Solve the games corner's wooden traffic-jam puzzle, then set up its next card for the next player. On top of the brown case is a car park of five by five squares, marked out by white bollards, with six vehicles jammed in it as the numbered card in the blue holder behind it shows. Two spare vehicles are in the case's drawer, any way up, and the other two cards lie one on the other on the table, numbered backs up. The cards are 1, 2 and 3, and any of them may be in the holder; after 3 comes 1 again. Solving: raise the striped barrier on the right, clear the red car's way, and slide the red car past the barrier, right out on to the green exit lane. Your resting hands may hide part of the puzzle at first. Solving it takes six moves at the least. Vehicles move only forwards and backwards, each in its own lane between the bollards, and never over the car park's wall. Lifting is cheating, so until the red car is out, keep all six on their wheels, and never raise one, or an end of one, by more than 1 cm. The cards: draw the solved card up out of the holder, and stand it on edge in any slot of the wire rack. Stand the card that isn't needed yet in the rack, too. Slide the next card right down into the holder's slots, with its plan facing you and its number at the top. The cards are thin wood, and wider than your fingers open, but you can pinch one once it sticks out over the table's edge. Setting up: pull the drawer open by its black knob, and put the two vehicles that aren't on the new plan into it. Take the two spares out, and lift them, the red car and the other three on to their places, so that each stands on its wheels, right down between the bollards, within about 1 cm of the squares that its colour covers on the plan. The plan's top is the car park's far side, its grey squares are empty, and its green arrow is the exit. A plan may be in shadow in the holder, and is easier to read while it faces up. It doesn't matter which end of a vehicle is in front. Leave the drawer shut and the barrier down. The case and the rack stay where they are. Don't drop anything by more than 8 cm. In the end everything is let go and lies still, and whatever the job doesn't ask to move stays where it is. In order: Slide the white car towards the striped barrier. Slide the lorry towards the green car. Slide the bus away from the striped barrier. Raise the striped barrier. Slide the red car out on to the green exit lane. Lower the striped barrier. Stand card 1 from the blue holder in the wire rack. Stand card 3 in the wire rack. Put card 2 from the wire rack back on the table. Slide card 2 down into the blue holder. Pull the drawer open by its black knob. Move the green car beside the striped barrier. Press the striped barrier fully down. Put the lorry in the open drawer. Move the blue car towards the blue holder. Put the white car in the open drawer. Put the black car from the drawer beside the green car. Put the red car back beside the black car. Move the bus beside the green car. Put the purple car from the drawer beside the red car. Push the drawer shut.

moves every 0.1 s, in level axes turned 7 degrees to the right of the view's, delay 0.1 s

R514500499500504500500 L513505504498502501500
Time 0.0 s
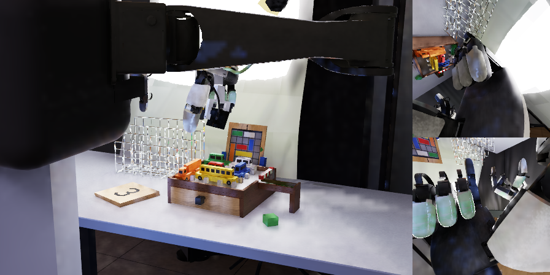C517 R503556523446583508487501401095 L452557558525596489545499589095

R528499498500509500500 L526509510497505502500
R538499498500512499500 L535512513497507503500
R528499498501509500500 L524508509498504502500
R527498498501508500500 L524509509498504502500
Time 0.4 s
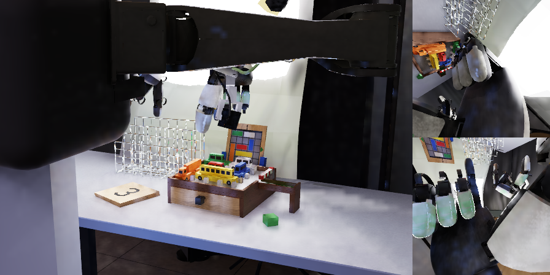C517 R512556523447584513477501403095 L462560561522596484550503586095

R532499498500509499500 L528511512497505503500
R536499498500511500500 L533513514496506503500
R526499498501509500500 L525508509498504502500
R528499498501509500500 L524508509498503502500
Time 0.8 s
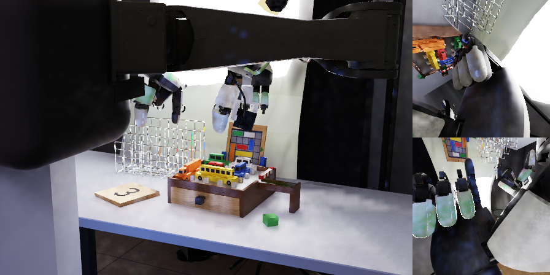C517 R522555522449584519467502406095 L472564564517596479556508582095

R533499498500509500500 L527511512497504503500
R538498497500511500500 L533513514496505503500
R529498499501510500500 L524508509497504501500
R527498498501509500500 L525508509498504501500
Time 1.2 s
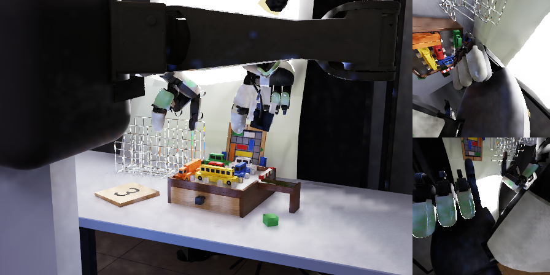C517 R533555521452584525456502410095 L483568567512596474561514578095

R531499498500509500500 L528511512497504503500
R537499497501511500500 L534513514496505503500
R528499498501509500500 L525508509497503501500
R528499497500508499500 L524508509498503501500
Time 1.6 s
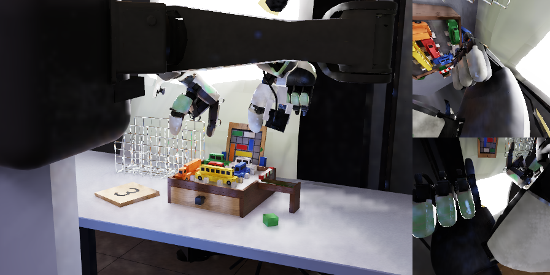C517 R543554520455583532446503416095 L493572571507595469566519573095

R532499497500510500500 L527511512497504503500
R537498498501512500500 L534513513496505503500
R528499498501509500500 L525508508497503501500
R528499498501508500500 L512503504
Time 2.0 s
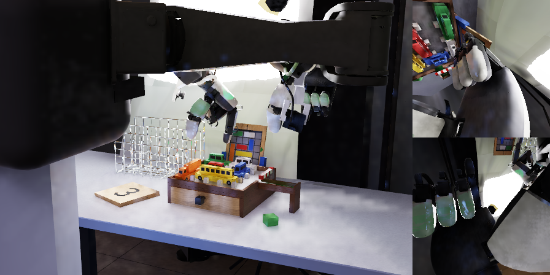C517 R554554520460584537437503423095 L504576574501594465570524567095

R533499497500510500500 L501501504
R536499497500511500500 L497501504
R527498498501508500500 L497500503
R521499498501506500500 L497500503
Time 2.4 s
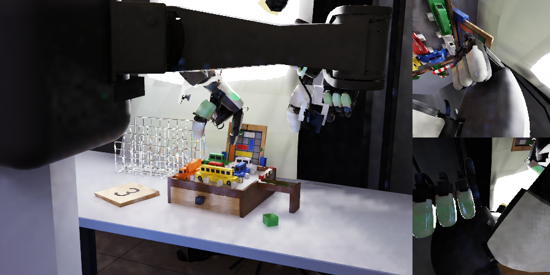C517 R566554519465584541428504430095 L506576574502593464570524567095

R519499498501506500500 L497500503
R518499498500505500500 L498500502
R517499498500505499500 L498500502
R513499500501505501500
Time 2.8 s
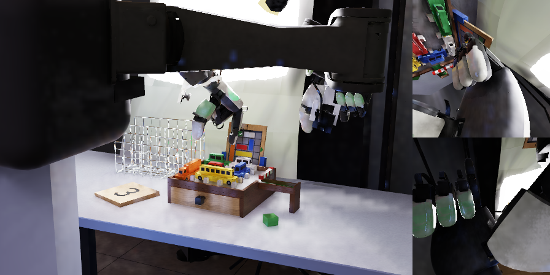C517 R572554518468584544424505435095 L506576575502593464570524567095

R510500499500503500500
R510500499500503500500
R510499499
R510499499500503500500
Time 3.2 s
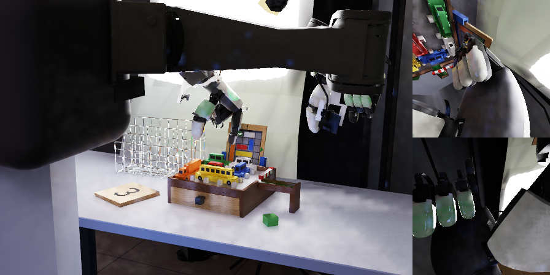C517 R576554518470584545421505438095 L505576575502593464570524567095

R508499500501503501500
R505500500
R503500499
hold
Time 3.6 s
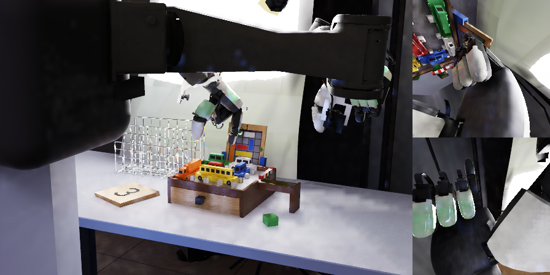C517 R578553518471584546420505441095 L505576575502593464570524567095

hold
L502511498
L503522497
L502530497
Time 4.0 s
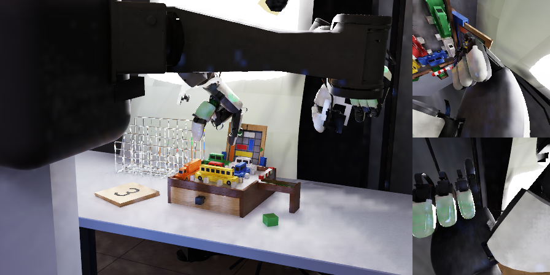C517 R578553518471584546420505440095 L505579575502594465569524568095

L503530497
L506516498
L508505497
L515499495
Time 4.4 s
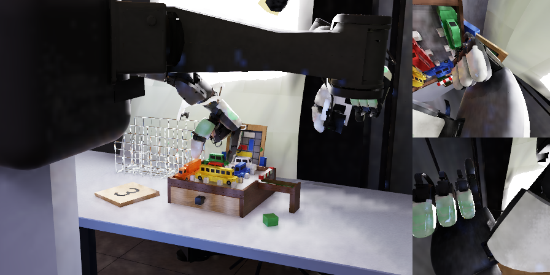C517 R578553518471584546420505440095 L505589575500593465569525568095

L520499492
L523499490
L524499489
L519499491
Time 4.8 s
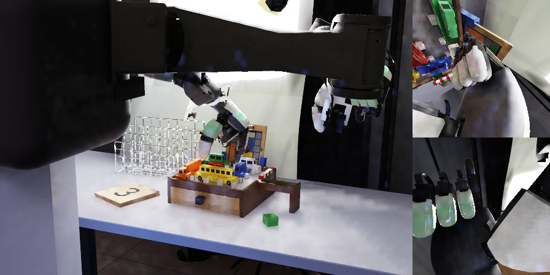C517 R578553518471584546420505440095 L511589573501594465569525568095

L514498493
L506487496
L502475499
L488480505
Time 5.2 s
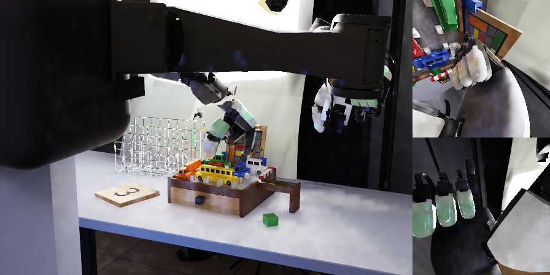C517 R578553518471584546420505440095 L514586571500593464569526567095

L473491510
L467500512
L465501513
L467500512
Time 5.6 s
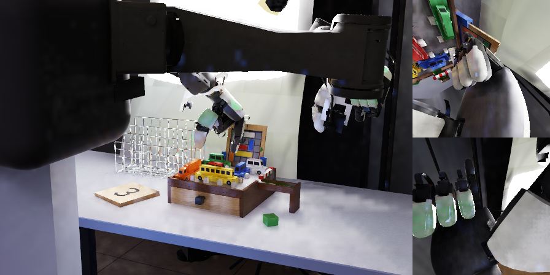C517 R578553518471584546420505440095 L505582575501594465569525568095

L471500509
L469500511
L467499511
L470499510
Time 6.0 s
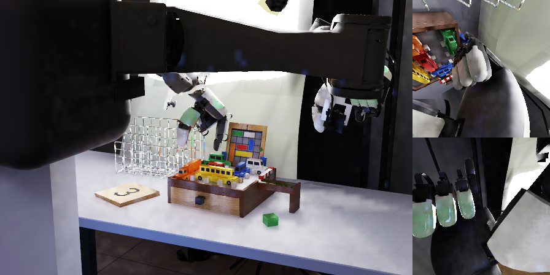C517 R578553518471584546420505440095 L493582580501594465570525567095

L482511506
L495523501
L504518496
L509506496
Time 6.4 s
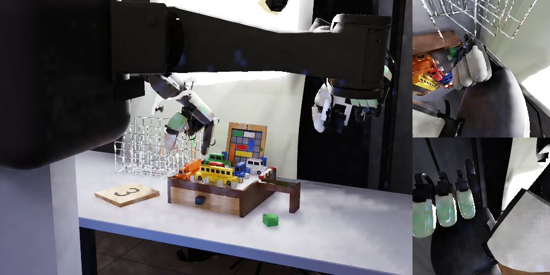C517 R578553518471584546420505440095 L486588582501593464569525568095

L516498495
L520498493
L523499491
L524499491
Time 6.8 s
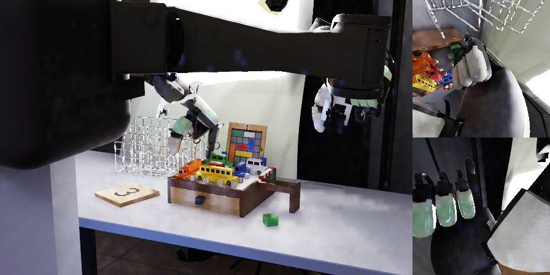C517 R578553518471584546420505440095 L490588580501594465569525568095

L519499492
L514499494
L506488497
L502476499
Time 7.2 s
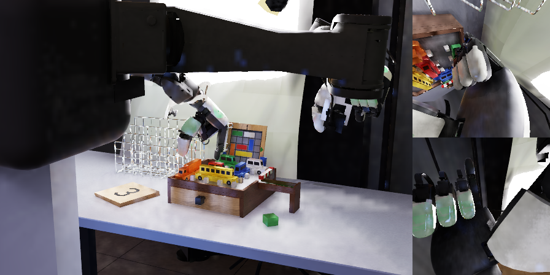C517 R578553518471584546420505440095 L496588578501593465569525567095

L495480486
L487492473
L481501466
L480501466
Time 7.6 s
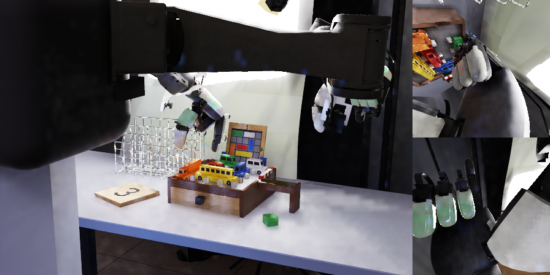C517 R578553518471584546420505440095 L493582572502593464569524568095

L481499466
L482500467
L482500466
L481500465
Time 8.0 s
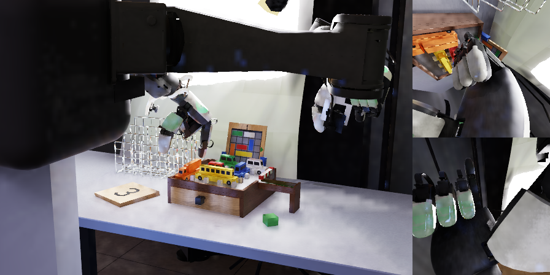C517 R578553518471584546420505440095 L486583560502593464569525568095

L482500466
L482500467
L482499466
L482499466
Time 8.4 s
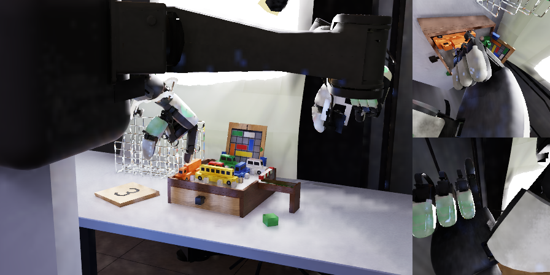C517 R578553518471584546420505440095 L479583547502593464569525568095

L489511479
L496522492
L499517501
L503505504
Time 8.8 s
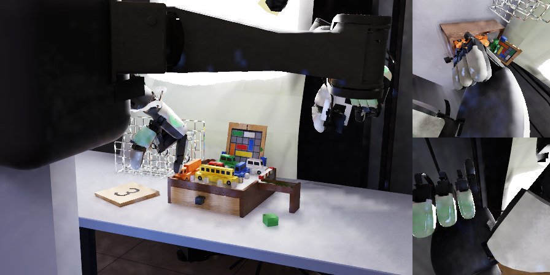C517 R578553518471584546420505440095 L474588540501593464569525568095

L509500514
L511500523
L512500528
L512500528
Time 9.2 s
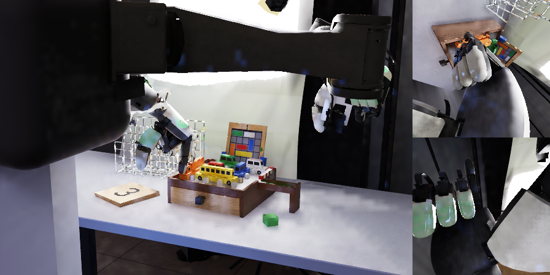C517 R578553518471584546420505440095 L477589546500594465570525567095

L513499527
L513500527
L509500520
L507500512
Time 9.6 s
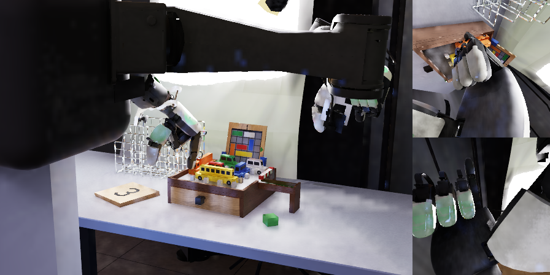C517 R578553518471584546420505440095 L481589557501594465570525567095

L504488503
L502477498
L516481490
L528492483
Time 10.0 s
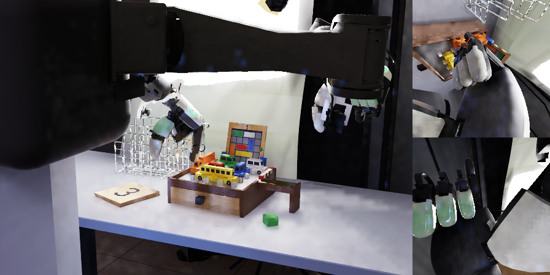C517 R578553518471584546420505440095 L482584559501594465569525568095

L536499477
L539499476
L538498478
L537498480
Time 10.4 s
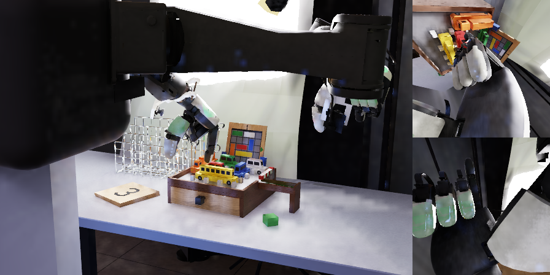C517 R578553518471584546420505440095 L494583551501593464569525568095

L537498479
L538498479
L538498479
L525509486
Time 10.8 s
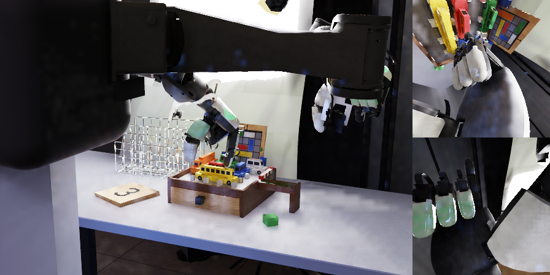C517 R578553518471584546420505440095 L507583544501593464569525568095

L511521493
L499518499
L494508502
L491499504
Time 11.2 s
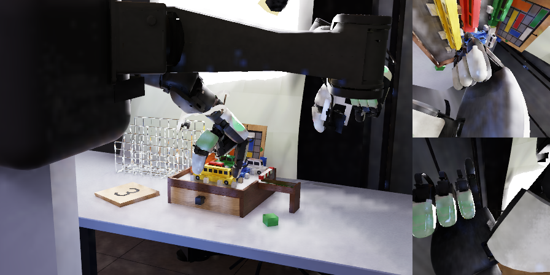C517 R578553518471584546420505440095 L510589541500593464570526567095

L485498507
L482498507
L481499507
L485500505
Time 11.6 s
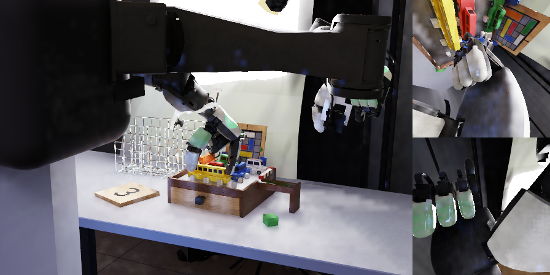C517 R578553518471584546420505440095 L505588544502593464570525567095

L489500503
L496488500
L501477498
L511481512
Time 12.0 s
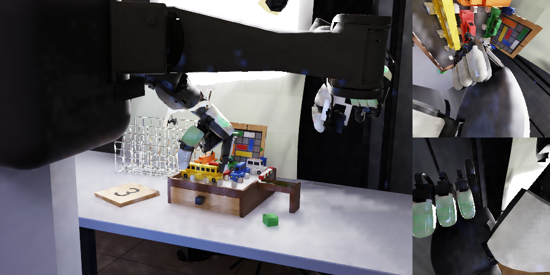C517 R578553518471584546420505440095 L502586545500593464570526567095

L519492525
L522499531
L516500519
L518498519
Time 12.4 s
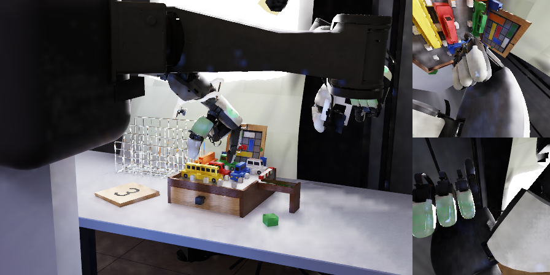C517 R578553518471584546420505440095 L507583554500594465569525568095

L519498521
L520498523
L517498520
L512498512
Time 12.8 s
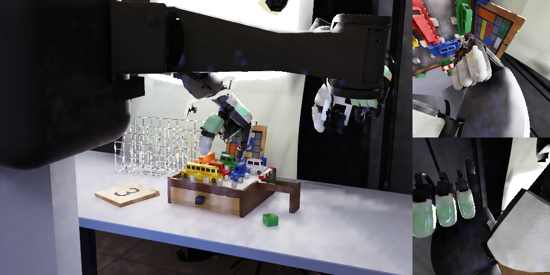C517 R578553518471584546420505440095 L512583562500594465569525567095

L507504504
L505508499
L503510498
L502510498
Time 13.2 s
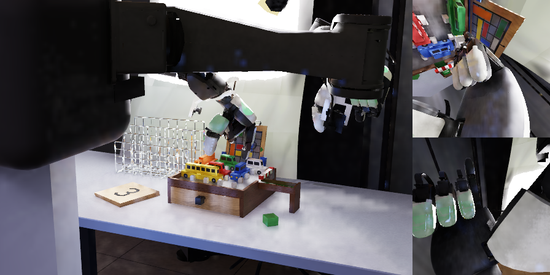C517 R578553518471584546420505440095 L514584565501594465569525568095

L502508499
L502507499
L502504498
L502502495
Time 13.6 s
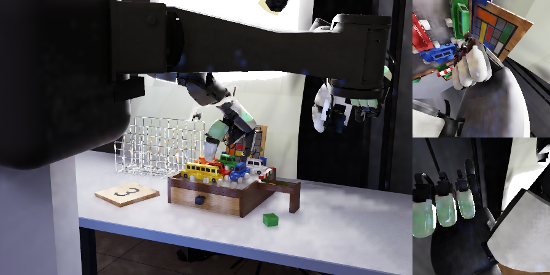C517 R578553518471584546420505440095 L514588565501594465569525568095

L501500494
L501500494
L501500495
hold
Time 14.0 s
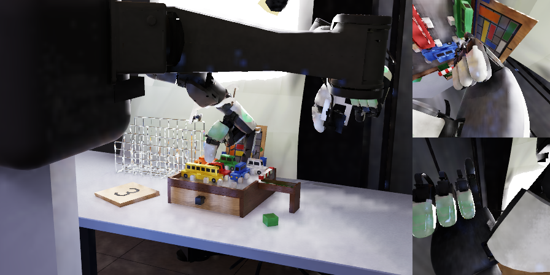C517 R578553518471584546420505440095 L515588563501593465570525567095

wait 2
L497500488
L493500478
L490501472
L489501470
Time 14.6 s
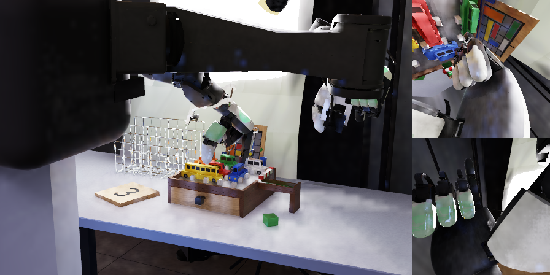C517 R578553518471584546420505440095 L513588559502594465569524568095

L489500471
L489500471
L491500479
L494500487
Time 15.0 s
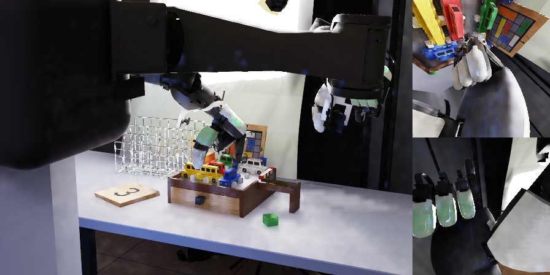C517 R578553518471584546420505440095 L509588548502594465569524568095

L498488496
L500477501
L504481504503506494493
L506491506505512489493
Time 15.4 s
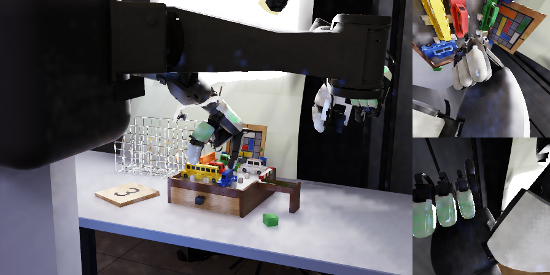C517 R578553518471584546420505440095 L508583547501594465571523566095

L503499506506515490488
L502500507506516491490
L504498507507517490486
L504498507507517491490
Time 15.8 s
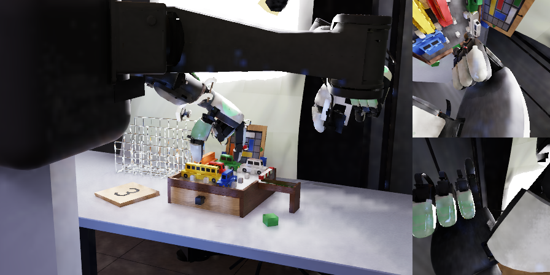C517 R578553518471584546420505440095 L511582549509596472585507552083

L503499507507518494486
L504498508507518494490
L504498509507518495486
L502499511508518497490
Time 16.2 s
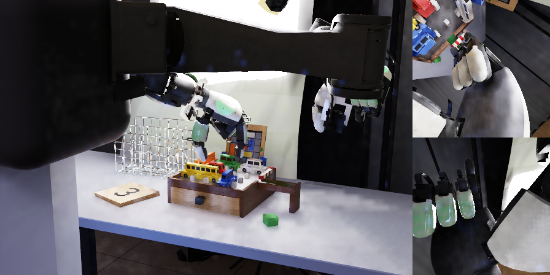C517 R578553518471584546420505440095 L513581551512597478596494529068

L503499510507518498486
L504499509508518499490
L504499508507518500487
L505499508507518501491
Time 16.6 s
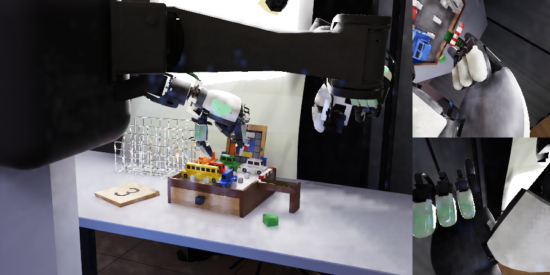C517 R578553518471584546420505440095 L514581554511598485599490503053

L504499507506512501494
L505498505505511502490
L506498505506514503491
L506498505505512502494
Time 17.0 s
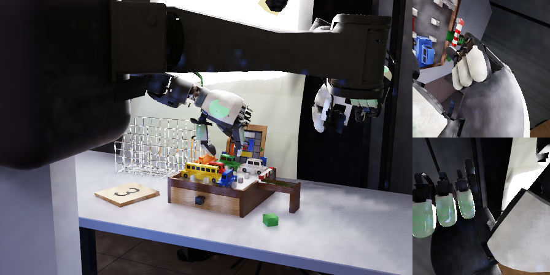C517 R578553518471584546420505440095 L515581556506600492598493484042

L505497505504512502491
L505498505505514504492
L506497505505511503494
L505498502502505501500
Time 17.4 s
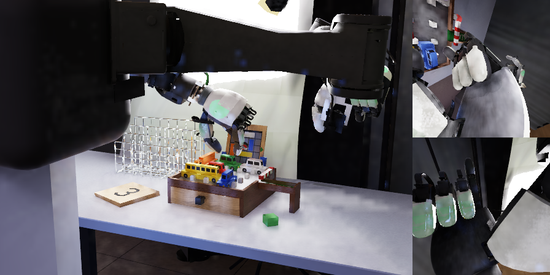C517 R578553518471584546420505440095 L516580558501600498594499467033

L502499500
hold
L502499500
hold
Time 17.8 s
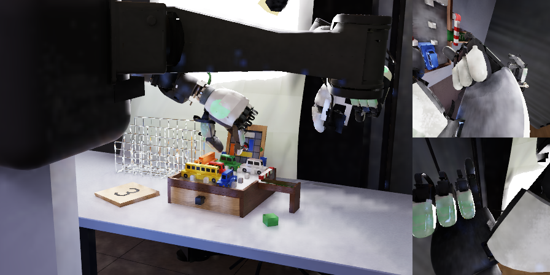C517 R578553518471584546420505440095 L516580559500600499593500464032

hold
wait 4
L514504496
L528507493
L529508491
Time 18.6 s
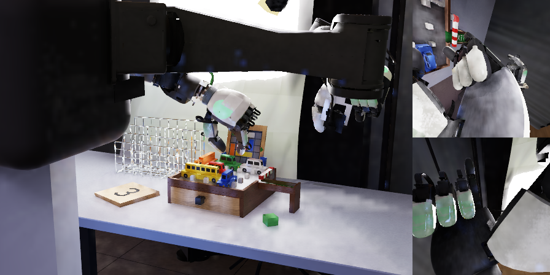C517 R578553518471584546420505440095 L520581559500600499594499465032

L530509489
L533511490
L528510493
L524518491
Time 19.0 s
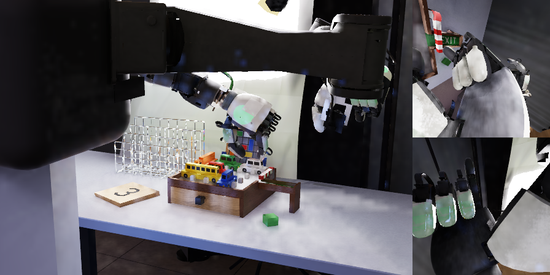C517 R578553518471584546420505440095 L532583555501600499593499464032

L522527491
L513522494
L505515495
L501512499
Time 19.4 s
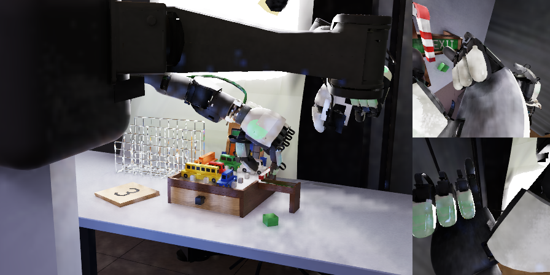C517 R578553518471584546420505440095 L539591552500600499593499463032

L499514502
L497517500
L498511498499499501477
L499504498499500501477
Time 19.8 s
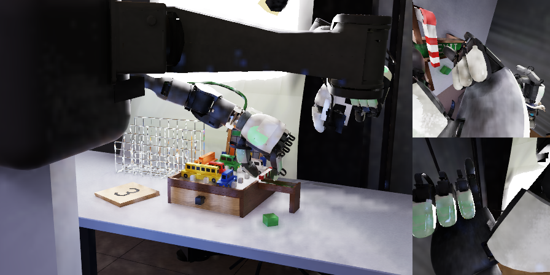C517 R578553518471584546420505440095 L539595553500600500593499464028

L500502499500500500486
hold
hold
hold
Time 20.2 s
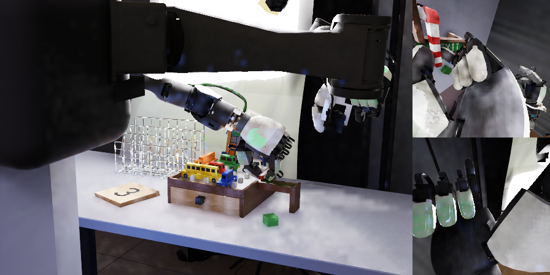C517 R578553518471584546420505440095 L538595553500600499593500464010

hold
L501490501
L501479503
L503472507
L505469512
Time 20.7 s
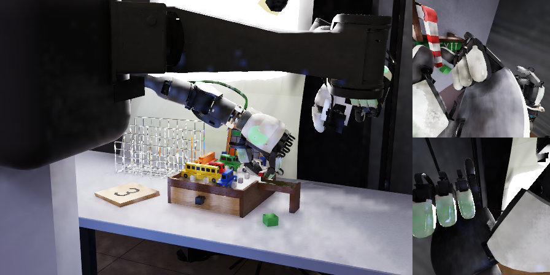C517 R578553518471584546420505440095 L538593553499600498594501465010

L508472518
L509475522
L510481525
L510484525503499498500
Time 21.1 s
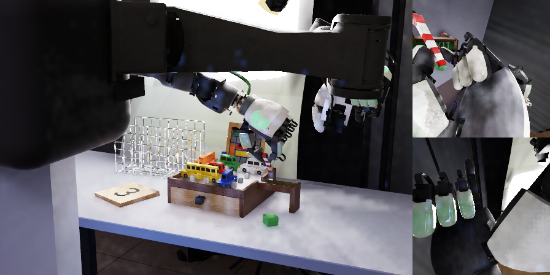C517 R578553518471584546420505440095 L540585557498600496593500463009

L509489523503498499500
L506493515
L506494515503499499500
L507495516504498498500
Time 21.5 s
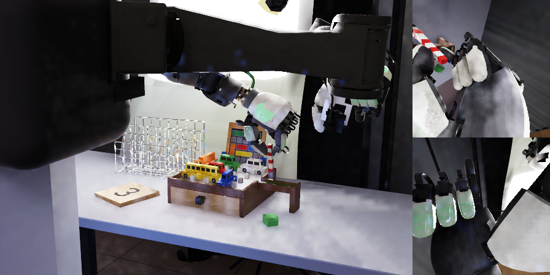C517 R578553518471584546420505440095 L542583561498600495593500462009

L507495517504498498500
L506495513
L506495513
L506495514503499499500
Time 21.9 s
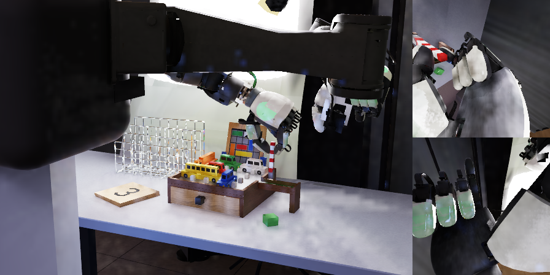C517 R578553518471584546420505440095 L543583565499600496593500463009

L505495512503498499500
L504495508502498499500
L503494507503499499500
L503494506502499499500
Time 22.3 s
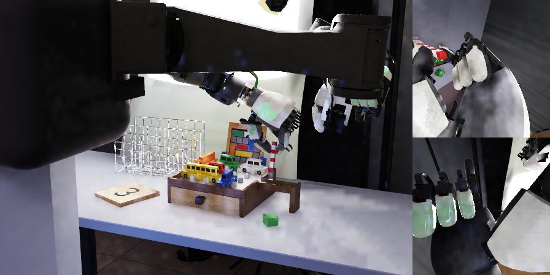C517 R578553518471584546420505440095 L544583566498600497593500463009

L503494506
L502494506
L502495505
L502495505
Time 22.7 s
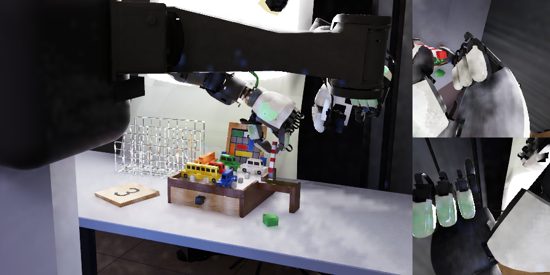C517 R578553518471584546420505440095 L544583567498600497593501463009

L502495505502499498522
L502496504502499499522
L500498500499499500516
L495508493497502502511
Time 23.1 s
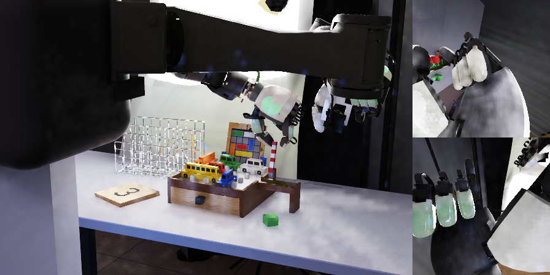C517 R578553518471584546420505440095 L546578570502600502594499466018

L494511493498502502508
L497506497499501501506
L499501499500500500505
L500500499500500500505
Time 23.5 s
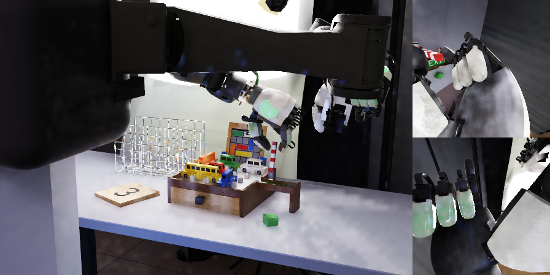C517 R578553518471584546420505440095 L545581568500600499593500464022

L500500500500500500505
L500486500500499499514
L500473499499499497514
L489473499498495493526
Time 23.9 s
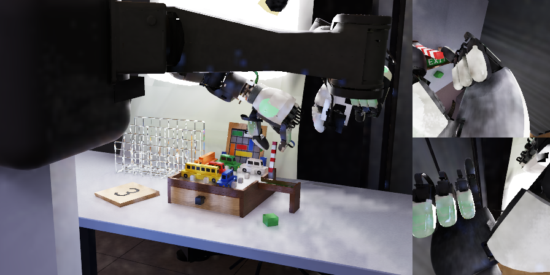C517 R578553518471584546420505440095 L544579568500600499594499465027

L477483499496491490523
L465496497494487491520
L460502497493484494514
L461501495492483496513
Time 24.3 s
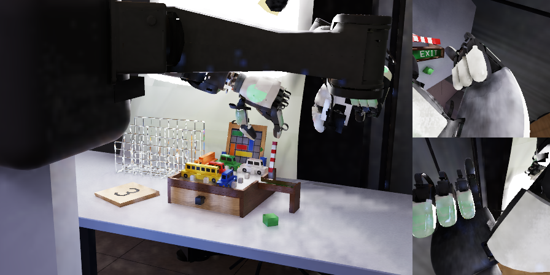C517 R578553518471584546420505440095 L537572567513599494597486478045

L462499493492482497510
L462500493492482499511
L462501493492482500510
L464500494493482502511
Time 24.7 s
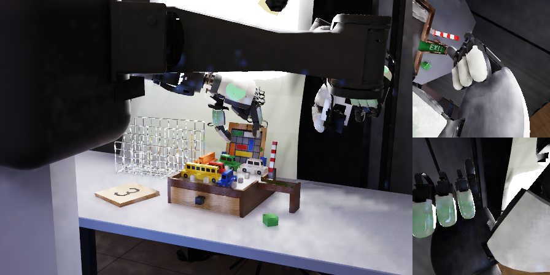C517 R578553518471584546420505440095 L523572565519597487598481504052

L464501492492482503509
L465501493493483504510
L465500493493483505509
L466500493492482506510
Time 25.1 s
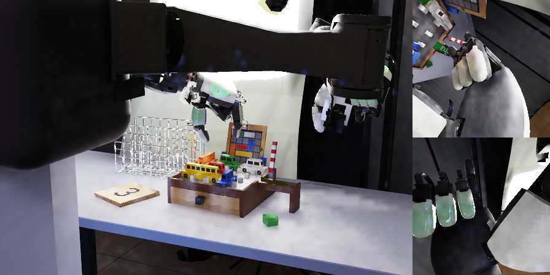C517 R578553518471584546420505440095 L509573563518597482595487529058

L467499493493483506509
L471500494492484507510
L473502495492484508508
L485501496495490505507
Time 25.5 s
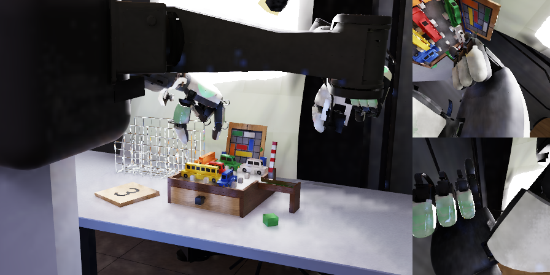C517 R578553518471584546420505440095 L497573561514596476586500551064

L488504496496493505516
L489506497495492506515
L488507497495492507512
L494504498497496504508
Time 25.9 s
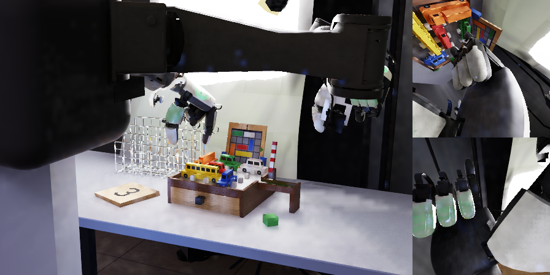C517 R578553518471584546420505440095 L491575560509595471579511561073

L499505499498497504520
L501507500498496504519
L501508499497496504514
L501508499497497504509
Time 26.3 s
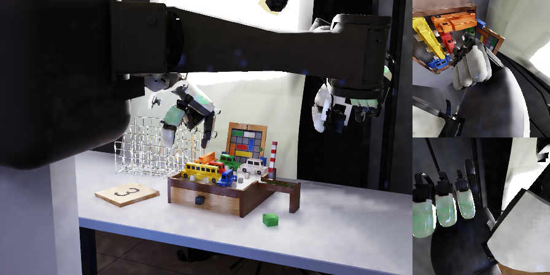C517 R578553518471584546420505440095 L490577560506595468574517565085

L501508500497497505507
L501508500498496505506
L501505500498497503505
L501502499499499501505
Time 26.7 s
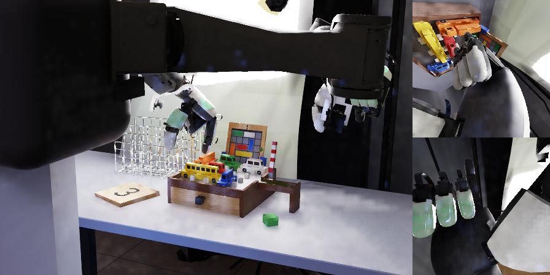C517 R578553518471584546420505440095 L491580560502594465570523567089

hold
hold
hold
L498504500
L497507500
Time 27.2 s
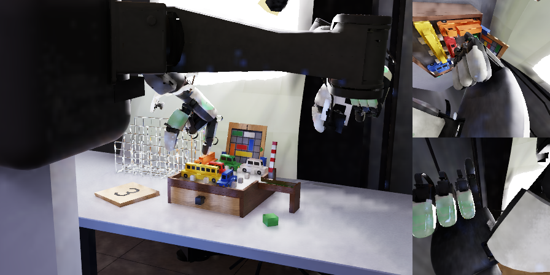C517 R578553518471584546420505440095 L491580560502593465570524567089

L497518500
L499526500
L500518500
L505506498
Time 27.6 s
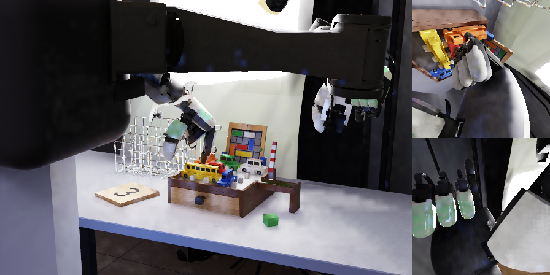C517 R578553518471584546420505440095 L489587560502593464569525568089

L520499494
L531499489
L528499489
L530500486
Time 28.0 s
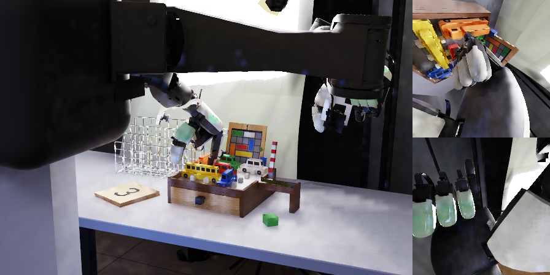C517 R578553518471584546420505440095 L496588558501594465569525568089

L533500487
L527500490
L530500487
L533500487
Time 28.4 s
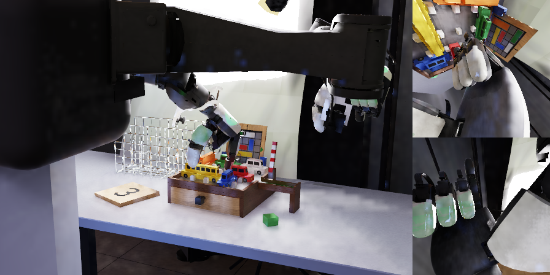C517 R578553518471584546420505440095 L507588553501594465569525568089

L527499490
L529500487
L533500486
L527500489
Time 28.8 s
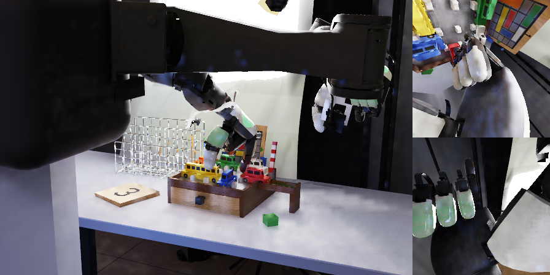C517 R578553518471584546420505440095 L517588550501594465569525568089

L527499487
L526500489
L524500491
L518499491
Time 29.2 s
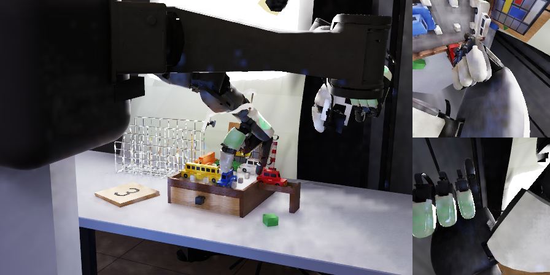C517 R578553518471584546420505440095 L527588546501594465569525568089

L512500493
L509500496
L504488498
L500477499
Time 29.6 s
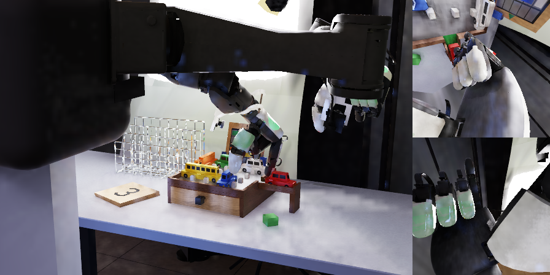C517 R578553518471584546420505440095 L531588544501593464569525568089

L500480501
L499492502
L497501501
L498502500
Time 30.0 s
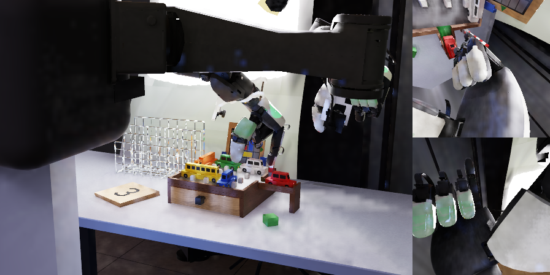C517 R578553518471584546420505440095 L532582544502594465570524568089

hold
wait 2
L490485516
L481470531
L490470542
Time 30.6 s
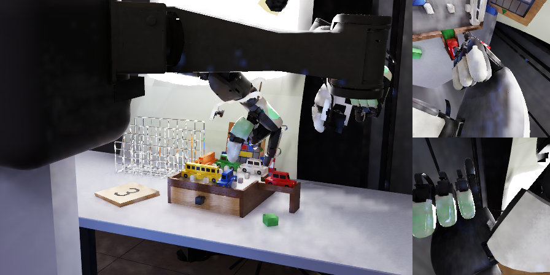C517 R578553518471584546420505440095 L529580546499593464571526566090

L503480544
L510490538
L509495520
L514507505
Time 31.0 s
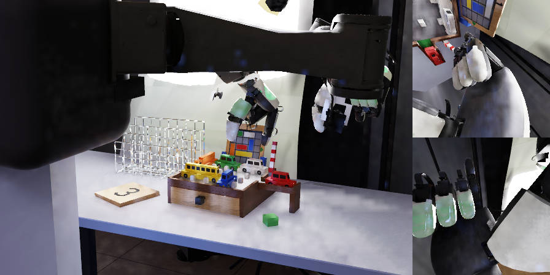C517 R578553518471584546420505440095 L528573562500594465569525567090

L519520497
L510516480
L497506467
L493506458499503500500
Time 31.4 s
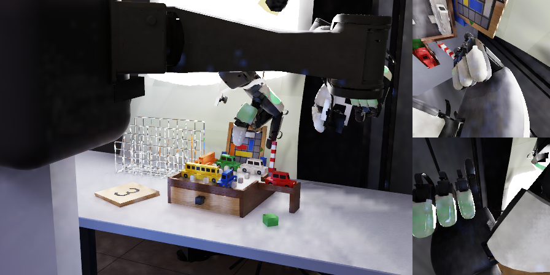C517 R578553518471584546420505440095 L531576562502594467567523570090

L493512459498504500500
L496512467498504500500
L499514474498503500500
L501513481
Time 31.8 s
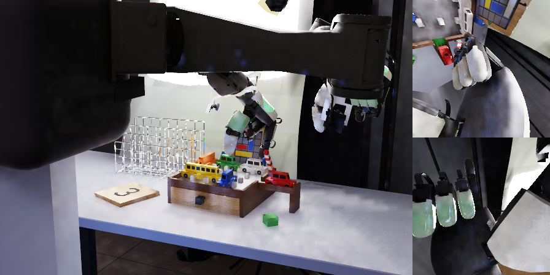C517 R578553518471584546420505440095 L527580551501594466568524569090

L502513483499502498500
L502511485498503498500
L504507487499503499500
L505506489
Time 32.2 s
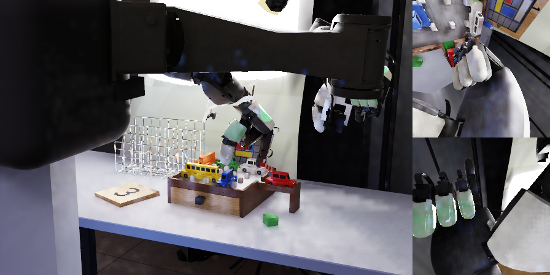C517 R578553518471584546420505440095 L525584548500594466568525569090

L505507490
L505508490498502498500
L505507490498502498500
L506505491
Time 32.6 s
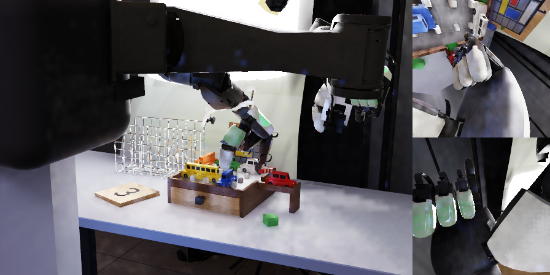C517 R578553518471584546420505440095 L525587547501594466568525569090

L506503492
L506501492
L506500492
L506500493
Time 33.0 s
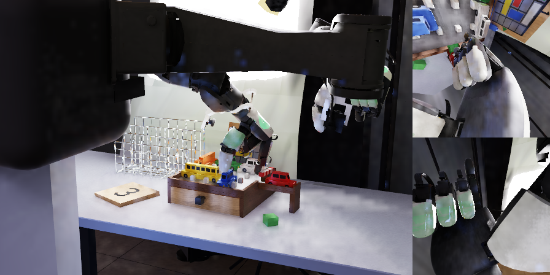C517 R578553518471584546420505440095 L525588546501594466568525569090

L506500493
L506500493
L506499493
L506499493
L505499494
L505499494
L504500494
L504500495
L501487497
L498474499500500499500
L499457506500496497492
L498447516502491497492
L489451537505485499484
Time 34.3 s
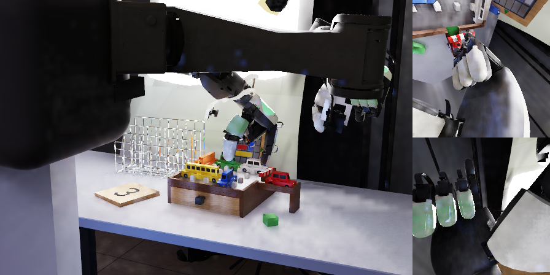C517 R578553518471584546420505440095 L529577541505592462571523566089

L483458550505482499485
L483475554503484500484
L483490555502485501490
L483497553502486501494
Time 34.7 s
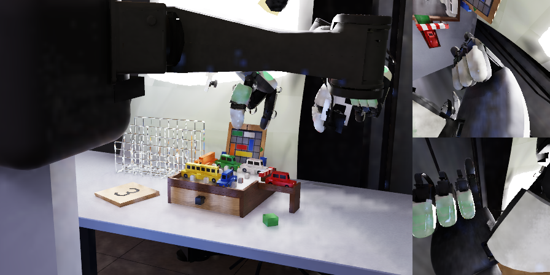C517 R578553518471584546420505440095 L530562553516593466562517576071

L483499552503487501492
L484500553503488501493
L484501552502488501495
L484502552502487501490
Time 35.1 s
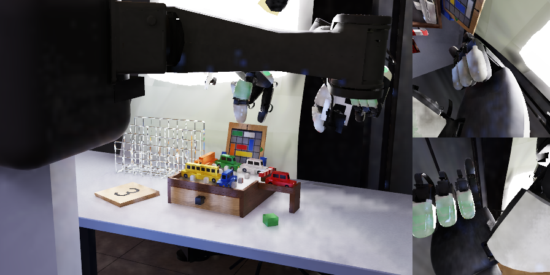C517 R578553518471584546420505440095 L529561568523592469554515583063

L484503551502487501491
L483504547502488501494
L482505535501490502500
L482509529501491503476
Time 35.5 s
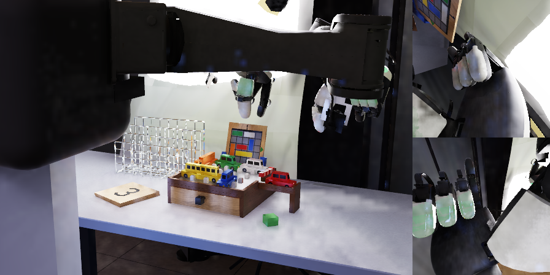C517 R578553518471584546420505440095 L530561582530591472547512588055

L483512527501492503476
L483512526501492503484
L481510524501492503495
L481508522501493504500
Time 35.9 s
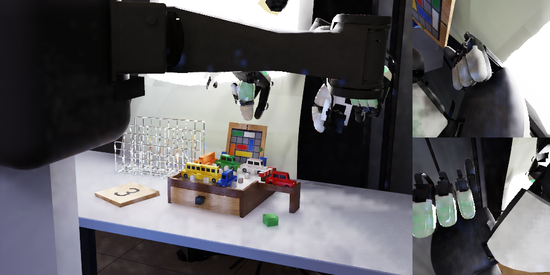C517 R578553518471584546420505440095 L530564587532591473543511590032

L481507520501494504500
L482507519501494504500
L482507519501493504500
L481507519501493504500
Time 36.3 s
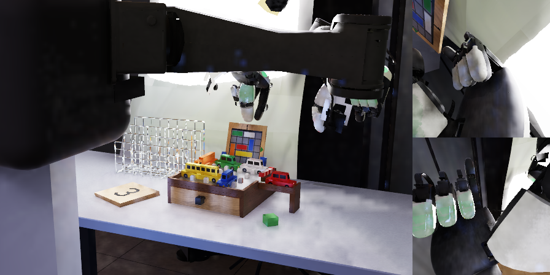C517 R578553518471584546420505440095 L530566590533591475541510591032

L481507517501494504500
L481505515501495504500
L481503513501495504500
L481503512501495504500
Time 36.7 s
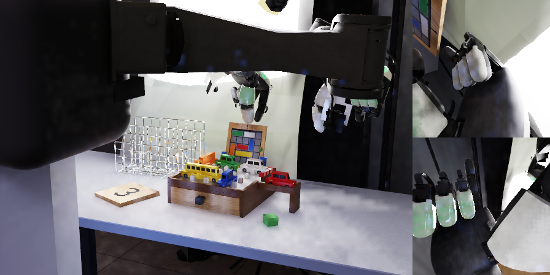C517 R578553518471584546420505440095 L530567592534591475540510591032

L481503512501495504500
L480503512501495504500
L485502510500496503500
L490501507500497502500
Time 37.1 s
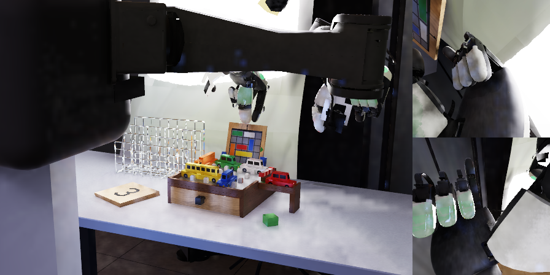C517 R578553518471584546420505440095 L527568594533592477537510592032

L496500503
hold
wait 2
L503506504
L505513509
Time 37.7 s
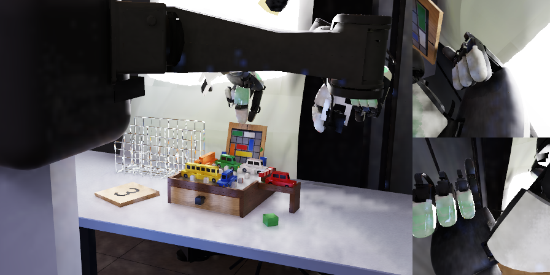C517 R578553518471584546420505440095 L526568595532592477535511593032

L502521504
L500524496
L500516495500501501470
L501505498500501501470
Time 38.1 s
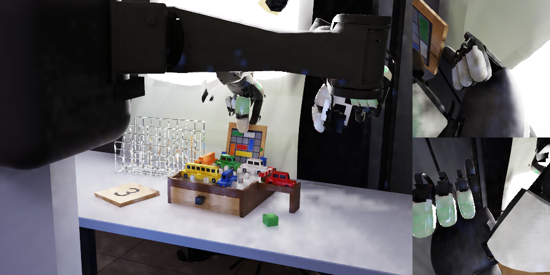C517 R578553518471584546420505440095 L526576596532592477535511593026

L501499500500501500483
L501497501
L502497501
L502497500
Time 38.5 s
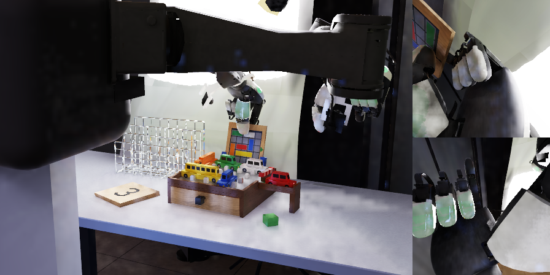C517 R578553518471584546420505440095 L526577596531592476536512593004

L502489503
L502481505
L503476506
L503477506
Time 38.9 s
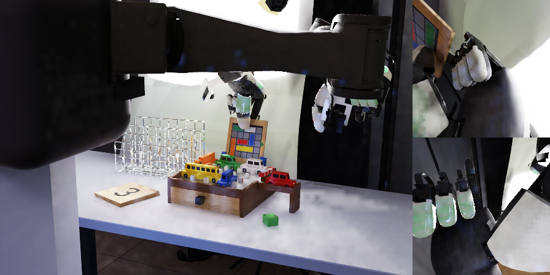C517 R578553518471584546420505440095 L526572597531592476536512593004

L503478506
L503478505
L497476505501499499500
L491475504502499498500
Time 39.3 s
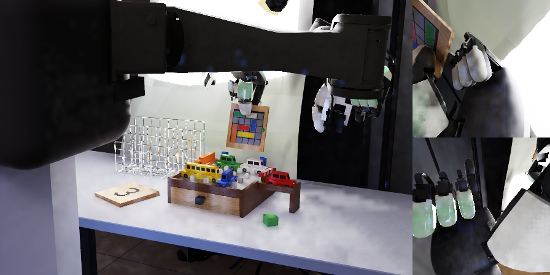C517 R578553518471584546420505440095 L527563599531592477536511593004

L477482502504499498500
L464490501506499498500
L459497500507500500500
L458499499507500500500
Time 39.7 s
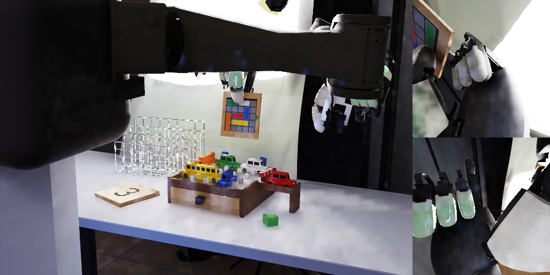C517 R578553518471584546420505440095 L520556600536592483535503594004

L459500497507500499500
L461500496506500499500
L460500497506500499500
L459501497507500499500
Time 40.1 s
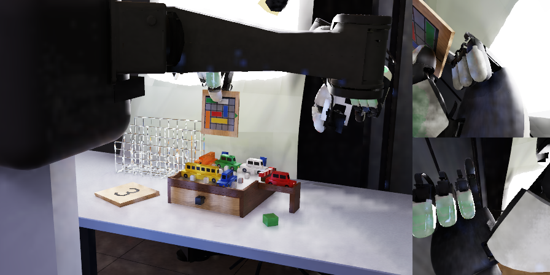C517 R578553518471584546420505440095 L506555599538592492535494594004

L461502497506500499500
L460503497506500499500
L459503498507500499500
L460504498507499500500
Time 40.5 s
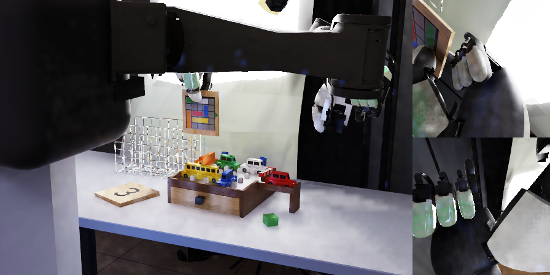C517 R578553518471584546420505440095 L492555598542591500534485593004

L461505497506499499500
L464505497506500499500
L467505497506500500500
L473504498504500500500
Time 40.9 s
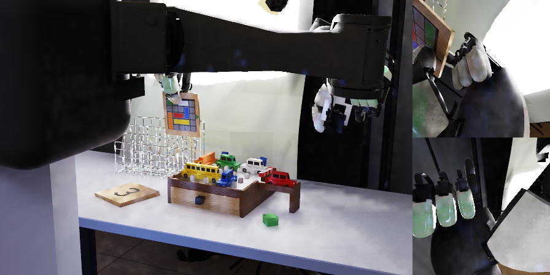C517 R578553518471584546420505440095 L478556597544589508532476592004

L480505498503500500500
L484506499503500500500
L486506499
L488505499502500501500
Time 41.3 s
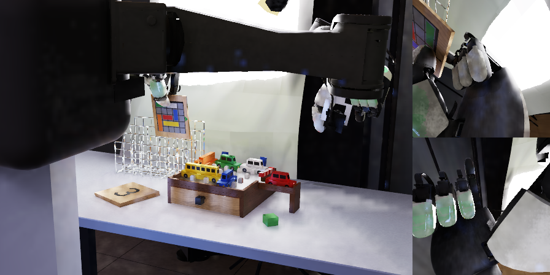C517 R578553518471584546420505440095 L471558597545588512532472590004

L490504499
L490504499
L491504500502499500500
L491504500
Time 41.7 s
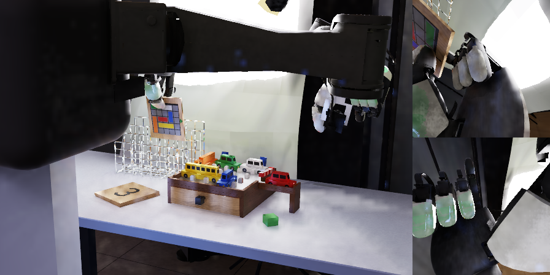C517 R578553518471584546420505440095 L468559596546588513532470590004

L492504500
L495502500
L498501500
hold
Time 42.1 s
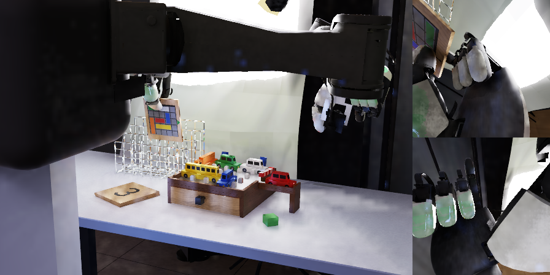C517 R578553518471584546420505440095 L466560596546588515531469590004

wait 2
L499514499
L499526499500501499500
L499535500
L499533502
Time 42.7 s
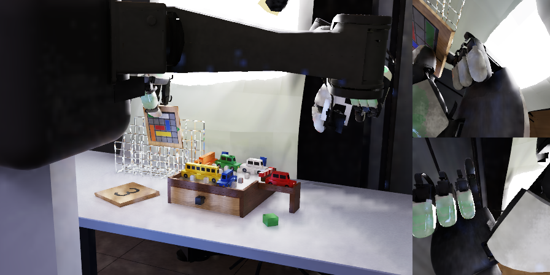C517 R578553518471584546420505440095 L466567596548587514531469590004

L499522502
L500518502
L501516502
L500517502
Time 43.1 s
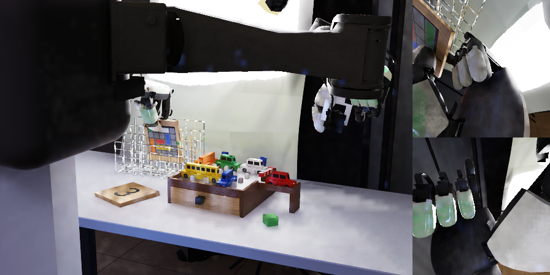C517 R578553518471584546420505440095 L466576596547587514532469590004

L500514501
L500511501
L500506502
L500505501
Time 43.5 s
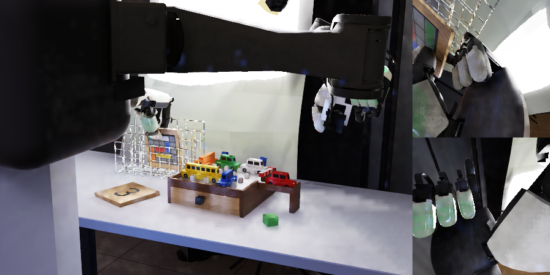C517 R578553518471584546420505440095 L466581596547587514532469590004

L500506501
L499508501
L499508501
L500506501
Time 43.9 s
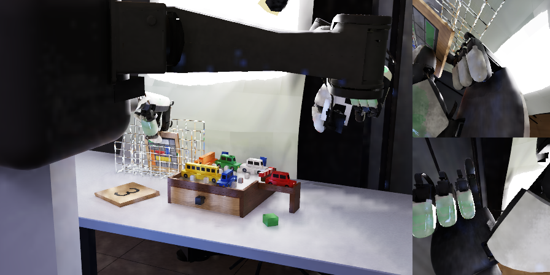C517 R578553518471584546420505440095 L466584596547587514532469590004

L500503502
hold
hold
hold
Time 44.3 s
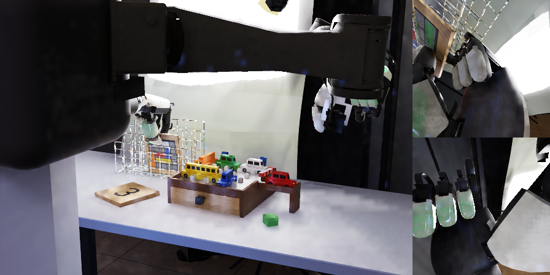C517 R578553518471584546420505440095 L466585596547587514532469590004

hold
L500500500500499500528
L500500500500499500528
L500501500500500500520
L501501499499500500513
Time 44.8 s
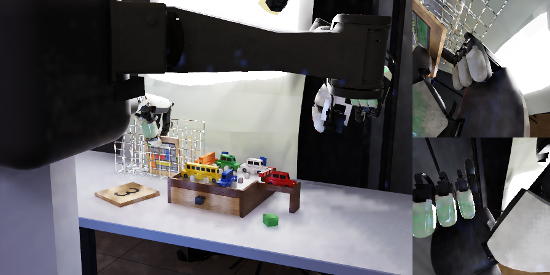C517 R578553518471584546420505440095 L466585596547587515531468590016

L500501499499500501509
L500500500500500500507
L501500500500500500505
L500500500500500500505
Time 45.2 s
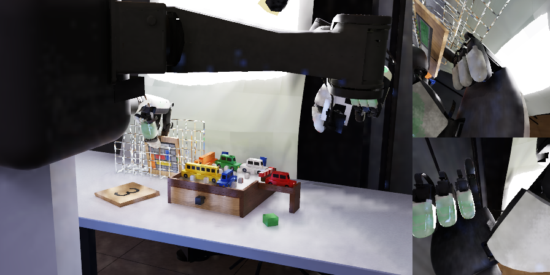C517 R578553518471584546420505440095 L466585596546588514531469590022

L500500500500500500505
L498487496500500500505
L496475492
L491477481496500502523
L485487471492499506523
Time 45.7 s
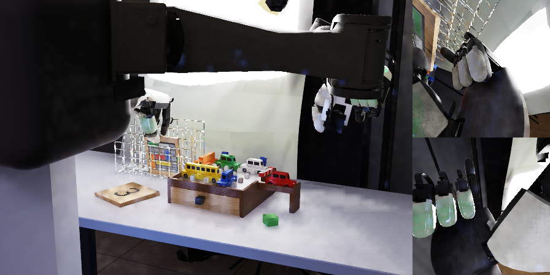C517 R578553518471584546420505440095 L465580594545588514532470590025

L485495468491499506518
L488497466490499505528
L486498466490499506525
L485498464490499506519
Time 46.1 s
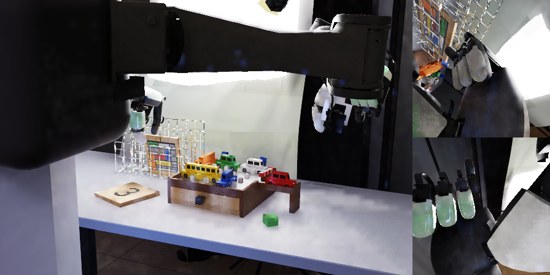C517 R578553518471584546420505440095 L459578582535594503533484593047

L491498477494499503512
L491503478493499503524
L487509473491499506523
L486511470490498506518
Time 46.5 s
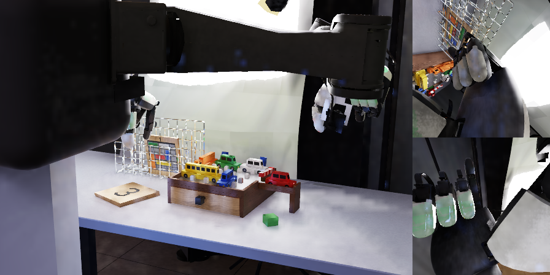C517 R578553518471584546420505440095 L454579572528596493533497594064

L491507479494499504511
L493508485495499504523
L493511487495500504521
L494513487495499504516
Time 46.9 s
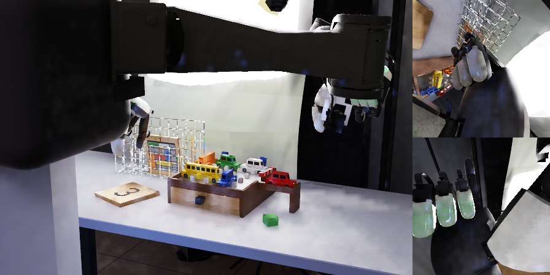C517 R578553518471584546420505440095 L450582564522596485532507595080

L495511488496500503510
L497508490497500502507
L497507492498500502506
L498506493498500502505
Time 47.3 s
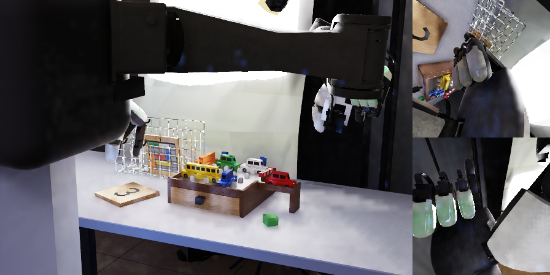C517 R578553518471584546420505440095 L448586560518596481531513594089

L498506493498500502505
L498506493498500502500
L498506493497500502500
L499504495
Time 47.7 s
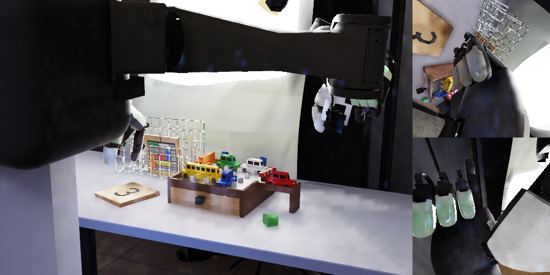C517 R578553518471584546420505440095 L448588558516596478530516594089

L500501498
hold
hold
hold
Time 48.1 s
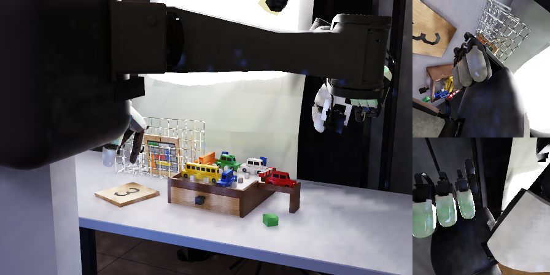C517 R578553518471584546420505440095 L447589557515596477530518594089

L507513504
L515525509
L513521507
L515522508
L516526511
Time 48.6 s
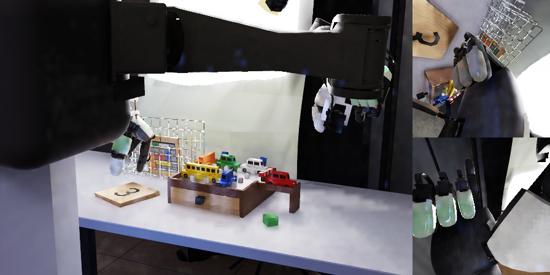C517 R578553518471584546420505440095 L452596559515596476530518594089

L513522508
L507515503
L502513501
L499514501
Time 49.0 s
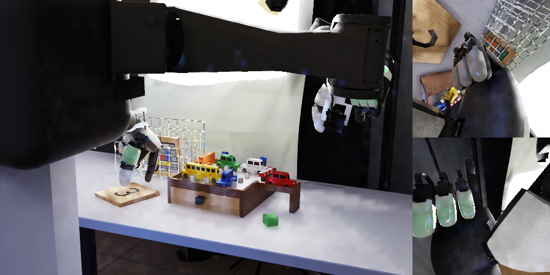C517 R578553518471584546420505440095 L456603562515596476530518594089

L499514501
L497511497
L493508493
L487505486
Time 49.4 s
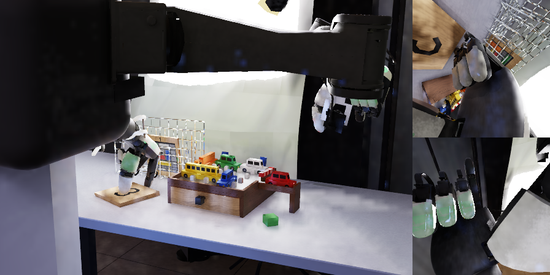C517 R578553518471584546420505440095 L455607562516596477530517594089

L480504480
L477503476
L476503475
L477503474
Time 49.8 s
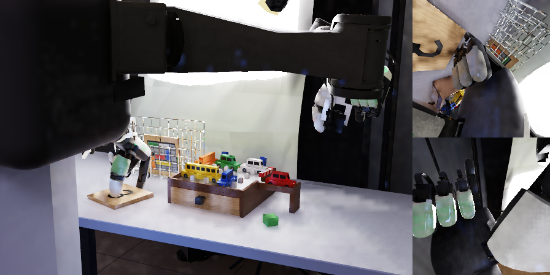C517 R578553518471584546420505440095 L450608556517596479530515594090

L477503474
L477503474
L477503474
L477503474
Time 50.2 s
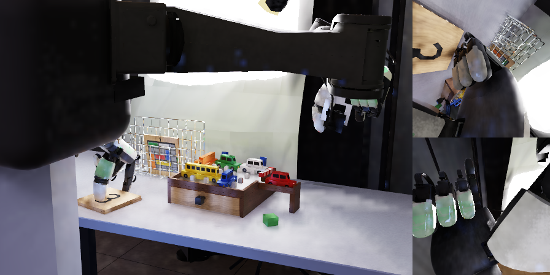C517 R578553518471584546420505440095 L442608549517596479530515594091

L477503474
L481501478
L486500482
L492492487
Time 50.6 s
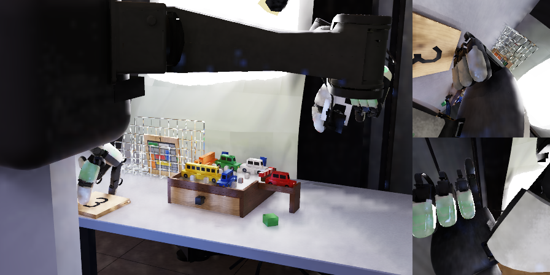C517 R578553518471584546420505440095 L436608542516596479530516594091

L497484491
L500490489
L501499486
L500508484
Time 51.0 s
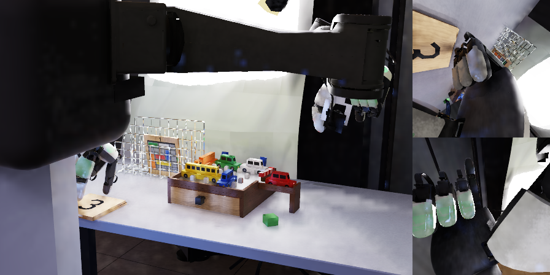C517 R578553518471584546420505440095 L434604538515596478529517594091

L499513484
L498509484
L497508478497501500500
L496507474496501501500
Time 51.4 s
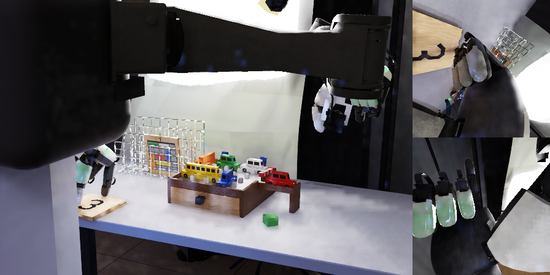C517 R578553518471584546420505440095 L434606535516597482529513595091

L495506471495501501500
L495506470494501500500
L495506470494500501500
L496507473494500501500
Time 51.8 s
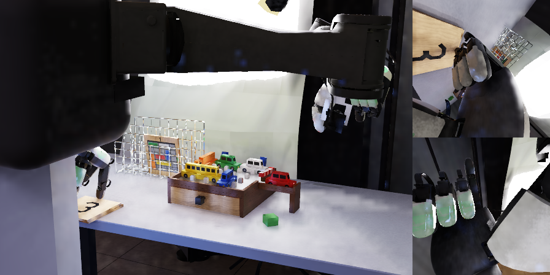C517 R578553518471584546420505440095 L432606530516597483530512595091

L497507476494500501500
L498500481494501501500
L499494483494501501500
L499489487495501500500
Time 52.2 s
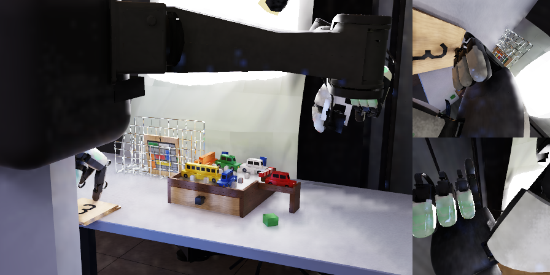C517 R578553518471584546420505440095 L431605525515597481529514595091

L500486494
L499489500
L500495502
hold
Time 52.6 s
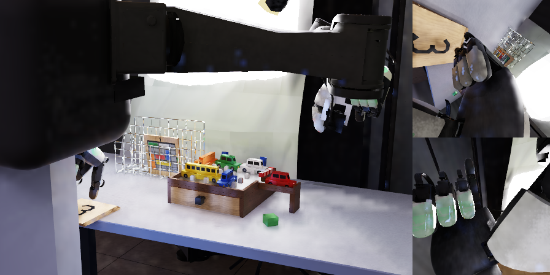C517 R578553518471584546420505440095 L431602522515596477530518594091

hold
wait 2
L500492499500503503500
L499485497501506505500
L501487497502511507496
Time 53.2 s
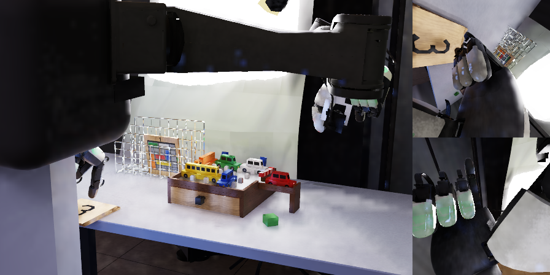C517 R578553518471584546420505440095 L430600522511597476532519593091

L501493497502515510500
L502497496501515510500
L502498495501515510500
L503498494501516510495
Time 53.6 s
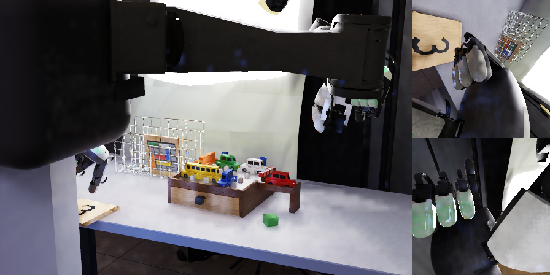C517 R578553518471584546420505440095 L429597522491598480547522585091

L503498494501516510495
L503499494501516509493
L503499494501516509495
L503499494501516510494
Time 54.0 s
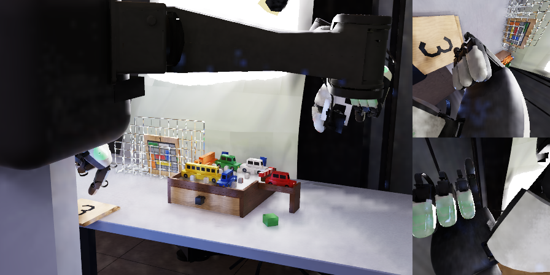C517 R578553518471584546420505440095 L429596521472595487562528573086

L502500493501516510495
L502500493501516509494
L502500492501516509495
L501501492501517510494
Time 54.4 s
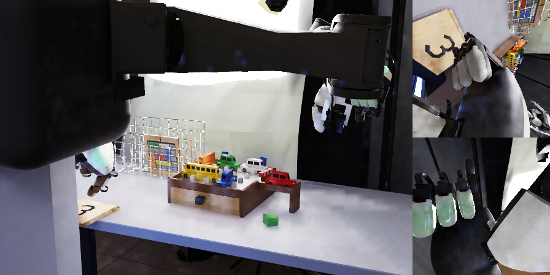C517 R578553518471584546420505440095 L430595520456590499573536558080

L501501492501517510495
L501501493501516510494
L501501493501516510500
L500502492501516509494
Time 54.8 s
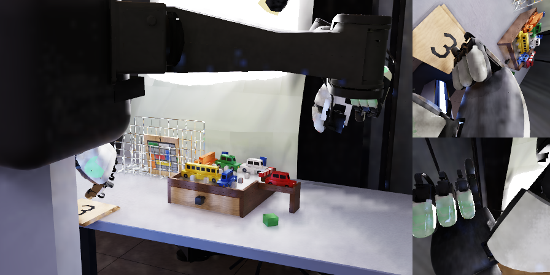C517 R578553518471584546420505440095 L430594519444581515579546541075

L500502492500516509500
L500502493501517510495
L500502493501517510500
L499503492501516509495
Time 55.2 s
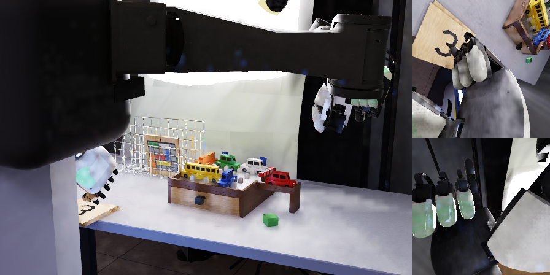C517 R578553518471584546420505440095 L430594517439572533579557523070

L499502493501516509495
L499502493501517510494
L500503494501517509495
L499503493501516509494
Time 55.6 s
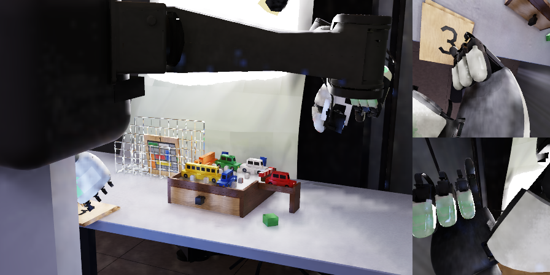C517 R578553518471584546420505440095 L429595515439562550573568506065

L499503494502517509500
L499503494502517509495
L498504495502516509500
L498504496502516509495
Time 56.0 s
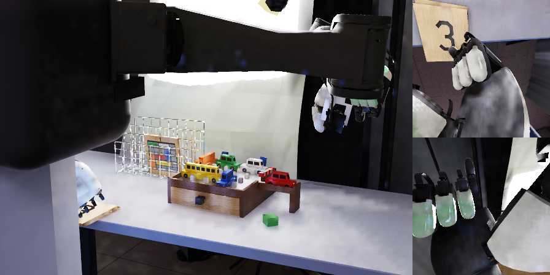C517 R578553518471584546420505440095 L429595514447552567563577491060

L498504496502517509500
L498504496503517509495
L498504496503517509500
L498504496503516509495
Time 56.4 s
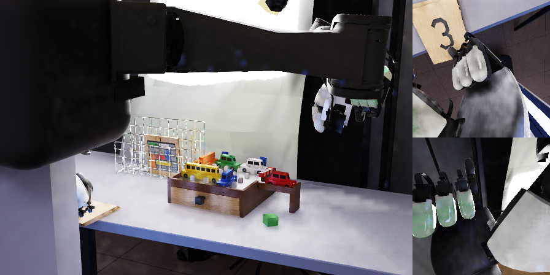C517 R578553518471584546420505440095 L429596513460542581549585480055

L497504497503516508500
L497504497503517508495
L497504498503517509500
L497504499504517509495
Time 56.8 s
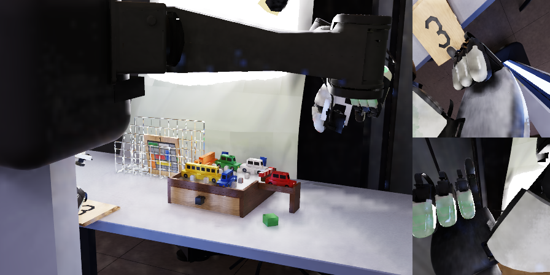C517 R578553518471584546420505440095 L430597511477535591533591473051

L497503499504517508500
L496504498503517508495
L497503499504517508500
L496503500504517508495
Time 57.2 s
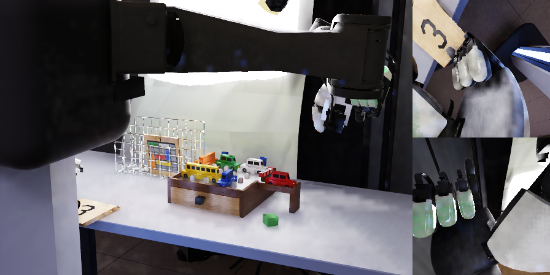C517 R578553518471584546420505440095 L429598510498529596515595472047

L496503500504517508500
L496503500504518508495
L497503500504518508500
L497502501503510505500
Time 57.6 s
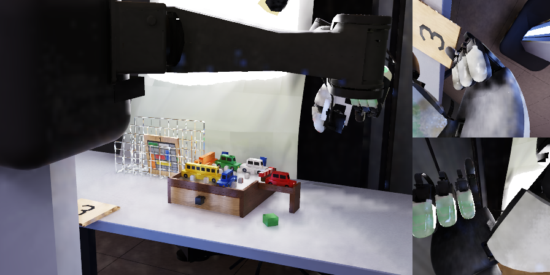C517 R578553518471584546420505440095 L429599509521524595498597475042

L497501502
L498501500
L498501500
L498501500
hold
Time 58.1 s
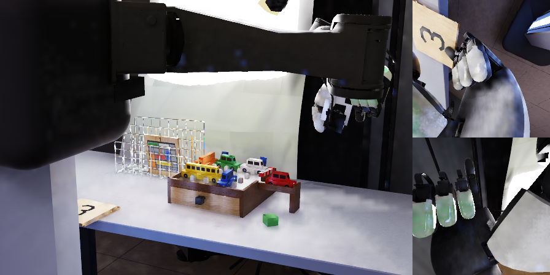C517 R578553518471584546420505440095 L429599509526523594494597478041

hold
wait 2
L497510496500503500500
L495520492500506500500
L493526490500507500500
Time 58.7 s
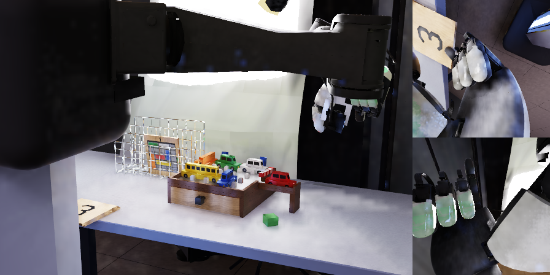C517 R578553518471584546420505440095 L428601509528523593494597478041

L493527489499507500500
L499519500499504500500
L505510512
L509504520
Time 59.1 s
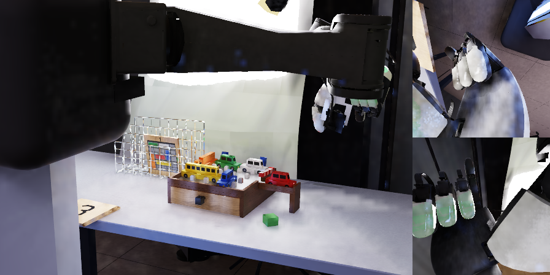C517 R578553518471584546420505440095 L426610506534525591491597477041

L508503522
L503502514501500500461
L501500506501500500461
L501500501500500500476
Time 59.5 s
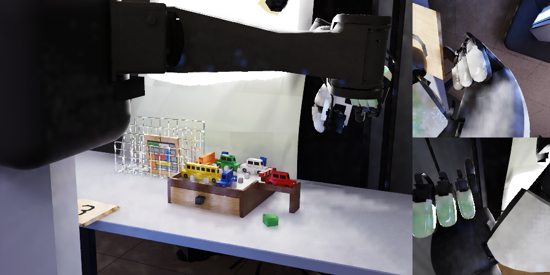C517 R578553518471584546420505440095 L429611512535523591492597478018

L501500501500500500494
L500500501500500500494
L500500501500500500494
L501486501
L501473501
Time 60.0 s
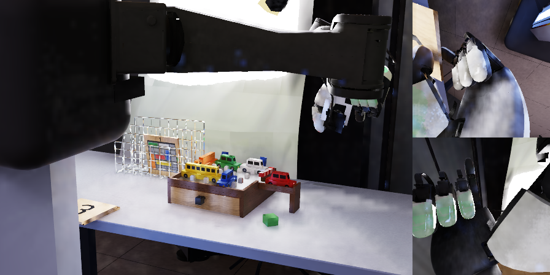C517 R578553518471584546420505440095 L428611512534524591492597478010

L501466505500497498494
L501466508501493497494
L502469512501488496494
L503472514500484494494
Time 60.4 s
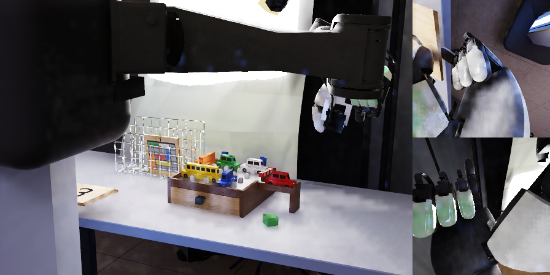C517 R578553518471584546420505440095 L428600514527524593496597476010

L505472516500483492494
L505472517501484492494
L504472517502484492494
L504472517502484491494
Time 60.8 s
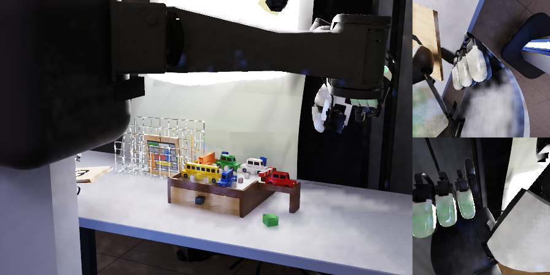C517 R578553518471584546420505440095 L429590520505524597512596476010

L504472516503484490494
L504473516503485490494
L504474516503485490494
L503473516504485489494
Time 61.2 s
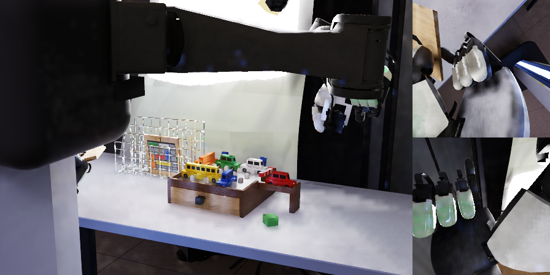C517 R578553518471584546420505440095 L430581526485523596530594482010

L503474516504485488494
L503475516504486488494
L503475516504486487494
L502476515504486487494
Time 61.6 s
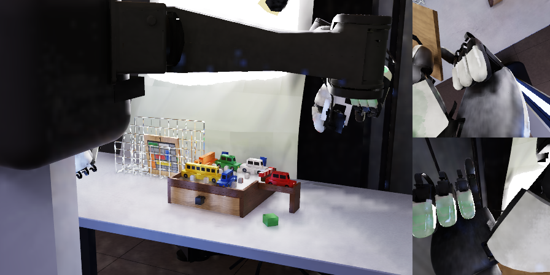C517 R578553518471584546420505440095 L430573532467525591548588494010

L503477515504487487494
L502478515504487486494
L502481516504488485494
L502483517504488486494
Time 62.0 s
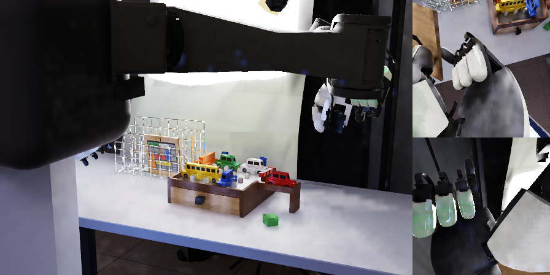C517 R578553518471584546420505440095 L431566537454531584564576507010

L503484519504489486494
L502486520504488485494
L501489522504488485494
L501491522503488484494
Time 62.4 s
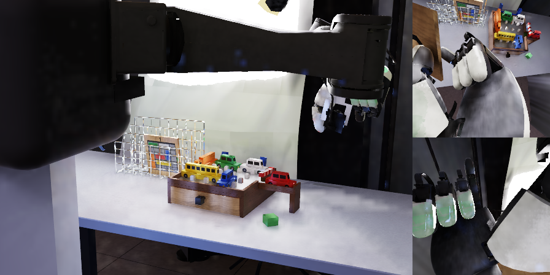C517 R578553518471584546420505440095 L432561543448539576576561521010

L502493523502489484494
L502494524502490485494
L502495526502489485494
L502496526502489484494
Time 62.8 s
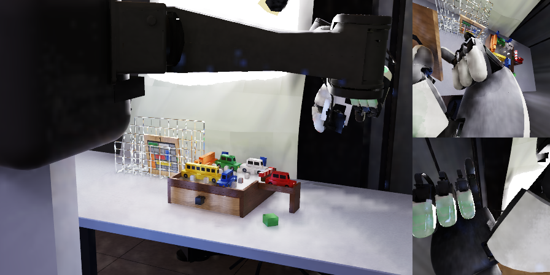C517 R578553518471584546420505440095 L433560551446551567583543534010

L503497526501489484494
L502497527502490485494
L502497527501490484494
L502496527501490484494
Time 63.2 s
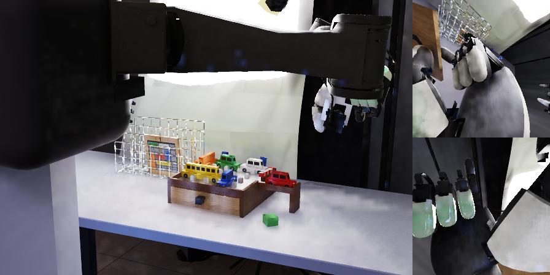C517 R578553518471584546420505440095 L434560561450565557585524547010

L502496527501489484494
L501496527501489484494
L502497528500490484494
L502496528501490484494
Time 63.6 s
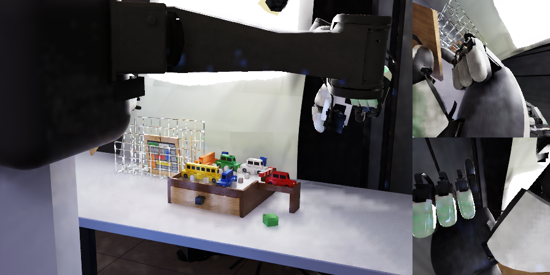C517 R578553518471584546420505440095 L435560570459577549580505560010

L501496528501490484494
L501496528500490484494
L501496529500490484494
L501497529500491484494
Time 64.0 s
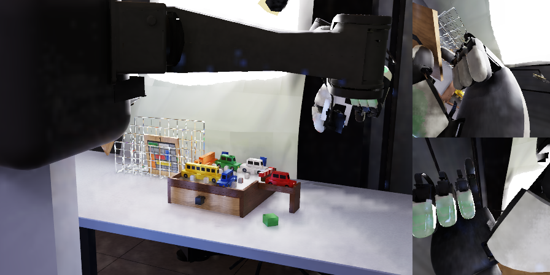C517 R578553518471584546420505440095 L436560580472586542570489571010

L501497529500491484494
L501496529501491484494
L501497530501490484494
L501497529500491484494
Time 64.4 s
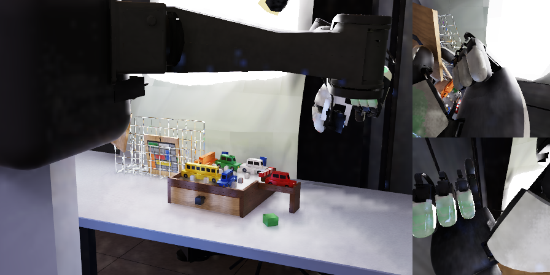C517 R578553518471584546420505440095 L437560590489592537555475579010

L500497519501494490494
L499497517501495493494
L501498517500495491494
L502498517500495490494
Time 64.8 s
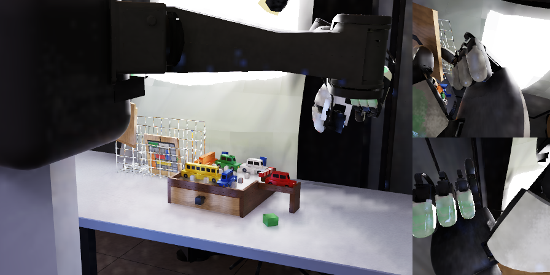C517 R578553518471584546420505440095 L437559598500593536543468584010

L502498513501497493494
L502500510501498495494
L502500509501498496494
L502501509501498496494
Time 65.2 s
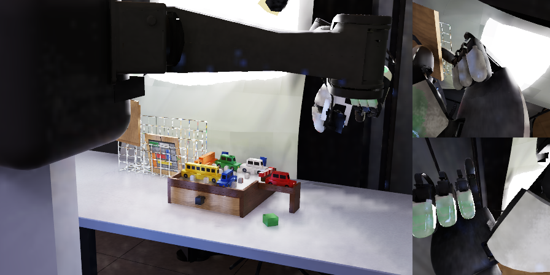C517 R578553518471584546420505440095 L438560602508594535536465587010

L501501509502498496494
L501500510502498496494
L501499509502498497494
L500498507
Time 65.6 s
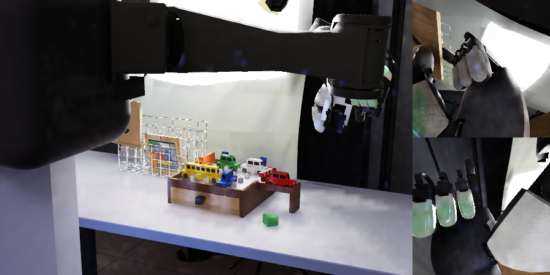C517 R578553518471584546420505440095 L438562604512593534531464588010

L500497504
L500496503
L500496503
L500496503
L500496503
L499497502
L499497502
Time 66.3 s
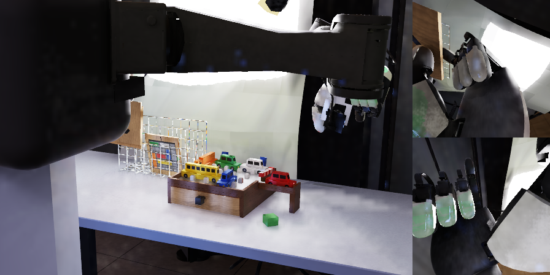C517 R578553518471584546420505440095 L439562605513593535531463588010

L499497502
L499498501
hold
L500511501499500498494
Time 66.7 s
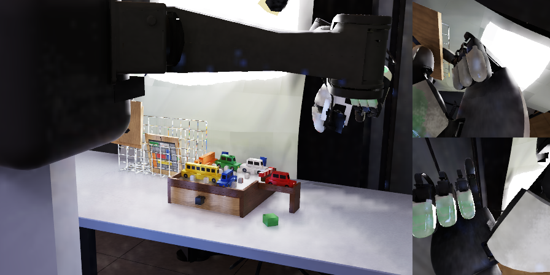C517 R578553518471584546420505440095 L439562605513593535531463588010

L499523502498500495494
L498535500
L500538498
L501527498
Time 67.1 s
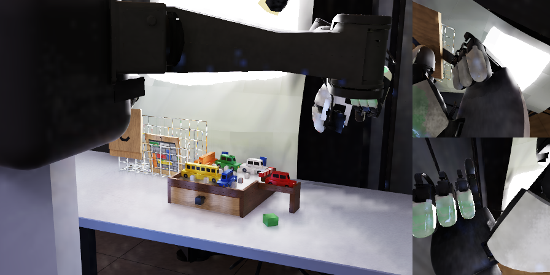C517 R578553518471584546420505440095 L438569606517592535528461588007

L501522498
L500521499
L500521499
L500517499
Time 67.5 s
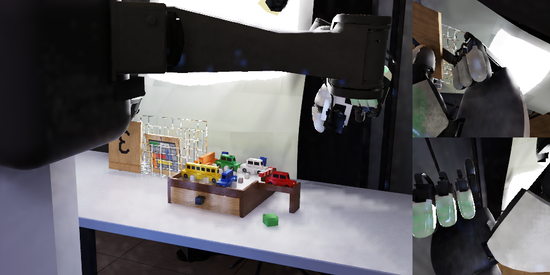C517 R578553518471584546420505440095 L438577606517592535529462588007

L500514499
L500510500
L500511500
L500513500
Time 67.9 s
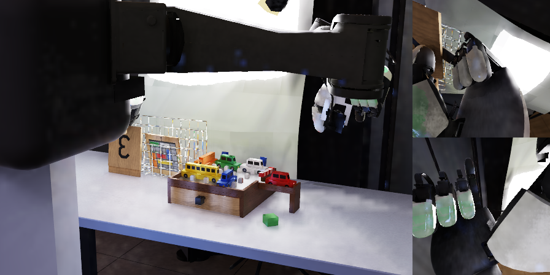C517 R578553518471584546420505440095 L438580606516592536529461587007

L500514500
L500515500
L500514501
L500500500500500500496
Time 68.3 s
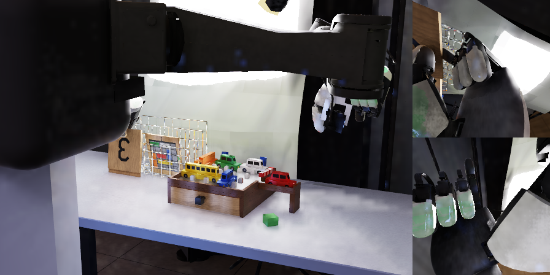C517 R578553518471584546420505440095 L438582605516592536528460587008

L500500500
L500501499
hold
L498495494
L497489489
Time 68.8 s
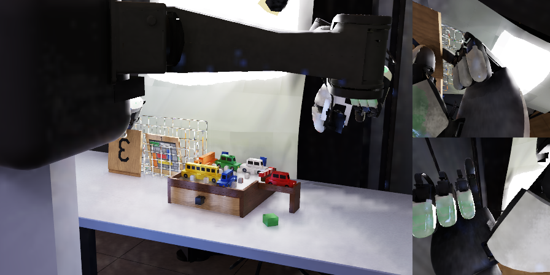C517 R578553518471584546420505440095 L438582605516592537529460587008

L495483487
L493482486
L494473489497501499498
L496464493496502499499
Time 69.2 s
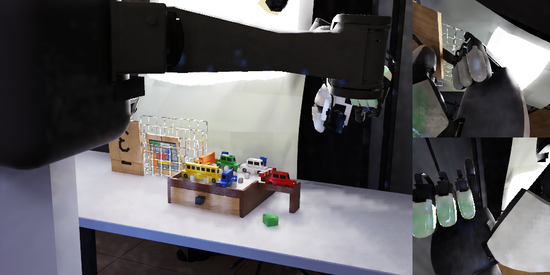C517 R578553518471584546420505440095 L437574602517591538530459586005

L497458500496502500499
L498459505496502499499
L502478507496501498499
L504494508497500498499
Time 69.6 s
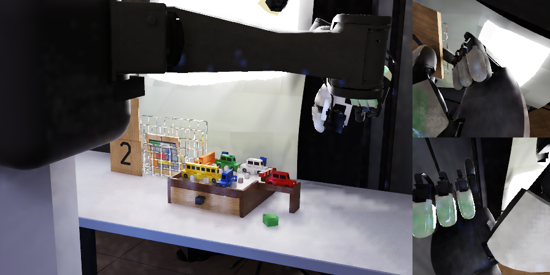C517 R578553518471584546420505440095 L437557604517592536532460586005

L505505507497501499499
L508507504497502499499
L506506503497501500499
L505506504497501499499
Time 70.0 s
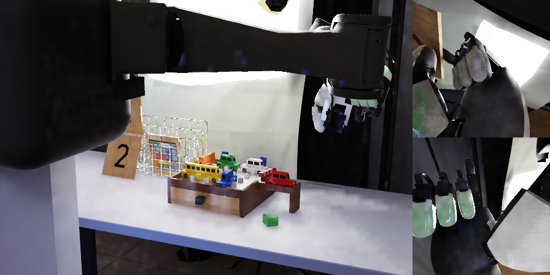C517 R578553518471584546420505440095 L437555608518592536532460586005

L506506504497501499499
L505506503497501500499
L505506500497501499499
L504506497497501499499
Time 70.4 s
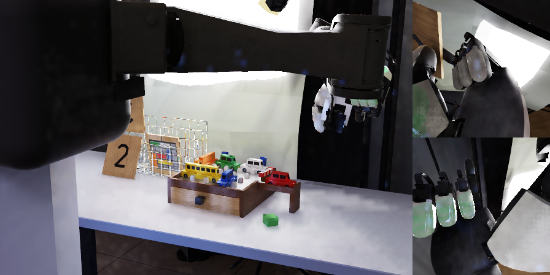C517 R578553518471584546420505440095 L438555611518592536532460586005

L503506496497501500499
L503506496497501500499
L503506496497501499499
L503506496497501499499
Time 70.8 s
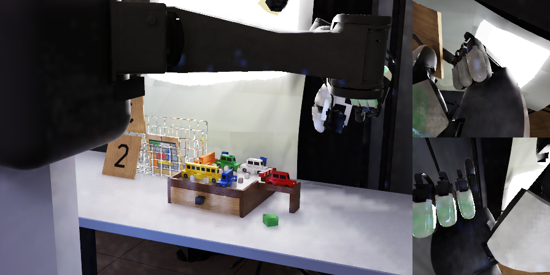C517 R578553518471584546420505440095 L438555611518592535532461586005

L502505497
L501503498
L501502499
hold
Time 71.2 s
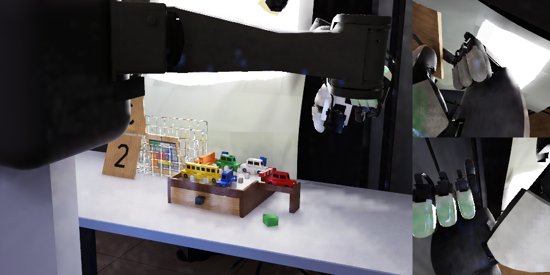C517 R578553518471584546420505440095 L439556610519592533532462587005

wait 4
L515499502498501501499
L530499504495501502499
L543498505493501500499
L545505500494501499499
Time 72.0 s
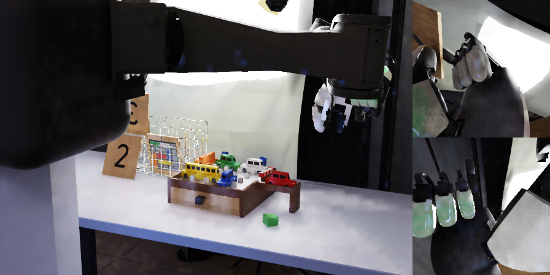C517 R578553518471584546420505440095 L444556611515594529533467588005

L542511496496501499499
L537514494497501500499
L526521497
L515525500499500501499
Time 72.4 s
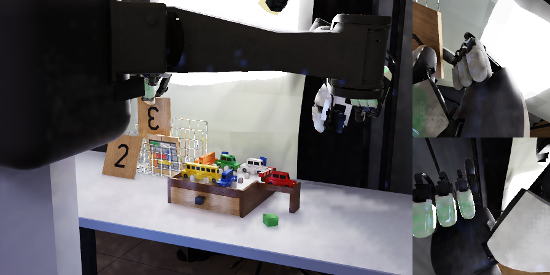C517 R578553518471584546420505440095 L460561610516596524535472589005

L506524501
L502512503
L500510503500500501499
L500510503
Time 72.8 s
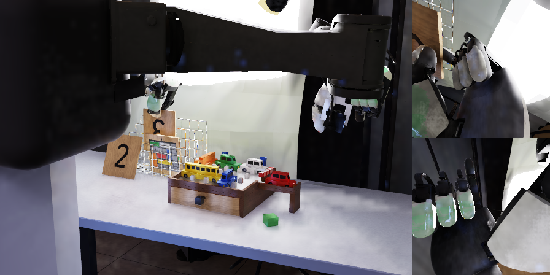C517 R578553518471584546420505440095 L462569609515596523535474590005

L500512502
L501510502
L500508502
L500506502
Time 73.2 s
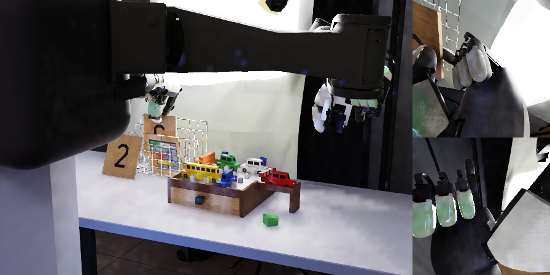C517 R578553518471584546420505440095 L462573610515596522535474590005

L500506503
L500506503500500500499
L500505502
L500501502
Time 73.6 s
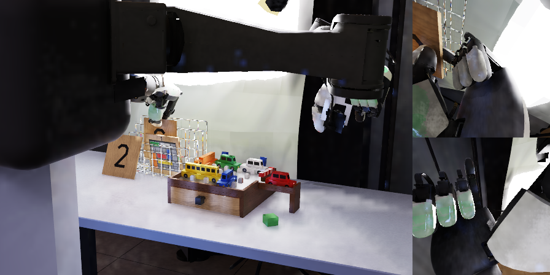C517 R578553518471584546420505440095 L463576610515597522535475590005

hold
L500499502
hold
L500499502
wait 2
L500502501
L500505502
L500505502
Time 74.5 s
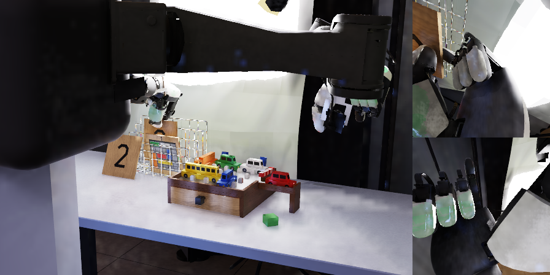C517 R578553518471584546420505440095 L463577611515596522535474590005

L500506501499500501499
L500507501
L500506501
L500506501
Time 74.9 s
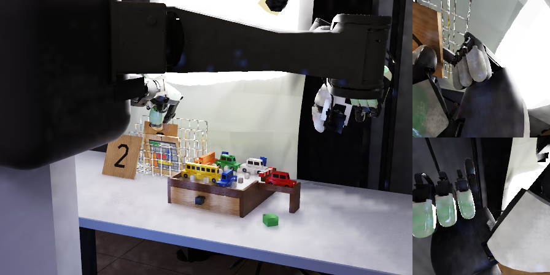C517 R578553518471584546420505440095 L463579611514597521535475590005

L501507501499499500499
L501507501
L501504500
hold
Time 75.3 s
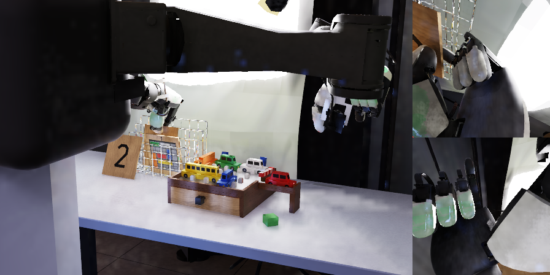C517 R578553518471584546420505440095 L463581612514597521534476591005

hold
hold
L500503500
L500505500
L500504500500500500515
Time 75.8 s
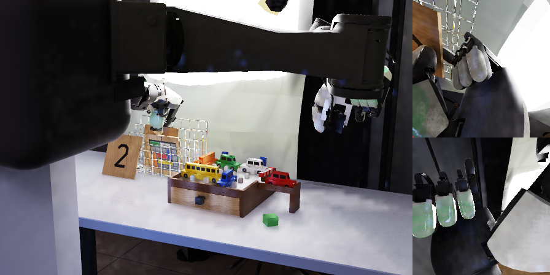C517 R578553518471584546420505440095 L463582612514597520534476591005

L501502500500501500515
L500500500500501500510
L500501499499500500507
L500501498499499500505
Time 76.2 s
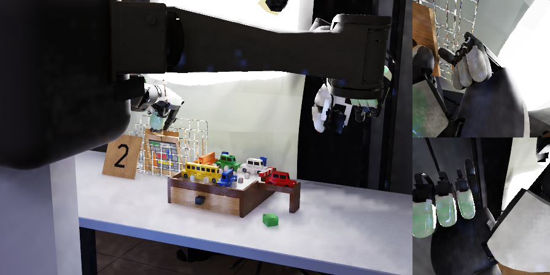C517 R578553518471584546420505440095 L463582612514597521535475590010

L500501498499500500505
hold
L498488498
L497475497
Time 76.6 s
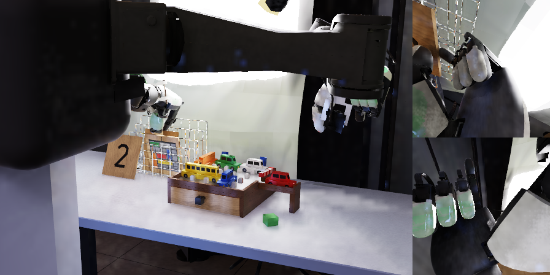C517 R578553518471584546420505440095 L463582611514597520535476591011

L485474493496499502510
L472482489491499504510
L473490489490499503508
L471496489490499503512
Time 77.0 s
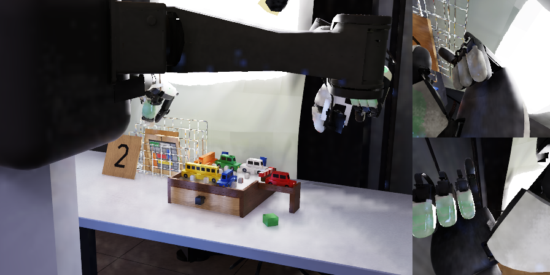C517 R578553518471584546420505440095 L456574609508599513536485592014

L469499488489500504511
L471501487488500503510
L481499493493499501507
L486503494495499500510
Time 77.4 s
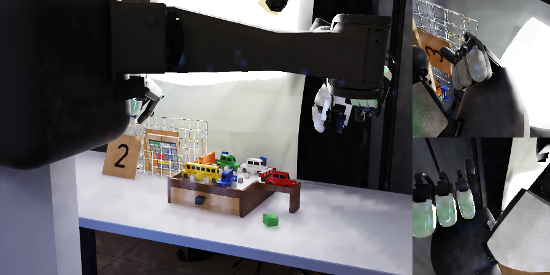C517 R578553518471584546420505440095 L445574605501600500537500593021

L488506493494500502510
L488507493494500502508
L489506495495500501506
L489504497497500502505
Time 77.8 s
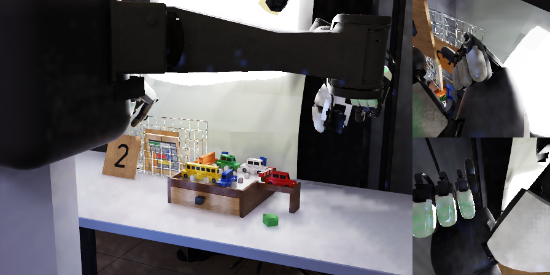C517 R578553518471584546420505440095 L441576602499600492538508592025

L490504497497499501505
L491504497497499501505
L492503497497500501505
L492503498497500501505
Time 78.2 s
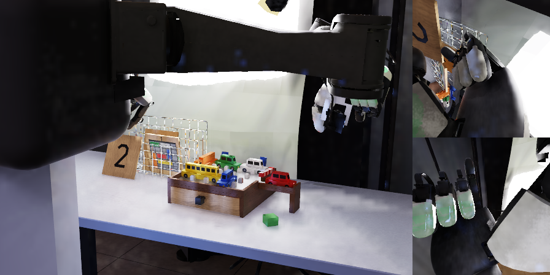C517 R578553518471584546420505440095 L438577601497599488537512592026

L493503498498499501505
L495502499499499501505
L497501500
hold
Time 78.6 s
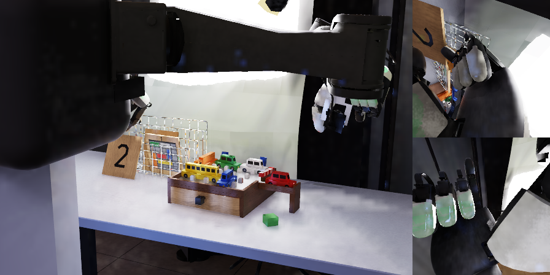C517 R578553518471584546420505440095 L436578600496599486537514592026

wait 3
L504504512502498500500
L508507525504497499500
L507514518503498500500
L505520505
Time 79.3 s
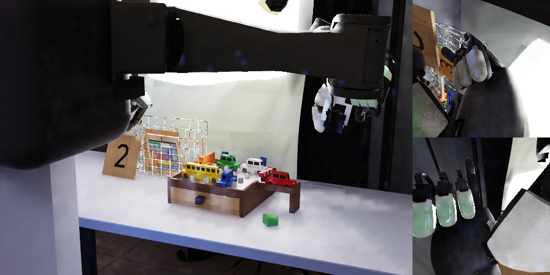C517 R578553518471584546420505440095 L437580606497599489533511594027

L502522497
L501521497
L499513495
L498506492
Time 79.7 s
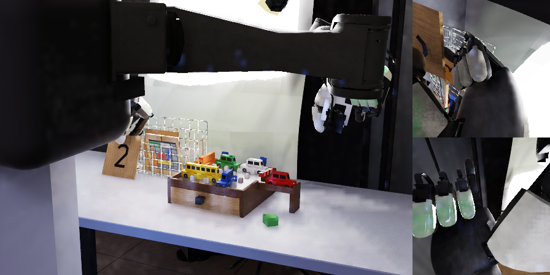C517 R578553518471584546420505440095 L437588605497599489533511594027

L499501491
L498500490
L497500490
L496501490
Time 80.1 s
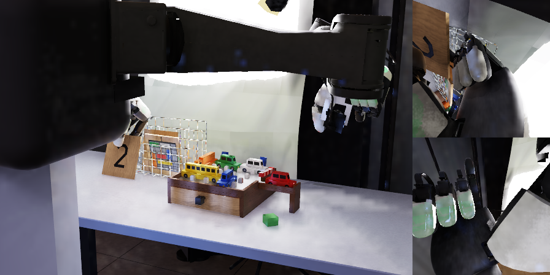C517 R578553518471584546420505440095 L437589603497599490534511593027

L496501491
L496501490
L499500496
L501499502
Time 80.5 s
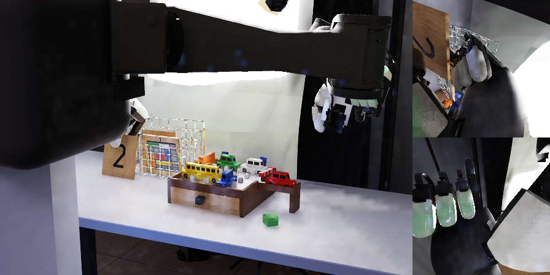C517 R578553518471584546420505440095 L435589600497599490534511593027

L502499504
L503495505
L505491505
L505493504
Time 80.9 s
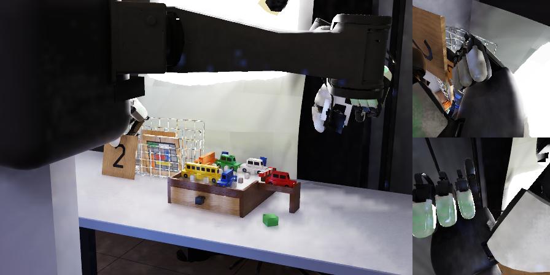C517 R578553518471584546420505440095 L435588601495599489533512594027

L504498501
L503500500
L503500500
L503500500
L502500500
L502500500
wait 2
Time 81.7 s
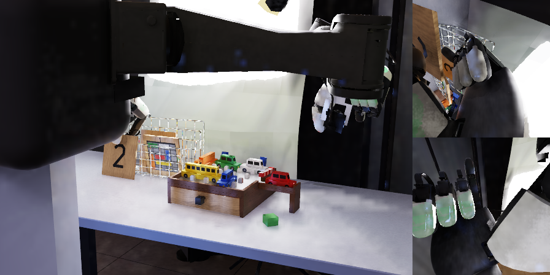C517 R578553518471584546420505440095 L436587602496599489533511594027

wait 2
L499501498508499497495
L498502497515499494495
L494502496511502501474
L494499498504502504475
L499498500501500501486
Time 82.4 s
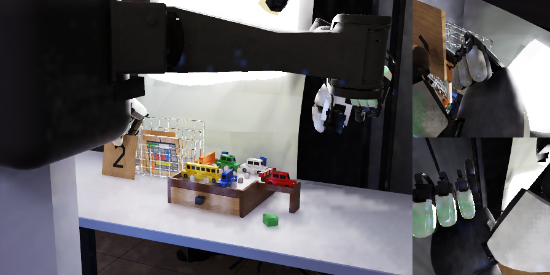C517 R578553518471584546420505440095 L436588601502600502533498595011

hold
hold
hold
L498486497
L497473494
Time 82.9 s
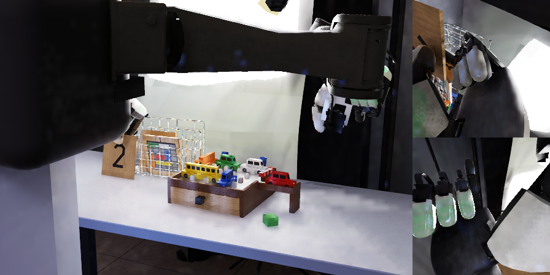C517 R578553518471584546420505440095 L436587601501600502533498594005

L496473490500502502499
L495480485499504505499
L498491483499507509499
L501497484501510511499
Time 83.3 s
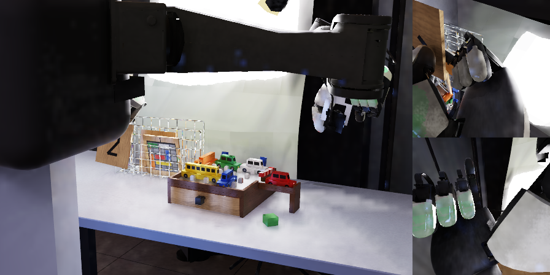C517 R578553518471584546420505440095 L434578597494600502538500593005

L501502483501512512499
L500504482501513514499
L499505482501512515499
L500506481501512514499
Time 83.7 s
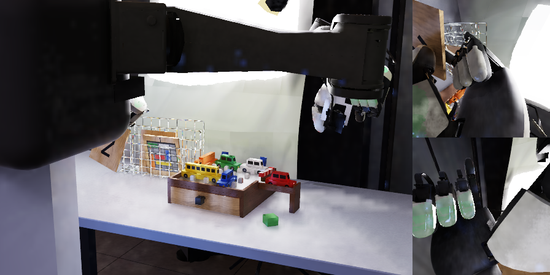C517 R578553518471584546420505440095 L434578591477597507552506585005

L500506481501513514499
L500506481500514515499
L499506481500513515499
L500506481500513514499
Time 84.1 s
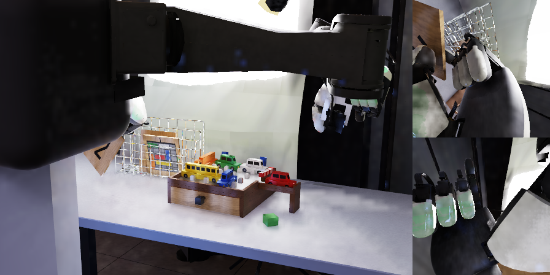C517 R578553518471584546420505440095 L434579584459590515564517575005

L500506481501514514499
L500506481501514514499
L499506480500514514499
L499506481500513513499
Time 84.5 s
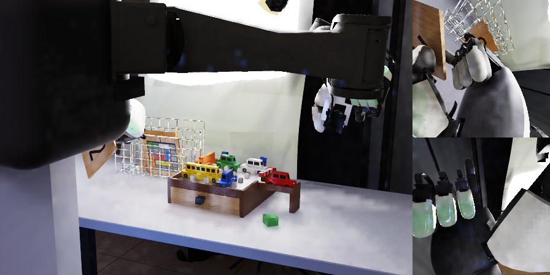C517 R578553518471584546420505440095 L433581577445580525573530562005

L499506481500514513499
L499506481501514514499
L499506480500514514499
L499506481500514513499
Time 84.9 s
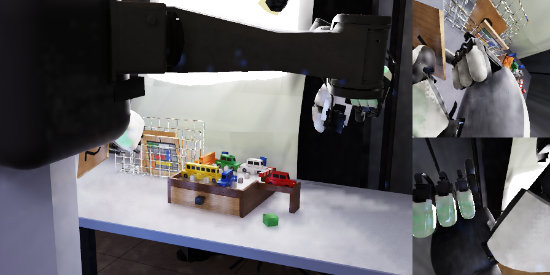C517 R578553518471584546420505440095 L432583570437568538576544548005

L500507480500514513499
L500507480500515513499
L500507479499515513499
L500506479499515513499
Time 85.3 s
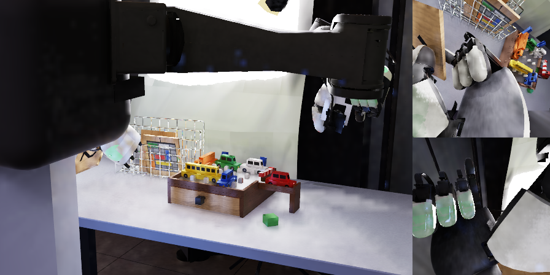C517 R578553518471584546420505440095 L432585563434555552574558533005

L500506479499515512499
L500507479500515512499
L499507479500515512499
L499507479499515512499
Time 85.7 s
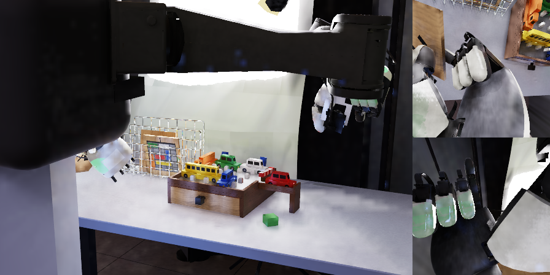C517 R578553518471584546420505440095 L432587556438543566568571517005

L499506479499515512499
L499507479499515511499
L499507479499516511499
L498507479499516511499
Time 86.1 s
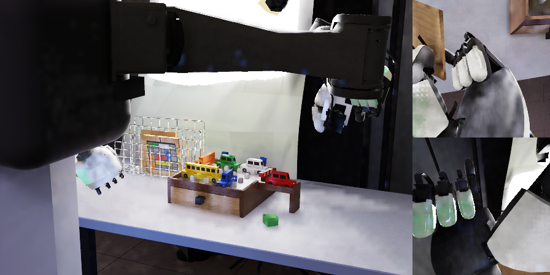C517 R578553518471584546420505440095 L431589548448533579557582503005

L498506479499516511499
L498506478499516511499
L498507478498515510499
L498507478498516510499
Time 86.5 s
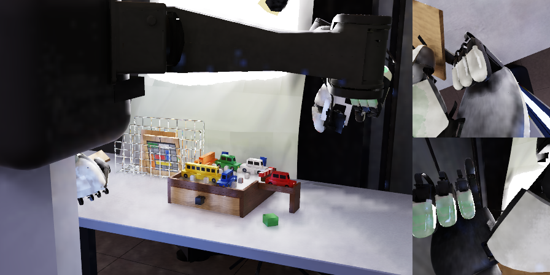C517 R578553518471584546420505440095 L431591541463527589543590491005

L498507478499516510499
L498507477499516510499
L498507477498516509499
L498506477498517509499
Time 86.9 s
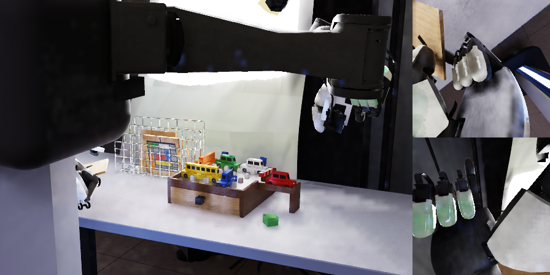C517 R578553518471584546420505440095 L430594533482524595527595482005

L498506478499517509499
L497507478499516508499
L497507477498517508499
L497507477498517508499
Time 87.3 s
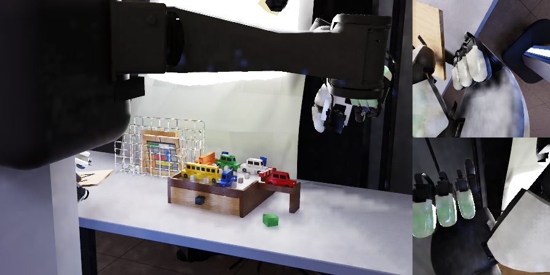C517 R578553518471584546420505440095 L430596524504524597509597476005

L498507478499517507499
L498508481499516506499
L498506488500510504499
L497508495500503502499
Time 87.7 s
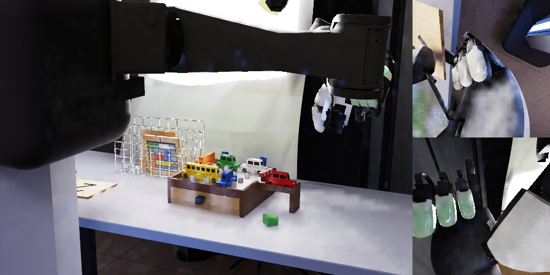C517 R578553518471584546420505440095 L430598516524526594495596474005

L498510498
L499510498
L499509498
L499509498499501500499
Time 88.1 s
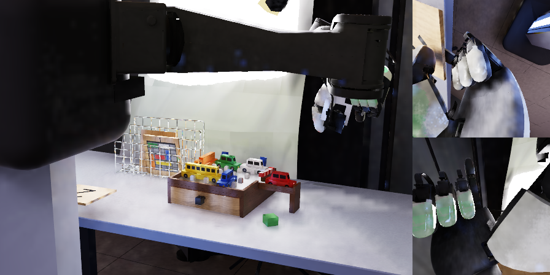C517 R578553518471584546420505440095 L429601515525527593493596474005

L498509499
L499509499
L499506499
L499503499
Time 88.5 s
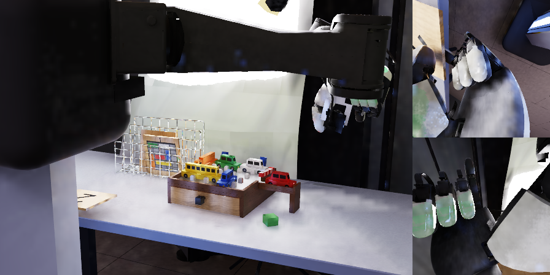C517 R578553518471584546420505440095 L430604515526527593493596474005

L498501499
L498501500
hold
hold
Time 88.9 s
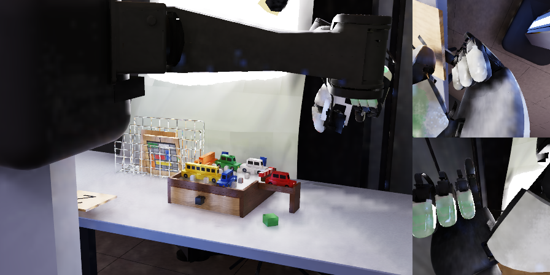C517 R578553518471584546420505440095 L429604515526527593493596474005

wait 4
L500511501501500500499
L500522502502500500499
L500521501
L500515500
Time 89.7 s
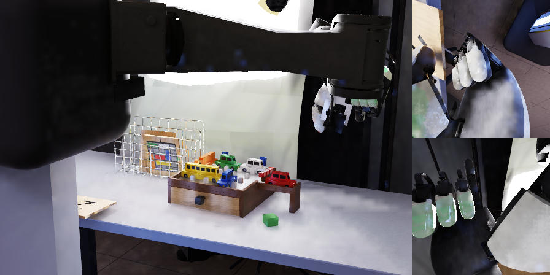C517 R578553518471584546420505440095 L429610515526526593493597475005

L501507500500500500530
L501503501501500500530
L501501500500499500521
L502500500500500500513
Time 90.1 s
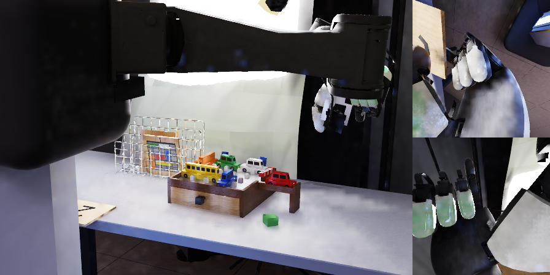C517 R578553518471584546420505440095 L429612515526525593493597476018

L502500500500500500509
L501500500500500500507
L501500500500500500506
L501500500500500500505
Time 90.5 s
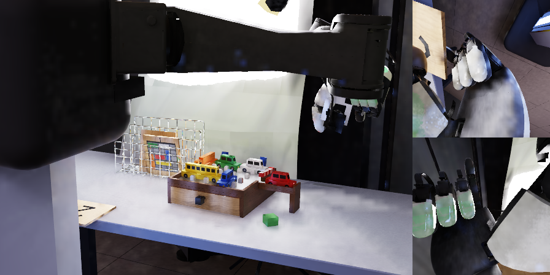C517 R578553518471584546420505440095 L429612515526525593492597476024

hold
L497497491
L495495482
L494492477499500500506
L495489476498499500506
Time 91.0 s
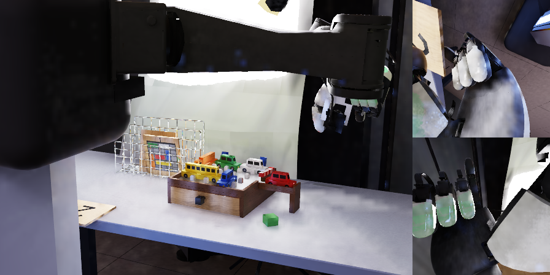C517 R578553518471584546420505440095 L428611512526524593492597477025

L499475493499500500512
L503463507500500500511
L502472511501500500509
L500488507501500500507
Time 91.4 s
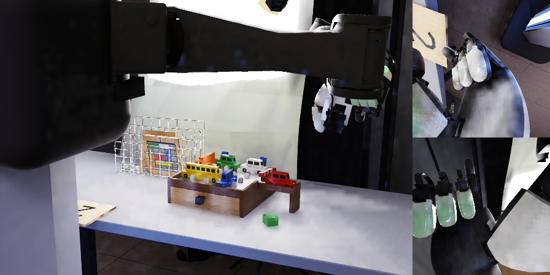C517 R578553518471584546420505440095 L428602509526526593492597475030

L500498501500500500506
L500500500500500500505
L500500500500500500505
L500500500500500500505
L506497507499493497500
L513494513498485493500
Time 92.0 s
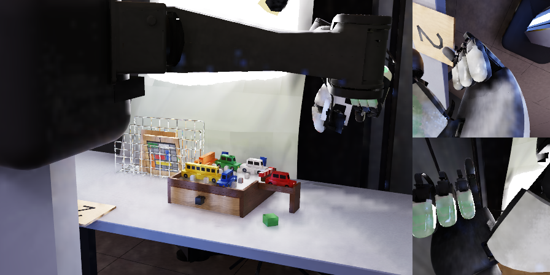C517 R578553518471584546420505440095 L428600510524526594493597475032

R489501501498493497500 L519491515498483491500
R479502501496486494500 L518492514497484491500
R472503501496482494492 L517492514497484491500
R470503501497481494492 L517492515497483491500
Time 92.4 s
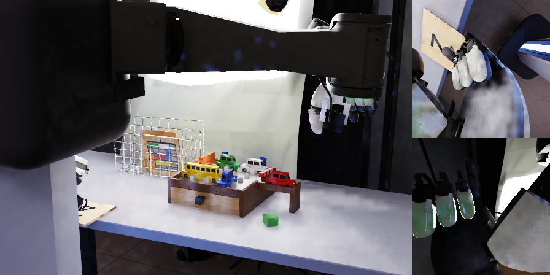C517 R574554518471587540428507431094 L434597516505527596511595473032

R471503500497481493490 L517492515497483490500
R472503500497482493493 L517493515497484490500
R472503501497482494492 L517493515497485490500
R472503500497482493494 L517493515496484490500
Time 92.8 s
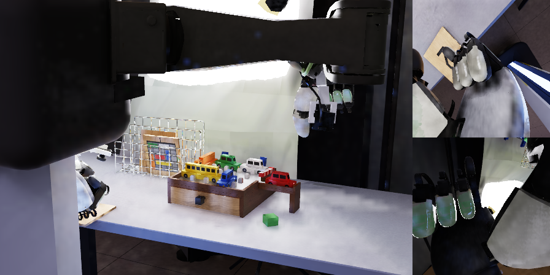C517 R564555518472592528448510415085 L441594522486532594531591473032

R471503501498482493492 L516492516496484490500
R470503501499481494494 L516493517497484490500
R470504500499480494493 L515493517496485490500
R470504500499481493495 L516493516496485489500
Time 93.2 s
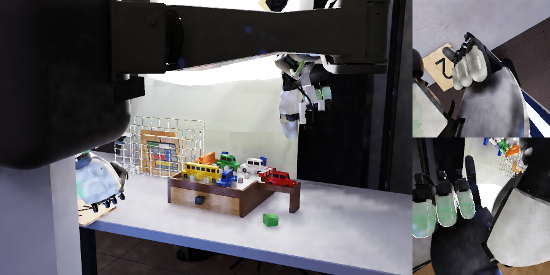C517 R554556518476595519472512405077 L448591528470541586550584477032

R470504500500481493492 L516493516495485489500
R469504500500481494494 L516493517495485490500
R469504499500481493492 L516494516495484490496
R469504500501481494494 L516494516495484489500
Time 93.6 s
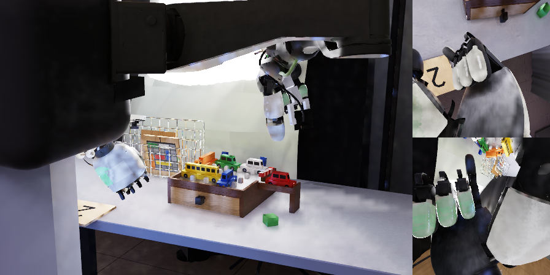C517 R544557519483598514499514401069 L454588534459552575566573484032

R467504500501480495491 L516494515494485489500
R468505499501480495493 L516493516494486490500
R467505499502481496491 L516494516493485490500
R466504499503480496494 L516494516493485489500
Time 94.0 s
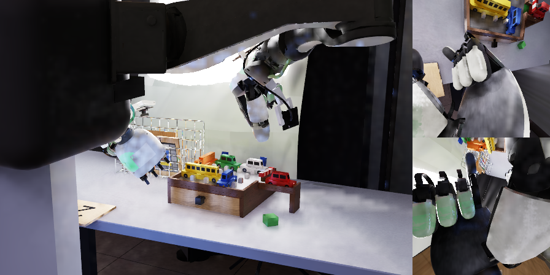C517 R533558519488598513526515405060 L461586540453565560579562494032

R466505499503480496491 L516494515493486490500
R466506498503480496493 L515494515493486490500
R465508497504480497490 L515494515492485490500
R465509496504480498493 L515494516492485490500
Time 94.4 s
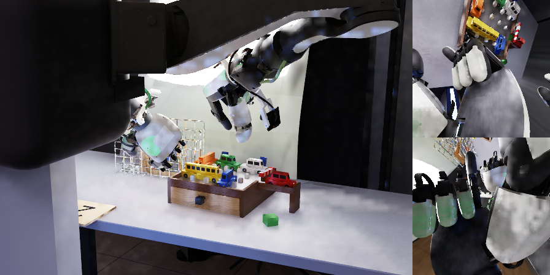C517 R521560519491598516551518416051 L467583545453578542587549506032

R461511493503481501495 L515494516491485490500
R460513493503481501500 L515494516491486490500
R473510493500488502500 L509496510495492494500
R474511493500488503500 L508497509496492495500
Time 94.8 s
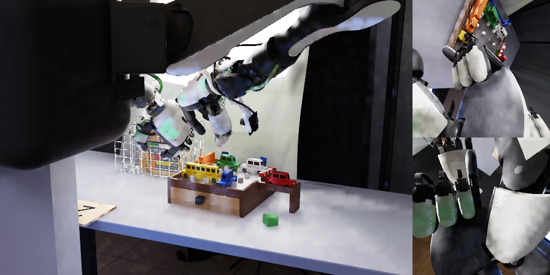C517 R508563518488597519571522433046 L472580551458587524590539518032

R471512494503485502500 L510497509493489493500
R475512493501488502500 L510496510495492494500
R472513491501489504500 L509496511495492494500
R469515492504488505500 L510497509492490494500
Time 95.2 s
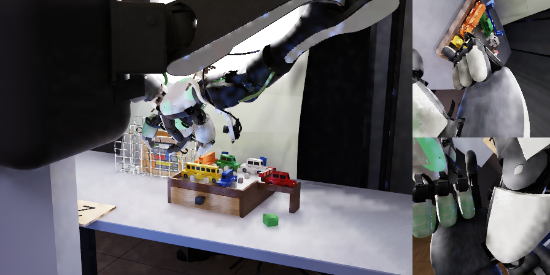C517 R498566516483596521581526447046 L476579553463592512591533526032

R470516490501489506500 L509496510494491494500
R468517488500489508500 L509496510494491494500
R466517491503490509500 L509497509493491494500
R465518490502491510500 L510496510493491494500
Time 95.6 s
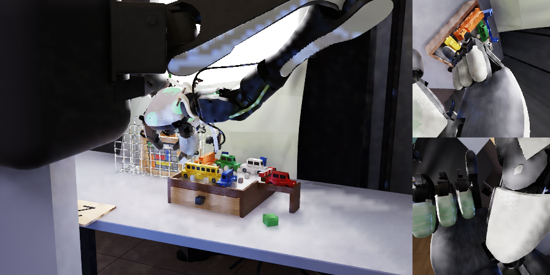C517 R487571513473593524585535461046 L479578556470595498589528535032

R464518488502493511500 L506497507496495496500
R464518488503494512500 L502499504
R462519487502495513500
R475513491500497508500
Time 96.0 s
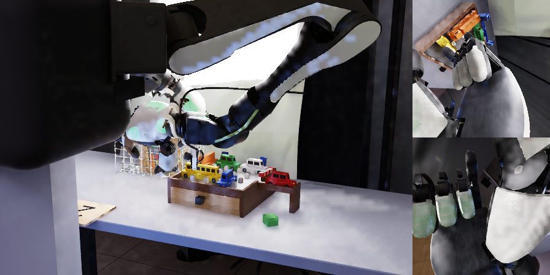C517 R475577511458587527582549471046 L481577558475597492589526538032

R475513491500499509500
R471514492503501512500
R466519488501501513500
R464522487501504513500
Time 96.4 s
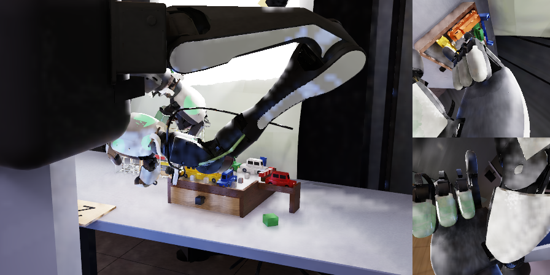C517 R465582508447579531575561474046 L481577559475597492589526538032

R465523490502507513500
R468523489501506512500
R469526490502508509500
R470529493504512507500
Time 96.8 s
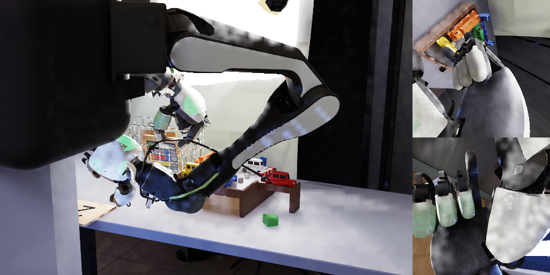C517 R454590506440569541563572472046 L481577559475597492589526539032

R474526493502510507500
R474526492503510505500
R474527495506514503500
R479522494503510502500
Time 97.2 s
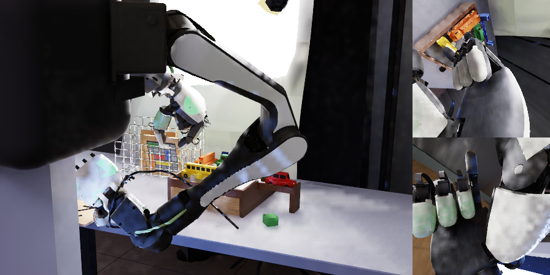C517 R446599506444561556554578468046 L481577559475597492589526539032

R477521492504510501500
R478522496507515499500
R476526495508516497500
R474524492508515496500
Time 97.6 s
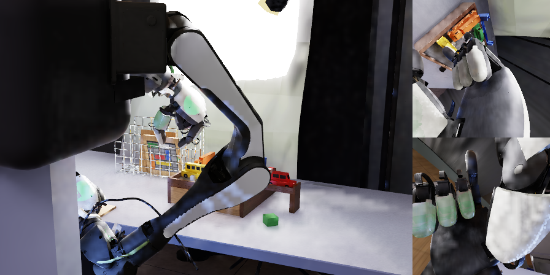C517 R439608505457556571549580466046 L481577559475597492589526539032

R480514501505509498500
R484505510
R493500510
R497499513
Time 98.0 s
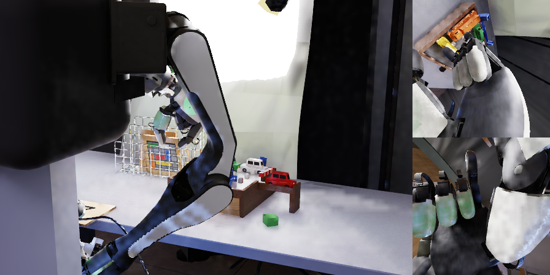C517 R432613505466553578547581466046 L481577559475597492589526539032

R496500512
R497500511
R497499508
R497499506
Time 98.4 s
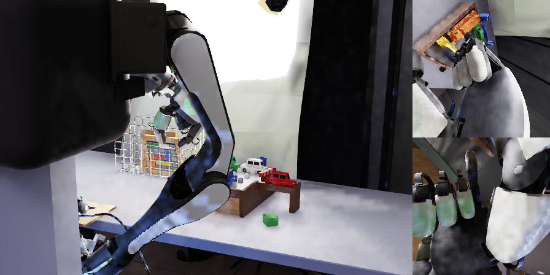C517 R432613510467553578548581466045 L481577559475597492589526539032

R497500506
R497500508
R496499508
R496499508
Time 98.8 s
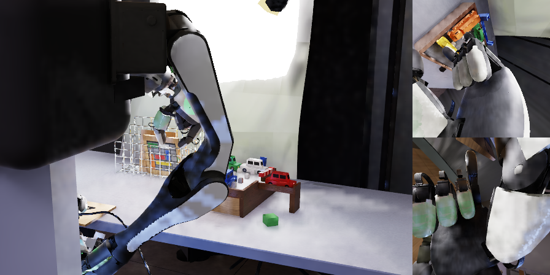C517 R431613512467553578548581466045 L481577559475597492589526539032

R497500505
R498500503
hold
hold
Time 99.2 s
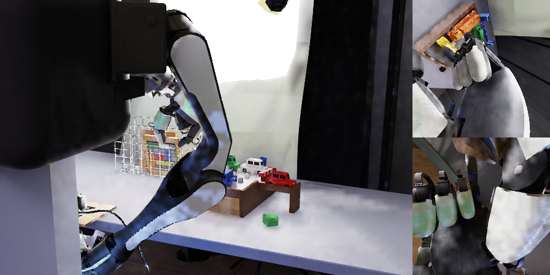C517 R430613514467552578548581466045 L481577559475597492589526539032

hold
R500501502
R500502503
R500501502500500499460
R500500501500500500460
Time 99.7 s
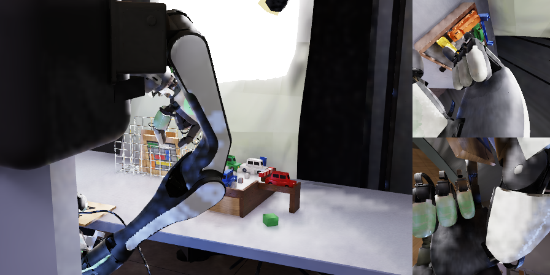C517 R430613514467553578548581466038 L481577559475597492589526539032

R500500501500500500471
R500500501500500500490
R500502500499500499494
R501502499499500499494
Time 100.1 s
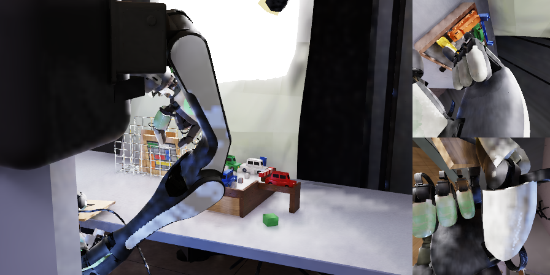C517 R429612515466552579547582467009 L481577559475597492589526539032

R500502499499500500494
R501486497
R502470494
R509463494496496503495
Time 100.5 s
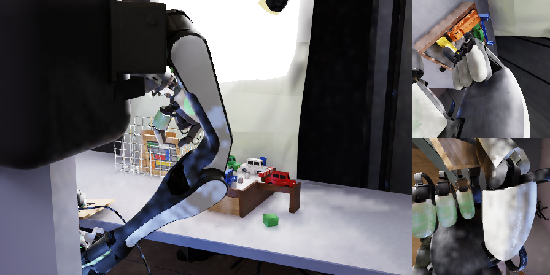C517 R430610514468553578549580465008 L481577559475597492589526539032

R516464496492492505500
R530466499490489503500
R538466500489488503500
R547463501488488500500
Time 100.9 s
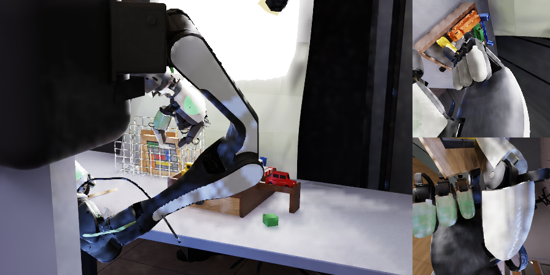C517 R436600511457563564550576459005 L481577559475597492589526539032

R551460501488488497498
R555456501490490493498
R557455501491492490498
R558455503492495488498
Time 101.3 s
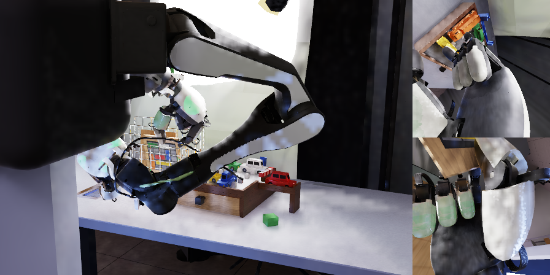C517 R453589509451577541561564453005 L481577559475597492589526539032

R558456506494498486498
R551463509497502488498
R544470511500504489498
R538475510500504491498
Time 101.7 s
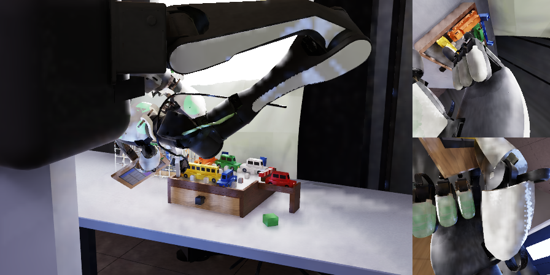C517 R473576510463588530571548448005 L481577559475597492589526539032

R526481508501503494498
R527481511502505494498
R530482511499507495498
R535480513499509494498
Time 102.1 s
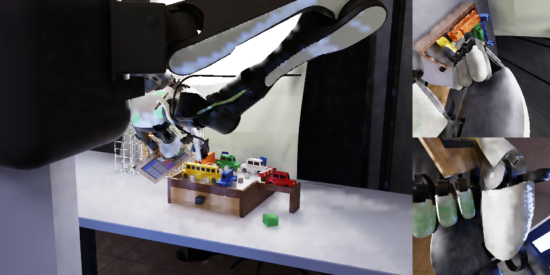C517 R484571512472592527572538442005 L481577559475597492589526539032

R526483512502507495498
R525484513502507497498
R528485513500509498498
R535483517500511497498
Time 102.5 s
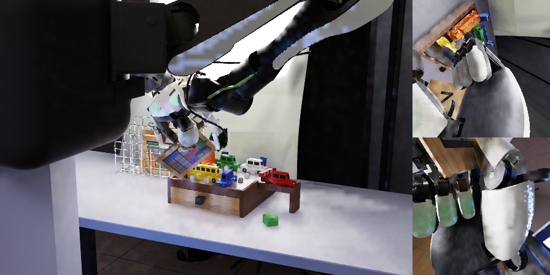C517 R495567515480595525567532433005 L481577559475597492589526539032

R526485514501508498498
R526485514501508500498
R530486516500511502498
R537484519500513501498
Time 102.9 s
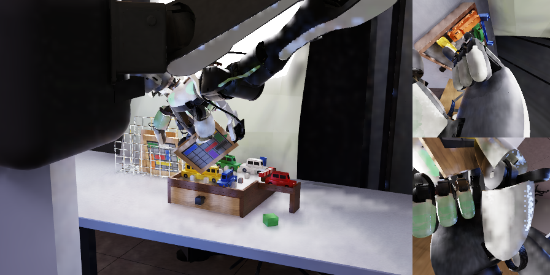C517 R504564518483596523559528424005 L481577559475597492589526539032

R526487514501509500498
R524487517501508502498
R526487521499510507498
R528486523500511506498
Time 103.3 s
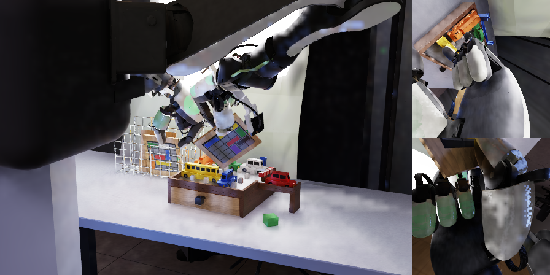C517 R515561523482596520547527416005 L481577559475597492589526539032

R528486529500511507498
R523488531497510511498
R518489528499507508498
R513490531499506508498
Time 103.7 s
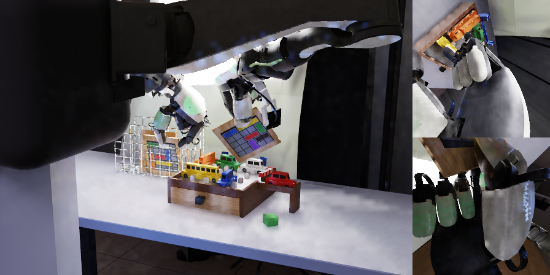C517 R525557532474595518531526408005 L481577559475597492589526539032

R510492536496507512498
R507492532497505510498
R505493535497505508498
R501495538494505510498
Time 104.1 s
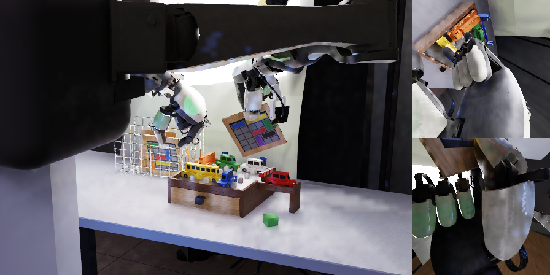C517 R528556543461591513519523404005 L481577559475597492589526539032

R501495537495504507498
R500494539496504506498
R498495541494504508498
R498496536494504507498
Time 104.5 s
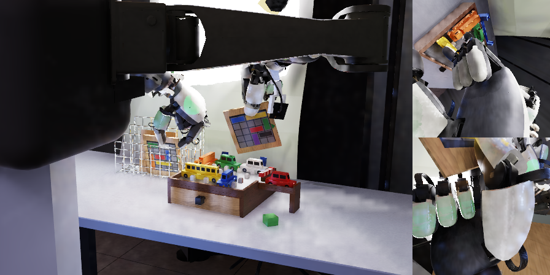C517 R528556555449586506510513401005 L481577559475597492589526539032

R496495537493505508498
R497496540492506509498
R497496534494505507498
R497496534494507507498
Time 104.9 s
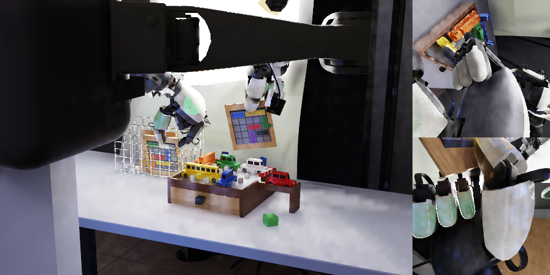C517 R528556568440580500502501400005 L481577559475597492589526539032

R496496538491509509498
R498496530495506505498
R497496530495507506498
R496497531492508509498
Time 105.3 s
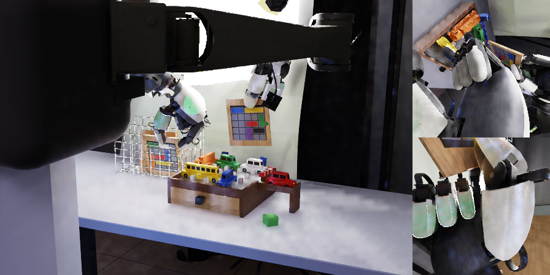C517 R527556579431573497492489401005 L481577559475597492589526539032

R499498526494506505498
R497500522499503502498
R496503520501502500498
R496505519
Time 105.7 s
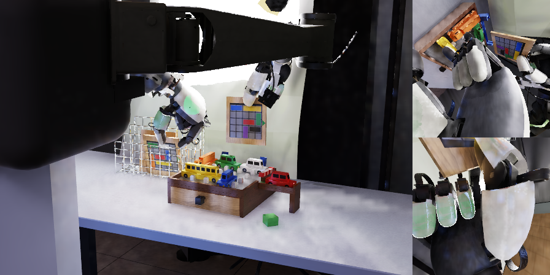C517 R526556587426568497486481403005 L481577559475597492589526539032

R497505516501501500498
R498503514
R499502512
R499501511
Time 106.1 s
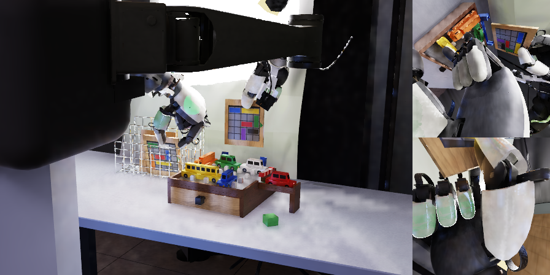C517 R525559591426567497486480403005 L481577559475597492589526539032

R499501510
R499501510501501500499
R499501509
R500500507
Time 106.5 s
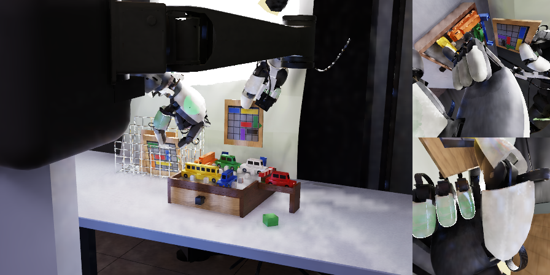C517 R524559594425567498485480403005 L481577559475597492589526539032

R500500504
R501499503
R501498502
R501498503
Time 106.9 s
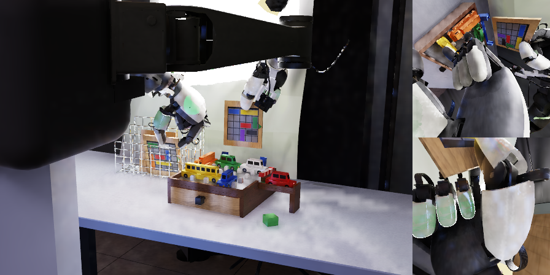C517 R524560595425567497485479403005 L481577559475597492589526539032

R502498503
R501498502
R501498501
hold
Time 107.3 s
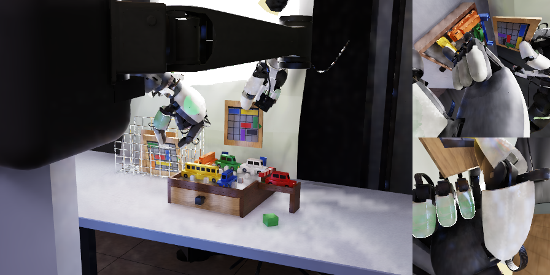C517 R524560595426567498485480403005 L481577559475597492589526539032

hold
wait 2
R501504500500500501499
R503507499
R504508498499501502499
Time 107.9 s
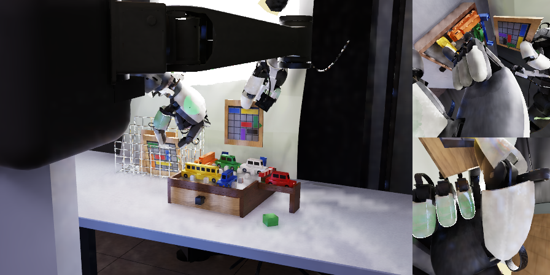C517 R524560596426567498485481403005 L481577559475597492589526539032

R504510497
R504509498499501502499
R505509498
R505507498
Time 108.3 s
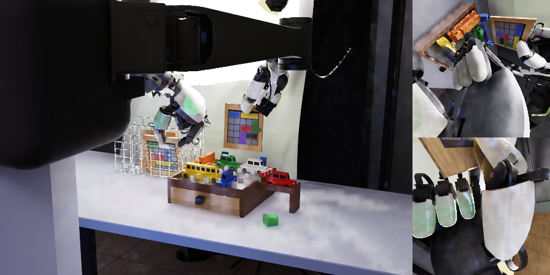C517 R525563595424565498486480403005 L481577559475597492589526539032

R504505499
R502502500
hold
hold
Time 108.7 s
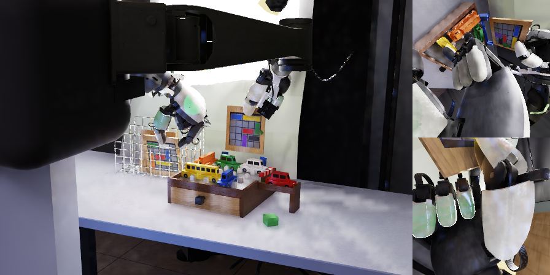C517 R526564595424565498485480403005 L481577559475597492589526539032

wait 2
R501504500500501502499
R502506500500502503499
R503508500498502502499
R502509500
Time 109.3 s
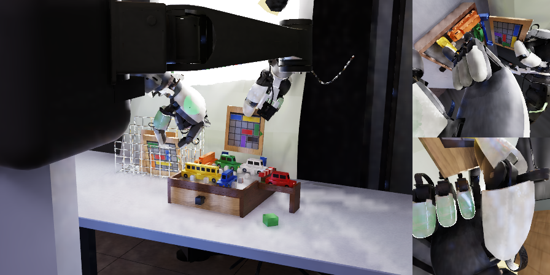C517 R526565595422563499484479403005 L481577559475597492589526539032

R502508501498500500499
R500507501497500500499
R499508502496500501499
R500509501497500501499
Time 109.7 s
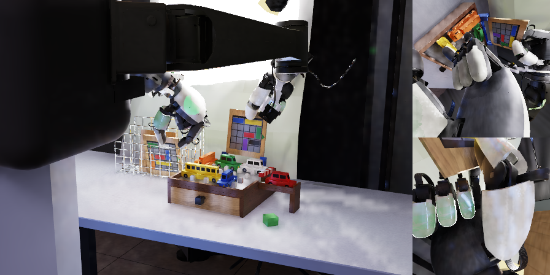C517 R527567596421562499483477404005 L481577559475597492589526539032

R500509501
R499508500498500501499
R500507500497500500499
R500508500
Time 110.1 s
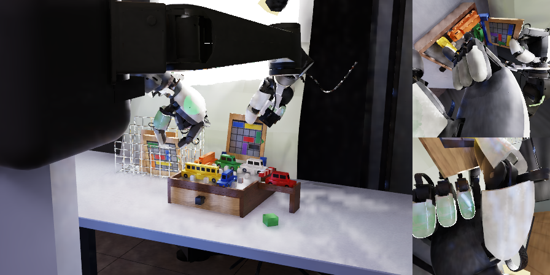C517 R527570596421561497484474405005 L481577559475597492589526539032

R500509500498499500499
R500509500498500501499
R500508500
R499509498498500500499
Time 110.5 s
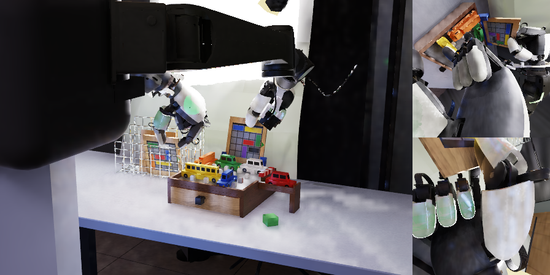C517 R527573596420560496484471406005 L481577559475597492589526539032

R499508498
R500508499
R500509498498499500499
R500508498
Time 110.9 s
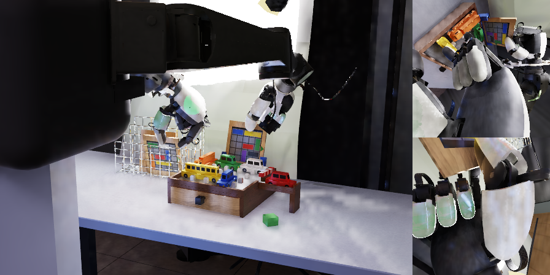C517 R527575596420560495484470406005 L481577559475597492589526539032

R500506499
R499505499
R499504498
R499504498
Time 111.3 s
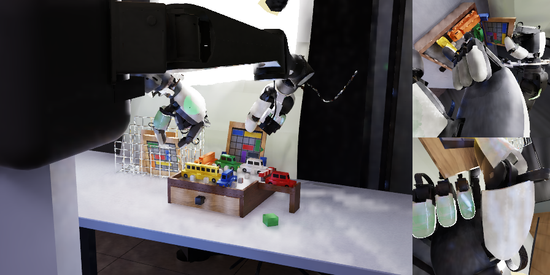C517 R527576596419559495484469406005 L481577559475597492589526539032

R500504498
R500504498
R499504498
R500504498
R501503498
R501503498
R501503499
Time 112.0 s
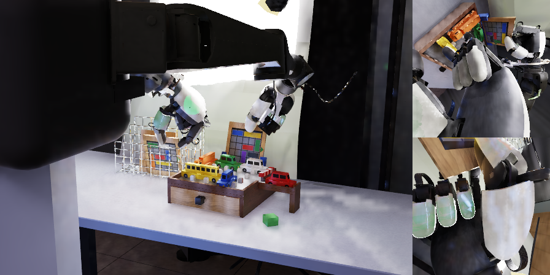C517 R527576596419559495484469406005 L481577559475597492589526539032

R500502499
R500502498
R500502498
R501502499
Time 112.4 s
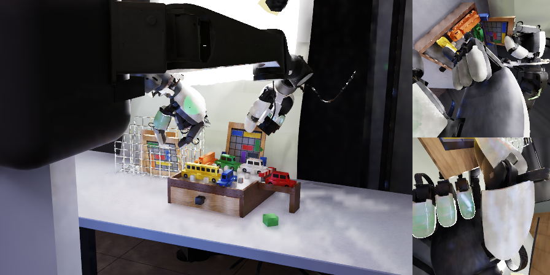C517 R527576596419559495484469406005 L481577559475597492589526539032

hold
R501501499
hold
R501501499
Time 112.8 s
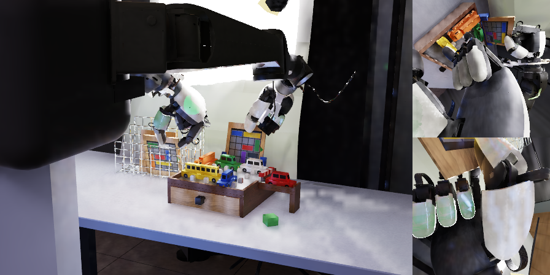C517 R527576596419558495484469406005 L481577559475597492589526539032

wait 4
R500501499500500500533
R500501499500500500533
R499500500500500500524
R497490507503502503515
R497489508503502503509
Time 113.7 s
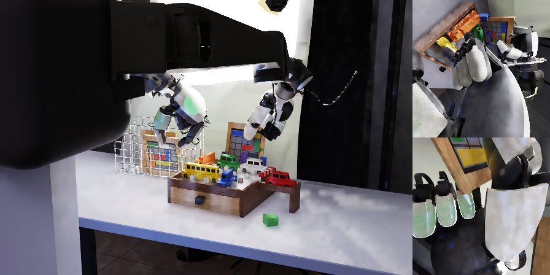C517 R528580594421561491485467407024 L481577559475597492589526539032

R498492505502502502507
R499496502501501501505
R499498501500500500505
hold
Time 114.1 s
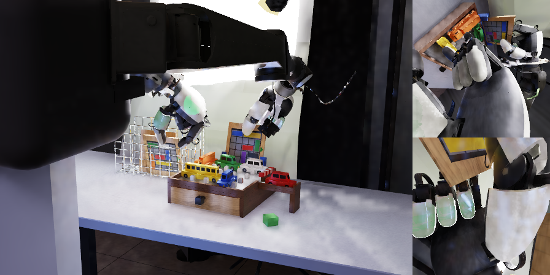C517 R527577595420559493485469406027 L481577559475597492589526539032

R508490501
R515480502
R520474503
R521472504
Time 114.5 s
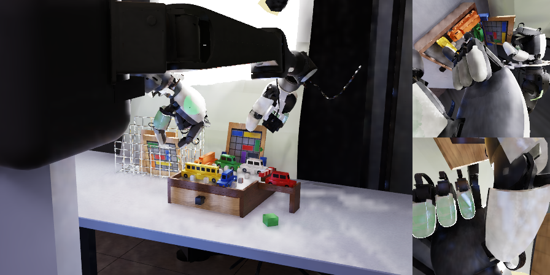C517 R530573595420560492485468406028 L481577559475597492589526539032

R512483503
R502493502
hold
R497502500
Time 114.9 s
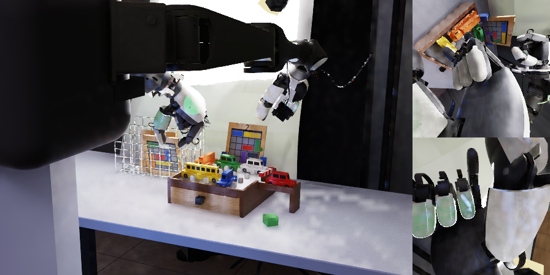C517 R535567596420560496483470406028 L481577559475597492589526539032

R499502500
R501501500
hold
hold
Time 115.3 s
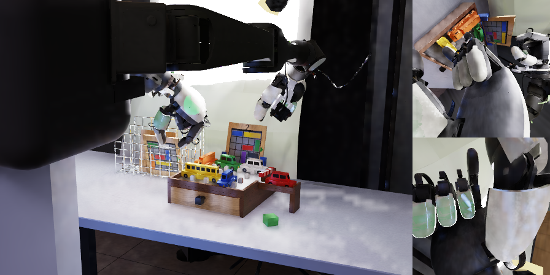C517 R534567596420559495484469406028 L481577559475597492589526539032

hold
R508496496500502499500 L502497497502502500500
R509493490501503498500 L502497497
R516487486498503498500 L504496494502503500500
R509488490498504500500 L503496495
R500492497 L502497497
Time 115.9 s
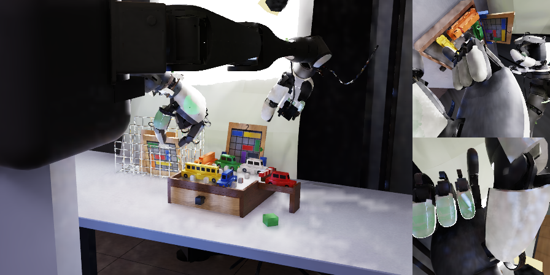C517 R540565592422562495480467408028 L482576558475597494589525537032

R498497501
R497499500
R498499500
hold
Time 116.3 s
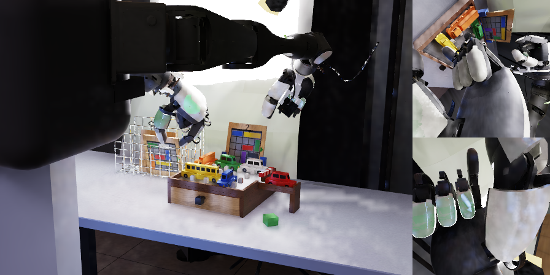C517 R540564592421561495480467408028 L482576557475597495590525537032

hold
R509496493498500500507 L504502495502505499500
R510496492498500500507 L504502495502505499500
R507496496499500500506 L502503496
R504498499500501500505 L499502499
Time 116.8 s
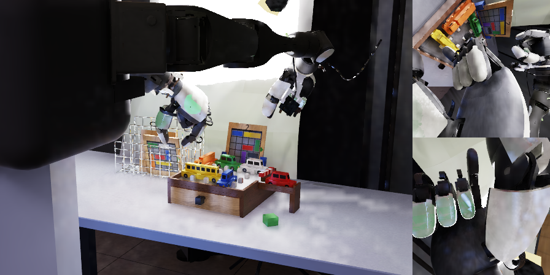C517 R541563590421561493481465408030 L484575556476597498592523533032

L499502500
hold
L499501500
L499501501
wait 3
R507497494498500499505 L505504493503505499500
R507497494498500499505 L505504493503505499500
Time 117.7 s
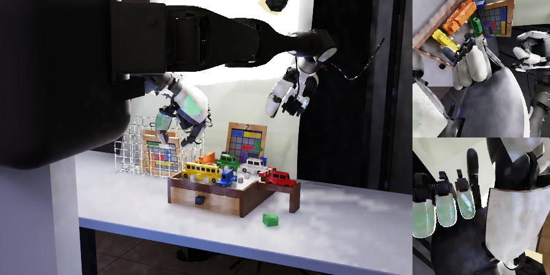C517 R542563589421561493480465408031 L484576556476597499592523533032

R504497498500500500505 L503502494501503500500
R502500500500500500505 L502499498
R502501499
hold
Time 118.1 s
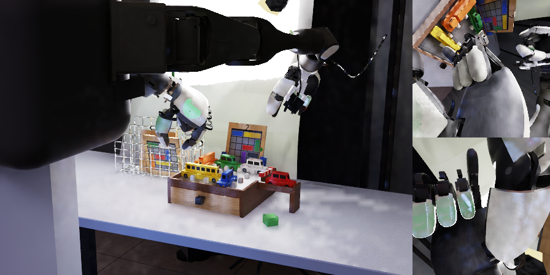C517 R543562589421561493480464409032 L484577554476597501593522530032

hold
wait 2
R505498495499500500500 L505504493503506499500
R506497495 L505504493503506499500
R504498498 L503503494501503500500
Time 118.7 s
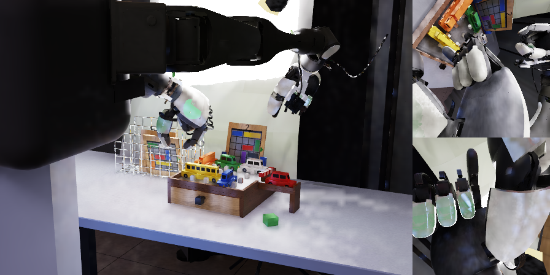C517 R544562588421561492481463409032 L485577554477597505594521527032

R502499500
hold
hold
hold
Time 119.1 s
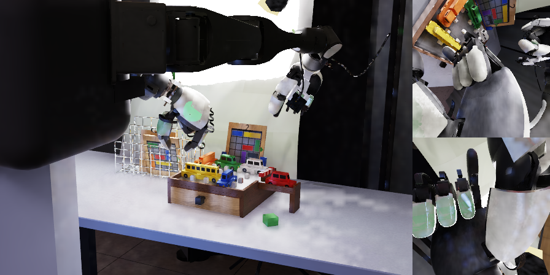C517 R544562587421561492481463409032 L486578552477597505594521526032

R502499501
R504499503502500499500
R507498505504500498500
R511496508505501498500
R514494511507501498500
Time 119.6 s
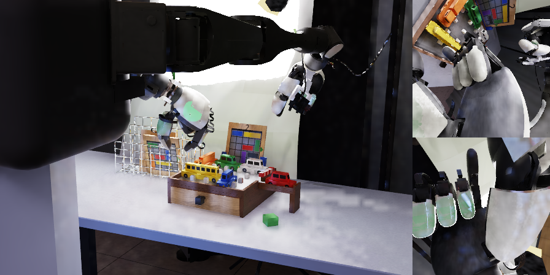C517 R547561588423563494480466408032 L486578553477597505594521526032

R518492512509500497500
R521491513510501496500
R524489513512501496500
R526487513513502496500
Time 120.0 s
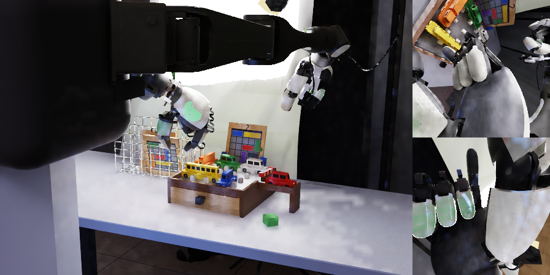C517 R553558594426568502478479405032 L486578553477597505594521526032

R528486511513503496500
R530484509513504496500
R531482507513505496500
R531481504513507497500
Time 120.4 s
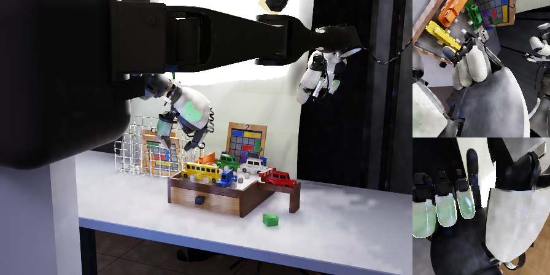C517 R564553598432571517475499403032 L486578553477597505594521526032

R531481500512508497500
R530481496512509497500
R527481492511509497500
R527482485511510497500
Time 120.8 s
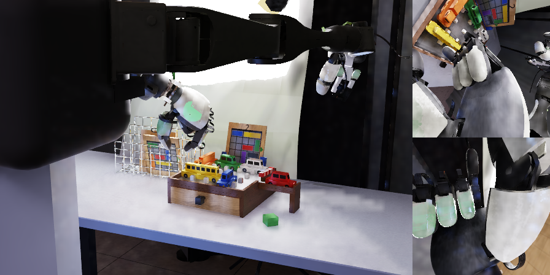C517 R577546598438570534467516407032 L486578553477597505594521526032

R526483478511513497500
R528485469510517496500
R524488462509520495500
R517490456509523494500
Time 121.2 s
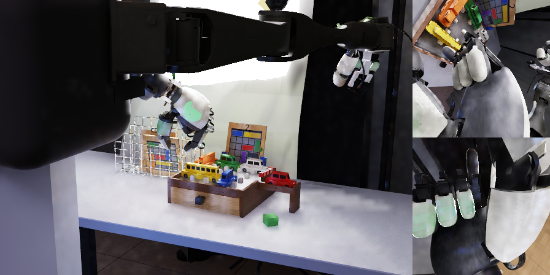C517 R588539593439567542462522410032 L486578553477597505594521526032

R510494450509527492500
R505497438508530492500
R503499423507534491500
R505502404505538491500
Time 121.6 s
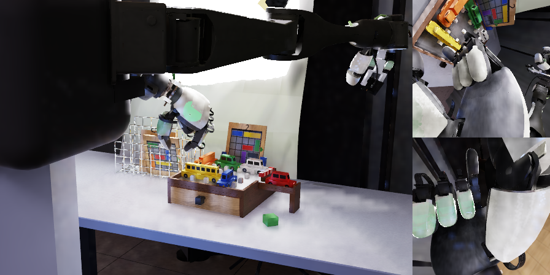C517 R594538589439566544459522411032 L486578552477597505594521526032

R506506384502543491500
R507506383502543491500
R507506383502543491500
R507506383502543491500
R507506383502543491500
R507506383502543491500
R507506383502543491500
R507506383502543491500
R507506383502543491500
R507506383502543491500
R506506383502543491500
R506506383502543491500
R506506383502543491500
R507506383502543491500
R507506383502543491500
R506506383502543491500
R506506383502543491500
R506506383502543491500
R506506383502543491500
R506506383502543491500
R506506383502543491500
R506506383502543491500
R506506383502543491500
R507506383502543491500
R507506383502543491500
R507506383502543491500
R506506383502543491500
R507506383502543491500
R506506383502543491500
R507506383502543491500
R507506383502543491500
R506506383502543491500
R506506383502543491500
R506506383502543491500
R507506383502543491500
R507506383502543491500
R506506383502543491500
R506506383502543491500
R506506383502543491500
R507506383502543491500
R504511364499546491500
R500517345496550491500
R495522326492552491500
R489528307489555491500
R483534290485557491500
R475539274481558491500
R469544259478560491500
R462549246475561490500
R456553235472561490500
R451556226470562490500
R447558220468562490500
R445560215467563490500
R444560214467563490500
R444560214467563490500
R444560214467563490500
R444560214467563490500
R444560214467563490500
R444560214467563490500
R444560214467563490500
R444560214467563490500
R444560214467563490500
R444560214467563490500
R444560214467563490500
R444560214467563490500
R444560214467563490500
R444560214467563490500
R444560214467563490500
R444560214467563490500
R444560214467563490500
R444560214467563490500
R444560214467563490500
R444560214467563490500
R444560214467563490500
R444560214467563490500
R444560214467563490500
R444560214467563490500
R444560214467563490500
R444560214467563490500
R444560214467563490500
R500500500500500500500 L503496496502503499500
L506491492504506499500
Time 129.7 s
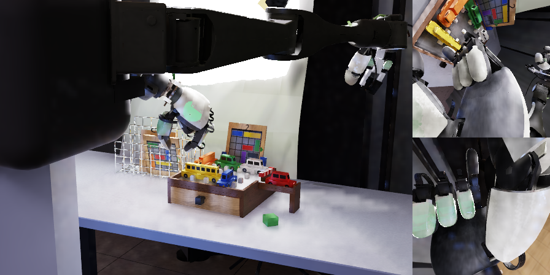C517 R593538589439566544460522411033 L486578552477597506594521526032

L510500485506512498500
L514511480507515498500
L514518477508516498505
L515518477509517498505
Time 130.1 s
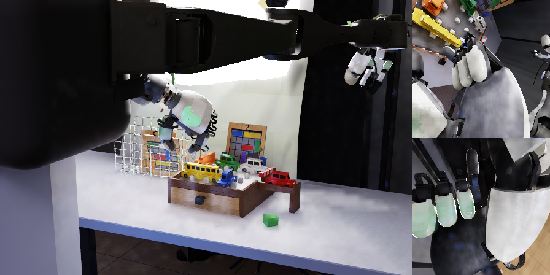C517 R593538589439566544460522411033 L490579547481597517598517513032

L517517477510518498506
L516517477509518498506
L516517477509518498508
L516517478509517498507
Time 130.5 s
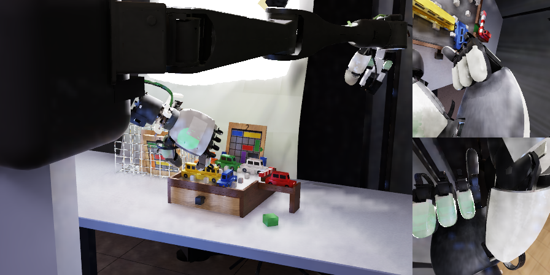C517 R593538589439566544460522411033 L495586539490594533599513492032

L515519482508515498508
L513521488507513498507
L508525497505507499507
L505527505503502500506
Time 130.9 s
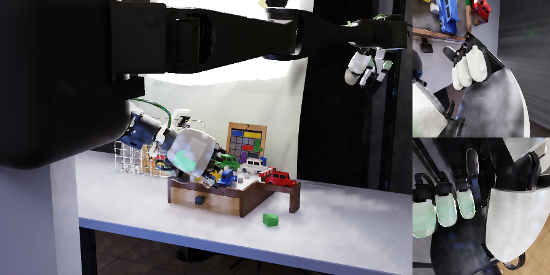C517 R593538589439566544460522411033 L500594532500591542596511475035

L503523507502500501505
L503517507502501500505
L503515505500500500505
L502515506501500500505
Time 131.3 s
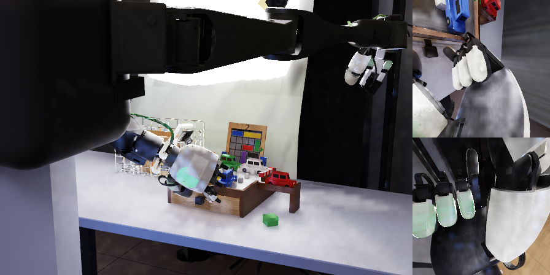C517 R593538589439566544460522411033 L502603534500590543596512474036

L501510503501500500469
L500504502501501501469
L500500501500500500480
L500500501500500500494
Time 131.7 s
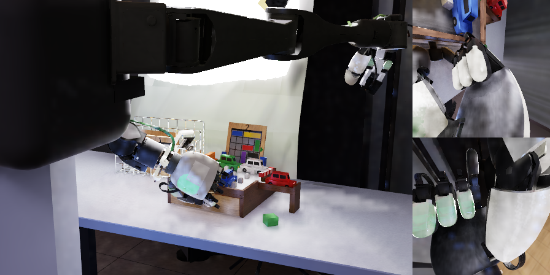C517 R593538589439566544460522411033 L502606534500590543596512474017

L500500501501500500494
L500500501501500500494
L497500491
L494500482
L489500470
L487500464
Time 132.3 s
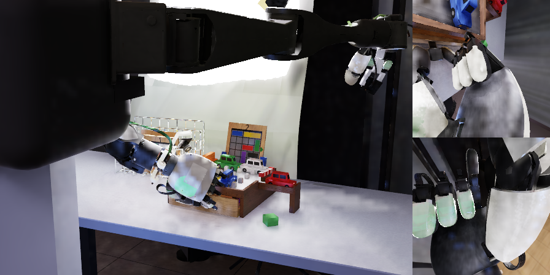C517 R593538589439566544460522411033 L500606531500590544596513474017

L491500475
L491499474
L489499468
L491500474
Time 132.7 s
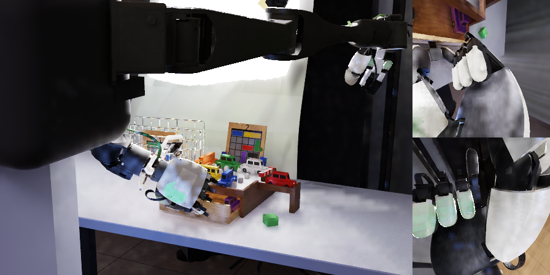C517 R593538589439566544460522411033 L496606521500589545596513474017

L492499474
L489500469
L492499474
L494499481
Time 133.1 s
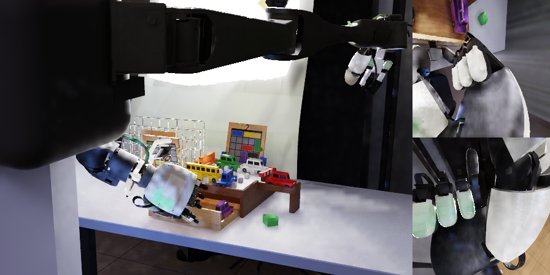C517 R593538589439566544460522411033 L492606511500589545596513474017

L494500483
L496499486498500500523
L499499492498500500523
L500499495499500500516
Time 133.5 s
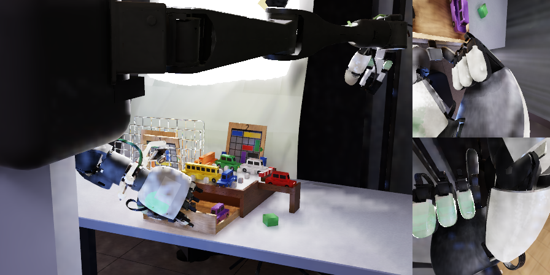C517 R593538589439566544460522411033 L491606506500590544596513474021

L500500498500500500510
L500500499499500500507
L499500499500500500506
L499500500500500500505
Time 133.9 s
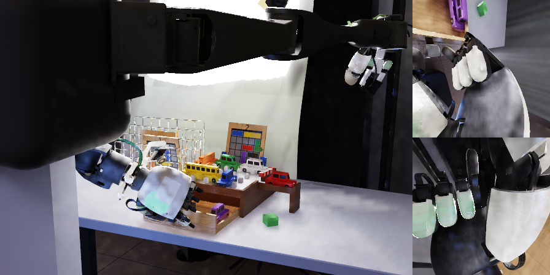C517 R593538589439566544460522411033 L491606505500590543596512474029

L499500500500500500505
L497485499500500500505
L495470498500500500505
L487469505499499506505
L478477512498497512505
L469487516497495515505
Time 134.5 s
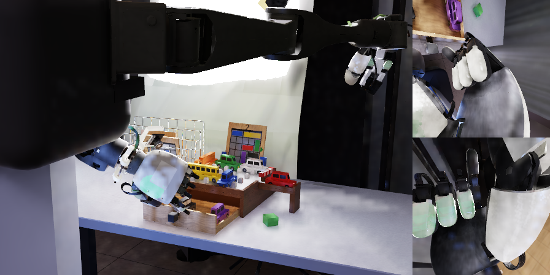C517 R593538589439566544460522411033 L487597506495590543595518474030

L466490518497495516500
L478493512498496511500
L478493512498496510500
L473492514498497513500
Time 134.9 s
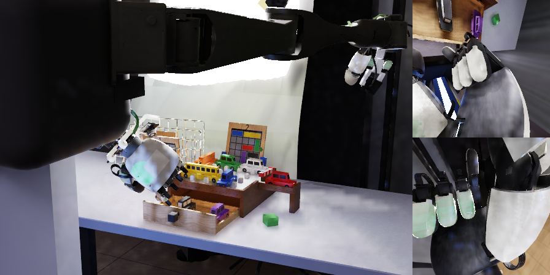C517 R593538589439566544460522411033 L477594512475588541591536478030

L478494512498496510500
L479495512498495509500
L479494512499497511500
L479494512499496510500
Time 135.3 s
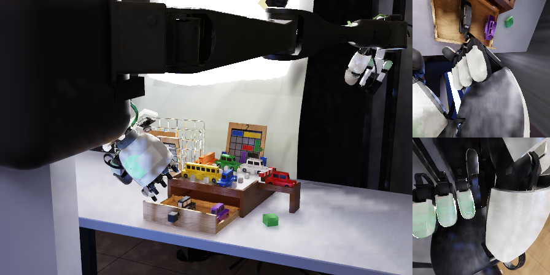C517 R593538589439566544460522411033 L468591516461584538585549479030

L487497508499496506500
L490497506499498505500
L490496507499499505500
L489497508499497505500
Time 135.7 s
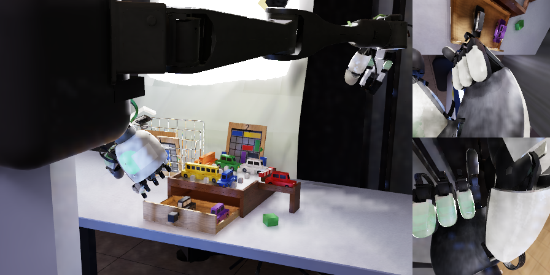C517 R593538589439566544460522411033 L463590518452580536580557480030

L490497507500497504500
L493498506500498503500
L493498506500499503500
L493498506500498503500
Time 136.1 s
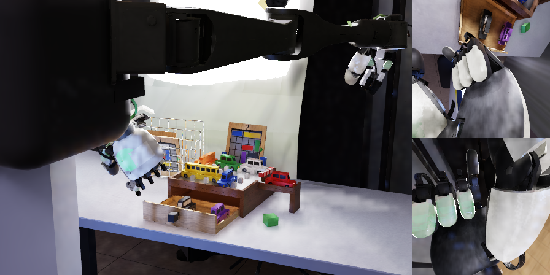C517 R593538589439566544460522411033 L459589520447578534577561481030

L493498507500498503500
L495498506
L497499504
L499499503
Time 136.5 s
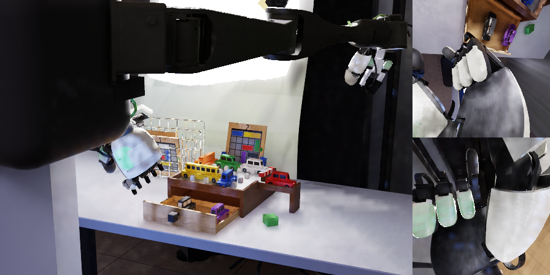C517 R593538589439566544460522411033 L457589521444576534575563481030

L501499502
L501499502
L501499502
hold
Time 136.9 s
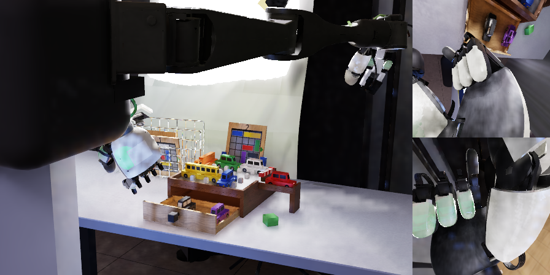C517 R593538589439566544460522411033 L457588522444576533575563482030

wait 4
L504493505501496499500
L509485509501493497500
L518489517502488493500
L522497521502484490500
L525500525504484490500
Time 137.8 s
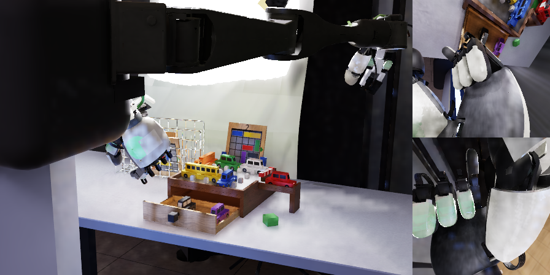C517 R593538589439566544460522411033 L461585526445579526581558494030

L526499526504485490500
L527500525503485490500
L527500525503484490500
L527500526504484491496
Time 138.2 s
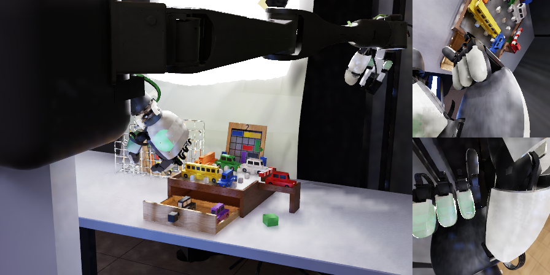C517 R593538589439566544460522411033 L471585536452586516587546516030

L527500525504484491500
L526500524503484490500
L526500525503484490500
L526500525504484491500
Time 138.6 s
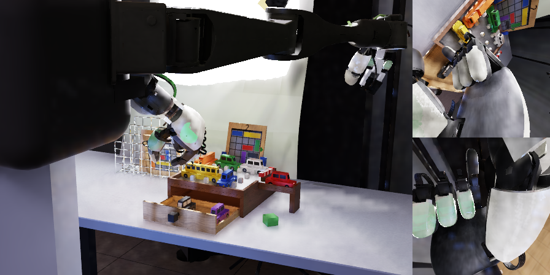C517 R593538589439566544460522411033 L481585546461592508586533539030

L526500525504484491500
L527500524503484490500
L527500524503484490500
L526500525503483491500
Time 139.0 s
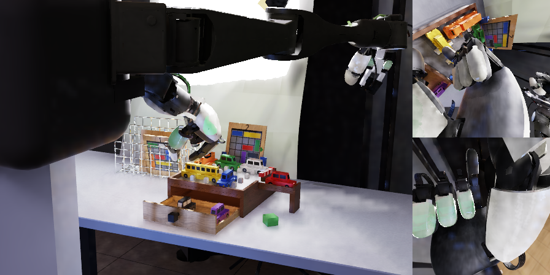C517 R593538589439566544460522411033 L491585555473596504577519560030

L526500524503483491500
L527500524503483490494
L527500524503484490494
L516500514502491495500
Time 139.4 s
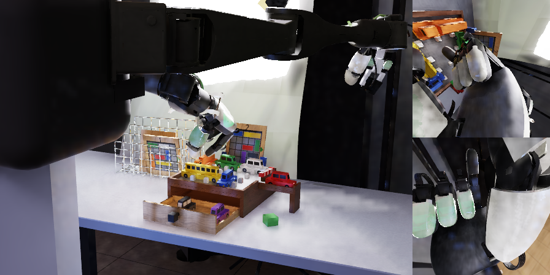C517 R593538589439566544460522411033 L500585565486599502562507578028

L514500512502491496500
L516501513502489494500
L517500514502490494500
L511499508501495497500
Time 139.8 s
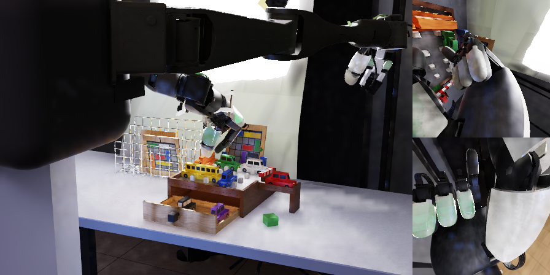C517 R593538589439566544460522411033 L506585571494600503550501587026

L509500506501496498500
L509501506501495497500
L509501506501495497500
L508500505501496497500
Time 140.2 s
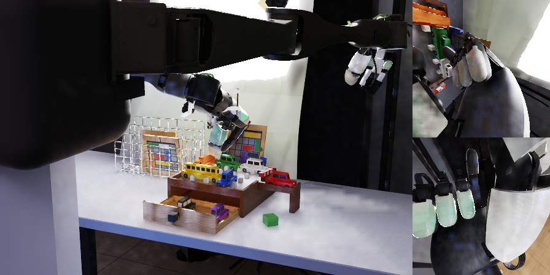C517 R593538589439566544460522411033 L509585574498600504543498590026

L508500505501496497500
L507500505500496498500
L507500504500496498500
L507499503501497498500
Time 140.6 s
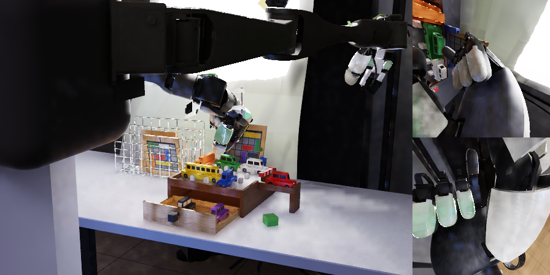C517 R593538589439566544460522411033 L512585577501600505538495592026

L505500501
L503501499
L502501499
hold
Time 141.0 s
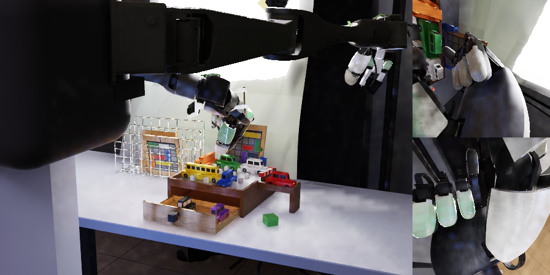C517 R593538589439566544460522411033 L513585578502600505536495593026

hold
hold
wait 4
L502507510499506499500
L503514521499511499500
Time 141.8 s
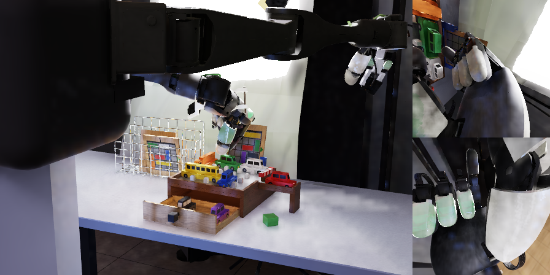C517 R593538589439566544460522411033 L514585578503600505537494593026

L499519518500507500500
L494521511
L497514503500500501476
L501506499500501501476
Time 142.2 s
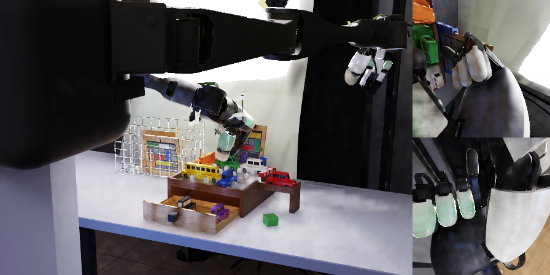C517 R593538589439566544460522411033 L514591583503600505544494590021

L502501499500501500487
L501500499500500500491
L500500500500500500491
L500500500500500500491
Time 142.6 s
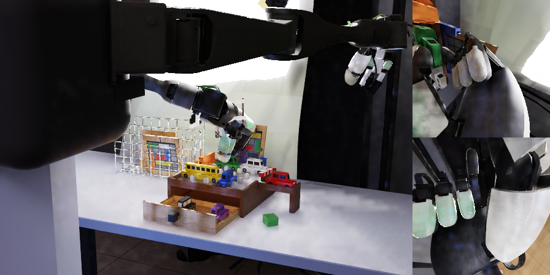C517 R593538589439566544460522411033 L514593583503600505545495589013

L501489498500503499491
L502479497499505499491
L504479496499511498491
L505485495499517496491
L503489495500520497491
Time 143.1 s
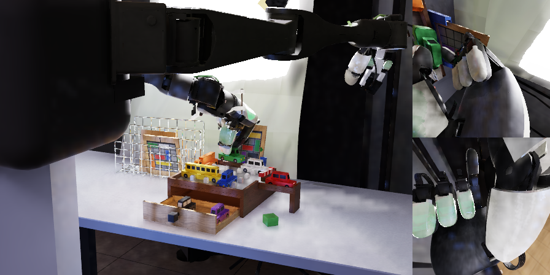C517 R593538589439566544460522411033 L516586581506600503554494584012

L501489495501519497491
L501489495501519497491
L503489493501520497491
L504489493501520498491
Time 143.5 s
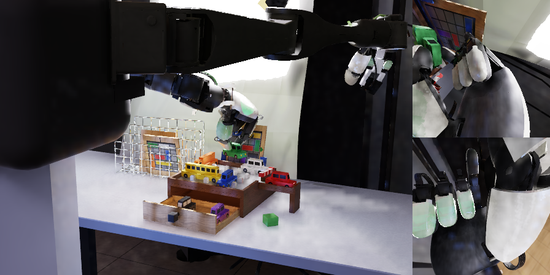C517 R593538589439566544460522411033 L518583578511599501574491566012

L504489493502520498491
L506490491502519498491
L507492490502519499491
L509494489502520499491
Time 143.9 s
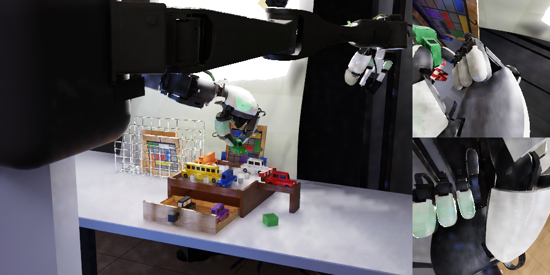C517 R593538589439566544460522411033 L520579575514599500589488543012

L509495489502520499491
L508498489502520500491
L508499491502519501491
L508501492503519501491
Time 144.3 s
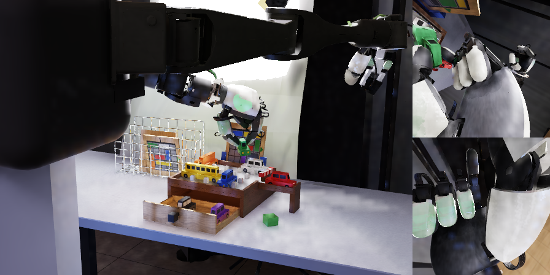C517 R593538589439566544460522411033 L524578569514599498598487516012

L509503491502520501491
L511506486498519501491
L511508487501520502491
L511509489501519503491
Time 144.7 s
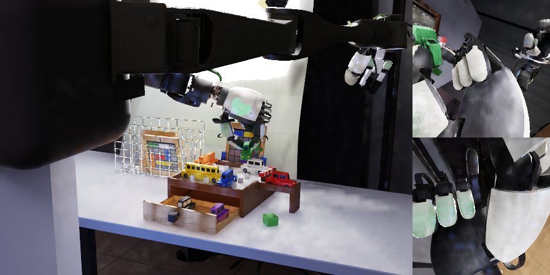C517 R593538589439566544460522411033 L528580565511599497599488488012

L509509490501517503491
L507506493501512502491
L505506496500507501491
L503507499500504501491
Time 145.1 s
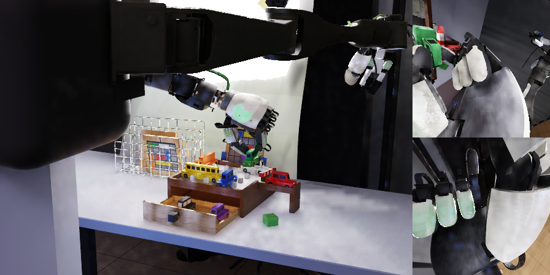C517 R593538589439566544460522411033 L531583561508600496595492469012

L502507499
L501508499500503501491
L501508498500503501491
L502508498500503500491
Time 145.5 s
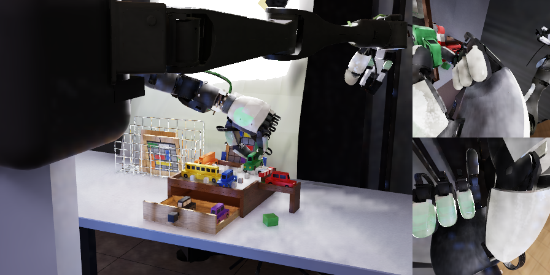C517 R593538589439566544460522411033 L532585561506600497593493464012

L501505498
L500503499
hold
hold
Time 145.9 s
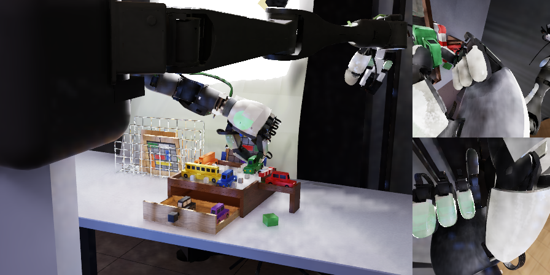C517 R593538589439566544460522411033 L532587560506600497592493462012

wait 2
L500502501501505502491
L500503503502510503492
L501504505502512504492
L502502506502512504492
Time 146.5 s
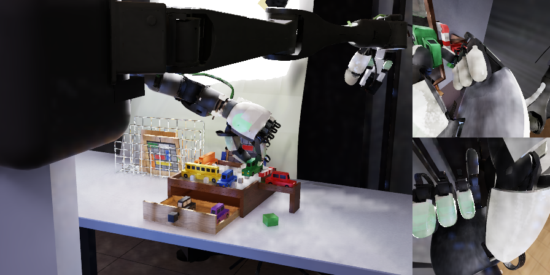C517 R593538589439566544460522411033 L531589561503600497589496454012

L502503504502507502492
L502505501
L501507500
L500508500
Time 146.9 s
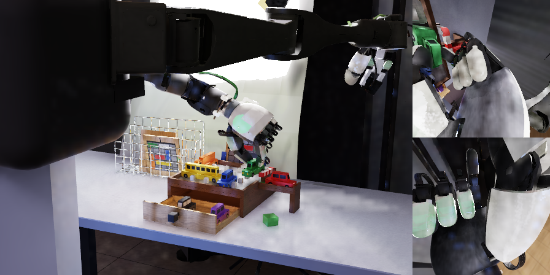C517 R593538589439566544460522411033 L532590562501600500585499447012

L499505500
L499504499
L499504499
L499504499
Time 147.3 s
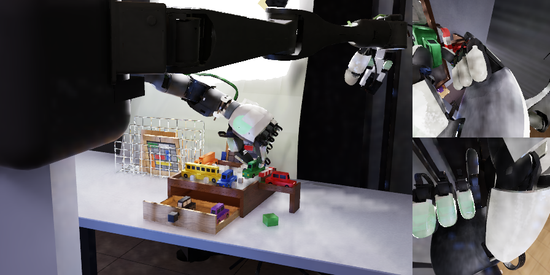C517 R593538589439566544460522411033 L532590562501600499585498447012

L499504499
L499504499
L499503499
L499503499
L499495499
L499487500
L499488500
L500489502
L501490503
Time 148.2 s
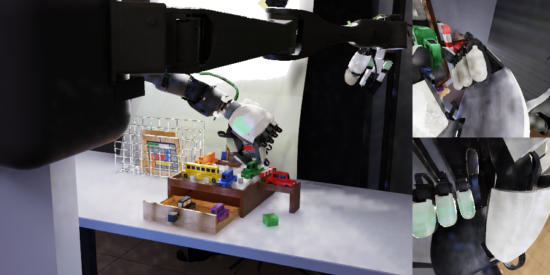C517 R593538589439566544460522411033 L532590561499600500585500447012

L502490503
L502490503
L502490503
L501492502
L501496501
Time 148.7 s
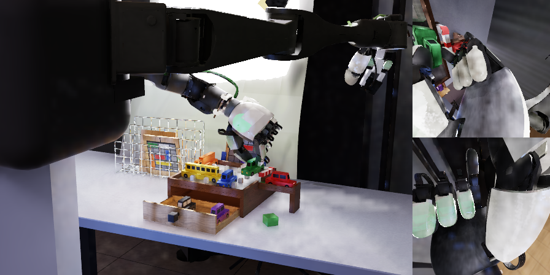C517 R593538589439566544460522411033 L532588562500600500585500447012

hold
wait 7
L500502499
L501505499
L500508499
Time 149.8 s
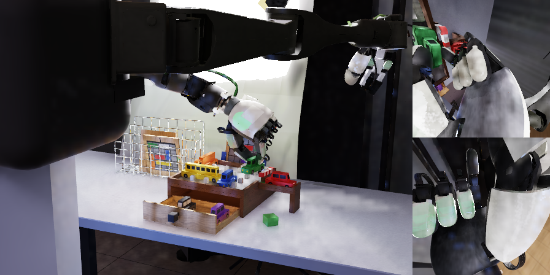C517 R593538589439566544460522411033 L532588562501600499585499447012

L500509499
L499511499
L499510499
L499506499
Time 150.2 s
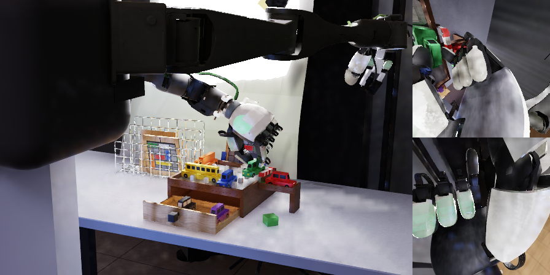C517 R593538589439566544460522411033 L532590562501600500585499447012

L499504499
L499505498
L499504498
L499504498
L499504498
L499504499
L499504499
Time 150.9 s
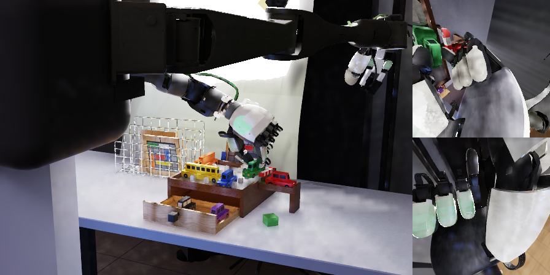C517 R593538589439566544460522411033 L533590562501600499585498447012

L499503498
L499503498
L499503499
L499503499
L499503499
L499494499
L499486499
L499488500
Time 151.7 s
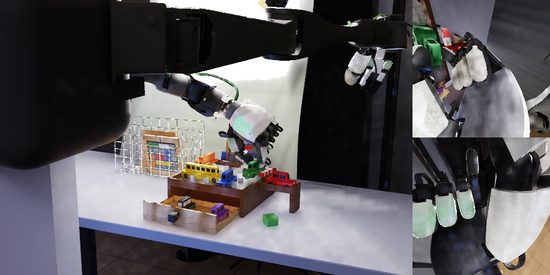C517 R593538589439566544460522411033 L532590562500600499585499447012

L501489502
L501490505
L502489505
L502490505
L502490506
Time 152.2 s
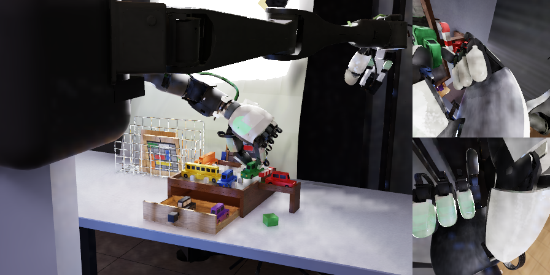C517 R593538589439566544460522411033 L532590561499600499584500446012

L501492504
L501495502
L500498501
hold
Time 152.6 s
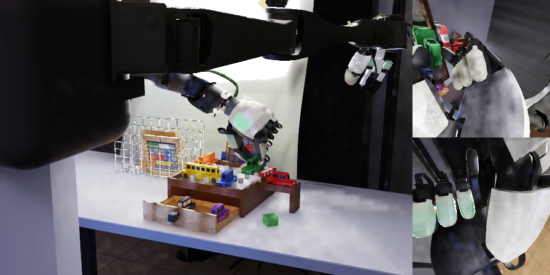C517 R593538589439566544460522411033 L532588562500600500585500447012

hold
L501502499
L501504498
L500507498
L500509499
L500511498
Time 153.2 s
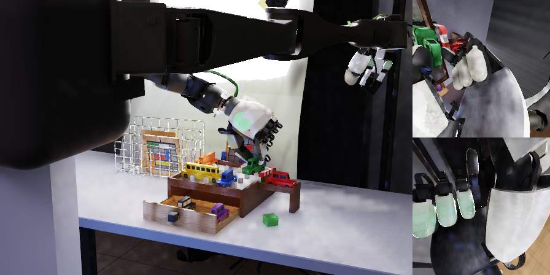C517 R593538589439566544460522411033 L532588562501600500585499447012

L500510498
L500506498
L500504498
L500504498
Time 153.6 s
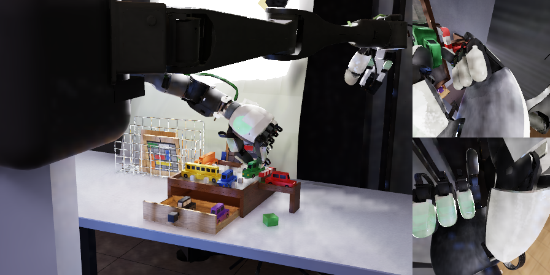C517 R593538589439566544460522411033 L532590562501600499585499447012

L499504498
L499504498
L500504498
L500504498
L500503498
L499502500
hold
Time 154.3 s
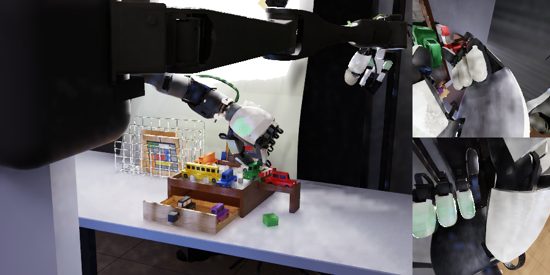C517 R593538589439566544460522411033 L533591561501600499585499447012

L499500502
hold
L499500501500500500514
L499500501500500500514
L499500501500500500510
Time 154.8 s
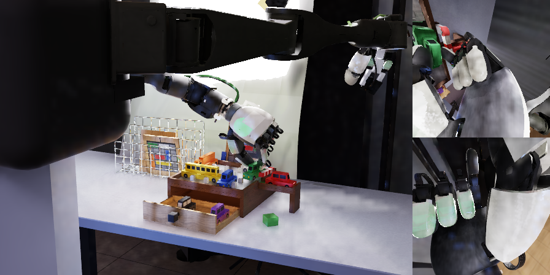C517 R593538589439566544460522411033 L533591561501600499585499447013

L500499500500500500507
L500499500500500500506
L500499500500500500505
L500499500500500500505
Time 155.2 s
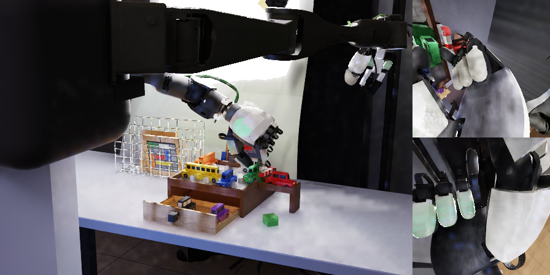C517 R593538589439566544460522411033 L533591561501600499584499446016

L502489498
L503480495
L507483486500500499492
L510490480500500498491
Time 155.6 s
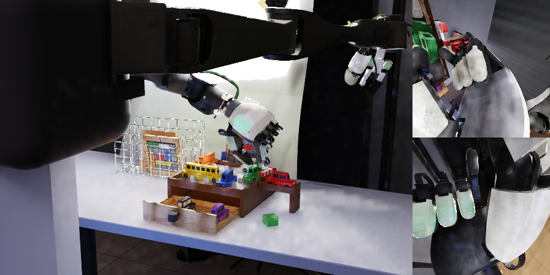C517 R593538589439566544460522411033 L533588560500600499585500447016

L508497478500501499495
L507499480
L505499485
L504502490500500500490
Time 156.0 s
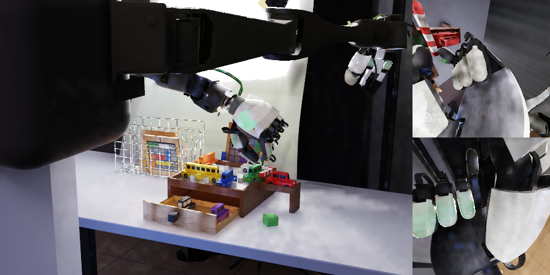C517 R593538589439566544460522411033 L536586553501600499585499447012

L503504492500500500490
L503505492
L503505490
L504505490
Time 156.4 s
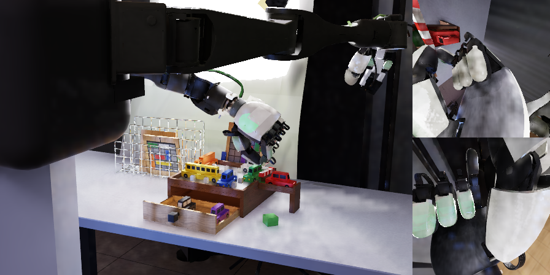C517 R593538589439566544460522411033 L536587551501600499585499448000

L504504490
L503503493
L502501495
L502500496
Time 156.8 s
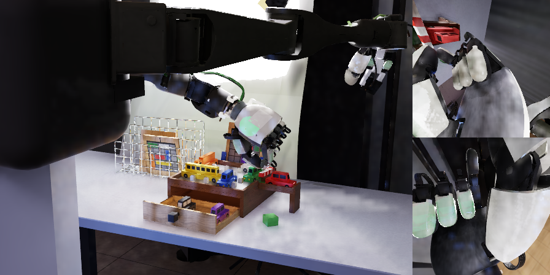C517 R593538589439566544460522411033 L537588550501600499585499448000

L502500497
L502500497
L502500497
L501500498
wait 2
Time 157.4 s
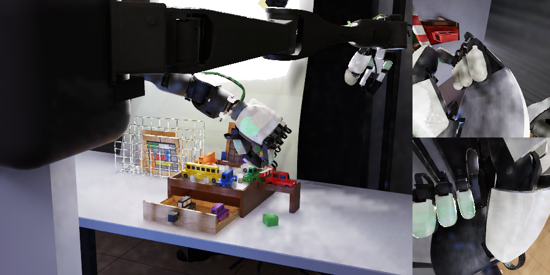C517 R593538589439566544460522411033 L537588549501600499585499447000

hold
L500503499
L500506499
L500506499
L500506500
L500506501
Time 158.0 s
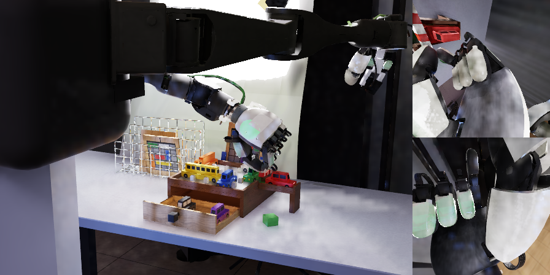C517 R593538589439566544460522411033 L537590548501600499585499447000

L500505501
L499506501
L499507501
L499506501
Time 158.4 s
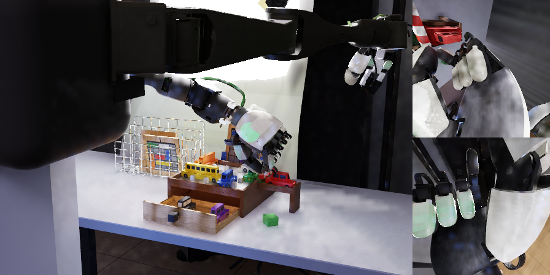C517 R593538589439566544460522411033 L537592548501600499585498447000

L500504501
L499504501
L500500500500500500500
hold
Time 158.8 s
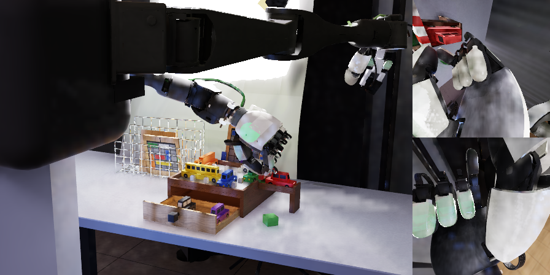C517 R593538589439566544460522411033 L537592548501600498585498447000

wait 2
L495490503500499500514
L490480506500499500506
L479482514501498500506
L471488521501496499506
L468496521501495500505
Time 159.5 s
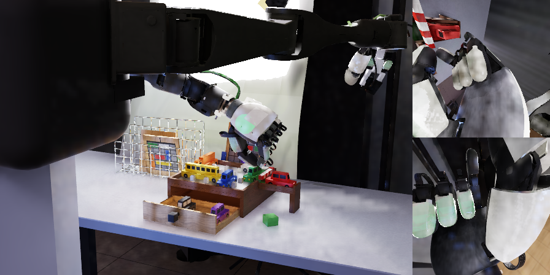C517 R593538589439566544460522411033 L533587550501600498585498448001

L466499521500495501508
L466497520500496500508
L468497518500497500507
L467497519500496501511
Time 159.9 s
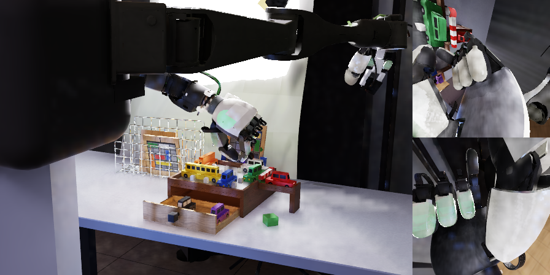C517 R593538589439566544460522411033 L521586558501600499588498453003

L466497519500496501510
L468497517500496500508
L467498518500496500511
L468498518500496500510
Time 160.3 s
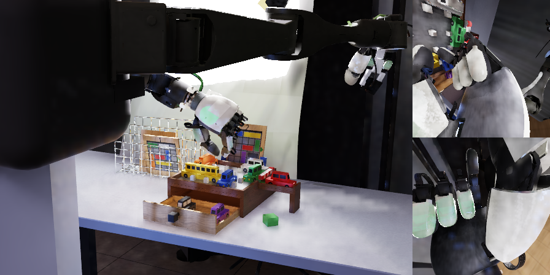C517 R593538589439566544460522411033 L509585565501600499590499457009

L470497517500496500509
L480498511500497500507
L484498508500498500510
L485498507500499500510
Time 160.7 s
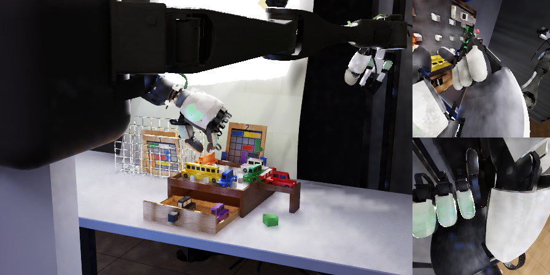C517 R593538589439566544460522411033 L500585571501600500592499462014

L485498506499499500508
L486499507500498500507
L489499506500498500506
L491499505500499500505
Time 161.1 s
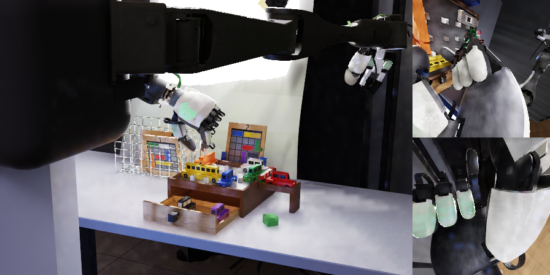C517 R593538589439566544460522411033 L495584573501600500593499463018

L492499504500499500505
L492499504499499500505
L491499505
L493499504
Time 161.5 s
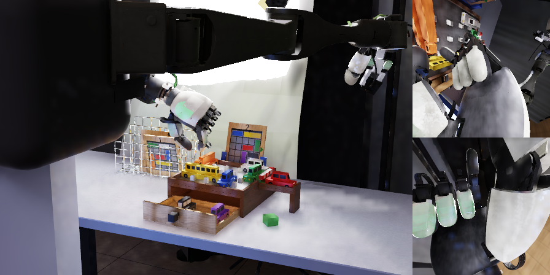C517 R593538589439566544460522411033 L493584574501600499593499464019

L495499504
L497499502
L498500501
hold
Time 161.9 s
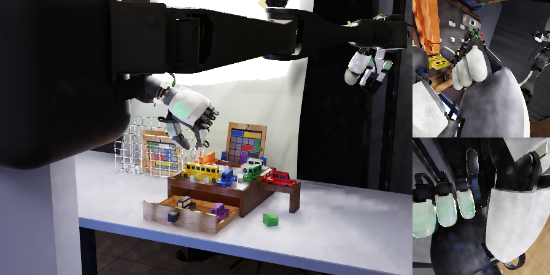C517 R593538589439566544460522411033 L491584575501600499593499464019

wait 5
L510507499
L520515498501500501500
L518521496
L511521495
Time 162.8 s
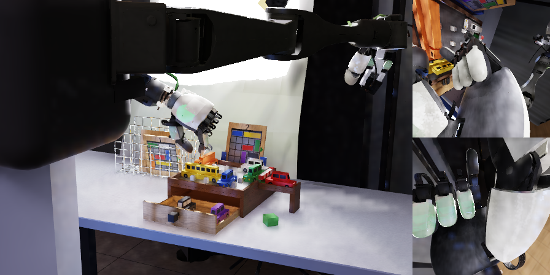C517 R593538589439566544460522411033 L494587576500600500594500465019

L503513497499500500479
L500504501499499500479
L501500501500500500489
L501501501500500500492
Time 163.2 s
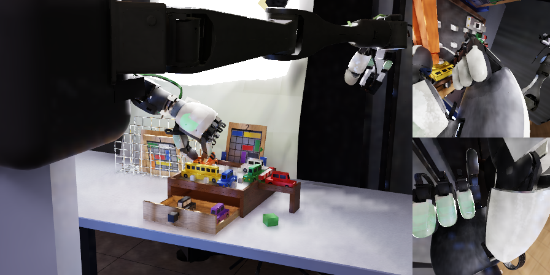C517 R593538589439566544460522411033 L496592574500600499593500464012

L501500501500499500492
L501500501500499500492
L501484501
L501468501
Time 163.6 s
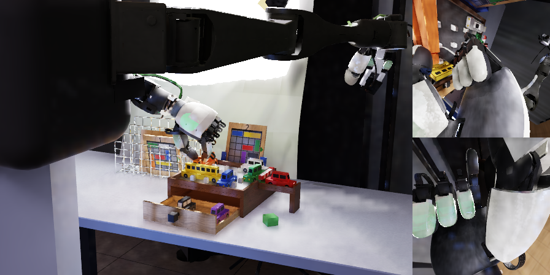C517 R593538589439566544460522411033 L496591574499600499593500464012

L502453494
L502448486
L502466472501503499492
L503484464502503499492
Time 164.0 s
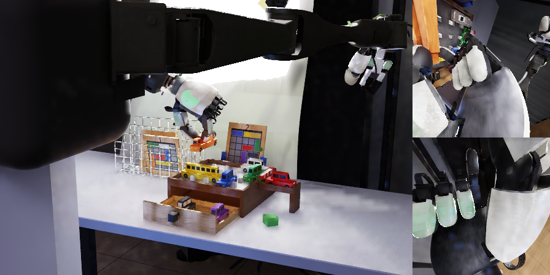C517 R593538589439566544460522411033 L497575572500600499594500466012

L502495458
L502497471
L502498473
L501500469
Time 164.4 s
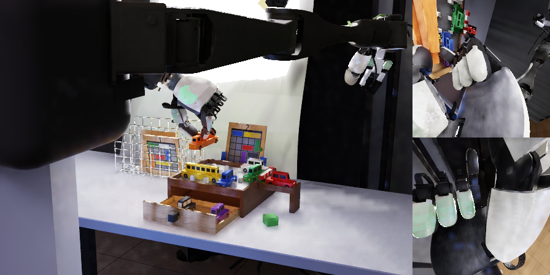C517 R593538589439566544460522411033 L498572559500600500593500464012

L502500460
L502500470
L502499471
L501499469
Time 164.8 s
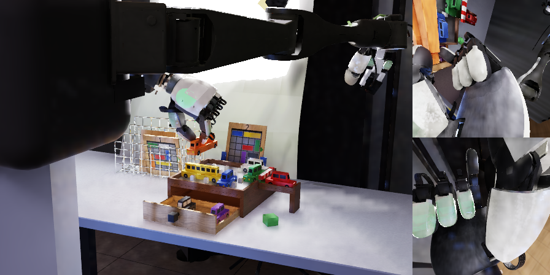C517 R593538589439566544460522411034 L498572548500600500593500464012

L502499461
L502499470
L503499471
L502500468
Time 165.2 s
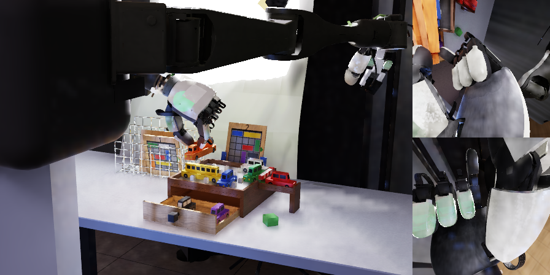C517 R593538589439566544460522411034 L499572536500600499593500464012

L503500460
L502500471501503500492
L504509477502504499492
L503519476
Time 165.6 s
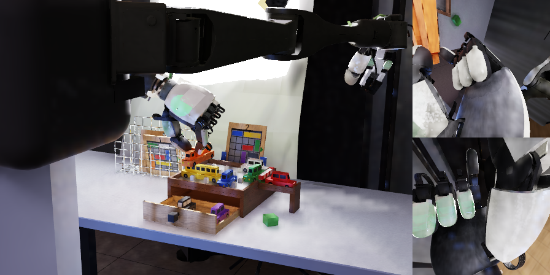C517 R593538589439566544460522411034 L499573525500600500593500464012

L501523472
L502512479
L503511491
L503514498
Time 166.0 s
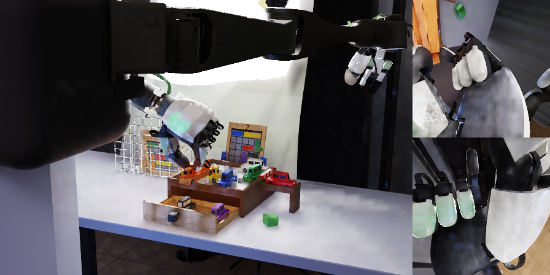C517 R593538589439566544460522411034 L500581518499600499593500464012

L500518498
L499516497
L500512498
L500510498
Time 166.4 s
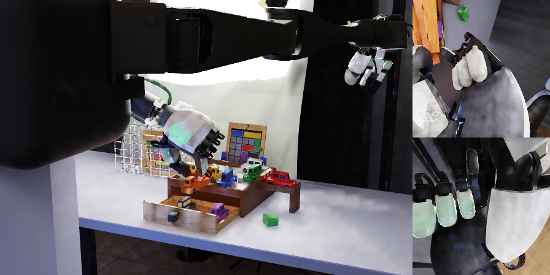C517 R593538589439566544460522411034 L500586518499600501593501463012

L500508497
L500508497
L500508498
L500508498499500501492
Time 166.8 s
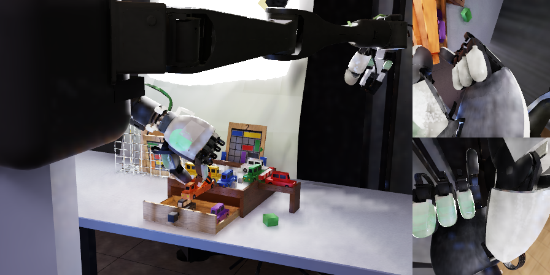C517 R593538589439566544460522411034 L500589518499600501593502464012

L500505498
L500502498
hold
hold
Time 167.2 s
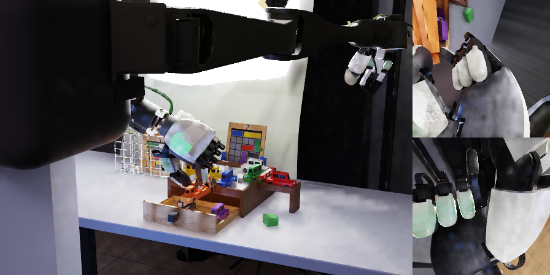C517 R593538589439566544460522411034 L500591518498600501593502464012

L501503502499500499492
L503506504500499500492
L502505503
L501502501
hold
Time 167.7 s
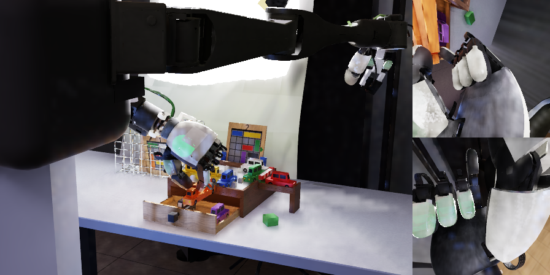C517 R593538589439566544460522411034 L501592519498600501594502465012

hold
hold
L500509502499500499492
L500515502501498499492
L499511501
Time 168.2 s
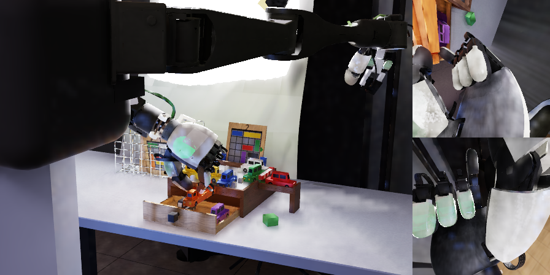C517 R593538589439566544460522411034 L501594519498600500594502467011

L500503500
L501499502
hold
hold
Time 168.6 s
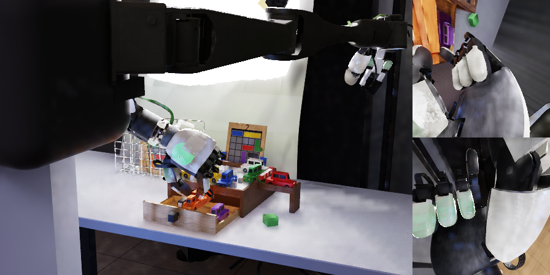C517 R593538589439566544460522411034 L500597518498600501594502467011

hold
hold
hold
hold
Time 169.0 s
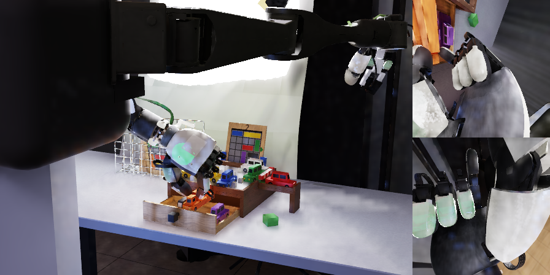C517 R593538589439566544460522411034 L501597519498600501594502467011

hold
L499505500499501499492
L499509499500500500492
L500507502
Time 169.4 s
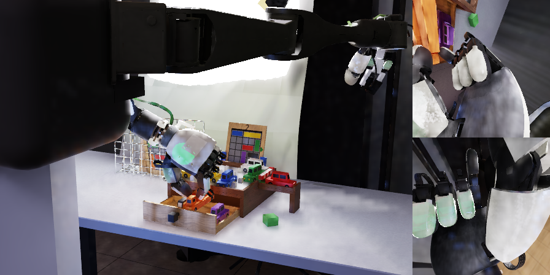C517 R593538589439566544460522411034 L500597519499600500595501468011

L501503499
L501500498
hold
hold
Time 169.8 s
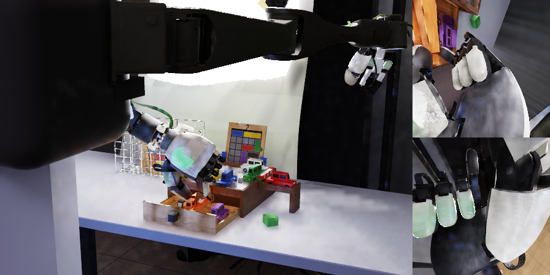C517 R593538589439566544460522411034 L500599519498600502594502467011

hold
hold
L501504499499501500492
L501507499
L501508500501500500492
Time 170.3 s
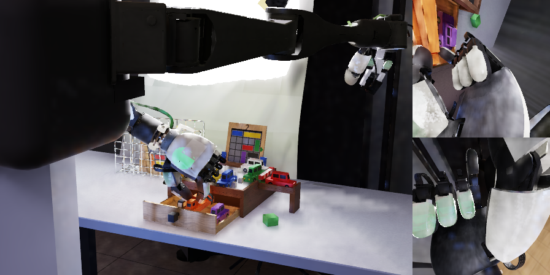C517 R593538589439566544460522411034 L501599518498600501594502467011

L500505500
hold
hold
hold
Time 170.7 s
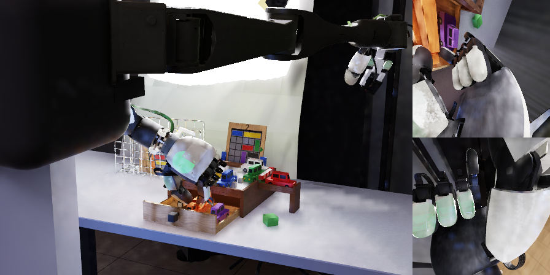C517 R593538589439566544460522411034 L501601518498600501594502467011

hold
L500503501500501502492
L500506502499501504492
L500506502499501504492
L502503501
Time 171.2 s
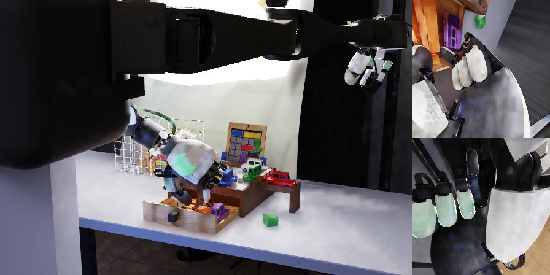C517 R593538589439566544460522411034 L500603518495600500594505467011

hold
hold
hold
hold
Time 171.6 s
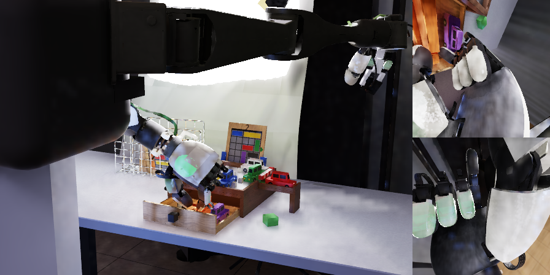C517 R593538589439566544460522411034 L501603518494600500594506466011

L500499501500500500515
L500499501500500500515
L500499500500500500510
L499500500500500500507
L499500500500500500506
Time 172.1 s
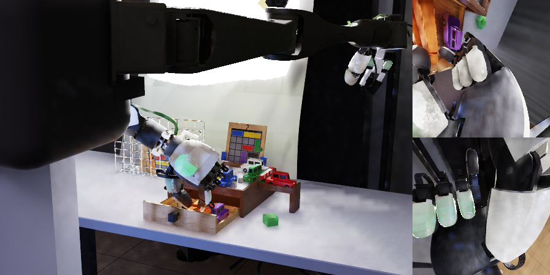C517 R593538589439566544460522411034 L501603519494600500594506466015

L499500500500500501505
L500500500500500501505
L502485504500500499505
L503469508500501498505
L508457520503501497505
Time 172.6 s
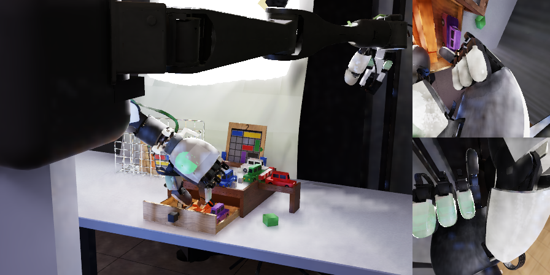C517 R593538589439566544460522411034 L501600519494600500594506466016

L504473517501502497505
L504474521498502496505
L504483524493500499506
L511482535494499498505
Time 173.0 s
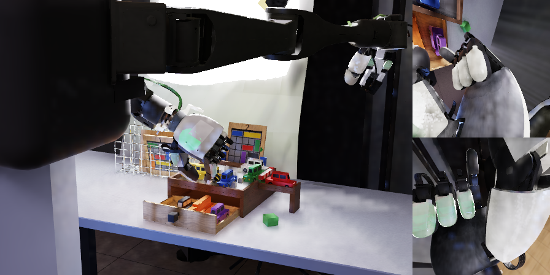C517 R593538589439566544460522411034 L504589526498600505592504462017

L513485540496496498505
L507495526498497500505
L506500516498499500506
L507500513498500500506
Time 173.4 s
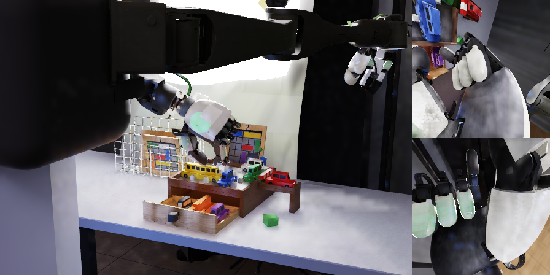C517 R593538589439566544460522411034 L508584539500600502594501465018

L507500515498499500505
L506499516500499500505
L505500512500500500505
L505500508499500500505
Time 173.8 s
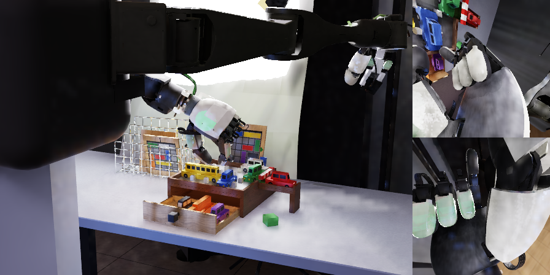C517 R593538589439566544460522411034 L510584544499600500594501466019

L505500506
L504499507
L504499507
L504499507
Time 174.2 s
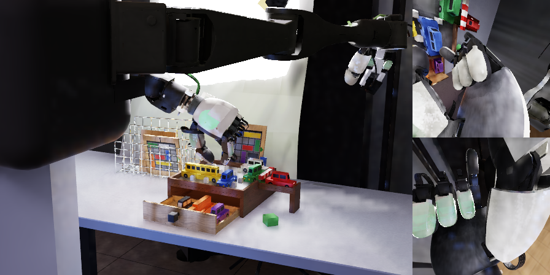C517 R593538589439566544460522411034 L511584547499600499594501466019

L503499504
L502499501
hold
hold
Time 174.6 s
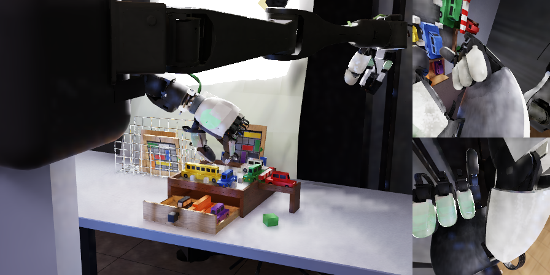C517 R593538589439566544460522411034 L511584549499600499594501467019

hold
hold
hold
L510508496
L519516492500499500500
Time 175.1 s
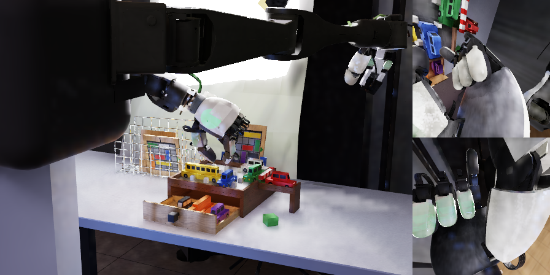C517 R593538589439566544460522411034 L512584549499600500594500466019

L515522492
L505523494
L499515498498499500479
L498506501499498500479
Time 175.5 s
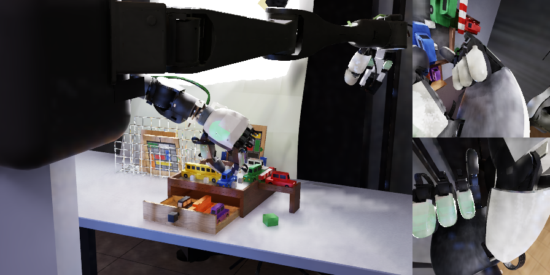C517 R593538589439566544460522411034 L517591546500600500594500466016

L498502500499499501489
L499501500500500501491
L499501501500500500491
L499501501500500500491
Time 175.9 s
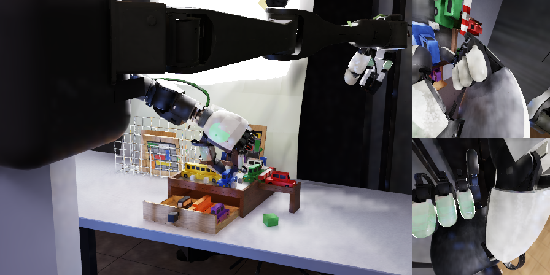C517 R593538589439566544460522411034 L517591546500600499594500467013

L498489502500497499491
L498477503500495498491
L498471509501489496491
L497472515501484493491
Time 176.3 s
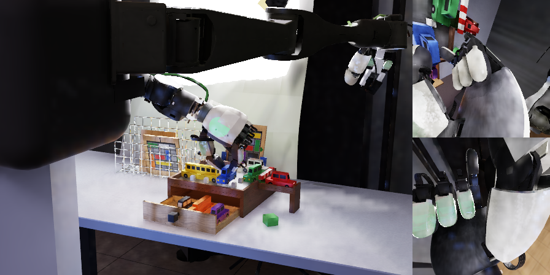C517 R593538589439566544460522411034 L516587547501600497596498472013

L495479518501481494491
L493484518498480495491
L495488520501481496491
L495491519499480497491
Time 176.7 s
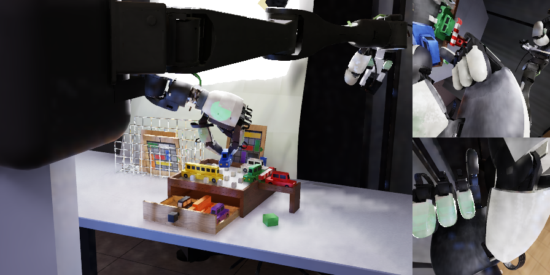C517 R593538589439566544460522411034 L515580554509600499600491498013

L495495518497479498491
L496497518497479498491
L496498521499480499491
L497498521499480499491
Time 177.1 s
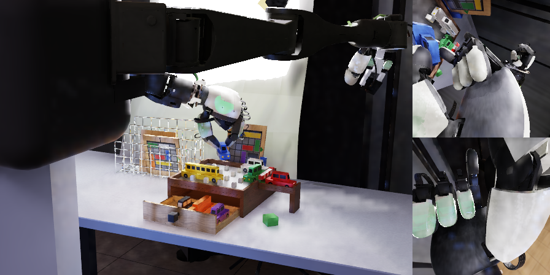C517 R593538589439566544460522411034 L512578563512599500596489527013

L497499521499480499491
L496499523499480499491
L496499521499480500491
L497499520499479500491
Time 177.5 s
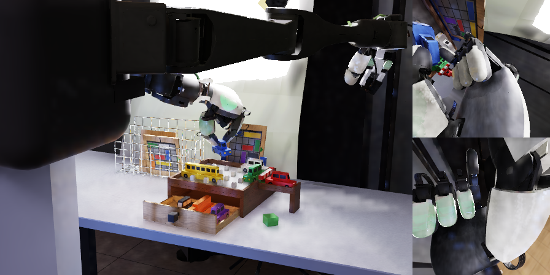C517 R593538589439566544460522411034 L510578571512599502584489552013

L498500518499479500491
L498501516499480501491
L498504517499480502491
L498506518500481502491
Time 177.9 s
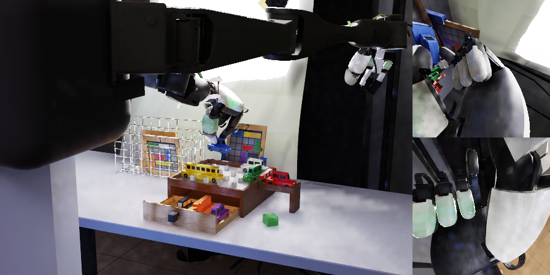C517 R593538589439566544460522411034 L508579579510599504566491574012

L500504512500488501491
L501506508500488502491
L500509508499486503491
L501508506499489502491
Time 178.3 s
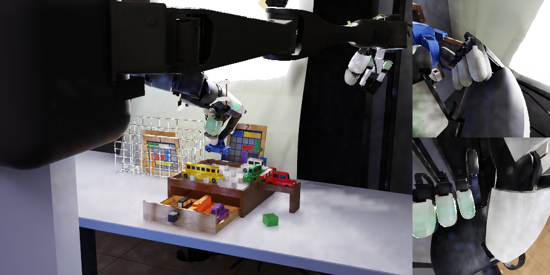C517 R593538589439566544460522411034 L507581584506600505550493586012

L502507503500493501491
L501507501500496501491
L501508501500497501491
L500509501500497501491
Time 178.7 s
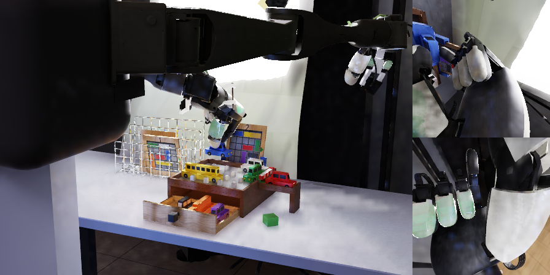C517 R593538589439566544460522411034 L507584586504600505541494591012

L500509501500497501491
L501508501500497501491
L501505500
L501502499
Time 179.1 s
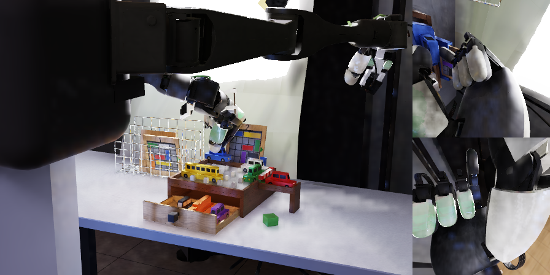C517 R593538589439566544460522411034 L507587586503600505537494593012

hold
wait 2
L500502500503501499491
L500504500506501498491
L499507499504501499491
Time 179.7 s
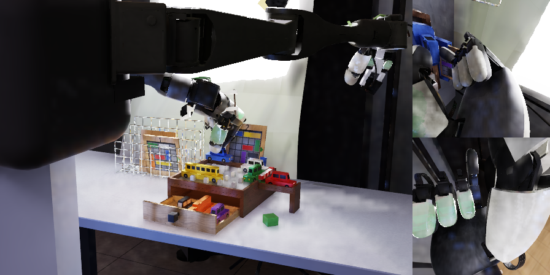C517 R593538589439566544460522411034 L507588586504600508537491592012

L499508499
L500507500
L500506500
L500504499
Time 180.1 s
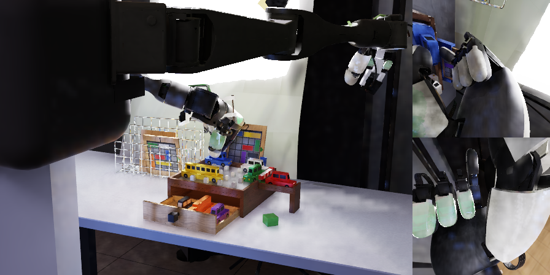C517 R593538589439566544460522411034 L507590586505599510537489592012

hold
hold
hold
L501500500500500500514
L501500500500500500514
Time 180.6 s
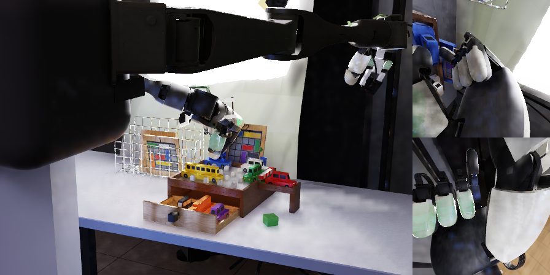C517 R593538589439566544460522411034 L507591586504599510537489592012

L501500500500500500510
L500500500500500500506
L500500500500500500505
L500500500500500500505
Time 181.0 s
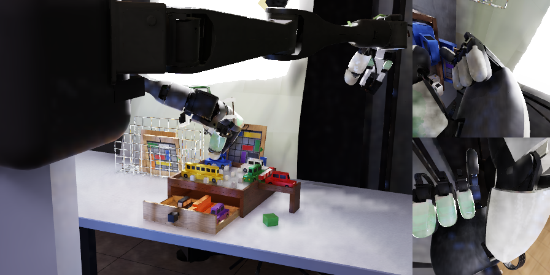C517 R593538589439566544460522411034 L507591586504599510537489592016

L500500500500500500505
L509490494499500500505
L518481489498500501505
L530482482497500500506
L535490479496500500506
L533497478495499501506
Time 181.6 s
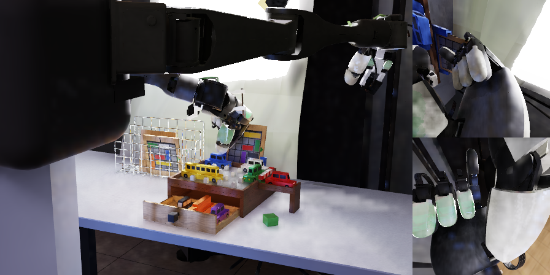C517 R593538589439566544460522411034 L514585582503600508537491592017

L523500483496499501505
L519499487498499501506
L516497491498499501506
L514497492498499501505
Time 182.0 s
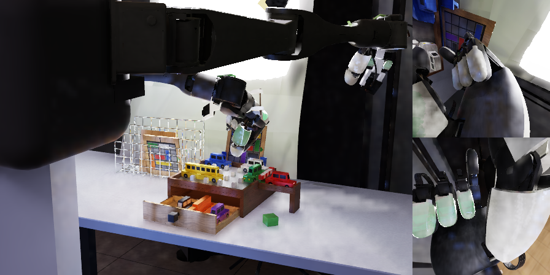C517 R593538589439566544460522411034 L523586575501600503537497593018

L514498492498499500505
L511499493499499500505
L509498495499500500505
L507498495499500501505
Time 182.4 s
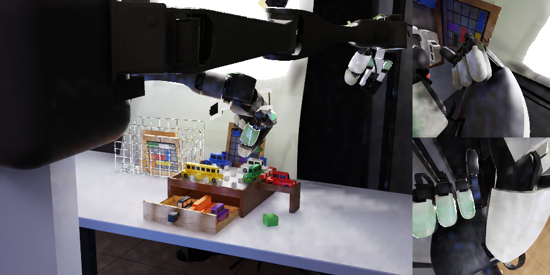C517 R593538589439566544460522411034 L528585573501600501536499593019

L507498496
L507498496
L507498496
L505499498
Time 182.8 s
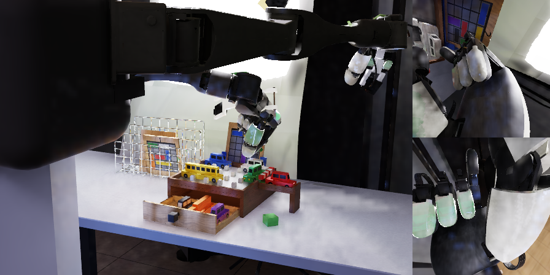C517 R593538589439566544460522411034 L530585571500600500536500593019

L502499499
hold
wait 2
L501507510499502500500
L503515520499505500500
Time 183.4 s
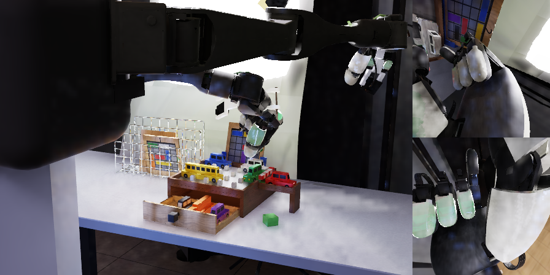C517 R593538589439566544460522411034 L531585571500600500537500593019

L501519516500503500500
L497523507
L499515500500500501479
L502506497499501500479
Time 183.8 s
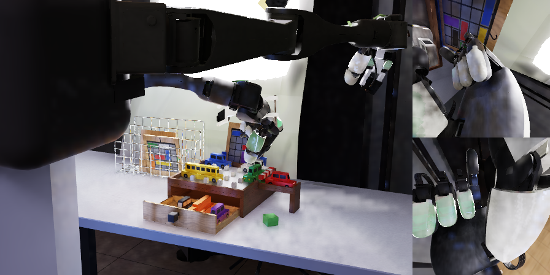C517 R593538589439566544460522411034 L531591576500600500539500592016

L502501498500501500489
L501499500500500500491
L501500500500500500491
L501500499500500499491
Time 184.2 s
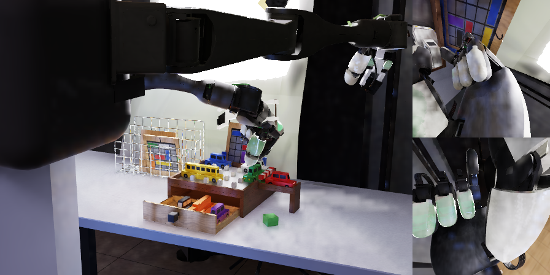C517 R593538589439566544460522411034 L531592575499600500540501592012

L501488500500502499491
L500477500500504499491
L501472500499511498491
L500474500500517497491
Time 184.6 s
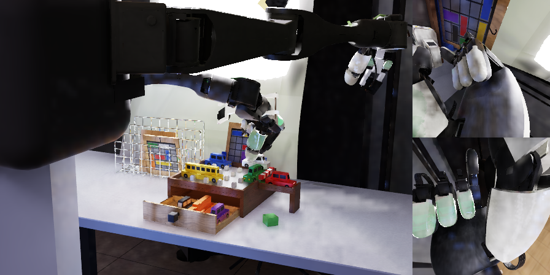C517 R593538589439566544460522411034 L532587575501600499545501589012

L492480498500519497491
L485484494500519498491
L483489491499519499491
L482492489500519499491
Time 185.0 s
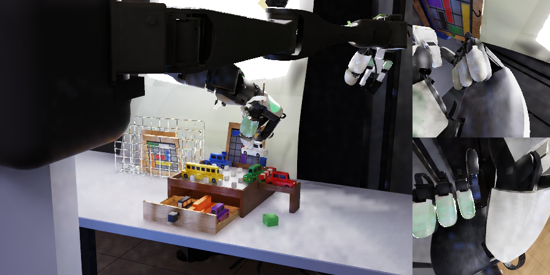C517 R593538589439566544460522411034 L530579573503600499566499575012

L480496485500519499491
L476499481500520501491
L472501479500520501491
L471501477500519501491
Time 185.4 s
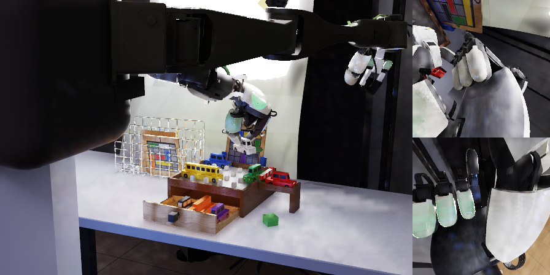C517 R593538589439566544460522411034 L524577566503600498584498554012

L469501476500518501491
L469501474500518500491
L479501483500512500491
L478501484501511501491
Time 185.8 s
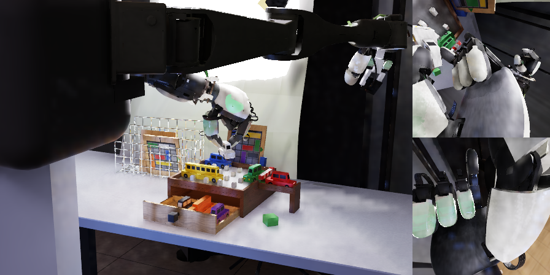C517 R593538589439566544460522411034 L513577557502600498595499531012

L474500480501514501491
L478501481500512500491
L476502481500511500491
L473500479501513500491
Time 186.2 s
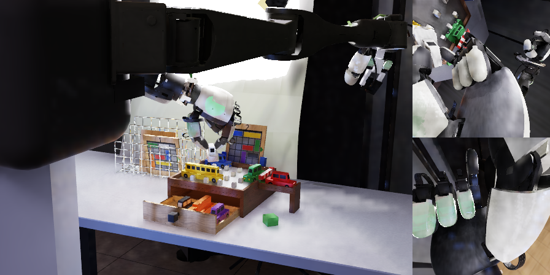C517 R593538589439566544460522411034 L506577550501600500599499514012

L475500479500512500491
L474501479500511500491
L472501477500512500491
L472501476500512500491
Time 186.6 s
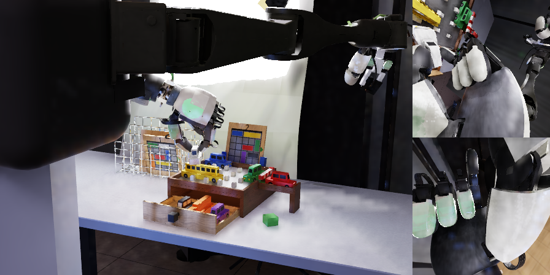C517 R593538589439566544460522411034 L497577542502600502600498496012

L472505476499513500491
L473509478500514501491
L477509483500512502491
L487513492501509502491
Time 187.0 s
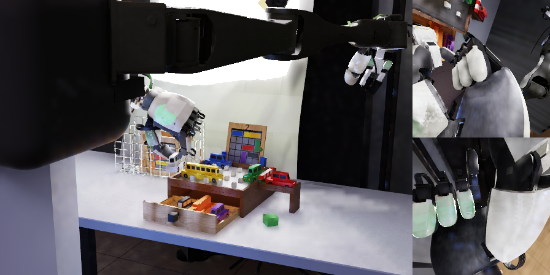C517 R593538589439566544460522411034 L487579532502600500598498478012

L494517498501507501491
L497518498498505501491
L498515499497504501492
L499512500499503501492
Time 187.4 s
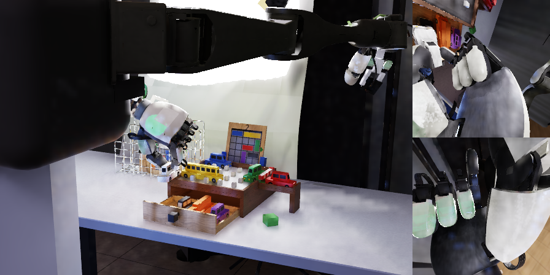C517 R593538589439566544460522411034 L484585530501600500595499469012

L498510500500503501492
L498509500
L499509500499502501492
L499509499499502501492
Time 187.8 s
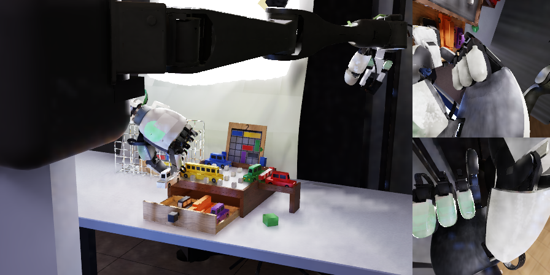C517 R593538589439566544460522411034 L484588530501600500594499465012

L499508500500503500492
L498506499
L499503500
hold
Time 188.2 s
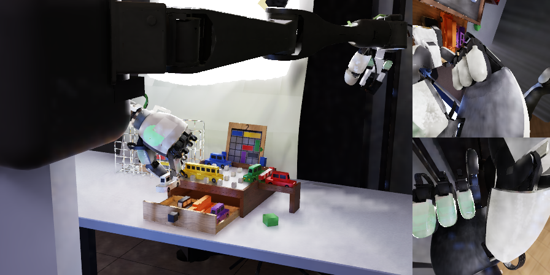C517 R593538589439566544460522411034 L484590530501600500593499462012

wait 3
L499511502500501501492
L500519502500502501492
L500516502
L501513501499501500492
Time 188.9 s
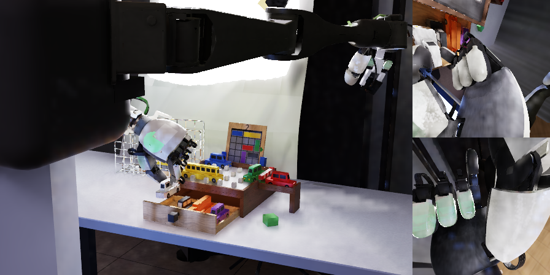C517 R593538589439566544460522411034 L484595531500600500592500461012

L501512501499502499492
L500513501
L500511501500501500492
L500508500
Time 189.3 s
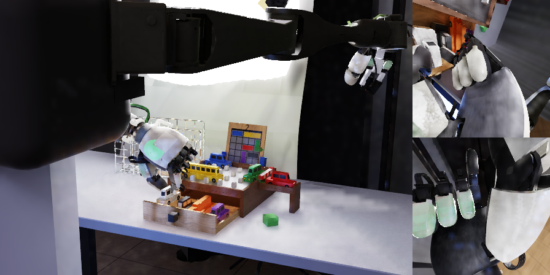C517 R593538589439566544460522411034 L484599531500600500591499459012

L500507500
L500507500
L500508500
L500507499
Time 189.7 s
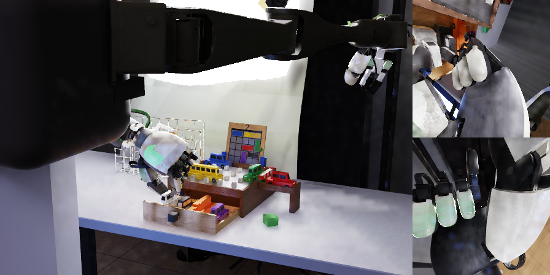C517 R593538589439566544460522411034 L484602531500600500591499459012

L500504499
hold
hold
hold
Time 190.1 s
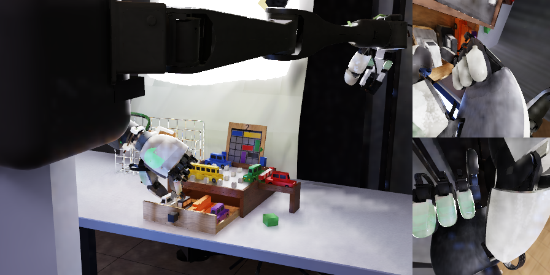C517 R593538589439566544460522411034 L484603531500600499591499459012

L500501500500501501514
L500500500500501500514
L501499501501500500510
L500500500499500500507
L499500501500500500506
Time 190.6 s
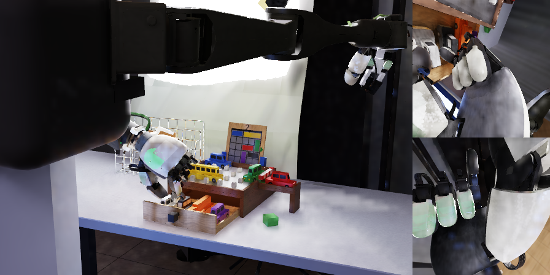C517 R593538589439566544460522411034 L484604531500600499591500458015

L500500500500500500505
L500500500500500500505
L500492500
L501485500
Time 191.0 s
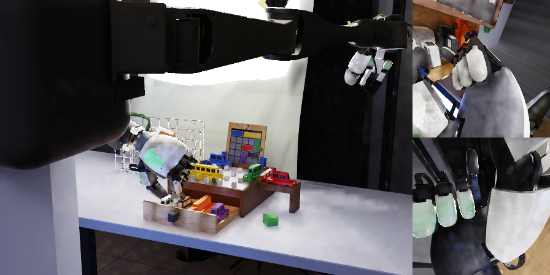C517 R593538589439566544460522411034 L484603531500600499591500458016

L510479499501496500507
L516478496501492500507
L512486495500495500506
L504495495499499500505
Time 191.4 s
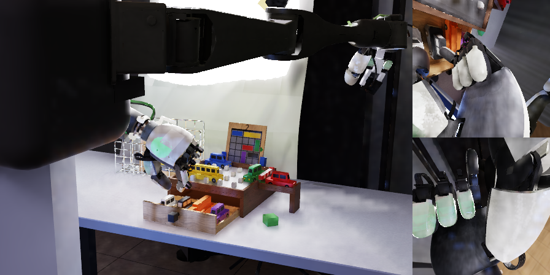C517 R593538589439566544460522411034 L488596531500600499593500464018

L500500498501500500505
L500501500501500500505
L499501498499500501505
L499501499499500500505
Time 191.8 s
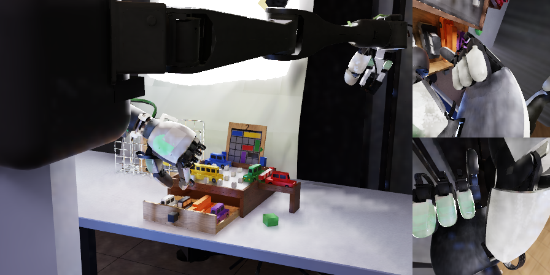C517 R593538589439566544460522411034 L488595530500600499594500465019

L501500500501501500505
hold
hold
hold
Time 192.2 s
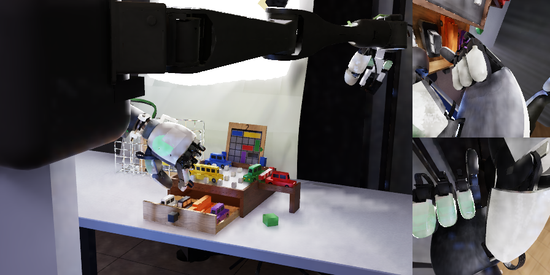C517 R593538589439566544460522411034 L488596530499600499593501464019

hold
L510507497501500503500
L521515494502501506500
L518519495503502503500
L510519500504503500500
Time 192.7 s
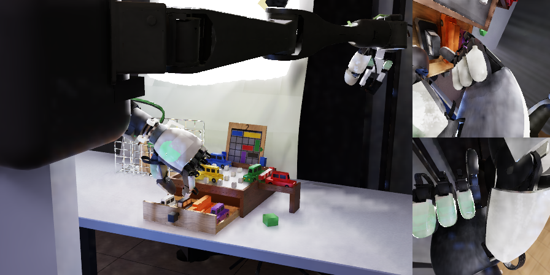C517 R593538589439566544460522411034 L492599529495600501593505464019

L499514498497499501479
L498506501499499501479
L500501501500499500489
L500500501500499500491
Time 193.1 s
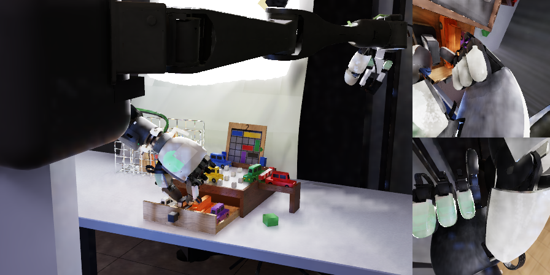C517 R593538589439566544460522411034 L493604528494600502593506463013

L499500499499500500491
L500500500500500500491
L500486501
L500472500
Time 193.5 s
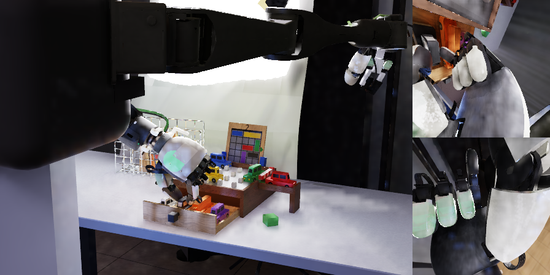C517 R593538589439566544460522411034 L493603528494600500593506464013

L503464504503498498491
L504466507505495497491
L504470507503488497491
L504472506502483497491
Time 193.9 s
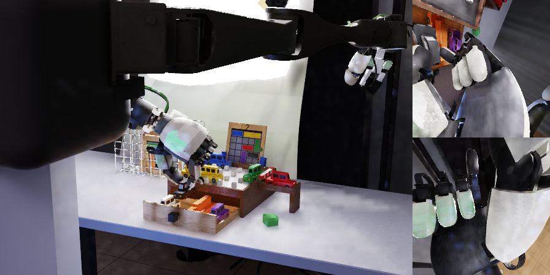C517 R593538589439566544460522411034 L494591528495600499596504471013

L506474506500481496491
L508475504498480496491
L512480508499480497491
L515485510498480497491
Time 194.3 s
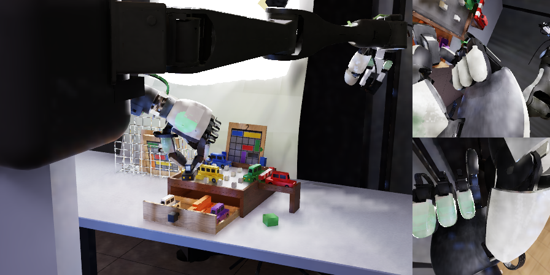C517 R593538589439566544460522411034 L497582532500600499600500498013

L518491509498480497491
L519494511498480498491
L521497512498480499491
L522498514498480499491
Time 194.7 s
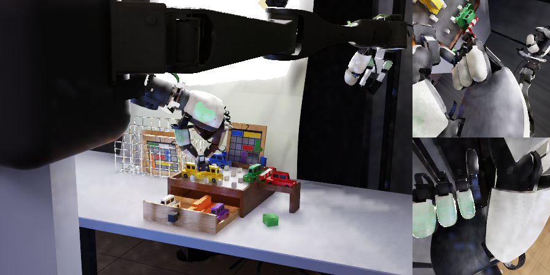C517 R593538589439566544460522411034 L503578536504600496597497526013

L523500513499480499491
L523500513499480500491
L521500512499480501491
L519500511499480500491
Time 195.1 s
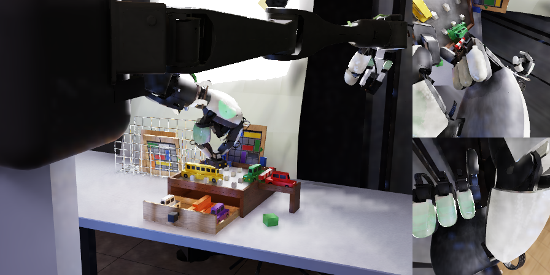C517 R593538589439566544460522411034 L511578542505600495585498552013

L517502510500480501491
L515503509500480502491
L517505508500479502491
L517507509501480503491
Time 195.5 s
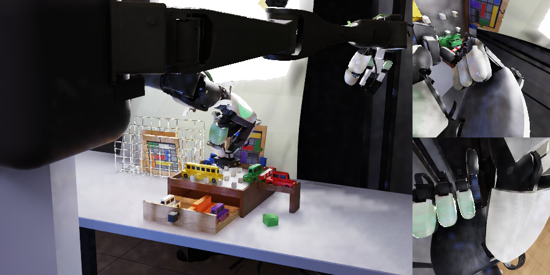C517 R593538589439566544460522411034 L517579546505600496567499574013

L512505506501488502491
L509507504501487502491
L507509504501484503491
L505507503501488503491
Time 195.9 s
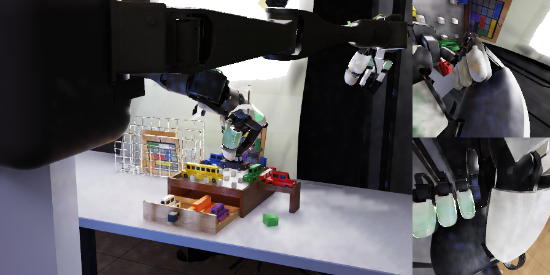C517 R593538589439566544460522411034 L521582549503600498550500587012

L504507500500494502491
L502508500500496501491
L500509501500496501491
L500509500500496501491
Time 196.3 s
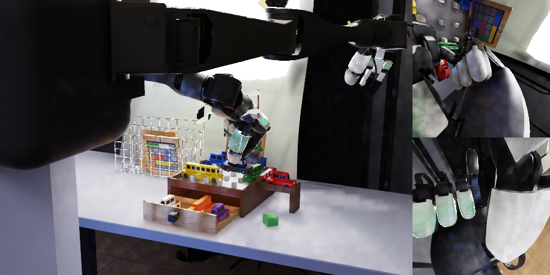C517 R593538589439566544460522411034 L523584549501600499542501591012

L500509500500497501491
L501508501501497501491
L500505501
hold
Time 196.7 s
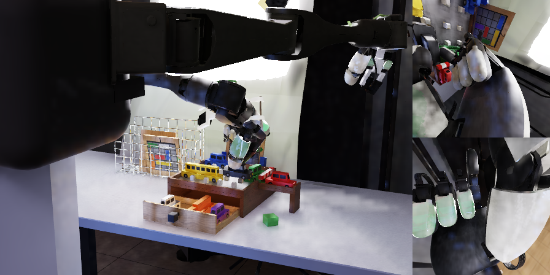C517 R593538589439566544460522411034 L523587549500600499538501592012

hold
hold
L498502499
L498504496
L498507496
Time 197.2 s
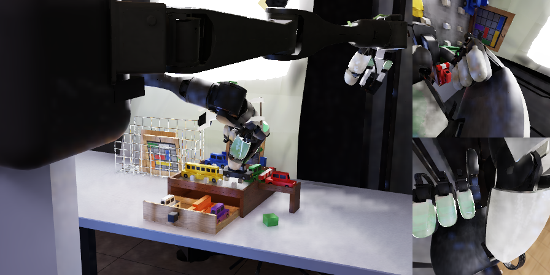C517 R593538589439566544460522411034 L523588550500600500537500593012

L499508497
L500508499
L500506500
L500504500
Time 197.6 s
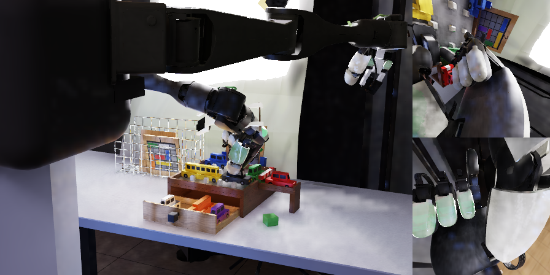C517 R593538589439566544460522411034 L522590549500600500537500593012

hold
hold
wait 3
L500500500499500500514
L500500500499501500514
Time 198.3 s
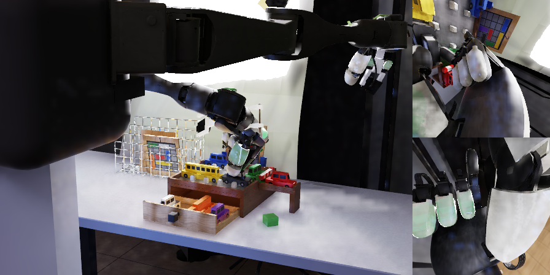C517 R593538589439566544460522411034 L522591549500600500537500593012

L500500501500500500510
L499500501500500500506
L499499500500500500505
L500499500500500500505
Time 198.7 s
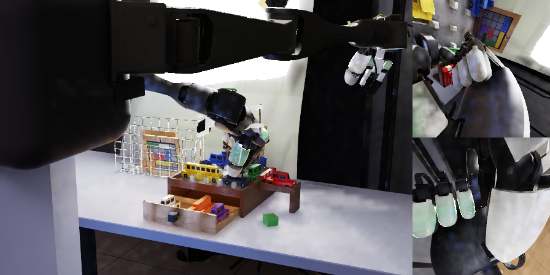C517 R593538589439566544460522411034 L522591549500600499538501593016

L500500500500500500505
L507489498500500500505
L515476497500499500505
L529478495500499499506
L538486493501499499506
L536495490500499499506
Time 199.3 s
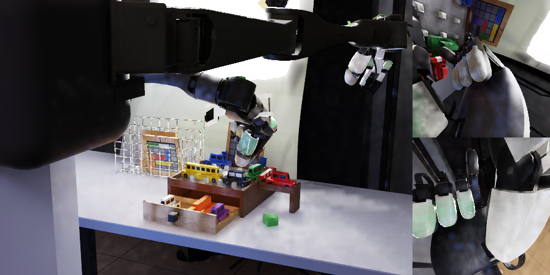C517 R593538589439566544460522411034 L529584549500600500536500593017

L524500491499499500505
L519500494499499500506
L518498497500499500506
L518498497501499500505
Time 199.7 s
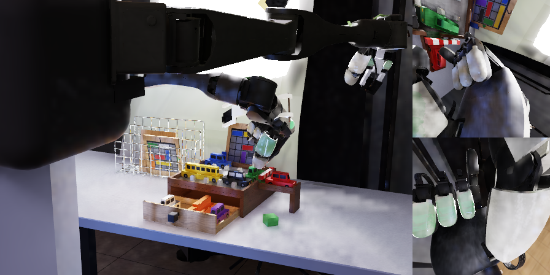C517 R593538589439566544460522411034 L538584546500600499535501594018

L517499495500500500505
L514499495500500500505
L511499497500500499505
L509499498500500499505
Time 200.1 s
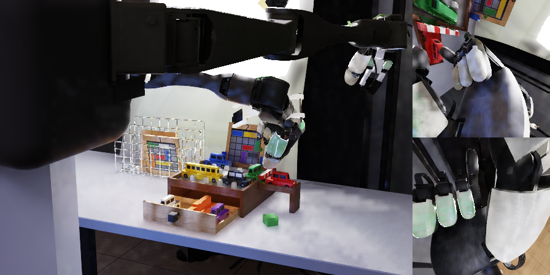C517 R593538589439566544460522411034 L543584545500600499535501594019

L508499499
L509499498
L509498498
L506498498
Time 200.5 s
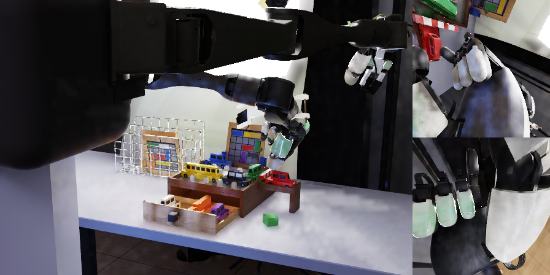C517 R593538589439566544460522411034 L546584544500600499534501594019

L503499498
hold
hold
hold
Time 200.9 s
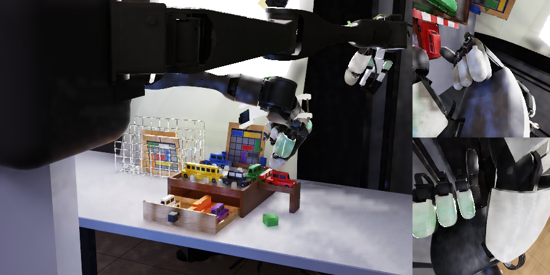C517 R593538589439566544460522411034 L547584544500600499535501594019

L503507509500502500500
L504515519500505500500
L502520516500503500500
L497523507
L497515501500499501479
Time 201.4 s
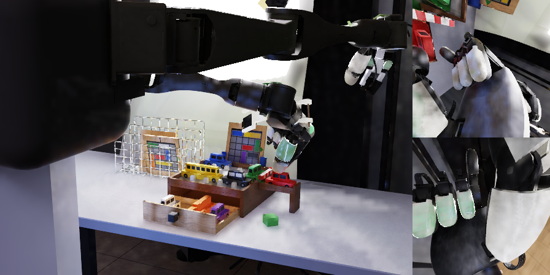C517 R593538589439566544460522411034 L548589549501600500538500592019

L501506497500501501479
L503500498500501500489
L502500499500500499491
L501500499500500499491
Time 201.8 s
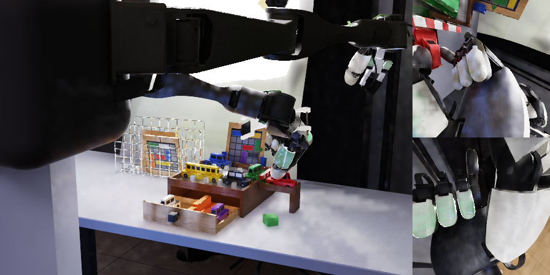C517 R593538589439566544460522411034 L548592549499600499538501593013

L501500499500500500491
L503492499
L505485498
L507475497
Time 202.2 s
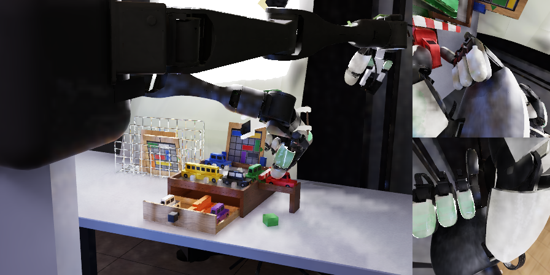C517 R593538589439566544460522411034 L548591549499600499538501593013

L509470497
L496467502
L481467508
L467480514
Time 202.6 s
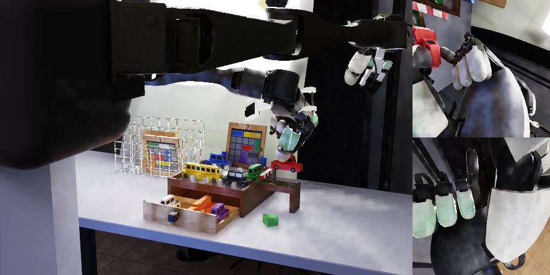C517 R593538589439566544460522411034 L550579547500600499539501592012

L461492519
L460499518
L461501516
L461501515
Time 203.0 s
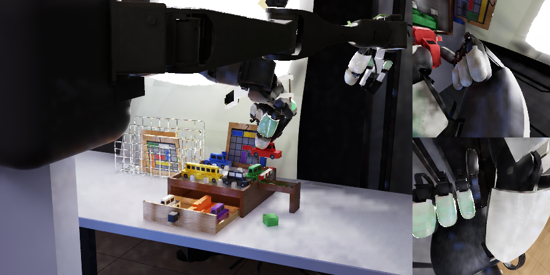C517 R593538589439566544460522411034 L537575553500600500539500592012

L461501515
L462507516
L467511514
L471512511
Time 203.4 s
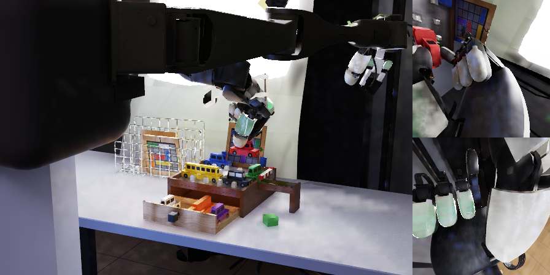C517 R593538589439566544460522411034 L524576558500600499538501592012

L479508508
L489510505
L495512503
L498513501
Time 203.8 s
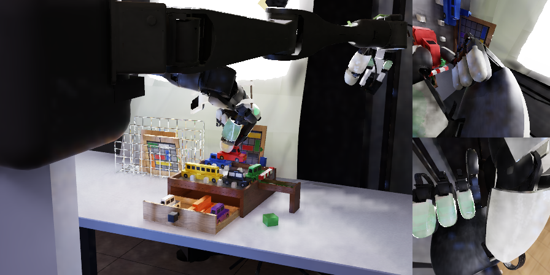C517 R593538589439566544460522411034 L517580561500600499538501592012

L498511501
L499509501
L499508501
L499508501
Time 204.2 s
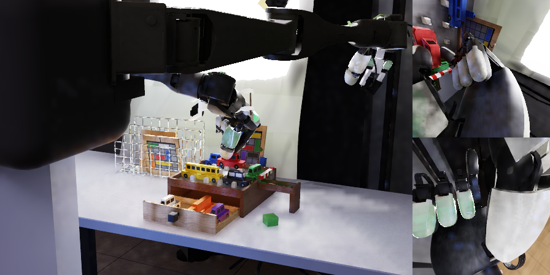C517 R593538589439566544460522411034 L517584561500600499538501592012

L499508501
L499506501
L499503501
hold
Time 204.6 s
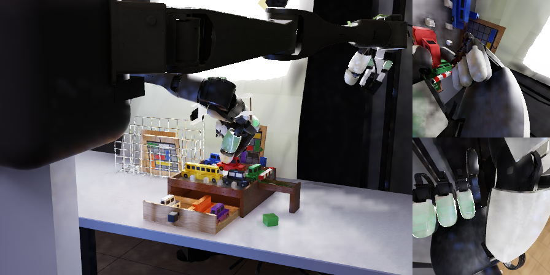C517 R593538589439566544460522411034 L517587560500600499538501592012

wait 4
L498503501
L497505503
L496505503
L497505502
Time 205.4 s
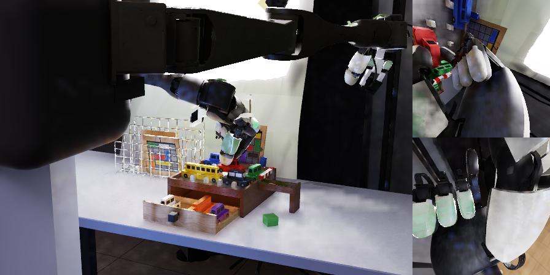C517 R593538589439566544460522411034 L517588561500600499538501592012

L498506502
L499507501
L499507501
L500504500
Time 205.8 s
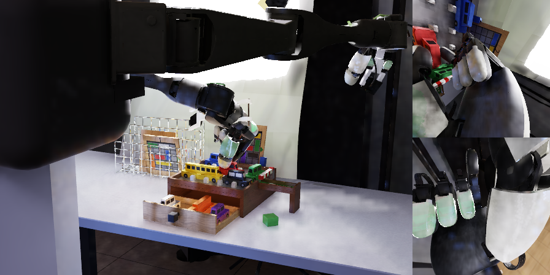C517 R593538589439566544460522411034 L516591562500600499538501593012

L500502499
hold
hold
L501500499500500500514
L501500499500500500514
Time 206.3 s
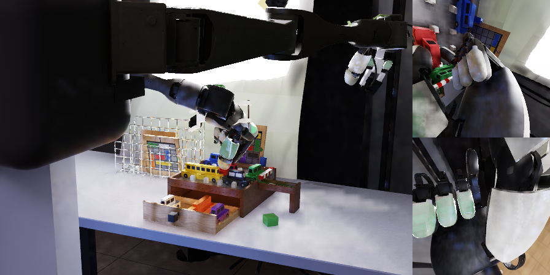C517 R593538589439566544460522411034 L516591562500600500538501593012

L501500499500500500510
L500500500500500500506
L500500500500500500506
L500500500500500500505
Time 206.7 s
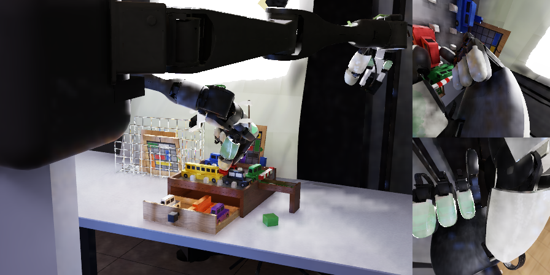C517 R593538589439566544460522411034 L516591561500600499538501592016

L499500501500500500505
L496489498500500500505
L492478496500500500505
L481478492500499500506
L475484490500499499506
L473491489500499500505
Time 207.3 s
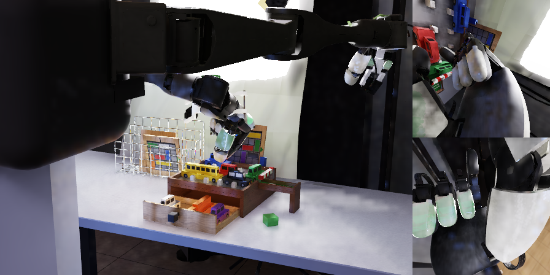C517 R593538589439566544460522411034 L512585559500600500538500593017

L482496493500499500505
L486499494500500500506
L486500493500500500506
L485500493500500501505
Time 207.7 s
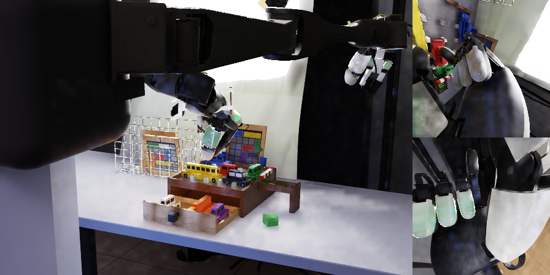C517 R593538589439566544460522411034 L505583556500600499537501593018

L487500495500500501505
L490500497500500500505
L491500497500499500505
L492500497500499500505
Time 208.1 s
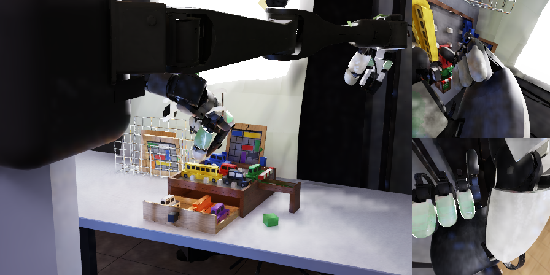C517 R593538589439566544460522411034 L501583553500600499537501593019

L492500497500500500505
L492500497
L494500499
L497500500
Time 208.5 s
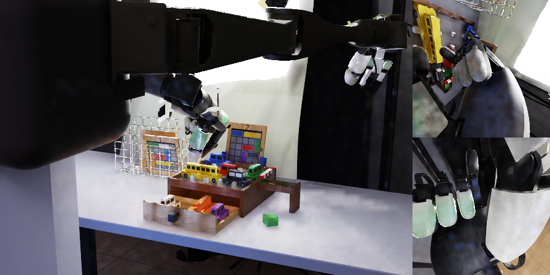C517 R593538589439566544460522411034 L498584552500600499536501593019

hold
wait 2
L502507511
L506516521
L504520517
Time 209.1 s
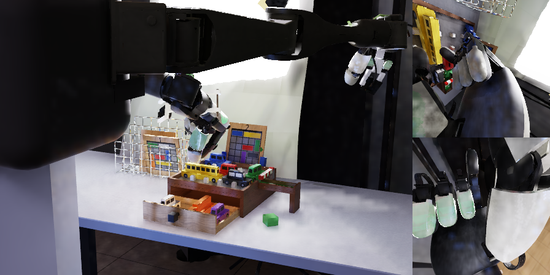C517 R593538589439566544460522411034 L499585554500600499537501593019

L502521508
L502513500500500500479
L502505498500500500479
L502500500500500500489
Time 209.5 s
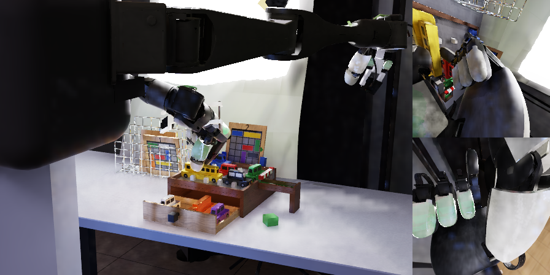C517 R593538589439566544460522411034 L499592558500600499536501593013

L502499500500500500491
L501499500500500500491
L501499500500500500491
L504484502
L506469503
L519462513502500499491
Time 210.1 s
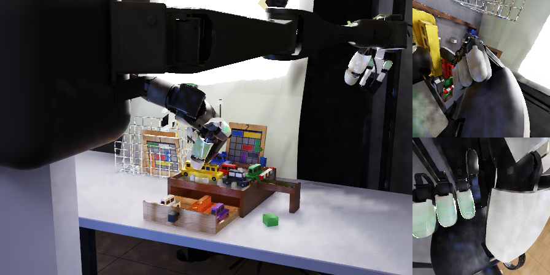C517 R593538589439566544460522411035 L500589558499600498536502593013

L530464521503501498491
L534480523
L534492522502500498491
L532499521
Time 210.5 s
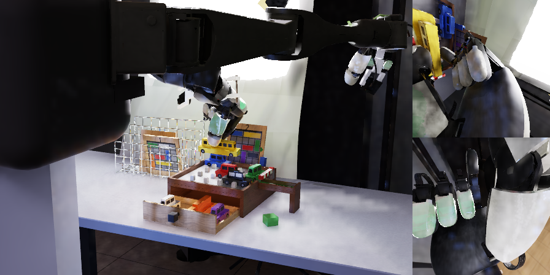C517 R593538589439566544460522411035 L510577566501600502537498593013

L520500512
L521502513501501500491
L524504516
L525505517502500499491
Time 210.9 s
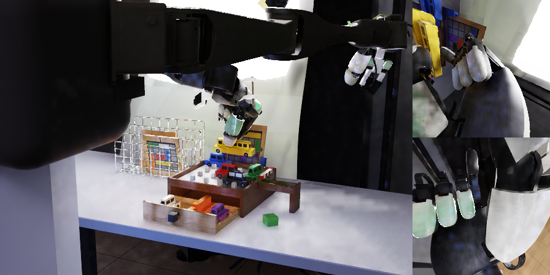C517 R593538589439566544460522411035 L519578571501600503537497593013

L521504514
L513508509
L507511505
L504513502
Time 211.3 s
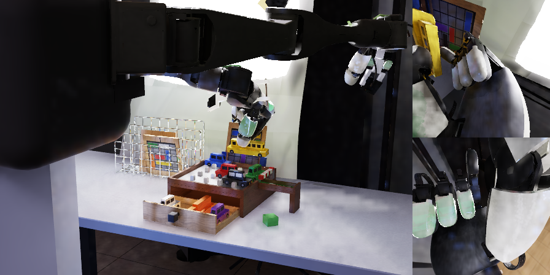C517 R593538589439566544460522411035 L526580576502600504537495593013

L503511502
L503507502
L503506502
L503506502
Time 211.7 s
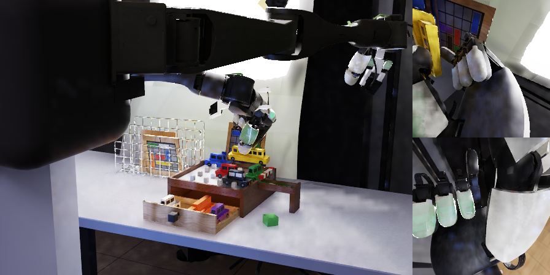C517 R593538589439566544460522411035 L527585577502600504537496593013

L503507502
L502506501501501500491
L500503500
hold
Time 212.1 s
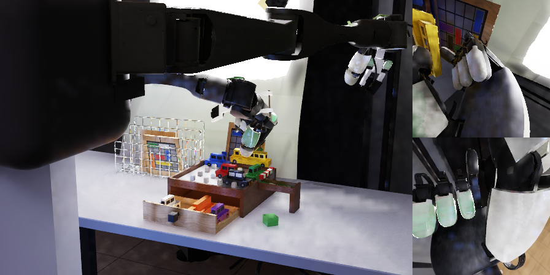C517 R593538589439566544460522411035 L528587577502600505537495593013

hold
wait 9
L500503500
L499506501
L499505500
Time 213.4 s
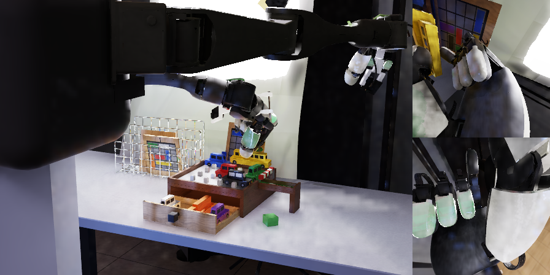C517 R593538589439566544460522411035 L528587577502600505538494593013

L498507500
L499508500
L499509500
L500508499
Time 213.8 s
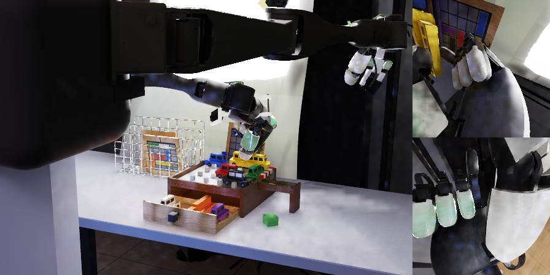C517 R593538589439566544460522411035 L528589578502600505537494593013

L501505499
L501503499
L501502499
hold
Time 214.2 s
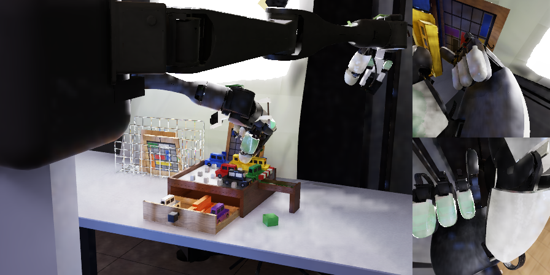C517 R593538589439566544460522411035 L528591578502600505537494593013

hold
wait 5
L499500500500500500514
L499500500500500500513
L500500500500500500510
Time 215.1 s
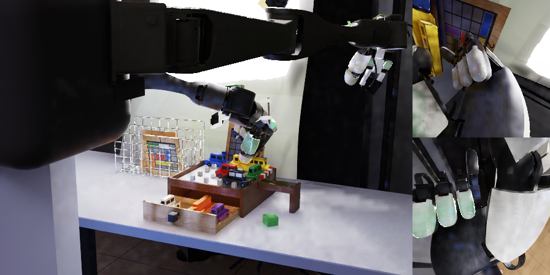C517 R593538589439566544460522411035 L528591578502600505537494593014

L500500499500500500506
L499500500500500500505
L500500500499500500505
L500500499499500500505
L499491497499503500505
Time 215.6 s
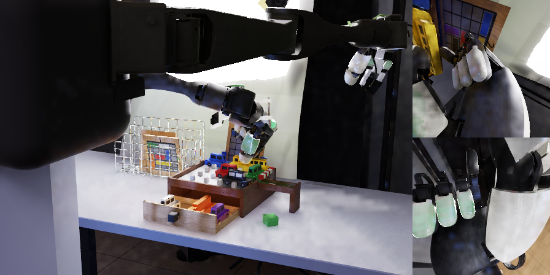C517 R593538589439566544460522411035 L528591578502600505538494592016

L498482495498506500505
L497482492497512501505
L495486490496517501505
L492492483495520502505
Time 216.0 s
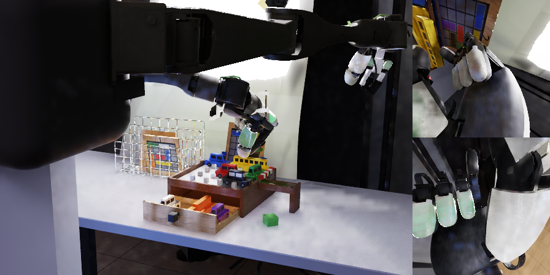C517 R593538589439566544460522411035 L527586575501600502549498587016

L490495479495520502505
L492496479496520502505
L493497482497520502505
L493497482497520502505
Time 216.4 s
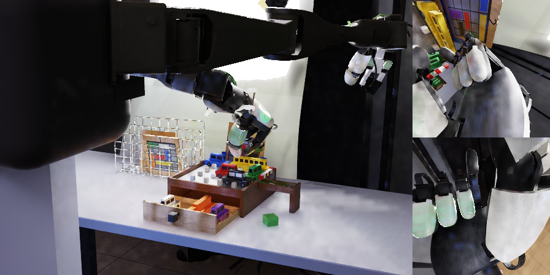C517 R593538589439566544460522411035 L524585567496600497571505570017

L492498481497520502505
L492498479497520501505
L491499477498520501505
L490499475498520500505
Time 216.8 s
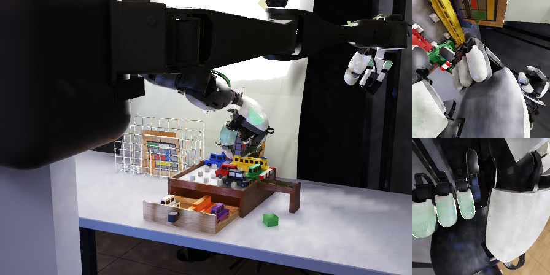C517 R593538589439566544460522411035 L521584559492600496588509547017

L490500474498520500500
L489501473499520499500
L489500473499520498500
L488500471499520497500
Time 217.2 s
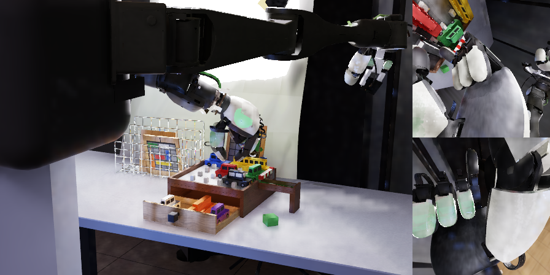C517 R593538589439566544460522411035 L518583550491600498598509520018

L488500470498519496500
L487501469499519495505
L487501468498519494505
L486506467498519493505
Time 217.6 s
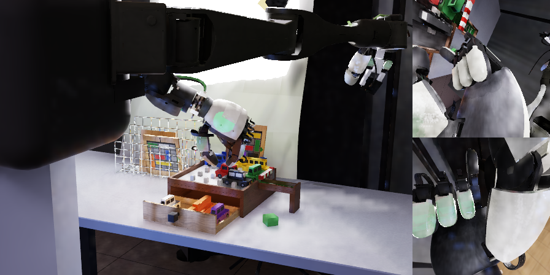C517 R593538589439566544460522411035 L514584538497600500600504492018

L487509468497516493500
L491507480499511495500
L495509488499507496505
L496512491499505496505
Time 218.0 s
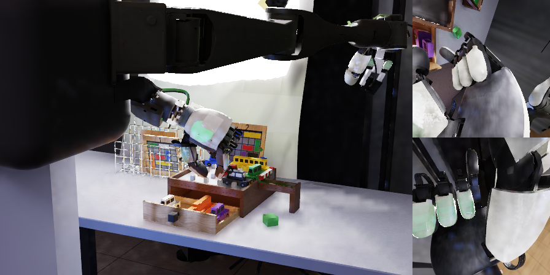C517 R593538589439566544460522411035 L510587527504600498596495472018

L495515490498503497505
L495513492496501498505
L498510493497502498505
L499507496500502498500
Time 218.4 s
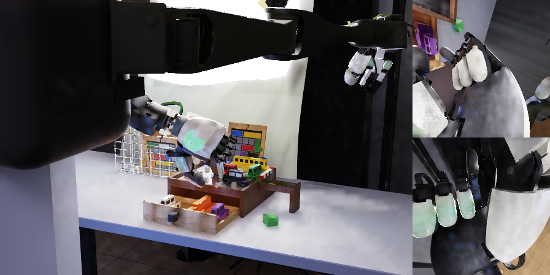C517 R593538589439566544460522411035 L508592524508600496594491467019

L499507497500502499500
L499507495498502499500
L499506497
L499506497500502498500
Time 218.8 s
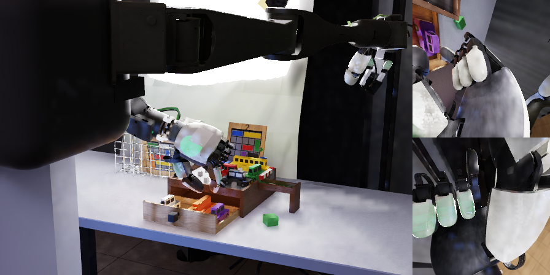C517 R593538589439566544460522411035 L507594522510599495593489465019

L500504498
L500502499
hold
hold
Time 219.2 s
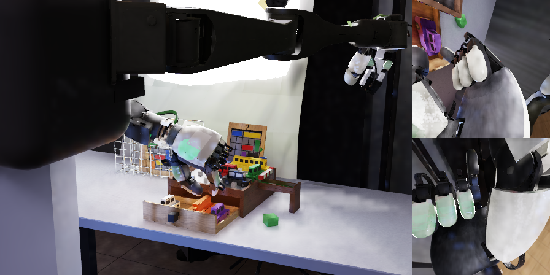C517 R593538589439566544460522411035 L507595522511599495592488464019

hold
L513508498
L524516496500499500500
L520521494
L509522494
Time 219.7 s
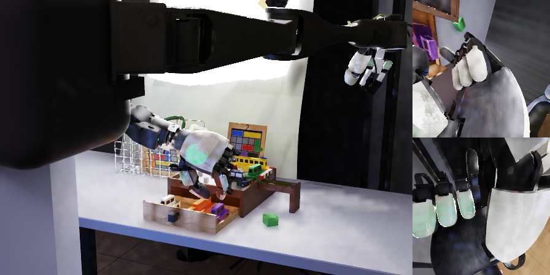C517 R593538589439566544460522411035 L512599521512599496592487464019

L502514498499500501479
L501506501500499500479
L501501502500499500489
L500501500499500501491
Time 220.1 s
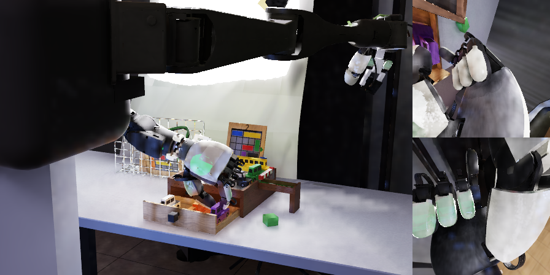C517 R593538589439566544460522411035 L514603520512599495593487464013

L500501500500500501491
L500501500501500500491
L499489500
L499477500
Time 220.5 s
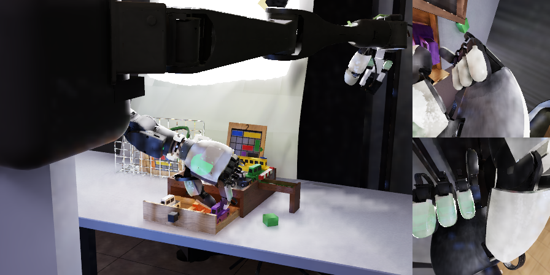C517 R593538589439566544460522411035 L513603520511599495593488465013

L500466503
L501460505501500499491
L498458516503501501491
L495456526504501503491
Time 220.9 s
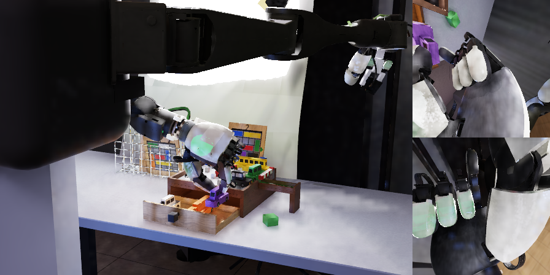C517 R593538589439566544460522411035 L513592520509599491593488466013

L494467542508502503491
L491474551508502504491
L490481556509502504491
L488491560509501505491
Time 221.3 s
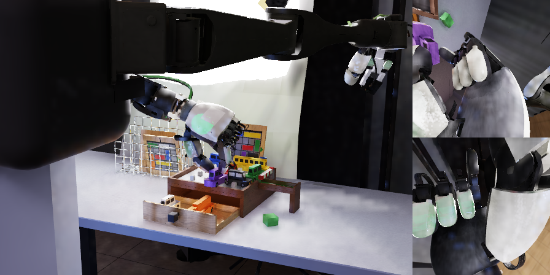C517 R593538589439566544460522411035 L512583527506599490592491463013

L490498552508500503491
L492501533503500502491
L495500521
L498499514500500501491
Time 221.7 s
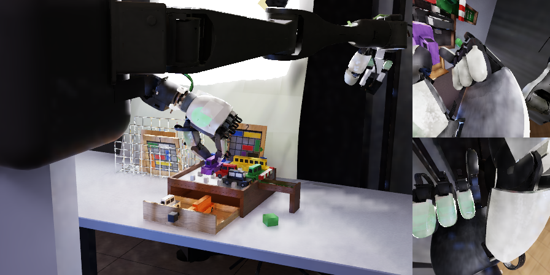C517 R593538589439566544460522411035 L508582544501600499593498462013

L499503510
L500506507
L500507504
L499508503
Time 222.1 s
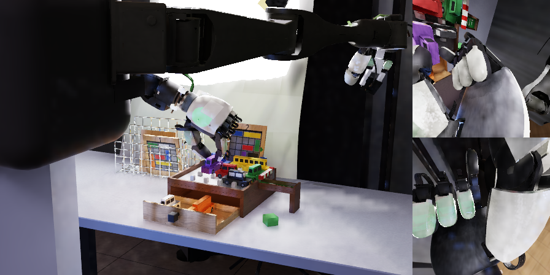C517 R593538589439566544460522411035 L508584548501600499593499463013

L499506504500500501491
L499506504
L500506504
L500506503
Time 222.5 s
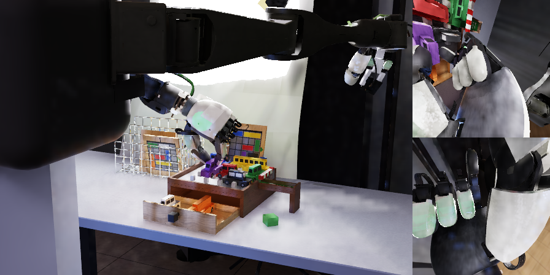C517 R593538589439566544460522411035 L507586550500600499593500463013

L500503501
hold
hold
hold
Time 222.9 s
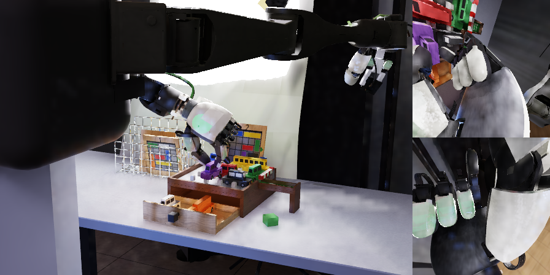C517 R593538589439566544460522411035 L507587551500600499593500463013

L502501498
L504503498
L503503498
L501505499
L500506500
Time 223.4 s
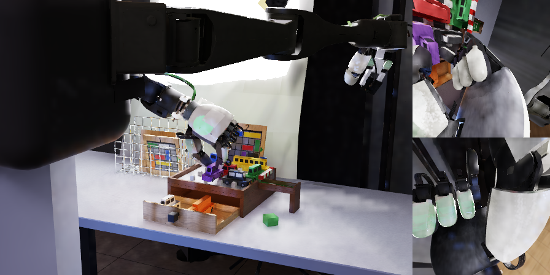C517 R593538589439566544460522411035 L508588550500600499593500462013

L500508500
L500507500
L500504501
hold
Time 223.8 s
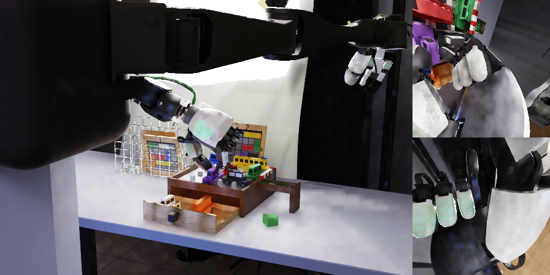C517 R593538589439566544460522411035 L508591549500600499593499462013

hold
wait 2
L499500501500500500514
L500500501500500500514
L500500500500500500510
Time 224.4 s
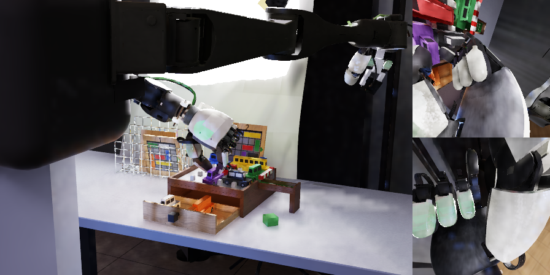C517 R593538589439566544460522411035 L508591550500600499593499463013

L500500500501500500506
L500500499500500500505
L500500499500501500505
L500500499500501500505
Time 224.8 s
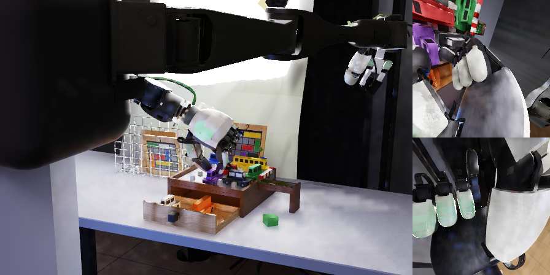C517 R593538589439566544460522411035 L508591550500600499593500463016

L497491494499497500508
L495483489498493500508
L490486480497488500515
L487495474496484500514
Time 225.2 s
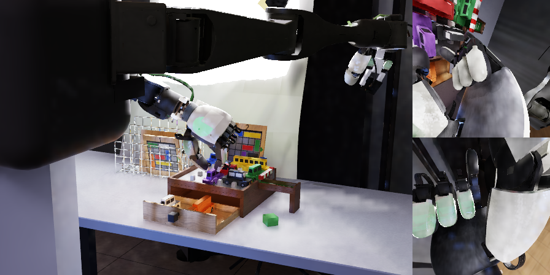C517 R593538589439566544460522411035 L507588547499600496595499470019

L483501469495482501518
L482502466493482502515
L483500467494482502519
L483500468493481503516
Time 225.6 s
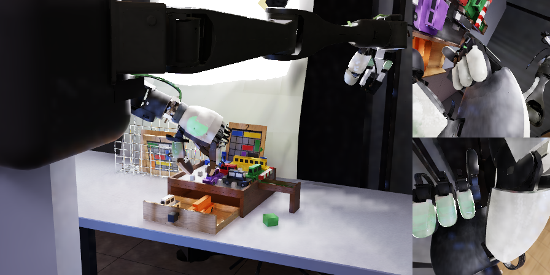C517 R593538589439566544460522411035 L501588536500599488600499494033

L483501466492481503520
L483501466493481503516
L483501466494482503520
L483501465494482503517
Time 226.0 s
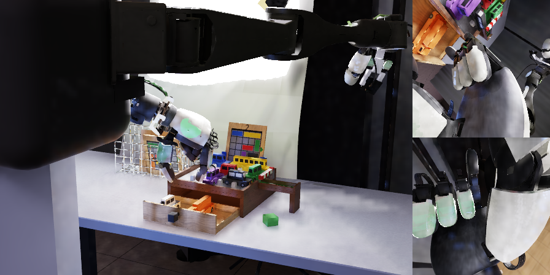C517 R593538589439566544460522411035 L494588524501598479597504522048

L483501463494483504522
L483501462494483504518
L490501474496490503513
L490501474497491503518
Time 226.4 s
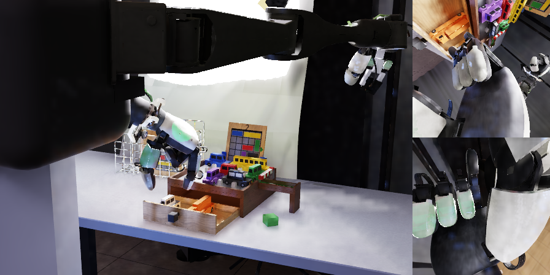C517 R593538589439566544460522411035 L487589512502596471589512544063

L487501471496486504516
L488501474496489504513
L489501470497491504519
L486501468497488505517
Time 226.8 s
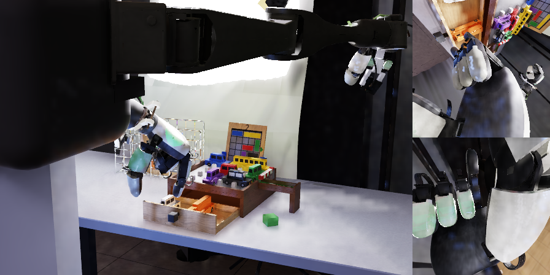C517 R593538589439566544460522411035 L483589503502595467580518558076

L487502470497490505512
L493512480498495503511
L497522489499496502509
L498529496500498502507
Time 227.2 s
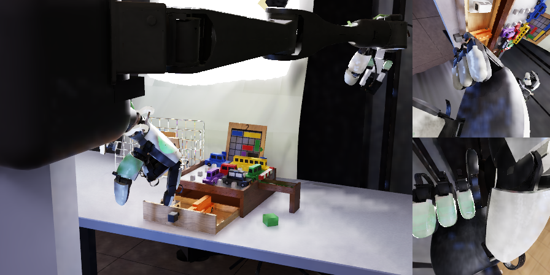C517 R593538589439566544460522411035 L479592494502594465571524566087

L500532499500499501506
L504520507500500500505
L505507513
L511500526
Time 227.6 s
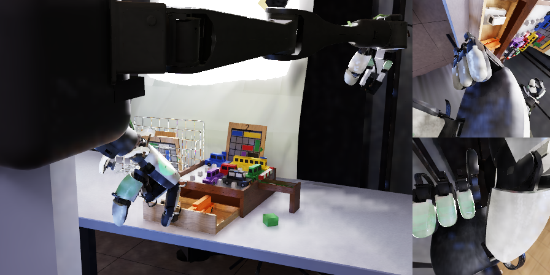C517 R593538589439566544460522411035 L478602494500593463570526567089

L512500535
L510500532
L510500533
L512500536
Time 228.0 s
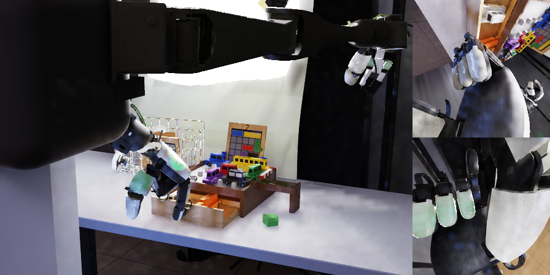C517 R593538589439566544460522411035 L482602503500593463570526566089

L510500532
L510500533
L511500536
L509500532
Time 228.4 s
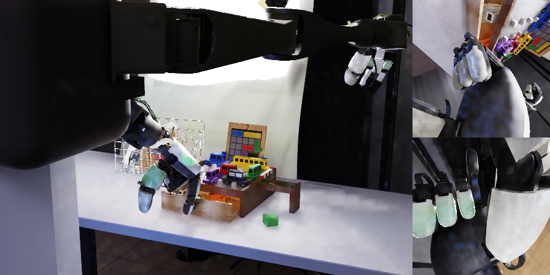C517 R593538589439566544460522411035 L487602513500593463571526566089

L506500525
L505500520
L505500521
L505500521
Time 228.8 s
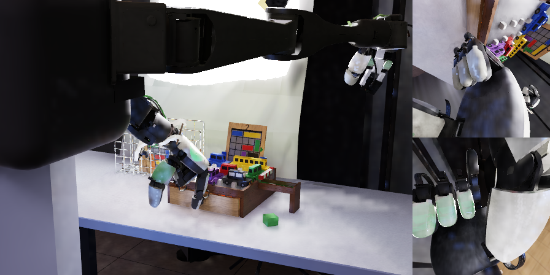C517 R593538589439566544460522411035 L490602521500593463571526566089

L499495504
L492490492503498500500
L484479488501500502500
L481472485497504504500
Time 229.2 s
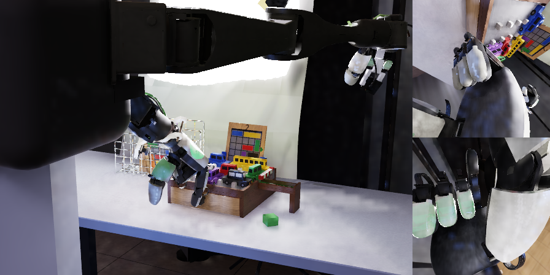C517 R593538589439566544460522411035 L488600520500593464570526567089

L478462491493507506500
L475456498491508508500
L474453501490506508500
L473454501489506508500
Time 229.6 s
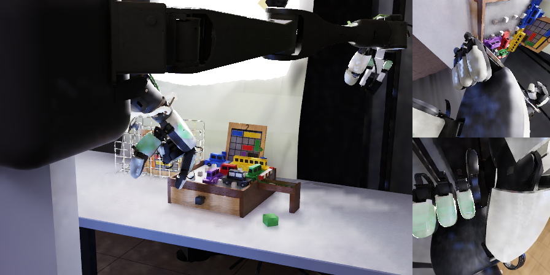C517 R593538589439566544460522411035 L479584518484589457574539555089

L473455500489506508500
L474455500489506508500
L474455500489506508500
L474455501489506508500
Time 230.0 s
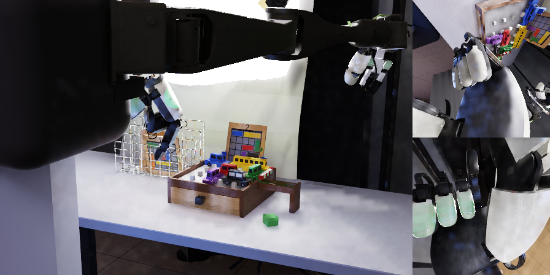C517 R593538589439566544460522411035 L469566518467580450574555539089

L485473501493502505500
L495491501497498502500
hold
hold
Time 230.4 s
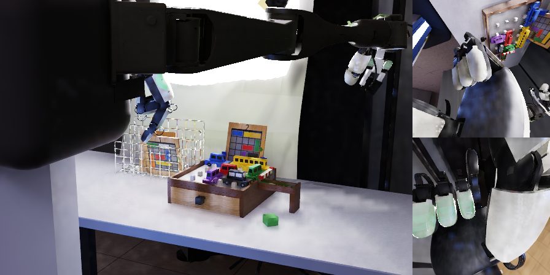C517 R593538589439566544460522411035 L463557518461574445572562532090

hold
hold
hold
hold
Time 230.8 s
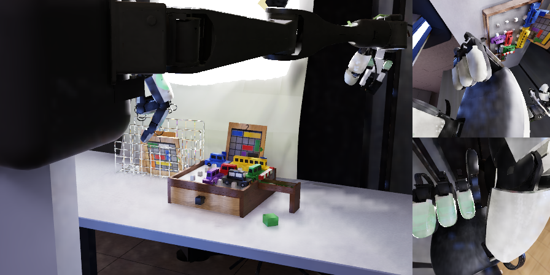C517 R593538589439566544460522411035 L463557518461574445572562532090

hold
hold
hold
hold
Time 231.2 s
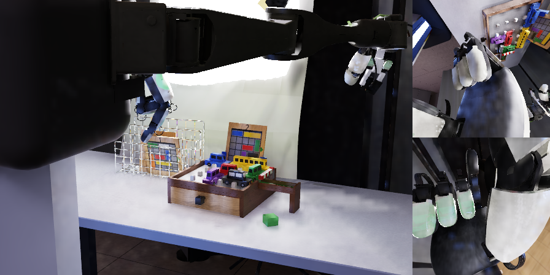C517 R593538589439566544460522411035 L463557518461574445572562532090

hold
hold
hold
hold
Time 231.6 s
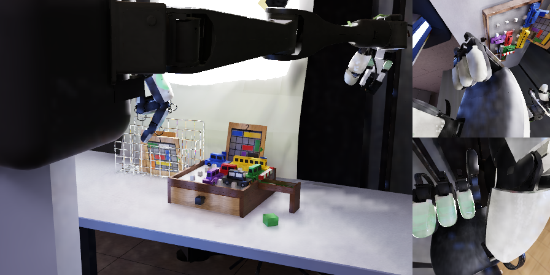C517 R593538589439566544460522411035 L463557518461574445572562532090

done
